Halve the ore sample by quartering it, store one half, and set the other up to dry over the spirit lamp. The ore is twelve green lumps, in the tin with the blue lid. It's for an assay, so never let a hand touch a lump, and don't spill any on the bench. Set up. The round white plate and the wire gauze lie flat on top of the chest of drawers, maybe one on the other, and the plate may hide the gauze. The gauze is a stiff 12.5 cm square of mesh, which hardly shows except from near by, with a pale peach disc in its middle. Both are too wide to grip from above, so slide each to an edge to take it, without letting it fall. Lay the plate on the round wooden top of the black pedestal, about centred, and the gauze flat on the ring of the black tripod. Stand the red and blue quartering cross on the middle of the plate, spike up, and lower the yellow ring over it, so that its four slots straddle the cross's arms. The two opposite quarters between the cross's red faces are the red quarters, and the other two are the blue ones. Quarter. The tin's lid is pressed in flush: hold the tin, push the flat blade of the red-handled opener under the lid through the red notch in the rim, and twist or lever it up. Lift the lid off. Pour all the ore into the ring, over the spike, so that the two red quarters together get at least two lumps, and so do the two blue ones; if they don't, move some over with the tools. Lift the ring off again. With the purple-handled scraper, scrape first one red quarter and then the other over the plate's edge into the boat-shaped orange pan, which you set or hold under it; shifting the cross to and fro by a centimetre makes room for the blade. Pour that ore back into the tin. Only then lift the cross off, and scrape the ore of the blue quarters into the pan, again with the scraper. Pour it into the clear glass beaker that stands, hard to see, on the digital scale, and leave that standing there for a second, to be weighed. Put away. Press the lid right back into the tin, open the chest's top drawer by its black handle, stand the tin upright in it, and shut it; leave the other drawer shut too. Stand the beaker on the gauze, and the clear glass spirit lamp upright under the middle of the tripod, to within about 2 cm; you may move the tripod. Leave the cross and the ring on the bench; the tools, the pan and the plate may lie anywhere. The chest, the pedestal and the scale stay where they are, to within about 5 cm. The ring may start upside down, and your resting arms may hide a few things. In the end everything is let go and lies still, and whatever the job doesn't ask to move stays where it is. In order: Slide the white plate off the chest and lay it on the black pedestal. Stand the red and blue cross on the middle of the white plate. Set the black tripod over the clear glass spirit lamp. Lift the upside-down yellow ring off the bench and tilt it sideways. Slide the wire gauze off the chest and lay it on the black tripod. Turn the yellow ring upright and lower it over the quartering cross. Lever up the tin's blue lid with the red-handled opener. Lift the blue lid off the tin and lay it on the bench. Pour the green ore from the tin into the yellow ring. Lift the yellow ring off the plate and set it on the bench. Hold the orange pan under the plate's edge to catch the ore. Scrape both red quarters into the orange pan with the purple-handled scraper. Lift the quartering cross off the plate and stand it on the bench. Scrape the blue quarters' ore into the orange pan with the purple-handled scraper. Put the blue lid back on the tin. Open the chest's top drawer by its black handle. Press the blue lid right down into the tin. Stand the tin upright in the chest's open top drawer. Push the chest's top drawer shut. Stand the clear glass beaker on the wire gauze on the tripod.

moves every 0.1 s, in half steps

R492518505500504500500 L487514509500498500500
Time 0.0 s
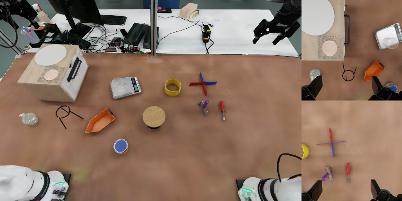C560 R629620394496600505600504493087e631561271 L373598393506600499600494495088e367561279

R485536509500508500500 L475526518500494500500
R467576522498518500500 L446554538500490498500
R452606531498526500500 L424576555502484498500
R439636538498534498500 L405598571502480496500
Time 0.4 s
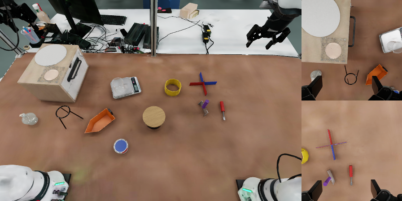C560 R626627396497600505599504487087e631562273 L367604396506600499600494499088e366561281

R433652541496536498500 L397608577502480496500
R433658543496538498495 L397612579502480494500
R435656543496538496495 L399610581502480494500
R439652544498540496486 L401608581501480492494
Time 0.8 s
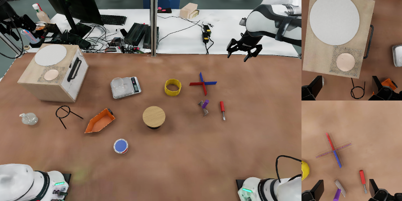C560 R615652402497600503595504469082e628566282 L350621407506600500599494511088e363565290

R439650546498540496491 L402604583503480492494
R439648546498540496477 L400600589503480492488
R439648546498538496486 L398598593504480494493
R441640548498536496473 L402592593504480494488
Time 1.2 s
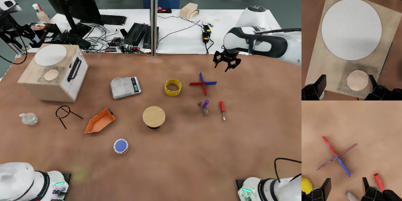C560 R605679407498600501586502448060e623574294 L332641419509600501597491524076e357574302

R443632552500536496486 L406588593504480496494
R450614554500532496486 L418576586504482496490
R453602551500530498500 L427566581504484496500
R469584542500522498500 L447556568506486496494
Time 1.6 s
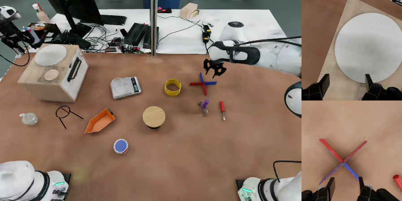C560 R597698412500600499577500436046e618584304 L319655428510599501595490531066e351585313

R480570535502516498500 L462550555504488498500
R490550527502510500500 L481538537504492498500
R493536521502506500500 L492526527504494498500
R495516516 L499510520504496498500
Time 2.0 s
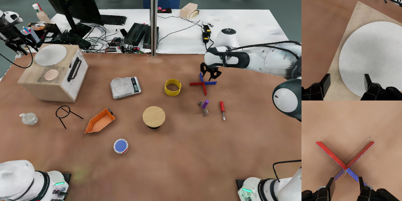C560 R595707414500600499574499433046e617590309 L315663432511599502594489533064e348592317

R495504514 L501498516504496498500
R495496514 L501490514504496498500
R495494512 L501490514504496498500
R495496510 L501490512504496498500
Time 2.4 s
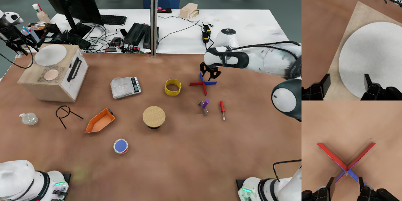C560 R595708415500600499574499433046e616590309 L315664432511599502594489533064e348592318

R494500506 L501492512
R496500504 L501492512
R496500504 L501492512
R496500504 L501492512
R496500504 L501492512
R496500504 L499494510
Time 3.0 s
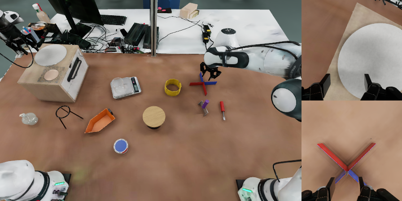C560 R595707415500600500574499433046e616590309 L316663433512599503593488534064e348592318

R496502504 L497496508
R496502504 L498500506
R496502502 L500502504
L500504504
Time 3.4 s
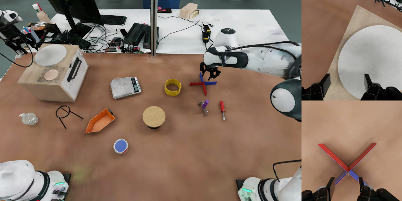C560 R595707416500600500573500432046e616591309 L315662433512599504593488535064e348592318

L500502504
hold
hold
hold
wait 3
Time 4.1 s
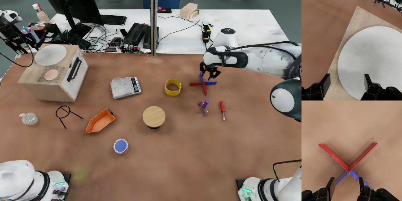C560 R595708416500600500573500432046e616591309 L315663434512599504593487535064e348593318

hold
hold
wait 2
L504518498
L504534498
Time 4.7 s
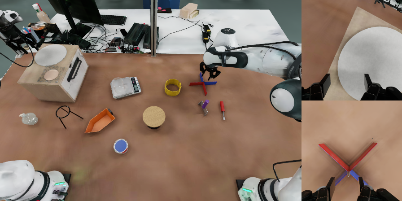C560 R595708416500600500573500432046e616591309 L315663434512599504593488535064e348593318

L504548500
L504556500
L502550500
L502542498
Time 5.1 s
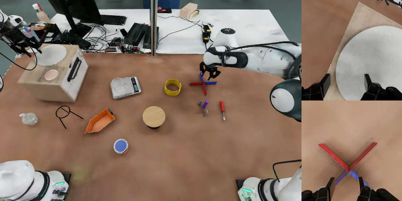C560 R595708416500600500573500432046e616591309 L316670435512599503593488535064e348595320

L502530496
L502524494
L504520494
L504518494
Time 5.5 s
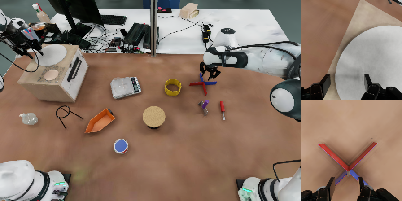C560 R595708416500600500573500432046e616591309 L316674435512599503593488536064e348596320

L504518494
L504516494
L502514494
L502510494
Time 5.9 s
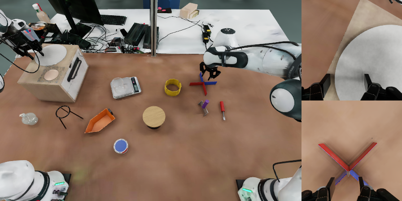C560 R595708416500600500573500432046e616591309 L316675435512599503593488536064e348595320

L502510494
L502510494
L502510494
L504510494
L504510494
L504510494
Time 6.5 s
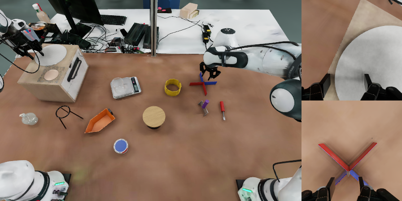C560 R595708416500600500573500432046e616591309 L316675435512599504593488536064e348595320

L504508494
L504510494
L504510494
L504510494
L504510494
L504506494
L504504494
L504502494
L504500494
L504498494
L504496494
L504496494
L504496494
L504496494
L504496494
L508496493
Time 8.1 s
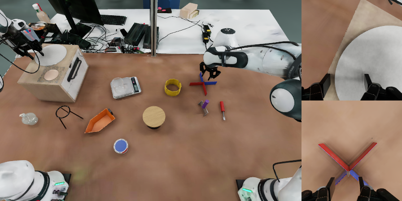C560 R595708416500600500573500432046e616591309 L316675435512599504593488536064e348595319

L512496495
L514496497
L516496499
L518496501
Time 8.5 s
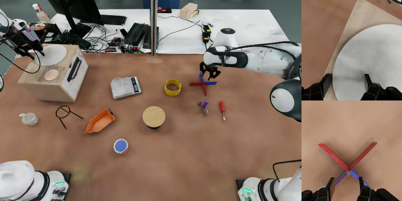C560 R595708416500600500573500432046e616591309 L317675435512599504593488535064e348594319

L520496503
L522496504
L526496506
L529496508
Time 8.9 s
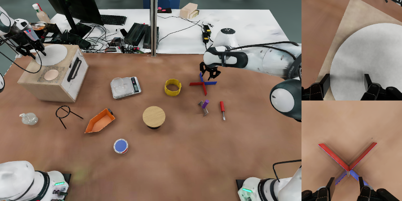C560 R595708416500600500573500432046e616591309 L319675436512599504593488534064e349594320

L531496510
L531496510
L531496512
L531496512
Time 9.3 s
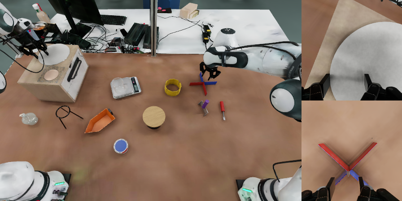C560 R595708416500600500573500432046e616591309 L323675437512599503594488533064e351594320

L529496512
L529496514
L527496514
L527496514
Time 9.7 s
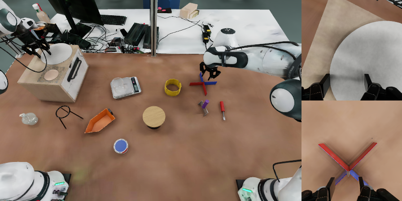C560 R595708416500600500573500432046e616591309 L327675438512599503594488533064e352594320

L527496516
L527496516
L527496518
L527496520
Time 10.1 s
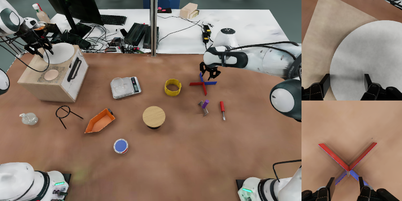C560 R595708416500600500573500432046e616591309 L331675439512599503594488533064e353594321

L527496520
L528496522
L528496522
L526496524
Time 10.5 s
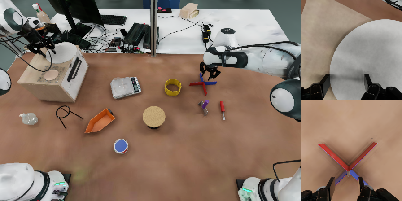C560 R595708416500600500573500432046e616591309 L335675439512599503594488533064e355594321

L526496524
L524496526
L524496528
L522498529
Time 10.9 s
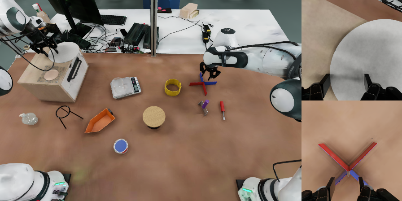C560 R595708416500600500573500432046e616591309 L339675440512599503594487533064e356594321

L522500527
L514500523
L508500522
L503498520
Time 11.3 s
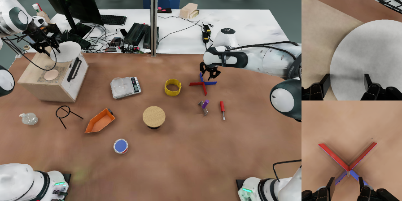C560 R595708416500600500573500432046e616591309 L341675441512599503594487533064e357595322

L499498518
L497488516
L497478516
L495470514
L493462511
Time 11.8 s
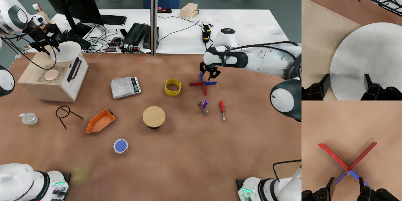C560 R595708416500600500573500432046e616591309 L341673443512599504594487533064e357595322

L492464507
L490466505
L488476505
L488484503496494502500
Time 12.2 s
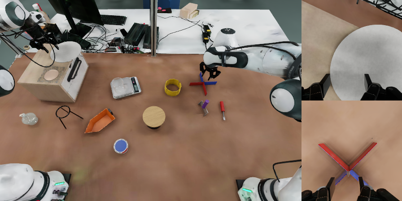C560 R595708416500600500573500432046e616591309 L341669443512599505594487533064e357595322

L488490503496494502500
L488494503496494502500
L488494503
L488494503
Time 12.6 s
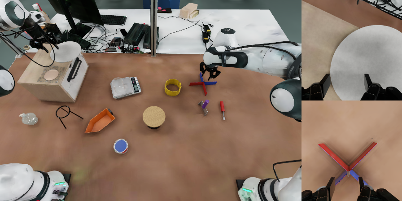C560 R595708416500600500573500432046e616591309 L341669443512599504593487533064e357595322

L488494503
L488492507
L489492511
L493490511
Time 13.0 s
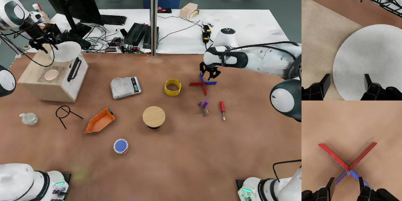C560 R595708416500600500573500432046e616591309 L340669442512599502593488535064e356597322

L497490510
L499488508
L498488506
L498488506
L518484505503506516500
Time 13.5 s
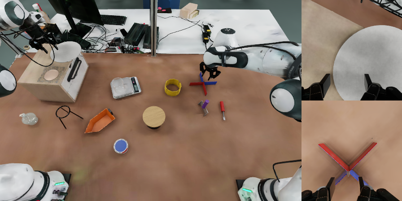C560 R595708416500600500573500432046e616591309 L340669442511599502593489535064e357597323

L536482503502510530500
L572476503504518554500
L600470499503522570500
L618464490504526580500
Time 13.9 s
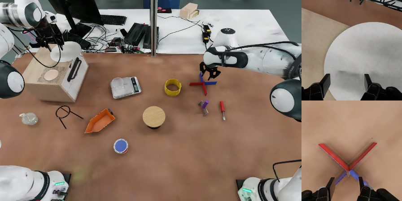C560 R595708416500600500573500432046e616591309 L346669444491600501595509529064e364596323

L617458484504528584500
L609460480504528584500
L597462481504528582500
L587472480502528580500
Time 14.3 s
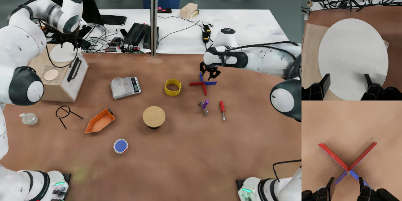C560 R595708416500600500573500432046e616591309 L368664442444583508583554515064e387594319

L579480482500526582500
L571498485500526582491
L567510489500526584491
L561526488500526586482
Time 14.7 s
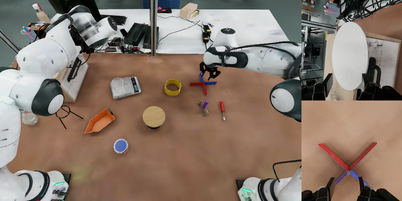C560 R595708416500600500573500432046e616591309 L380663439419557515558581506056e401599317

L555532488498528586490
L541538491500526580485
L528540494499524574494
L498534502500518558495
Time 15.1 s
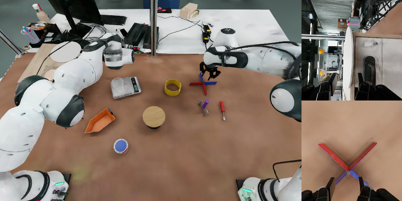C560 R595708416500600500573500432046e616591309 L389672437405515528516599501040e415613315

L475530512499514546500
L453514517498510528500
L443498520499506514500
L441490522498504504500
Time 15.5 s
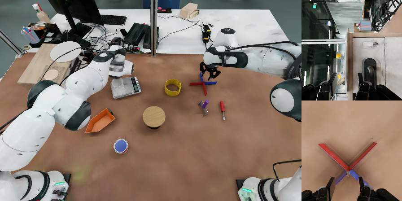C560 R595708416500600500573500432046e616591309 L385676438405499531499600501040e417621316

L444490524
L449494522496504498500
L457498517496504498500
L467498512496506496500
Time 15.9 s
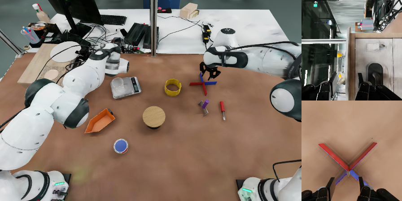C560 R595708416500600500573500432046e616591309 L377675442405498530498600501040e415621318

L475500510496506496500
L484500505496506496500
L490498503496506496500
L494498502496506496500
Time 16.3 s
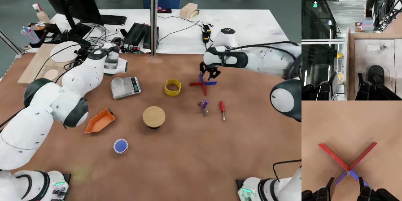C560 R595708416500600500573500432046e616591309 L375675442405498530498600501040e414621318

L494498500496506496500
L494498500496506496500
L494498500496506496500
L494498500496506496500
L494498500496506496500
L492498497
L491500491
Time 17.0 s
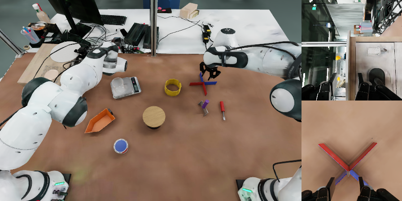C560 R595708416500600500573500432046e616591309 L375674444406500533500600501040e414619318

L491502489
L495504490
L500506494
L502506496
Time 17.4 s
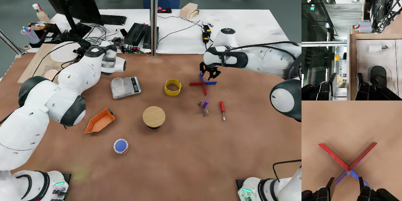C560 R595708416500600500573500432046e616591309 L374674443406501533501600500040e413616317

L502506498
L502504498
L502504498
L502504500
L502504498
L500504498
L500504498
L500504500
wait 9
L502502500500500502460
L502502500500498502460
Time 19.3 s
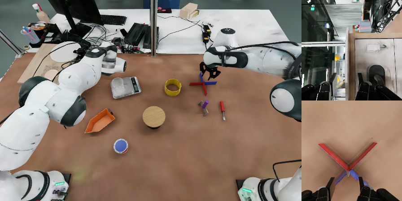C560 R595708416500600500573500432046e616591309 L374675442406501533501600499033e414616317

L502500500500498502460
L500498502500498502475
L500498502500498502490
hold
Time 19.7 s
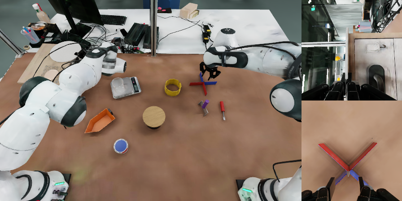C560 R595708416500600500573500432046e616591309 L374675442406500533500600499004e414617317

hold
hold
hold
hold
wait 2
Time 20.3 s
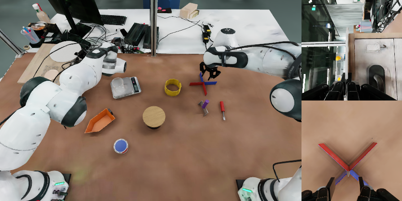C560 R595708416500600500573500432046e616591309 L374675442406500533499600500004e414617317

L508478497
L514458495
L527420480
L538386463
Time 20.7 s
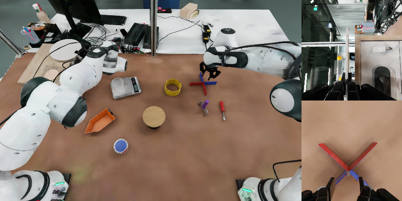C560 R595708416500600500573500432046e616591309 L377670443406498533498600501004e414616316

L554368442498504496496
L565364423496508496496
L577398396494520494496
L586432380490532497496
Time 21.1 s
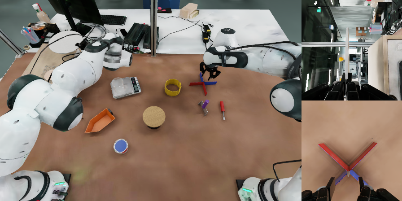C560 R595708416500600500573500432046e616591309 L387653438406498535499600502004e417605310

L591468365488542497496
L595494361490548495496
L596510359489552491496
L597514361489554489496
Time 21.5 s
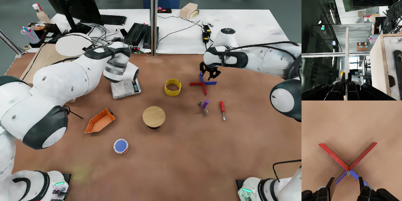C560 R595708416500600500573500432046e616591309 L405648420416498554497600499004e417586292

L599512363487554489496
L599510365487554489496
L601506367487556489496
L603504367489556489496
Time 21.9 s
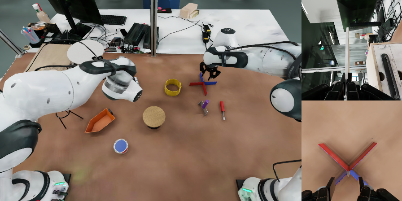C560 R595708416500600500573500432046e616591309 L422649403431502572497600495004e412574279

L605504366489556489496
L605502366489556489496
L607500368491556489496
L607498368491556489496
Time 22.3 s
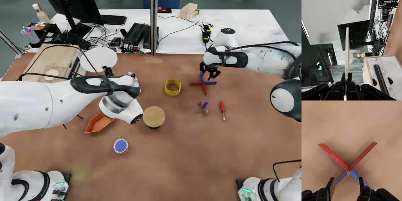C560 R595708416500600500573500432046e616591309 L440650387450506586497600492004e404567270

L607496368491556489496
L607496368491556491496
L607494366491556491496
L607492366491556491496
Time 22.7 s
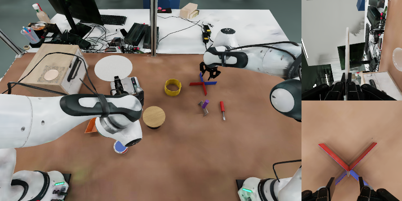C560 R595708416500600500573500432046e616591309 L458650370472510596497599489004e398563265

L607492366491556491496
L605490366491556491496
L605490366493556490496
L603490367493554490496
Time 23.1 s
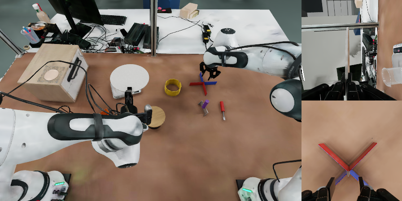C560 R595708416500600500573500432046e616591309 L476651354496514599495599486004e393561261

L599508367493552490496
L597526369493550490496
L584560384493542492496
L571590397495534492496
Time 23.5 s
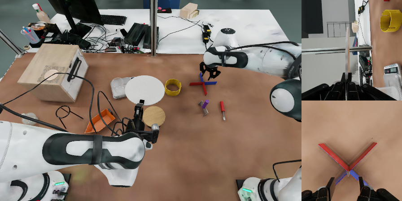C560 R595708416500600500573500432046e616591309 L490656338517517597495599484004e395561258

L557620420498522494496
L548644435498516496496
L543642449500510496496
L543630457502508496496
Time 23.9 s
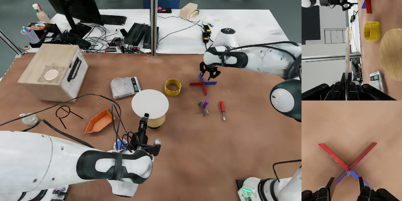C560 R595708416500600500573500432046e616591309 L495676331522519596493598482004e408567258

L540604465504508496496
L536582467504508494496
L526554472502508494496
L520534475502508494496
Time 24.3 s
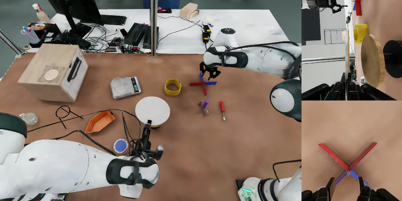C560 R595708416500600500573500432046e616591309 L498692329522518596493598483004e421576258

L514510477499508492496
L512496477499508492496
L510488475499508492496
L508486475500508494496
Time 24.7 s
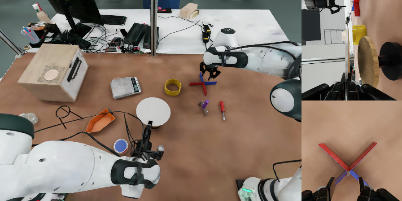C560 R595708416500600500573500432046e616591309 L499694329522518596493598483004e423578258

L508486475500508494496
L506486476500508494496
L506486476500508494496
L506486476500508494496
L506486476500508494496
L506486476500508494496
L502488478500506496496
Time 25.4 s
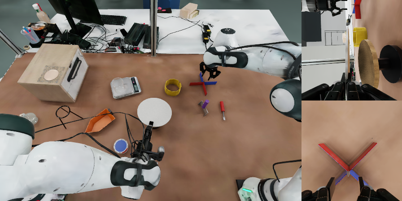C560 R595708416500600500573500432046e616591309 L500693328524517595494598484004e423578258

L497488484
L491490491
L490490495
L488490497
L488490497
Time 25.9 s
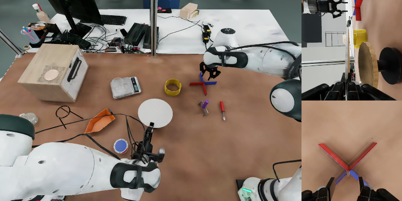C560 R595708416500600500573500432046e616591309 L501693327525517595495599484004e423578258

L490490497
L490492497
L492492497
L492492497
L492492497
L492492497
L492492497
L494492496
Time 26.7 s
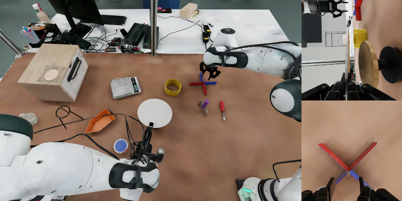C560 R595708416500600500573500432046e616591309 L500693326525517595495599484004e422577258

L496494498
L498496498
hold
hold
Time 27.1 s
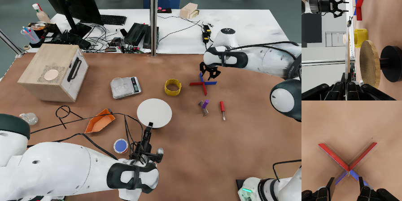C560 R595708416500600500573500432046e616591309 L499692326526517595495599484004e422577258

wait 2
L500510498
L498520496
L498526496
L498532496
L500534498
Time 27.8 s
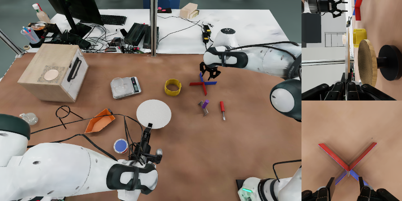C560 R595708416500600500573500432046e616591309 L498693325526518595495598483004e422577258

L502534500
L504534502
L506532504
L508528503
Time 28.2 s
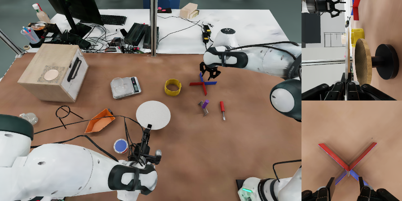C560 R595708416500600500573500432046e616591309 L498696325526518595495598483004e423578258

L510522503
L510520503
L512518505
L512516505
L510516505
L510516505
L510516505
L510518505
L510518505
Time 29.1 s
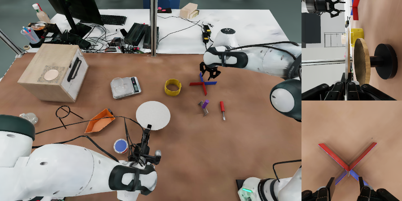C560 R595708416500600500573500432046e616591309 L497696325526518595495598483004e423578258

L512516505
L512514505
L512512505
L512512503
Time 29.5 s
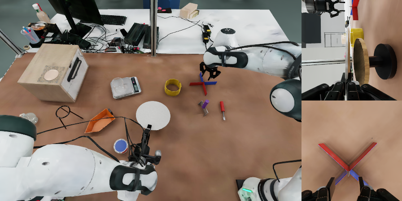C560 R595708416500600500573500432046e616591309 L498697325526518595495598483004e424579258

L510512503
L510512503
L508510503
L506508504
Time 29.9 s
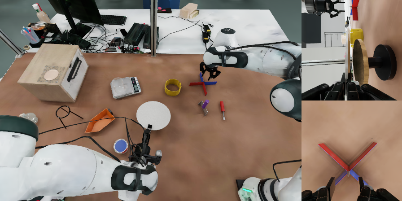C560 R595708416500600500573500432046e616591309 L498697325526518595495598483004e424579258

L506508504
L506508502
L506508502
L506508502
L506508504
L506508504
L504508504
L504506502
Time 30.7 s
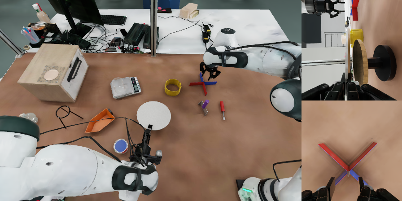C560 R595708416500600500573500432046e616591309 L499697325526517595495598483004e425580258

L502506502
L504504502
L504504502
L502504502
L502504502
L502506502
L502506502
L502506502
L502504502
L502504502
R502518500 L502504502500498500514
R504536502 L502504502500498500512
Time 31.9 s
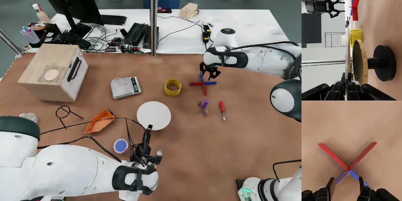C560 R595708416500600499573500432046e616591309 L499698325526517595495598484004e425580258

R504554502 L502504502500498500512
R503568508 L500506502
R501576512 L500516502498500500505
R499578514 L498522502498500500506
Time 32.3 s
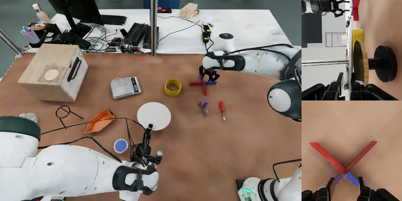C560 R595714414501600499573499432046e616593311 L499697325526517595495599484017e425580258

R499570516 L500528502498500500512
R497560516 L500532502500500500507
R497546518 L502534502500500500513
R495536518 L502534502500500500507
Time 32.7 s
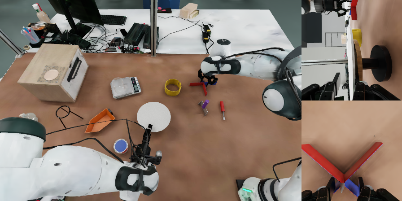C560 R596723413501600498573498432046e615596313 L498701325526517595495599484032e427582258

R495526520 L504532502498500500512
R495518520 L504528502498500500505
R495516520 L504520502498500500505
R495514520 L502514502
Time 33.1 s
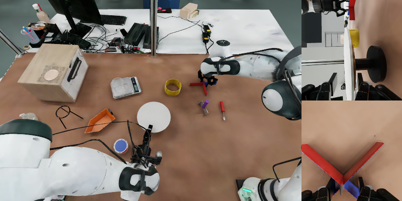C560 R596724413501600498573498432046e615597313 L499704325526517595495599484040e429584258

R495514520502500502460 L495506482
R495514520502500502460 L489500463
R495514520502500502460 L475486436
R495514520502500502469 L458472417
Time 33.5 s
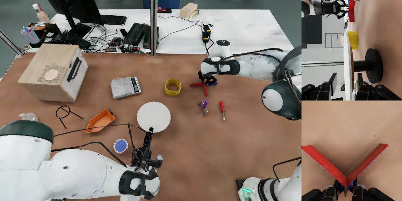C560 R596724414501600499573498432025e615597313 L500704320527517595496599484040e429584257

R495514518502500502474 L423438437498490498500
R495514518502500502474 L397402463498486494500
R495492516502500502474 L369402497494464478500
R497470512 L351414518492446465500
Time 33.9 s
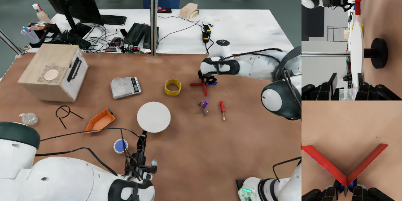C560 R596724415501600499573499432025e615597313 L489695315518515597504599484040e424578254

R490424507 L345440527489432455500
R486380499 L349464526489426451500
R479336483 L353478526488424449500
R474308472 L357484526488422447500
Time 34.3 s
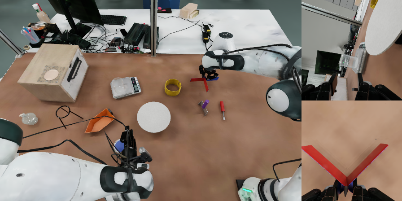C560 R594713417500600501573501432025e615593311 L470690319490517598530594487040e418574255

R452310449498498500490 L361482524488420447500
R435324430 L367480523488420445500
R405374402498498498490 L369476523488418445500
R385418380496496496490 L371476521488418443500
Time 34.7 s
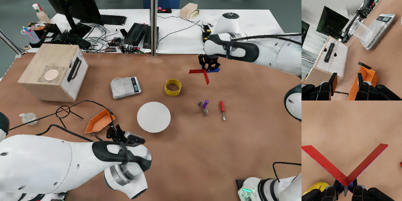C560 R583684410498600501575502434025e615580300 L447688324454528584559580506040e412570260

R372462367496494496490 L371480519488420441500
R372486363498492494490 L373486517488422439500
R376498364500492494490 L369488513488422437500
R381498370502492494490 L366488509488422437500
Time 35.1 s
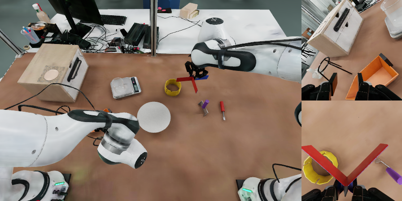C560 R560681391498600498578500438025e610574291 L429685330433545560571563532040e400564264

R383496374504492496490 L368488505487422435500
R383492378504492496490 L372488503489422435500
R383490380504492496490 L376488501489422433500
R382490382506494496490 L380490498491422432500
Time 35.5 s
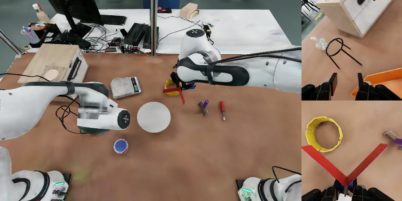C560 R538682373499600497581500442025e605572284 L409683334430566529567544560040e383559264

R380490384506494496490 L384490498493422432500
R380492386506494496490 L388490498493422432500
R384494392506492498490 L394490497495422432500
R389494399506492498490 L398490499495424432500
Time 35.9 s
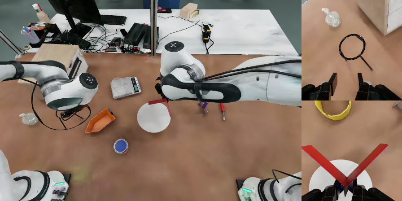C560 R518681355499600498584499446025e600572280 L389682338445584500545529584040e365557260

R406516418506496498490 L406492503496440442500
R421536437506498498490 L412492506499456452500
R443558464 L438510500500476466500
R461572481 L463528493502490476500
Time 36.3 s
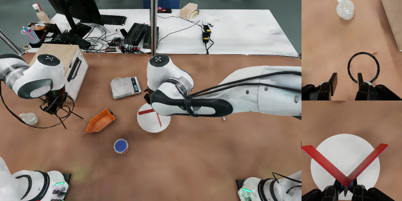C560 R506685343499600498585500448025e596573278 L371681340463592488528524593040e355557254

R480566497 L491538489501500482500
R490552505 L505538488501504486500
R497528508 L511526491501506490500
R499510508 L510516497501506490500
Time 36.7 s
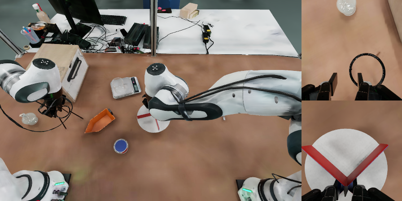C560 R504694342499600498585499448025e593576280 L370686338466593487527523593040e354557254

R499498508 L508508503503504492500
R499496508506502498490 L508506505503504492500
R498496506 L506504506503504492500
R498496504 L506504504501504492500
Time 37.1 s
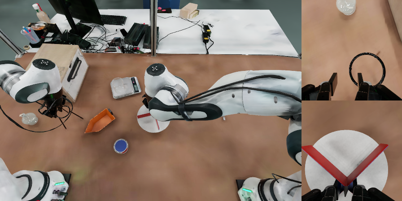C560 R504694343500600499585500448025e593576281 L370686338466593487528523593040e354557254

R498496504 L506504504501504492500
R498496502 L508504503501504492500
R498496502 L508504503501504492500
R498496502 L508504503501504492500
R498496502 L508504503501504492500
R498496502 L508504503501504492500
R496496502 L506504502502504494500
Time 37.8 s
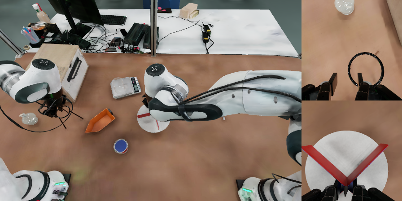C560 R504694343500600500585500447025e593576281 L370686339467594488529522593040e354557254

R498496502 L504504500502502494500
L504502498
L504500498
L504498498
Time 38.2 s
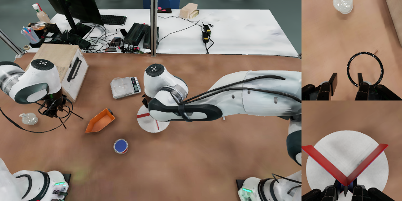C560 R504694343500600500585500447025e592576280 L371687339468594489530521593040e354557254

L504498498
L504498496
L504498496
L504498496
L504496496
R500514500496502498490 L496510494
R498530498494502496490 L487524491500502498500
R496538498494502496490 L481538489
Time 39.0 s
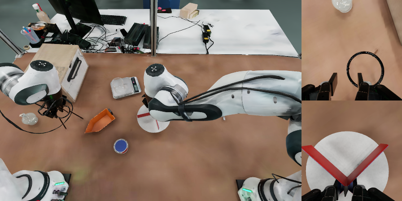C560 R504694343500600500585500447025e592576281 L370688339469594489530521593040e354557254

R496542498 L475550490
R494540498 L473554492
R492534501 L474556496
R490524503 L476550500498502506500
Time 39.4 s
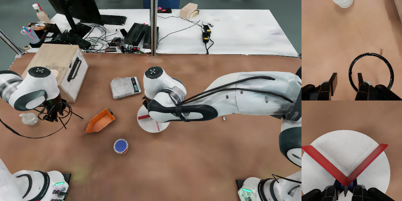C560 R505699343502600498585497447025e591578282 L368695336472595489531520593040e355557255

R490516503 L478544504498502506500
R490510503 L480534505499502508500
R490508503 L482528507501502508500
R490508503 L484520507500502506500
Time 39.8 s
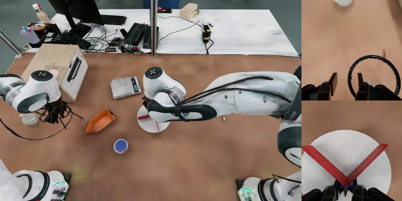C560 R504700343502600498585497447025e590579283 L367700336471595489531520593040e357557258

R492508501 L486514507
R492510501500500502519 L488510505
R492510501500500502519 L488506505
R492510501500500500519 L490506505500502506500
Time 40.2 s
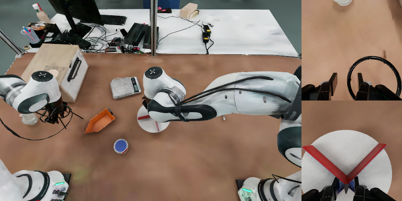C560 R504699343502600498585498447037e590579283 L366701336471595489531520593040e358557259

R494510500500500500513 L490506505500502506500
R494510500 L490506505
R496510500 L490506505
R496510500 L490506505
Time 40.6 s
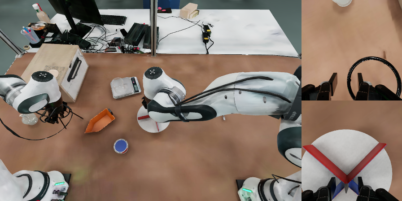C560 R504699343502600498585498447044e590579283 L366701336471595489531520593040e358557259

R496510500 L492506505
R496510500 L494504504
R496510500 L496502504
R496510500 L498500504
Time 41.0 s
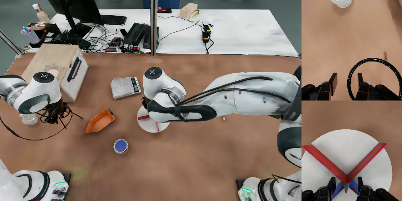C560 R504700343502600498585497447044e590579283 L365702336469594489532521592040e359557260

R496510502 L498498506502498502460
R496506502 L500496506502498502460
R496502502 L500496506502498500461
L500496504500498500475
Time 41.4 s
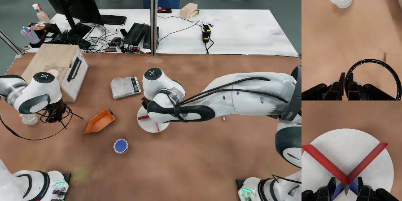C560 R504701343502600498585497447044e590579283 L365702336469594489532521592009e359557260

L500496504500498500490
L500496504500498500493
L500496504500498500493
L500496504500498500493
L500496504
L500496504
L500496504
hold
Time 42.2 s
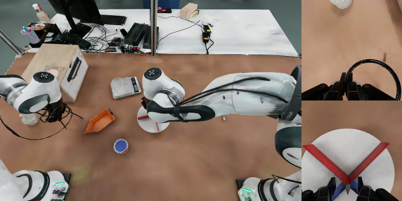C560 R503701343502600498585498447044e590580283 L365701336469595489532521593007e359557260

hold
hold
R500480500
R500458500
R502428502
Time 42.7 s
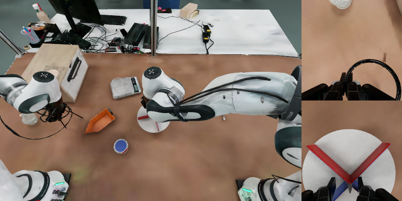C560 R502699344501600499584498447044e590579283 L365701337469595490531521593007e359557260

R506400500
R515368511498498500500 L502478498
R522348523498496500500 L502456498
R541376567496480500500 L500410498
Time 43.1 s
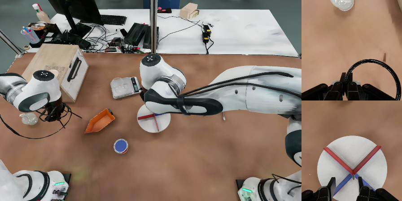C560 R502682348502600500585498447044e593576281 L364699337467594487529523593008e358557259

R554414607496464502500 L502368498
R564460642494450502500 L502330496504504496493
R565492658494444502500 L498306494505506492493
R558508664494442502494 L475306490505494490493
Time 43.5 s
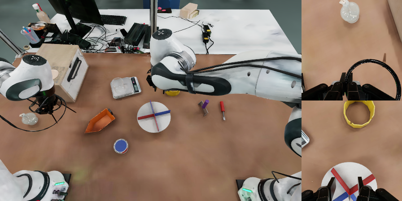C560 R513673368502600501594499467044e596578286 L363677338466593486527524593008e351558248

R548514665494440502494 L455314487505484490493
R541520664496440502490 L413368488505458492493
R539524664496440502495 L381418492506436496493
R527558634496452502500 L359464494504418498493
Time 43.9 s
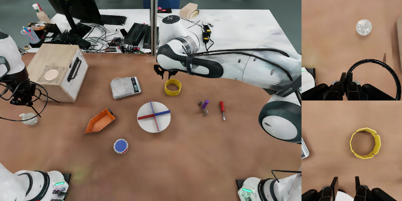C560 R522676393502600501600498495034e595590299 L350657337472594481506521598008e347561236

R517592605496464502500 L349490494502408498493
R505614568496478504500 L348500499500404500493
R497618540496486502500 L348500505498402500493
R492598525498490504500 L364526509496416502493
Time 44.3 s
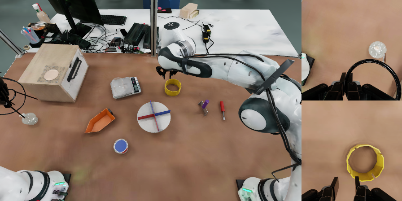C560 R525693403502600500600498504033e593604308 L327657334487595472459520589007e350560239

R491578517500492504500 L379550512494432504493
R493550511500494504500 L419580516496458504493
R495532508500494504500 L449600518498478506493
R496512506500494504500 L477602516498490504493
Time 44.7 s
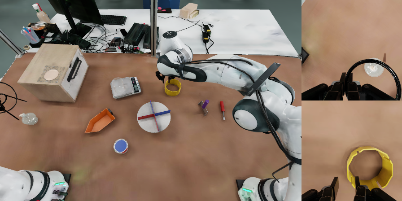C560 R525703404502600499600498505033e592609310 L313667335493594468440522577007e353558251

R497502508502494504500 L493600511
R496496506502494504500 L498592506
R496494506500494504500 L498586502
R498496504500494504500 L498568500
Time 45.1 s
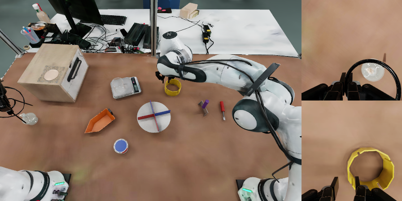C560 R524703405502600500600498505033e592609310 L313680336492594466438522576007e355558261

R498496504500494504500 L498554500
R498496502500494504500 L498534500
R498496502500494504500 L498520500
R500496502500494504500 L500512500
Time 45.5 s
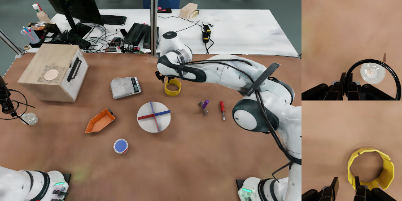C560 R524703405502600500600498505033e592609310 L313685336492594466438522575007e356558265

R500496502500494504500 L500508500506502498493
R500496502500494502500 L502506498
R500496500498494502500 L502504498
R500496500498494502500 L502504500
R500496500498494502500 L502504500
R500496500498494502500 L502504500
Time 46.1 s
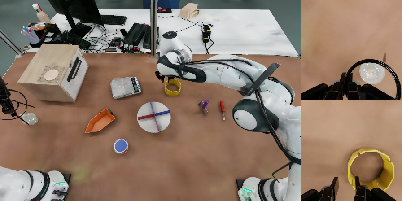C560 R524703405501600500600498505033e592609310 L313685336492594466438522575008e356558265

R500496500498494502500 L504504498
L504504498
L504502498
hold
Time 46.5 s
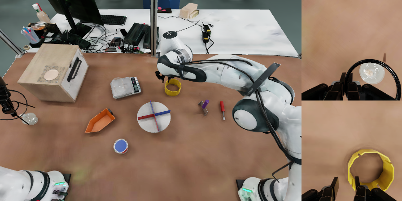C560 R524703405501600501600499508033e592609310 L313686336492594467438521575007e356558264

hold
hold
R498500496
R496500496
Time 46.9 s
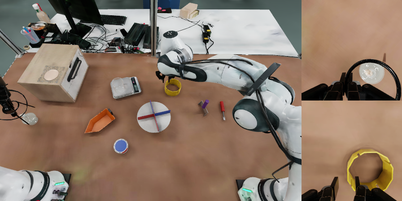C560 R525703405501600500600499508033e592609310 L313686336492594467438521576007e356558264

R496500498
L504498498
L504498498
L504496500
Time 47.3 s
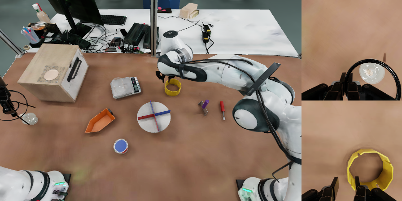C560 R525703405501600500600499508033e592609310 L313686336492594467439521576008e356558264

R498502498 L502496500
R498502498
hold
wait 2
R500520496 L498514498
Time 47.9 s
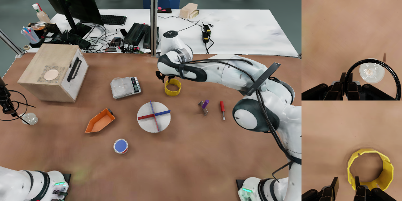C560 R524703405501600500600499508033e592610310 L313686336493594468439521576008e356558264

R502536494 L494528496498500498493
R502554494 L492544497
R502566496 L488556497494500498493
R502566498 L484562499494500500493
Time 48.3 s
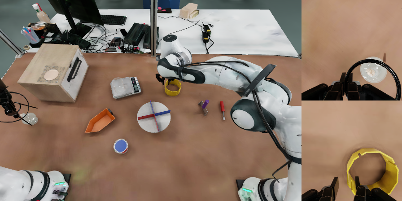C560 R525710404501600499600499508033e591612311 L314690335496595470439522576008e356558265

R502562500 L484564501492500505493
R502548500 L482558501492500507493
R502534500 L484550503492500505493
R500518502 L486540503492500505493
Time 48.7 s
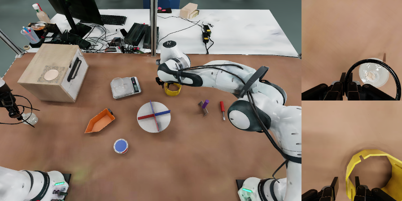C560 R525718404501600498600499508033e591616312 L313697335496595469439522576008e358559271

R500506502 L488534503494502504493
L486524503494502504493
L488518503494502504493
L490516503
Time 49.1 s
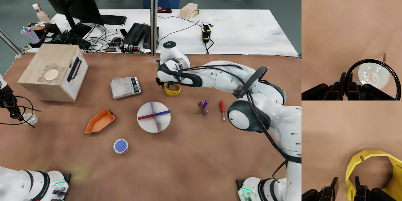C560 R525718404501600498600499508033e591616312 L313699335495595468439522576008e358559273

L490514503
L490514505
R504500498 L490514503
R506500496 L490514503
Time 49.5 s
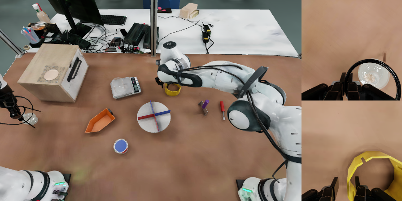C560 R524718405500600499600500508033e591616312 L313699335495595468439522576008e358559274

R508498495 L490514503
R506496496 L490514503
R506494496 L490514503
R504492496 L490512505
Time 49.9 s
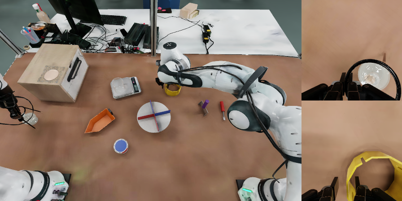C560 R524719405500600499600500508033e591616312 L312700335495594467439523576008e358560274

R504492496 L492508507
R504492496 L494502506
R504492496 L495498508
R506492496 L496496506
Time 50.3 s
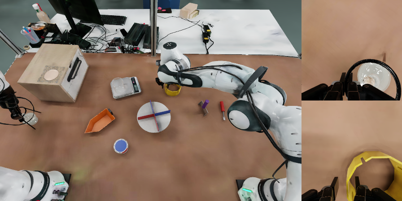C560 R524719405500600499600500508033e591616312 L312701335493594466439523576008e359560277

R504494496 L496494506
R504494498 L496494506
R502498498 L496496506
L496496506
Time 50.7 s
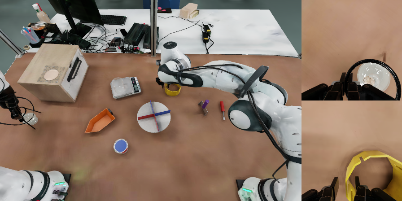C560 R525718405500600499600500508033e591615312 L312701335493594466439523576008e359560277

L496496506
L496496506
L496496506
L496496504
L498496502
hold
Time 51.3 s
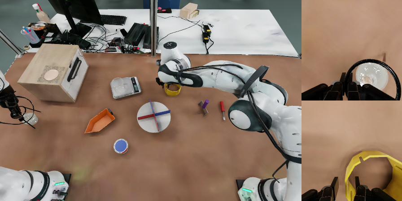C560 R525718404500600499600500508033e591615312 L312701336493594467439523576008e359560277

hold
hold
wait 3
R500500500500500502466 L500498498500498498523
R500500500500500502466 L500498498500498498523
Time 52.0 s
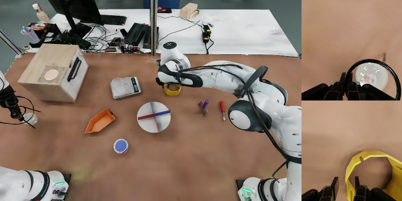C560 R525718404501600500600499508025e591615312 L311700336493594467439523576012e359560277

R500500500500500502467 L500498498500500498523
R500498498500500500482 L500500498498500500513
L502500498
L504500496
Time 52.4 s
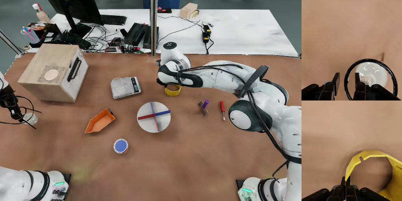C560 R525718404501600500600499508003e591614311 L311700336494594467439523576031e359560277

L502500496
L502500496
hold
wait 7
L503480508
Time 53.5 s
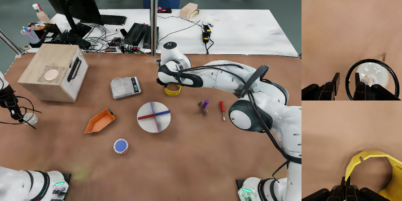C560 R525718404500600500600500508003e591614311 L311700335494594466439524576031e359560277

L503460516
L506422526
L510390531
L515352537504504500500
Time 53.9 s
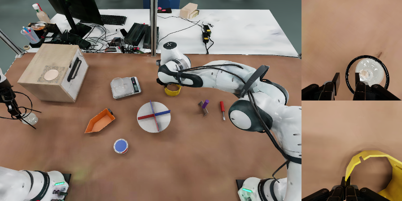C560 R525718404500600500600500508003e591614311 L312691339494593464439526575031e359560275

L517326539506508500500
L517342565510532493500
L516368589511554489500
L514418611511578485500
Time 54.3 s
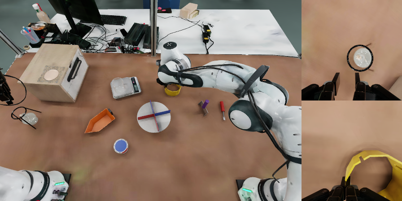C560 R525718404500600500600500508003e591614311 L314669350493595469454524585031e358558268

L511456624509590483500
L513480629505594484500
L508494638505596484500
L507498636507596483500
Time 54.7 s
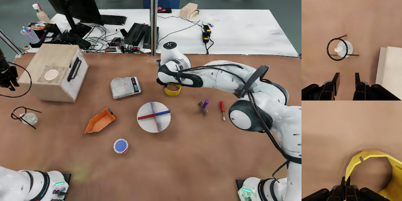C560 R525718404500600500600500508003e591614311 L318664368489597477502523597031e361560275

L509496630507596483500
L514492613509596481506
L517488599511596481506
L520484581511596481511
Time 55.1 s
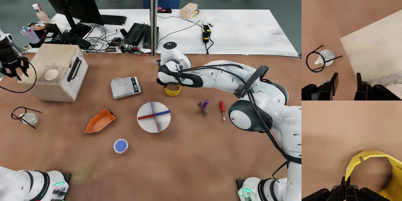C560 R525718404500600500600500508003e591614311 L322663384490598485552518584036e364562284

L523482567511596481506
L532482550513596479512
L537482542513596479508
L540482531513596479515
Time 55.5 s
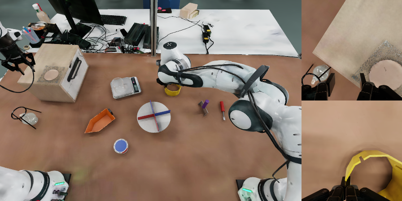C560 R525718404500600500600500508003e591614311 L328662391494599491584509553048e365563285

L544480523513596479508
L545476519513592479515
L547472517515590479507
L540484523513564483508
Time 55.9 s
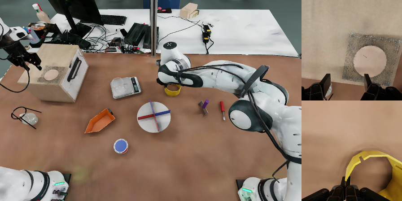C560 R525718404500600500600500508003e591614311 L336661395503600496600497502063e365563285

L530496532509540489500
L516510525508520493500
L501520520506510498500
L491520517506504500500
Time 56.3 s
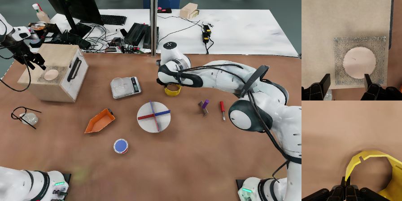C560 R525718404501600500600499508003e591614311 L341662397506600496599493490064e365563286

L487512515506502500500
L489504511506502500500
L491498511506502500500
L491496511506500500500
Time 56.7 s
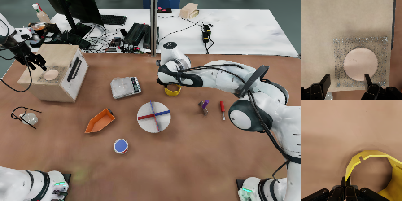C560 R525718404501600500600499508003e591614311 L341663397506600496599493489064e365564287

L491496511506500500500
L489496511506500500500
L489496511506500500500
L489496511506500500500
L489496511506500500500
L489496511506500500500
L493496509
L496498504
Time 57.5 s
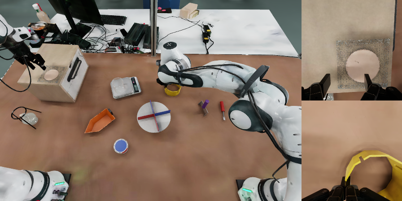C560 R525718404501600500600499508003e591614311 L339663398506600498599494489064e365564287

hold
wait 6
L500518500
L500534500
L500550500
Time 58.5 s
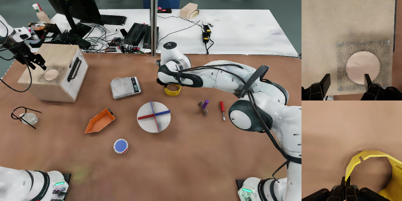C560 R525718404501600500600499508003e591614311 L339664399506600499599494489064e365564287

L500558500
L500554500
L500546500
L500536500
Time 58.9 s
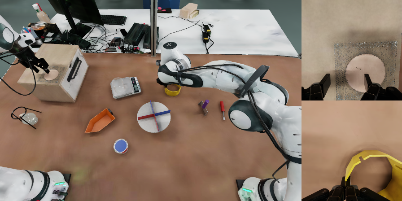C560 R525718404501600500600499508003e591614311 L340672399506600499599494489064e365565290

L500528498
L500522498
L500520496
L500518496
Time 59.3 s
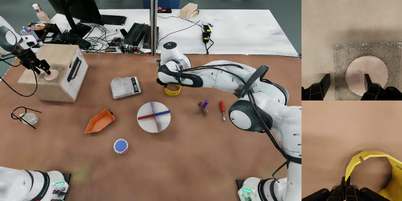C560 R525718404501600500600499508003e591614311 L339674399506600499599494489064e365566291

L500520498
L500516498
L500512498
L500510498
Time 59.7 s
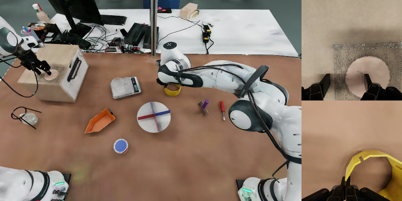C560 R525718404501600500600499508003e591614311 L339676399506600499599494489064e366566292

L500508498
L500506498
L500506498
L500506498
L500506498
L500506498
L500506498
L500506498
L500506498
L500506498
L500504498
L500502498
L500498498
L500496498
L500496498
L500496498
L500496498
L500496498
L504496498
L510496497
L514496497
L518496497
L522496496
L528496496
L534496496
L536496494
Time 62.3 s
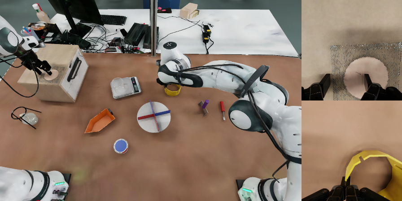C560 R525718404501600500600499508003e591614311 L340676400506600499599494489064e366566292

L540496493
L500500500500500500500
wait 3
L498498500
L498494500500498498500
L498494500
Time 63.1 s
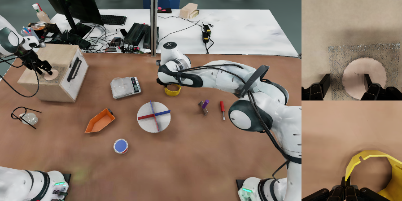C560 R525718404501600500600499508003e591614311 L341676400506600499599493488064e366566291

L498494500
L498494498
L498494498
L504494498
L508494497
L512494497
L516494497
L522494496
L526494496
L532494496
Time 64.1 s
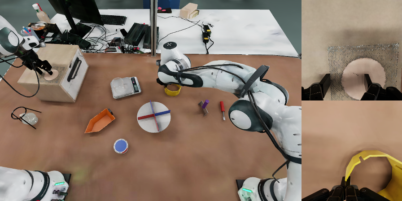C560 R525718404501600500600500508003e591614311 L341676400507600499599493488064e366566291

L536494494
L537494491
L539494489
L541494489
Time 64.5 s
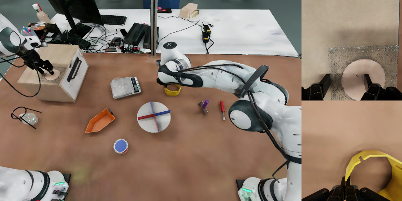C560 R525718404501600500600500508003e591614311 L344676400507600499599493487064e366566291

L543494487
L543494485
L543494485
L545494483
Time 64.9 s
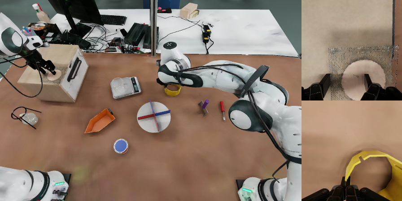C560 R525718404501600500600500508003e591614311 L347676400507600500599493487064e366565291

L545494483
L543494481
L541494481
L535494482
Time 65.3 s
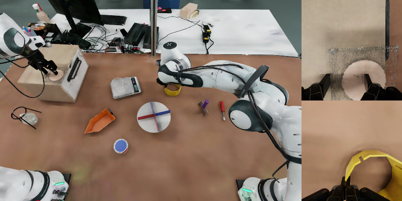C560 R525718404501600500600499508003e591614311 L350676400507600500599493487064e367565290

L529494482
L525494484
L523494484496494502500
L519486485
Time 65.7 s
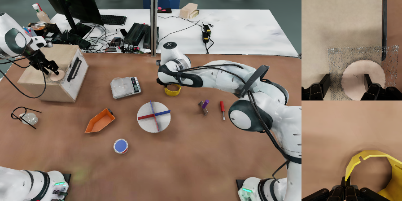C560 R525718404501600500600499508003e591614311 L351676400507600500599493488064e367565289

L511476485
L505464486
L499454486
L495448488
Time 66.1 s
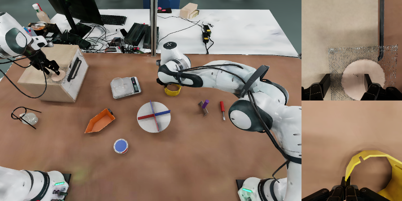C560 R525718404501600500600499508003e591614311 L353675399508600499599492488064e367564289

L493446490
L491452491
L489460493
L488466495
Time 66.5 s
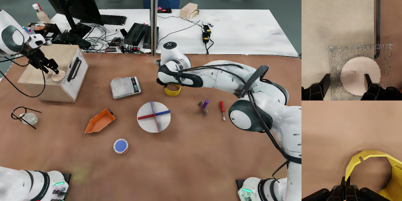C560 R525718404501600500600499508003e591614311 L353672399509600500599491488064e367564287

L488472495
L488472495
L488472495
L488472495
L488472495
L490474497
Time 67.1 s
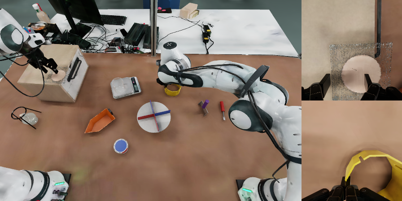C560 R525718404501600500600499508003e591614311 L353670398507600499599492489064e367563287

L492480499
L494490498
hold
hold
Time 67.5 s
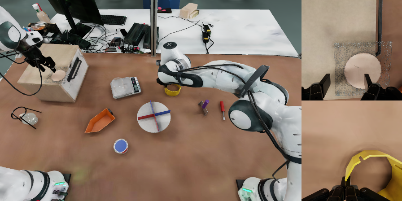C560 R525718404501600500600499508003e591614311 L351668398507600499599493490064e367563286

L502506502
L504506502
L502506502
L500506502
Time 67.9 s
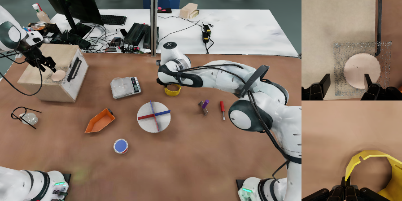C560 R525718404501600500600499508003e591614311 L352668398507600499599493489064e367563285

L500506500
L500506500
L500506500
L500506502
L512502495505504514500
L521500490510508527500
L545494483519514547500
L566488473528518558500
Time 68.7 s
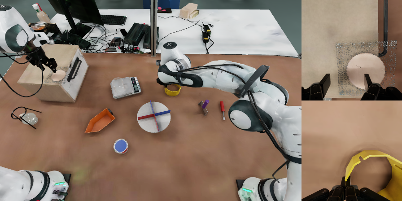C560 R525718404501600500600499508003e591614311 L352667398487599502598513486064e368562283

L582486464533522564500
L587484456533524564500
L583486454531524564500
L575490457531524564500
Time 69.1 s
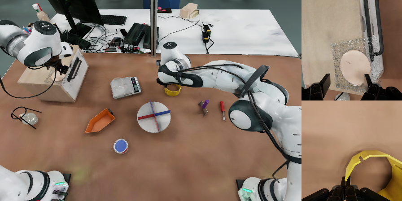C560 R525718404501600500600499508003e591614311 L364663394451585521583553482064e371559273

L569498455527524566500
L567504455525522568500
L565518455525522570490
L563532460523522573490
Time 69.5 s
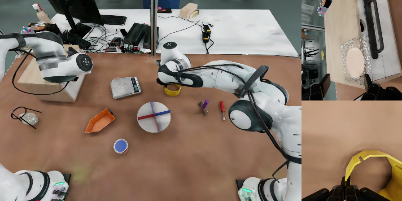C560 R525718404500600500600500508003e591614311 L373660388427555539555582486059e376559272

L561552462523520575481
L560570466521520575490
L547582477517518569486
L533590488514516563495
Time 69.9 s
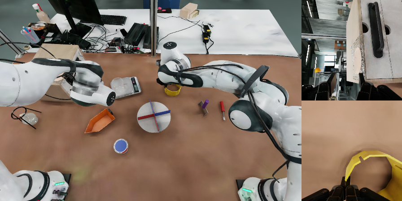C560 R525718404500600500600500508003e591614311 L381665382417518553519598496043e388564281

L504586504509510547495
L483576517504506534500
L466556528499502518500
L456536533497498508500
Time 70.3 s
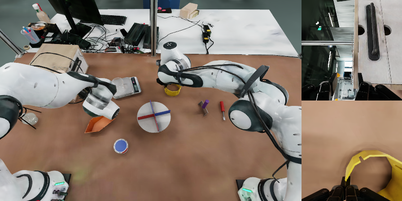C560 R525718404500600500600500508003e591614311 L380673384418499558500600502040e398573291

L452524531494496502500
L450520530492496501500
L457524523490498499500
L465532518488498497500
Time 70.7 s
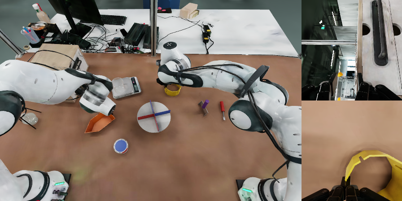C560 R525718404500600500600500508003e591614311 L374671389418496556498600505040e397574294

L473536512488500497500
L479536510488500497500
L484536505488500497500
L488536501488500497500
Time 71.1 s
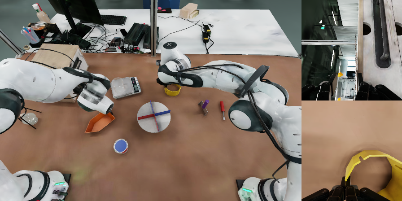C560 R525718404500600500600500508003e591614311 L371671391418496556498600505040e396574294

L492536499488500497500
L494536498488500495500
L494536498488500495500
L494536498488500497500
L492536497488500497500
L492536497488498497500
L492536497488498497500
L492536497488498497500
L492536497488498497500
L492536497488498497500
L492532497488498497500
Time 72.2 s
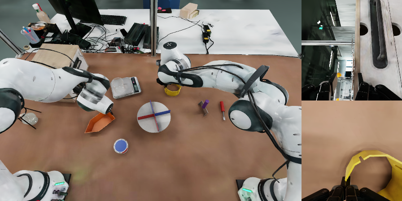C560 R525718404501600500600500508003e591614311 L371673391418498557500600503040e396574295

L494524494490498499500
L498514494494498500500
L502508494
L504506496
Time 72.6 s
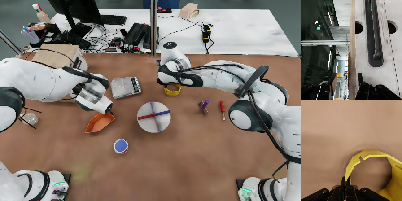C560 R525718404501600500600500508003e591614311 L370675391417499556500600501040e396574295

L506506496
L506506496
L506506496
L506506496
L504506496
L504504496
L502502496
L500502496
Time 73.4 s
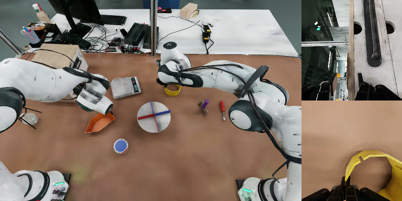C560 R525718404501600500600500508003e591614311 L370675391418500557499600500040e396574296

L500502496
L500502496
L500502496
L498502496
L498500496
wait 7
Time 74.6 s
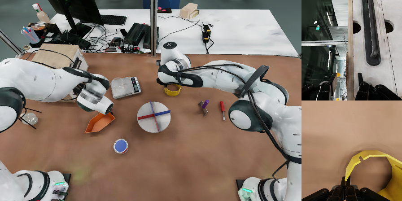C560 R525718404501600500600500508003e591614311 L370676391417500556500600499040e396574296

hold
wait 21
L500500500500500500460
L500500500500500500460
L500500500500500500460
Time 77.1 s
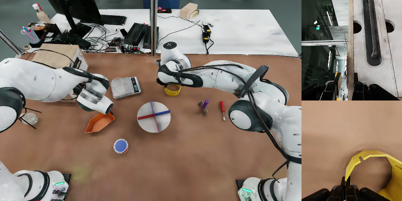C560 R525718404501600500600499508003e591614311 L370675391417500556500600499025e396574296

L500500500500500500475
L500500500500500500490
hold
hold
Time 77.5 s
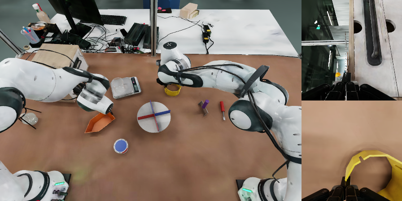C560 R525718404501600500600499508003e591614311 L370675391417500556499600500002e396574295

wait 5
L506482496
L509464491
L494428476
L475396460
L437406428500492498498
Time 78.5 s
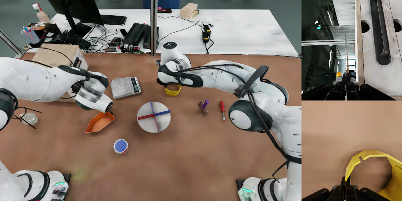C560 R525718404501600500600499508003e591614311 L370670390417499555499600499002e394572293

L405430400500486498498
L382458386500482498498
L374478382500480500498
L374488382502480500498
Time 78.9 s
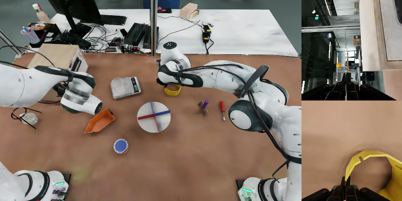C560 R525718404501600500600499508003e591614311 L354663375411500546499600497002e385564282

L376490384504480500498
L380490386506480498498
L382488386506480498498
L384494386506480498498
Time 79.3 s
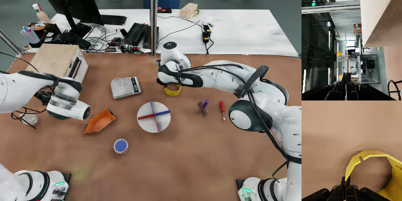C560 R525718404501600500600499508003e591614311 L336663359406500535498600496002e379561278

L384500388506480498498
L403536402508484497498
L420570421508488497498
L448596447506496498498
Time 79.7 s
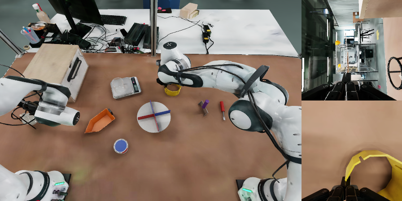C560 R525718404501600500600499508003e591614311 L321668345403501525500600498002e376561277

L468612472
L481608491
L486600503504506504498
L491580513504506504498
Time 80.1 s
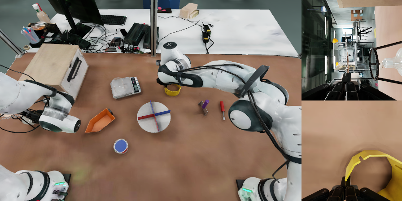C560 R525718404501600500600499508003e591614311 L319681340403502524501600497002e380565288

L493562519504504502498
L497538520504504502498
L497522518506504500498
L497510514506504498498
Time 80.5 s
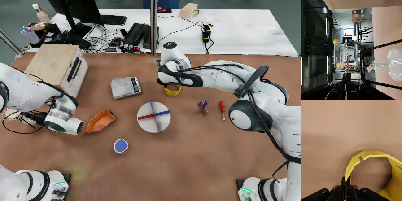C560 R525718404501600500600499508003e591614311 L318688341403500525499600497002e385571297

L497506510506504498498
L497504508506504498498
L497504508506504498498
L497504508506504498498
L497504508506504498498
L497504508506504498498
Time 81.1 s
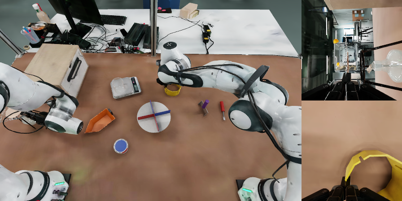C560 R525718404501600500600499508003e591614311 L318688341403500525499600498002e385572298

L499504508
L498504504
hold
hold
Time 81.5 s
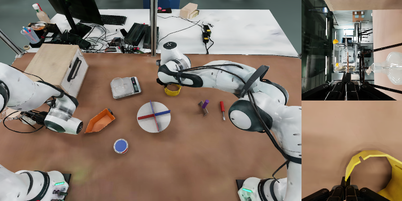C560 R525718404501600500600499508003e591614311 L318689342403500526500600500002e385572298

hold
L498512502
L498520502
L496526502
L496530504
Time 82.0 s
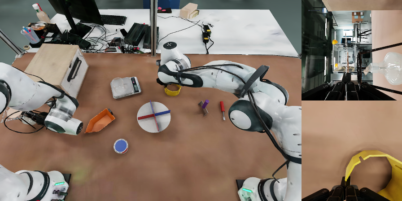C560 R525718404501600500600499508003e591614311 L318690342403501526501600500002e385573299

L498530506
L498528506
L500524506
L500522504
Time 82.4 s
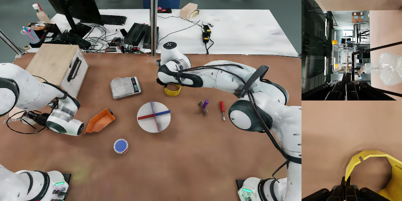C560 R525718404501600500600499508003e591614311 L318694342404501526501600500002e386575302

L500514504
L500510502
L502506502
L502504502
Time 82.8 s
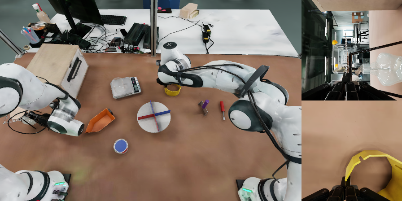C560 R525718404501600500600499508003e591614311 L317695342404500526500600500002e387577304

hold
hold
R500480500 L500502502500500502514
R500460500 L500502502500500502514
R495424486497498512496 L500502500500500502514
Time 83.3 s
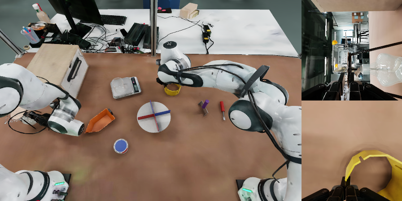C560 R524716405500600501600500508003e592613311 L318695343404500526500600500014e387577304

R492390468492496523496
R485362433481490547496 L500502500500500502525
R483348399473486566496 L500502500500500500525
R484342379469484578496 L500502500500500500524
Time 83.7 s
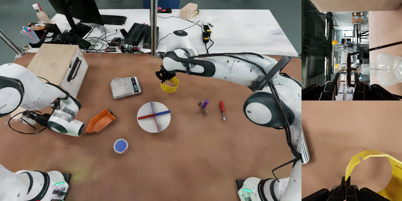C560 R518698400476597492596525513003e600602310 L318696343404500526500600500034e387577304

R487346369470484582496 L500500500500500500512
R477354375472486584496 L520496495
R464362384474488586496 L539494489
R445368406476490586496 L569486485498500498500
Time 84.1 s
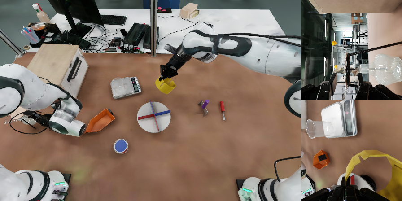C560 R513675387442577476577562514003e616589307 L319696343404501527501600499040e388577304

R432370422476492586496 L593476480498498496500
R422376443478494584496 L620464502492500474500
R415380460478494582496 L640452522485500453500
R416396474479496574496 L651442544477500431500
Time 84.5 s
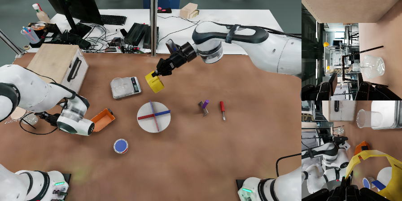C560 R500653377415540465539592510003e625588309 L337698344405515527514599495040e388572296

R421406483479496570496 L650432556474498416500
R431420495482498559496 L648426560476500407500
R442428502482500553496 L645432560475500405500
R456444505485500541496 L642442558476502407500
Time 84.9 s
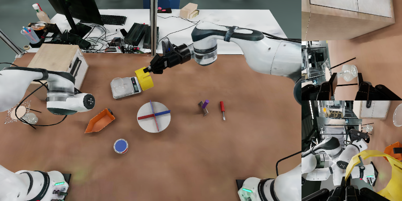C560 R490641374409513460512599505003e626595314 L361691354422559522557581484040e376559273

R466456504486502533496 L642454558474502410500
R478472504490502523496 L642464558476504409500
R486482503491502515496 L644468558478502409500
R490490501493502509496 L644468554482500409500
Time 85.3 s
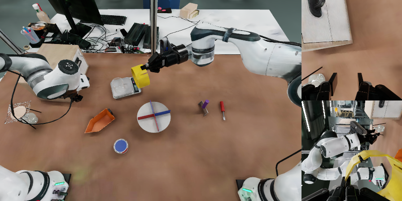C560 R488638375409504460503600503003e626600316 L381686362455588513585547477040e371557264

R492492499492502507496 L644464548486500411500
R492494497492502507496 L643462538492496410500
R492496497492502505496 L642462528494494410500
R492498497492504505496 L642462518498492410500
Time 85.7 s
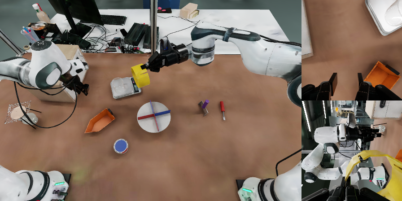C560 R488637375409503460502600503003e626600317 L404681369507600505598494481040e369557265

R492498497492504505496 L641460512500490412500
R490498497492504505496 L637460507502486412500
R492498497492504505496 L634460501504482414500
R492498497492504505496 L628464495506478413500
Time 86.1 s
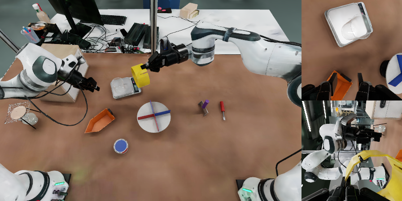C560 R488637375409503460502600503003e626600317 L424675370552585508585449490040e369557266

R492498497492504505496 L619470488508478417500
R492498497492504505496 L585480486506484441500
R492498497492504505496 L587476482506484439500
R492504495494502502496 L599466485505480429500
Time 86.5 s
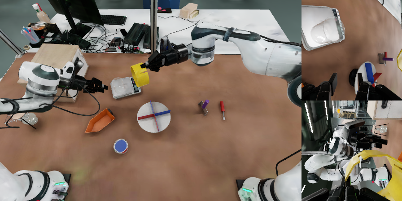C560 R488635376408501461500600501003e626600317 L438672369577561518563422498040e370558267

R493508492 L613458484508476417495
R495508492 L615462482508474415495
R496506494 L611466484510474419495
R496504496 L605468487511474423500
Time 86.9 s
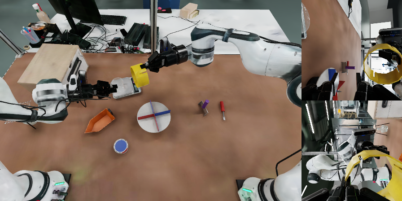C560 R488636376408500461500600500003e626600317 L453666366592527530527404502035e373559271

R496504496 L592478498508480443500
R496504496 L581488506507486461500
R496504496 L563490516507492479500
R496504496 L552486520507494489500
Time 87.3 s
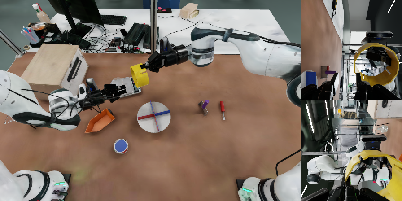C560 R487636375408500461500600500003e625600317 L466666366593503538502400503035e381562280

R496504496 L533484520508496495500
R498506496 L523482514508496497500
R500506498 L515486509506496498500
R500504500 L513490507506496498500
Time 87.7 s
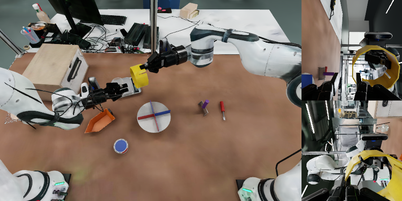C560 R487636375408500460500600499003e625600317 L468665367592502538501400502035e383563281

R500504502 L512490505506498498500
R502502504 L512490505506498498500
R502502504 L512490505506498498500
R502502504 L512490505506498498500
R502502504 L512490505506498498500
R502502504 L512492503506498500500
R502502504 L510496501
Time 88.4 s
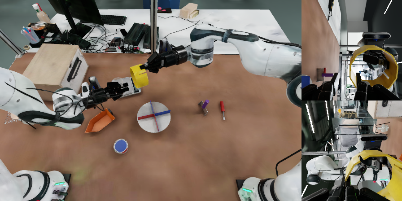C560 R487636375408500460500600499003e625600317 L469663368592500539500400500035e383563281

R502502502 L504500502
hold
hold
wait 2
L513500507
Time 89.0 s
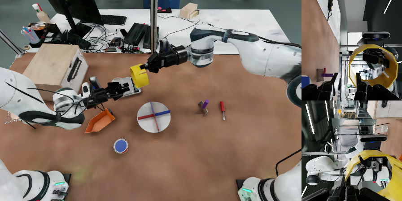C560 R487636375408500461500600500003e625600317 L470663368592500539500400500035e383563281

L529498512
L545500517500498502500
L556502520
L556508520
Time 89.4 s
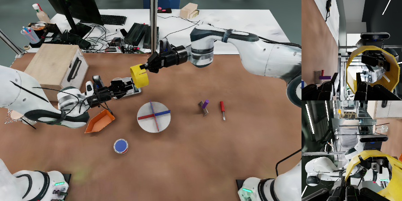C560 R487637375408500461500600500003e625600317 L475662370592499540500400499035e386564282

L554508520
L541510519
L533508516
L519508511
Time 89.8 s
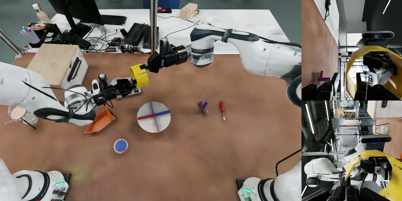C560 R487636375408500461500600500003e625600317 L481663372592499539500400499035e389565284

L511506507
L504504504
hold
hold
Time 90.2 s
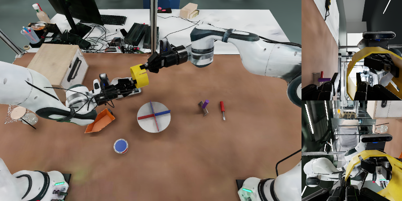C560 R487636375408500461501600500003e625600316 L482663373592500539500400498035e390566284

hold
L502500500496500502465
L502498500498500502465
L500496500498500500466
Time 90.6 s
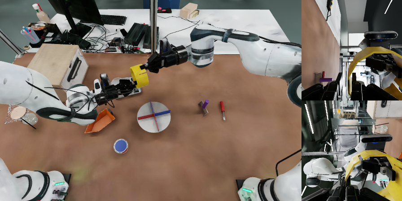C560 R487637375408500461501600500003e625600316 L482664373592501540502400499020e390566284

L498496500498500500481
L496498498498500500495
L496498496
L496498496
L496498496
L496498496
L496498496
L496498496
L496498496
L496498496
L496498496
L496498496
L496498496
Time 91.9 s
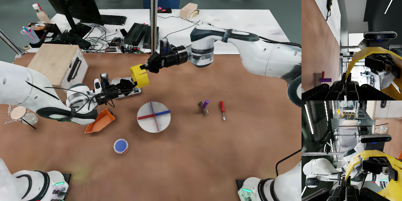C560 R487637375408501461501600500003e625600316 L483664373592501540502400499003e390566284

L496498496
L496500496
L496500496
L496500498
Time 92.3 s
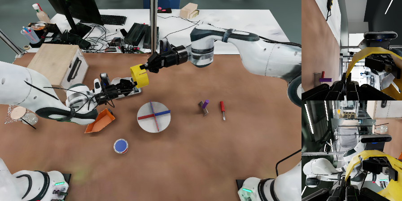C560 R487636375408501461501600500003e625600316 L482663373592501540502400500003e389565284

L496502498
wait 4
R500500500500500502532
R500500500500500502532
R500500500500500502532
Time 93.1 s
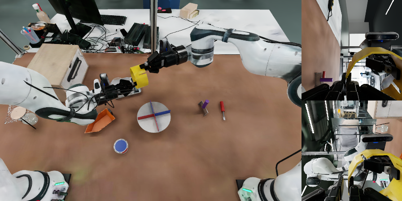C560 R487636374408500460500600500020e625599316 L482664373592502540502400500003e389565284

R500504504500500500521 L500496500
R500508506500502500509 L506490500
R502510506 L508488499
R500510506 L508488499
R500510504 L508488499
R500510504 L508488499
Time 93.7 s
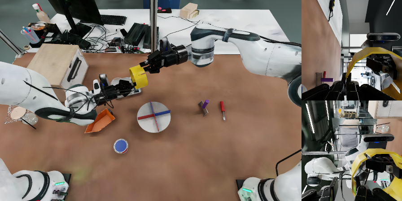C560 R487635374408500460500600500035e626599316 L481665373591503540503400501003e389565284

R500510504 L508490499
R500510504 L506492502
R500510504 L506496502
R500510504 L504498502
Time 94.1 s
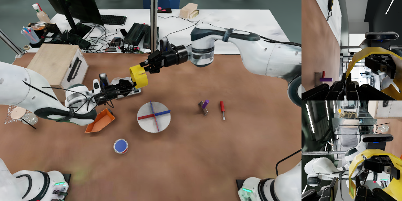C560 R487635375408500461500600500035e626599316 L482664373592502540502400500003e389565284

R500510504 L504500502
R498508502 L504500502
R498506502 L504500502
R517504509 L504500502
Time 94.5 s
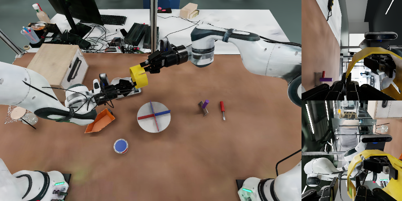C560 R488636375408500461500600500035e626600316 L482664373592502540502400500003e389565284

R535504516 L504500502
R562502526 L504500502
R584500530
R614506518504492502500
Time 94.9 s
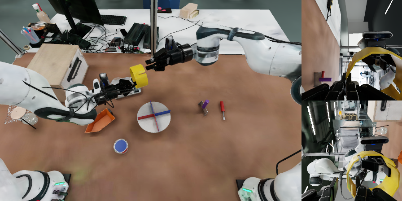C560 R496636380408498462499600499035e630600317 L482663373592501540502400500003e389565284

R634512501510488501500
R648536472532468506500 L502504502
R655560447551452509500 L502504500
R654574437563442512500 L483502493
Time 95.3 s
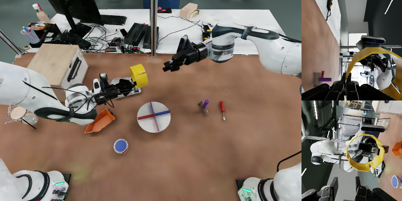C560 R519640376414500448491599515035e638601317 L482663373592501539502400500003e389565284

R646580444567438515500 L465502486
R641582452567436517500 L463476483500504506497
R641582458567434517500 L462448479501506512497
R642584466567434517500 L480456473506518536497
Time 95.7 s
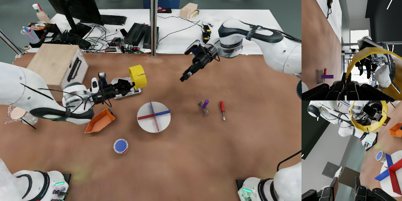C560 R542651367435514426471586542035e641605319 L480662371594505535507400498003e386564282

R640584472569434517500 L498474466510530557497
R637584482569436517500 L510496465513538571497
R636582489569436515500 L524510470515540577497
R634580495571436515500 L534522476518540579497
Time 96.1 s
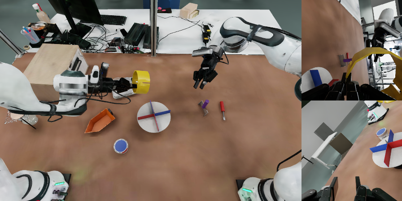C560 R563664363457535417445562555035e642606319 L481661365591538515540410485003e381560274

R634576499571434513500 L539532477518540579497
R637568503571434513500 L539536479520540579497
R637566503573434511500 L537536483517538573497
R600548499552454504500 L530532496514526553497
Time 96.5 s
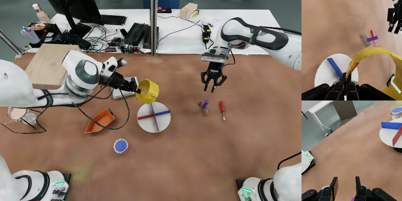C560 R581675365476559423421535551035e644600316 L485664359570572500567435464003e384560272

R600550499554454504506 L532536500514528555497
R609560504561448506506 L532546498514532563497
R623572512569440509508 L537548491515538573497
R635572509573436509500 L547544487515542577497
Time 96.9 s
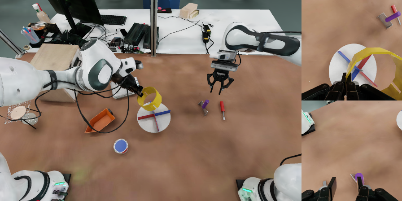C560 R593684368486578439408512537042e650590307 L487669355541591497576465445003e389562274

R641576504569438507500 L549546489513542577497
R640580498565442506500 L548550493513542575497
R624586489546460499500 L538566503510528555497
R605590485530474494500 L531578512506516536497
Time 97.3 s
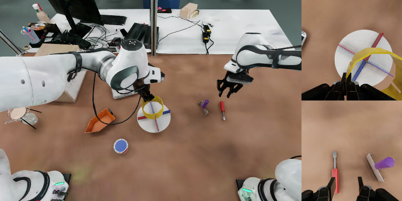C560 R609695369490591460401497517044e657580296 L492673351508600499570494429003e400567278

R571582489515486491500e535508490 L517576517501506520497
R544574501511490491500e535526510 L503564516499502510497
R521558511508494493500 L499538514498498506497
R507548518508498495500 L501516512
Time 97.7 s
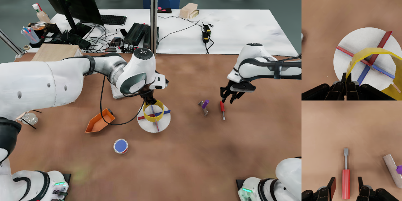C560 R618707366494593463401498510044e662582295 L494683352501600500568499427003e407572281

R505530520508500495500 L503504510
R507518520508500493500 L505502508
R509508519507500491500 L504504506
R509502519507500491500 L502506504
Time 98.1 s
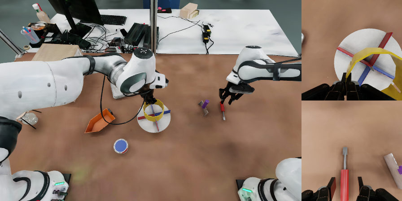C560 R618710366493593463401496510044e664584296 L494683353501600500568499427003e407572281

R509502519507502491500 L502506504
R509502519507502491500 L502506504
R509502519507500491500 L502506504
R509502519507500491500 L502506504
R509502519507500491500 L502506504
R509502519507500491500 L502506504
R509502519507500491500 L502506504
R509502519507500491500 L502506502
R507502516506502494500 L502504500
R503500510
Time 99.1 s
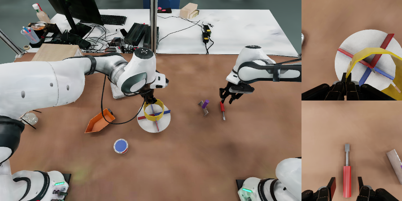C560 R619711367495594465401499510044e664584296 L494684354500600500568500427003e408573282

R498500506
R498498504
R498498504
R498498504
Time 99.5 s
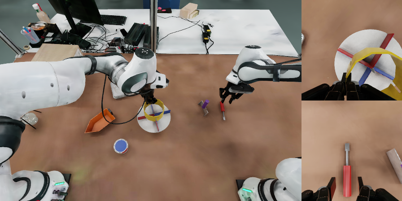C560 R619710368496594466401499511044e664584296 L494684354500600500568500427003e408573282

R498498504
R498500504
R498500504
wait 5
L500506498
L502510496502500500497
L502514496
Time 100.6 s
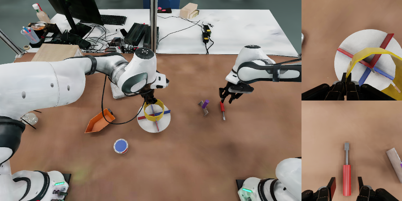C560 R619710368496594466401500511044e664584296 L494684353500600500568500427003e408573282

L504518496504498500497
L502516498
L500514500
L498514502
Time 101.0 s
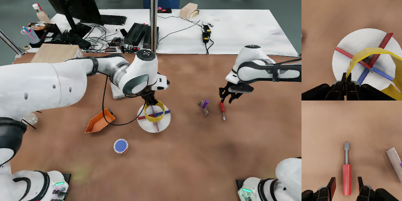C560 R619710368496594466401500511044e664584296 L495685352499600500569500428003e409573282

L498514504
L498518506
L498520504
L498522504
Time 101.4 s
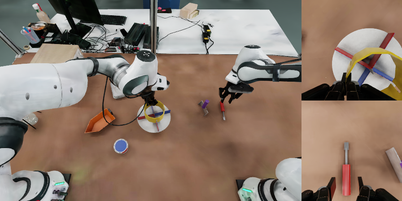C560 R619711368496594466401499511044e664584297 L495686352499600500569500428003e409574282

L498522504
L500522504
L500524504
L500526504
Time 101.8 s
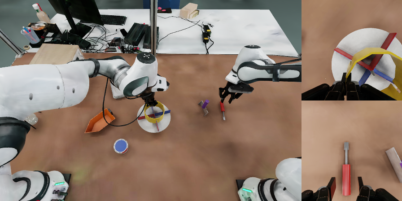C560 R619711368496594466401499511044e664584297 L495688352499600500569501428003e410574282

L500528504
L500530502
L500530502
L500530502
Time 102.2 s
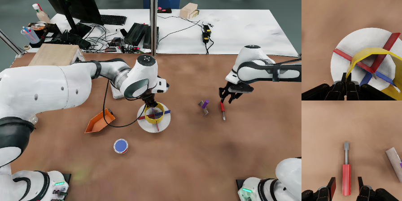C560 R619711368496594466401499511044e664584297 L495691353499600500569501428003e411575283

L500528502
L500528502
L500526500
L500520500
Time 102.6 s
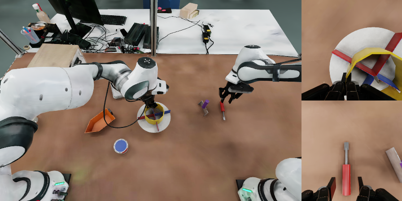C560 R619711368496594466401499511044e664584297 L495694353499600500569501428003e412576283

L500514500
L500510500
L500508500
L500506498
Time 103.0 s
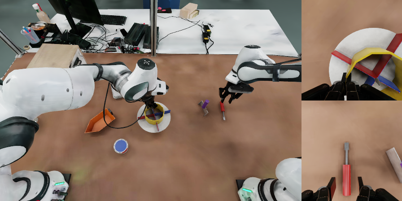C560 R619711368496594466401500511044e664584297 L495696353500600501569501428003e412576284

L498504498
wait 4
L498500496
L498500496
L498500496
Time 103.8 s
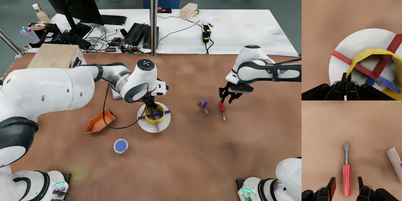C560 R619711368496594466401500511044e664584297 L495696353500600502569501428003e412576283

L496500496
L496500496
L496500496
L496500496
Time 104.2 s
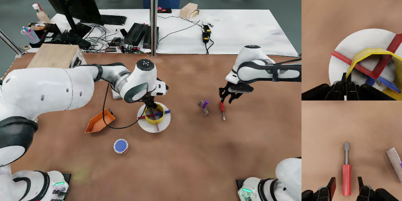C560 R619711368496594466401500511044e664584297 L495696353500600502569501427003e412576284

L496500496
R504516498 L496500496498500500521
R506534498 L496500498498500500521
R504552498 L498500498498500500521
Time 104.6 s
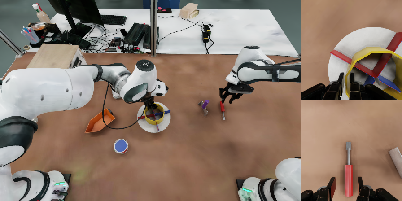C560 R620712368497594465401501510044e664585297 L495697352500600501569501427019e411576284

R498564498 L500496502498500500510
R490568501 L502492504
R488566503e528548526 L504492506
R488554505e528544522 L504470506
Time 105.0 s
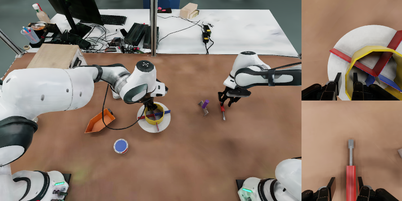C560 R621721367499594465401503510044e665588300 L494697352500600501569501427024e411576283

R486542507502502506500 L504450506
R487526509502502506500 L500412500
R489516509502502506500 L494380494
R491508509502502504500 L470378468498480500500
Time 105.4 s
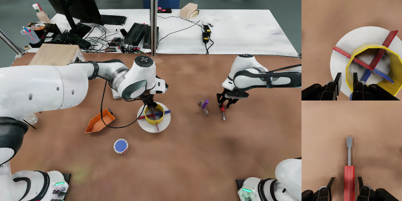C560 R621724367498593464401502510044e667592302 L494688351501600501569500428024e407572281

R491506509 L446388444498460500500
R492504507 L422428417498436500500
R492506505e516512499 L403462398496420500500
R492506505e516512499 L396482391494412500500
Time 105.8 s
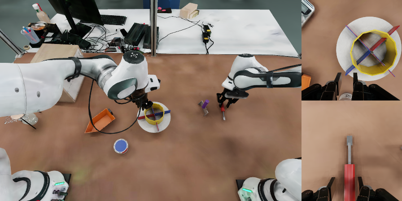C560 R621724367499594465401502510044e667592302 L484678340500600499589500455024e396564273

R490506503 L396490393496408498500
R488504501502502506500 L405488404498406498507
R488502501502502506500 L414486412500406496507
R488500501502502506500 L428484419500406494517
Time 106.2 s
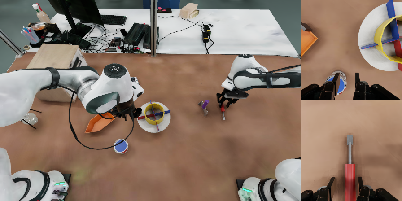C560 R621725368499594465401503510044e667593303 L470679325499600497600501503031e383559265

R488500501502502506500 L441482424500406494511
R490502501502502506500 L453482433498404494526
R492502501500500506500 L466480440498404494517
R494504500 L476480450498404494535
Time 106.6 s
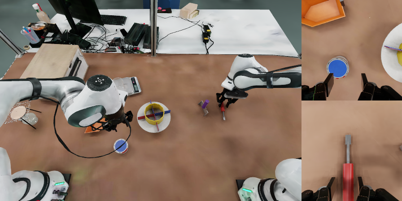C560 R620725368498594465401502511044e668593302 L461679314501600498586501551055e372557258

R496504498 L485480455497404492523
R496502500e518512497 L491488457497404492531
Re518510497 L493496456495402490519
L493536458495420490512
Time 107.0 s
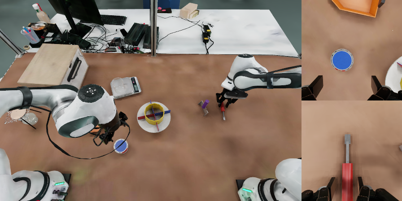C560 R620725368498594466401501510044e668594302 L458679308502600499556500583086e367556253

L491572463495436490500
L492594470495462492500
L496604478496478494500
L507596491494488496500
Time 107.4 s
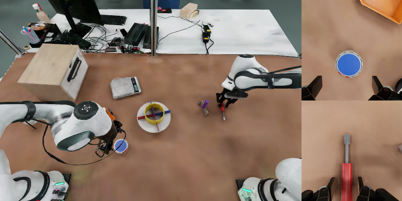C560 R620725368496594466401500510044e670594302 L454694301505600500534498594088e370556253

L518586499494492496500
L526566506494494498500
L529548508496496498500
L529526510
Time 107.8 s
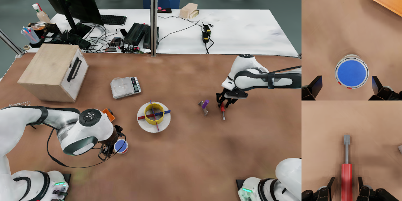C560 R620725368496594465401500510044e670595302 L453704300505600499533499594088e377557258

L531510510
L529498512
L529494512498496496500
L529494514498496496500
L529494512498496496500
L529494512498496496500
L529494512
L529494512498496496500
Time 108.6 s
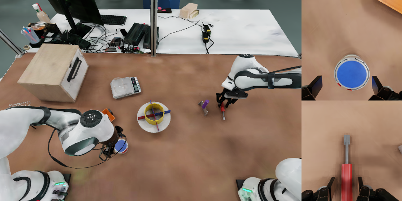C560 R620725368496594465401500510044e670595302 L453706300505600499533499594088e379557259

L527494512496496496500
L525496510
L521498509
L519500509
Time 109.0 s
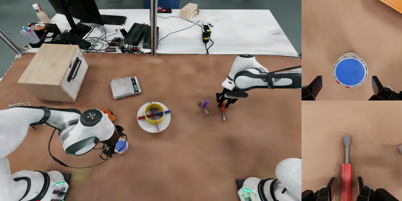C560 R620725368496594465401500510044e670595302 L454705301506600499531499595088e379557259

L519500509
L517500507
L512502505
L510500505
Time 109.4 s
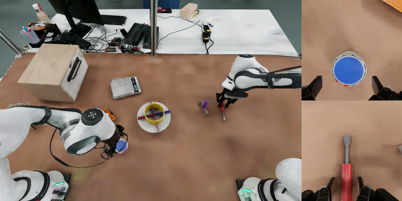C560 R620725368496594465401500510044e670595302 L455705301506600499531499595088e380557259

L510500505
L510500505
L510500505
L510500505
L510500505
L508500503
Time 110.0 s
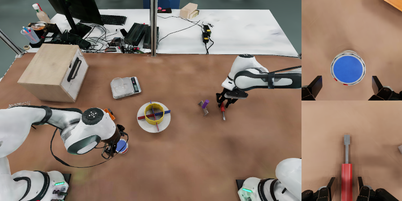C560 R620725368496594465401500510044e670595302 L456705301507600498531499595088e380557260

L504500502
hold
hold
hold
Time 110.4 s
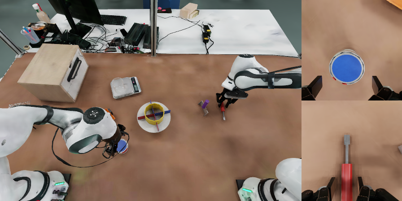C560 R620725368496594465401500510044e670595302 L457705302507600498531500595088e381558260

hold
hold
hold
hold
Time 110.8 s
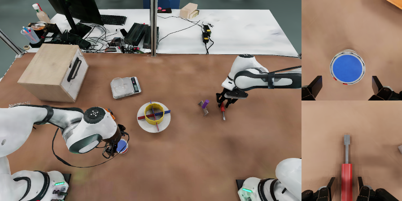C560 R620725368496594465401500510044e670595302 L457705301506600497531500595088e381558260

R500500500502500500460 L498498502502514500500
R500500500502500500460 L496498502502528500500
R500500500502500500460 L494498502502548500500
R500500500500502500472 L492498503500560500500
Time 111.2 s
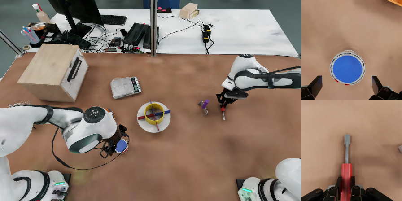C560 R620725368496594465401500510019e670595302 L456705301506600497547500588088e381558261

R500500500500502500480 L492498503500560500500
R500500500500502500480 L494498502500556500500
R500500500500500500480 L496498500500544500500
L498498498500534500500
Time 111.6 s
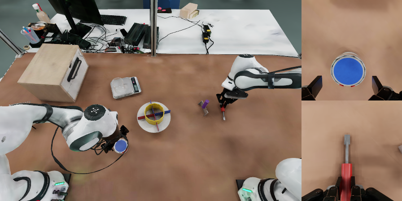C560 R620725368496594465401500510019e670595302 L455705302505600495568500573088e381558261

L500498498500520500500
L500498498500510500500
hold
hold
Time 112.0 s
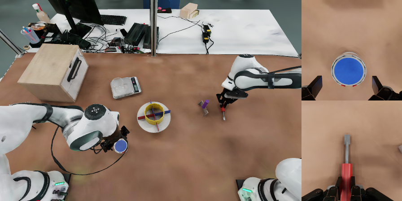C560 R620725368496594465401500510019e670595302 L455705302504600495574500567088e381558261

hold
L502514500
L502530498
L504546498
L506560498
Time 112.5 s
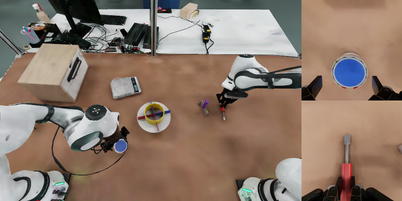C560 R620725368496594465401500510019e670595302 L455707302504600494574501567088e383558262

L508562497
L508560497
L510548497
L512536497
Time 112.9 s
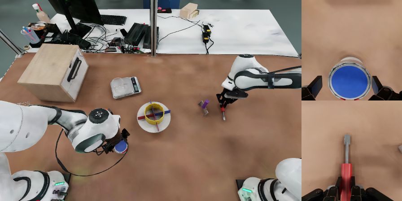C560 R620725368496594465401500510019e670595302 L454715302503600494574502567088e389560266

L514522497
L514512497
L514506495
L512504495
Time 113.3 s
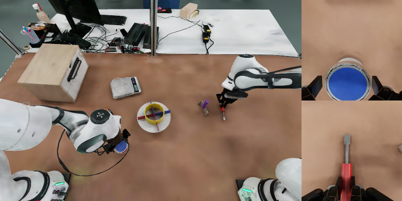C560 R620725368496594465401500510019e670595302 L455717302503600494574502567088e391561268

L510504495
L506506496
L506506496
L506506496
L506506496
L506506496
L506506496
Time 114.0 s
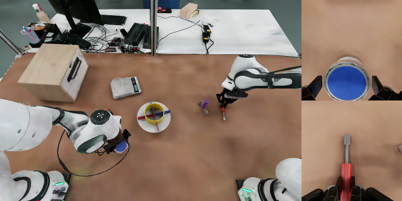C560 R620725368497594465401500510019e670595302 L456717302504600494574501567088e391561268

L504506496
L502504496
hold
hold
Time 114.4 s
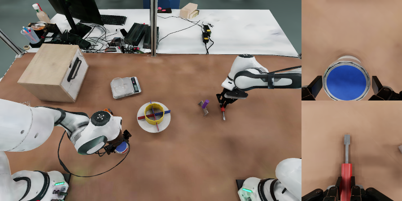C560 R620725368497594465401500510019e670595302 L456718301504600494574501567088e392561268

hold
hold
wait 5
L498498500502498500460
L498498500502498500460
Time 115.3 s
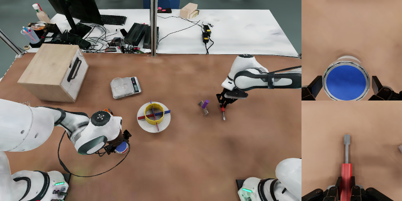C560 R620725368497594465401500510019e670595302 L456718301504600495574500567084e392561268

L498498500500498500460
L496498498500500500460
L496498498500500500460
L496498498500500500460
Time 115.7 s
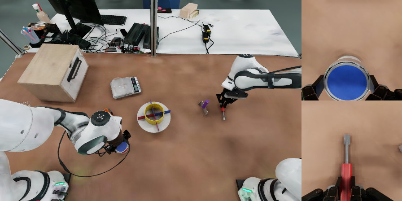C560 R620725368497594465401500510019e670595302 L456718301505600495574500567080e392561268

L496498498
L496498498
L496498498
L496498498
L496498498
L496498498
L496498498
L496498498
L496498498
L496498498
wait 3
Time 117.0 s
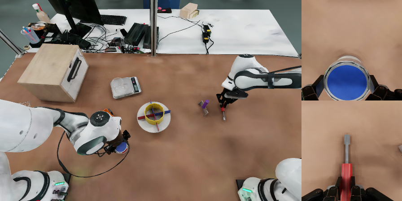C560 R620725368496594465401500510019e670595302 L456718301504600495574500567080e392561268

hold
L502498502
L502498502
L502498502
R497484512 L502498502
R496468526 L502498502
R490426533 L502498502
R484388533 L502498502
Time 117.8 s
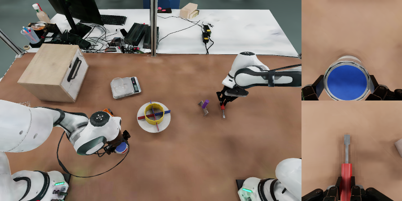C560 R619721371495594466401499511019e669593302 L456718301504600495574500567080e392561268

R479346511 L502498502
R477320494 L502498502
R474310476500500496490 L502498502
R476310466500502494490 L502498502
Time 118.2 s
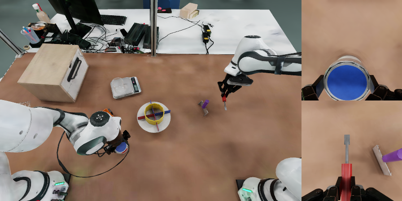C560 R612697373494594466401498511019e664584296 L456718301504600495574500567080e392561268

R453328463500512494490 L502498502
R431346461498520494490e460436441 L502498502
R397384467497534492490e455454465 L502498502
R372414473497544490490 L502498502
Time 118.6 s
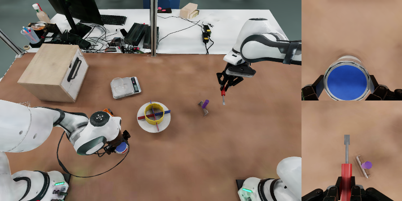C560 R601677369492594467402498518019e658575289 L456717301504600495574500567080e392561268

R352448482499554490490
R339470491499558492490
R331482498501560492490
R334488502499560492490
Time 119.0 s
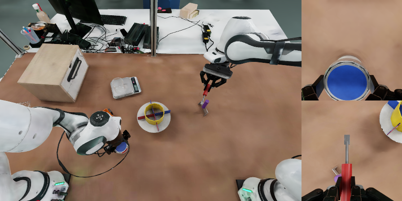C560 R572671366486595471412502547019e648573291 L456717301505600495574500567080e391561268

R334488506499562492490
R334488507500562494490
R332486502502564494490
R331488494500566494490
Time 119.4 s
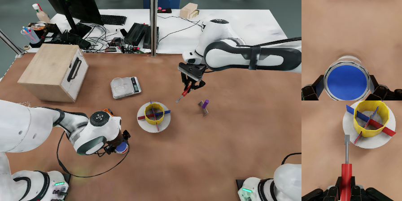C560 R545671365482596477430504571019e637574295 L456717301505600495574500567080e391561268

R334490473500570494490
R337490459498574494490
R351492432498578494490
R364492415500582494490
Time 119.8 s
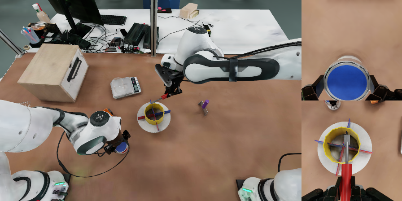C560 R518671357476596484460505592019e626574295 L456717301505600495574500567080e391561268

R390492391501582492490
R411494370503584490490
R442498352503582488490
R461498342503580488490
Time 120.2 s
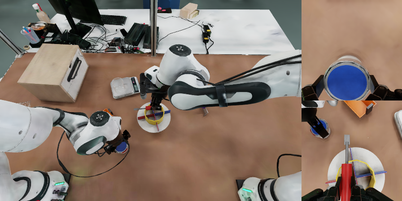C560 R500670336474596493500507600019e616569285 L456717301505600495574500567080e391561268

R481500339505576488490
R493500338505574488490
R499500336505574488490
R498500334505572490490
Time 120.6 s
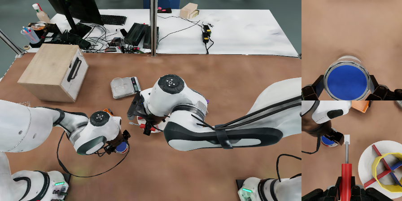C560 R495670310479598502536506593019e612563268 L456717301505600495574500567080e391561268

R494504332507572489490
R493508334505570492490
R484540351505560492490
R479572371507552491490
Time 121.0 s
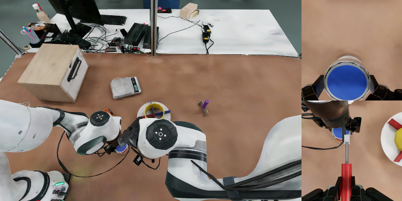C560 R491671283484598511565502576019e609561257 L456717301505600495574500567080e391561268

R472612408504536494490e434540583
R461642435498520494490e409560611
R455654461492510497490
R450652477490506497490
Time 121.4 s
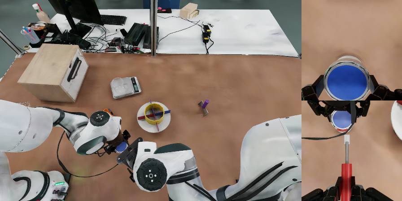C560 R489685273487598517573498569019e602564263 L456717301505600495574500567080e391561268

R446626496492504499490
R445600510
R449570516
R457550515
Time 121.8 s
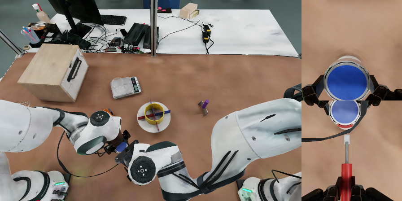C560 R484702274489599513573500568019e591574274 L456717301505600495574500567080e391561268

R466530508
R476518502
R482512497
R486512497
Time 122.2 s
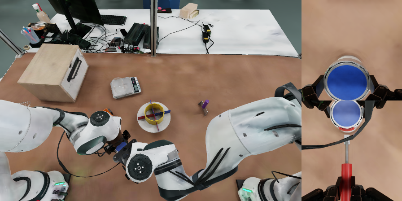C560 R482704275488599512573501568019e589576276 L456717301505600495574500567080e391561268

R488512499
R488514499
R490514501
R490514499
R490514499
R490514499
R490514499
R490514499
R490512499
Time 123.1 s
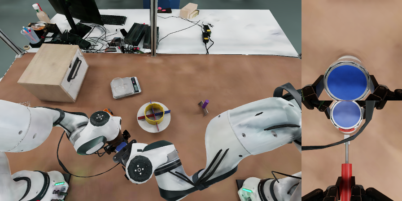C560 R481704275488598513574500567019e589576276 L456717301505600495574500567080e391561268

R492510497
R494506498
hold
hold
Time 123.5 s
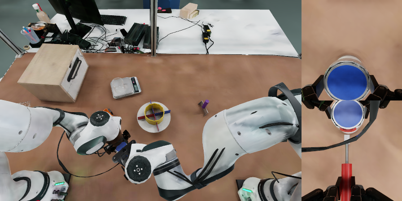C560 R480706274487598513574501567019e588577277 L456717301505600495574500567080e391561268

hold
hold
hold
hold
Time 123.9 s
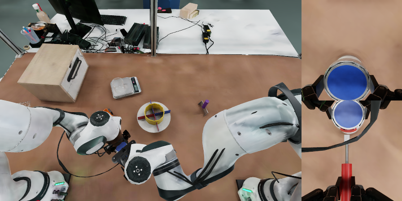C560 R480705274488598513574500567019e588577277 L456717301505600495574500567080e391561268

hold
hold
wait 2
R498504506
R497506510
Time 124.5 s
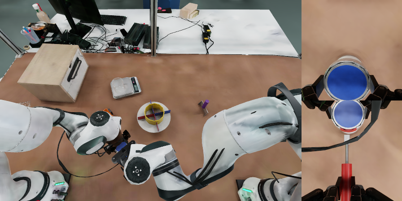C560 R480705274488598514574500567019e588578278 L456717301505600495574500567080e391561268

R495508514
R493510517498498500490
R493512517
R493512517
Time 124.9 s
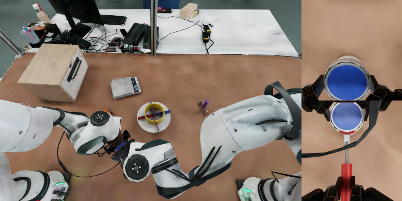C560 R479707276488598513574500567019e587579279 L456717301504600495574500567080e391561268

R495510512
R497506508
R498502506
R500500504
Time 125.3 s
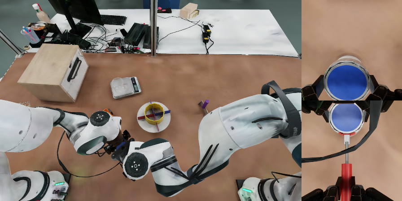C560 R479708277488598513574501567019e586580280 L456717301505600495574500567080e392561268

R500500504
hold
hold
hold
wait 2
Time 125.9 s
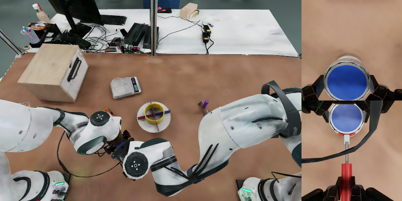C560 R479708277488598513574500568019e586580280 L456717301505600495574500567080e392561268

hold
hold
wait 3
R498502498
R498504498
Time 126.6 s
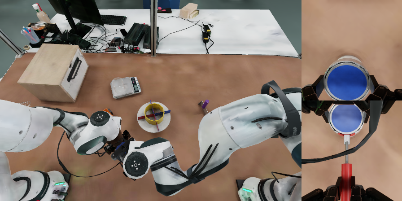C560 R479708278488598513573500568019e586580280 L456717301505600495574500567080e392561268

R498508498
R498510498
R498512498
R498512498
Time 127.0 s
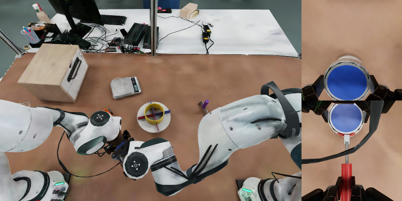C560 R479709278488598513573500568019e586580280 L456717301505600495574500567080e392561268

R498512496
R496510496
R496508496
R496506498
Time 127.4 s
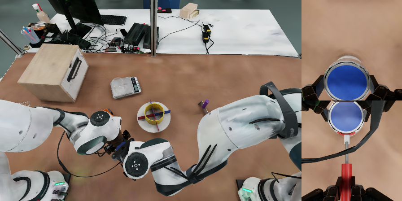C560 R479709278488599513573500568019e586581280 L456717301505600495574500567080e392561268

R496506498
R496506498
R496506498
R496506498
R496506498
R496504498
R498504498
R498504500
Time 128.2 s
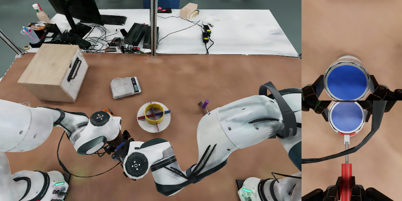C560 R479709278488598513573500568019e586581280 L456717301504600495574500567080e392561268

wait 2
R500504500
R500504500
R500504498
R500504498
R498506500502502502490
R496508502
R496508502504502504490
R496508502504502504490
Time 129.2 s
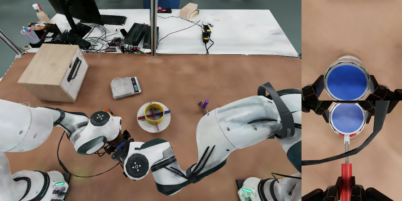C560 R478710278487598514573500569019e585581280 L456717301504600495574500567080e392561268

R498508502504502506490
R498508502504502506490
R500508502504502506490
R500508502504500506490
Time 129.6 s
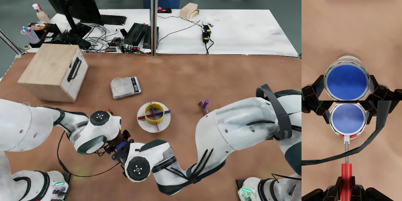C560 R477711278485597517573500568019e584581279 L456718302504600495574500567080e392561268

R502506502 L504498498
L504498498
L504498498
L504498498
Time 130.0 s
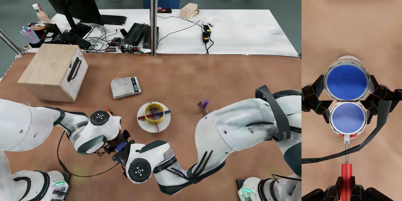C560 R477712278484597518573500568019e584582279 L455718302504600495574500567080e392561268

R502496502510500493490 L504498498
R502494502517498483490 L504498498
R502492502526498474490 L504498498
R500490502532498466490 L502498496
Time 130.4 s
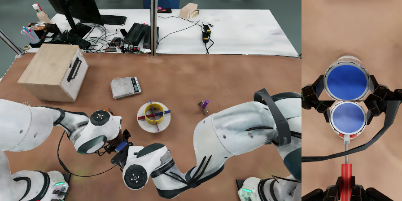C560 R478712279490596525571490569019e581582276 L456717302505600495574500567080e392561268

R496492502534498464490 L498500496
R492494503532498464490 L496502496
R490496505532496464490 L492502497
R490496505530496464490 L492502499
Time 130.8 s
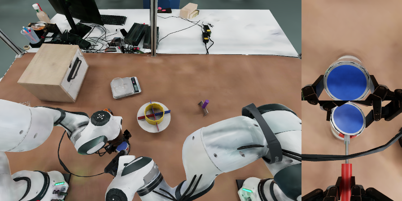C560 R479711278506591541567466566019e574586270 L457717302505600495574500567080e392561268

R490496507530494464490 L492502499
R492494507529494462490 L492504499
R492494507529494462490 L492502499
R492494507531494460490 L492502499
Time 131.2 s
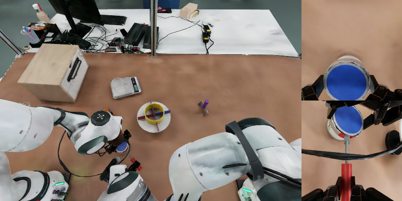C560 R479711278519581555558446560019e566594264 L457717302505600495574500567080e392561268

R492494507529494460490 L492502499
R492494507529494460490 L492502499
R490492505524496466490 L492502499
R490490505518496473490 L492504499
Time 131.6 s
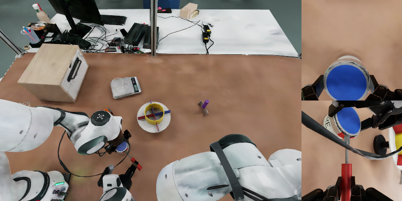C560 R479711278529568567547429552019e559603257 L457717301505600495574500567080e392561268

R492486505509498479490 L492502499
R494480506503498486490 L494502498
R496474506499498488490
R498472506499498490490
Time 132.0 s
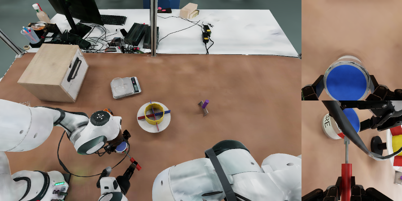C560 R478711278532565569544425549019e557608254 L456717302505600495574500567080e392561268

R498472506499498492490
R500474504499500492490
R502476504499500492490
R502476504499500492490
R502476506499500492490
R502478506499500492490
R504478506499500492490
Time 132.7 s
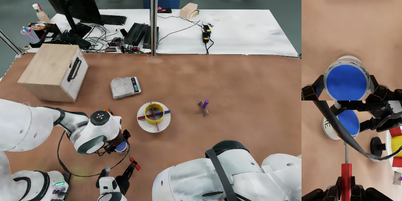C560 R477710278532565569544425550019e556608254 L456717302505600495574500567080e392561268

R504480506499500492490
R504482506500500494490
R504484506500500494490
R504484506
R504484506
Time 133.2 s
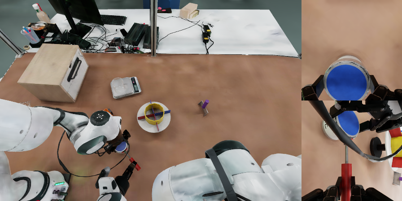C560 R477710278532565569543425550019e556607254 L456717301504600495574500567080e392561268

R505484508
R505484508
R505486508
R504490506
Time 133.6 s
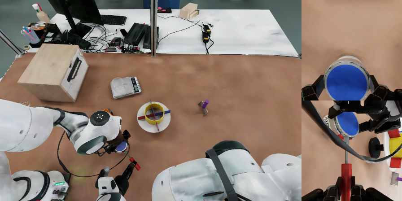C560 R477708278533564569541424551019e556607254 L456717302505600495574500567080e392561268

R504494506
R504496504
R504496504
R504498504
R504498506
R504498506
R504498506
R504498506
R504498506
R504498506
R504498506
R504494506
R502492506
R502488506
R502486506
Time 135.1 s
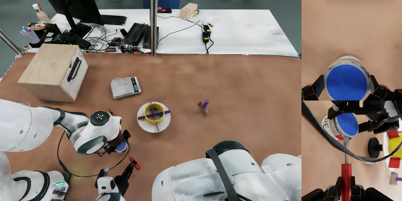C560 R477708278533564569541424551019e557607254 L456717302505600495574500567080e392561268

R503484508
R503484508
R503486508
R502492506
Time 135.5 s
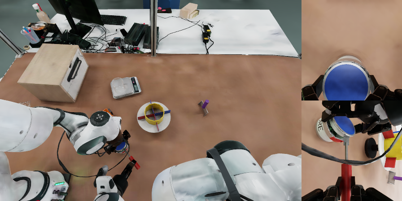C560 R477704279534563570542423549019e557607254 L456718301505600495574500567080e392561268

hold
R502506502
R504508500
R504508500
R504508500
R504508500
R504508500
R504508500
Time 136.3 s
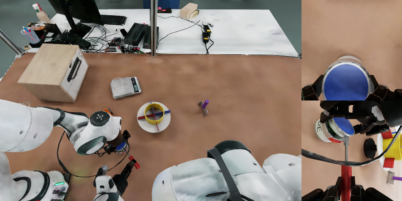C560 R477704280534563570541423549019e557607254 L456718301505600495574500567080e392561268

R504508500
R504508500
R504508500
R504508500
R504508500
R504508500 L502498502500500500514
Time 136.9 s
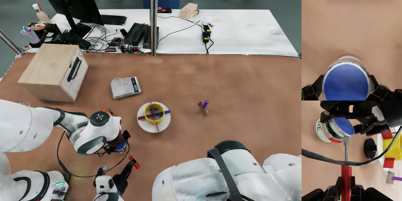C560 R477704280534563570541423549019e557607254 L456718301505600495574500567080e392561268

R504508500 L502498502500500500509
R504508500 L502498502500500500509
R504508500 L500498502500500500507
R504508494 L497500508
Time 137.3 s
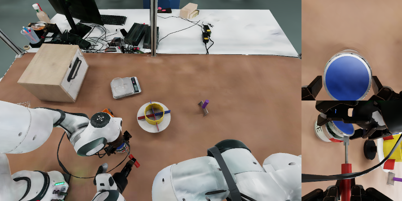C560 R477704281534563570541424550019e557607254 L457717300505600495575500567088e392561267

R505506488 L493502513
R507504483 L491504513
R507502483 L491504513
R505502486 L491504513
R505502486 L491504513
R505502486 L491504513
R505502486 L491498513
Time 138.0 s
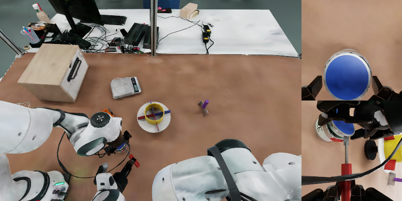C560 R477705281534564569541424550019e557607254 L457717300505600495574500567088e391561267

R505502486 L491490513
R505500486 L493484511
R505498488 L495478508
R505498490 L497478508
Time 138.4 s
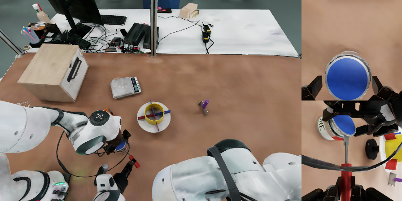C560 R477705280533564569541424551019e557607254 L456715301505600494574500568088e390560267

R504496494 L495478508
R504496496 L494486506
R504496498 L494492506
R504496496 L494496506
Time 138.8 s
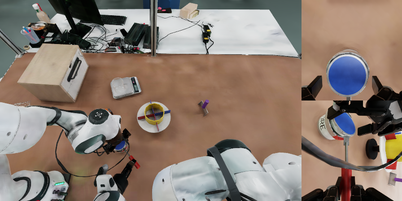C560 R477705280533564569541424551019e557607254 L456713301505600494574500568088e388560265

R504496498 L492500507
R504496498 L492500507
R504496498 L492500507
R504496498 L492500507502500500460
R504496498 L492500507502500500460
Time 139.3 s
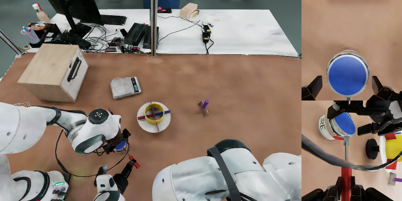C560 R477705280533564569541424551019e557606254 L456713301505600494574500568088e388560265

R504496498 L494500506502500500460
R504496498 L496500506502502500460
R504498498 L496500504502502500460
R504498498 L496500506502502500460
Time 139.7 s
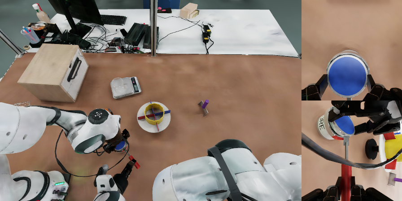C560 R477705280533564569541424551019e557606254 L456713301505600494574500568072e388560265

R504500498 L496500506502500500460
R504502498 L496500506
R504502498 L496500506
R504502500 L496500504
L496500504
L496500504
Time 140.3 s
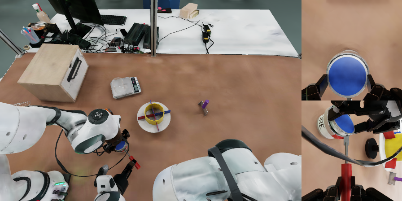C560 R477705279533564569541424551019e557606254 L456713301505600495574500568072e388560265

L496500504
L496500504
L496500506
L498500504
L500500504
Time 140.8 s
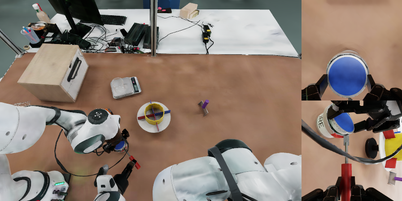C560 R477705280533564569541424551019e557606254 L455713301504600495574500568072e388560265

hold
hold
hold
hold
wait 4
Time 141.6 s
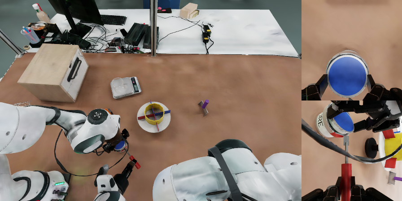C560 R478705280534564569541424550019e557606254 L455713302505600495574500568072e387560265

hold
hold
L500500500500500500517
L500500500500500500517
L500500500500500500517
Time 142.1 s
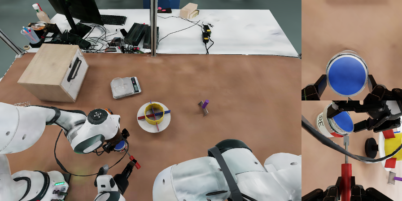C560 R478705280534564569541424550019e557606254 L455713302505600495574500568081e387560265

L500500500500500500513
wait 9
L496502502
L494504506
R505502492489504511490 L491506509
R513502483477506522490 L491508513
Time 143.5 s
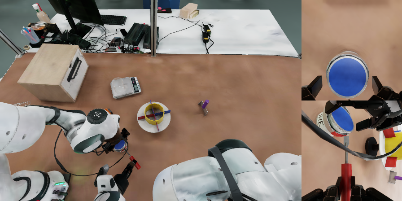C560 R478705279533566568543426551019e558604255 L455713302505600495573500568088e387560265

R524502472460506537490 L493506511
R540498469449506548490 L495506510
R560480464455506543490 L499504508
R579466460464504535490 L499504508
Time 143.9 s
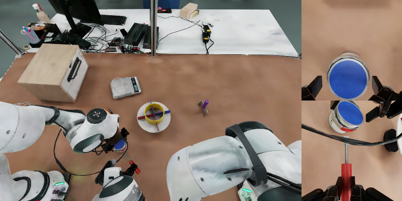C560 R479705274521585549559449563019e567592263 L454713303504600495573500569088e387560266

R589440454479500521490 L498504506
R591422448491498513490 L498504506
R584388472496498506490 L498504506500504500460
R576358503500498506490 L501504508500504500460
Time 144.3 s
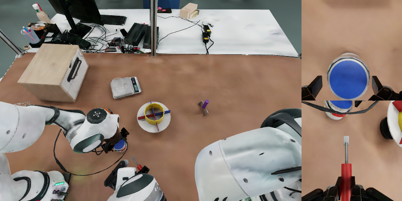C560 R490694267516589542563457565019e582576263 L454713303504600495573500569080e387560265

R589360546503508508490 L501504508500504500460
R610372581505516510490 L500504506500504500460
R637418603507530512490 L498504506500504500460
R650458612507538516490 L498504506500504500460
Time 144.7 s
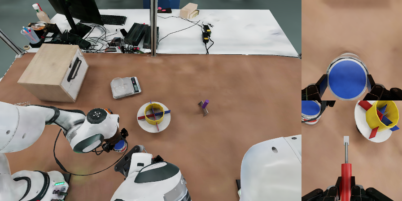C560 R504676277518589541573460555019e600564255 L454713303504600495573500568072e387560265

R656486613507544520490 L500504506500502500460
R658498613510548521490 L500504506
R656498613511552521490 L500504506
R652496610512552523490 L500504506
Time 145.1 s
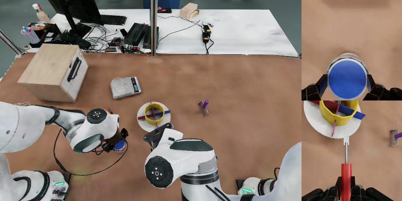C560 R527676295522590538588465532019e615558246 L454713303504600495573500568072e387560265

R648494608512552523490 L500504506
R646492606512552523490 L500504506
R646492606512552523490 L500504506
R644492606514552523490 L500504506
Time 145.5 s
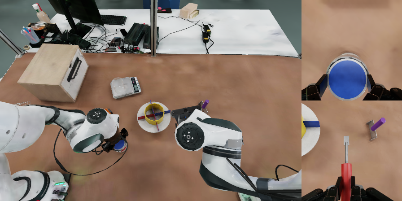C560 R550676312524591534596473503019e624557238 L454713303504600496573500568072e387560266

R644494606513552521490 L500504506
R642494606511552521490 L500504504
R640494607511552521490 L502504502
R638494607511552521490 L504504500
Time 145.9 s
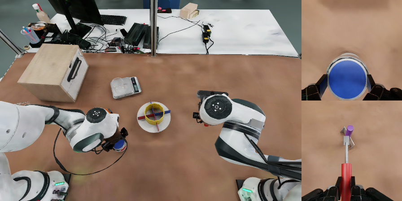C560 R570676326525592531596481477019e629557233 L453713304504600496574500568072e387560266

R638494607511552521490 L504504500
R638496607511552519490 L504504500
R636510607511550517490 L504504500
R632524609511548515490 L504504500
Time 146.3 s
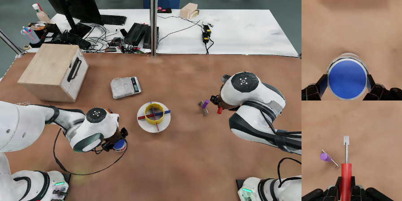C560 R594675344524594526584494446019e629557236 L453713304504600496574500568072e387560266

R613568598511538511490 L504504500
R599610591509528507490 L504504500
R567646572504514504490 L504504500
R544668555 L504504500
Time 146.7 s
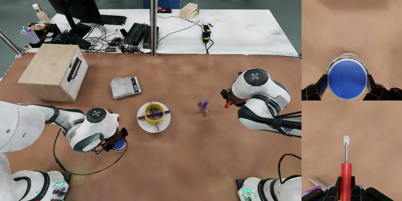C560 R611688355524594526573500432019e628557249 L453713304504600496574500568072e387560266

R523662543 L504504500
R513648539 L504504500
R503618538 L502504500
R499598538502494502490 L502504498
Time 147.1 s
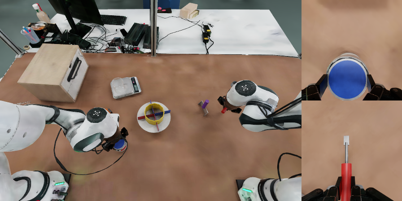C560 R615709357525594524572499431019e628561270 L454713304505600496574500568072e387560266

R492572533502494502490 L500504498
R490554527502494502490 L500504498
R487534521502492502490 L500504498
R487518519502492502490 L500504498
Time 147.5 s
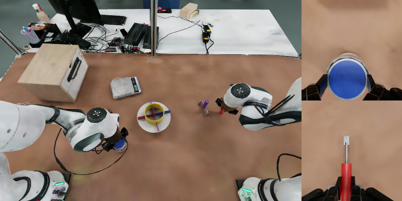C560 R616717359525594523571498430019e628564279 L454713304505600496574500568072e387560266

R487510515504490502490 L500504498
R487506513504490502490 L500504498
R487506513504492502490 L500504498
R489506511502492502490 L500504498
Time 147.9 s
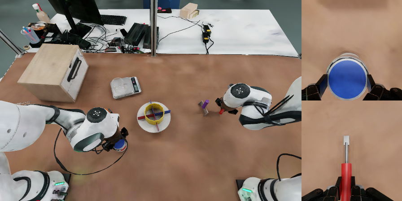C560 R616717359525594524572499430019e628565280 L454713304505600496574500568072e387560266

R489506511502492502490 L500504498
R489506511502492502490 L500504498
R489506511502492502490 L500504498
R489506511502492502490 L500504498
R489506511502492502490 L500504498
R489508509502492502490 L500504498
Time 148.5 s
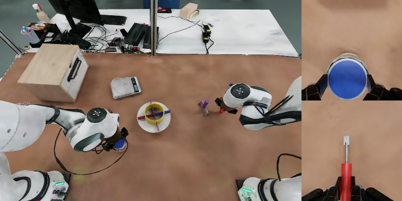C560 R615716360524594525573500432019e628565280 L454713304505600496574500568072e387560266

R492508507 L500504498
R496508504 L500504498
R498506502 L500504498
R500504502 L500504498
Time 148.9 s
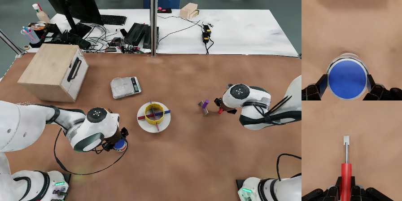C560 R614717360523594526574500433019e628565281 L454713304505600496574500568072e388560266

L500504498
L500504498
L500504498
L500504498
R500516502 L500486498
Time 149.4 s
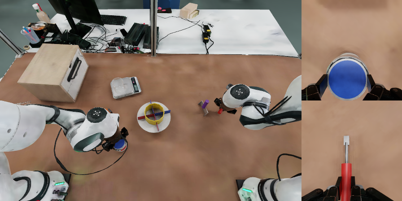C560 R614717360523594526574500433019e628565281 L454713304505600496574500568072e388560266

R500530502 L500466498
R500538502 L502430496
R498540502 L504394494
R498534502 L525358484502502502490
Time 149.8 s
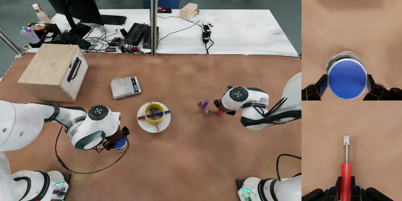C560 R615722360523594526574500433019e628567285 L456709304504600495575501567072e386559264

R496528502 L540334473506502504490
R494516502 L575364455515504509490
R494506502 L602404443521506515490
R494502502 L624448433525508520490
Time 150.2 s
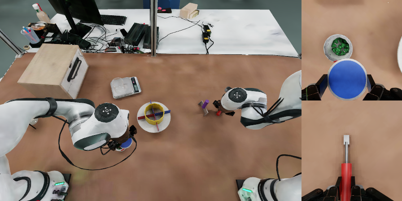C560 R615725361523594526574501433019e628569288 L469692299500600503578498562072e381558258

R496502500 L638476432526510524490
R496502498 L644508438524508524490
R496502498 L647528446522506525490
R496500498 L614564464515502519490
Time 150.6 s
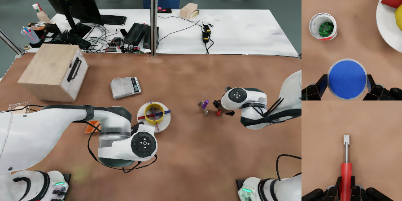C560 R615725361523594526574501433019e628569288 L489693289491598516583499556072e396562263

R496500498 L581590480511498515490
R496500498 L544598495507496510490
R496500498 L522590504504494506490
R496500498 L515566509506494502490
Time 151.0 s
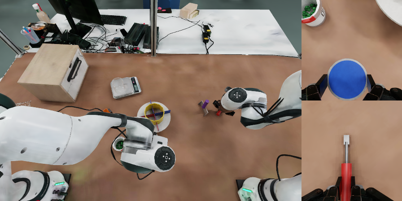C560 R615725361523594526574501433019e628569288 L497712286486598517584503555072e413572270

R496500498 L511546509506494500490
R496500498 L509522507508494499490
R496500498 L507506508508494497490
L507490508508496497490
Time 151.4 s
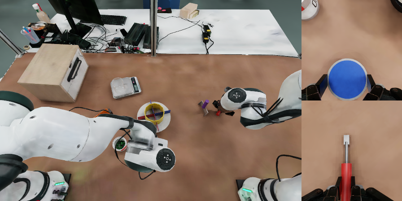C560 R614725361523594526575501433019e628569288 L497721286485597516583504555072e418577273

L507478508508496497490
L505472508508496497490
L505470508508496497490
L503470508508496497490
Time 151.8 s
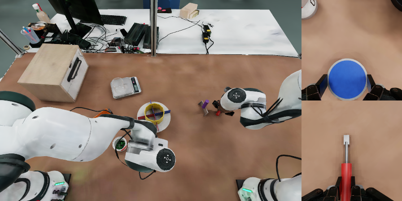C560 R614725361523594526575501433019e628569288 L498721286485598516584504555072e419577273

L503470508508496497490
L503470508508496497490
L503470508508496497490
L503470508508494497490
L500472506508496497490
L496474504506498500490
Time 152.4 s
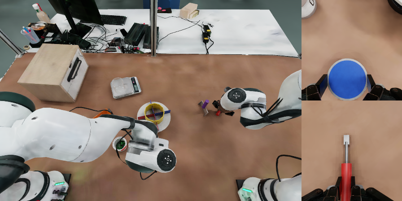C560 R614725361523594526575501433019e628569288 L499720286486597518583502556072e419577273

L492476505
L490478505
L490478507
L490478505
L490478505
L490478505
L490478505
L490478505
L490480505
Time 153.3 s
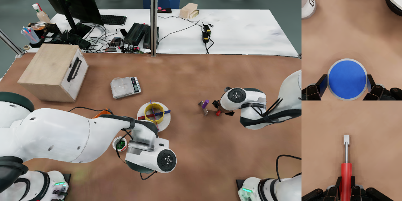C560 R614725361523594526574501433019e628569288 L500719287486597518583501556072e418577272

L488484503
L488492501
L488498499
L486502499
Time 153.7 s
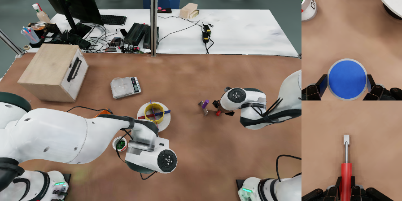C560 R614725361523594526574500433019e628569288 L500717287486597519583500556072e418576271

L486502499
L488502499
L488502497
L488500497
L488500497
L488500499
L488500499
L488500499
R498500500500500500524 L488516499
R498500500500500500524 L488530499
R498500500500500500524 L490538499
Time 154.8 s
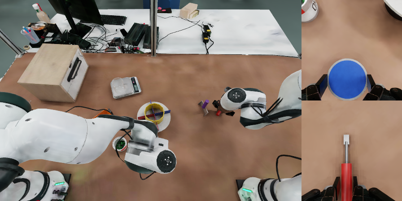C560 R614725361523594526574500433033e628569288 L498718287485597520583501556072e418576271

R498500500500500500517 L496542496
L504544494
L508546493
R498486496 L508538493
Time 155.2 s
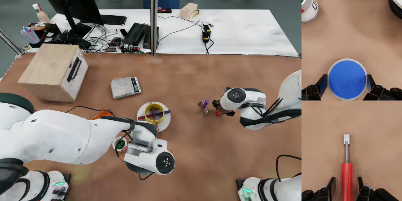C560 R614725361523594526574500433043e627569288 L497721287485597521583501556072e419577271

R493472492 L510532495
R489450487 L510524495
R489430481 L512520495
R494420476 L512518495
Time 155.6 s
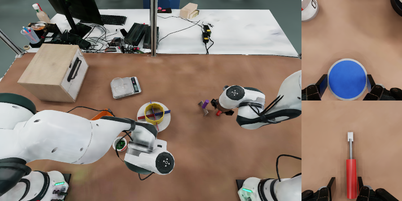C560 R611721360522594524574500433043e627567285 L497722287484597521583501556072e420578272

R500420474 L512518495
R506432474 L512518495
R508444475 L512518495
R511462481 L512518495
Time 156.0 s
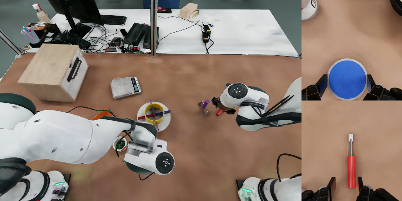C560 R609714358523594525574500433043e626563277 L497722287485597521583501556072e420578272

R513474487 L510518497
R513482491 L508516499
R512486493 L506510502
R512486493 L506504502
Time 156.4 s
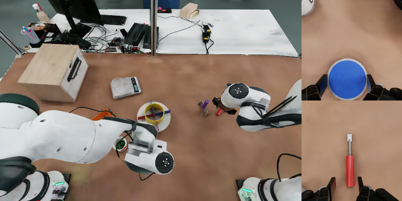C560 R609713357523594525574500433043e627563275 L497725287485597519583501556072e421579272

R510486493 L506498502
R510486493 L504496500
R510486495 L502496500
R510486495
R510486495
R510486495
R510486495
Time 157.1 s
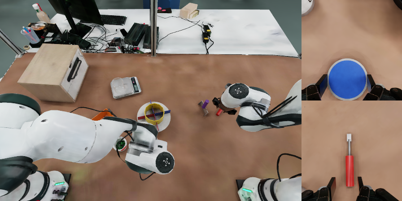C560 R610713357523594525574500433043e627563275 L498725287486597519583501556072e421579273

R508486495
R506486496
R502490498
R500494498
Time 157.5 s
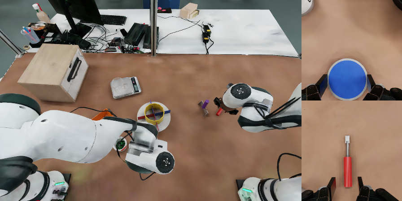C560 R611711357523594526574500433043e627562273 L498725287486597519583501556072e421579273

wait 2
R498502502
R498502502
R498502502
R496502502
R496502502
R496502502
R496502502
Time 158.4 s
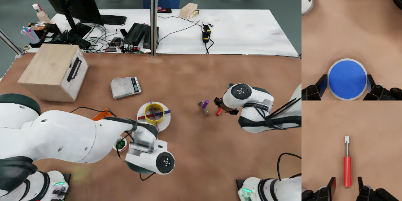C560 R611710356524594526574500433043e627561272 L498725287486597519583501556072e421579273

R498502502 L498498502500498500517
R498502502 L498498502500498500517
R498502502 L498498502500498500517
R498502502 L498498502500500500513
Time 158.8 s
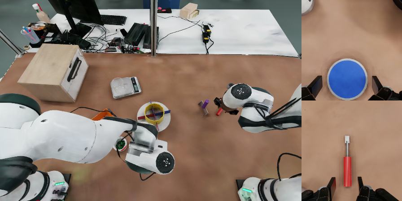C560 R611710356523594526574500433043e627561272 L498725287486597519583501557088e421579272

R498502502
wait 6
L500478496
L503458492
L503420490
L501388490
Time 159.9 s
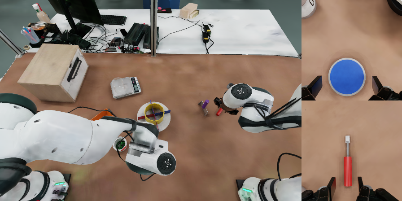C560 R611710356523594526574500433043e627561272 L499720286486597521582500557088e418577272

L465378510481502493500
L428380531467506486500
L391418554450510479500
L392456556456510477500
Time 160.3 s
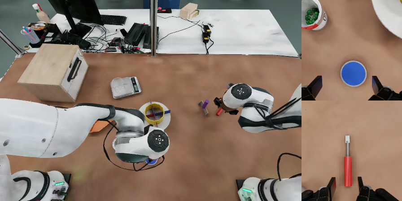C560 R611711356523594526574500433043e627561272 L492703291491599505584506554088e405567271

L392486556454510473500
L416500534462508475500
L418504532456510471500
L438500528464508472500
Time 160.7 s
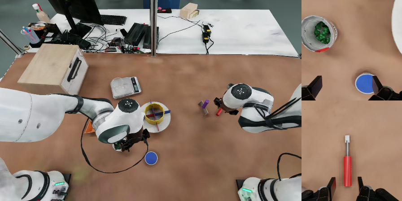C560 R611711356523594526574500433043e627562273 L478703298501598481587508549088e394563272

L423496543456508467500
L436492536464506472500
L417490548454508467500
L404488557445508462500
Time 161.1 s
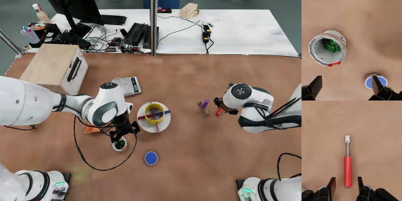C560 R611711357523594526574500433043e627562273 L466703304512590458590507543088e389563276

L400488563443508458500
L407492573445506458500
L447510552462502469500
L484530527476500478500
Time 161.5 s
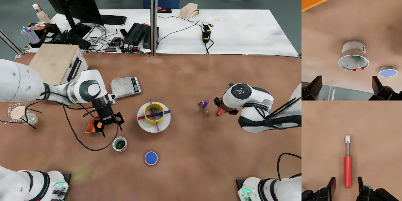C560 R611711357523594526574500433043e627562273 L448700312523575438592503538088e384564284

L518538501489500487500
L533536484493500490500
L533524488497498492500
L528516500501498492500
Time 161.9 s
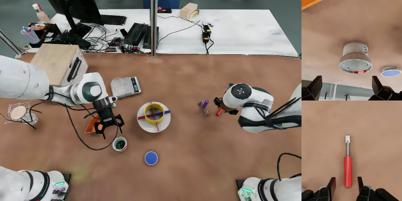C560 R611711357523594526574500433043e627562273 L448704310524571433593503537088e385567290

L525512508503496492500
L521512513503496492500
L521512513504496494500
L519512511504496494500
L519512511504496494500
L519512511504496494500
L519512511504496494500
L519512511504496494500
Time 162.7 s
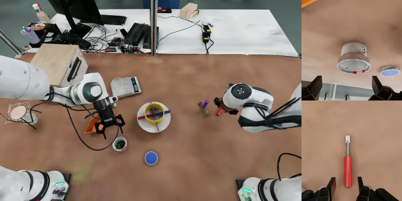C560 R611711357523594526574500433043e627562273 L449705310524571434593502537088e385567290

L517510509502496494500
L510510505
L504508504
L502504504
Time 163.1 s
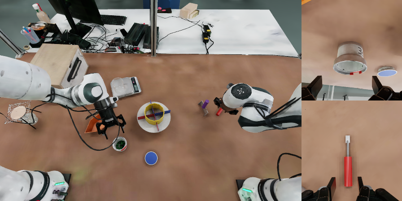C560 R611711357523594526574500433043e627562273 L451706311527571435593500538088e385567290

L502502504
L502502504
L502502504
L502502504
L502502504
L502502504
L500502504
L500502504
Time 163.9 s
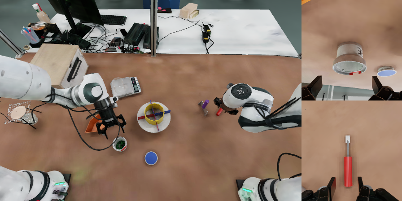C560 R611711357523594526574500433043e627562273 L451706311527571435592500538088e386568291

hold
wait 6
L505514490
L509530481
L514542469
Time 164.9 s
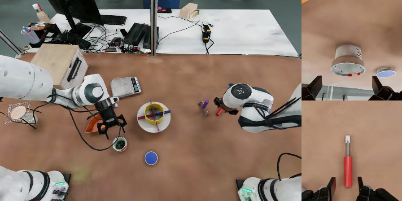C560 R611711357523594526574500433043e627562273 L452707311528571435592499538088e386568291

L515550459
L513548453
L511544453
L505532460
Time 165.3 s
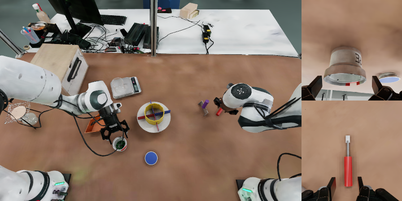C560 R611711357523594526574500433043e627562273 L455715305528570434592500538088e390571295

L502522468
L498512478
L497504486
L495500488
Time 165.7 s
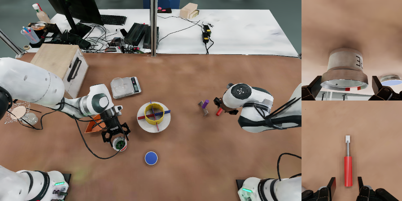C560 R611711357523594526574500433043e627562273 L456717303527570434592500538088e391572296

L495498490
L495498490
L495498490
L495498490
L495498490
L495496490
L493496492
L494494496
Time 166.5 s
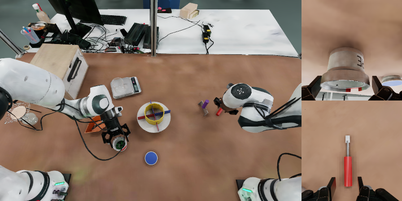C560 R611711357523594526574500433043e627562273 L456718302527570434593500538088e391572296

L494492500
L496492500
L496492500
L496492500
L494492500
L494492500
L494492500
L496492500
L496490502
L496492502
L496492500
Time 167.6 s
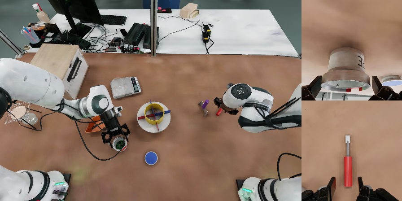C560 R611711357523594526574500433043e627562273 L455718302527570434592500538088e390572296

L496492500
L496494498
L498494500
L498494500
L498494500
L498494500
L498494500
L498494500
L498494500
L498496500
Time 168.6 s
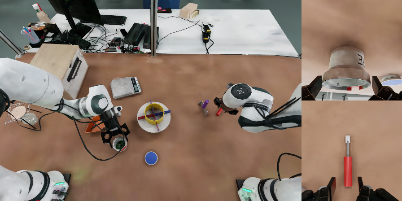C560 R611711357523594526574500433043e627562273 L455717302527571435592499538088e390572295

hold
hold
hold
hold
L500500498498500500460
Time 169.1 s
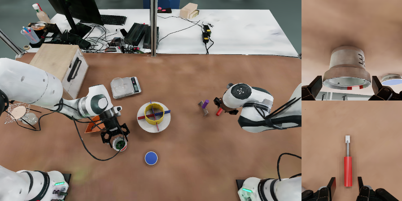C560 R611711357523594526574500433043e627562273 L455717302527571435592499538088e390571295

L500500498498500500460
L500500498498500500460
L500500498498500500460
L500500500498500500460
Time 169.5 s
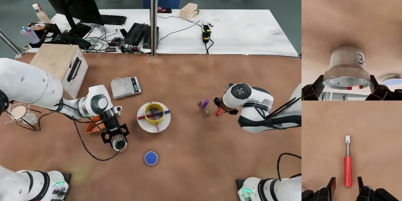C560 R611711357523594526574500433043e627562273 L455717302527571435592499538080e390571295

L500500500498500500460
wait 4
L500480498
L502458498
L504416504
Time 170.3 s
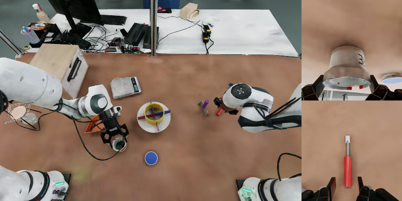C560 R611711357523594526574500433043e627562273 L455715302528570434592500538080e389570293

L509376509
L516340523506500504490
L520318535512500505490
L528332558529504512490
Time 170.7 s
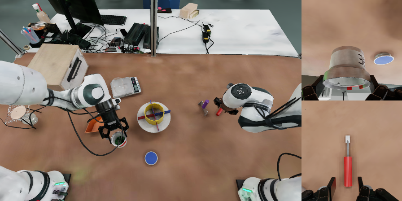C560 R611711357523594526574500433043e627562273 L458695305529570435592498538080e385564282

L531354576545508519490
L543388595558510524490
L555410604564512526490
L583430621562510524490
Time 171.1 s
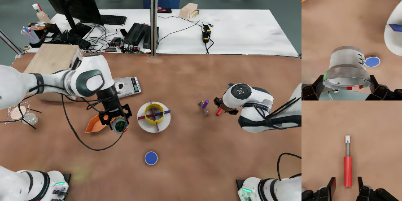C560 R611711357523594526574500433043e627562273 L462677317517588455595498533080e382559269

L608442635560510520490
L626450644553508516490
L641460651547506513490
L647470650541506511490
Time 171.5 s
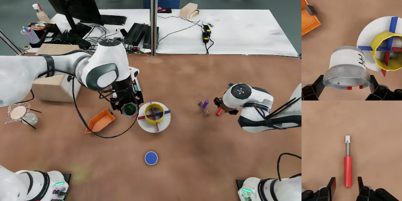C560 R611711357523594526574500433043e627562273 L476667335506598482596499527080e386561273

L647478648537506511490
L638484637531504510490
L625486624525502508490
L598502581517500507490
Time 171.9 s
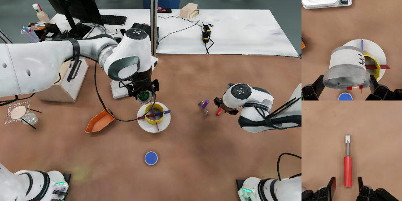C560 R611711357523594526574500433043e627562273 L491664350502600496597499523080e394567284

L575516545510498505490
L553522514506498504490
L536522498506498504490
L524510502506498504490
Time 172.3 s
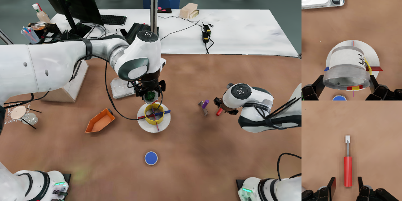C560 R611711357523594526574500433043e627562273 L499667351501600497597500523080e400572289

L519502511508496501490
L515500517508496501490
L513500521508496501490
L513500521508498501490
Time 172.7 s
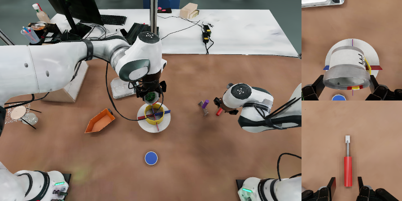C560 R611711357523594526574500433043e627562273 L499668351501600497597500523080e400572289

L513500521508498501490
L513500519508498501490
L513500519508498501490
L513500519508498501490
L513500519508498501490
L513500519508498501490
L515500517508498501490
L515500513
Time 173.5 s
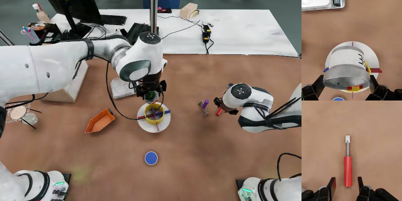C560 R611711357523594526574500433043e627562273 L499667352500600500597500524080e401572288

L515502509
L511502507
L509504509
L507504508
L507502508
L509502507
L509502507
L508502505
L508504505
L506504506
L506504506
L506502506
L506502506
L506510506514500501490
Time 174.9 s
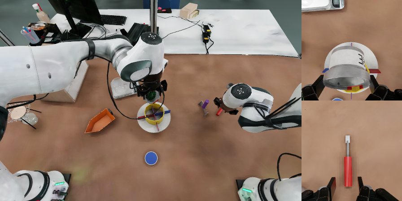C560 R611711357523594526574500433043e627562273 L500667353500600501597500524080e402572288

L506518504528500506490
L506528496543500509490
L501536484549500511490
L492534478551502513490
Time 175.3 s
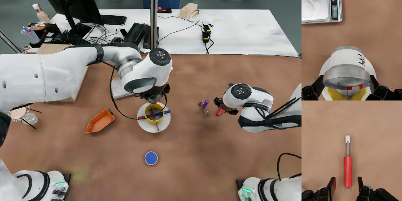C560 R611711357523594526574500433043e627562273 L503672354494597522597500525080e404572286

L483528479551502513490
L477520484549502511490
L475516486545500509490
L477512488539500507490
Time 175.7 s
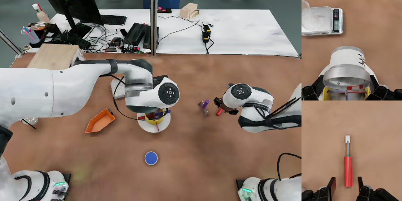C560 R611711357523594526574500433043e627562273 L503677352488588546597500525080e407572281

L479510489533502508490
L479506491529502508490
L481506493527502508490
L481508493525500508490
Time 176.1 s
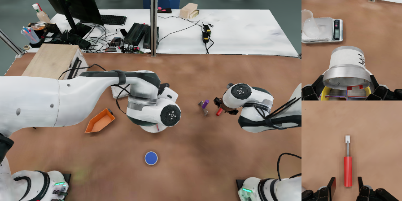C560 R611711357523594526574500433043e627562273 L503678351487579559597499524080e409572278

L483510493525500508490
L485512493525500508490
L489514493525500510490
L491512493525498510490
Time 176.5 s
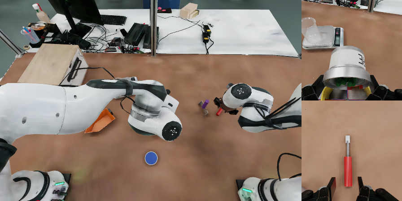C560 R611711357523594526574500433043e627562273 L502679350485571569597498523080e412573276

L494508494527498510490
L496504496527498510490
L498502498527500510490
L500500498527500510490
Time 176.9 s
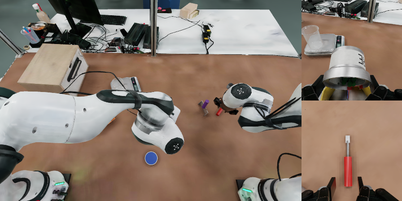C560 R611711357523594526574500433043e627562273 L502679349482560578597499523080e415575274

L502500500527500510490
L502500500527498510490
L504502500527498510490
L504504500527498510490
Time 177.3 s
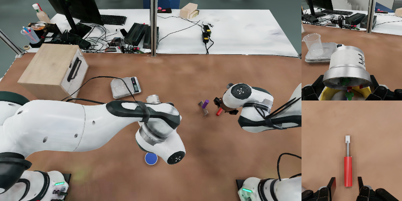C560 R611711357523594526574500433043e627562273 L503679348480548585597499523080e419578272

L504504498529500510490
L504504498529500510490
L502504498529498510490
L502504498527498510490
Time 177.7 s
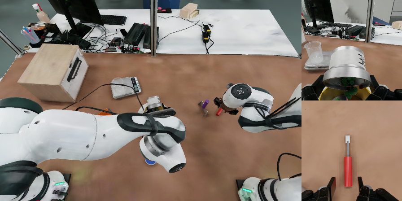C560 R611711357523594526574500433043e627562273 L503679347479535591597499523080e424581270

L502506500525498510490
L500506502517498509490
L498506504511498507490
L496504504506498506490
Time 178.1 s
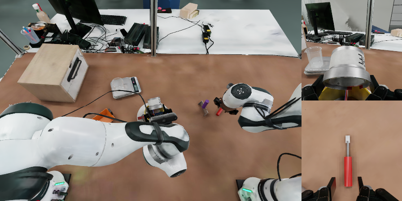C560 R611711357523594526574500433043e627562273 L504679346478527594597499523080e428585269

L494502506
L494502504
L494504502
L494506502
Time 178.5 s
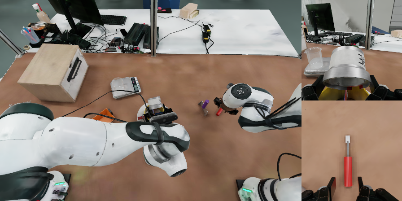C560 R611711357523594526574500433043e627562273 L504678347478526594597499524080e428585269

L494506502
L494506502
L494506502
L494506502
L494506500
L496506500
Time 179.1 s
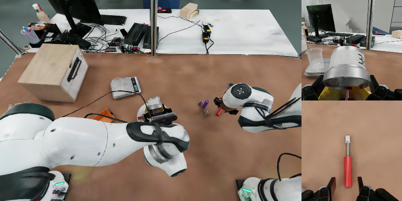C560 R611711357523594526574500433043e627562273 L504679347477525594597500524080e428585269

hold
hold
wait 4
L496496506484500497490
L495494512467500492490
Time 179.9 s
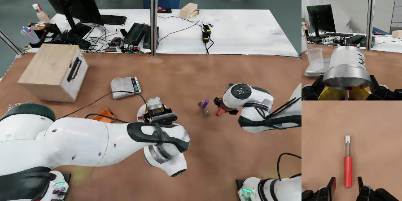C560 R611711357523594526574500433043e627562273 L504680347477526594597500524080e428585270

L488490523441500486490
L478482532418500480490
L471464538404500475490
L466450536402502473490
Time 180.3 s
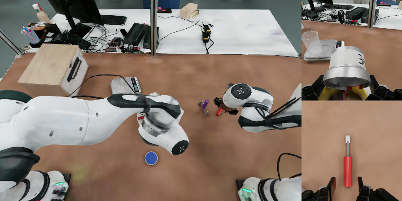C560 R611711357523594526574500433043e627562273 L504679353479561577597502525080e418578276

L468442530404502471490
L473444522406502470490
L483448515408502470490
L497448518410504468490
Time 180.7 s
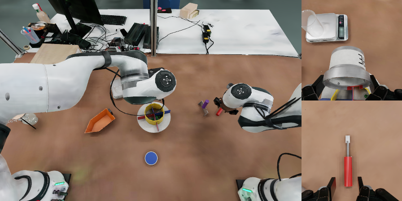C560 R611711357523594526574500433043e627562273 L498672359486590542597503526080e406571282

L493456480424502469490
L482466441438498474490
L468480384444490476490
L453484341446486476490
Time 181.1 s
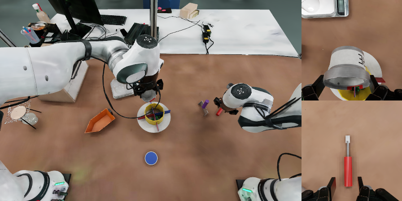C560 R611711357523594526574500433043e627562273 L495669353500600502596499528080e399570286

L433482320448482474490
L411480318450478475490
L399480321452476475490
L396482325454474475490
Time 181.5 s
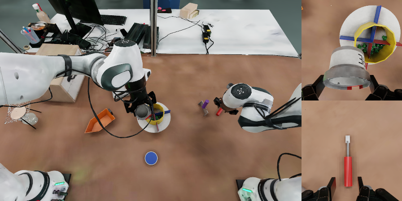C560 R611711357523594526574500433043e627562273 L488668326513595472593498537080e389563276

L396486327454474475490
L398488329454474475490
L402504336456474477490
L405520342458472477490
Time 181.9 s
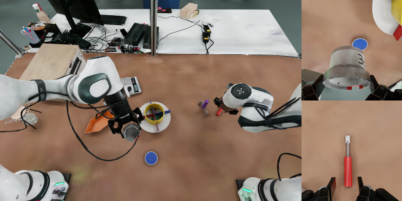C560 R611711357523594526574500433043e627562273 L476668300528582450588499547080e380558262

L417564367467474480490
L426600389475478484490
L447628428487484491490
L465644456496486494490
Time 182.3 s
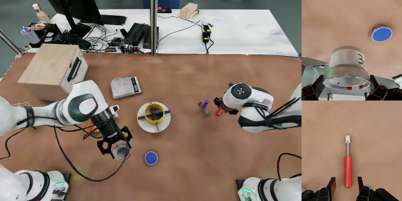C560 R611711357523594526574500433043e627562273 L466682283537571440585500553080e378557257

L484638477500490498490
L495632486500492498490
L502614494500494498490
L502600498500494498490
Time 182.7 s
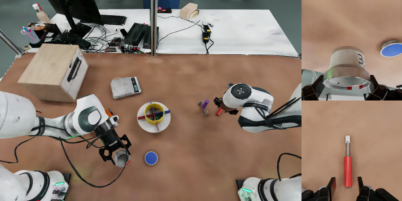C560 R611711357523594526574500433043e627562273 L464700280538571440584500554080e384559268

L504574502502492500490
L508552505502492500490
L511528507504492498490
L511514509504494498490
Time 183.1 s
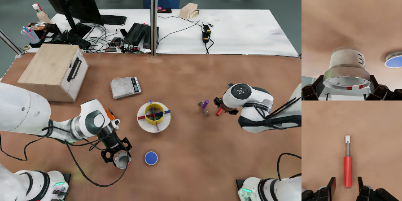C560 R611711357523594526574500433043e627562273 L463708279538570440584501554080e389562276

L509506507504494498490
L507502508504494500490
L505502508504492500490
L502504506504492500490
L502504506504492500490
L502504506504492500490
L502504506504494500490
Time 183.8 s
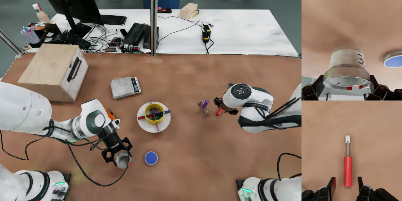C560 R611711357523594526574500433043e627562273 L464708280538570440584500554080e389562276

L502504506504494500490
L500504504504494500490
L500502502502494500490
L498502502
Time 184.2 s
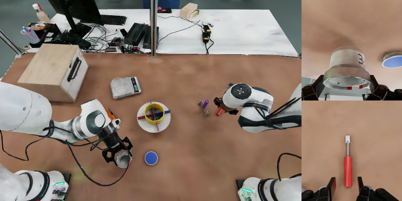C560 R611711357523594526574500433043e627562273 L465709280539570441584500555080e389562276

L498502502
L498504502
L498504502
L498504502
L498518502
L498532502
L496540500
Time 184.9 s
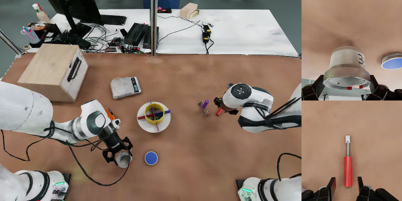C560 R611711357523594526574500433043e627562273 L465710280540571442583500556080e390563277

L496542498
L498536500
L502530502
L504518504
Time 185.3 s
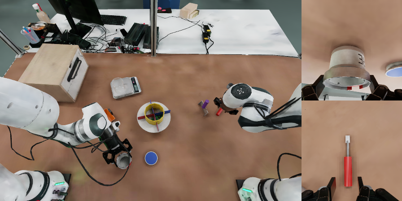C560 R611711357523594526574500433043e627562273 L464716280539571441583500556080e392565281

L506510506
L506504506
L504500506
L504500506
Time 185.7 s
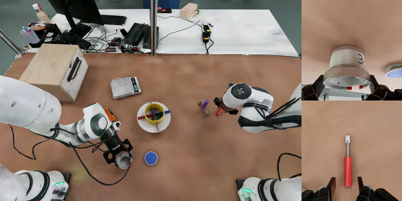C560 R611711357523594526574500433043e627562273 L464716280539571441583500556080e393566282

L502500504
L502500504
L502500504
L502500504
L502500504
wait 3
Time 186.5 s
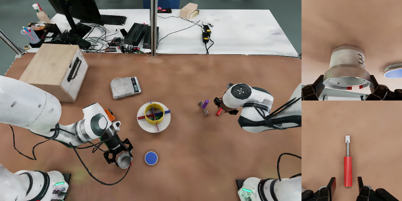C560 R611711357523594526574500433043e627562273 L465716280540571442583500556080e393566282

hold
hold
hold
R494480500 L498500500500500500514
R488460499 L498500500500500500509
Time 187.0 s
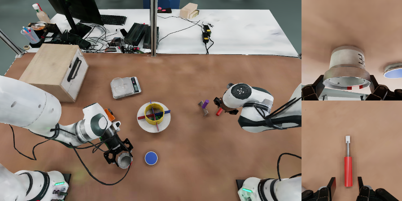C560 R611711357523594526574500433043e627562273 L465716280540571442583500556080e393566282

R474418494498498498500 L498500500500500500509
R461382487 L498500500500500500507
R426370475494474496500 L489486513
R395370465492456497500 L482472523
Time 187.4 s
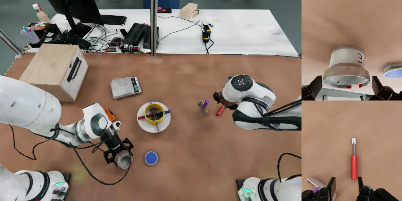C560 R603695357523594526577499437043e625558260 L464716281540571442582499557088e392566282

R368404453488434497500 L467450546502504500500
R354440450482420497500 L456430563504510500500
R346468453478410498500 L449424598514532501500
R345482459476408496500 L444428624522550502500
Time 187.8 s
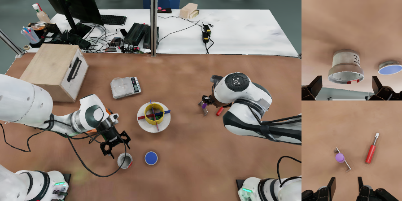C560 R582684349515595528596493473043e625557247 L459710291536573442587495548088e388564281

R339484467476406496500 L448440644530566504500
R334480471476406496500 L453452656532576504500
R326482474474406496495 L457462659532582504496
R322488476472406496495 L457472661528588504500
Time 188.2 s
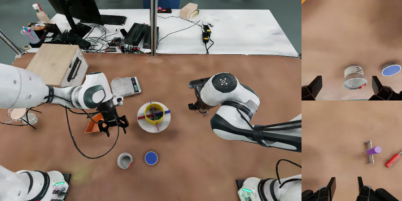C560 R560679342507597525597488522041e623557248 L453701315515584448599489510086e386564282

R318492477470406496490 L457482663523590506488
R316496477470404496495 L455488667517592509491
R312496477470404496490 L455492667511590511482
R312496477470404496494 L457492665507588514489
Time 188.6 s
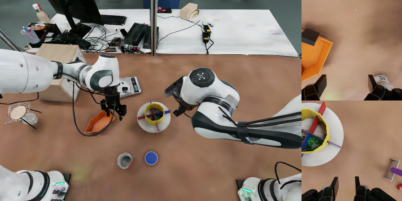C560 R537674336502599517574487566031e618558255 L447697338491590458592491462071e389568290

R314496477468408496492 L460492651505578516487
R316496477468410496500 L464492639505570516500
R328502480470426498500 L465508605505554514500
R338508481474442500500 L465522575505540514500
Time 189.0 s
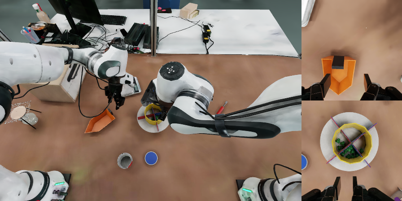C560 R515671331502600508539492592025e609562265 L443696356476591466574495433063e392574298

R371530489478464502500 L467530540503524512500
R402548497484480503500 L467532520503514512500
R436558508488490503500 L475522516503508510500
R461558515492494501500 L479512517505506510500
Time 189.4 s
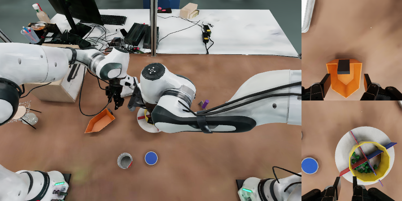C560 R504675328501600502529497596025e603567272 L441700357472590467570495429062e393577301

R471542518494496502500 L481506519507504510500
R471528516496496504500 L481502519507504510500
R471518516496496504500 L483502519507504510500
R473514516496496504500 L483502519507504508500
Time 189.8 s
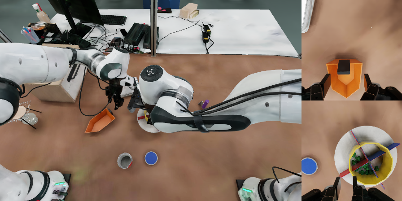C560 R503677328502600502529498596025e601568274 L441700357472590467570495428063e393577301

R473514516496498504500 L483502519507504508500
R475516514496498504500 L483502519507504508500
R475518514496498504500 L483502519507504510500
R475518514496496504500 L481502519507504510500
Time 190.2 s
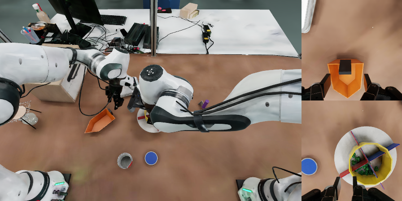C560 R503677328502600502529498596025e601568274 L440701358471590468569496428063e393577301

R475518514496496504500 L487502515505502508500
R475518514496496504500 L489502513504502506500
R475518514496498504500 L491502513504502506500
R475518514496498504500 L491502513504502506500
R477516514496496504500 L491502513504502506500
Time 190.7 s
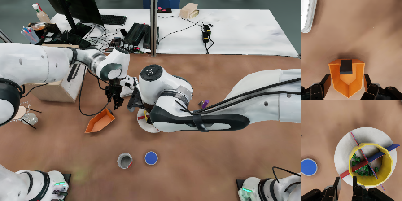C560 R503677328502600502529498596025e601569274 L440701358471590468569497428063e394577301

R479516511 L489502513504502506500
R481514511 L489502513504502506500
R481512511 L493502511
R481512511 L495500508
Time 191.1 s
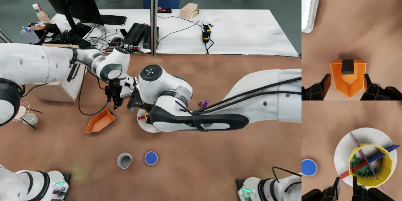C560 R502678328501600501529498596025e601569275 L439701358470590469568498427063e394577301

R481512511 L495500508
R483514511 L495500508
R483514509 L495500508
R485514509 L495500508
R487510509 L497500508
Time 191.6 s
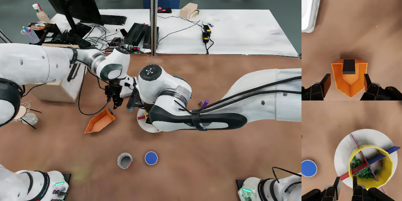C560 R502678329501600501528499596025e600569275 L439701359469590469568499427063e394577300

R488508507 L498500506
R488506507
R488508507
R488508507
R490508507
R490508507
R490508507
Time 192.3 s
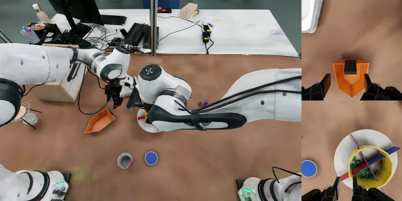C560 R501678329501600501528499596025e600569276 L439701359468590470568499427063e394577300

R490508507
R490508507
R490508507
R492506505
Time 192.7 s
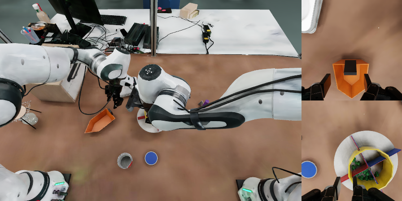C560 R501679329500600501527499596025e600570276 L439701360468590470568500427063e394577301

R496502504
hold
hold
hold
hold
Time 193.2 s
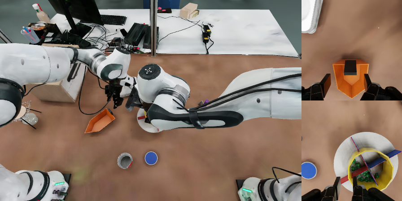C560 R500679330500600500527500596025e600571277 L439701360468590470568500427063e394577301

hold
hold
hold
hold
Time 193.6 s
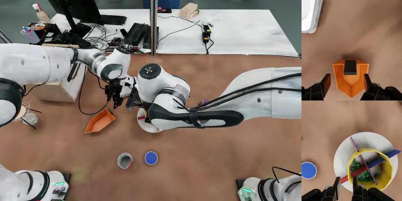C560 R500679330500600500527500596025e600571277 L439701359468590470568500427063e394577301

hold
R500514500500502500500 L495516490502498498500
R500528502500504500500 L491532483504498496500
R498544502 L484550477
R498556502500506500500 L480562473504498496500
R500562502500508500500 L476564474
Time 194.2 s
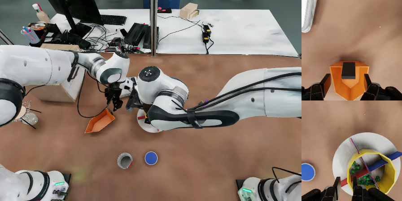C560 R499684330500600500527500596025e598572279 L437706357469590470569500427063e394577301

R502564500500508500500 L476562478
R506556500502506500500 L481550483
R508548499 L485540487
R508536497 L491524491
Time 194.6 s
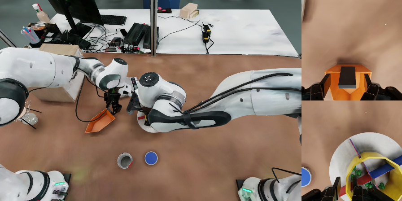C560 R499692331499600499527501596025e596575283 L435713355468590470569500428063e395578302

R508528497502506498500 L494514494
R508518497502506498500 L496508496
R508510497502506500500 L496506498
R506506498504506500500 L496506496
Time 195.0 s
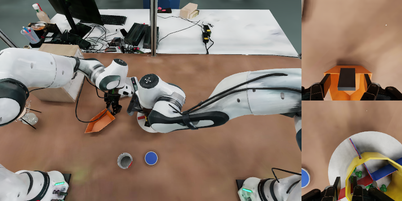C560 R499694331500600499527501596025e596576283 L435714355469590470569500428063e395579302

R506504498504506500500 L494504496
R508506497 L494502496
R508506497 L494502496
R508506497 L496502496
R508506495 L496502496
R508506495 L494502496
R508506495 L494502496
R508506495 L494502496
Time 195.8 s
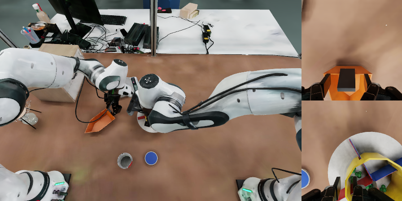C560 R499694331500600499528501596025e596576283 L435715354469590470569500428063e395579302

R508506495 L496500496
R508504497 L496500498
R508502497 L496500496
R506496498 L496498496
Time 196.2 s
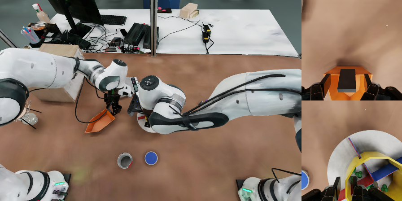C560 R499696331500600500530501596025e596576283 L435715354469590471569500428063e395579302

R504494500 L496498496
R504494500 L496498496
R504494500 L496498496
R504494500 L496496496
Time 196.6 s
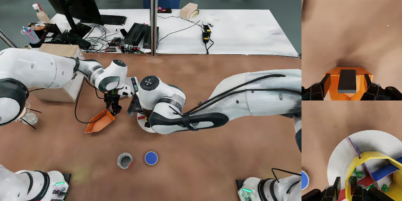C560 R499696331500600500530501596025e596576283 L435715354470591471569500428063e394578302

R504494500 L498494496
R504494500 L500492496
R504492498 L502492496
R504492498 L502494498
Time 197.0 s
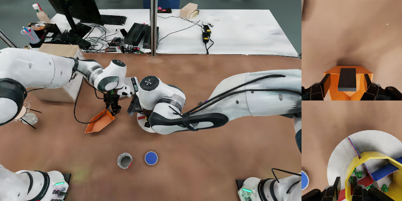C560 R499696331500600500530500595025e596576283 L434715354470591471569500428063e394578302

R504494498
R506494500
R506496500
R506496500 L500504500
R506496498 L500504500
R504496498 L500504502
R504496498 L502504502
R504496500 L502504502
R504498500 L502504502
L502504502
L502504502
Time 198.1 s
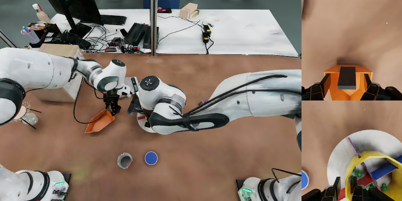C560 R500695331500600500530500595025e596575283 L434714354470591471569500428063e394577301

L502504502
hold
hold
hold
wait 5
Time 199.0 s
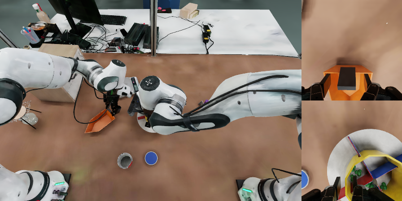C560 R500695330500600501530499595025e596575282 L434715354470591471569500428063e394577301

hold
hold
hold
hold
R498500498498500500474
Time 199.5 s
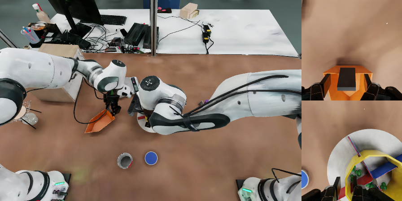C560 R500695331500600501530499595025e596575282 L434715354470591471569500428063e394578302

R498500498498500500474
R498500498498500500475
R498500498498500500490
hold
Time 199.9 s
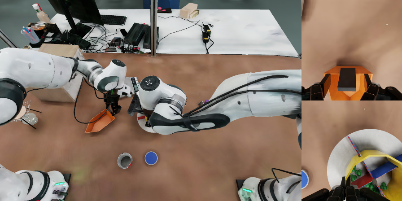C560 R500695330500600501530499595004e596575282 L434715354470591471569500428063e394578302

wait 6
R498494498
R498486500
R498480500
R498472500
R500468498
R500464498
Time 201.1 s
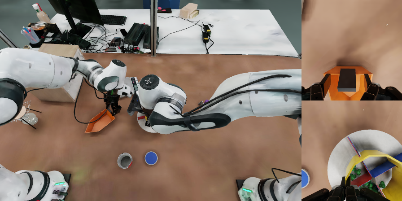C560 R500693331500600501530499595004e596575282 L434715354470591471569500428063e394578302

R500466498
R500468498
R500476498
R500482498
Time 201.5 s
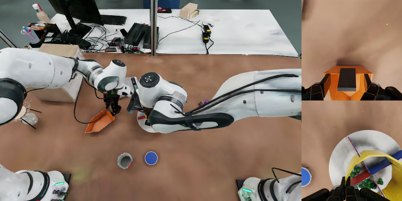C560 R500690331500600501530499595003e597574281 L434715354470591471569500428063e394578302

R500488498
R500490498
R495492492
R489494489
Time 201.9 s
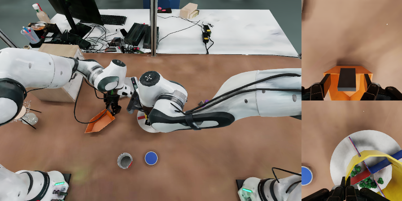C560 R500689330500600500530500595003e597573281 L434715354470591471569500428063e394578302

R487496481
R484498477
R484500477
R485500479
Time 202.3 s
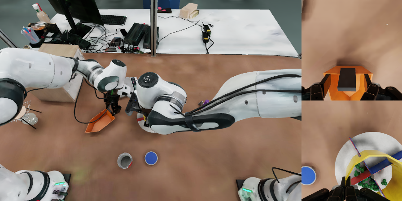C560 R498688328500600499528501596003e597573280 L434715354470591471569500428063e394578302

R487502485
R491502491
R496502500
R501504508
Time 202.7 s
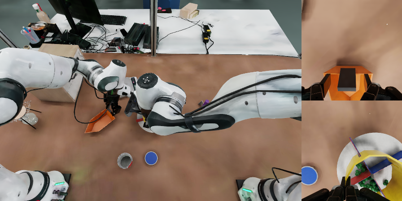C560 R498688327500600499528501596003e597573280 L434715354470591471569500428063e394578302

R505504514
R510504521
R512502525
R514502527
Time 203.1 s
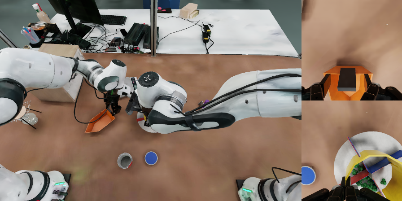C560 R499688328500600499529501596003e598573281 L434715354470591471569500428063e394578302

R514502527
R514502527
R514502525
R512502523
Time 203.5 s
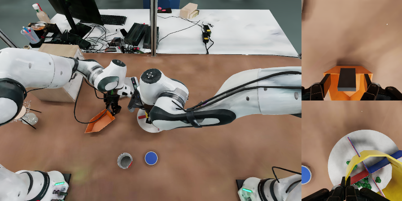C560 R501688332500600499530501595003e598573281 L434715354470591471569500428063e394578302

R507502518
R505502512
R498502500
R493504492
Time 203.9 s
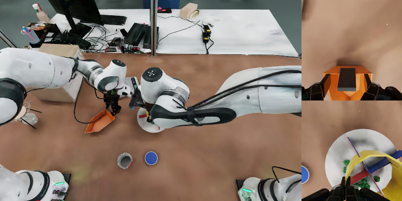C560 R502688334500600499530501595003e599573282 L434715354470591471569500428063e394578302

R489504487
R485504481
R485504479
R485504479
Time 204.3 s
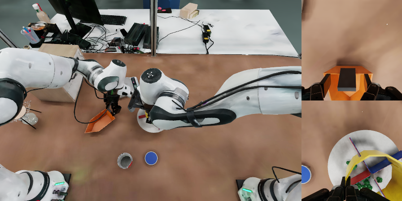C560 R501688332500600499529501596003e598573281 L434715354470591471569500428063e394578302

R487504483
R491504489
R493504492
R494504494
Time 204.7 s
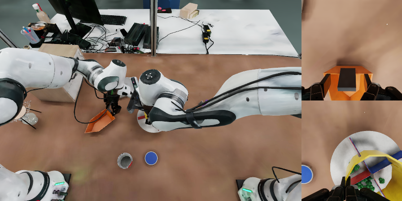C560 R500688331500600499528501596003e598573281 L434715354470591471569500428063e394578302

R494496494
R494486494
R494480494
R496476496
R496480496
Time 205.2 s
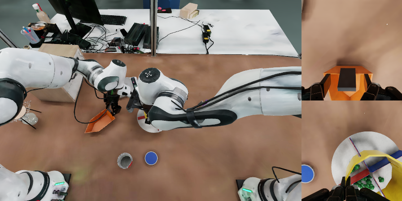C560 R500685331500600499528501596003e598573281 L434715354470591471569500428063e394578302

R498488496
R498496496
R498500496
R498502496
R498502496
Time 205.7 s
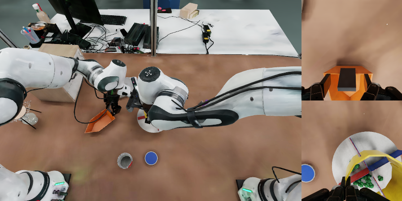C560 R500684330500600499528501596003e599572280 L434715354470591471569500428063e394578302

R498502496
R498502498
hold
hold
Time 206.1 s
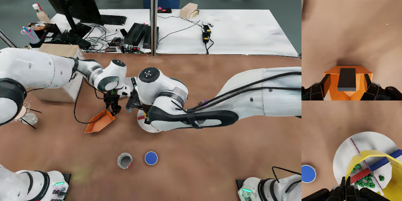C560 R499684330500600499530501596003e599572280 L434715354470591471569500428063e394578302

hold
hold
hold
R500482502 L500498500500500500460
R500460502 L500498500500500500460
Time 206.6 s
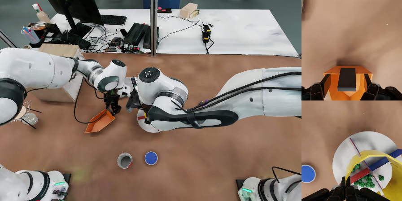C560 R499684330500600499530501595003e599572279 L434715354470591471569500428055e394578302

R512420503 L500498500500500500460
R524384504 L500498500500500500460
R575396513502504500496 L500498500500500500468
R622422524502508502496 L500500500500500500470
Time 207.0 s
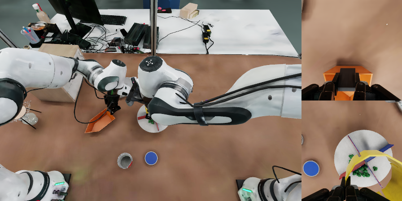C560 R503670331500600500533500594003e603568274 L434715354470591471569500428030e394578302

R663462531502512500496 L500500500500500500470
R689492531502516500496 L500500500500500500470
R694514529502518500496 L500478500
R688522527504518502496 L500458500
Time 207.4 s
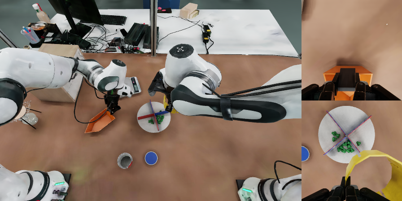C560 R528667337501600498542501591003e613561265 L434714354470591471569500428030e394577301

R652566520506512502496 L500424500
R615606512506508504496 L502394500
R568644503506502504496 L506368502
R540664497 L510350501
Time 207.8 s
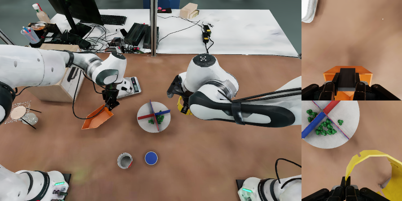C560 R544678339501600500548500588003e617559260 L434703355468590472569502428030e392574297

R522658502 L516344499498496494490
R515650511502494500496 L518346501495494492490
R507630516 L526362502495480492490
R503614518 L534378506495464492490
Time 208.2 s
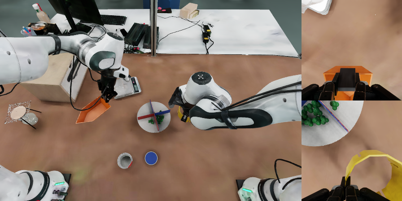C560 R548701338500600499548501588003e614563271 L436676356469591471573504432030e389568289

R499594516 L543412509495444492490
R499580512506496500496 L547442513495430492490
R497560510506496500496 L547472515495424492490
R495548508506496502496 L545492517496422494490
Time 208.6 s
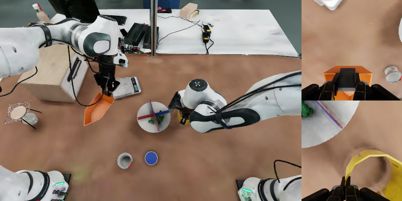C560 R549713338501600498548501588003e611567279 L442665357481592464592503460030e387567289

R493536509504496502496 L547504519496422494490
R491530509506494502496 L552510522496422494490
R493522509506494500496 L558512530497422492490
R490516507506494500496 L563512538497422492490
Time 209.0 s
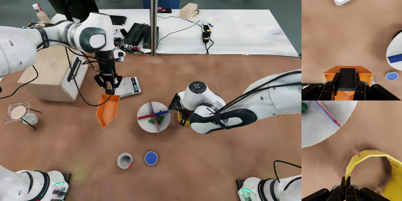C560 R549716338501600499548501588003e611568282 L447665358497591459600503499030e386567290

R490512507504496502496 L567510545499420492490
R491510509504496502496 L570510551499420492490
R491510509504496502496 L574510559500420494490
R491510509504496502496 L577510563500420494490
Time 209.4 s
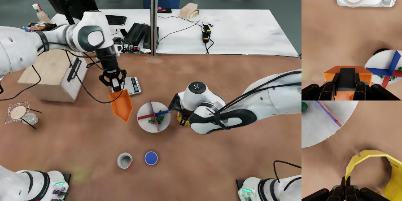C560 R549716338501600499548501588003e611569282 L455665362511592462594502533030e386568291

R491510509504496502496 L581510569500420494490
R491510509504496502496 L585510574500420494490
R491510509504496502496 L590510580500420494490
R492510507 L594508586500422494490
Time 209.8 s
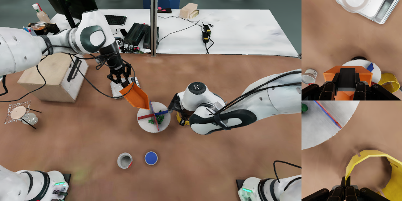C560 R548716339500600500548500588003e610569282 L466665372527592472570502572030e388569292

R494508504 L596508588500422494490
R496504504 L597508592500422494490
L594514590502426494490
L592522590502430494490
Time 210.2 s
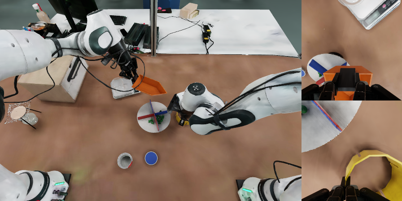C560 R547717339500600501547499588003e610570283 L479665382535592485538501593030e392572295

L575538575500452494490
L560554562500470494490
L539556547500484494490
L525552540500490494490
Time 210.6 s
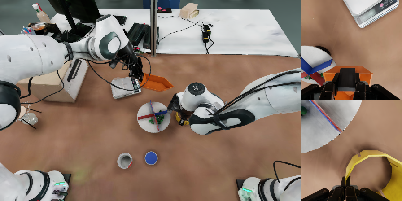C560 R547717340500600501547499588003e610570283 L486671387537592490524501597030e396576298

L516534531502492494490
L514516527502494494490
L512504523502494494490
L511500521502496494490
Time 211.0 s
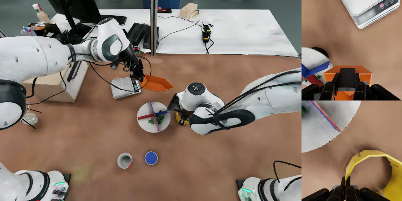C560 R547717340500600501547499588003e610570283 L487674388537592490523501597030e397578300

L511502521502496494490
L509504519502496494490
L509506519502496494490
L509506519502496494490
L509506519502496494490
L509506519502496494490
L509506519502496494490
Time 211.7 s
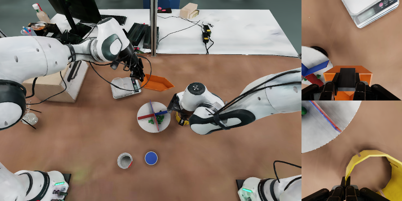C560 R547717340500600501547499588003e610570283 L487674388538592490523501597030e397578300

L507506518502496496490
L507506514
L507504508
L506502504
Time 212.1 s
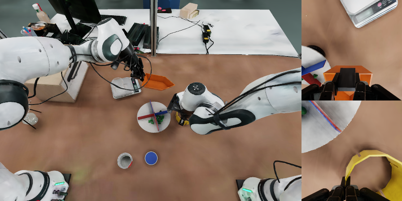C560 R547717340500600501547499588003e610570283 L488674390539591491521501598030e397578301

L504500504
L502500504
L502500504
L502500504
L502500504
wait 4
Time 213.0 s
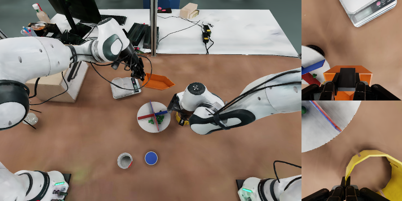C560 R547717340500600501547499588003e610570283 L488674391540591491521500598030e398579301

hold
hold
hold
R502500498500500500526 L498516498
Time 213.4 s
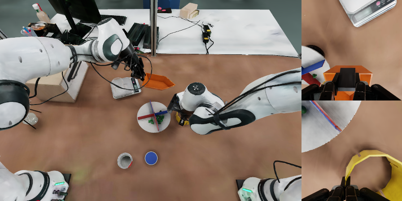C560 R548717339500600500547500588003e610570283 L488675391540591491521500598030e398579301

R502500498500500500526 L498530498
R502498500500500500526 L496550498
R500498500500500500515 L496562496
L496568494
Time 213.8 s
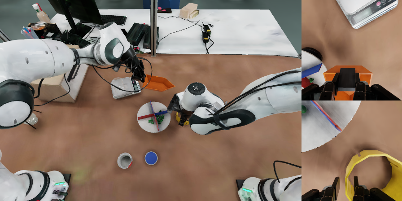C560 R548717339500600500547500588029e610570283 L488681392540591492521500598030e399581303

L495570492
R502480500 L495566490
R502460500 L495564490
R505430516500494502500 L495562488
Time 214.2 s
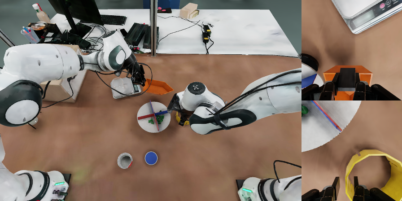C560 R548715340501600501546499589029e611569282 L488691392540591492521500598030e401585305

R510406531500488504500 L495562488
R521404575501476512500 L495560488
R530414612499466516500 L497558486
R543426635500456522500 L497548486
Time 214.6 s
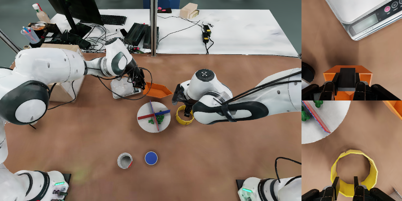C560 R551703348498600503536498593029e615565277 L488700392539592492521500598030e402588308

R552438643498450524500 L499538486
R574442613496446526510 L499530486
R590442584496444528510 L499526486
R599444539496446528518 L499522488
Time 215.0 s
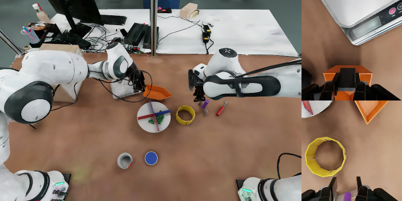C560 R568693368486599499505502600039e623564278 L488706392539592492521500598030e403591309

R605442507500452526509 L499522488
R595444485502458522512 L501514488
R586448472501464518500 L501506488
R558474468503474514500 L501500488
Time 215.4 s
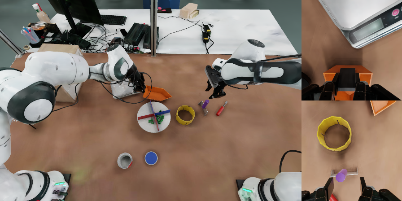C560 R585687368478597494482502598051e627562272 L487709392539592492521500598030e404592310

R534498474503482512500 L501496488
R507516481503490510500 L501496488
R489526489501496510500 L501496488
R484518501503500510500 L498498476
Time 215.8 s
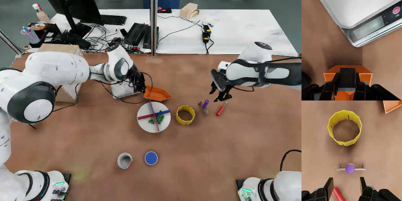C560 R590688364477597492476502597052e628561270 L488709391540591492521500598030e404592310

R483510509503502510500 L494500466
R481504513503502510500 L491502457
R481502515503502510500 L487498451
R481502515503502510500 L484492447
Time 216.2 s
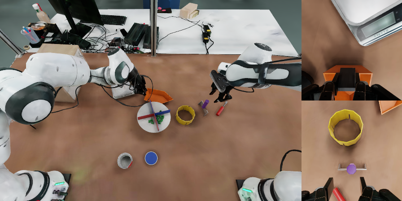C560 R590689363477597492475502597052e628561270 L489711387540591492521500598030e404591309

R481502515503502510500 L482490445
R481502515503502510500 L482488443
R483502513503502508500 L482488443
R487504511 L482490447
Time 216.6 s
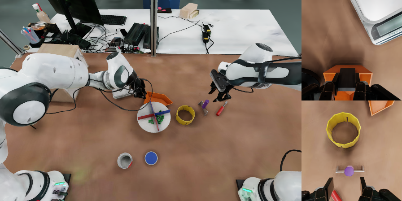C560 R588689364474596493476501597052e628561270 L489712381540591491521500598030e403588307

R490504507 L485490451
R492502507 L486488465
R492500507 L488488475
R492500507 L489486485
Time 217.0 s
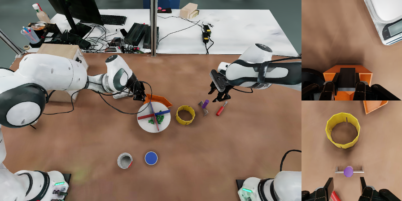C560 R588689364474596493476501597052e628561270 L488712377540591491521500598030e403586305

R492498507 L491486489
R492498505 L491486489
R494498504 L491486489
R494498506 L491488489
R494498506 L491488489
R494498506 L491488489
R494498506 L491486489
R494498506 L493486488
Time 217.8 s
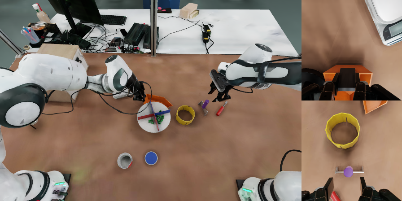C560 R588689364474596493476500597052e628561270 L488712377540591491521500598030e402585305

R494500504 L493486490
R494500504 L493490492
R496500504 L495492492
R496500504 L495492492
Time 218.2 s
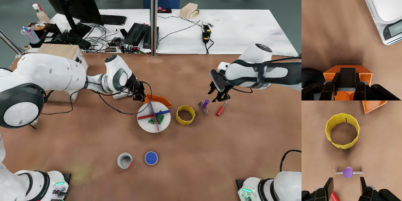C560 R588689365473596493476500597052e628561270 L487711376540591491521500598030e402585305

R498500504 L495492492
R498500504 L495492492
L495492492
L495492492
L496492494
L496494496
L498498498
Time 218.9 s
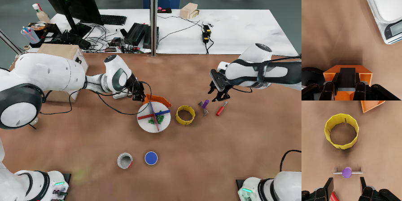C560 R587689365473596493476500597052e628561271 L487710375540591491521500598030e402584304

hold
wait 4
R496516496
R494534494
R489554493
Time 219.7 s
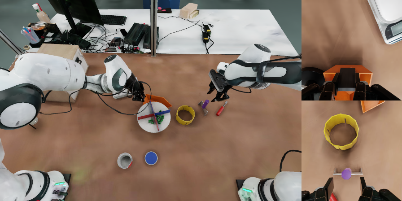C560 R586691365473596493476500597052e628562273 L487710375540591491521500598030e402583304

R487566493
R489570489
R491566489
R495552490
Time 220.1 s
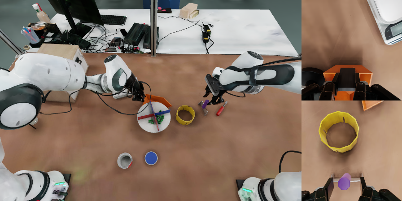C560 R583700365471595493477500597052e629564279 L487710375540591492521500598030e402583304

R499540490
R505522492502498494500
R509512491504498494500
R512504493504498494500
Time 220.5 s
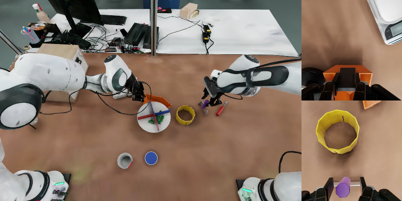C560 R582704365470595492477500597052e629566282 L487710375540591492521500598030e402583304

R512502493504498494500
R511502491502498494500
R511502491502498494500
R511502491502498494500
R511502491502498494500
R511502491502498494500
R511502491502498494500
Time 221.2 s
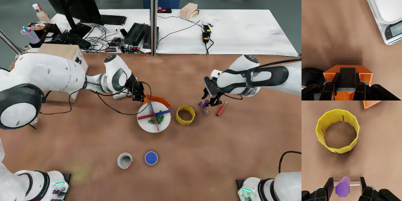C560 R583704365471595493476500597052e629566282 L487710375540591492521500598030e402583304

R509502491502498494500
R508500493
R506496496
R504494498
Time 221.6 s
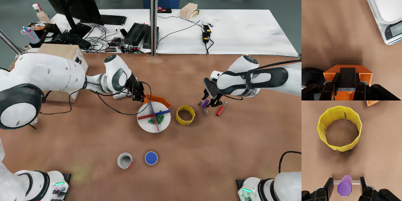C560 R583705364472596492475500597052e629566282 L487710375540591492521500598030e402583304

R504494498
R502494498
R502494498
R502494498
R502494498
R502494498
R502494498
R502494498
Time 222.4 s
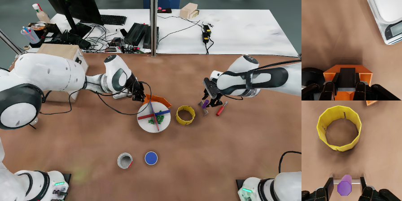C560 R584705364473596493475500597052e629566282 L487710375540591492521500598030e402584304

R502494496
R502496496
R502498498
hold
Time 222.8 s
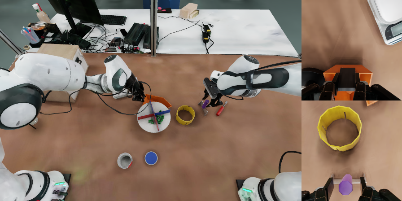C560 R584704364473596493476500597052e629565281 L487711375540591491521500598030e402584304

hold
hold
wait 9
R500500500500500500460
R500500500500500500460
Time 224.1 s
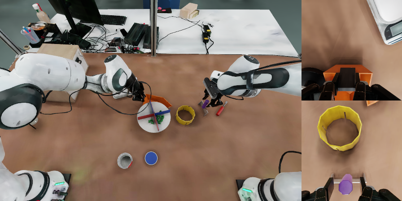C560 R584704364473596493476500597051e629565281 L487711376540591492521500598030e402584304

R500500500500500500460
R500500500500500500464
R500500500500500500477
R500500500500500500477
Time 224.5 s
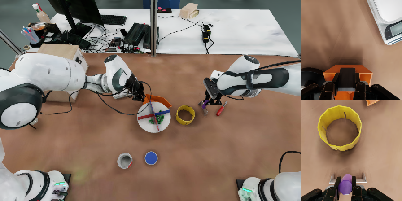C560 R584704364473596493476500597022e629565280 L487711376540591492521500598030e402584304

R500500500500500500477
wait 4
R498480500
R498460500
R496422498
R492388497
R478352496498502502490
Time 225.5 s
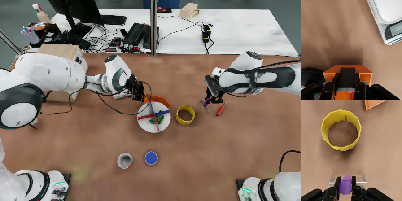C560 R584696364475597493475500597022e628563275 L487711376540591492521500598030e402584304

R464328497498506502490
R420340508500526504490
R385360518500544506490
R348404529499562510490
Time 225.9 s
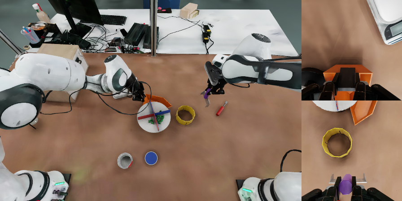C560 R576674365477597499490498599022e624559263 L487711376540591492521500598030e402584304

R324440534497572512490
R321462543497578512490
R323476552497580510490
R332482540497582510490
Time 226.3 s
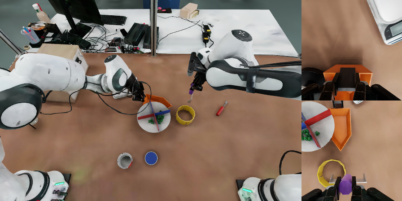C560 R555667368477597510526496596022e621559263 L487711376540591492521500598030e402584304

R348484529497582510490
R387490520495560510490
R399486495497564510490
R408482478497572508490
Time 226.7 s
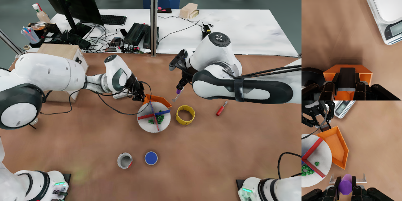C560 R536665368481596519564498577022e619561268 L487711376540591492521500598030e402584304

R409478454498582506490
R407474432498588506490
R415472424498586504490
R427470425498582502490
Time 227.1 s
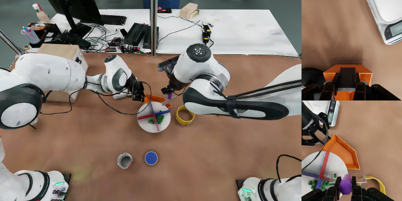C560 R523663357489596526591500542022e616561266 L487711376540591492521500598030e402584304

R438478448498558500490
R442488472498534500490
R462504495496516500490
R472520508496508500490
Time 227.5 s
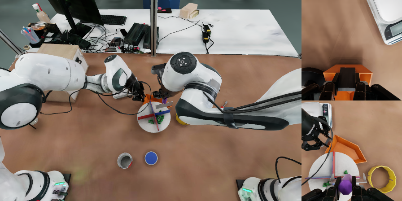C560 R517661350494595529597499523022e614561265 L487711376540591492521500598030e402584304

R481522511494504500490
R481518511494500500490
R479510511
R479504511
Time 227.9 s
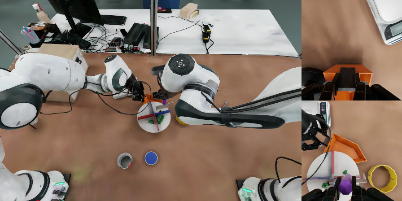C560 R517664350495596528598499522022e613562267 L487711376540591492521500598030e402584304

R481502511
R481502511
R481502511
R481502511
R481502511
R481502511
R483504509
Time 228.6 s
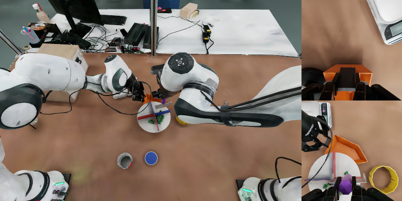C560 R516663351494596528598500522022e613562268 L487711376540591492521500598030e402584304

R488504505
R494504500
hold
R504498498
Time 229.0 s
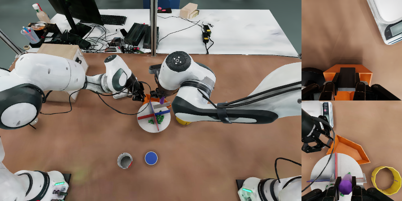C560 R514664352493596527598501522022e612563270 L487711376540591492521500598030e402584304

R506496498
R506494498
R506494498
R504494498
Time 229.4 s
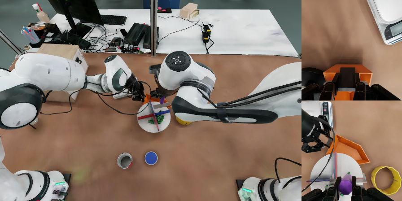C560 R514664352494596527598500522022e612563270 L487711376540591491521500598030e402584304

R504496498
R504496498
R506496498
R506510500
R508524501500498498490
R508538501
R506548500496496500490
R504548498
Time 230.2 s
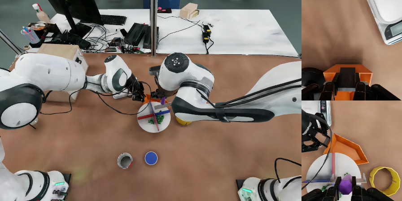C560 R515668353495597526597499523022e611564272 L487711376540591491521500598030e402584304

R500544498
R500538498
R500534496
R501530490
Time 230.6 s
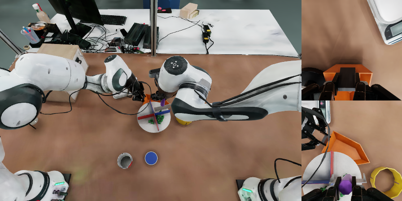C560 R515673353495597524597499524022e611565275 L487711376540591491521500598030e402584304

R501528488
R503526486
R503524486
R501524488
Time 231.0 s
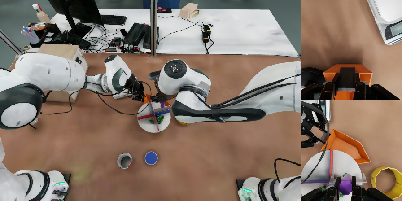C560 R515676352495597524597499525022e610566276 L487711376540591491521500598030e402584304

R501522490
R501522492
R502522494
R502522494
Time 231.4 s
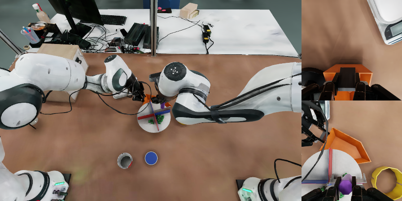C560 R515679352495597524597499525022e610566277 L487711376540591491521500598030e402584304

R500522494
R499516492
R499512492
R499508492
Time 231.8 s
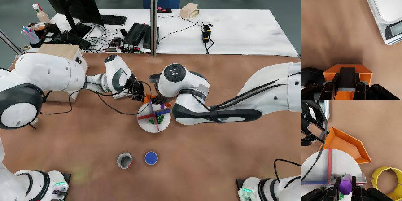C560 R515680352495597524597499525022e610567278 L487711376540591491521500598030e402584304

R501506492
R498506504
R497504514
R496504526
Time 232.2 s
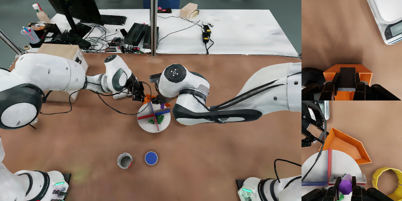C560 R516681353495597525597499525022e610567278 L487711376540591491521500598030e402584304

R490502533
R483502539
R481502541
R479502542
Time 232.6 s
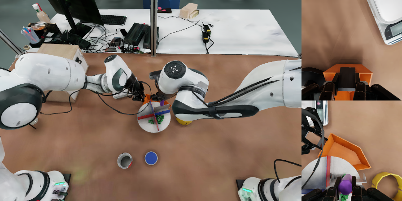C560 R515681358494596526597500524022e609569281 L487711376540591491521500598030e402584304

R481502541
R483502539
R485500539
R485500539
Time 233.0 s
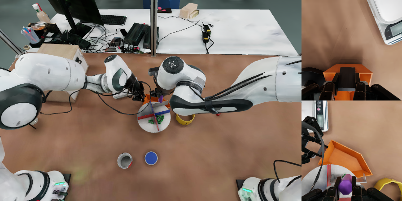C560 R513681364493596526597501523022e608571285 L487711376540591491521500598030e402584304

R485500539
R485500539
R485500539
R485500541
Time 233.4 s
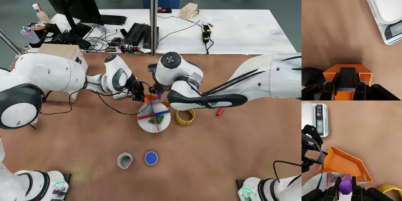C560 R512681369493596526597501523022e607574288 L487711376540591491521500598030e402584304

R485498541
R485498539
R484498535
R486500525
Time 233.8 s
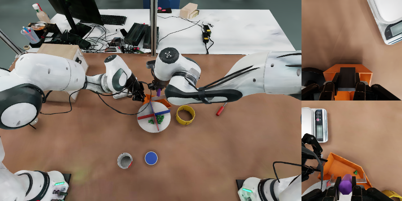C560 R510681375493596526597501523022e605577291 L487711375540591491521500598030e402584304

R489500515
R492478507
R496454502
R496420500
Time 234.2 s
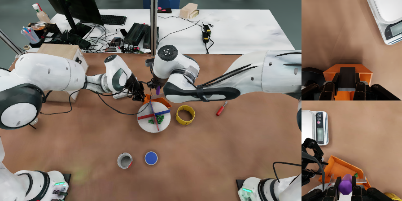C560 R509679377494596526597500523022e605577292 L487711375540591491521500598030e402584304

R498394494
R495398460496470498490
R491412426494444500490
R493446396494418500490
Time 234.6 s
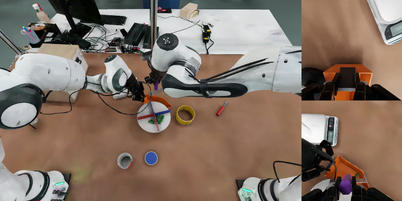C560 R506666374490596526592499540022e607574289 L487711375540591491521500598030e402584304

R500474378494406500490
R503494371496400500490
R505502371496396500490
R505502373498396500490e531456432
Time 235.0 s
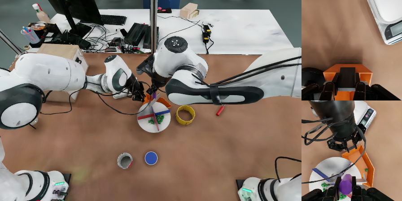C560 R503664358480597515559500581022e612569283 L487711375540591491521500598030e402584304

R503500375498396502490e525462434
R504496381500400502490
R504494385502404504490
R505494401502416504490
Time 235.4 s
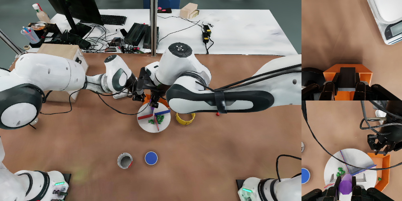C560 R500664341474597502509500600022e614566278 L487711375540591491521500598030e402584304

R508496413500428502490
R514498435500446500490
R514496447498460500490
R516496465498478500490
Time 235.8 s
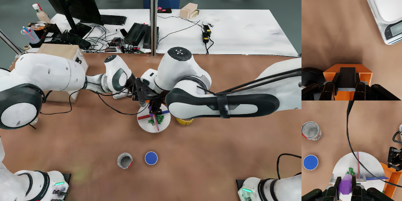C560 R499664333475597496481499598022e615565277 L487711375540591491521500598030e402584304

R516494477498488500490
R517494483
R517494485
R517494485
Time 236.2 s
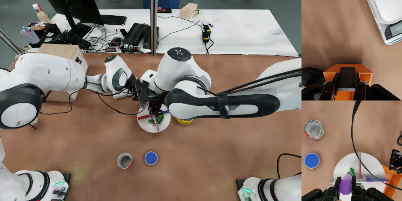C560 R499665331475597495476499597022e615565277 L487711375540591491521500598030e402584304

R515494485
R515494487
R511494491
R508494493
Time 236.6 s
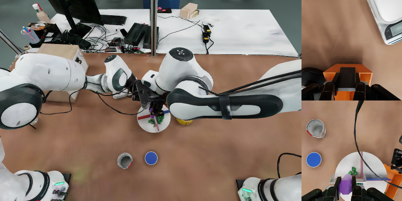C560 R500664330475597494475499597022e615564275 L487711375540591491521500598030e402584304

R506496494
R506496496
R506496496
R504496496
R504496496
R504496494
R504496494
R504496494
R504496496
R504496496
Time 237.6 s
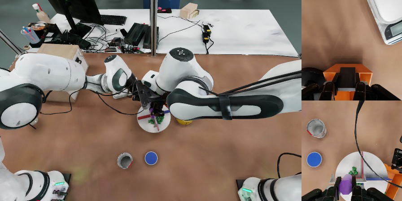C560 R501664330475597494475500597022e615564275 L487711375540591491521500598030e402584304

R504496496
R504496496
R504496496
R502496498 L480498499500490498490
R502496498 L462498497500478498490
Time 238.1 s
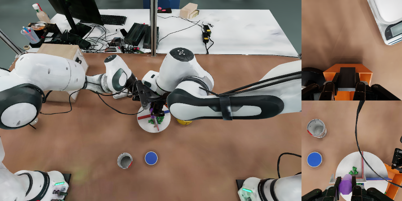C560 R501664330475597494475500597022e615564275 L487711376540591492519500598030e402583303

R502496498 L437498494500466500490
R502496498 L419496488500460500490
R502496498 L408492478500460502490
R502498498 L402488473500460502490
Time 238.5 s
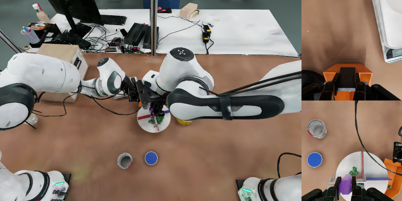C560 R501664330475597494476500597022e615564274 L478711376541591498502501600030e399580301

R504498500 L402486469502466502490
L401486467502470502490
L403486465502478504490
L405488464502484504490
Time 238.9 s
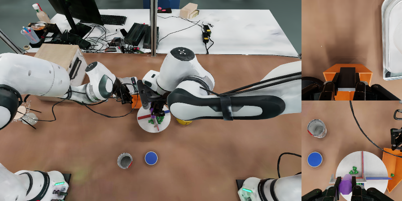C560 R501664330475597494476500597022e615564274 L466710372540592503489502599030e394574296

L407488462502494502490
L407488462504502502490
L409490460504516500490
L413492454504526500490
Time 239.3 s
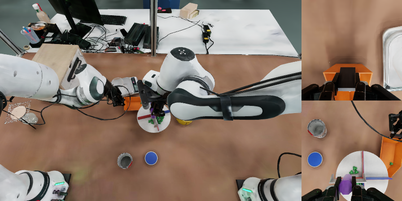C560 R501664330475597494476500597022e615564274 L453710368538592502490501600030e389570292

L430494449502538498490
L446494444502548496490
L472496444502554494490
L490498447502556494490
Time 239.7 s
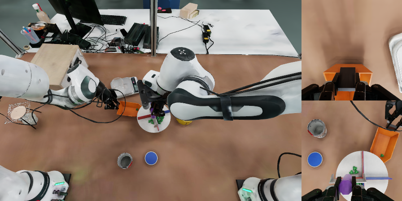C560 R501664330475597494476500597022e615564274 L446710361539592493513502599030e386568290

L510500447502558496490
L523502450502558496490
L539500455502558496490
L549500460502558494490
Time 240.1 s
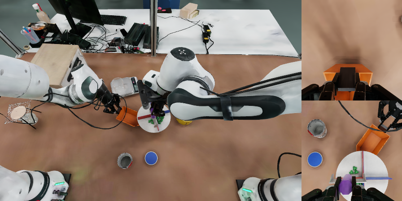C560 R501664330475597494476500597022e615564274 L450710352537591482540502591030e386567290

L554502466502552496490
L556506472502548496490
L556510476502542496490
L555512478502540498490
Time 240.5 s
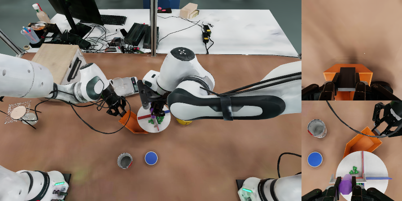C560 R501664330475597494476500597022e615564274 L457709347533591474560501580030e388568291

L553514480500538498490
L553512482500536498490
L547512487500532498490
L541512491500528498490
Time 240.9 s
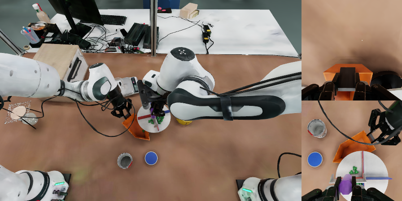C560 R501664330475597494476500597022e615564274 L464708343528591469571502570030e390570292

L528512496500520498490
L518512501500512498490
L510512505500508498490
L506512506500508498490
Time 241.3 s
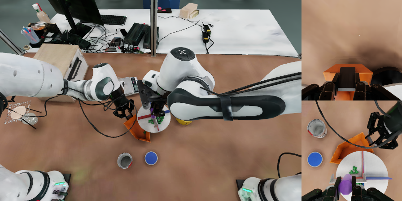C560 R501664330475597494476500597022e615564274 L466709342527591468574502567030e391571293

L504512506500506498490
L504512506500506498490
L504512506502506498490
L504512506502506498490
L504512506502506498490
L504512506500506498490
L504512506500506498490
L506510506
L505510508
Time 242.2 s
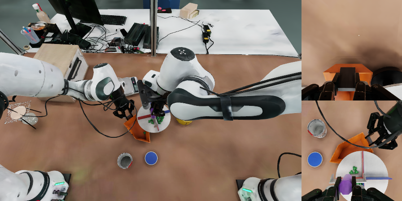C560 R501664330475597494476500597022e615564274 L466709342527591467575502566030e392571293

L504508506
L504508506
L504506506
L504506506
L504506506
L504508506
L504508504
L502508504
L502506504
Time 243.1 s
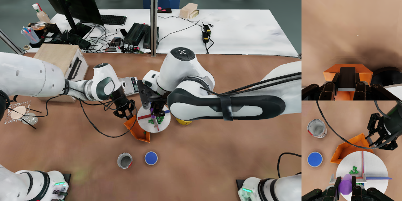C560 R501664330475597494476500597022e615564274 L467710342527590467575501566030e392571294

L502504504
L502504504
L502504504
L502504502
L500504502
hold
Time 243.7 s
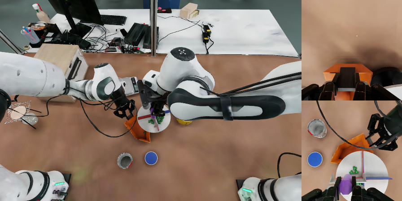C560 R501664330475597494476500597022e615564274 L467710342527590467576501565030e392572294

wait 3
R498514498
R498528496498502502490
R498540496
R494548498
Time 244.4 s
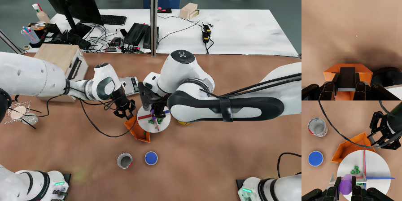C560 R502666329475597493476500597022e615564274 L467710342527590467576501565030e392572294

R490548503
R486544505
R482542505
R480540505
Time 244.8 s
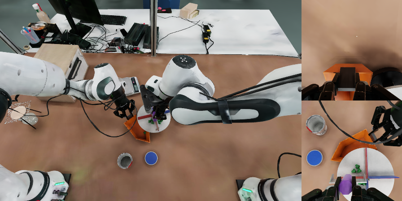C560 R504671329475597493477501597022e616564275 L467710343527590467576501565030e392572294

R482540505
R482540507
R484538507
R484536507
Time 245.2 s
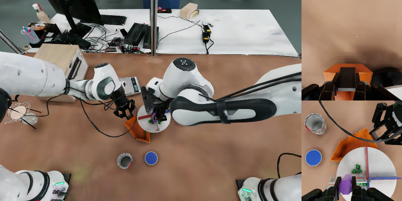C560 R504674329474596493477501597022e615565276 L467710343527590467576501565030e392572294

R482534507
R482534505
R480534505
R480534505
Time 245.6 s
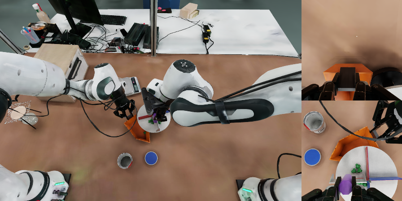C560 R504676329474596493476501597022e615565278 L467710343527590467576501565030e392572294

R480534503
R480534503
R478530504
R478524504
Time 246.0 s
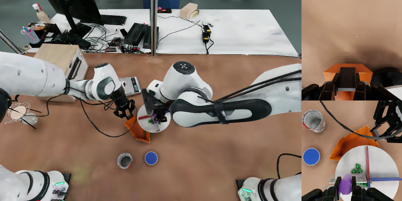C560 R504678329474596492476501597022e615566279 L467710343527590467576501565030e392572294

R478522504
R478520504
R468518502
R458518499
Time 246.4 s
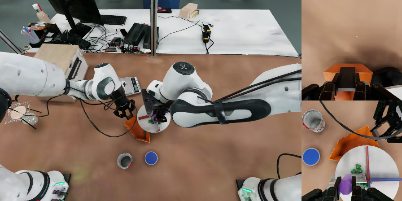C560 R504679329475596493476501597022e615566279 L467710343527590467576501565030e392572294

R448518496
R440516496
R436514498
R434516501
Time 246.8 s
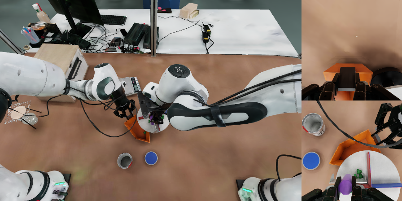C560 R500679327474596494476500597022e613567280 L467710343527590467576501565030e392572294

R434516501
R436518500
R436520498
R438522498
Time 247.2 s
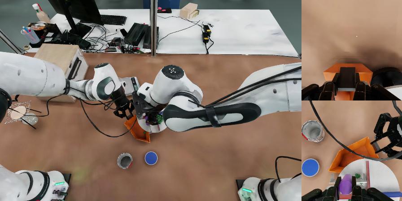C560 R493678326473596494476499597022e611569282 L467710343527590467576501565030e392572294

R440522498
R440522498
R442522498
R442522498
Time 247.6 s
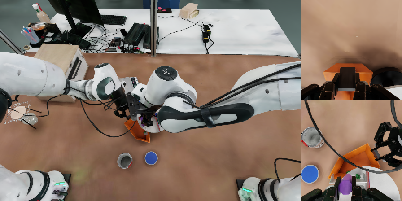C560 R488678325473596494476500597022e608571284 L467710342527590467576501565030e392572294

R442524498
R442524498
R444526500
R448526500
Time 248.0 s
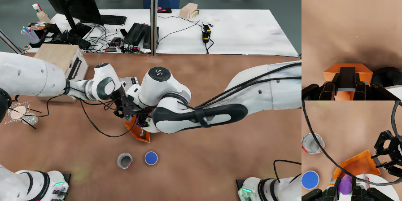C560 R482677323472596493476500597022e605573286 L467710342527590467576501565030e392572294

R458528503
R468528504
R476508508
R480488507
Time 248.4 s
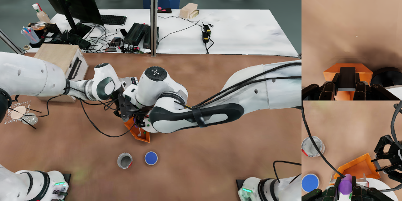C560 R480677323472596493476500597022e604574287 L467710342527590467576501565030e392572294

R482460507
R484438503
R508434505
R535434510
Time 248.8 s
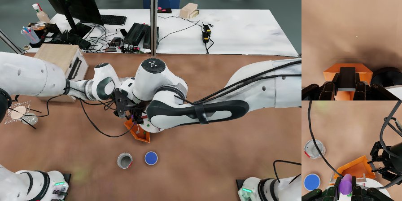C560 R479667324473596494476500597022e605573285 L467710342527590467576501565030e392572294

R569460517
R594486522
R602510521
R597520515
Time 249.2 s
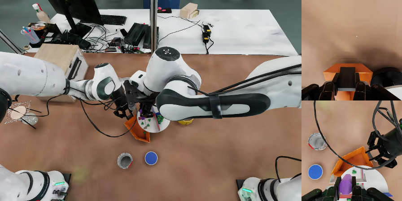C560 R490662328473596492476501597022e611567280 L467710342527590467576501565030e392572294

R573520509
R550514505
R526510502
R510506499
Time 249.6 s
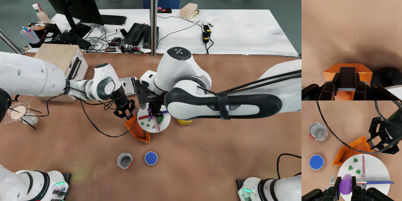C560 R499663329475596492476502597022e614565275 L467710343527590467576501565030e392572294

Re497494486
R496502500
R494502502
R494504504
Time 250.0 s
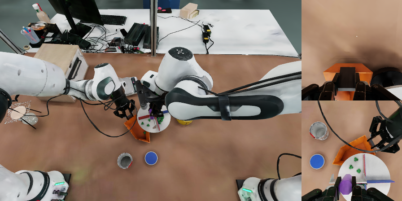C560 R500663328475596492476502597022e614564274 L467710343527590467576501565030e392572294

R492504503
R492504501
R492504501
R492504501
R492504503
R492504503
R494504502
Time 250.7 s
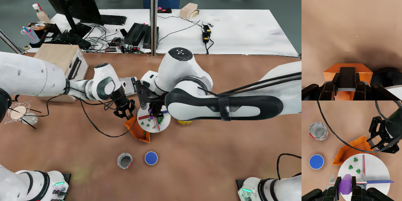C560 R499663328474596493476501597022e614564274 L467710343527590467576501565030e392572294

R494504500
R496504500
R496502500
hold
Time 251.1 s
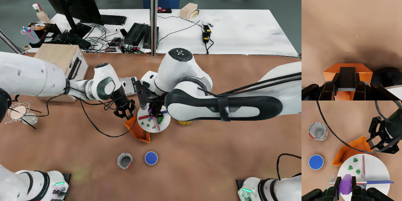C560 R499664329474596493477501597022e614564273 L467710342527590467576501565030e392572294

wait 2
R498504500e498500496
R500508498e494500494
R502514498500498498490e487498489
R506518498e483498483
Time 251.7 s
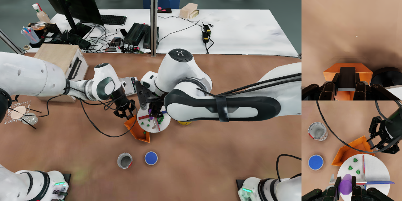C560 R499665329474596493476501597022e613564273 L467710343527590467576501565030e392572294

R508516495500498496490e478498475
R508510495e478496471
R508502495e482494467
R508496493502498498490e486494467
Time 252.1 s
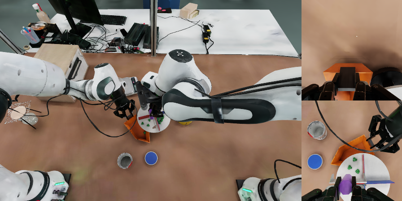C560 R499665329474596493476500597022e610563269 L467710342527590467576501565030e392572294

R507492491500496498490e490494471
R509492489500496500490e494494474
R509498489e497496480
R511506487e497498488
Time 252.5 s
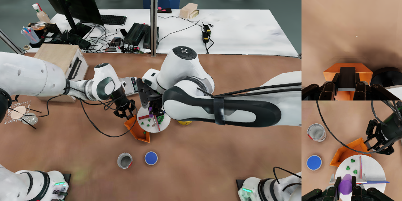C560 R499661330471596495476498597022e610562264 L467710342527590467576501565030e392572294

R509514487496496494490e496500496
R509520485496496494490
R509524485496496494490
R509526487496498494490
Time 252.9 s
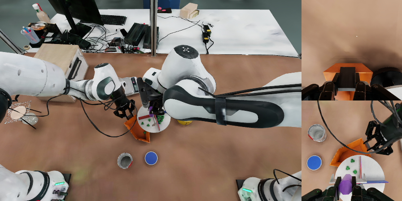C560 R499660330471595495475497597022e610562263 L467710342527590467576501565030e392572294

R507526487496498494490
R507524487496498494490
R507524487496498494490
R505524488496498494490
R507524487495498492490
R507524487495496492490
R507524487495496492490
R507524487495496492490
R505524488495498492490
R505524488495498492490
R503522492498498494490
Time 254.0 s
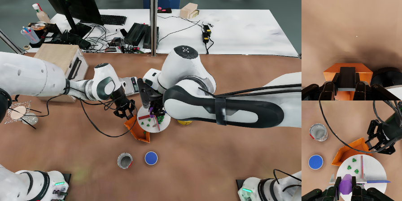C560 R500660329471596494475499597022e610562263 L467710342527590467576501565030e392572294

R504520494
R504520494
R504520496
R504518496
R504518496
R502518496
R502518496
R502518496
R502518496
R502518496
R502518496
R502514500
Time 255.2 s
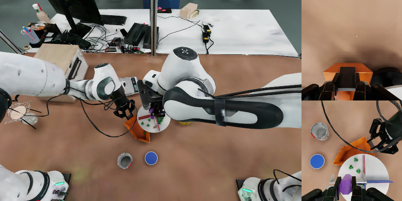C560 R500662328472596493475500597022e610562263 L467710342527590467576501565030e392572294

R500512502
R498508504
R498508506
R498508506
R498508506
R498508506
R498508504
R498506504
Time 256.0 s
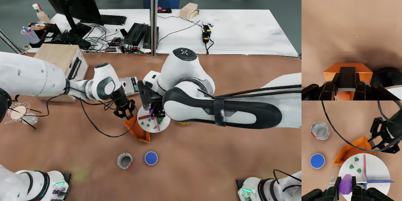C560 R501663328473596492475500597022e609562263 L467710342527590467576501565030e392572294

R496504504
R496502506
R496500506
R496500506
R496500506
R496500506
R498512506
R499524508
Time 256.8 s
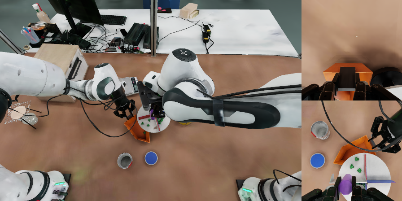C560 R501664328474596492474501597022e609562264 L467710342527590467576501565030e392572294

R499536508
R499544508
R499544508
R500540506
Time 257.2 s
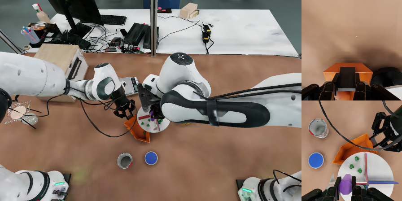C560 R501669328474596491475502597022e607563266 L467710342527590467576501565030e392572294

R502534506
R502528504
R502524504
R502524504
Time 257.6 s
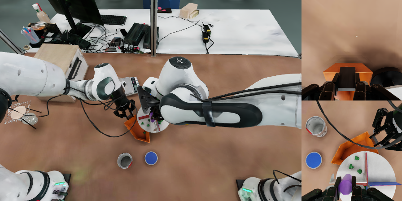C560 R501673329474596491475502597022e606564267 L467710342527590467576501565030e392572294

R502524502
R504524502
R504522502
R504520502
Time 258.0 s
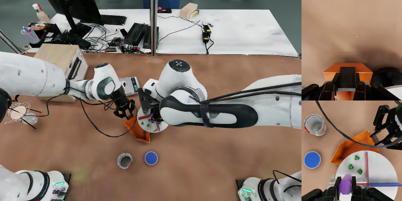C560 R501677329475596491475502597022e605565268 L467710342527590467576501565030e392572294

R502518502
R502516502
R502516502
R502516502
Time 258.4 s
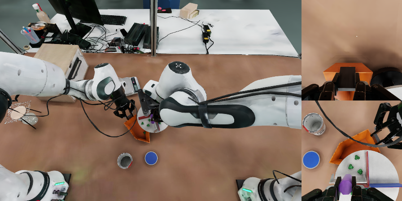C560 R501679329475596492475502597022e604565269 L467710343527590467576501565030e392572294

R502516502
R502516502
R502512502
R502510502
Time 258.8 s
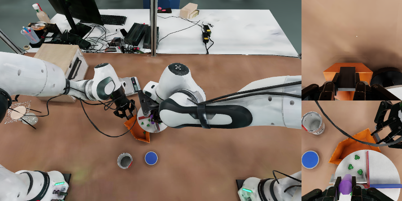C560 R501681329475596492475502597022e604566269 L467710343527590467576501565030e392572294

R502506502
R502504502
hold
hold
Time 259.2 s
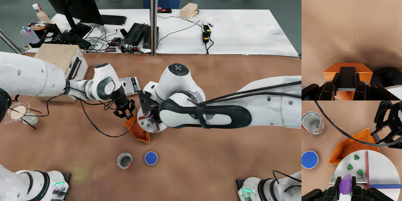C560 R501681329474596492475501597022e604566270 L467710343527590467576501565030e392572294

hold
R504500498
R504498498
R504496496
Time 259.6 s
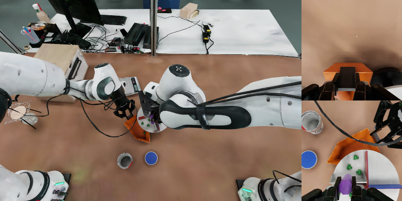C560 R501682329474596493474500597022e604566270 L467710343527590467576501565030e392572294

R504496496
R504496498
R504496496
R498496496
R492496495
R487496493
R483496493
R480496495
R476498498
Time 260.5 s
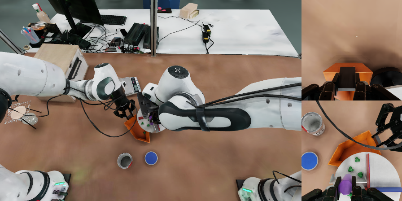C560 R499681328474596493473500596022e603566269 L467710343527590467576501565030e392572294

R472498498
R468498500
R464498500
R462498503
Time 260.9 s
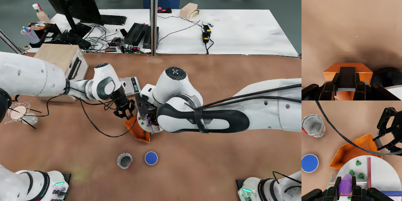C560 R497681326473596493473499596022e602566269 L467710343527590467576501565030e392572294

R460498503
R460498503
R460498501
R462498501
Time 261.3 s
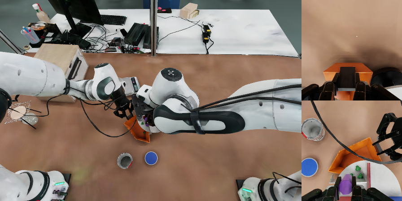C560 R493681326473596493473499596022e600567270 L467710343527590467576501565030e392572294

R462498501
R462498501
R462496501
R462496499
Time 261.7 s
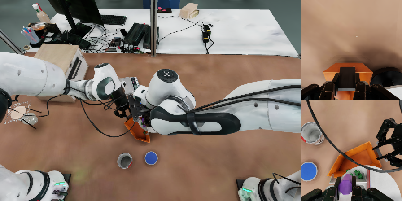C560 R489681325473596494473499596022e598568271 L467710343527590467576501565030e392572294

R462498499
R464498499
R464498499496504498490
R464498499496504498490
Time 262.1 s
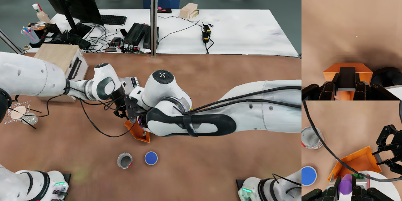C560 R485681324472596494473498596022e597570271 L467710343527590467576501565030e392572294

R466496498496504496490
R466496498496504496490
R466496496496504496490
R468498496496504496490
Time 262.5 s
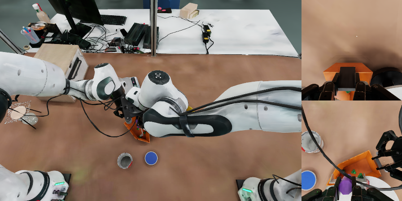C560 R482681323472596494473498596022e595571272 L467710343527590467576501565030e392572294

R476498498496504496490
R482498501498504496490
R488498503498504496490
R492496503498504496490
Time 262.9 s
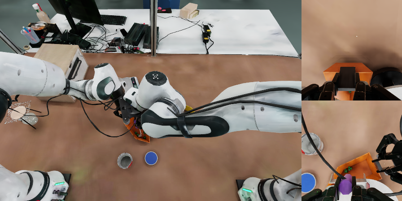C560 R480682323472596494473498596022e594572273 L467710343527590467576501565030e392572294

R492496503496504496490
R492496503496504496490
R492496503496504496490
R492496503496504496490
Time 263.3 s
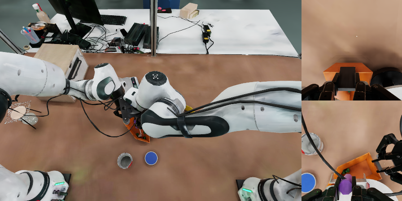C560 R480681323472596494473499596022e594572273 L467710343527590467576501565030e392572294

R492496503496504496490
R492496505
R492498503
R496500502
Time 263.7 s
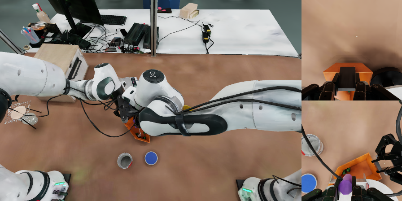C560 R479681323474596493475500597022e593572273 L467710343527590467576501565030e392572294

hold
hold
hold
hold
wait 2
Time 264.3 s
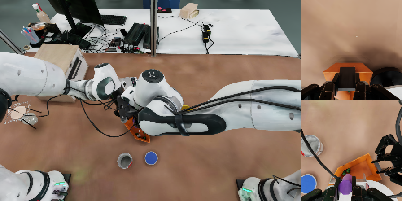C560 R479681323474596493475501597022e592573274 L467710343527590467576501565030e392572294

hold
hold
hold
hold
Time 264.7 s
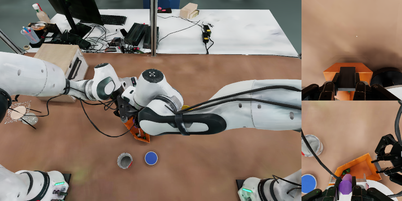C560 R479681323474596492475501597022e593573274 L467710343527590467576501565030e392572294

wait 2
R502482498
R502466498
R502440498
R502418500
R512406503
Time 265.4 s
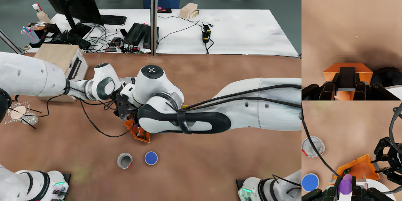C560 R479674323474596492474501597022e594571272 L467710343527590467576501565030e392572294

R520404505
R545430511
R565458516
R573484515
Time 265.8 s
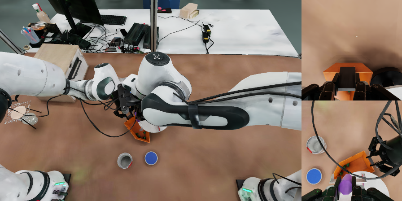C560 R484664326475596494476500597022e599568270 L467710343527590467576501565030e392572294

R575500511
R562502502
R546498495498498504490
R527494490498498506490
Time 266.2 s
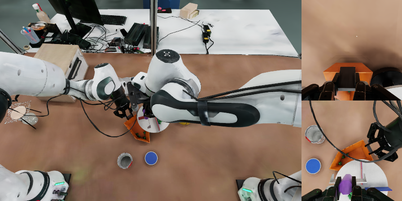C560 R493665329477597494476500597022e603565268 L467710343527590467576501565030e392572294

R513492487499498508490
R505492488497498508490
R501494490497498508490
R499494490497498508490
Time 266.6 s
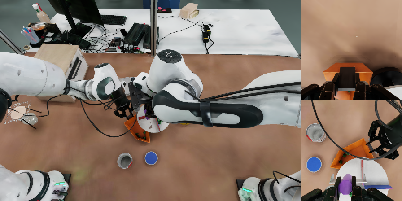C560 R494665329477597494476500597022e604565268 L467710343527590467576501565030e392572294

R499494490497498508490
R499494490497498508490
R499494490497498508490
R499494490497498508490
R502494494499498508490
R502494496
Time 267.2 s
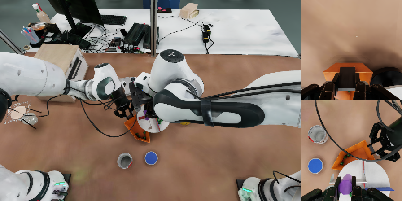C560 R494664328475596493474501597022e604565267 L467710343527590467576501565030e392572294

R502496498
R500496496
hold
R496500498
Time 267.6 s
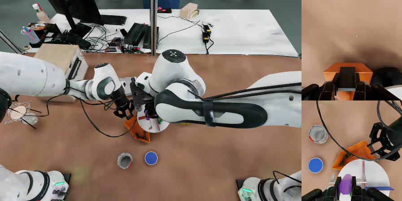C560 R494664328474596493474500597022e605564266 L467710343527590467576501565030e392572294

R496500498
R496500498
R496500498
R496498498
R496498498
R496498498
hold
R502480498 L496500496497500490490
R506462496 L490498495493502480490
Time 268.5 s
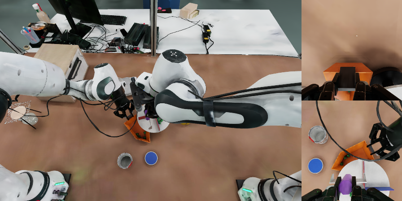C560 R494663328474596493474500597022e606564266 L467710342529590466576500565030e392572294

R539444485 L471498486493502480490
R570432473498502500490 L452498479495504486490
R617448458498504498490 L444494470497504492490
R651466447 L445490462498504494490
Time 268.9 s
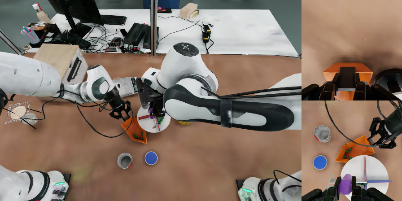C560 R502655325473596493475500597022e613560259 L461712340533587464575498566030e389571294

R674486438500506498490 L449486459500504494490
R682496433500506498490 L449486459500504494490
R676516434500506498490 L458488467
R668530436500506500490 L464490474
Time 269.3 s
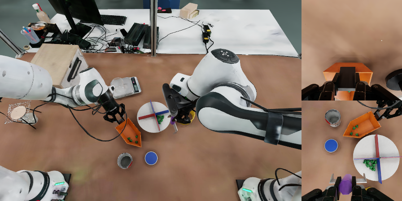C560 R527656317474596493478501598022e628557244 L453711335533587463575499566030e386567290

R625576451 L479472483
R586614468 L491454491
R545638483 L500428494
R522646492 L502406494
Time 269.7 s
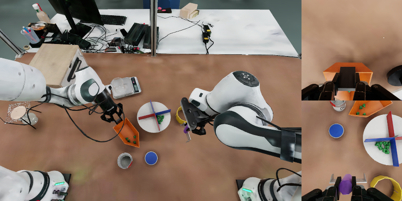C560 R543672312473596494480500598022e635557237 L452706335534587464576497565030e384565285

R504632498 L505396492502512498490
R490620501 L507392491504522502490
R482600501 L515414491506540504490
R480584503 L528436494510554505490
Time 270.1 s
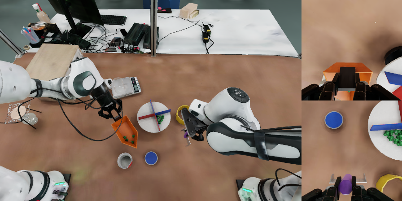C560 R545689311473596495480500598022e628557245 L453691333530588463583495556030e381561277

R478562504 L538460499511562507490
R478546504 L544474503510568505490
R480526503 L546480505510570505490
R480512503 L547486509508572503490
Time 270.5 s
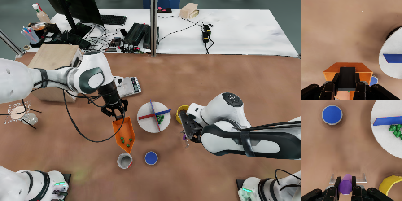C560 R545696311474596494480500598022e624557250 L458685331517591462595495531030e383561275

R478504504 L541502511506560504490
R478500504 L535514514506550504490
R478500504 L523512510510534503490
R478500504 L514504503516522501490
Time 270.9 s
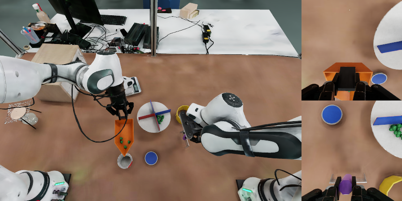C560 R545697311474596494480500598022e623557250 L463684330505594465600497506030e386562277

R478500504 L510492499522514500490
R478500504 L504484496526510500490
R480500503 L495476490530506502490
R484502505 L489472487532504502490
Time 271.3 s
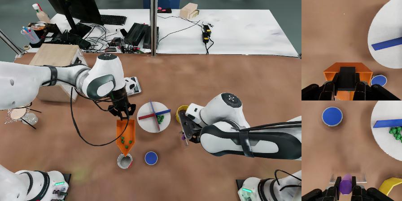C560 R544696311473596494480500598022e623557250 L465683329505597475600495502030e385560272

R488504505 L487470485532502502490
R492504505 L487470485532502502490
R494504504 L487474487530502502490
R494502504 L489476489530502502490
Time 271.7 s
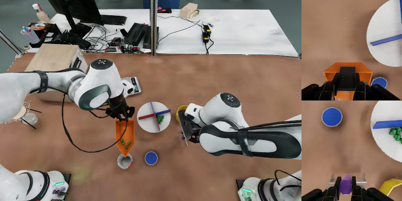C560 R543697311473596494480500598022e623557251 L464679325505599488600495501030e381558263

R494502504 L492484495522502502490
R494500504 L492490501514502503490
R494500504 L494496506508502503490
R496502504 L497500512506502502490
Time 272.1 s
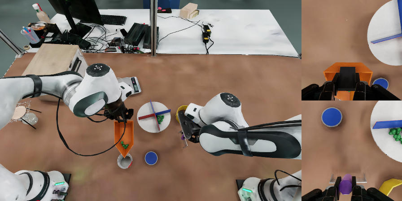C560 R543697311473596494480500598022e623557251 L463677324505600494600495501030e379557257

R496502502 L501500514506502502490
R496502502 L501500514506502502490
R496502502 L501500512506502502490
R496502502 L501500512506502502490
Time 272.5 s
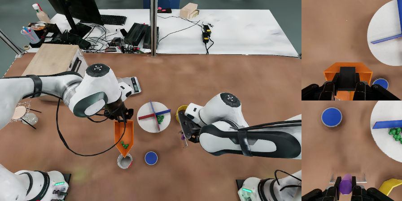C560 R543697311473596494480500598022e622557251 L463677324505600494600495501030e379557257

R496502502 L499500512506502502490
R496502502 L499498512504502502490
R496500502 L501498512504502502490
L501498512504502502490
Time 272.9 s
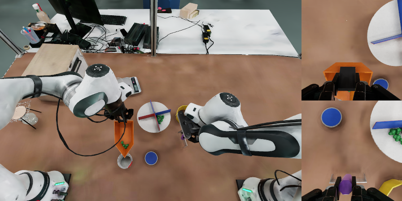C560 R543697311473596494479500598022e622557251 L463677324505600494600495501030e379557257

L501498512504502502490
L501498512504502502490
L501498512504502502490
L501498512
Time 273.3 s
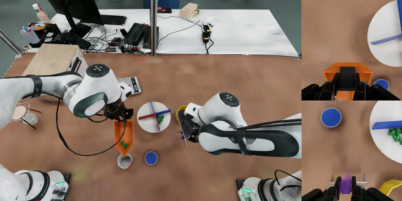C560 R543697311473596494479500598022e622557252 L463677324505600495600495501030e379557257

L501498510
L502498506
L502498504
L502498502
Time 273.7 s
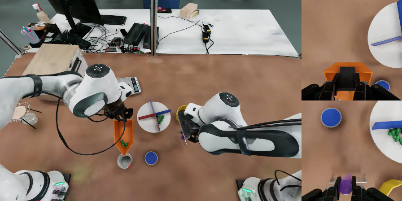C560 R543697311473596494479500598022e622557252 L463677325504600496600496500030e379557257

L504498502
L504498502
R500514500 L504494496506500502490
R500528500 L503490488512500501490
R500538500 L503486480516500501490
R500542502 L498484474520500501490
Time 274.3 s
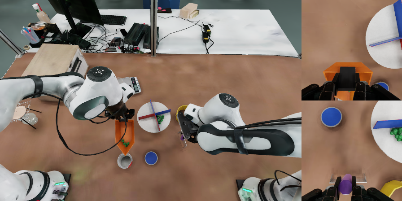C560 R543699311473596493479501598022e620558253 L465676324504600501600496500030e378557256

R500538502 L492482470520500501490
R500532502 L488482469522498500490
R498520504 L488482467522498498490
R498510504 L488484467522500498490
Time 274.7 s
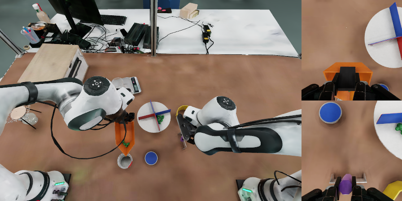C560 R543704311473596493479501598022e617559256 L465674321504599511600496501030e376557249

R496504504 L488484465524500498490
R496502504 L490486465524500500490
R498502504 L489486463524500500490
R498502502 L489486463524500500490
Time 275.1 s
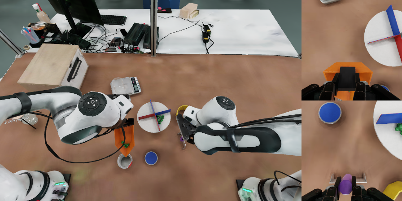C560 R543704311473596493479501598022e617559256 L465673316503597522600497500030e373557241

L490486467522500498490
L490486471522500498490
R500502502 L491488481516502499490
R500502504 L491492489510502499490
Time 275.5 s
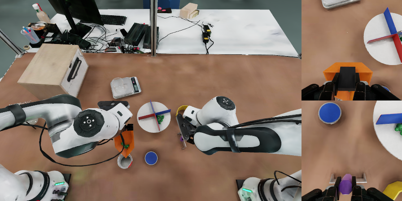C560 R543704311473596493479501598022e617559256 L464671312503595531600497500030e371558234

L492494495
L494496498
L496496498
L496496498
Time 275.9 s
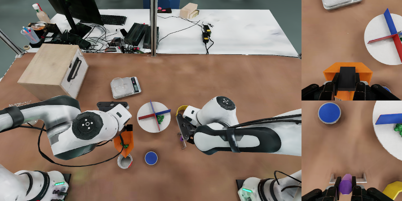C560 R543704311473596493479501598022e617559256 L464671312503595532600497500030e370559233

L496496498
L496496498
L496496498
L496496498
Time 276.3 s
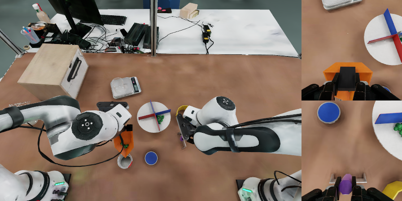C560 R543704311473596494479500598022e617559257 L464671312503595532600496500030e370559233

L498496498
L498498498
hold
hold
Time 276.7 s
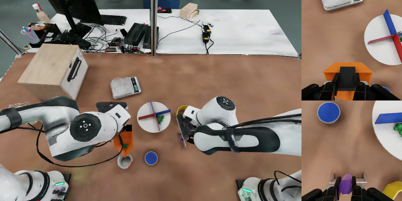C560 R543704311473596494479500598022e617559257 L463671312504594533600496499030e369559232

hold
hold
R500500498500500500529 L501498492504500500490
R500500498500500500529 L501496486508500499490
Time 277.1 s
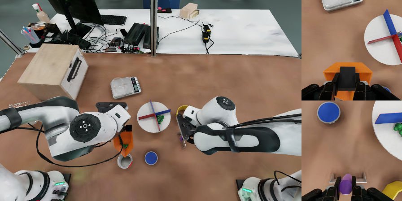C560 R543704311473596494479500598026e617559257 L463671312504594533600496499030e369559231

R500500498500500500529 L500494478514500499490
R500500498500500500521 L498492474516498499490
R500500498500500500509 L498490472518498501490
L496488474520498501490
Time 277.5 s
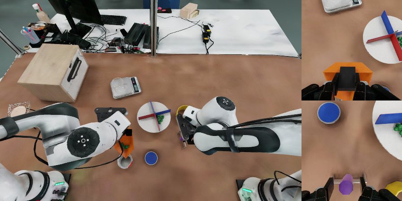C560 R543704311473596494479500598051e617559257 L464670308504592538600496499030e367560228

R506482500 L496488476520500501490
R512462501 L496490476520500501490
R518442503 L494490476520500501490
R524424502 L496492476520500501490
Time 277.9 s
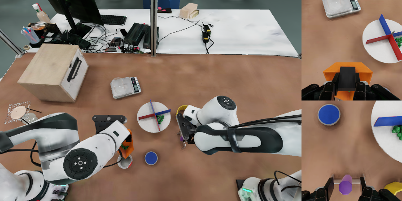C560 R542702312472596494479500598051e618558255 L464669304504588548600496499030e365563221

R528426502 L496492474520500501490
R532434502 L496492474522498500490
R534454500 L496490472522498500490
R534474498500502494500 L496490472522498500490
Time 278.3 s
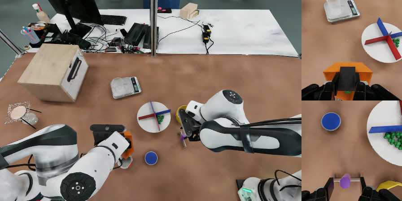C560 R542694312470595494479500598051e624557250 L464668300505584555600496498030e363565216

R532488496499502492500 L494490472522500500490
R530494496499502492500 L494490472522498500490
R530494496499502492500 L492490472524498502490
R528492498500502494500 L492490472524498502490
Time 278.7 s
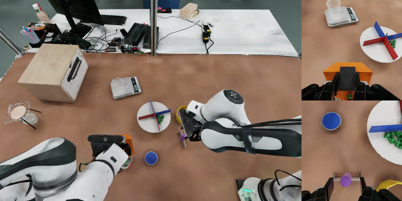C560 R543693312470595494479500598051e624557250 L464668295506577564600495497030e361570209

R528492498500500494500 L492490472524498502490
R526492498500500494500 L492490472524498502490
R526492498500500494500 L492490470524498502490
R526492498500500494500 L492492470524498502490
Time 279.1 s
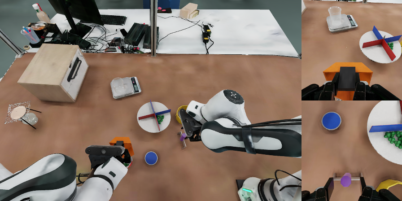C560 R543693312470595494479500598051e625557249 L464667290506570571600495497030e358574203

R526492498500500494500 L492492470522498502490
R526492498500500494500 L494492470522498502490
R524490498 L496492470522498502490
R518490499 L498492470524498502490
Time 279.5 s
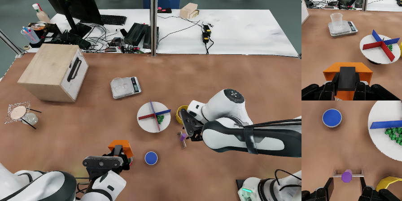C560 R545693312472596494479501598051e625557249 L463667286506563578600495497030e356578198

R510492497 L500490470522498502490
R506496498 L502490470522498502490
R504498498 L504488478516498503490
L505488486510498503490
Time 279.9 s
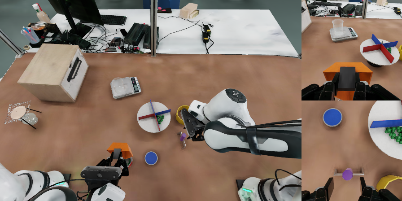C560 R546692312472596494479500598051e626557248 L463667282506556583600495496030e354582195

L505490492506498504490
L504492494
L504494494
L506494494
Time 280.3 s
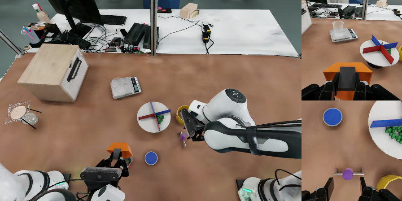C560 R546692312473596494479500598051e626557248 L462667282506555583600495497030e354583194

L506494494
L506494494
L506494494
L506494494
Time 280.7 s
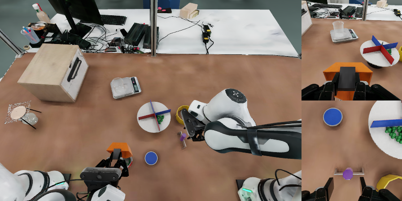C560 R546692312473596494479500598051e627557248 L462667282505555583600495497030e354583194

L506496494
L506498498
L504500502
L502500504
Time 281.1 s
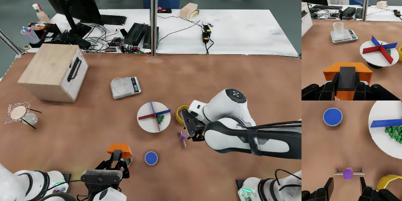C560 R546692312473596494479500598051e627557247 L463666281505554584600496497030e355583194

L500500504
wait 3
L501494512494500500490
L500486522488500501490
L500478534478500502490
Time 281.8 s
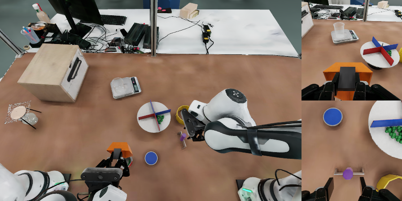C560 R546692312473596494479500598051e627557247 L463664283504555583600496498030e355582194

L501476542472502502490
L503494566450504501490
L502518584432506501490
L499548604412504500490
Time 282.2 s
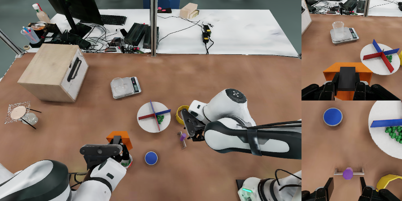C560 R546692312473596494479500598051e627557247 L463656293504564577600496499030e355578198

L498572612398502501490
L506596610388502502490
L517606603384502500490
L529612598384502500490
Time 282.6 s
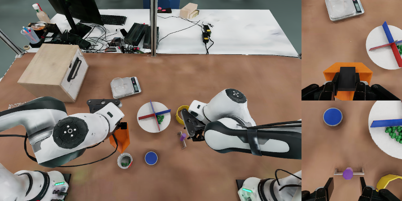C560 R546692312473596494479500598051e627557247 L460661313504592540600496500030e363562223

L531612596386500502490
R483494513500508496500 L534584586394500501490
R468490524499516492500 L537554578404500501490
R429478551497532486500 L528510554431486495490
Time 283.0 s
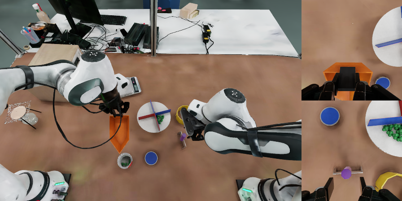C560 R546691313476597496485500599051e626557248 L459670330503599486600497503030e377557258

R397470573493544482500 L516478533455472491490
R364468596490556479500 L495480516471452488490
R345472611488562477500 L474490506479438487490
R340482615490564479493 L456508507481426489490
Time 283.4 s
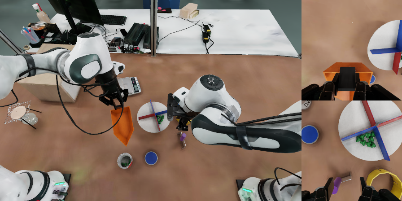C560 R532681324486599501514501599051e619559255 L459665337514596475597493525030e379558266

R337490614490562479493 L444520508483420489490
R351500601491556481491 L441530512485418489490
R360502586493548482500 L441532512485416489490
R382524564493536486500 L441532512485416489490
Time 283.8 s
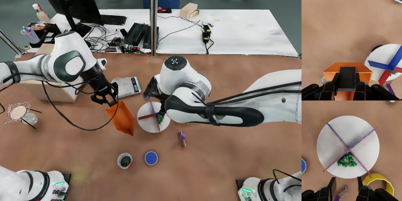C560 R515676339497600502543500590042e606565269 L450665342529593477579490560030e375557261

R403542549495526490500 L441530514485414489490
R432556529496514494500 L441530516487414489490
R453562515496506496500 L441528516487414489490
R466550504 L441528516485414489490
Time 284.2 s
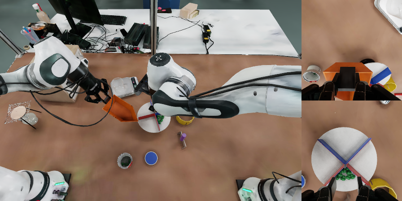C560 R508681344500600500551500586042e598571276 L442666348541590488548490587030e372556256

R472536500 L439528516485414489490
R472524498 L439528516485414487490
R470520496 L437528518485414487490
R474520496 L441532514487422489490
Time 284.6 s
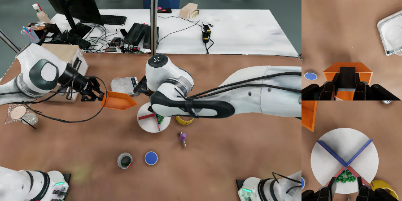C560 R507682344500600500551500586042e597572277 L435667353549587500514492599030e370556251

R480518499 L447536510487430491490
R488514501 L462544501489450493490
R490510503 L477550492492468495490
R492510503 L487546487492480497490
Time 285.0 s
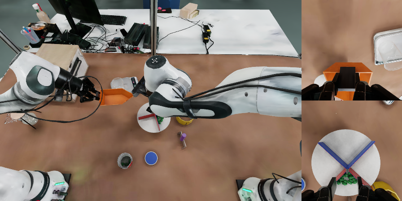C560 R506683344500600500551500586042e595573277 L429670355551586511488495599030e369556248

R492510501 L491538487492486499490
R492510499 L495532488494490498490
R492510499 L495528490494490498490
R492510499 L495528490494490498490
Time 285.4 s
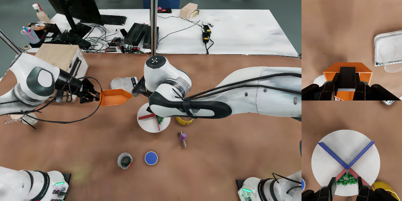C560 R506683344500600500551500586042e595573277 L429671355551586511487495599030e369556248

R492510499 L495528490494490498490
R494508500 L495528490494490498490
R496504500 L495528490494490498490
L497526490494492500490
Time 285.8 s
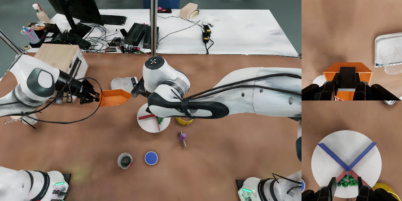C560 R505685344501600500551500586042e594574278 L428672354551585511485496599030e369556248

L500520494
L504512498
L506508502
L508506501
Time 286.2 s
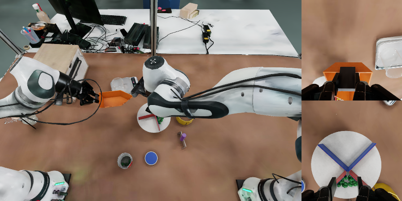C560 R504684344501600500551500586042e594574278 L428673354550586511483497599030e369556248

L506506502
L506506502
L504506504
L504506504
L504506504
L504506504
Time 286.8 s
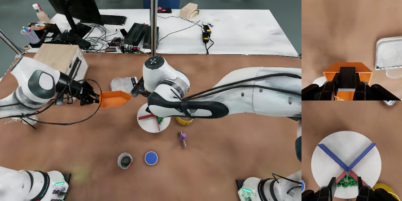C560 R504684344501600500551500586042e594574278 L428674353550586511483498598030e369556248

L504504504
L504504504
L504502504
L504500504
L504500504
L504500504
L504500504
L504500504
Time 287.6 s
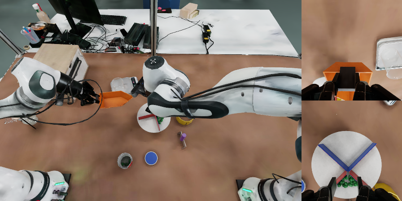C560 R504684344500600500551500586042e594574278 L428674353550586511483498598030e369556249

L502500504
L502500504
L502498504
L502498504
L502498504
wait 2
R502516500
R500532502
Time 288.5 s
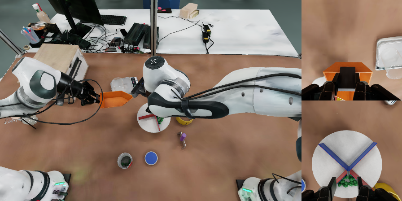C560 R505685343501600499551500586042e594574278 L428674354550586511483498598030e369556249

R498548502
R494562506
R491570509
R487574511
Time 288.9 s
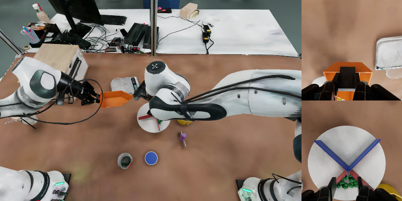C560 R506690342501600499551501586042e594574279 L428674354550586511483498598030e369556250

R485570513
R485562513
R485550513
R485542513
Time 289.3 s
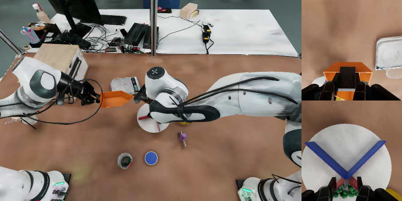C560 R506699342501600498551501586042e592577281 L428674354550586511483498598030e369556250

R487530511
R487522511
R487516511
R487514511
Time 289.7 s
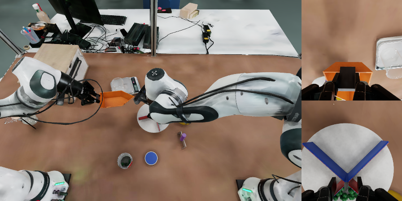C560 R506700342501600498551502586042e591578282 L428674354550586511483498598030e369556250

R489514513504498502460
R491514511504498502460
R493510511504498500460
R497508508504498500473
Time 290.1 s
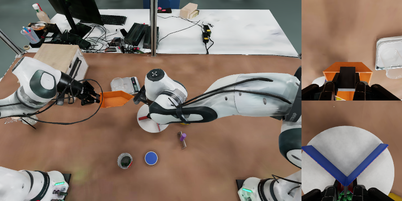C560 R505701343500600499551501586025e590578282 L428674354550586511483498598030e369556250

R497508508504498498474
R497508508504498498474
R497508508
R497508508
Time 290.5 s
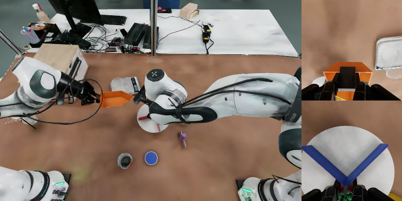C560 R505701343500600499551501586025e590578282 L428674354550586511483498598030e369556250

R497508508
R497508508
R497498508
R497488508
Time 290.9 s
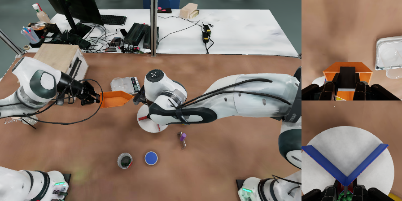C560 R505701343500600500549500587025e590578281 L428674354550586511483498598030e369556250

R499480508
R498470506
R498448506
R500428504
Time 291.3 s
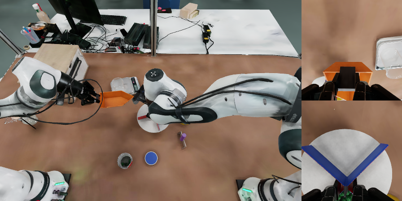C560 R504699344500600501549500587025e591578281 L428674354550586511483498598030e369556250

R513390509
R523358512
R551352541498506498490
R577362565496508500490
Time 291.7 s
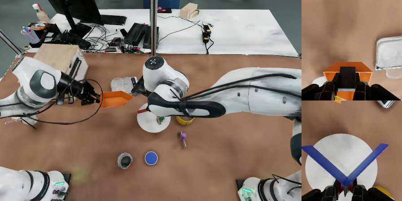C560 R506684349501600502551497586025e594574279 L428674354550586511483498598030e369556250

R603406593496512500490
R616446608494514502490
R618476612492516503490
R614488610490516505490
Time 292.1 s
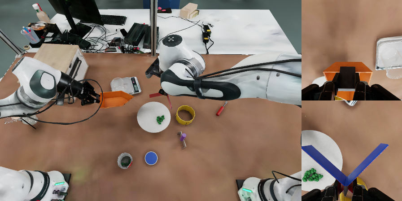C560 R524676368502600505557495582025e600572281 L428674354550586511483498598030e369556250

R606488609488516505490
R600488611488516505490
R594498614490516507490
R588510614490516507490
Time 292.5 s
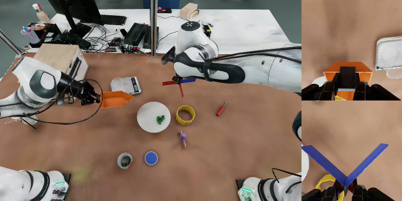C560 R541676384503600504563495578025e603574286 L428674354550586511483498598030e369556250

R573552597490514507490
R558590582490512507490
R530624554493506509490
R506644536495504508490
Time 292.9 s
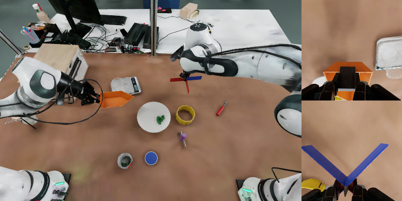C560 R555690399504600502568496573025e603582296 L428674354550586511483498598030e369556250

R493638521495502508490
R491624513495502508490
R491598511495502510490
R491578511497502510490
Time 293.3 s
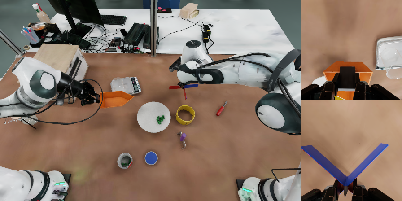C560 R555713400504600501568496574025e600591303 L428674354550586511483498598030e369556250

R491560511497502510490
R491548509497502508490
R489534509497502508490
R489524509497502508490
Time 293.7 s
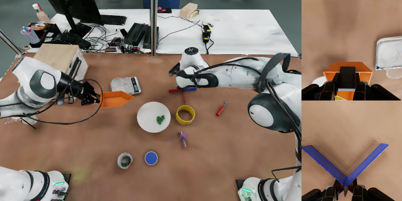C560 R555722400504600501568496574025e598596306 L428674354550586511483498598030e369556250

R489514509497502508490
R490510507497502508490
R492510505497502508490
R492510503497502508490
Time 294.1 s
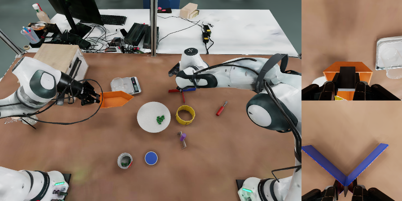C560 R555723401504600502567496574025e598597307 L428674354550586511483498598030e369556250

R492510503497502508490
R494510500495504508490
R494510500495504508490
R494508500495504508490
R494508500495504508490
R494508500495502508490
R494508500495502508490
R494508500495502508490
R494508500495502508490
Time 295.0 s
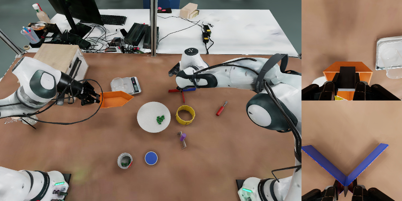C560 R555723401503600502567497574025e598597307 L428674354550586511483498599030e369556250

R494508500496502506490
R494508500496502506490
R494506500
R494506500
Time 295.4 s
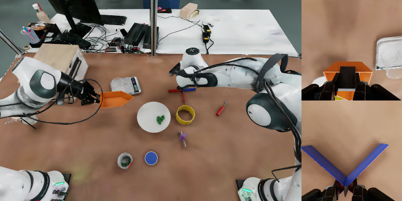C560 R555724401501600501567499574025e599597307 L428674354550586511483498599030e369556250

R492504501
R492504501
R494504500
R494504498
R494504498
R494504498
R494504498
R494504498
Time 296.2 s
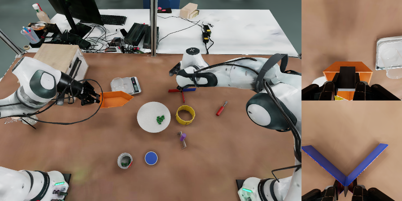C560 R555724401501600501568499574025e599598307 L428674354550586511483498599030e369556250

R494504498498502502518 L498516500500500496490
R494504498498502502518 L498532500500500494490
R494504498498502500518 L498552500500500494490
R496502498500502500513 L498570498498500496490
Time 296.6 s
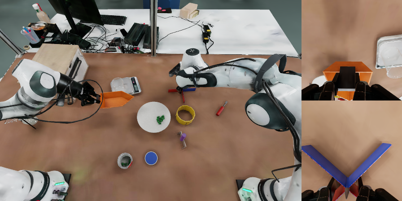C560 R555726401501600500568500574043e598599308 L428676354554583510483498599030e370556252

R496492502 L498582500
R496484504 L498586502
R496458504 L496588504
R496438502 L496586504
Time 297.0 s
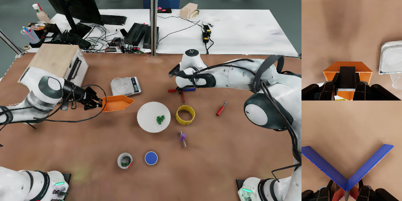C560 R554726401500600500568500574043e598599308 L429687353555583509484500599030e372557260

R498408500 L496584506
R501382492 L498582506
R504352468498500500500 L499580510
R506334447 L499580510
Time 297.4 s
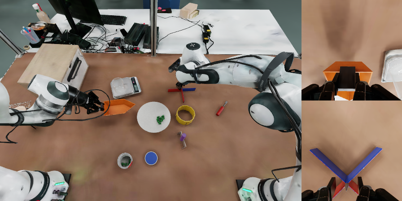C560 R553717403499600501568499574043e599596307 L428696353556583510484499599030e374558268

R505348397498476498500 L499570510
R508372351496452496500 L499562510
R511406313498430496500 L499554508
R518430292500418494500 L499548508
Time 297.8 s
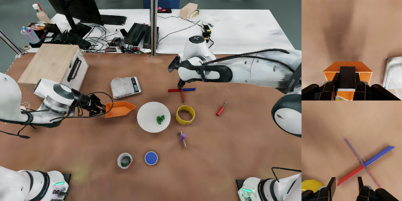C560 R549699389497600499549503587043e604581295 L428704353556583509484500599030e377560276

R526442290504416496500 L498544506
R530446293506418500500 L498542504
R534446295508426505500 L498534502
R534444299509436509500 L498526502
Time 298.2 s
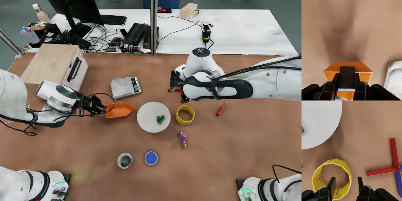C560 R547695365495600497514503599043e609569281 L428708354556582510484500599030e378561280

R532444299505450520506 L498520502
R530444299504460526506 L498514502
R531446309504468528508 L498514500
R532450319504474526500 L498514498
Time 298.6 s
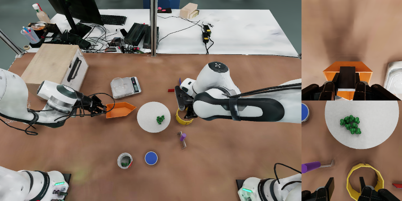C560 R545688336482598494487504599050e618559261 L429708354556582510484500599030e378562280

R531458337506482522500 L508514499
R528464354505488518500 L520514499
R522490388507492512500 L532516498
R518512417506496506500 L540516497
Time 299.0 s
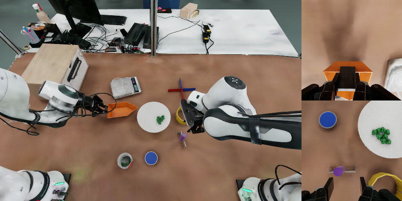C560 R546686318474596493480502598051e626557247 L431708354556582510484499599030e379562281

R514524447 L542518499
R512528465 L542518499500498506490
R513518479 L540518501498496506490
R511510485 L540518499498496506490
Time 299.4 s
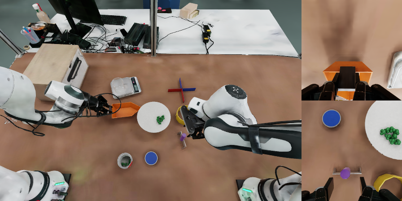C560 R546689314474596494480501598051e626557246 L438708354556582510486498599030e381563282

R511504487 L540518499498494506490
R511500487 L540518499496494504490
R511498485 L540518499496494504490
R511498487 L540518499496494506490
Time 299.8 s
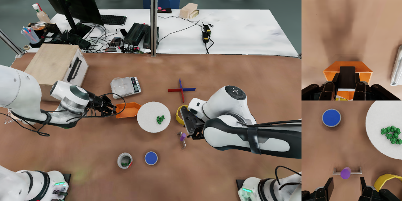C560 R546690313474596494480501598051e626557246 L444708354556582510486498599030e383564283

R509496489 L540516501498494506490
R509492491 L542516499498492506490
R510492493 L544516499498492506490
R510492493 L542516499496494506490
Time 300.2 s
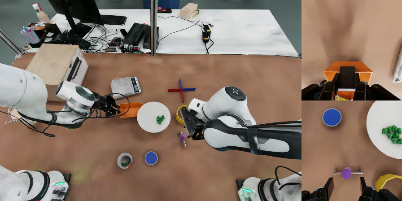C560 R546690313474596494479501598051e626557246 L450708354556582510486498599030e385564284

R510492493 L542516499496494506490
R510492493 L540516499496494506490
R510492493 L540518499498494506490
R508490493 L540518499498494506490
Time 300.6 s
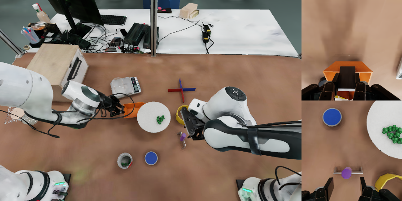C560 R546691313474596494479501598051e626557246 L456708354556582510486498599030e388566285

R508490493 L538518499498494506490
R506490496 L534516500496494504490
R504494496 L522516500496494504490
R502496496 L512516499498494504490
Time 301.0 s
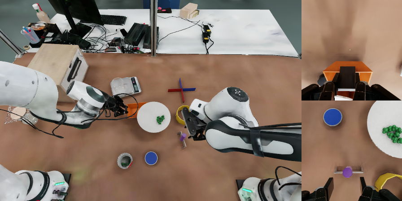C560 R547690312473596495479500598051e627557245 L462708354556582510486498599030e390567287

R502496498 L504516500498494506490
R502496498 L500514498498494506490
R502496498 L500514498498494506490
R502496498 L500512498498494506490
R502496498 L502512496498494506490
R502496498 L502512496498494506490
R502496498 L502512496498494504490
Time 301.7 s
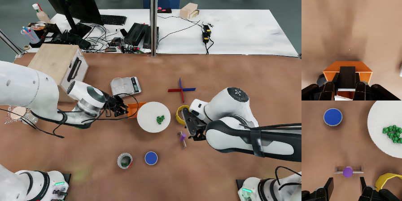C560 R547690312473596495479500598051e627557244 L462708354556582510485498599030e390567287

L502512496498494504490
L500512498498494504490
L500512498498494504490
L500512498498494504490
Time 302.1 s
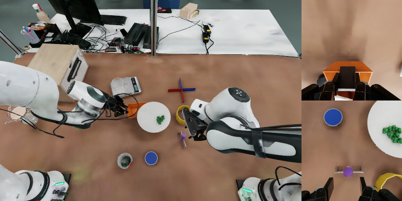C560 R547689312473596495479499598051e628557244 L462708354556582510485498599030e390567287

L500512496498494504490
L500512496498494504490
R494518500 L500512496498494504490
R488536501 L500512496498496504490
R482554501 L500512496498496506490
R478572504 L502512498498496504490
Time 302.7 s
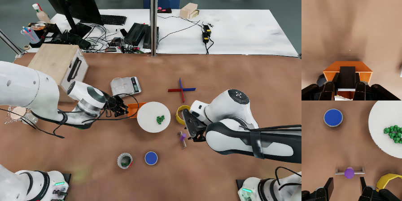C560 R546691311472596495480499598051e627557245 L462709354556582510485498599030e390567287

R476580504 L500510498498496504490
R476580506 L500510498
R476568506 L500510500
R476556508 L500510500
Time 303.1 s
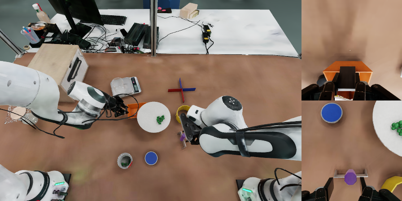C560 R546701310473596495480500598051e621558251 L462709354556583510485498599030e390567287

R477536510 L500510500
R477522512 L500508500
R477514512 L500508500
R479512511 L502508498
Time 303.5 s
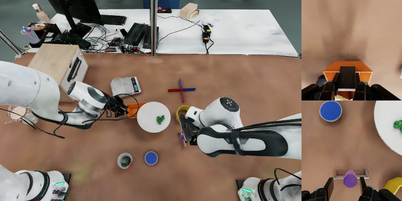C560 R545703310473596495480500598051e619558254 L462709354555583510484498599030e390567287

R479512510 L502506498
R481514509 L500506500
R481514509 L500506500
R481514509 L500506500
R481514509 L500506500
R481514509 L500506500
R483514509 L500506500
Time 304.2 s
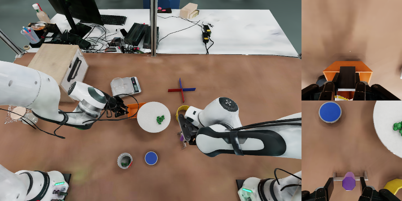C560 R544703311473596495480500598051e618558254 L462709354555583510484498599030e390567287

R488512507 L502504500
R494508506
R500504504
R502498504
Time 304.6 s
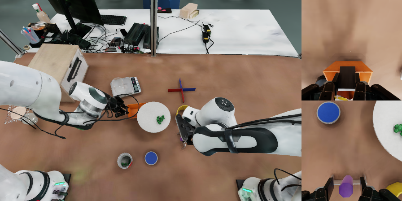C560 R542705311473596494479500598051e616559257 L462710354554583510483499599030e391568288

R504496502
R506494502
R506494502
R506494502
R506494502
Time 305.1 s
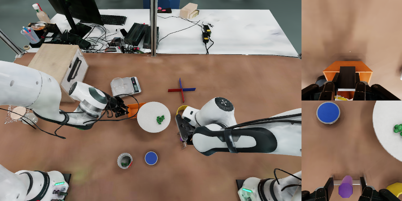C560 R542705311473596494479500598051e616559257 L462710354554583510483499599030e391568288

R506494502
R506494502
R506494502
R506494500
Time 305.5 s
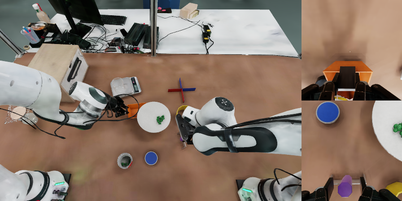C560 R542705312473596494480500598051e616559257 L462710354554583510483499599030e391568288

R504494498
R504494498
R502494496
R502494496
R504494496
R504494498
R504494498
R504494498
R504494498
R504494498
R504494496
R504494496
R504496496
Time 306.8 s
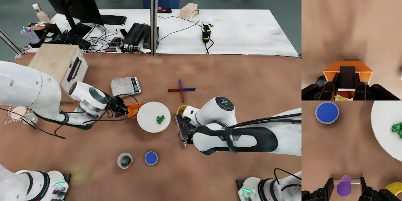C560 R542705312473596495480500598051e616559257 L462710354554583510483499599030e391568288

R504498496
R504498494
R504498494
R504498494
R504498496
R506498496
R506498496
R506500496
R506500496
R506500496
R506500496
R506500496
R506500496
R506500496
R504500496
R504498496
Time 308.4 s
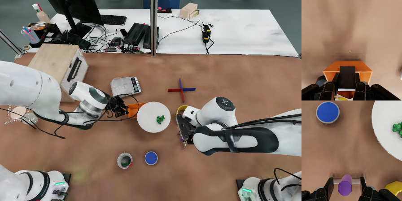C560 R543704312473596495480500598051e616559257 L462710354554584510483499599030e391568288

hold
hold
hold
hold
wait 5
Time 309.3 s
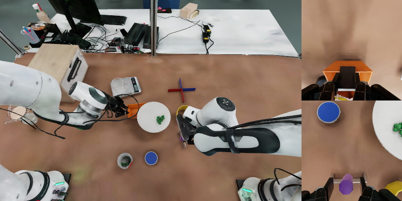C560 R543704311473596495479500598051e616559256 L462710354554584510483499599030e391568288

R498500500500500500460
R498500500500500500460
R498500500500500500460
R498500500500500500464
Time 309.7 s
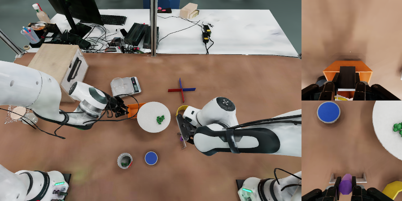C560 R543704311473596494479500598022e617559256 L462710354554584510483499599030e391568288

R498500500500500500477
R498500500500500500477
R498500500500500500477
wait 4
R498480502
R498460502
R498418504
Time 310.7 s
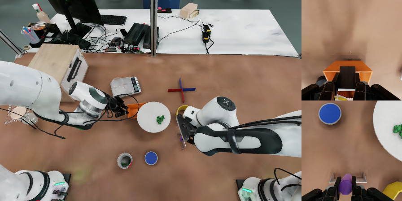C560 R542702311473596494479501598022e618558254 L462710354554584510483499599030e391568288

R499382508
R493346517502504500490
R492326523502506500490
R465348549504532498490
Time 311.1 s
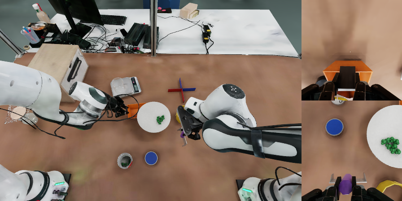C560 R540681311472596494481501598022e627557243 L462710354554584510483499599030e391568288

R439380574504556498490
R414426594502576496490
R395464606500584496490
R391488608498582496490
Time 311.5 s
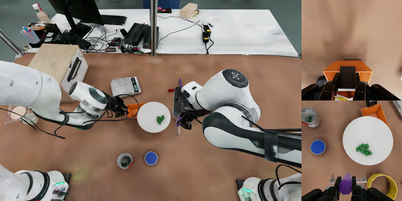C560 R531665321473596507519499598022e628557240 L462710354554584510483499599030e391568288

R387500610498578498490
R400514597496558500490
R412522586496540502490
R436532565498522502490
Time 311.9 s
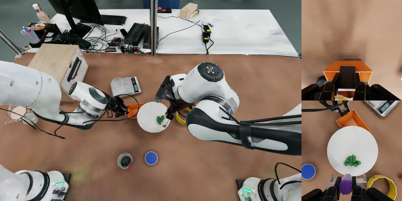C560 R519665331477596513547500588022e619558251 L462710354554584510483499599030e391568288

R457538549500512502490
R470532534
R478522526
R482512523
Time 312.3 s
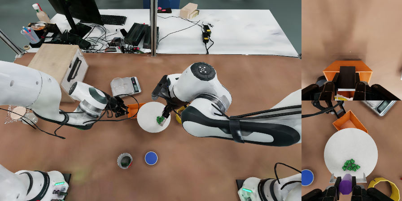C560 R517668333477597512550501587022e617559256 L462710354554584510483499599030e391568288

R482508523
R483510519
R485510517
R487510515
R487510515
R487510515
R487510517
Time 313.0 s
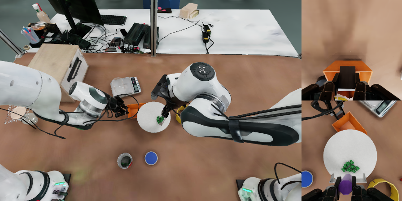C560 R516668334477596513550500586022e616559256 L462710354554584510483499599030e391568288

R487510517
R489510515
R489508511
R491506511
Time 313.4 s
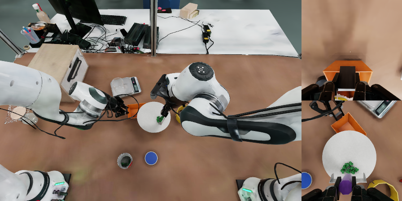C560 R516669335477596514550500586022e616559257 L462710354554584510483499599030e391568288

R493506509
R494504506
R494504506
R494504504
R494504504
R494504504
R496504504
R496504506
R496504504
R496502504
R496502504
R496502504
R498502504
R498502502
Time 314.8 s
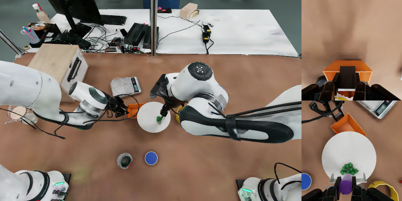C560 R515669336477596514550500586022e615559258 L462710354554584510483499599030e391568288

R498502502
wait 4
R506514500
R512528495
R518536493
R521544490
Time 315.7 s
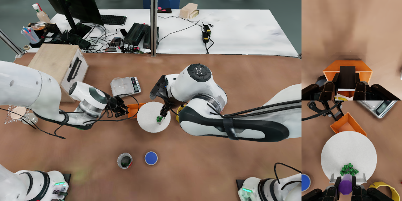C560 R515672336476596514551500586022e614560260 L462710354554584510483499599030e391568288

R521540490
R517536491
R516528493
R514524493
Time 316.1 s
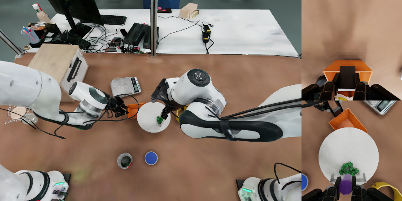C560 R516677336476596513550500586022e614560261 L462710354554584510483499599030e391568288

R514522495
R514520495
R514520495
R514518495
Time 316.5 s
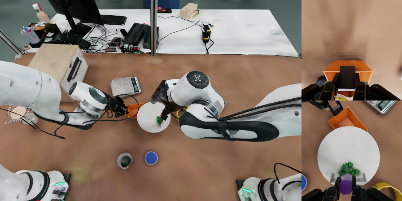C560 R516679336476596513550500586022e613561263 L462710354554584510483499599030e391568288

R514514495
R514510495
R514506495
R514504495
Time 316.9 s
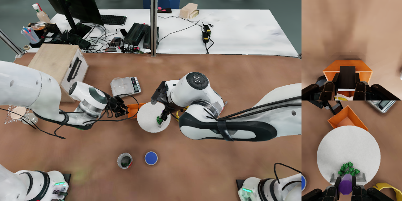C560 R516681336476596513550500586022e612561263 L462710354554584510483499599030e391568288

R514502495
R512500495
R510496497
R508494499
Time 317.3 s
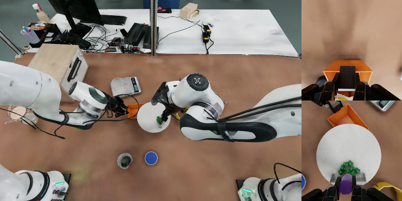C560 R517682335476596513550500586022e613561263 L462710354554584510483499599030e391568288

R508494499
R508494499
R508494499
R508494499
R508494499
R508494499
R508494497
R506494496
R504494496
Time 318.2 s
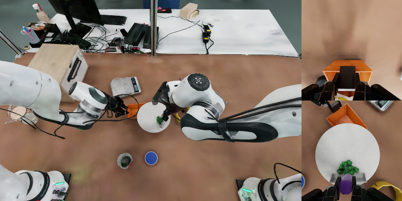C560 R517681335477596514551500586022e613561263 L462710354554584510483499599030e391568288

R502496496
R500496496
R500498498
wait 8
R492498503
R484500507
R475500512
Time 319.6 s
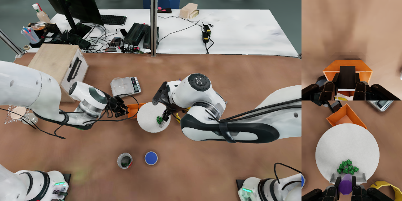C560 R518681335477596514550499586022e613561262 L462710354554584510483499599030e391568288

R467500516
R461500521
R456504525
R454510527
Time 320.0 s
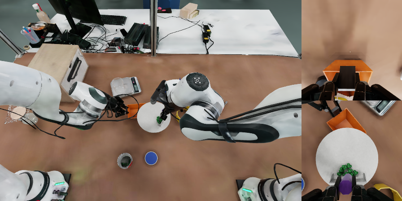C560 R516679336476596516550498586022e613561263 L462710354554584510483499599030e391568288

R454514527
R454516527494500498490
R452516527494500498490
R452514527494500498490
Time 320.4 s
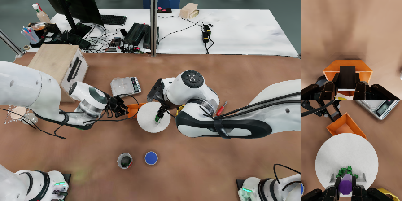C560 R511679339476596516550498586022e610562266 L462710354554584510483499599030e391568288

R452514525494500498490
R452514525494500498490
R454516527494500496490
R454516527
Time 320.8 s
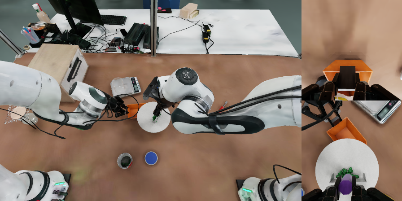C560 R507679342476596516550498587022e608564269 L462710354554584510483499599030e391568288

R454516527
R452516527
R454516527
R454518527
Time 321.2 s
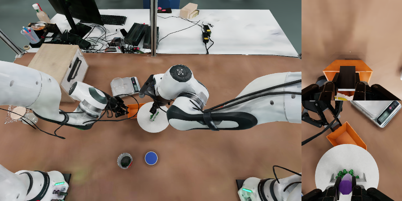C560 R503678344476596516550498587022e606566272 L462710354554584510483499599030e391568288

R454520527
R454520527
R454520527
R454520527
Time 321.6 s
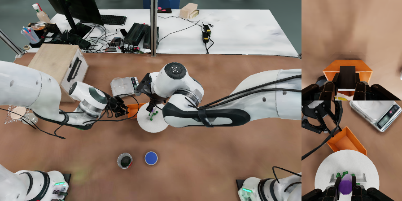C560 R499678346476596515550498587022e604568275 L462710354554584510483499599030e391568288

R456520527
R456520527
R456520527
R456520527
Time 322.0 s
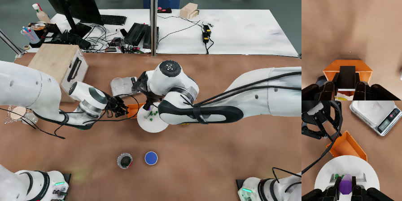C560 R495678349476596515550499587022e601570278 L462710354554584510483499599030e391568288

R456520527
R456520527
R456520527
R456520527
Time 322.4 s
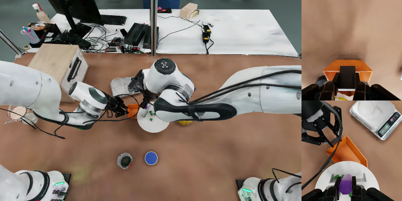C560 R491678351476596515550499587022e598572280 L462710354554584510483499599030e391568288

R456520527
R456520527
R456522529
R456522529
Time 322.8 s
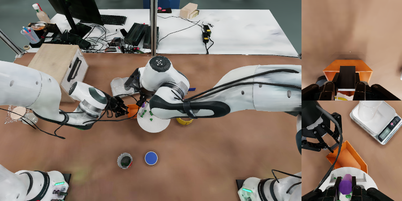C560 R487678354476596515550499587022e596575282 L462710354554584510483499599030e391568288

R456522529
R456522527
R456522527
R458522527
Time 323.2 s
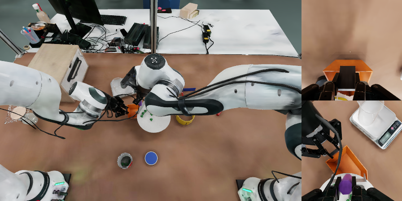C560 R483678356476596515550499587022e593578284 L462710354554584510483499599030e391568288

R460522527
R467524522
R475524518
R483506513
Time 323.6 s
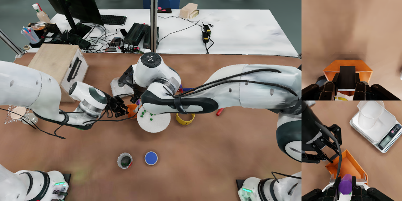C560 R480678358476596515550499587022e591580286 L462710354554584510483499599030e391568288

R487488511
R490464507
R496444500
R525452480
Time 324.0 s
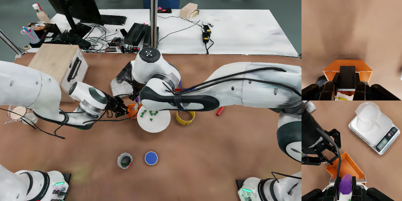C560 R479672359477596516550498586022e592579285 L462710354554584510483499599030e391568288

R551466458
R570490443
R586508434492500499490
R580514436492500503490
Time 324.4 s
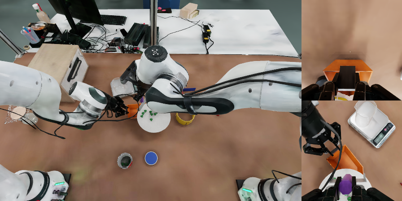C560 R487668354479596517550496586022e597573279 L462710354554584510483499599030e391568288

R570516443492500505490
R553514452492500505490
R539512461492498505490
R522510472492498505490
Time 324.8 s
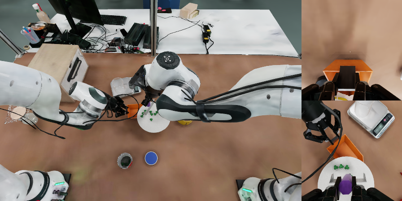C560 R496668349479596517551496586022e603568274 L462710354554584510483499599030e391568288

R509510481492498505490
R501510488492498505490
R495508490492496505490
R493508492492498505490
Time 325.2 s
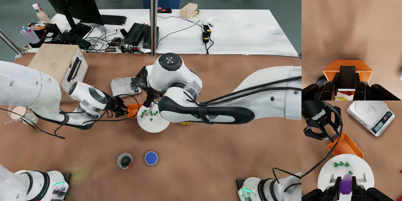C560 R497668348479596517551496586022e604567273 L462710354554584510483499599030e391568288

R493508492492498505490
R493508492492498505490
R493508492492498505490
R493508492492498505490
R496508494494496504490
R496508498496498502490
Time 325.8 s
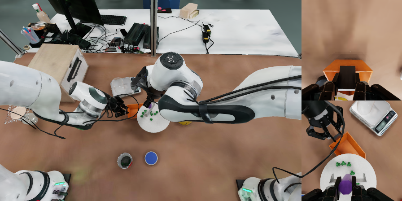C560 R497669347478596515551498586022e604567273 L462710354554584510483499599030e391568288

R496506500
R496504500
R494504498
R494504498
R494504498
R494504500
R496504500
R496504500
R496504500
R512508493
R527510486
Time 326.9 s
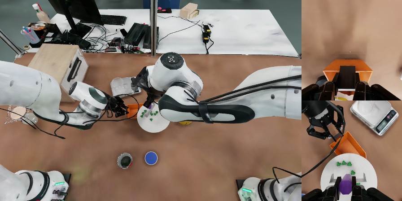C560 R497670346477596514551499586022e604567273 L462710354554584510483499599030e391568288

R545512477
R560510470
R558510470
R552510472
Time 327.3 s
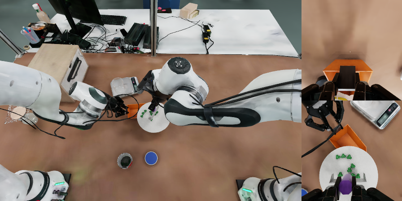C560 R502673344477596513551500586022e606565271 L462710354554584510483499599030e391568288

R535514480
R521518487
R512522493
R506522498
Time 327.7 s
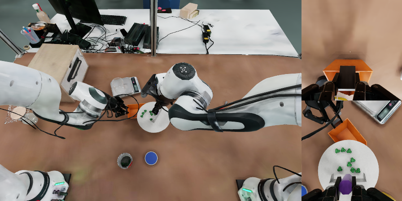C560 R506676341477596514551500586022e608564269 L462710354554584510483499599030e391568288

R502518502
R500516504
R498516504
R496518506
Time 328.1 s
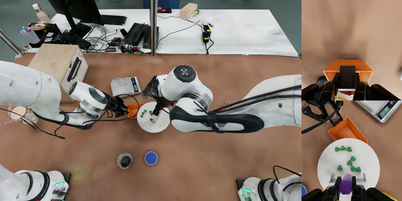C560 R507678341477596514551500586022e608564269 L462710354554584510483499599030e391568288

R496520506
R497520508
R497520508
R497518508
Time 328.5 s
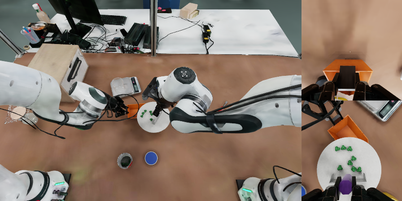C560 R507680340477596513551500586022e608564269 L462710354554584510483499599030e391568288

R497514510
R497510510
R497508510
R497506510
R497506510
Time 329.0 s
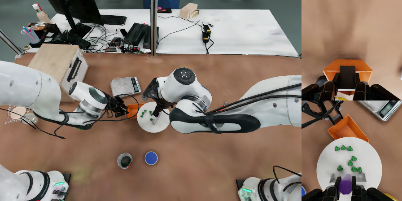C560 R507681340477596513551501586022e607565270 L462710354554584510483499599030e391568288

R497504510
R497504508
R496502506
R496500504
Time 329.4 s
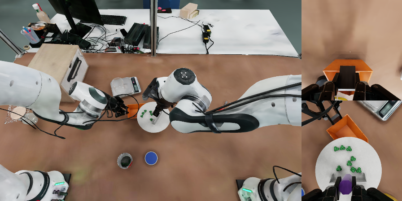C560 R507682341477596513551501586022e607565270 L462710354554584510483499599030e391568288

R496498504
R496498504
R496498504
R496498504
R496498504
R496498504
R496498504
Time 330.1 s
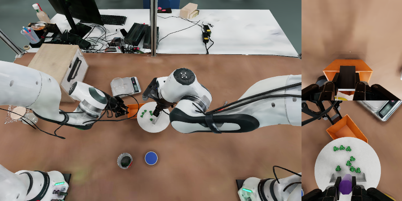C560 R507682341477596514550500587022e607565270 L462710354554584510483499599030e391568288

R496498502
R494500500
R496500498
hold
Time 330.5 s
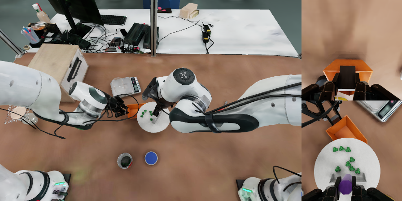C560 R507681342477596514550499586022e607565271 L462710354554584510483499599030e391568288

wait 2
R494500500
R490502503
R486502505
R486502507
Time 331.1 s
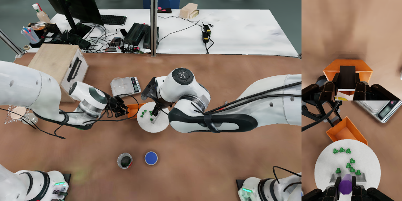C560 R506681342477596515550499586022e606565271 L462710354554584510483499599030e391568288

R486502507
R486502507
R486502507
R486502505
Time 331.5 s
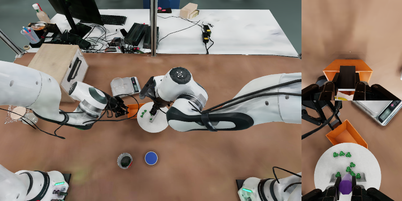C560 R503682343476596515550499586022e605566272 L462710354554584510483499599030e391568288

R488502505
R488502505
R488502503
R488502503
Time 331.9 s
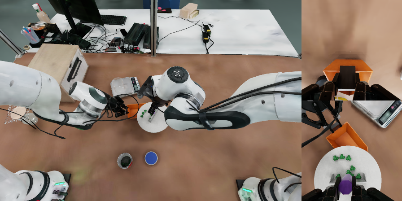C560 R501682344476596515550499586022e604567274 L462710354554584510483499599030e391568288

R486502503
R486502503
R486502503
R488502503
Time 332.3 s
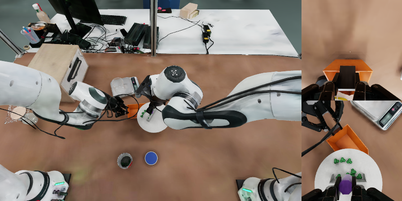C560 R499682345476596515550499586022e603568275 L462710354554584510483499599030e391568288

R488502503
R488502503
R486502503
R486502501
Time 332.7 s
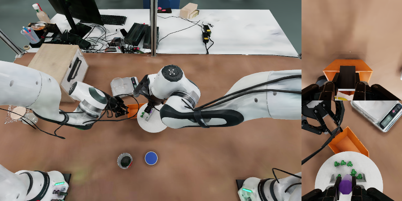C560 R497682346476596515551499586022e601569276 L462710354554584510483499599030e391568288

R486502501
R486502503
R488502503
R488502503
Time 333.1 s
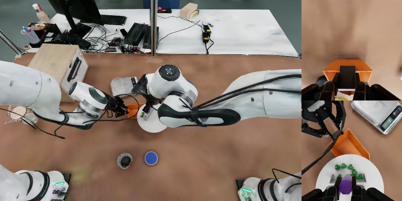C560 R495682347476596515551499586022e600570277 L462710354554584510483499599030e391568288

R492502501
R496502498
hold
R502502498
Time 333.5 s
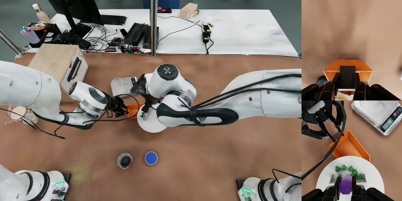C560 R494682347476596515551499586022e599571278 L462710354554584510483499599030e391568288

R502502498
R502502498
R502502498
R502502498
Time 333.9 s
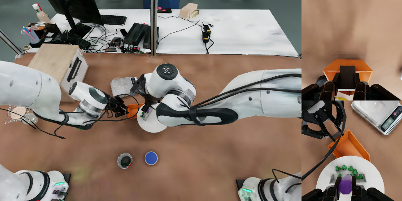C560 R494682347477596514551499586022e599571278 L462710354554584510483499599030e391568288

R502502498
R502502498
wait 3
R498502500
R494502504
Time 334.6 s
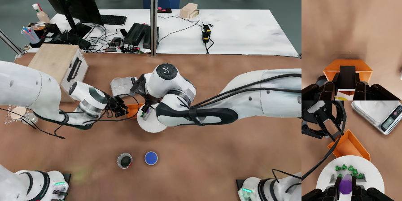C560 R494682347477596514551499586022e599571278 L462710354554584510483499599030e391568288

R490502507
R487502509
R485502513
R483502515
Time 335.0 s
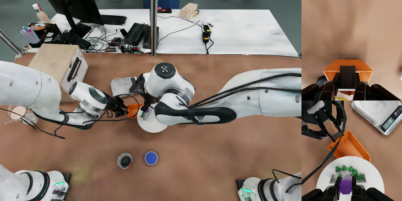C560 R493682347478597514550499586022e598572278 L462710354554584510483499599030e391568288

R483502517
R483502517
R483502517
R483502517
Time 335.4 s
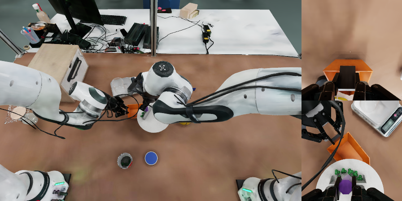C560 R491682349478597514551499586022e597573280 L462710354554584510483499599030e391568288

R483502519
R483502519
R483502519
R483502519
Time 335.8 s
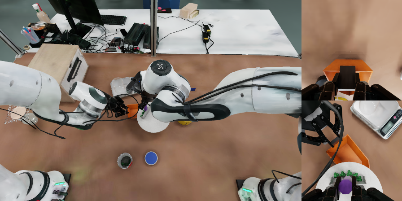C560 R490682351478597514551499586022e596574281 L462710354554584510483499599030e391568288

R483502519
R483502519
R483502519
R483502519
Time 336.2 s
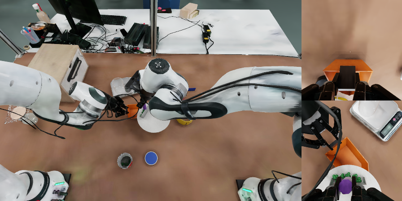C560 R488682353478597514551499586022e595576282 L462710354554584510483499599030e391568288

R483502517
R483502517
R481502517
R481500517
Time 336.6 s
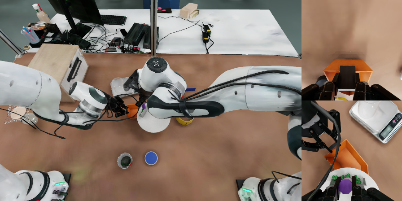C560 R486682354478597514551499586022e594577283 L462710354554584510483499599030e391568288

R479500517
R479500517
R477500518
R477500518
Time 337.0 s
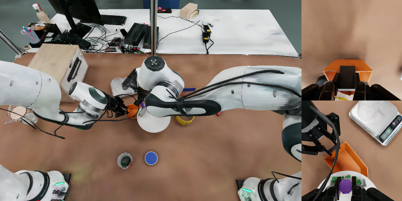C560 R484682356478597514551499586022e592579284 L462710354554584510483499599030e391568288

R477500516
R477500516
R477500516
R477500516
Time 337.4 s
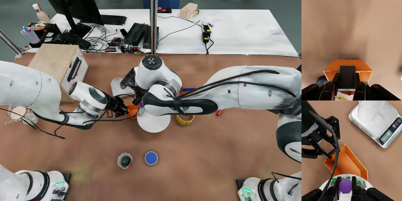C560 R482682357478597514551499586022e591580285 L462710354554584510483499599030e391568288

R477498516
R475498516
R477498516
R477498516
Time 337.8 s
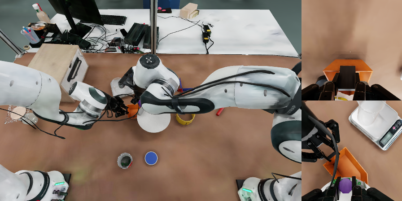C560 R480682358478597514551499586022e589582286 L462710354554584510483499599030e391568288

R481498513
R485496511
R489476509
R490454507
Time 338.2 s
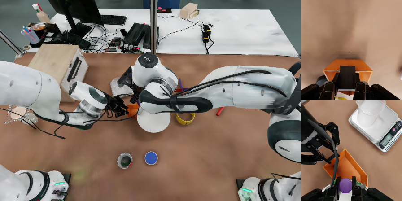C560 R479682359478597513551499586022e589583287 L462710354554584510483499599030e391568288

R500428500
R507406491
R540418467
R566438443
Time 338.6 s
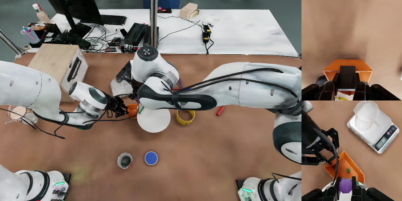C560 R480673360479597515551498586022e591580285 L462710354554584510483499599030e391568288

R581464428
R591482424
R578488434494500506490
R564490445495500508490
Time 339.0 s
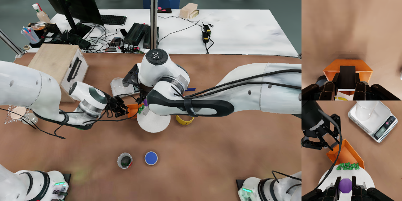C560 R490671352481597515551497586022e597573279 L462710354554584510483499599030e391568288

R541488461497498508490
R524486472497498510490
R513486479497498510490
R507486483497498510490
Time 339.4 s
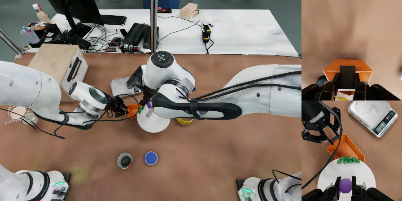C560 R493671350481597515551497586022e599570276 L462710354554584510483499599030e391568288

R507486485499496510490
R505486486499496510490
R507484485499496508490
R507484485497496508490
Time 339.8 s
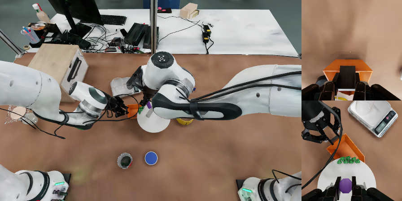C560 R493672350481597515551497586022e599570276 L462710354554584510483499599030e391568288

R507484485497496508490
R507484485497496508490
R507484485497498508490
R507484485497498508490
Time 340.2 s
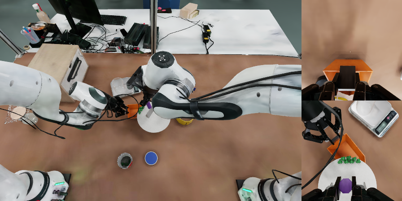C560 R493671350481597514551498586022e599570276 L462710354554584510483499599030e391568288

R507484487499498508490
R505486488499498508490
R503488488499498508490
R503490490498498506490
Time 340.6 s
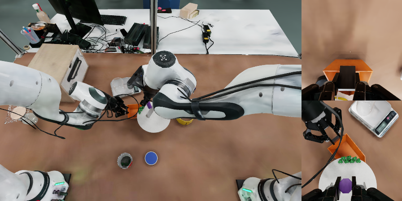C560 R493671349480597514551498586022e600570276 L462710354554584510483499599030e391568288

R503490490498498506490
R503490490498498506490
R503490490498498506490
R505490490498498506490
R505490490498498506490
R505490492
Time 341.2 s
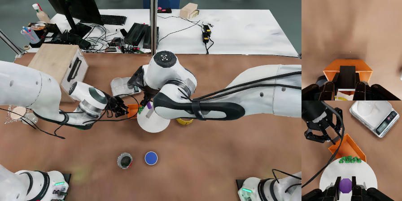C560 R493670349479597514551499586022e600569276 L462710354554584510483499599030e391568288

R504492494
R502492494
R502494494
R502494494
R502494494
R502494494
R502494494
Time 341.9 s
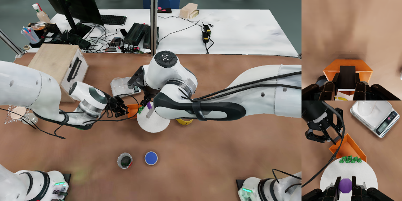C560 R493670349478597514551499586022e601569275 L462710354554584510483499599030e391568288

R504494496
R504494498
R502496498
hold
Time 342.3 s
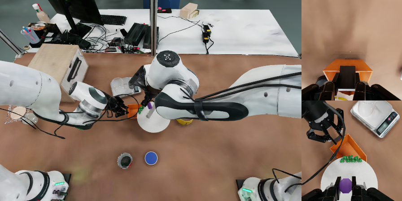C560 R494669348478597514551500586022e602568275 L462710354554584510483499599030e391568288

hold
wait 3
R491502509505500510490
R483504517511500517490
R479508521516500525490
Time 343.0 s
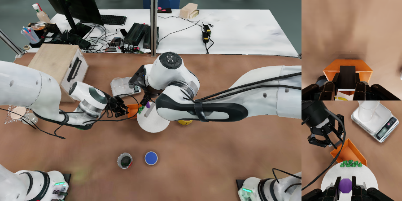C560 R492669349473595516551500586022e602568275 L462710354554584510483499599030e391568288

R479512521516500527490
R483516519514500525490
R487518515511500521490
R491522509509500513490
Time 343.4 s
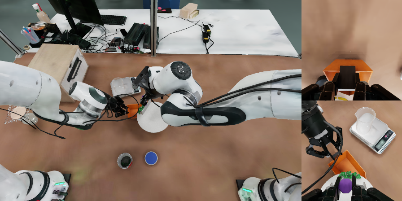C560 R489671353459588524551500586022e602568275 L462710354554584510483499599030e391568288

R490526505505498508490
R490528501
R490532503
R488530505
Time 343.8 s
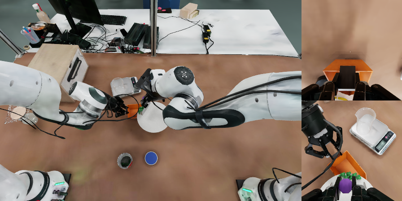C560 R489674353457587525551500586022e602569276 L462710354554584510483499599030e391568288

R488530507
R488528507
R488526507
R488524507
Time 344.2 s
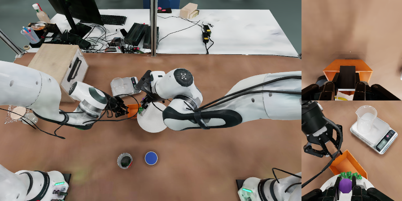C560 R489676353457587525551500586022e601569277 L462710354554584510483499599030e391568288

R488524507
R491524509
R491524509
R490522507
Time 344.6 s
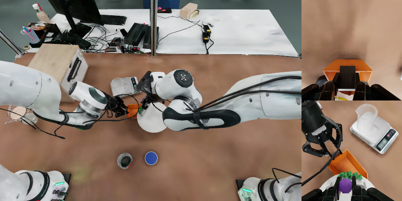C560 R489678353457587525551501586022e601570277 L462710354554584510483499599030e391568288

R490518507
R488516507
R488514507
R488512507
R488512507
R488512507
R488512507
R488512507
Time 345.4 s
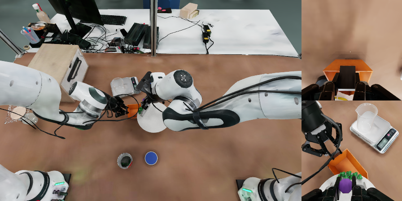C560 R489679353457587525551501586022e601570278 L462710354554584510483499599030e391568288

R488512507
R488508507
R488504507
R490500507
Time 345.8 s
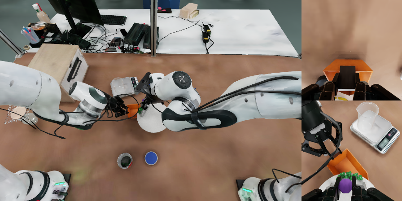C560 R488680353457587525550500587022e600571278 L462710354554584510483499599030e391568288

R494496504
hold
hold
R504498498
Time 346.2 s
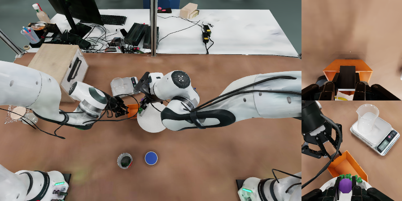C560 R487680354456586525550500587022e599572279 L462710354554584510483499599030e391568288

R504500498
R504500498
R504500498
R504500498
R504500498
R504500498
R504500498
R500500498
R496500500
R494500502
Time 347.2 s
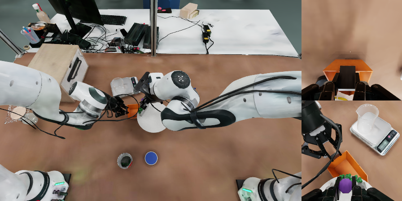C560 R487680354457586525550500587022e599572279 L462710354554584510483499599030e391568288

R490500505
R486500507
R485500509
R483502509
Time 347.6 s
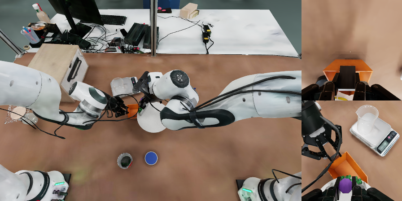C560 R486680355457587525550500587022e599572279 L462710354554584510483499599030e391568288

R483502509
R483504509
R483504509
R483502509
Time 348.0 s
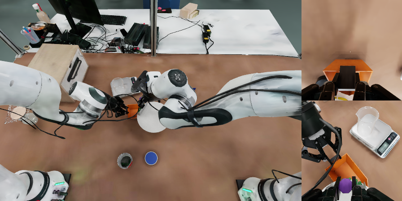C560 R485680355457587525550500587022e598573280 L462710354554584510483499599030e391568288

R483502509
R483502509
R483502509
R483502509
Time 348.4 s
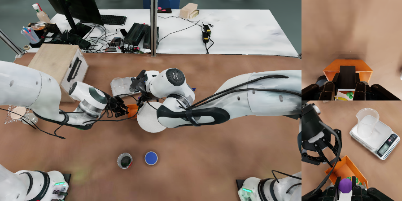C560 R483680357457587525550500587022e596574281 L462710354554584510483499599030e391568288

R483502509
R483502509
R481502509
R481502509
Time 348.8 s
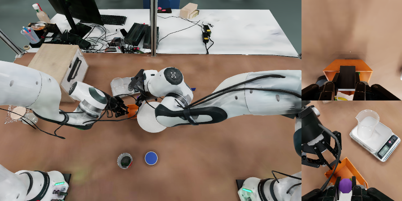C560 R481680358457587525550500587022e595575282 L462710354554584510483499599030e391568288

R481502509
R483502509
R483502509
R483502509
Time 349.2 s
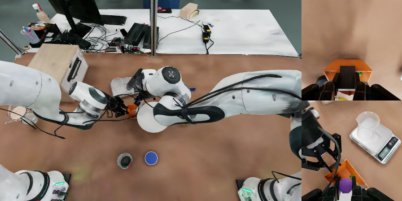C560 R480680359457587525550500587022e594576282 L462710354554584510483499599030e391568288

R483502509
R483502509
R483502509
R484502507
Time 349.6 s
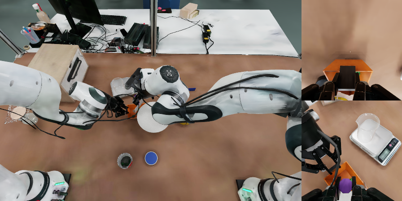C560 R478680360457587525550500587022e593577283 L462710354554584510483499599030e391568288

R488502505
R492486503
R496466500
R500446498
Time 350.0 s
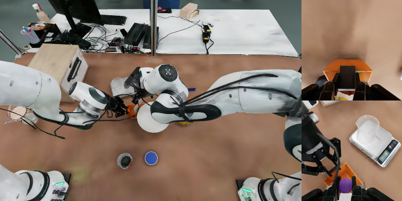C560 R477678361457586526550500586022e593577283 L462710354554584510483499599030e391568288

R505432492
R527436478
R544446465
R551464460
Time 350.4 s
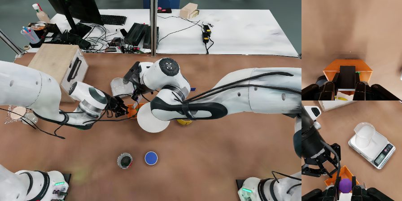C560 R478670361457586527550498586022e596574281 L462710354554584510483499599030e391568288

R555480456
R546490463494500500490
R532494470494500500490
R522496476
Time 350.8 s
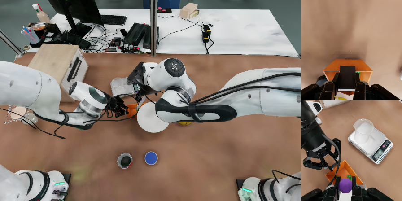C560 R482668358458587527550497586022e599571278 L462710354554584510483499599030e391568288

R515496479494500502490
R513496481494500502490
R513496481494500502490
R513494481494500502490
R513494481494500502490
R513494481494500502490
R513494481494500502490
R513494481494500502490
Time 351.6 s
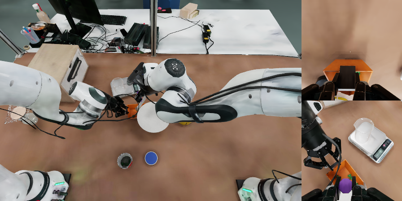C560 R483669358458587526551498586022e599571277 L462710354554584510483499599030e391568288

R513494483
R511496489
R508496493
R504500498
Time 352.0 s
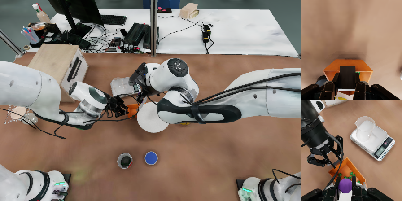C560 R484668356458587525551500586022e600570276 L462710354554584510483499599030e391568288

hold
hold
R498502502
R496500502
R496500502
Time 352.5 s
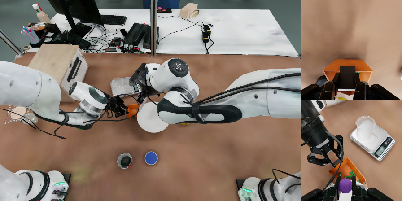C560 R485668355458587525551500586022e601569276 L462710354554584510483499599030e391568288

R496500502
R496500502
R496500502
R496500502
R500480498 L494500500501502488490
R504458494 L490498501502502476490
R522424472500506500490 L470498500502502478490
R543396453500514500490 L450498503501502482490
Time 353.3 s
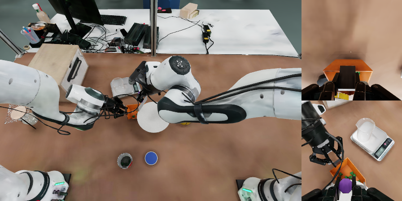C560 R485664355457587525550500586022e602568275 L461710353560580511484498599030e390568289

R576414413500536500490 L436496504499500490490
R604444383500556500490 L432490503499500492490
R593478397502548498490 L452484499500500494490
R605498390504554498490 L452478495
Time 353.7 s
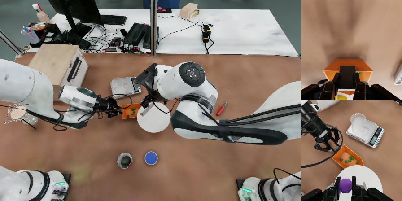C560 R494653342463587531566502575022e612561260 L452713355561578511484499599030e386567290

R615502390504562498490 L447478494
R624502381504572500490 L435478492
R629494367506576500490 L427480493
R633494362508576501490 L423482493
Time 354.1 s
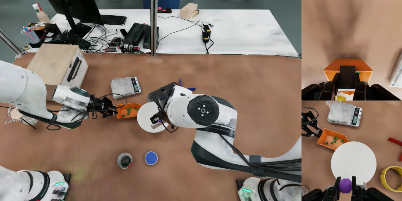C560 R509656324477589539587501549022e622557246 L445712355562578512483499599030e384566288

R633496364510576501490 L423482493
R617536388512564503490 L427482491
R600574407512552503490 L429482491
R566614443508534505490 L441482490
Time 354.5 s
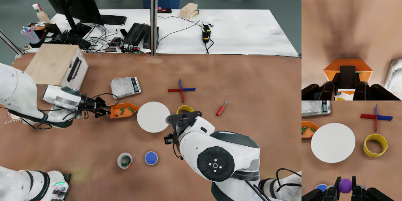C560 R527661303494588546599498516022e633558229 L434712355562578512483499599030e380564287

R540638471506518504490 L451482489
R514634495506508506490 L469460490
R496630502502502506490 L483438489
R480612499499500508490 L491408491
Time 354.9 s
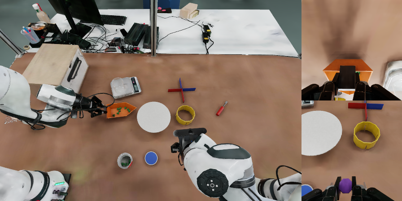C560 R537681299500586551600496507022e628558229 L429711355562578511484498599030e378563285

R472598496497498508490 L495386490
R468572494497498508490 L493370488
R466554494497498508490 L489362489
R462528497497496510490 L485358489
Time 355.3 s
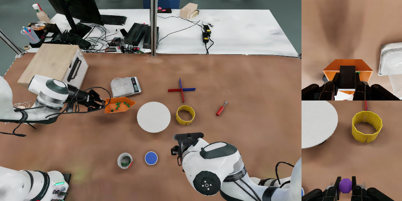C560 R539695298501586550600495506022e619558238 L430695357562577511485498599030e374559272

R458510499499496510490 L481358491
R458498499499496510490 L480358495
R460494499501496510490 L480358497
R460496499501496510490 L475364510496500500490
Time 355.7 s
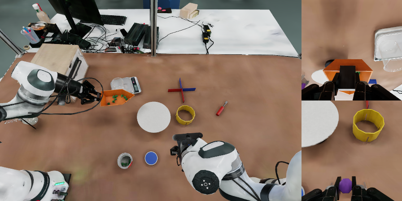C560 R538696298501587550600496506022e618558240 L429673357563577511486497599030e370556254

R462496499501496510490 L472366524496504500490
R464496500501496510490 L464386557496512502490
R464496500499498508490 L456406583496520504490
R464496500499498508490 L447442608495526508490
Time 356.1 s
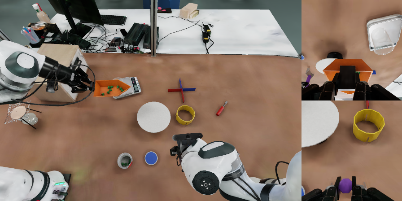C560 R538696298500587550600496506022e618558240 L425655363563577508494495600030e368556250

R464496500499498508490 L445474628493530511490
R466498500499498508490 L446502642493534511490
R466498500499498508490 L446518650493538511490
R470500498499498508490 L442524652493540511490
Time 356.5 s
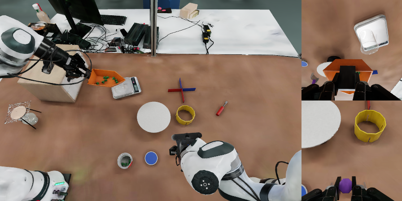C560 R537695298500587550600497506022e618558241 L418651380561580498510495599030e369558268

R474502498498498506490 L440522650495542512490
R476502500498498506490 L438518649495542512490
R476502500500496506490 L436514647495540512490
R476500500500496506490 L434512647495540512490
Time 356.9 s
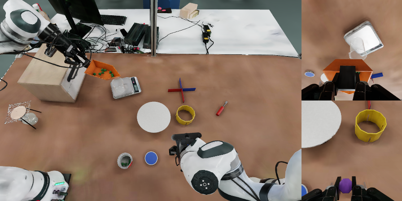C560 R536696298499587550600497507022e618558241 L412652399556582486531495595030e369566292

R476500500500498506490 L432514645497540514490
R478500500498498506490 L433536635497534512490
R478500500498498506490 L436560625497526512490
R478500500498498506490 L447582596495516510490
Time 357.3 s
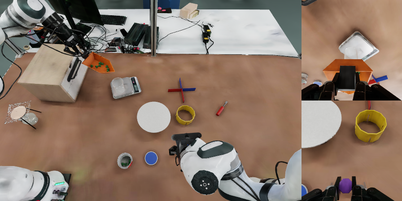C560 R536696298499587550600497507022e618558241 L406655416550584478546495589030e369581311

R478500500498498506490 L455592571495510508490
R478500500498498506490 L469570540499504514490
R480502499500498506490 L477542518503502520490
R486504501 L484508503508500528490
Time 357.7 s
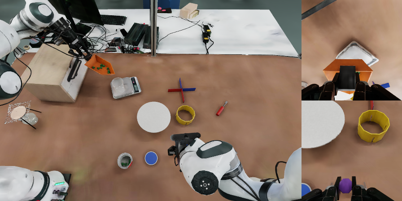C560 R534695298497587550600499507022e617558241 L404665422548584476549497587030e369591320

R492504501 L492486497512500531490
R496502500 L493478488512498533490
L491476481512494535490
L486478477510492535490
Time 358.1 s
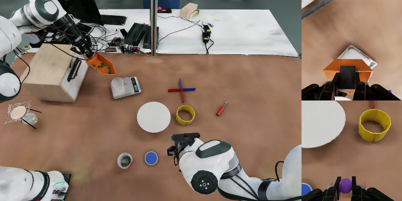C560 R534696298497587550600500507022e617558243 L408662423538591482552495585030e373587316

L484480475510492535490
L482484475510492533490
L481488479510492531490
L477496484508492524490
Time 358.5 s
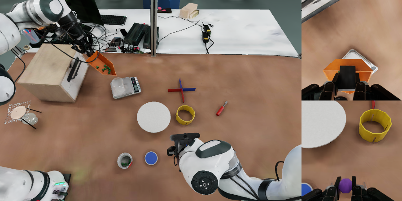C560 R533696298496587550600500508022e617558243 L411657421525596489553496585030e377580310

L471502488503492518490
L465506492501490514490
L464510495499490512490
L466510498501490510490
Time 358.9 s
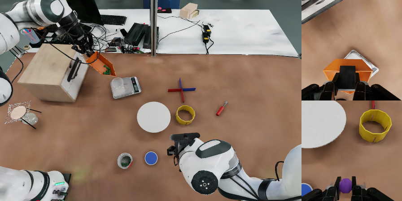C560 R533696298496587550600500508022e617558243 L411657420522597490552496585030e378578308

L468508498501492510490
L470506498501492510490
L472504496499492510490
L472504496499492510490
L472504496499492510490
L472504496499492510490
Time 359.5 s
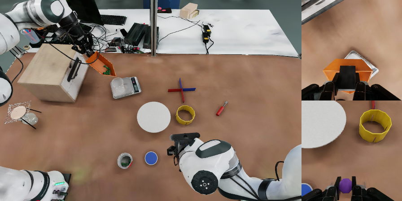C560 R533696298496587550600500508022e617558243 L410657420522597491552496585030e378578308

L472504496499492510490
L476504496501494508490
L484502495500496506490
L492500497
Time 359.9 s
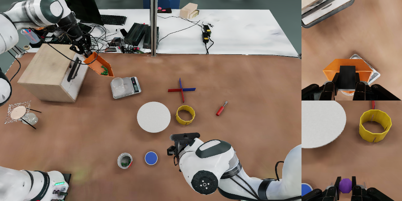C560 R533696298496587550600500508022e617558243 L407657419519598491550498587030e378578307

hold
hold
hold
hold
hold
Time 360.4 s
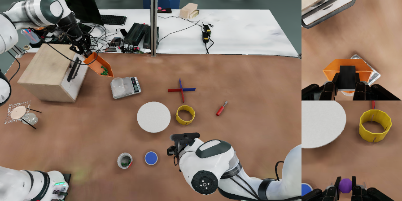C560 R533696298496587550600500508022e617558243 L407657419519598491549499587030e378577307

hold
hold
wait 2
R500514498 L506496496502500504490
R500530498 L512492493505500508490
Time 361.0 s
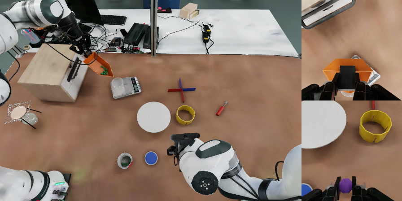C560 R533696298496586551600500508022e616558243 L407657419517598492549498587030e378577306

R500538498 L519488489507500512490
R502544498 L523484486509500513490
R500540500494502498490 L523484484509500513490
R498534504 L519484485509500513490
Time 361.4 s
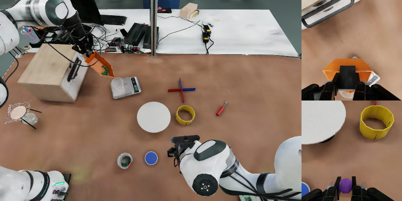C560 R534701297495586550600501508022e614559248 L411655418510599497549498587030e380575303

R496522504 L517486483509500515490
R496512504 L517488485509500515490
R498506506 L521490485509500515490
R498502506 L523492484509500517490
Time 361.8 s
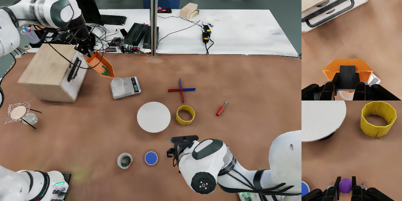C560 R533703297495587549600501508022e613559251 L414653416502600502549498587030e382572299

R501502508 L523492484509500517490
R503502508 L523492484511500517490
R503502508 L521490485511500517490
R503502508 L517490485509500515490
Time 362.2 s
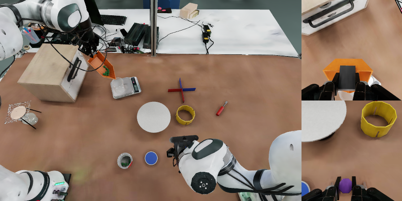C560 R533703297495587549600501508022e613559251 L418652414492599507550498587030e384570296

R503502508 L509494489505500510490
R503502508 L504496496502500506490
R502502506 L496500502
L494500504
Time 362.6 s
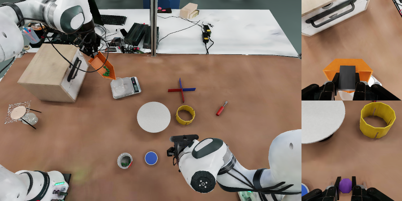C560 R534703298496587549600501507022e613559252 L419651412489599509550498587030e385569294

L496502504
L498500504
hold
hold
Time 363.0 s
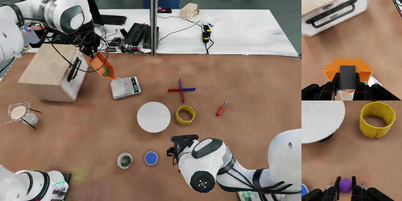C560 R534703298496587549600500507022e613559252 L419651412489599509550498587030e385569294

hold
hold
hold
hold
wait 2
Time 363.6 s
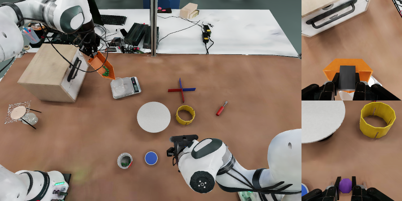C560 R533703298496587549600500507022e612559252 L419651412488599509550498587030e385569294

R500500500500500500529 L508498499502500504490
R500500500500500500529 L514496495507500508490
R500500500500500500529 L521494490507500512490
R500500500500500500521 L525494486509500513490
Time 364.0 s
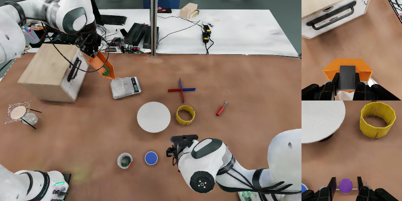C560 R533703298496587549600500507047e612559252 L420650412484598512550498587030e386569294

R500500500500500498509 L525494482507500514490
L521494481507500514490
R501484490 L519494479507500514490
R502468478 L514492477507500514490
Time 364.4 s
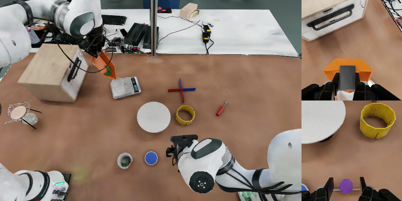C560 R533703298497587549600500507051e613559251 L425649411477596517550497587030e388569292

R502438466 L514492475507500514490
R503406460 L514492475507500516490
R480374465498498502500 L516494473507500516490
R460356473492498503500 L516494471505500516490
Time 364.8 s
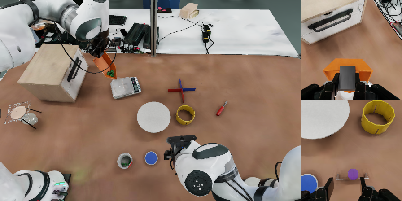C560 R530694292499590544600498507051e616558243 L428648410470593522551496586030e390569291

R418386478470500502510 L516496471505498516490
R376426477448502502510 L514494471505498516490
R350480474430502499536 L514494473505498516490
R334526473418502496527 L512496473505498516490
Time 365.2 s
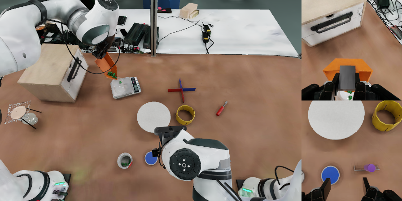C560 R515679289498597526600500507067e617559244 L432647407463589526551496586030e393569289

R362588477431502495526 L512498475503498516490
R394632481450502495514 L512500477503498516490
R434646478468502496500 L513502479503498514490
R458634477484498499500 L513504481503498514490
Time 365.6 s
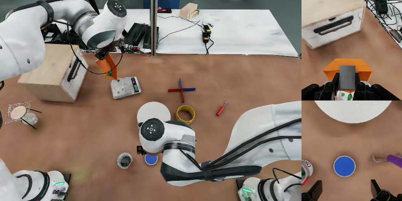C560 R502697288501600501600499505087e600566266 L435646404458586530551496586030e394569288

R473602484 L513506483503498516490
R479574489 L515508483503498516490
R486546495 L517510485503498516490
R488530499 L517510487503498516490
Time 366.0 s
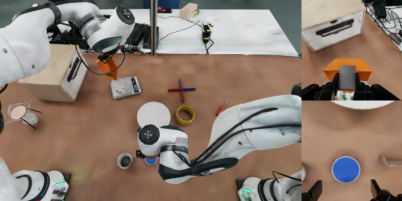C560 R500709287502600498600499507087e593572273 L437645402453582532551496586030e396569287

R488514501 L517508489503498516490
R488504501 L517508491503498514490
R490500499 L517506491503498514490
R490498499 L518506493505498514490
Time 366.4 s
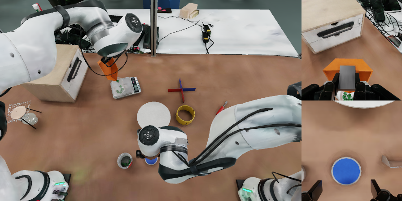C560 R500711287501600499600499507087e592573274 L440646400448578535552496585030e399570286

R490500499 L520506493505498514490
R492500499 L520506493503498516490
R492500501 L520506493503496516490
R492500501 L520506493503496516490
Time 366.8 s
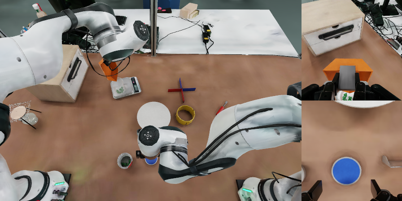C560 R500711287501600499600499507087e592573274 L442646398444573538552496585030e401571286

R492500499 L520506495503496514490
R492500499 L520506497503496514490
R490500499 L514506499501496510490
R492500499 L508506503501496508490
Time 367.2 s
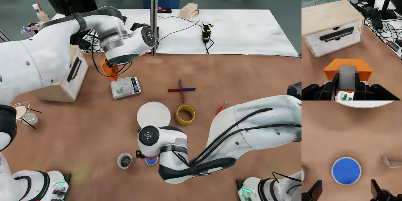C560 R500711287501600499600499507087e592573274 L445646397440570540552496585030e403572286

R492500499 L504506504498498506490
R492500499 L500504504
R492500499 L500504504
R492500499 L500504504
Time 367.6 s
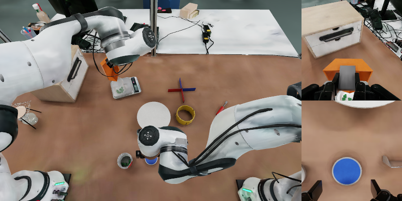C560 R499711287501600499600499506087e592573274 L445646397440569540552496585030e404573286

R494498498 L502504504
R496498500 L502504504
L502504504
R500496504 L500506502
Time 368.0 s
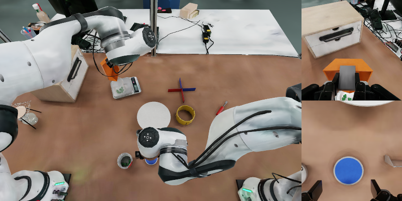C560 R499712286500600500600500506087e591573273 L445646397440569540552496585030e404573286

R500496504 L500506502
R500496502 L502506504
L502504504
L502504504
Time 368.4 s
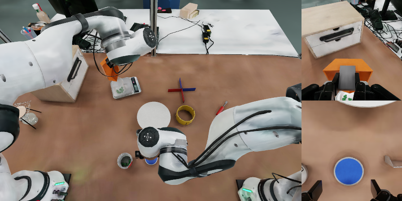C560 R498712286500600500600500506087e591573273 L445646397440569540552496585030e404573287

L502504502
L502504502
L502504502
L502502502
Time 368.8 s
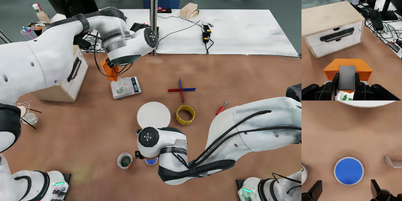C560 R498712286500600500600500506087e591573273 L445646397439569539552497586030e405573287

L500502502
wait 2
R502516504 L492494507496500496490
R504534506 L485488511493500492490
R504554504 L473480518489500485490
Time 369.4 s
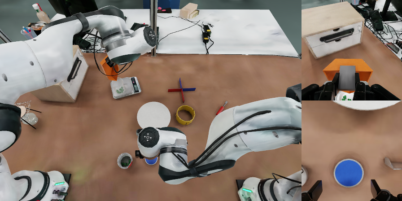C560 R498712288500600501600500506087e591574273 L444645398439569539551496586030e404573287

R504572498 L465476518485500479490
R504580494 L444486528473502462490
R501580492 L424494537466502446490
R501566492 L403504549461504433490
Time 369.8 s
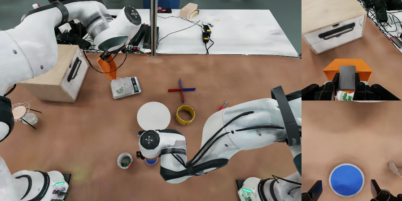C560 R499721288500600502600500506087e587577275 L436644404451582529550499587030e398571290

R498552494 L388510556459502425490
R496534494 L387524554458502419490
R494522496 L395538549456502417490
R494516498 L411550548458502415490
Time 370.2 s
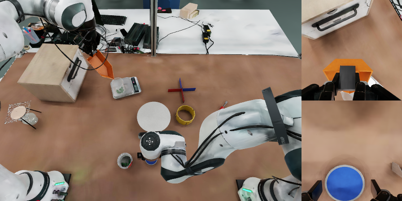C560 R500724287500600501600500506087e585579276 L419647411483598509549501587030e386570294

R494514498 L424556553458502415490
R494514498 L432560557458502417490
R494514498 L438562560456502417490
R494512498 L465562508464518438490
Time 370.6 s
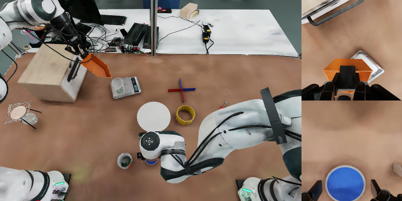C560 R499725287500600501600500506087e585579277 L402657416528594482549502587030e375578308

R496510498 L489560455475536460490
R498504500 L513558401482556473490
L528548362485566479490
L524548350485572483490
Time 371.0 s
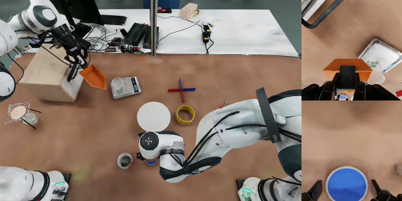C560 R499727287500600500600500506087e584581278 L401669405533586462571503570030e371584315

R502496500 L508556349485576487490
R502496500 L505564373483580487490
R502496500 L509570397483586487490
R502496500 L517578429481588485490
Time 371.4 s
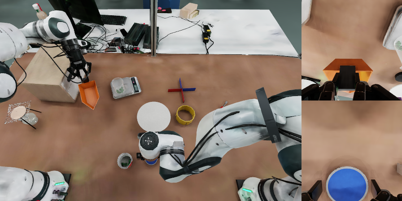C560 R499727287500600500600500506087e584581278 L402680386516581443594504533030e374585315

R502496500 L525590454481588485490
R502496500 L524606472483568487490
R502496500 L519616483487548491490
R502496500 L509610489493526492490
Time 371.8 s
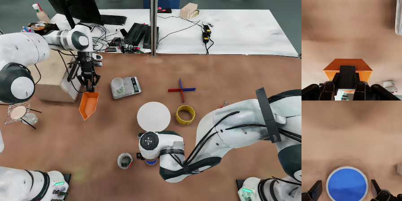C560 R499727287500600500600500506087e584581278 L405696380498575434600502499030e380594321

R502496500 L500598496498512494490
R502496500 L496580504502506494490
R502496500 L496566506502502494490
R502496500 L498548506502502494490
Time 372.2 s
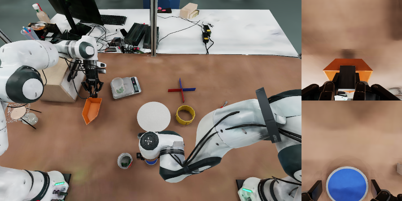C560 R499727287500600500600500506087e584581278 L406709379496574433600501495030e381601324

R502496500 L498538506
R502496500 L499530508
R502496500 L497524508
R504496500 L497516510
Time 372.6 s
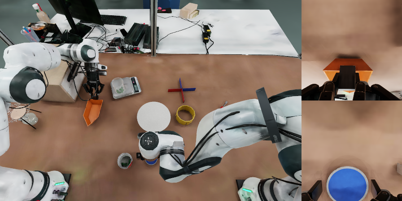C560 R498726287500600500600500506087e584581277 L406713378496574432600501495030e381603326

R504498500 L497510510
R504500500 L499506510
R506500498 L499504508
R506500498 L499504508
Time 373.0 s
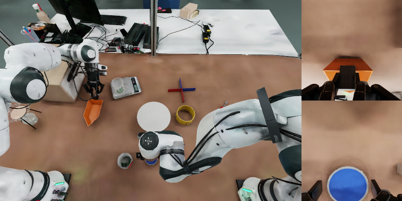C560 R498726287500600500600500506087e584580277 L406714379496574433600500495030e381603326

R506500498 L498504506
R506500498 L498504504
R506500498 L498504504
R506500498 L498504504
R506500500 L498504504
R506500500 L498504504
R506500500 L498504502
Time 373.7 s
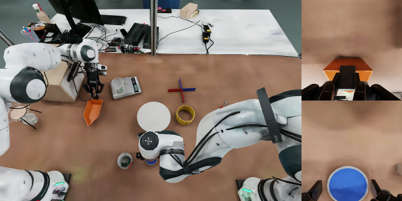C560 R498726287500600500600500506087e584580277 L405714379497574433600500495030e381603326

R506500500 L500502502
R506500500
R504500500 L504502502
L504502500
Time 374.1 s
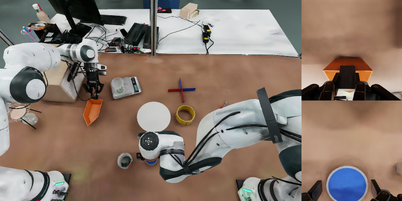C560 R499726287500600500600500506087e584580277 L405714380497574433600499495030e381603326

L504502500
L504502500
R502500500500502500460 L504502500502500500528
R502500500500502500460 L504502500502500500528
R502500500500500500460 L504502500502500500528
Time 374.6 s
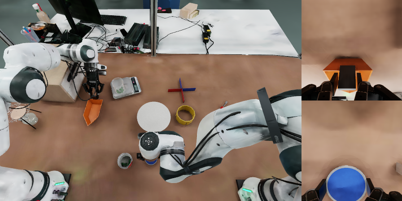C560 R499726287500600500600500506072e584580277 L405714380497574433600499495043e381603326

R502500500500500500460 L504502500500500500522
R500502500500500500460 L504500498500500500509
R500500502500500500460 L504500498
L504500498
L504500498
L504500498
L504500498
L504500498
L504500498
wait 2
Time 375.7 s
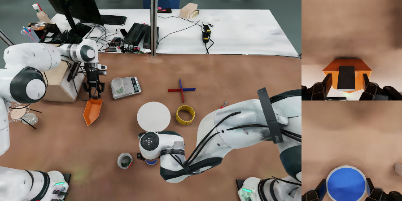C560 R499726287500600500600500506072e584580277 L405714380497575434600499494058e381603326

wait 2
R498482498 L499484512
R498462498 L500470526
R496420498 L496442552507502508500
R496386494 L489420573513506515500
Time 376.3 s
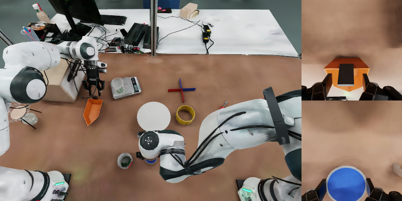C560 R498721288500600502600500506072e586578275 L406710384496576435600499494058e382603326

R489356489496496500490 L472408592531514536500
R483340489496492500490 L459404599544520555500
R457370485496468500490 L455400597555524568500
R427406483494446498490 L456396595561524572500
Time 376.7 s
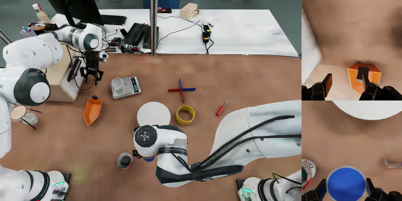C560 R496700288500600504599499515072e594570269 L400698399470584455595526485058e388601323

R398454477492426499490 L454394593563526572489
R378490474488418499490 L446396590563524570489
R366512477488412499490 L441406580561522566481
R358524482490410497490 L439414574558520562491
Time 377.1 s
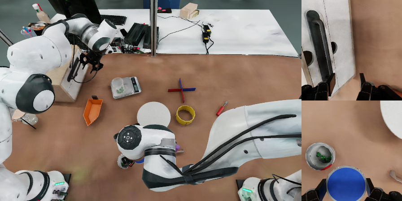C560 R485693284499600503587499549072e591572269 L396684414440578486580559486047e397595317

R363536483492418497490 L439456550543516545490
R369542485494428498490 L440492532530510532500
R397556491494454498490 L447516512517504517500
R425568495494474498490 L452522501511500509500
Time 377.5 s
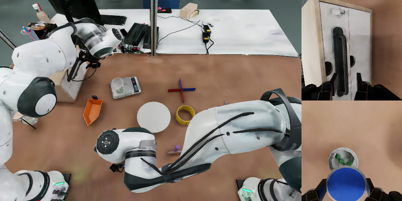C560 R469696282500600502563498578072e580582274 L390681421425566504566575492036e400593314

R454564501494488498490 L466512498506498506500
R468556506496494500490 L478500498506498504500
R474536508 L486492499506500502500
R474522506 L488492501506500502500
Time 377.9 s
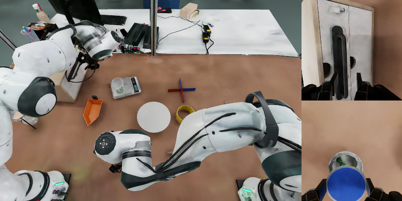C560 R467704281501600501560498580072e575588276 L387683421424565505565576493036e400593314

R474512504 L488492499
R474510502 L488490497
R474512502 L486490497
R476512504 L486490497
R476512504 L486490497
R476512504 L488490497
R476512504 L488490497
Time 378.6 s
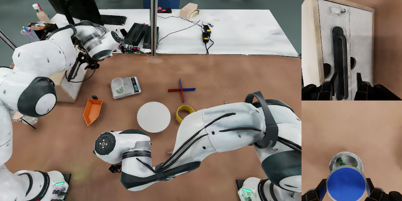C560 R466704281501600501560499580072e575589276 L387683422424565505565576493036e400593314

R476512504 L490492497
R478512504 L490492497
R482512501 L490492497
R488510501 L490492497
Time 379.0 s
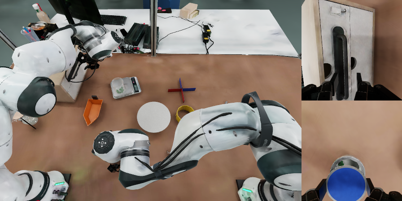C560 R464705282500600500559500581072e574590277 L387683422424565505564576493036e399593314

R494506498 L492492497
L492492497
L492494497
R502496498 L494494496
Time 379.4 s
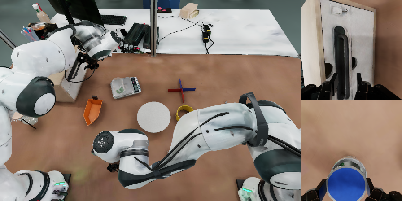C560 R463706282500600500559500581072e573591277 L386682421424565506564576494036e399593313

R502496498 L494496498
R502496500 L494496498
R504496500 L494496498
R504496500 L494496498
R504496500 L494496498
R504496500 L494496498
R504496500 L496496498
R504496500 L498498498
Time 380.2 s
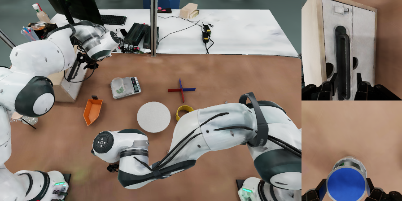C560 R463706282500600500559500581072e573591277 L385682421424564506564576494036e399592313

R504496500
R504496500
R504496500
R504496500
R504502502 L488510501
R502510504 L476520502
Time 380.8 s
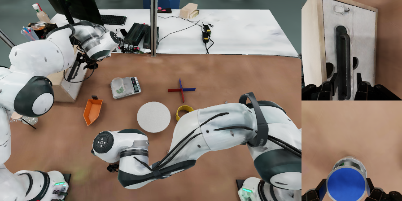C560 R463706282500600500559500581072e573591277 L385682421424564506564577495036e399592313

R502514504 L462532503
R502520506 L452538503500498500500
R502524504 L454534505
R502530502 L460530505
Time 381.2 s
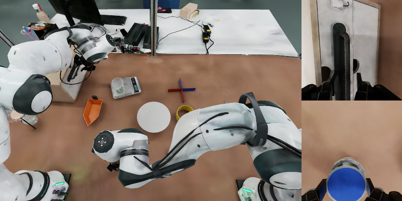C560 R463707283500600500559500581072e573592277 L378687421424565506565576495036e397592314

R502532498 L472524506
R502532498 L480520505
R502532496 L488512505
R502530498 L494508506
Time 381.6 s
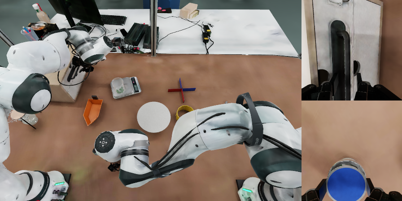C560 R463709283500600500559500581072e572593278 L375690421424565505565576495036e395592314

R500528498 L496504506
R500528498 L498504506
R500528498 L498504506500500502464
R500528498 L498504506500498502464
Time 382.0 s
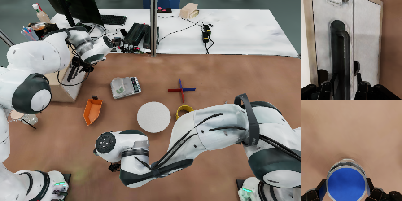C560 R463712283500600500559500581072e572594278 L375690421424565505565576495029e395592314

R500524498 L498504506500498502464
R500520498 L498504506500500502479
R500516498 L498504506500500502490
R500514498 L498504506500500502490
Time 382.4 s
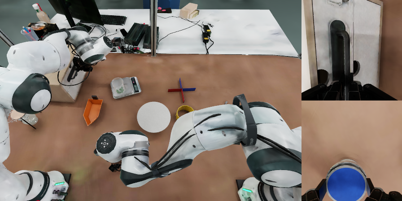C560 R464713283500600500559500581072e571594278 L375690421424565505565576495010e395592314

R500512498 L498504506500500502490
R500508498 L498504506
R500504498 L506504506
L516504505
L540502503
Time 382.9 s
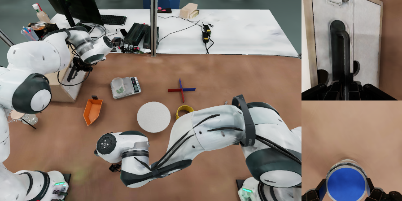C560 R463714283500600500558500581072e571595278 L375690421424565505565576495010e395592314

L562502502
L588502502
L606502501
L614502500
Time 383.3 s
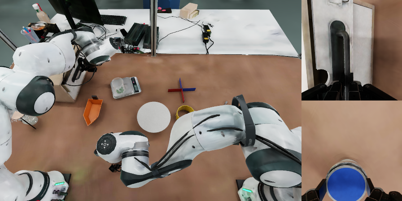C560 R463714283500600500559500581072e571595278 L383690421424564507564577494010e398593314

L614504500
L612504500
L610504500
L602504503498494498490
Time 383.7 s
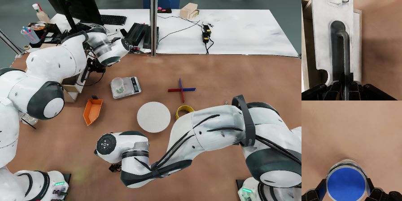C560 R463714283500600500559500581072e571595278 L397690419423563507563577494010e404598314

L594504503498494498490
L577504505498496496490
L563504506
L543504507498496496490
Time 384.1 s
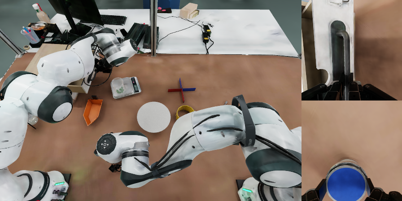C560 R463714283500600500559500581072e571595278 L408690418422563507562578495010e409604315

L531504510498496496490
L523504510498496496490
L519504511498498494490
L519504511498498494490
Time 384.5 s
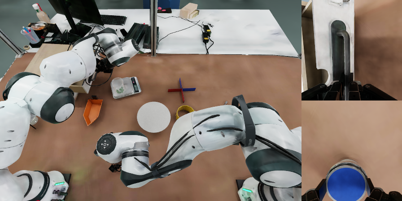C560 R463714283500600500559500581072e571595278 L409690418422562506562578495010e409606315

L519504511498498494490
L519504511498498494490
L519504511498498494490
L519504511498498494490
L519504511498500494490
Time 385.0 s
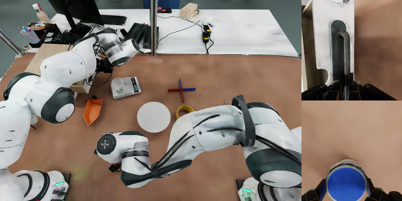C560 R463714283499600500559500581072e571595278 L409690418422562505562578496010e410606316

L519504511500500494490
L517504511500500494490
L517504511500500494490
R502504500500500498514 L517504511500500494530
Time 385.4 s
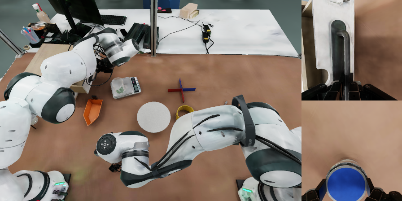C560 R463714283499600500559500581072e571595278 L409690418422562505562578496010e410607316

R502504500500500498513 L517504511500500494530
R502504500500500498513 L517504511500500494530
R502502500500500500510 L513502507498500494520
R498494502 L506502502498500496508
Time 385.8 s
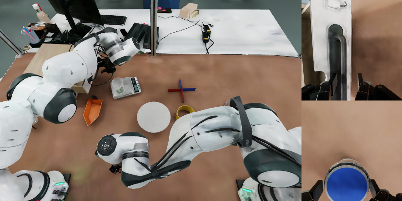C560 R464716282500600500559500581085e570596278 L412691420423564506564577496040e410608316

R496484506
R499480508 L496498496
R499480508 L494498496
R499480508 L494498496
R499480508 L494498494
R499480508 L494498494
R499480508 L494498494
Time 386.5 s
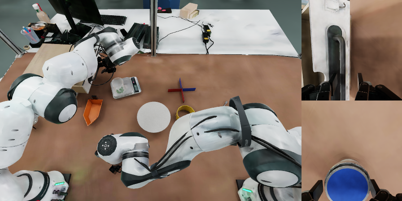C560 R463716282500600500559500581085e570596278 L412691420424565506564576496040e410608316

R501482508 L494498494
R502484506 L494498494
R504480504 L496498494
R508474501 L496498494
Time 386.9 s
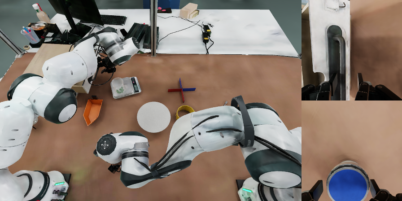C560 R462714283498600501559500581085e571595277 L412691420424565506565576496040e410608316

R508466501 L508486493
R510460499 L520476495
R514462497 L532466492
R516466495496500494500 L541460489
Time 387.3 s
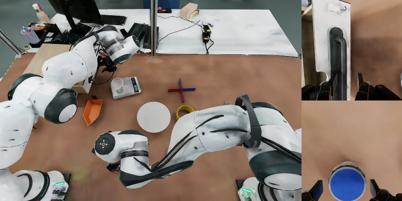C560 R462709284498600503559499581085e572593277 L414688421425566506565576496040e410609316

R515478491494500494460 L539464487
R515488491494500494460 L533472488
R513496489494500494460 L519486491
R513498489492500495460 L507494491
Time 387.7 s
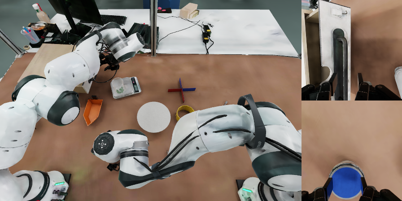C560 R462707284498600503559499581049e572592276 L419684420425565507565576496040e412610316

R513498489492500495460 L499498492
R511498489492500497460 L497498490
R511498489492500497466 L497494490
R511498489492500497481 L497494490
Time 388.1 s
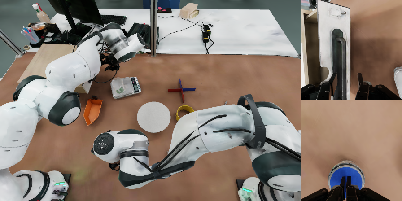C560 R462707284498600503559498581005e572592276 L419685420425565507565576496040e412611316

R511498489492500497494 L497492490
R511498487492500497500 L497494490
R520498501492500497500 L497494490
R527500516494498496500 L497494490
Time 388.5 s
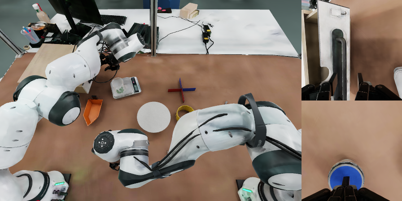C560 R463707284499600502560499580000e573592277 L419685420425565507565576496040e412611316

R530506522496498496500 L497494490
R532510522 L497494490
R527514508 L499494492
R520518499 L502496494
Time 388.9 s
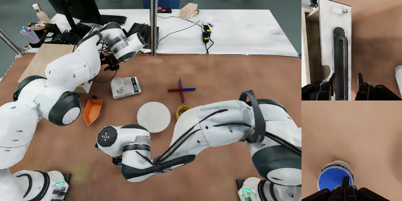C560 R466709289500600502560499580000e574592279 L419684420424565505565576496040e413611316

R514518493 L502498496
R509518491
R506520494
R502522496
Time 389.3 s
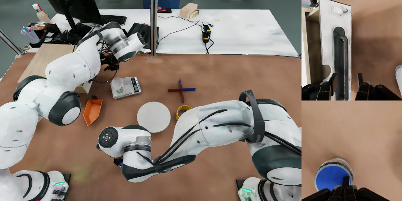C560 R467710288501600501560498580000e574592279 L419684419424565505565576496040e413611316

R500524496
R500526496
R498528496
R498532496
R498532496
R498532496
R498532496
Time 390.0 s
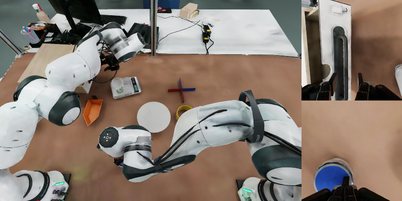C560 R467711288501600501560498580000e574592279 L419684419424565505565576495040e413611316

R498532496
R500530494
R499524492
R500500500500500500500
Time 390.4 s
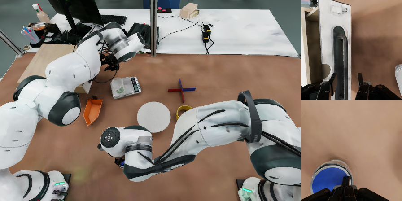C560 R467712289500600501559499581000e573592279 L419684419424565505565576495040e413611316

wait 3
R500502498
hold
R500506494498498500500
R499508490
R499512490
R499516490
R499516490
R499516490
R499516490
R499516490
R499516490
R499516490
R499516490
R501516490
R499516490
R499516490
R501516490
R501516490
R501516490
R501516490
R501516490
R501516490
R501516490
R501516490
R501516490
R501502490
R501486490
R495474482
R490462475
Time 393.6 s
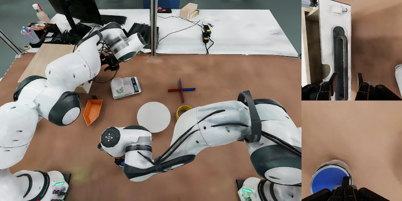C560 R467712289500600501559499581000e573592279 L419684419424565505565576495040e413611316

R479462457
R470464444496500500500
R464466436
R462470437
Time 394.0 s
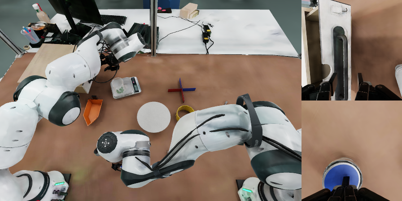C560 R464711282499600500557501582000e572592277 L419684419424565505565576495040e413611316

R467480452
R474490466498504496500
R481498481498504496500
R488502495498506496500
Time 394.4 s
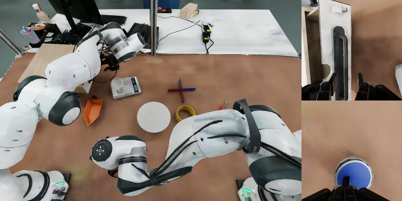C560 R461710277499600500556501583000e570593275 L419684419424565505564576495040e413611316

R490508497498506496500
R492512497498506496500
R492516497498506496500
R492520497498506496500
R492524497498504496500
R492528497498504496500
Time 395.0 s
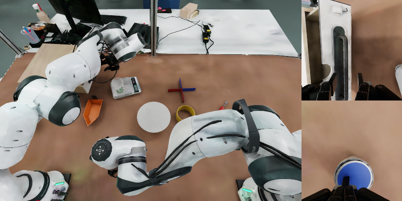C560 R461711277499600499557501582000e570594275 L419684419424565505564576495040e413611316

R492532497498504496500
R492526499
R490522499
R492526499
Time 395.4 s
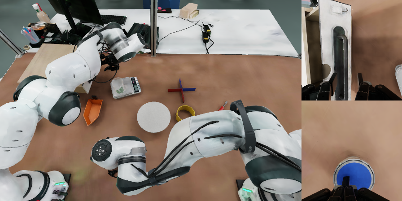C560 R461713276499600499557501582000e569595275 L419684419424565505564576495040e413611316

R492526499
R492526499
R492526499
R492526499
R492526499
R492526499
R492526499
R492526499
R492526499
R492526499
R492526499
R492526499
R492526499
R492526499
R492526499
R492526499
R492526499
R492504499
R494484498
R506456496
R518430495
R547420489
R577412487
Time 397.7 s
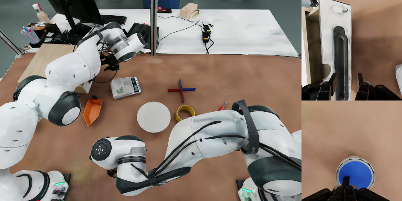C560 R461709276499600498558502581000e571592274 L419684419424565505564576496040e413611316

R607414483 L505486486
R623418481 L508472471
R627424481 L519454432499496492500
R629430483 L529442400501492484500
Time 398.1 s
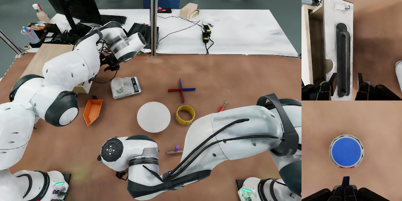C560 R474702273500600497558502581000e580581272 L420680415424565505565576497040e412605313

R627432483 L540456359501486464500
R625434483 L548474328502480444500
R623434483 L547490310505476431500
R623434483 L540496303505472425500
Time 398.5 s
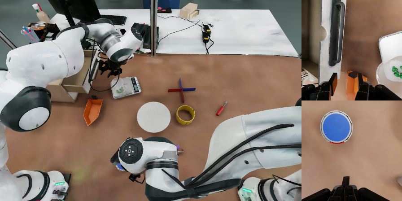C560 R489696270501600496558503581000e592570266 L430676395442581501581558506040e404583300

R626434489506502502500 L536500299505476427500
R628434495506502502500 L536500301503478430500
R636432521508506501500 L541500305502490436506
R644432546508508501500 L545498310502500442506
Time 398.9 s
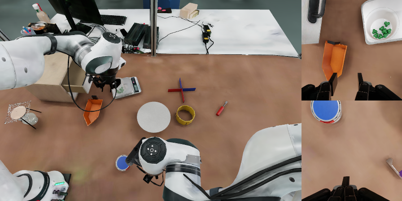C560 R505690269501600495559504580000e605562256 L436677367472596498595528515043e388564281

R644434586510514501500 L547494316501514450513
R642438614510518501500 L550490320501526456507
R640442633508522499500 L552486326500544464516
R636444635506524500500 L554482330500556470510
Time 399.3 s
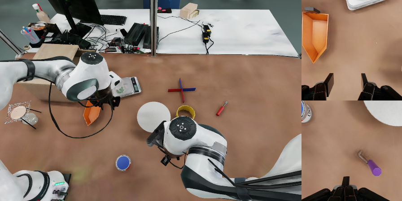C560 R522685283500600497565502576000e617558246 L442679342490599498599510505053e377557264

R631444631504524500514 L557480334500570478522
R627444626502524500505 L561480335501582484513
R625444622502522498514 L563478337499590488525
R623444620500522498500 L565478339499594490514
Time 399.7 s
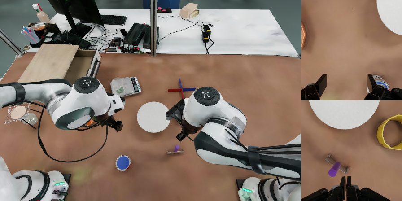C560 R540680306499600499575501567006e624557243 L448679315496600499595504468074e368556250

R620444618500522498521 L565490343499592490514
R621444620502522498513 L565504345499590490500
R614444618502520496526 L557542370499568492500
R608442617502520496514 L551572394499548492500
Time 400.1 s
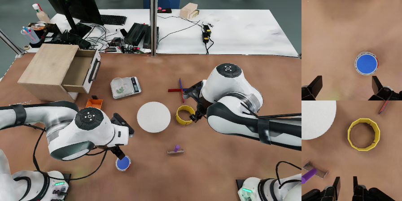C560 R559676328497600498583503555033e626557244 L456683289497600501570503428088e364557245

R598442606502516494523 L543590427497526492500
R585446598502514494512 L540600447496516494500
R570456581501510492516 L540594467494508496500
R557464570501508492507 L543584479494504496500
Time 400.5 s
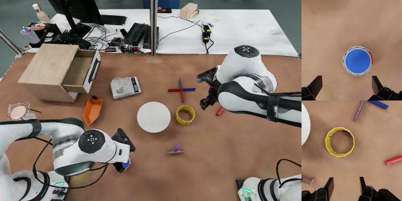C560 R571671340497600499588503548050e628557245 L456696281498600502563503423088e370556247

R542470555499506492509 L543562489494502496500
R533474542497502492500 L540546497
R522476529497500492500 L538524503
R515478517499498492500 L536508505
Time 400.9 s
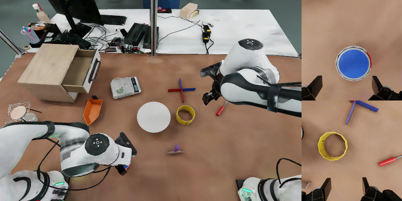C560 R576670347497600499590503544060e627557249 L457706279498600499563501422088e379557253

R511478511499498492500 L537496507
R509478507499498492500 L537492509
R509478507499498492500 L537492509
R508478505499498492500 L537492509
R510478505499498492500 L537492509
R510478505499498492500 L537492509
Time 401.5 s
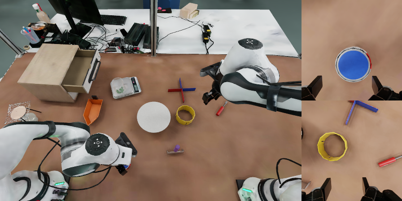C560 R576670347497600499590503544060e627557249 L458706279499600500563500422088e379557253

R508478505499498492500 L532494506
R508478505499498492500 L524498502
R509478507499498492500 L514502501
R509478507499498492500 L508504499
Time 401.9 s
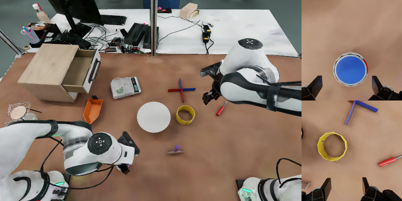C560 R576670347497600499590503544060e627557249 L461705280500600500563500422088e380557254

R509478507499498492500 L506504500
R510478505499498492500 L504502500
R510478505499498492500 L504502500
R506480506 L504502500
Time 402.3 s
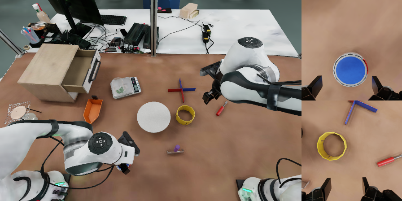C560 R576669348498600499589502545060e627557249 L461705280500600500563500422088e380557254

R506484504 L504502500
R506486504 L504502500
R506488504 L504502500
R506488504 L504502500
R506488504
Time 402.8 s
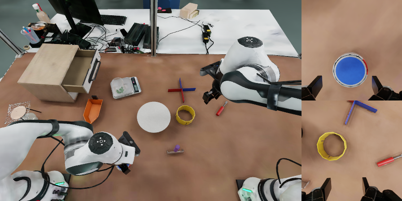C560 R576669348498600499589502545060e627557249 L461705280500600500563500422088e381557254

R506486504
R506486504
R504488504
R504490502
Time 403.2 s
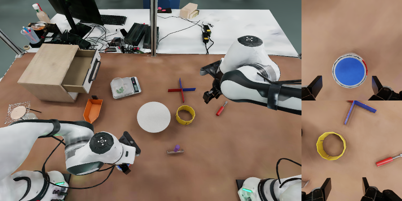C560 R577668348499600499589502545060e627557249 L462705280500600499563500422088e381557255

R504492502
R502494500
R502494500
R500494500
R502494500
R502494500
R502496500
R500494500
R500494500
R500494500
R502496500
R502496500
R500496500
R500496500
R500496500 L500500498500514500500
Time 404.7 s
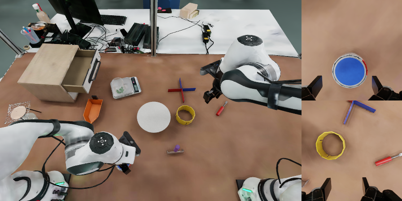C560 R577668348500600499589501546060e627557249 L462705280500600500562500422088e381557255

R500496500 L500504498500528500500
L500510496500552500500
L500514496500570500500
L502520494500578500500
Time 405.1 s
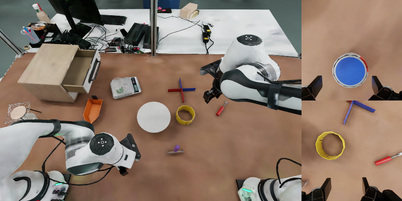C560 R577667348500600499589500545060e627557249 L461705280500600500547501412088e381557255

L502524494500580500500
L503536492498566500500
L503548492498552500500
L503556492498532500500
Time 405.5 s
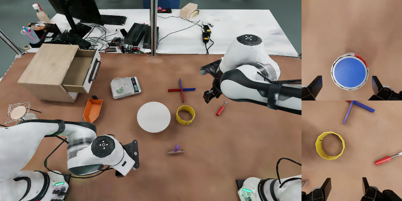C560 R577667348500600499589500545060e627557249 L462709280499600502512502401088e385558257

L502560494498520500500
L502554496496512498500
L502546500496506498500
L502530504
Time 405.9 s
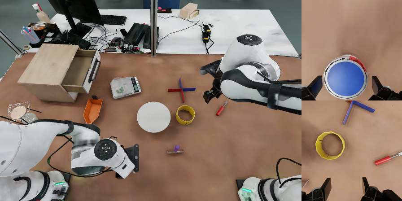C560 R577667348500600499589500545060e627557249 L461716278499600501506501400088e390560261

L502518506
L502510506
L504506506
L504504506
L504504506
L504504506
L504506506
L502506506
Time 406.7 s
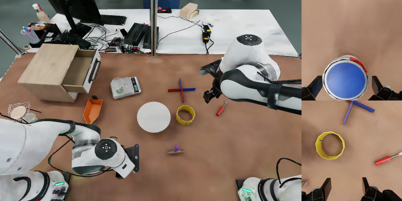C560 R577667348500600499589500545060e627557249 L462717279499600500506500400088e392560262

L502506504
L502506502
L502506502
L502506502
L502506502
L502506502
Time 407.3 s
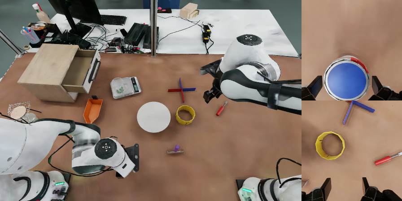C560 R577667348500600499589500545060e627557249 L462717279500600500507501400088e392560263

L502506500
hold
hold
hold
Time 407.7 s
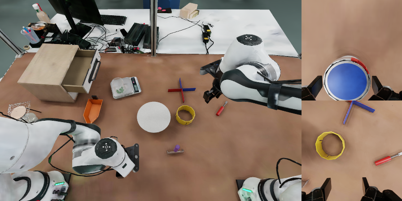C560 R577667348500600499589500545060e627557249 L462717279500600500507500400088e392561263

hold
hold
hold
hold
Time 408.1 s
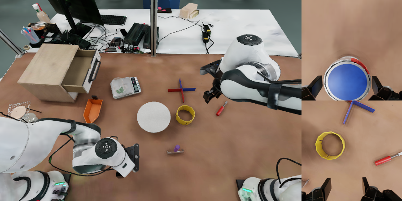C560 R577667348500600499589500545060e627557249 L462717279500600500506500400088e392561263

hold
L500500498500500500460
L500500500500500500460
L500498500500500500460
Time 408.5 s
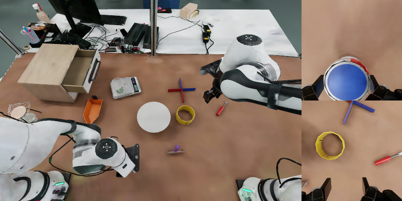C560 R577667348500600499589500545060e627557249 L462717279500600500505500400080e392561263

L498500500500498500460
L498500500500498500460
L498500500500498500460
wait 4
L498478500
L498458500
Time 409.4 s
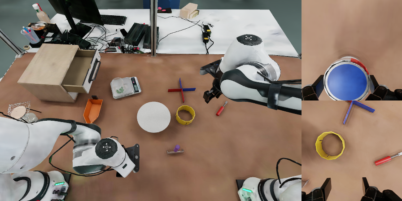C560 R577667348500600499589500545060e627557249 L462717279500600500506500400080e392560262

L494414506
L491368511
L487324517
L481296517506502498490
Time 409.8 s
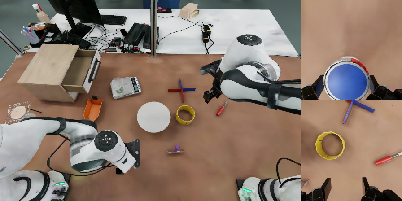C560 R577667348500600499589500545060e627557249 L463705282498600498507498400080e382558256

L473286520506502498490
L469288520
L462302537
L462316553
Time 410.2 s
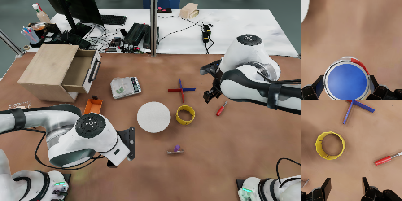C560 R577667348500600499589500545060e627557249 L460676287498600501507502400080e362557243

L456346583498504496490
L452372612
L446410640498506500490
L441438656500506502490
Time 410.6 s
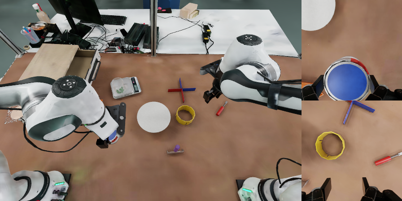C560 R577667348500600499589500545060e627557249 L455659301501600500506500400080e355558240

L441464662500506504490
L447480664500506506490
L451490664498506506490
L457492667498506506490
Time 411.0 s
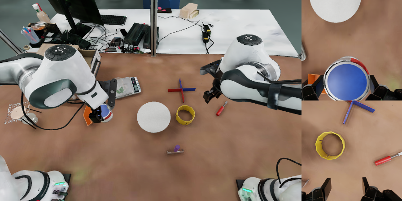C560 R577667348500600499589500545060e627557249 L444656328501600501504501400080e360557246

L454492670498506504490
L448490672500508504490
L435488667500508504490
L427486663500508502490
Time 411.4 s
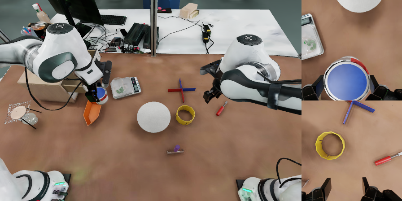C560 R577667348500600499589500545060e627557249 L434657353501600500502500400080e367556257

L414484654500508502490
L404484647500508502490
L393484636500508502490
L386484626500508502490
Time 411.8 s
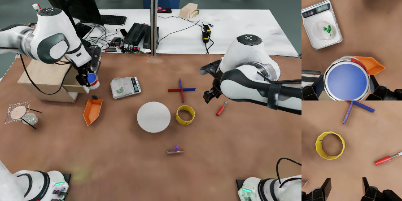C560 R577667348500600499589500545060e627557249 L418657375500600501499501400080e372558268

L382482618498508502490
L380482615498508500490
L387482606496508500490
L395484602496508498490
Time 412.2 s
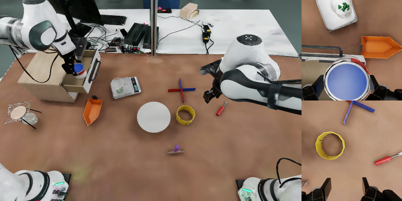C560 R577667348500600499589500545060e627557249 L397657392498600503496502400080e373560276

L416490596496506496490
L434496593496506496490
L461508577496504494490
L478520562496504494490
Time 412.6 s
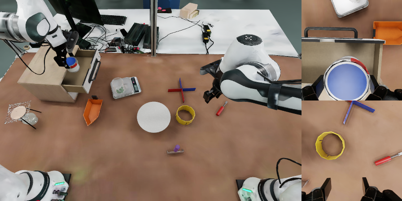C560 R577667348500600499589500545060e627557249 L385659405498600502495502400080e375564286

L497524538496502494490
L505522520496502494490
L511506509498502494490
L513492507500502494490
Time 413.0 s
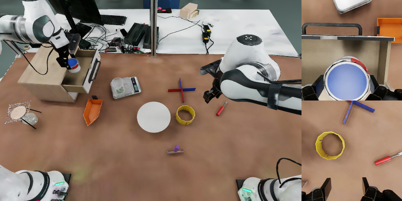C560 R577667348500600499589500545060e627557249 L383664408497600500495500400080e377566291

L511482507502502494490
L513480507501502492490
L510482505501502492490
L510482503499502492490
L510484503499502492490
L510484503499502492490
L510484503500502494490
L510484503500502494490
L510484503500502494490
L510484503500502494490
L510484503500502494490
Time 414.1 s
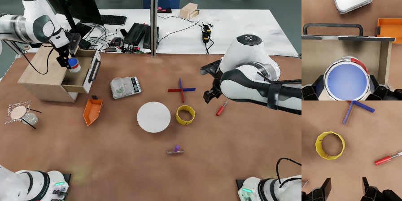C560 R577667348500600499589500545060e627557249 L384664408497600501494500400080e377567292

L508486501500502494490
L506490500
L502494496
L502496494
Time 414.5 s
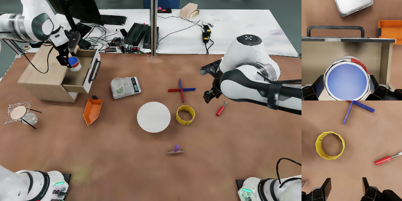C560 R577667348500600499589500545060e627557249 L385663409499600501494501400080e377567292

L502496494
L504496494
L502496494
L502498494
L502498494
L502498494
L502498494
L502498494
L502498494
L500498496
hold
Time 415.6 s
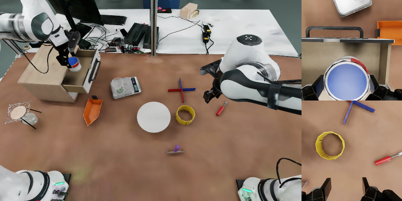C560 R577667348500600499589500545060e627557249 L385662409499600500494500400080e377567292

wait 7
L502514498
L502530498
L502550498
L502566500
L500574504
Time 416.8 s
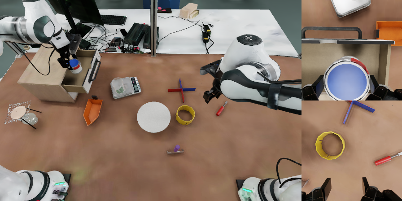C560 R577667348500600499589500545060e627557249 L385667408500600499494499400080e377567293

L500576506
L498572506
L498568506
L498564506
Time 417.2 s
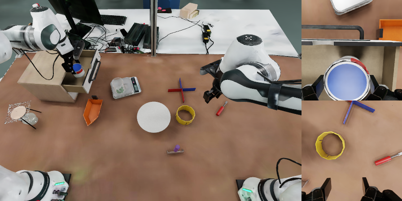C560 R577667348500600499589500545060e627557249 L385676408500600499494499400080e378569296

L498562504
L498556504
L498548504
L500540504
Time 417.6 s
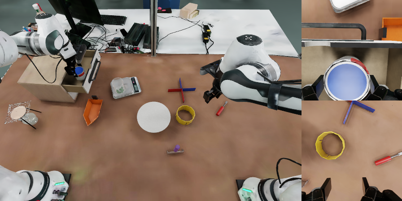C560 R577667348500600499589500545060e627557249 L385683408500600499494498400080e379571298

L500534504
L500526502
L498520502
L498516502
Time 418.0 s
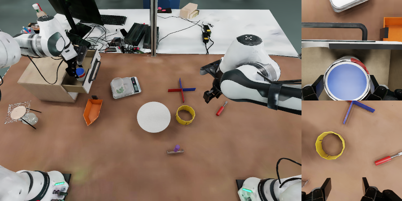C560 R577667348500600499589500545060e627557249 L386685408500600499494498400080e379571299

L498514502
L498514502
L498512500
L500508500
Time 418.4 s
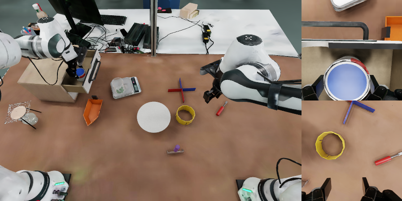C560 R577667348500600499589500545060e627557249 L385686409500600500494500400080e379571299

hold
hold
hold
hold
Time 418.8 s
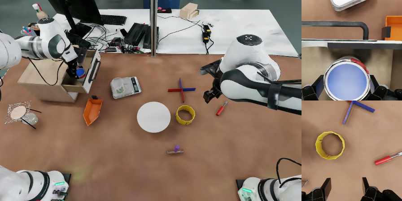C560 R577667348500600499589500545060e627557249 L385687408500600500494500400080e379571299

L500498500500502500514
L500498500500502500509
L500498500500500500509
L500498500500500500506
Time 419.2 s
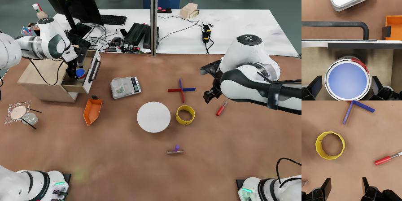C560 R577667348500600499589500545060e627557249 L385687409500600501493500400088e379571299

hold
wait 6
L500480498
L500460498
L500432498
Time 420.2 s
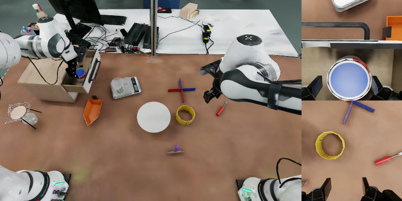C560 R577667348500600499589500545060e627557249 L386685409500600501493501400088e379571298

L500410494
L526412494498500500493
L552422492498500502493
L588454494498498504483
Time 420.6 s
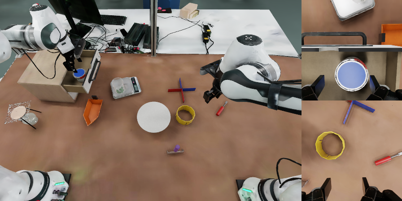C560 R577667348500600499589500545060e627557249 L391672409503600502492502400081e378568295

L614482496496496506489
L626502499497496508479
L629512503497496508488
L613532512499496510481
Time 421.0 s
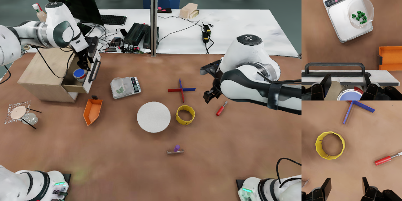C560 R577667348500600499589500545060e627557249 L412670408505600501491501400060e382569294

L599548517499496510490
L559574518499496510491
L527594520499496510500
L502602522501494510500
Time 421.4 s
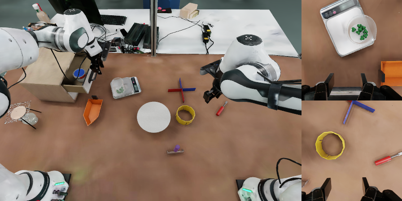C560 R577667348500600499589500545060e627557249 L423677407504600499491500400051e387573298

L489604521503494508500
L479582517503494508500
L469562512502496506500
L457534509502496504500
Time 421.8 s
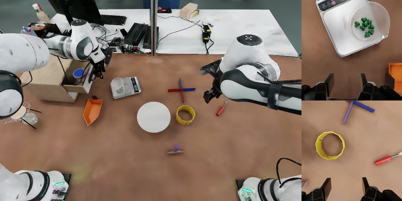C560 R577667348500600499589500545060e627557249 L421691410502600500492500400051e389577303

L448518508
L434508505
L424506503
L416504500
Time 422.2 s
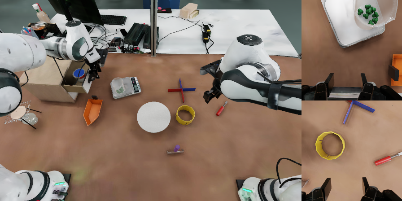C560 R577667348500600499589500545060e627557249 L414692411502600500493500400051e387577304

L408502496
L402500497
L397500495
L397500495
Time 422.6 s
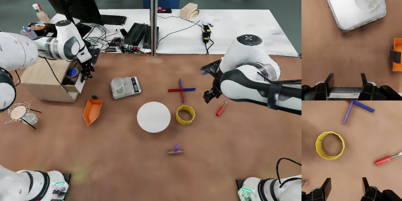C560 R577667348500600499589500545060e627557249 L400693413502600500493500400051e382576305

L399500495
L413500494
L425500493
L441500490
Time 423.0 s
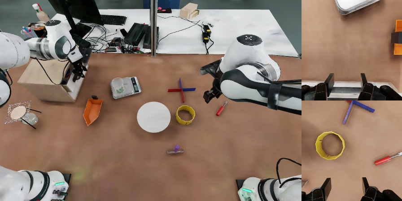C560 R577667348500600499589500545060e627557249 L389693414501600500493500400051e379576305

L453500489
L459500489
L461500489
L461500489
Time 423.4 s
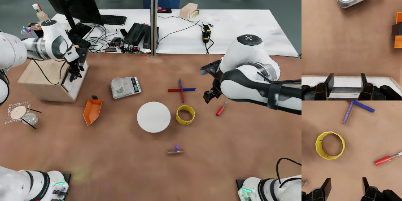C560 R577667348500600499589500545060e627557249 L384693414501600500493500400051e377576305

L461500489
L469500488
L477500488
L485500487
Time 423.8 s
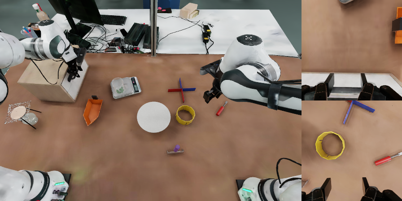C560 R577667348500600499589500545060e627557249 L381693414501600500493501400051e377575305

L487500487
L489500487
L491498489
L493498492
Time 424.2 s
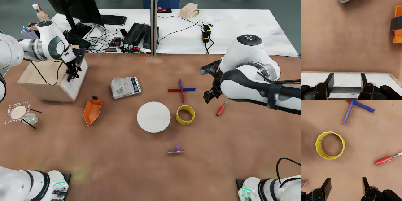C560 R577667348500600499589500545060e627557249 L380693413501600501493501400051e376575304

L494500496
L494500498
L494500498
L494500498
L494500498
L494500498
L494500498
L494500498
L494500498
L494500498
L508486497
L522472496
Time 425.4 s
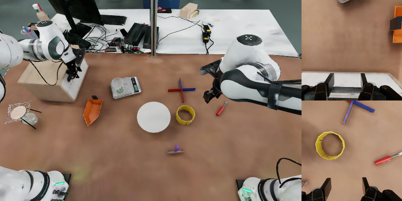C560 R577667348500600499589500545060e627557249 L380692413501600501493501400051e376574303

L559456488500498498500
L597446479497496492500
L640448466497494484500
L669456456498490474500
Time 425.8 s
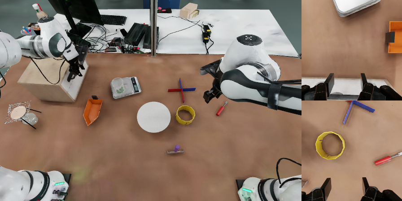C560 R577667348500600499589500545060e627557249 L391685411505600502494502400051e378572300

L685464449498488468512
L685470445496488466512
L673472450498488468529
L663472457498488470518
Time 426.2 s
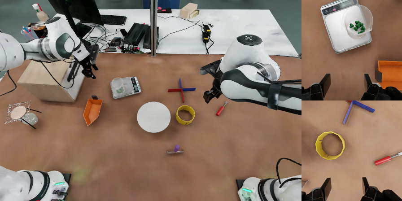C560 R577667348500600499589500545060e627557249 L416681403520598500498501400069e380569295

L646474464500488472525
L632476469498490474513
L607496479499490480508
L585514486499492486500
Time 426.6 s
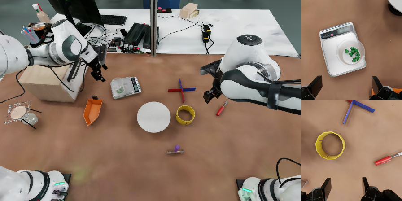C560 R577667348500600499589500545060e627557249 L432679398531595501501501400088e381567292

L564524496499494490500
L550528501499494492500
L541522507500494494500
L537516509500496494500
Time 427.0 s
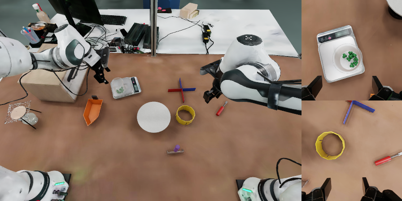C560 R577667348500600499589500545060e627557249 L435682396532595502502501400088e382568292

L535510512498496494500
L537506511498496494500
L535504512
L535504512
L535504512
L535504512
L535504512
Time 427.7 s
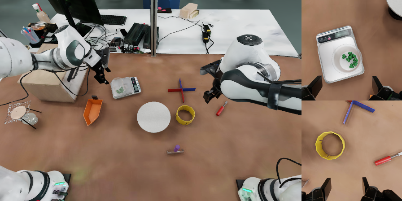C560 R577667348500600499589500545060e627557249 L436683396533594501503500400088e382568292

L531504514
L523504514
L513502515
L507500512
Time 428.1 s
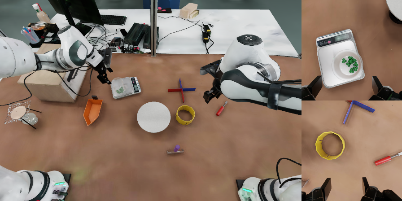C560 R577667348500600499589500545060e627557249 L439683396534594501503500400088e383569294

L505498510
L505496508
L505498508
L505498508
L503498508
L502500506
L502500506
L502500506
L502500506
L502500506
L502500504
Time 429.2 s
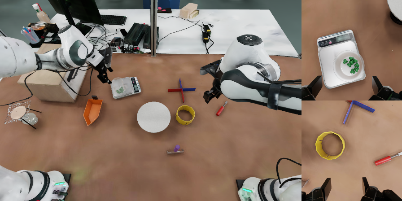C560 R577667348500600499589500545060e627557249 L440683397534594501504500400088e383569294

L500500504
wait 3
L506512500
L514528497
L520544499
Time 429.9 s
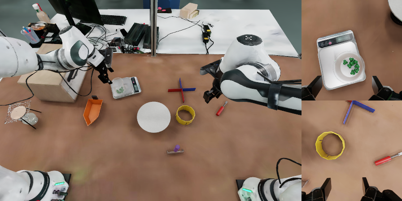C560 R577667348500600499589500545060e627557249 L441685397534594501504500400088e383570295

L522554498
L522560500
L520558501
L518552503
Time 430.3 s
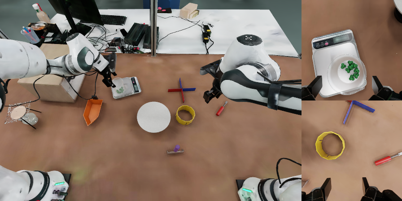C560 R577667348500600499589500545060e627557249 L444693397534594501505499400088e385572299

L516544503
L514532503
L512524503
L508512501
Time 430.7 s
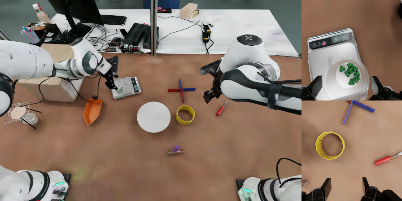C560 R577667348500600499589500545060e627557249 L445699397534594501505499400088e387575302

L506504502
hold
L502498500504504502500
hold
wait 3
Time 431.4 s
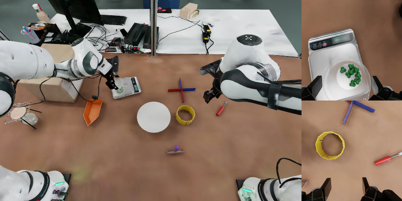C560 R577667348500600499589500545060e627557249 L446699397534594501505499400088e387576302

hold
hold
L494502498
L492502499
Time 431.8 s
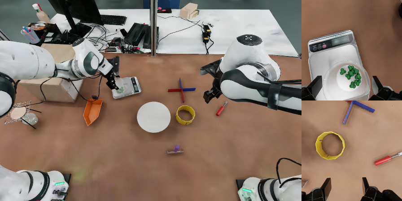C560 R577667348500600499589500545060e627557249 L447699397534594502504500400088e387576302

L492502499
L494502496
L496502496
L496502496
L496502496
L496500496500502500460
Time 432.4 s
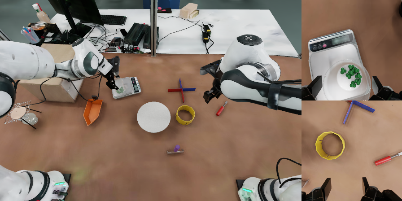C560 R577667348500600499589500545060e627557249 L447699397534594502504501400088e387576302

L496500496500502500460
L496500496500500500460
L498500496498500500460
L498500496498500500460
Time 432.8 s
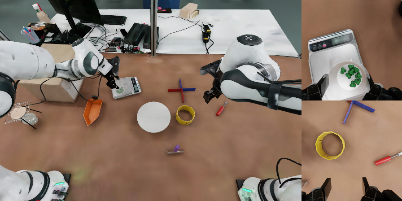C560 R577667348500600499589500545060e627557249 L447699397534594502503501400069e387576302

L498500496498500500460
L498500496498500500460
L498500496
L498500496
L498500496
L498500496
L498478496
L498458496
L492418495
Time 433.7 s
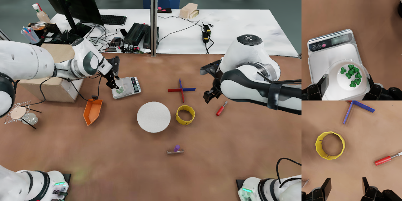C560 R577667348500600499589500545060e627557249 L446699397534594501503500400069e387575301

L490380495
L484348495
L479332491
L475330490
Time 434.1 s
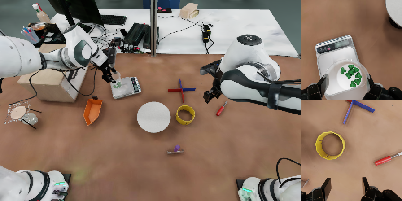C560 R577667348500600499589500545060e627557249 L445680397535594500502500400069e384569294

L473334490
L467342488
L461348489500494502490
L445358484500490502490
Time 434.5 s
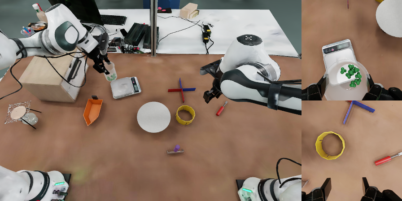C560 R577667348500600499589500545060e627557249 L440658394535594500502499400069e379564285

L430366479502488502490
L408386470502484502490
L393400461502482504490
L376428450500478504490
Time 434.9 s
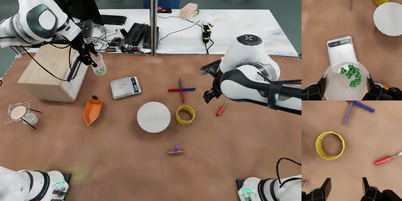C560 R577667348500600499589500545060e627557249 L428642392535594503508500400069e374560275

L368450441500476504490
L365470435500474502490
L363482433500474502490
L365488431502474502490
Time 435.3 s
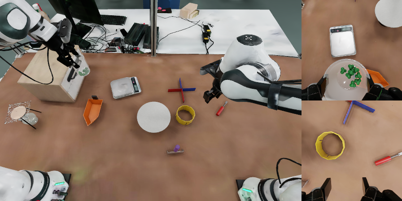C560 R577667348500600499589500545060e627557249 L407638385535594506519499402069e368557263

L365490433502476504490
L367488433502476504490
L367488435504476504490
L367486437504476502490
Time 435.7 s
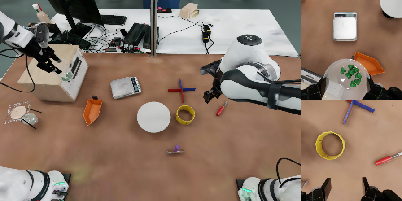C560 R577667348500600499589500545060e627557249 L389639378533594509530498405069e364556253

L367486437504478502490
L367486437504478502490
L367486437504480504490
L369486439504480504490
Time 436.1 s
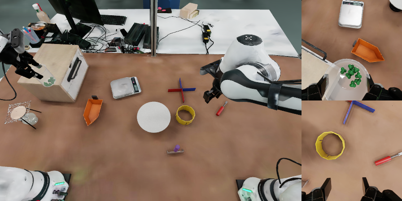C560 R577667348500600499589500545060e627557249 L366639370532594513543498410069e362557243

L371484439504480504490
L372484441502480504490
L370484441502480504490
L370484443504480504490
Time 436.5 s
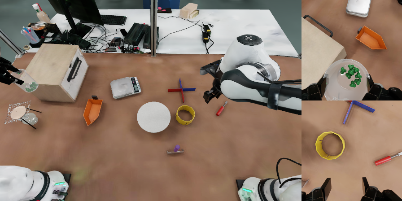C560 R577667348500600499589500545060e627557249 L348639363531594516551498414069e361558237

L370484443504480504490
L372488443504480504490
L372492443502480504490
L380516448502482504490
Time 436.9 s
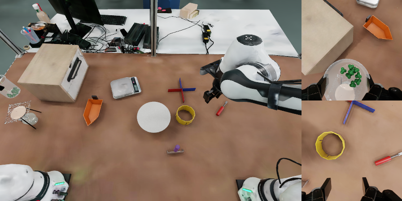C560 R577667348500600499589500545060e627557249 L325640354529594520562498422069e360559234

L388536452502484504490
L409570462502490506490
L422598475502494506490
L439614488501496508490
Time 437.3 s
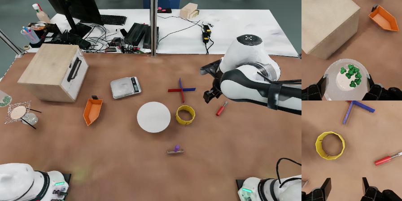C560 R577667348500600499589500545060e627557249 L313650346529593523566498425069e359559234

L448616496499498508490
L460600503500498506490
L469582510
L479558515
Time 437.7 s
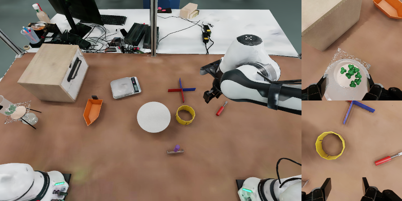C560 R577667348500600499589500545060e627557249 L308666344527594521567497425069e357558241

L485540517
L489518519
L491502521504500504490
L493494519506500504490
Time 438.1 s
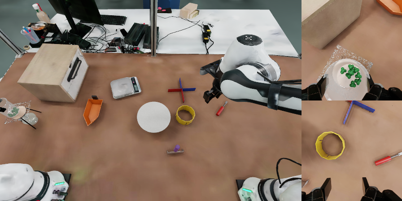C560 R577667348500600499589500545060e627557249 L307672344527594520566497425069e356557245

L493490519506500504490
L491490519506500504490
L493490519506498504490
L493490519506498504490
L493490519506498504490
L493490519506498502490
L493490517
L495492514
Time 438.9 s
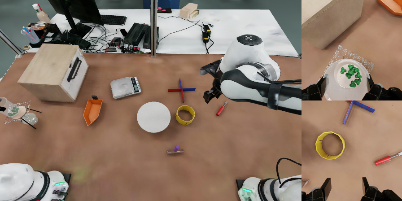C560 R577667348500600499589500545060e627557249 L307671344527594521567498426069e356557245

L495492512
L495492512
L495492512
L495492512
L497492510
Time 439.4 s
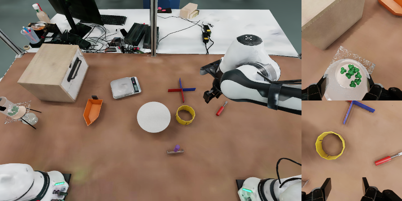C560 R577667348500600499589500545060e627557249 L307671345526594522567499426069e356557245

L497494508
L498494506
L498496504
L498496504
L498496504
L498496502
L498496502
L498496502
L498496502
L498496502
L498496502
L498496502
hold
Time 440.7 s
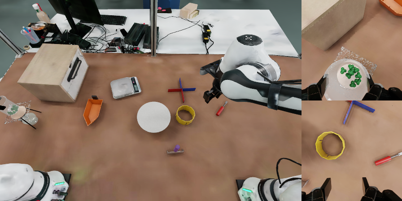C560 R577667348500600499589500545060e627557249 L306671346526594523567500426069e356557245

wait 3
L502514498
L502528498
L502536498
L500542496
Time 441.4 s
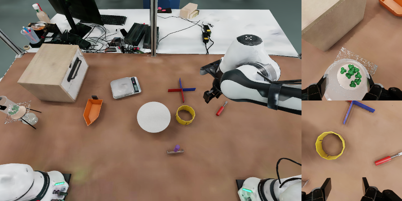C560 R577667348500600499589500545060e627557249 L306672346526593524567500426069e356557246

L500540496
L500534496
L500530496
L500526496
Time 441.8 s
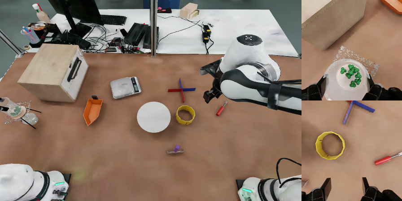C560 R577667348500600499589500545060e627557249 L306675346526594523567500426069e355557248

L500522496
L502518496
L502514496
L502512496
L502512496
L502512496
L502512496
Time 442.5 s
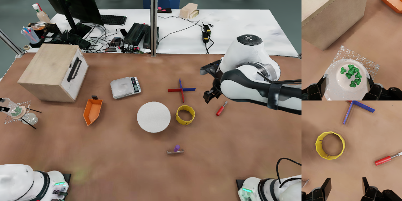C560 R577667348500600499589500545060e627557249 L306677346526594523567500426069e355557249

L502512496
L500508496
L500504498
hold
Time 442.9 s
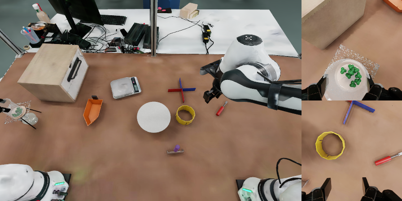C560 R577667348500600499589500545060e627557249 L306678346526594523567500426069e355557249

hold
hold
L500502500498502502519
L500502500498502502519
L498502500498502502519
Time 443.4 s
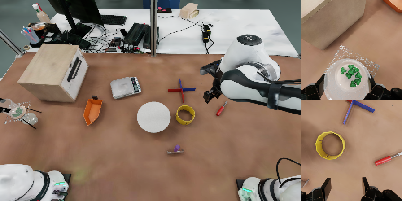C560 R577667348500600499589500545060e627557249 L307678346526594523567500426079e355557249

L498502498498500500515
L498502496
L498502496
L498502496
L498502496
L498502496
L498502496
L498502496
hold
L496488496
L494472494
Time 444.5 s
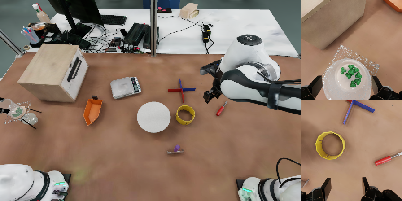C560 R577667348500600499589500545060e627557249 L306678346526594523567500426088e355557250

L491458491
L489446487
L489428483
L490414479
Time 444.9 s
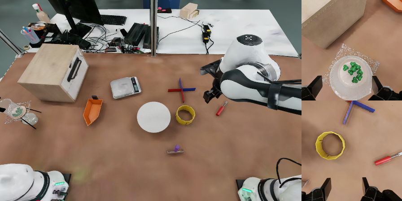C560 R577667348500600499589500545060e627557249 L304673346526594522566499425088e356557248

L496396472
L501388464
L522390444
L541398427
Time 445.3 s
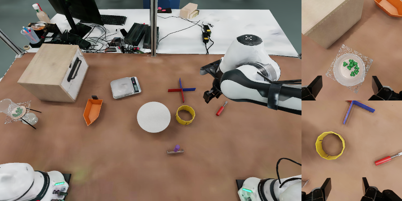C560 R577667348500600499589500545060e627557249 L303660342527594521566498425088e358558239

L556412414
L566422409
L564440415
L561450422
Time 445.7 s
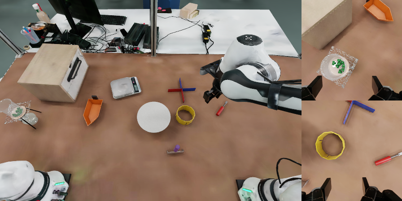C560 R577667348500600499589500545060e627557249 L309650333528594521566497425088e363561226

L548464437502498506500
L539474449500498506500
L526484464500496506500
L518492475498496506500
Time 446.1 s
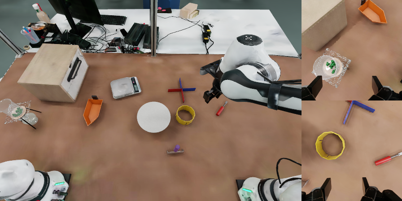C560 R577667348500600499589500545060e627557249 L315645327528593523566499424088e368565216

L511496479498496504500
L509496481496496504500
L507496481496496504500
L507494481496496506500
L507494483496496506500
L507494483498496506500
L507494481498498504500
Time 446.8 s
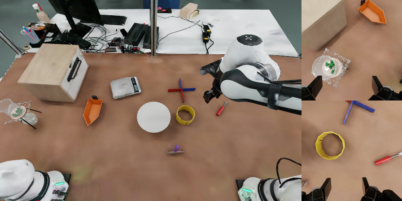C560 R577667348500600499589500545060e627557249 L315646327528593523566499425088e368565216

L505494482498496504500
L505494482498496504500
L505494482498496504500
L505494482498498504500
L507494481498498504500
L507494483
L507496485
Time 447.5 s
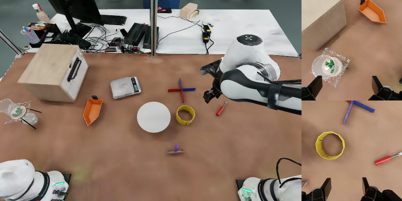C560 R577667348500600499589500545060e627557249 L315645326528593523566499425088e368565215

L507496487
L507496487
L505496488
L505496488
L507496489
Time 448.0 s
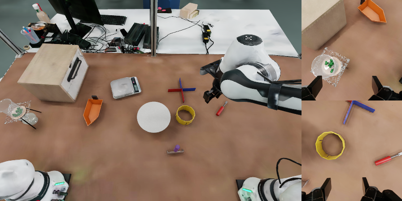C560 R577667348500600499589500545060e627557249 L315645326527593523566499425088e368566215

L505496490
L505496490
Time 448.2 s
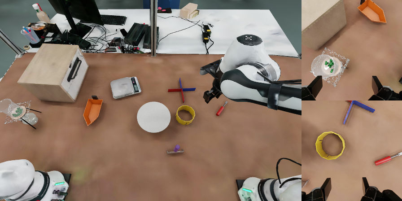C560 R577667348500600499589500545060e627557249 L315645326527593523566499425088e368566215

done
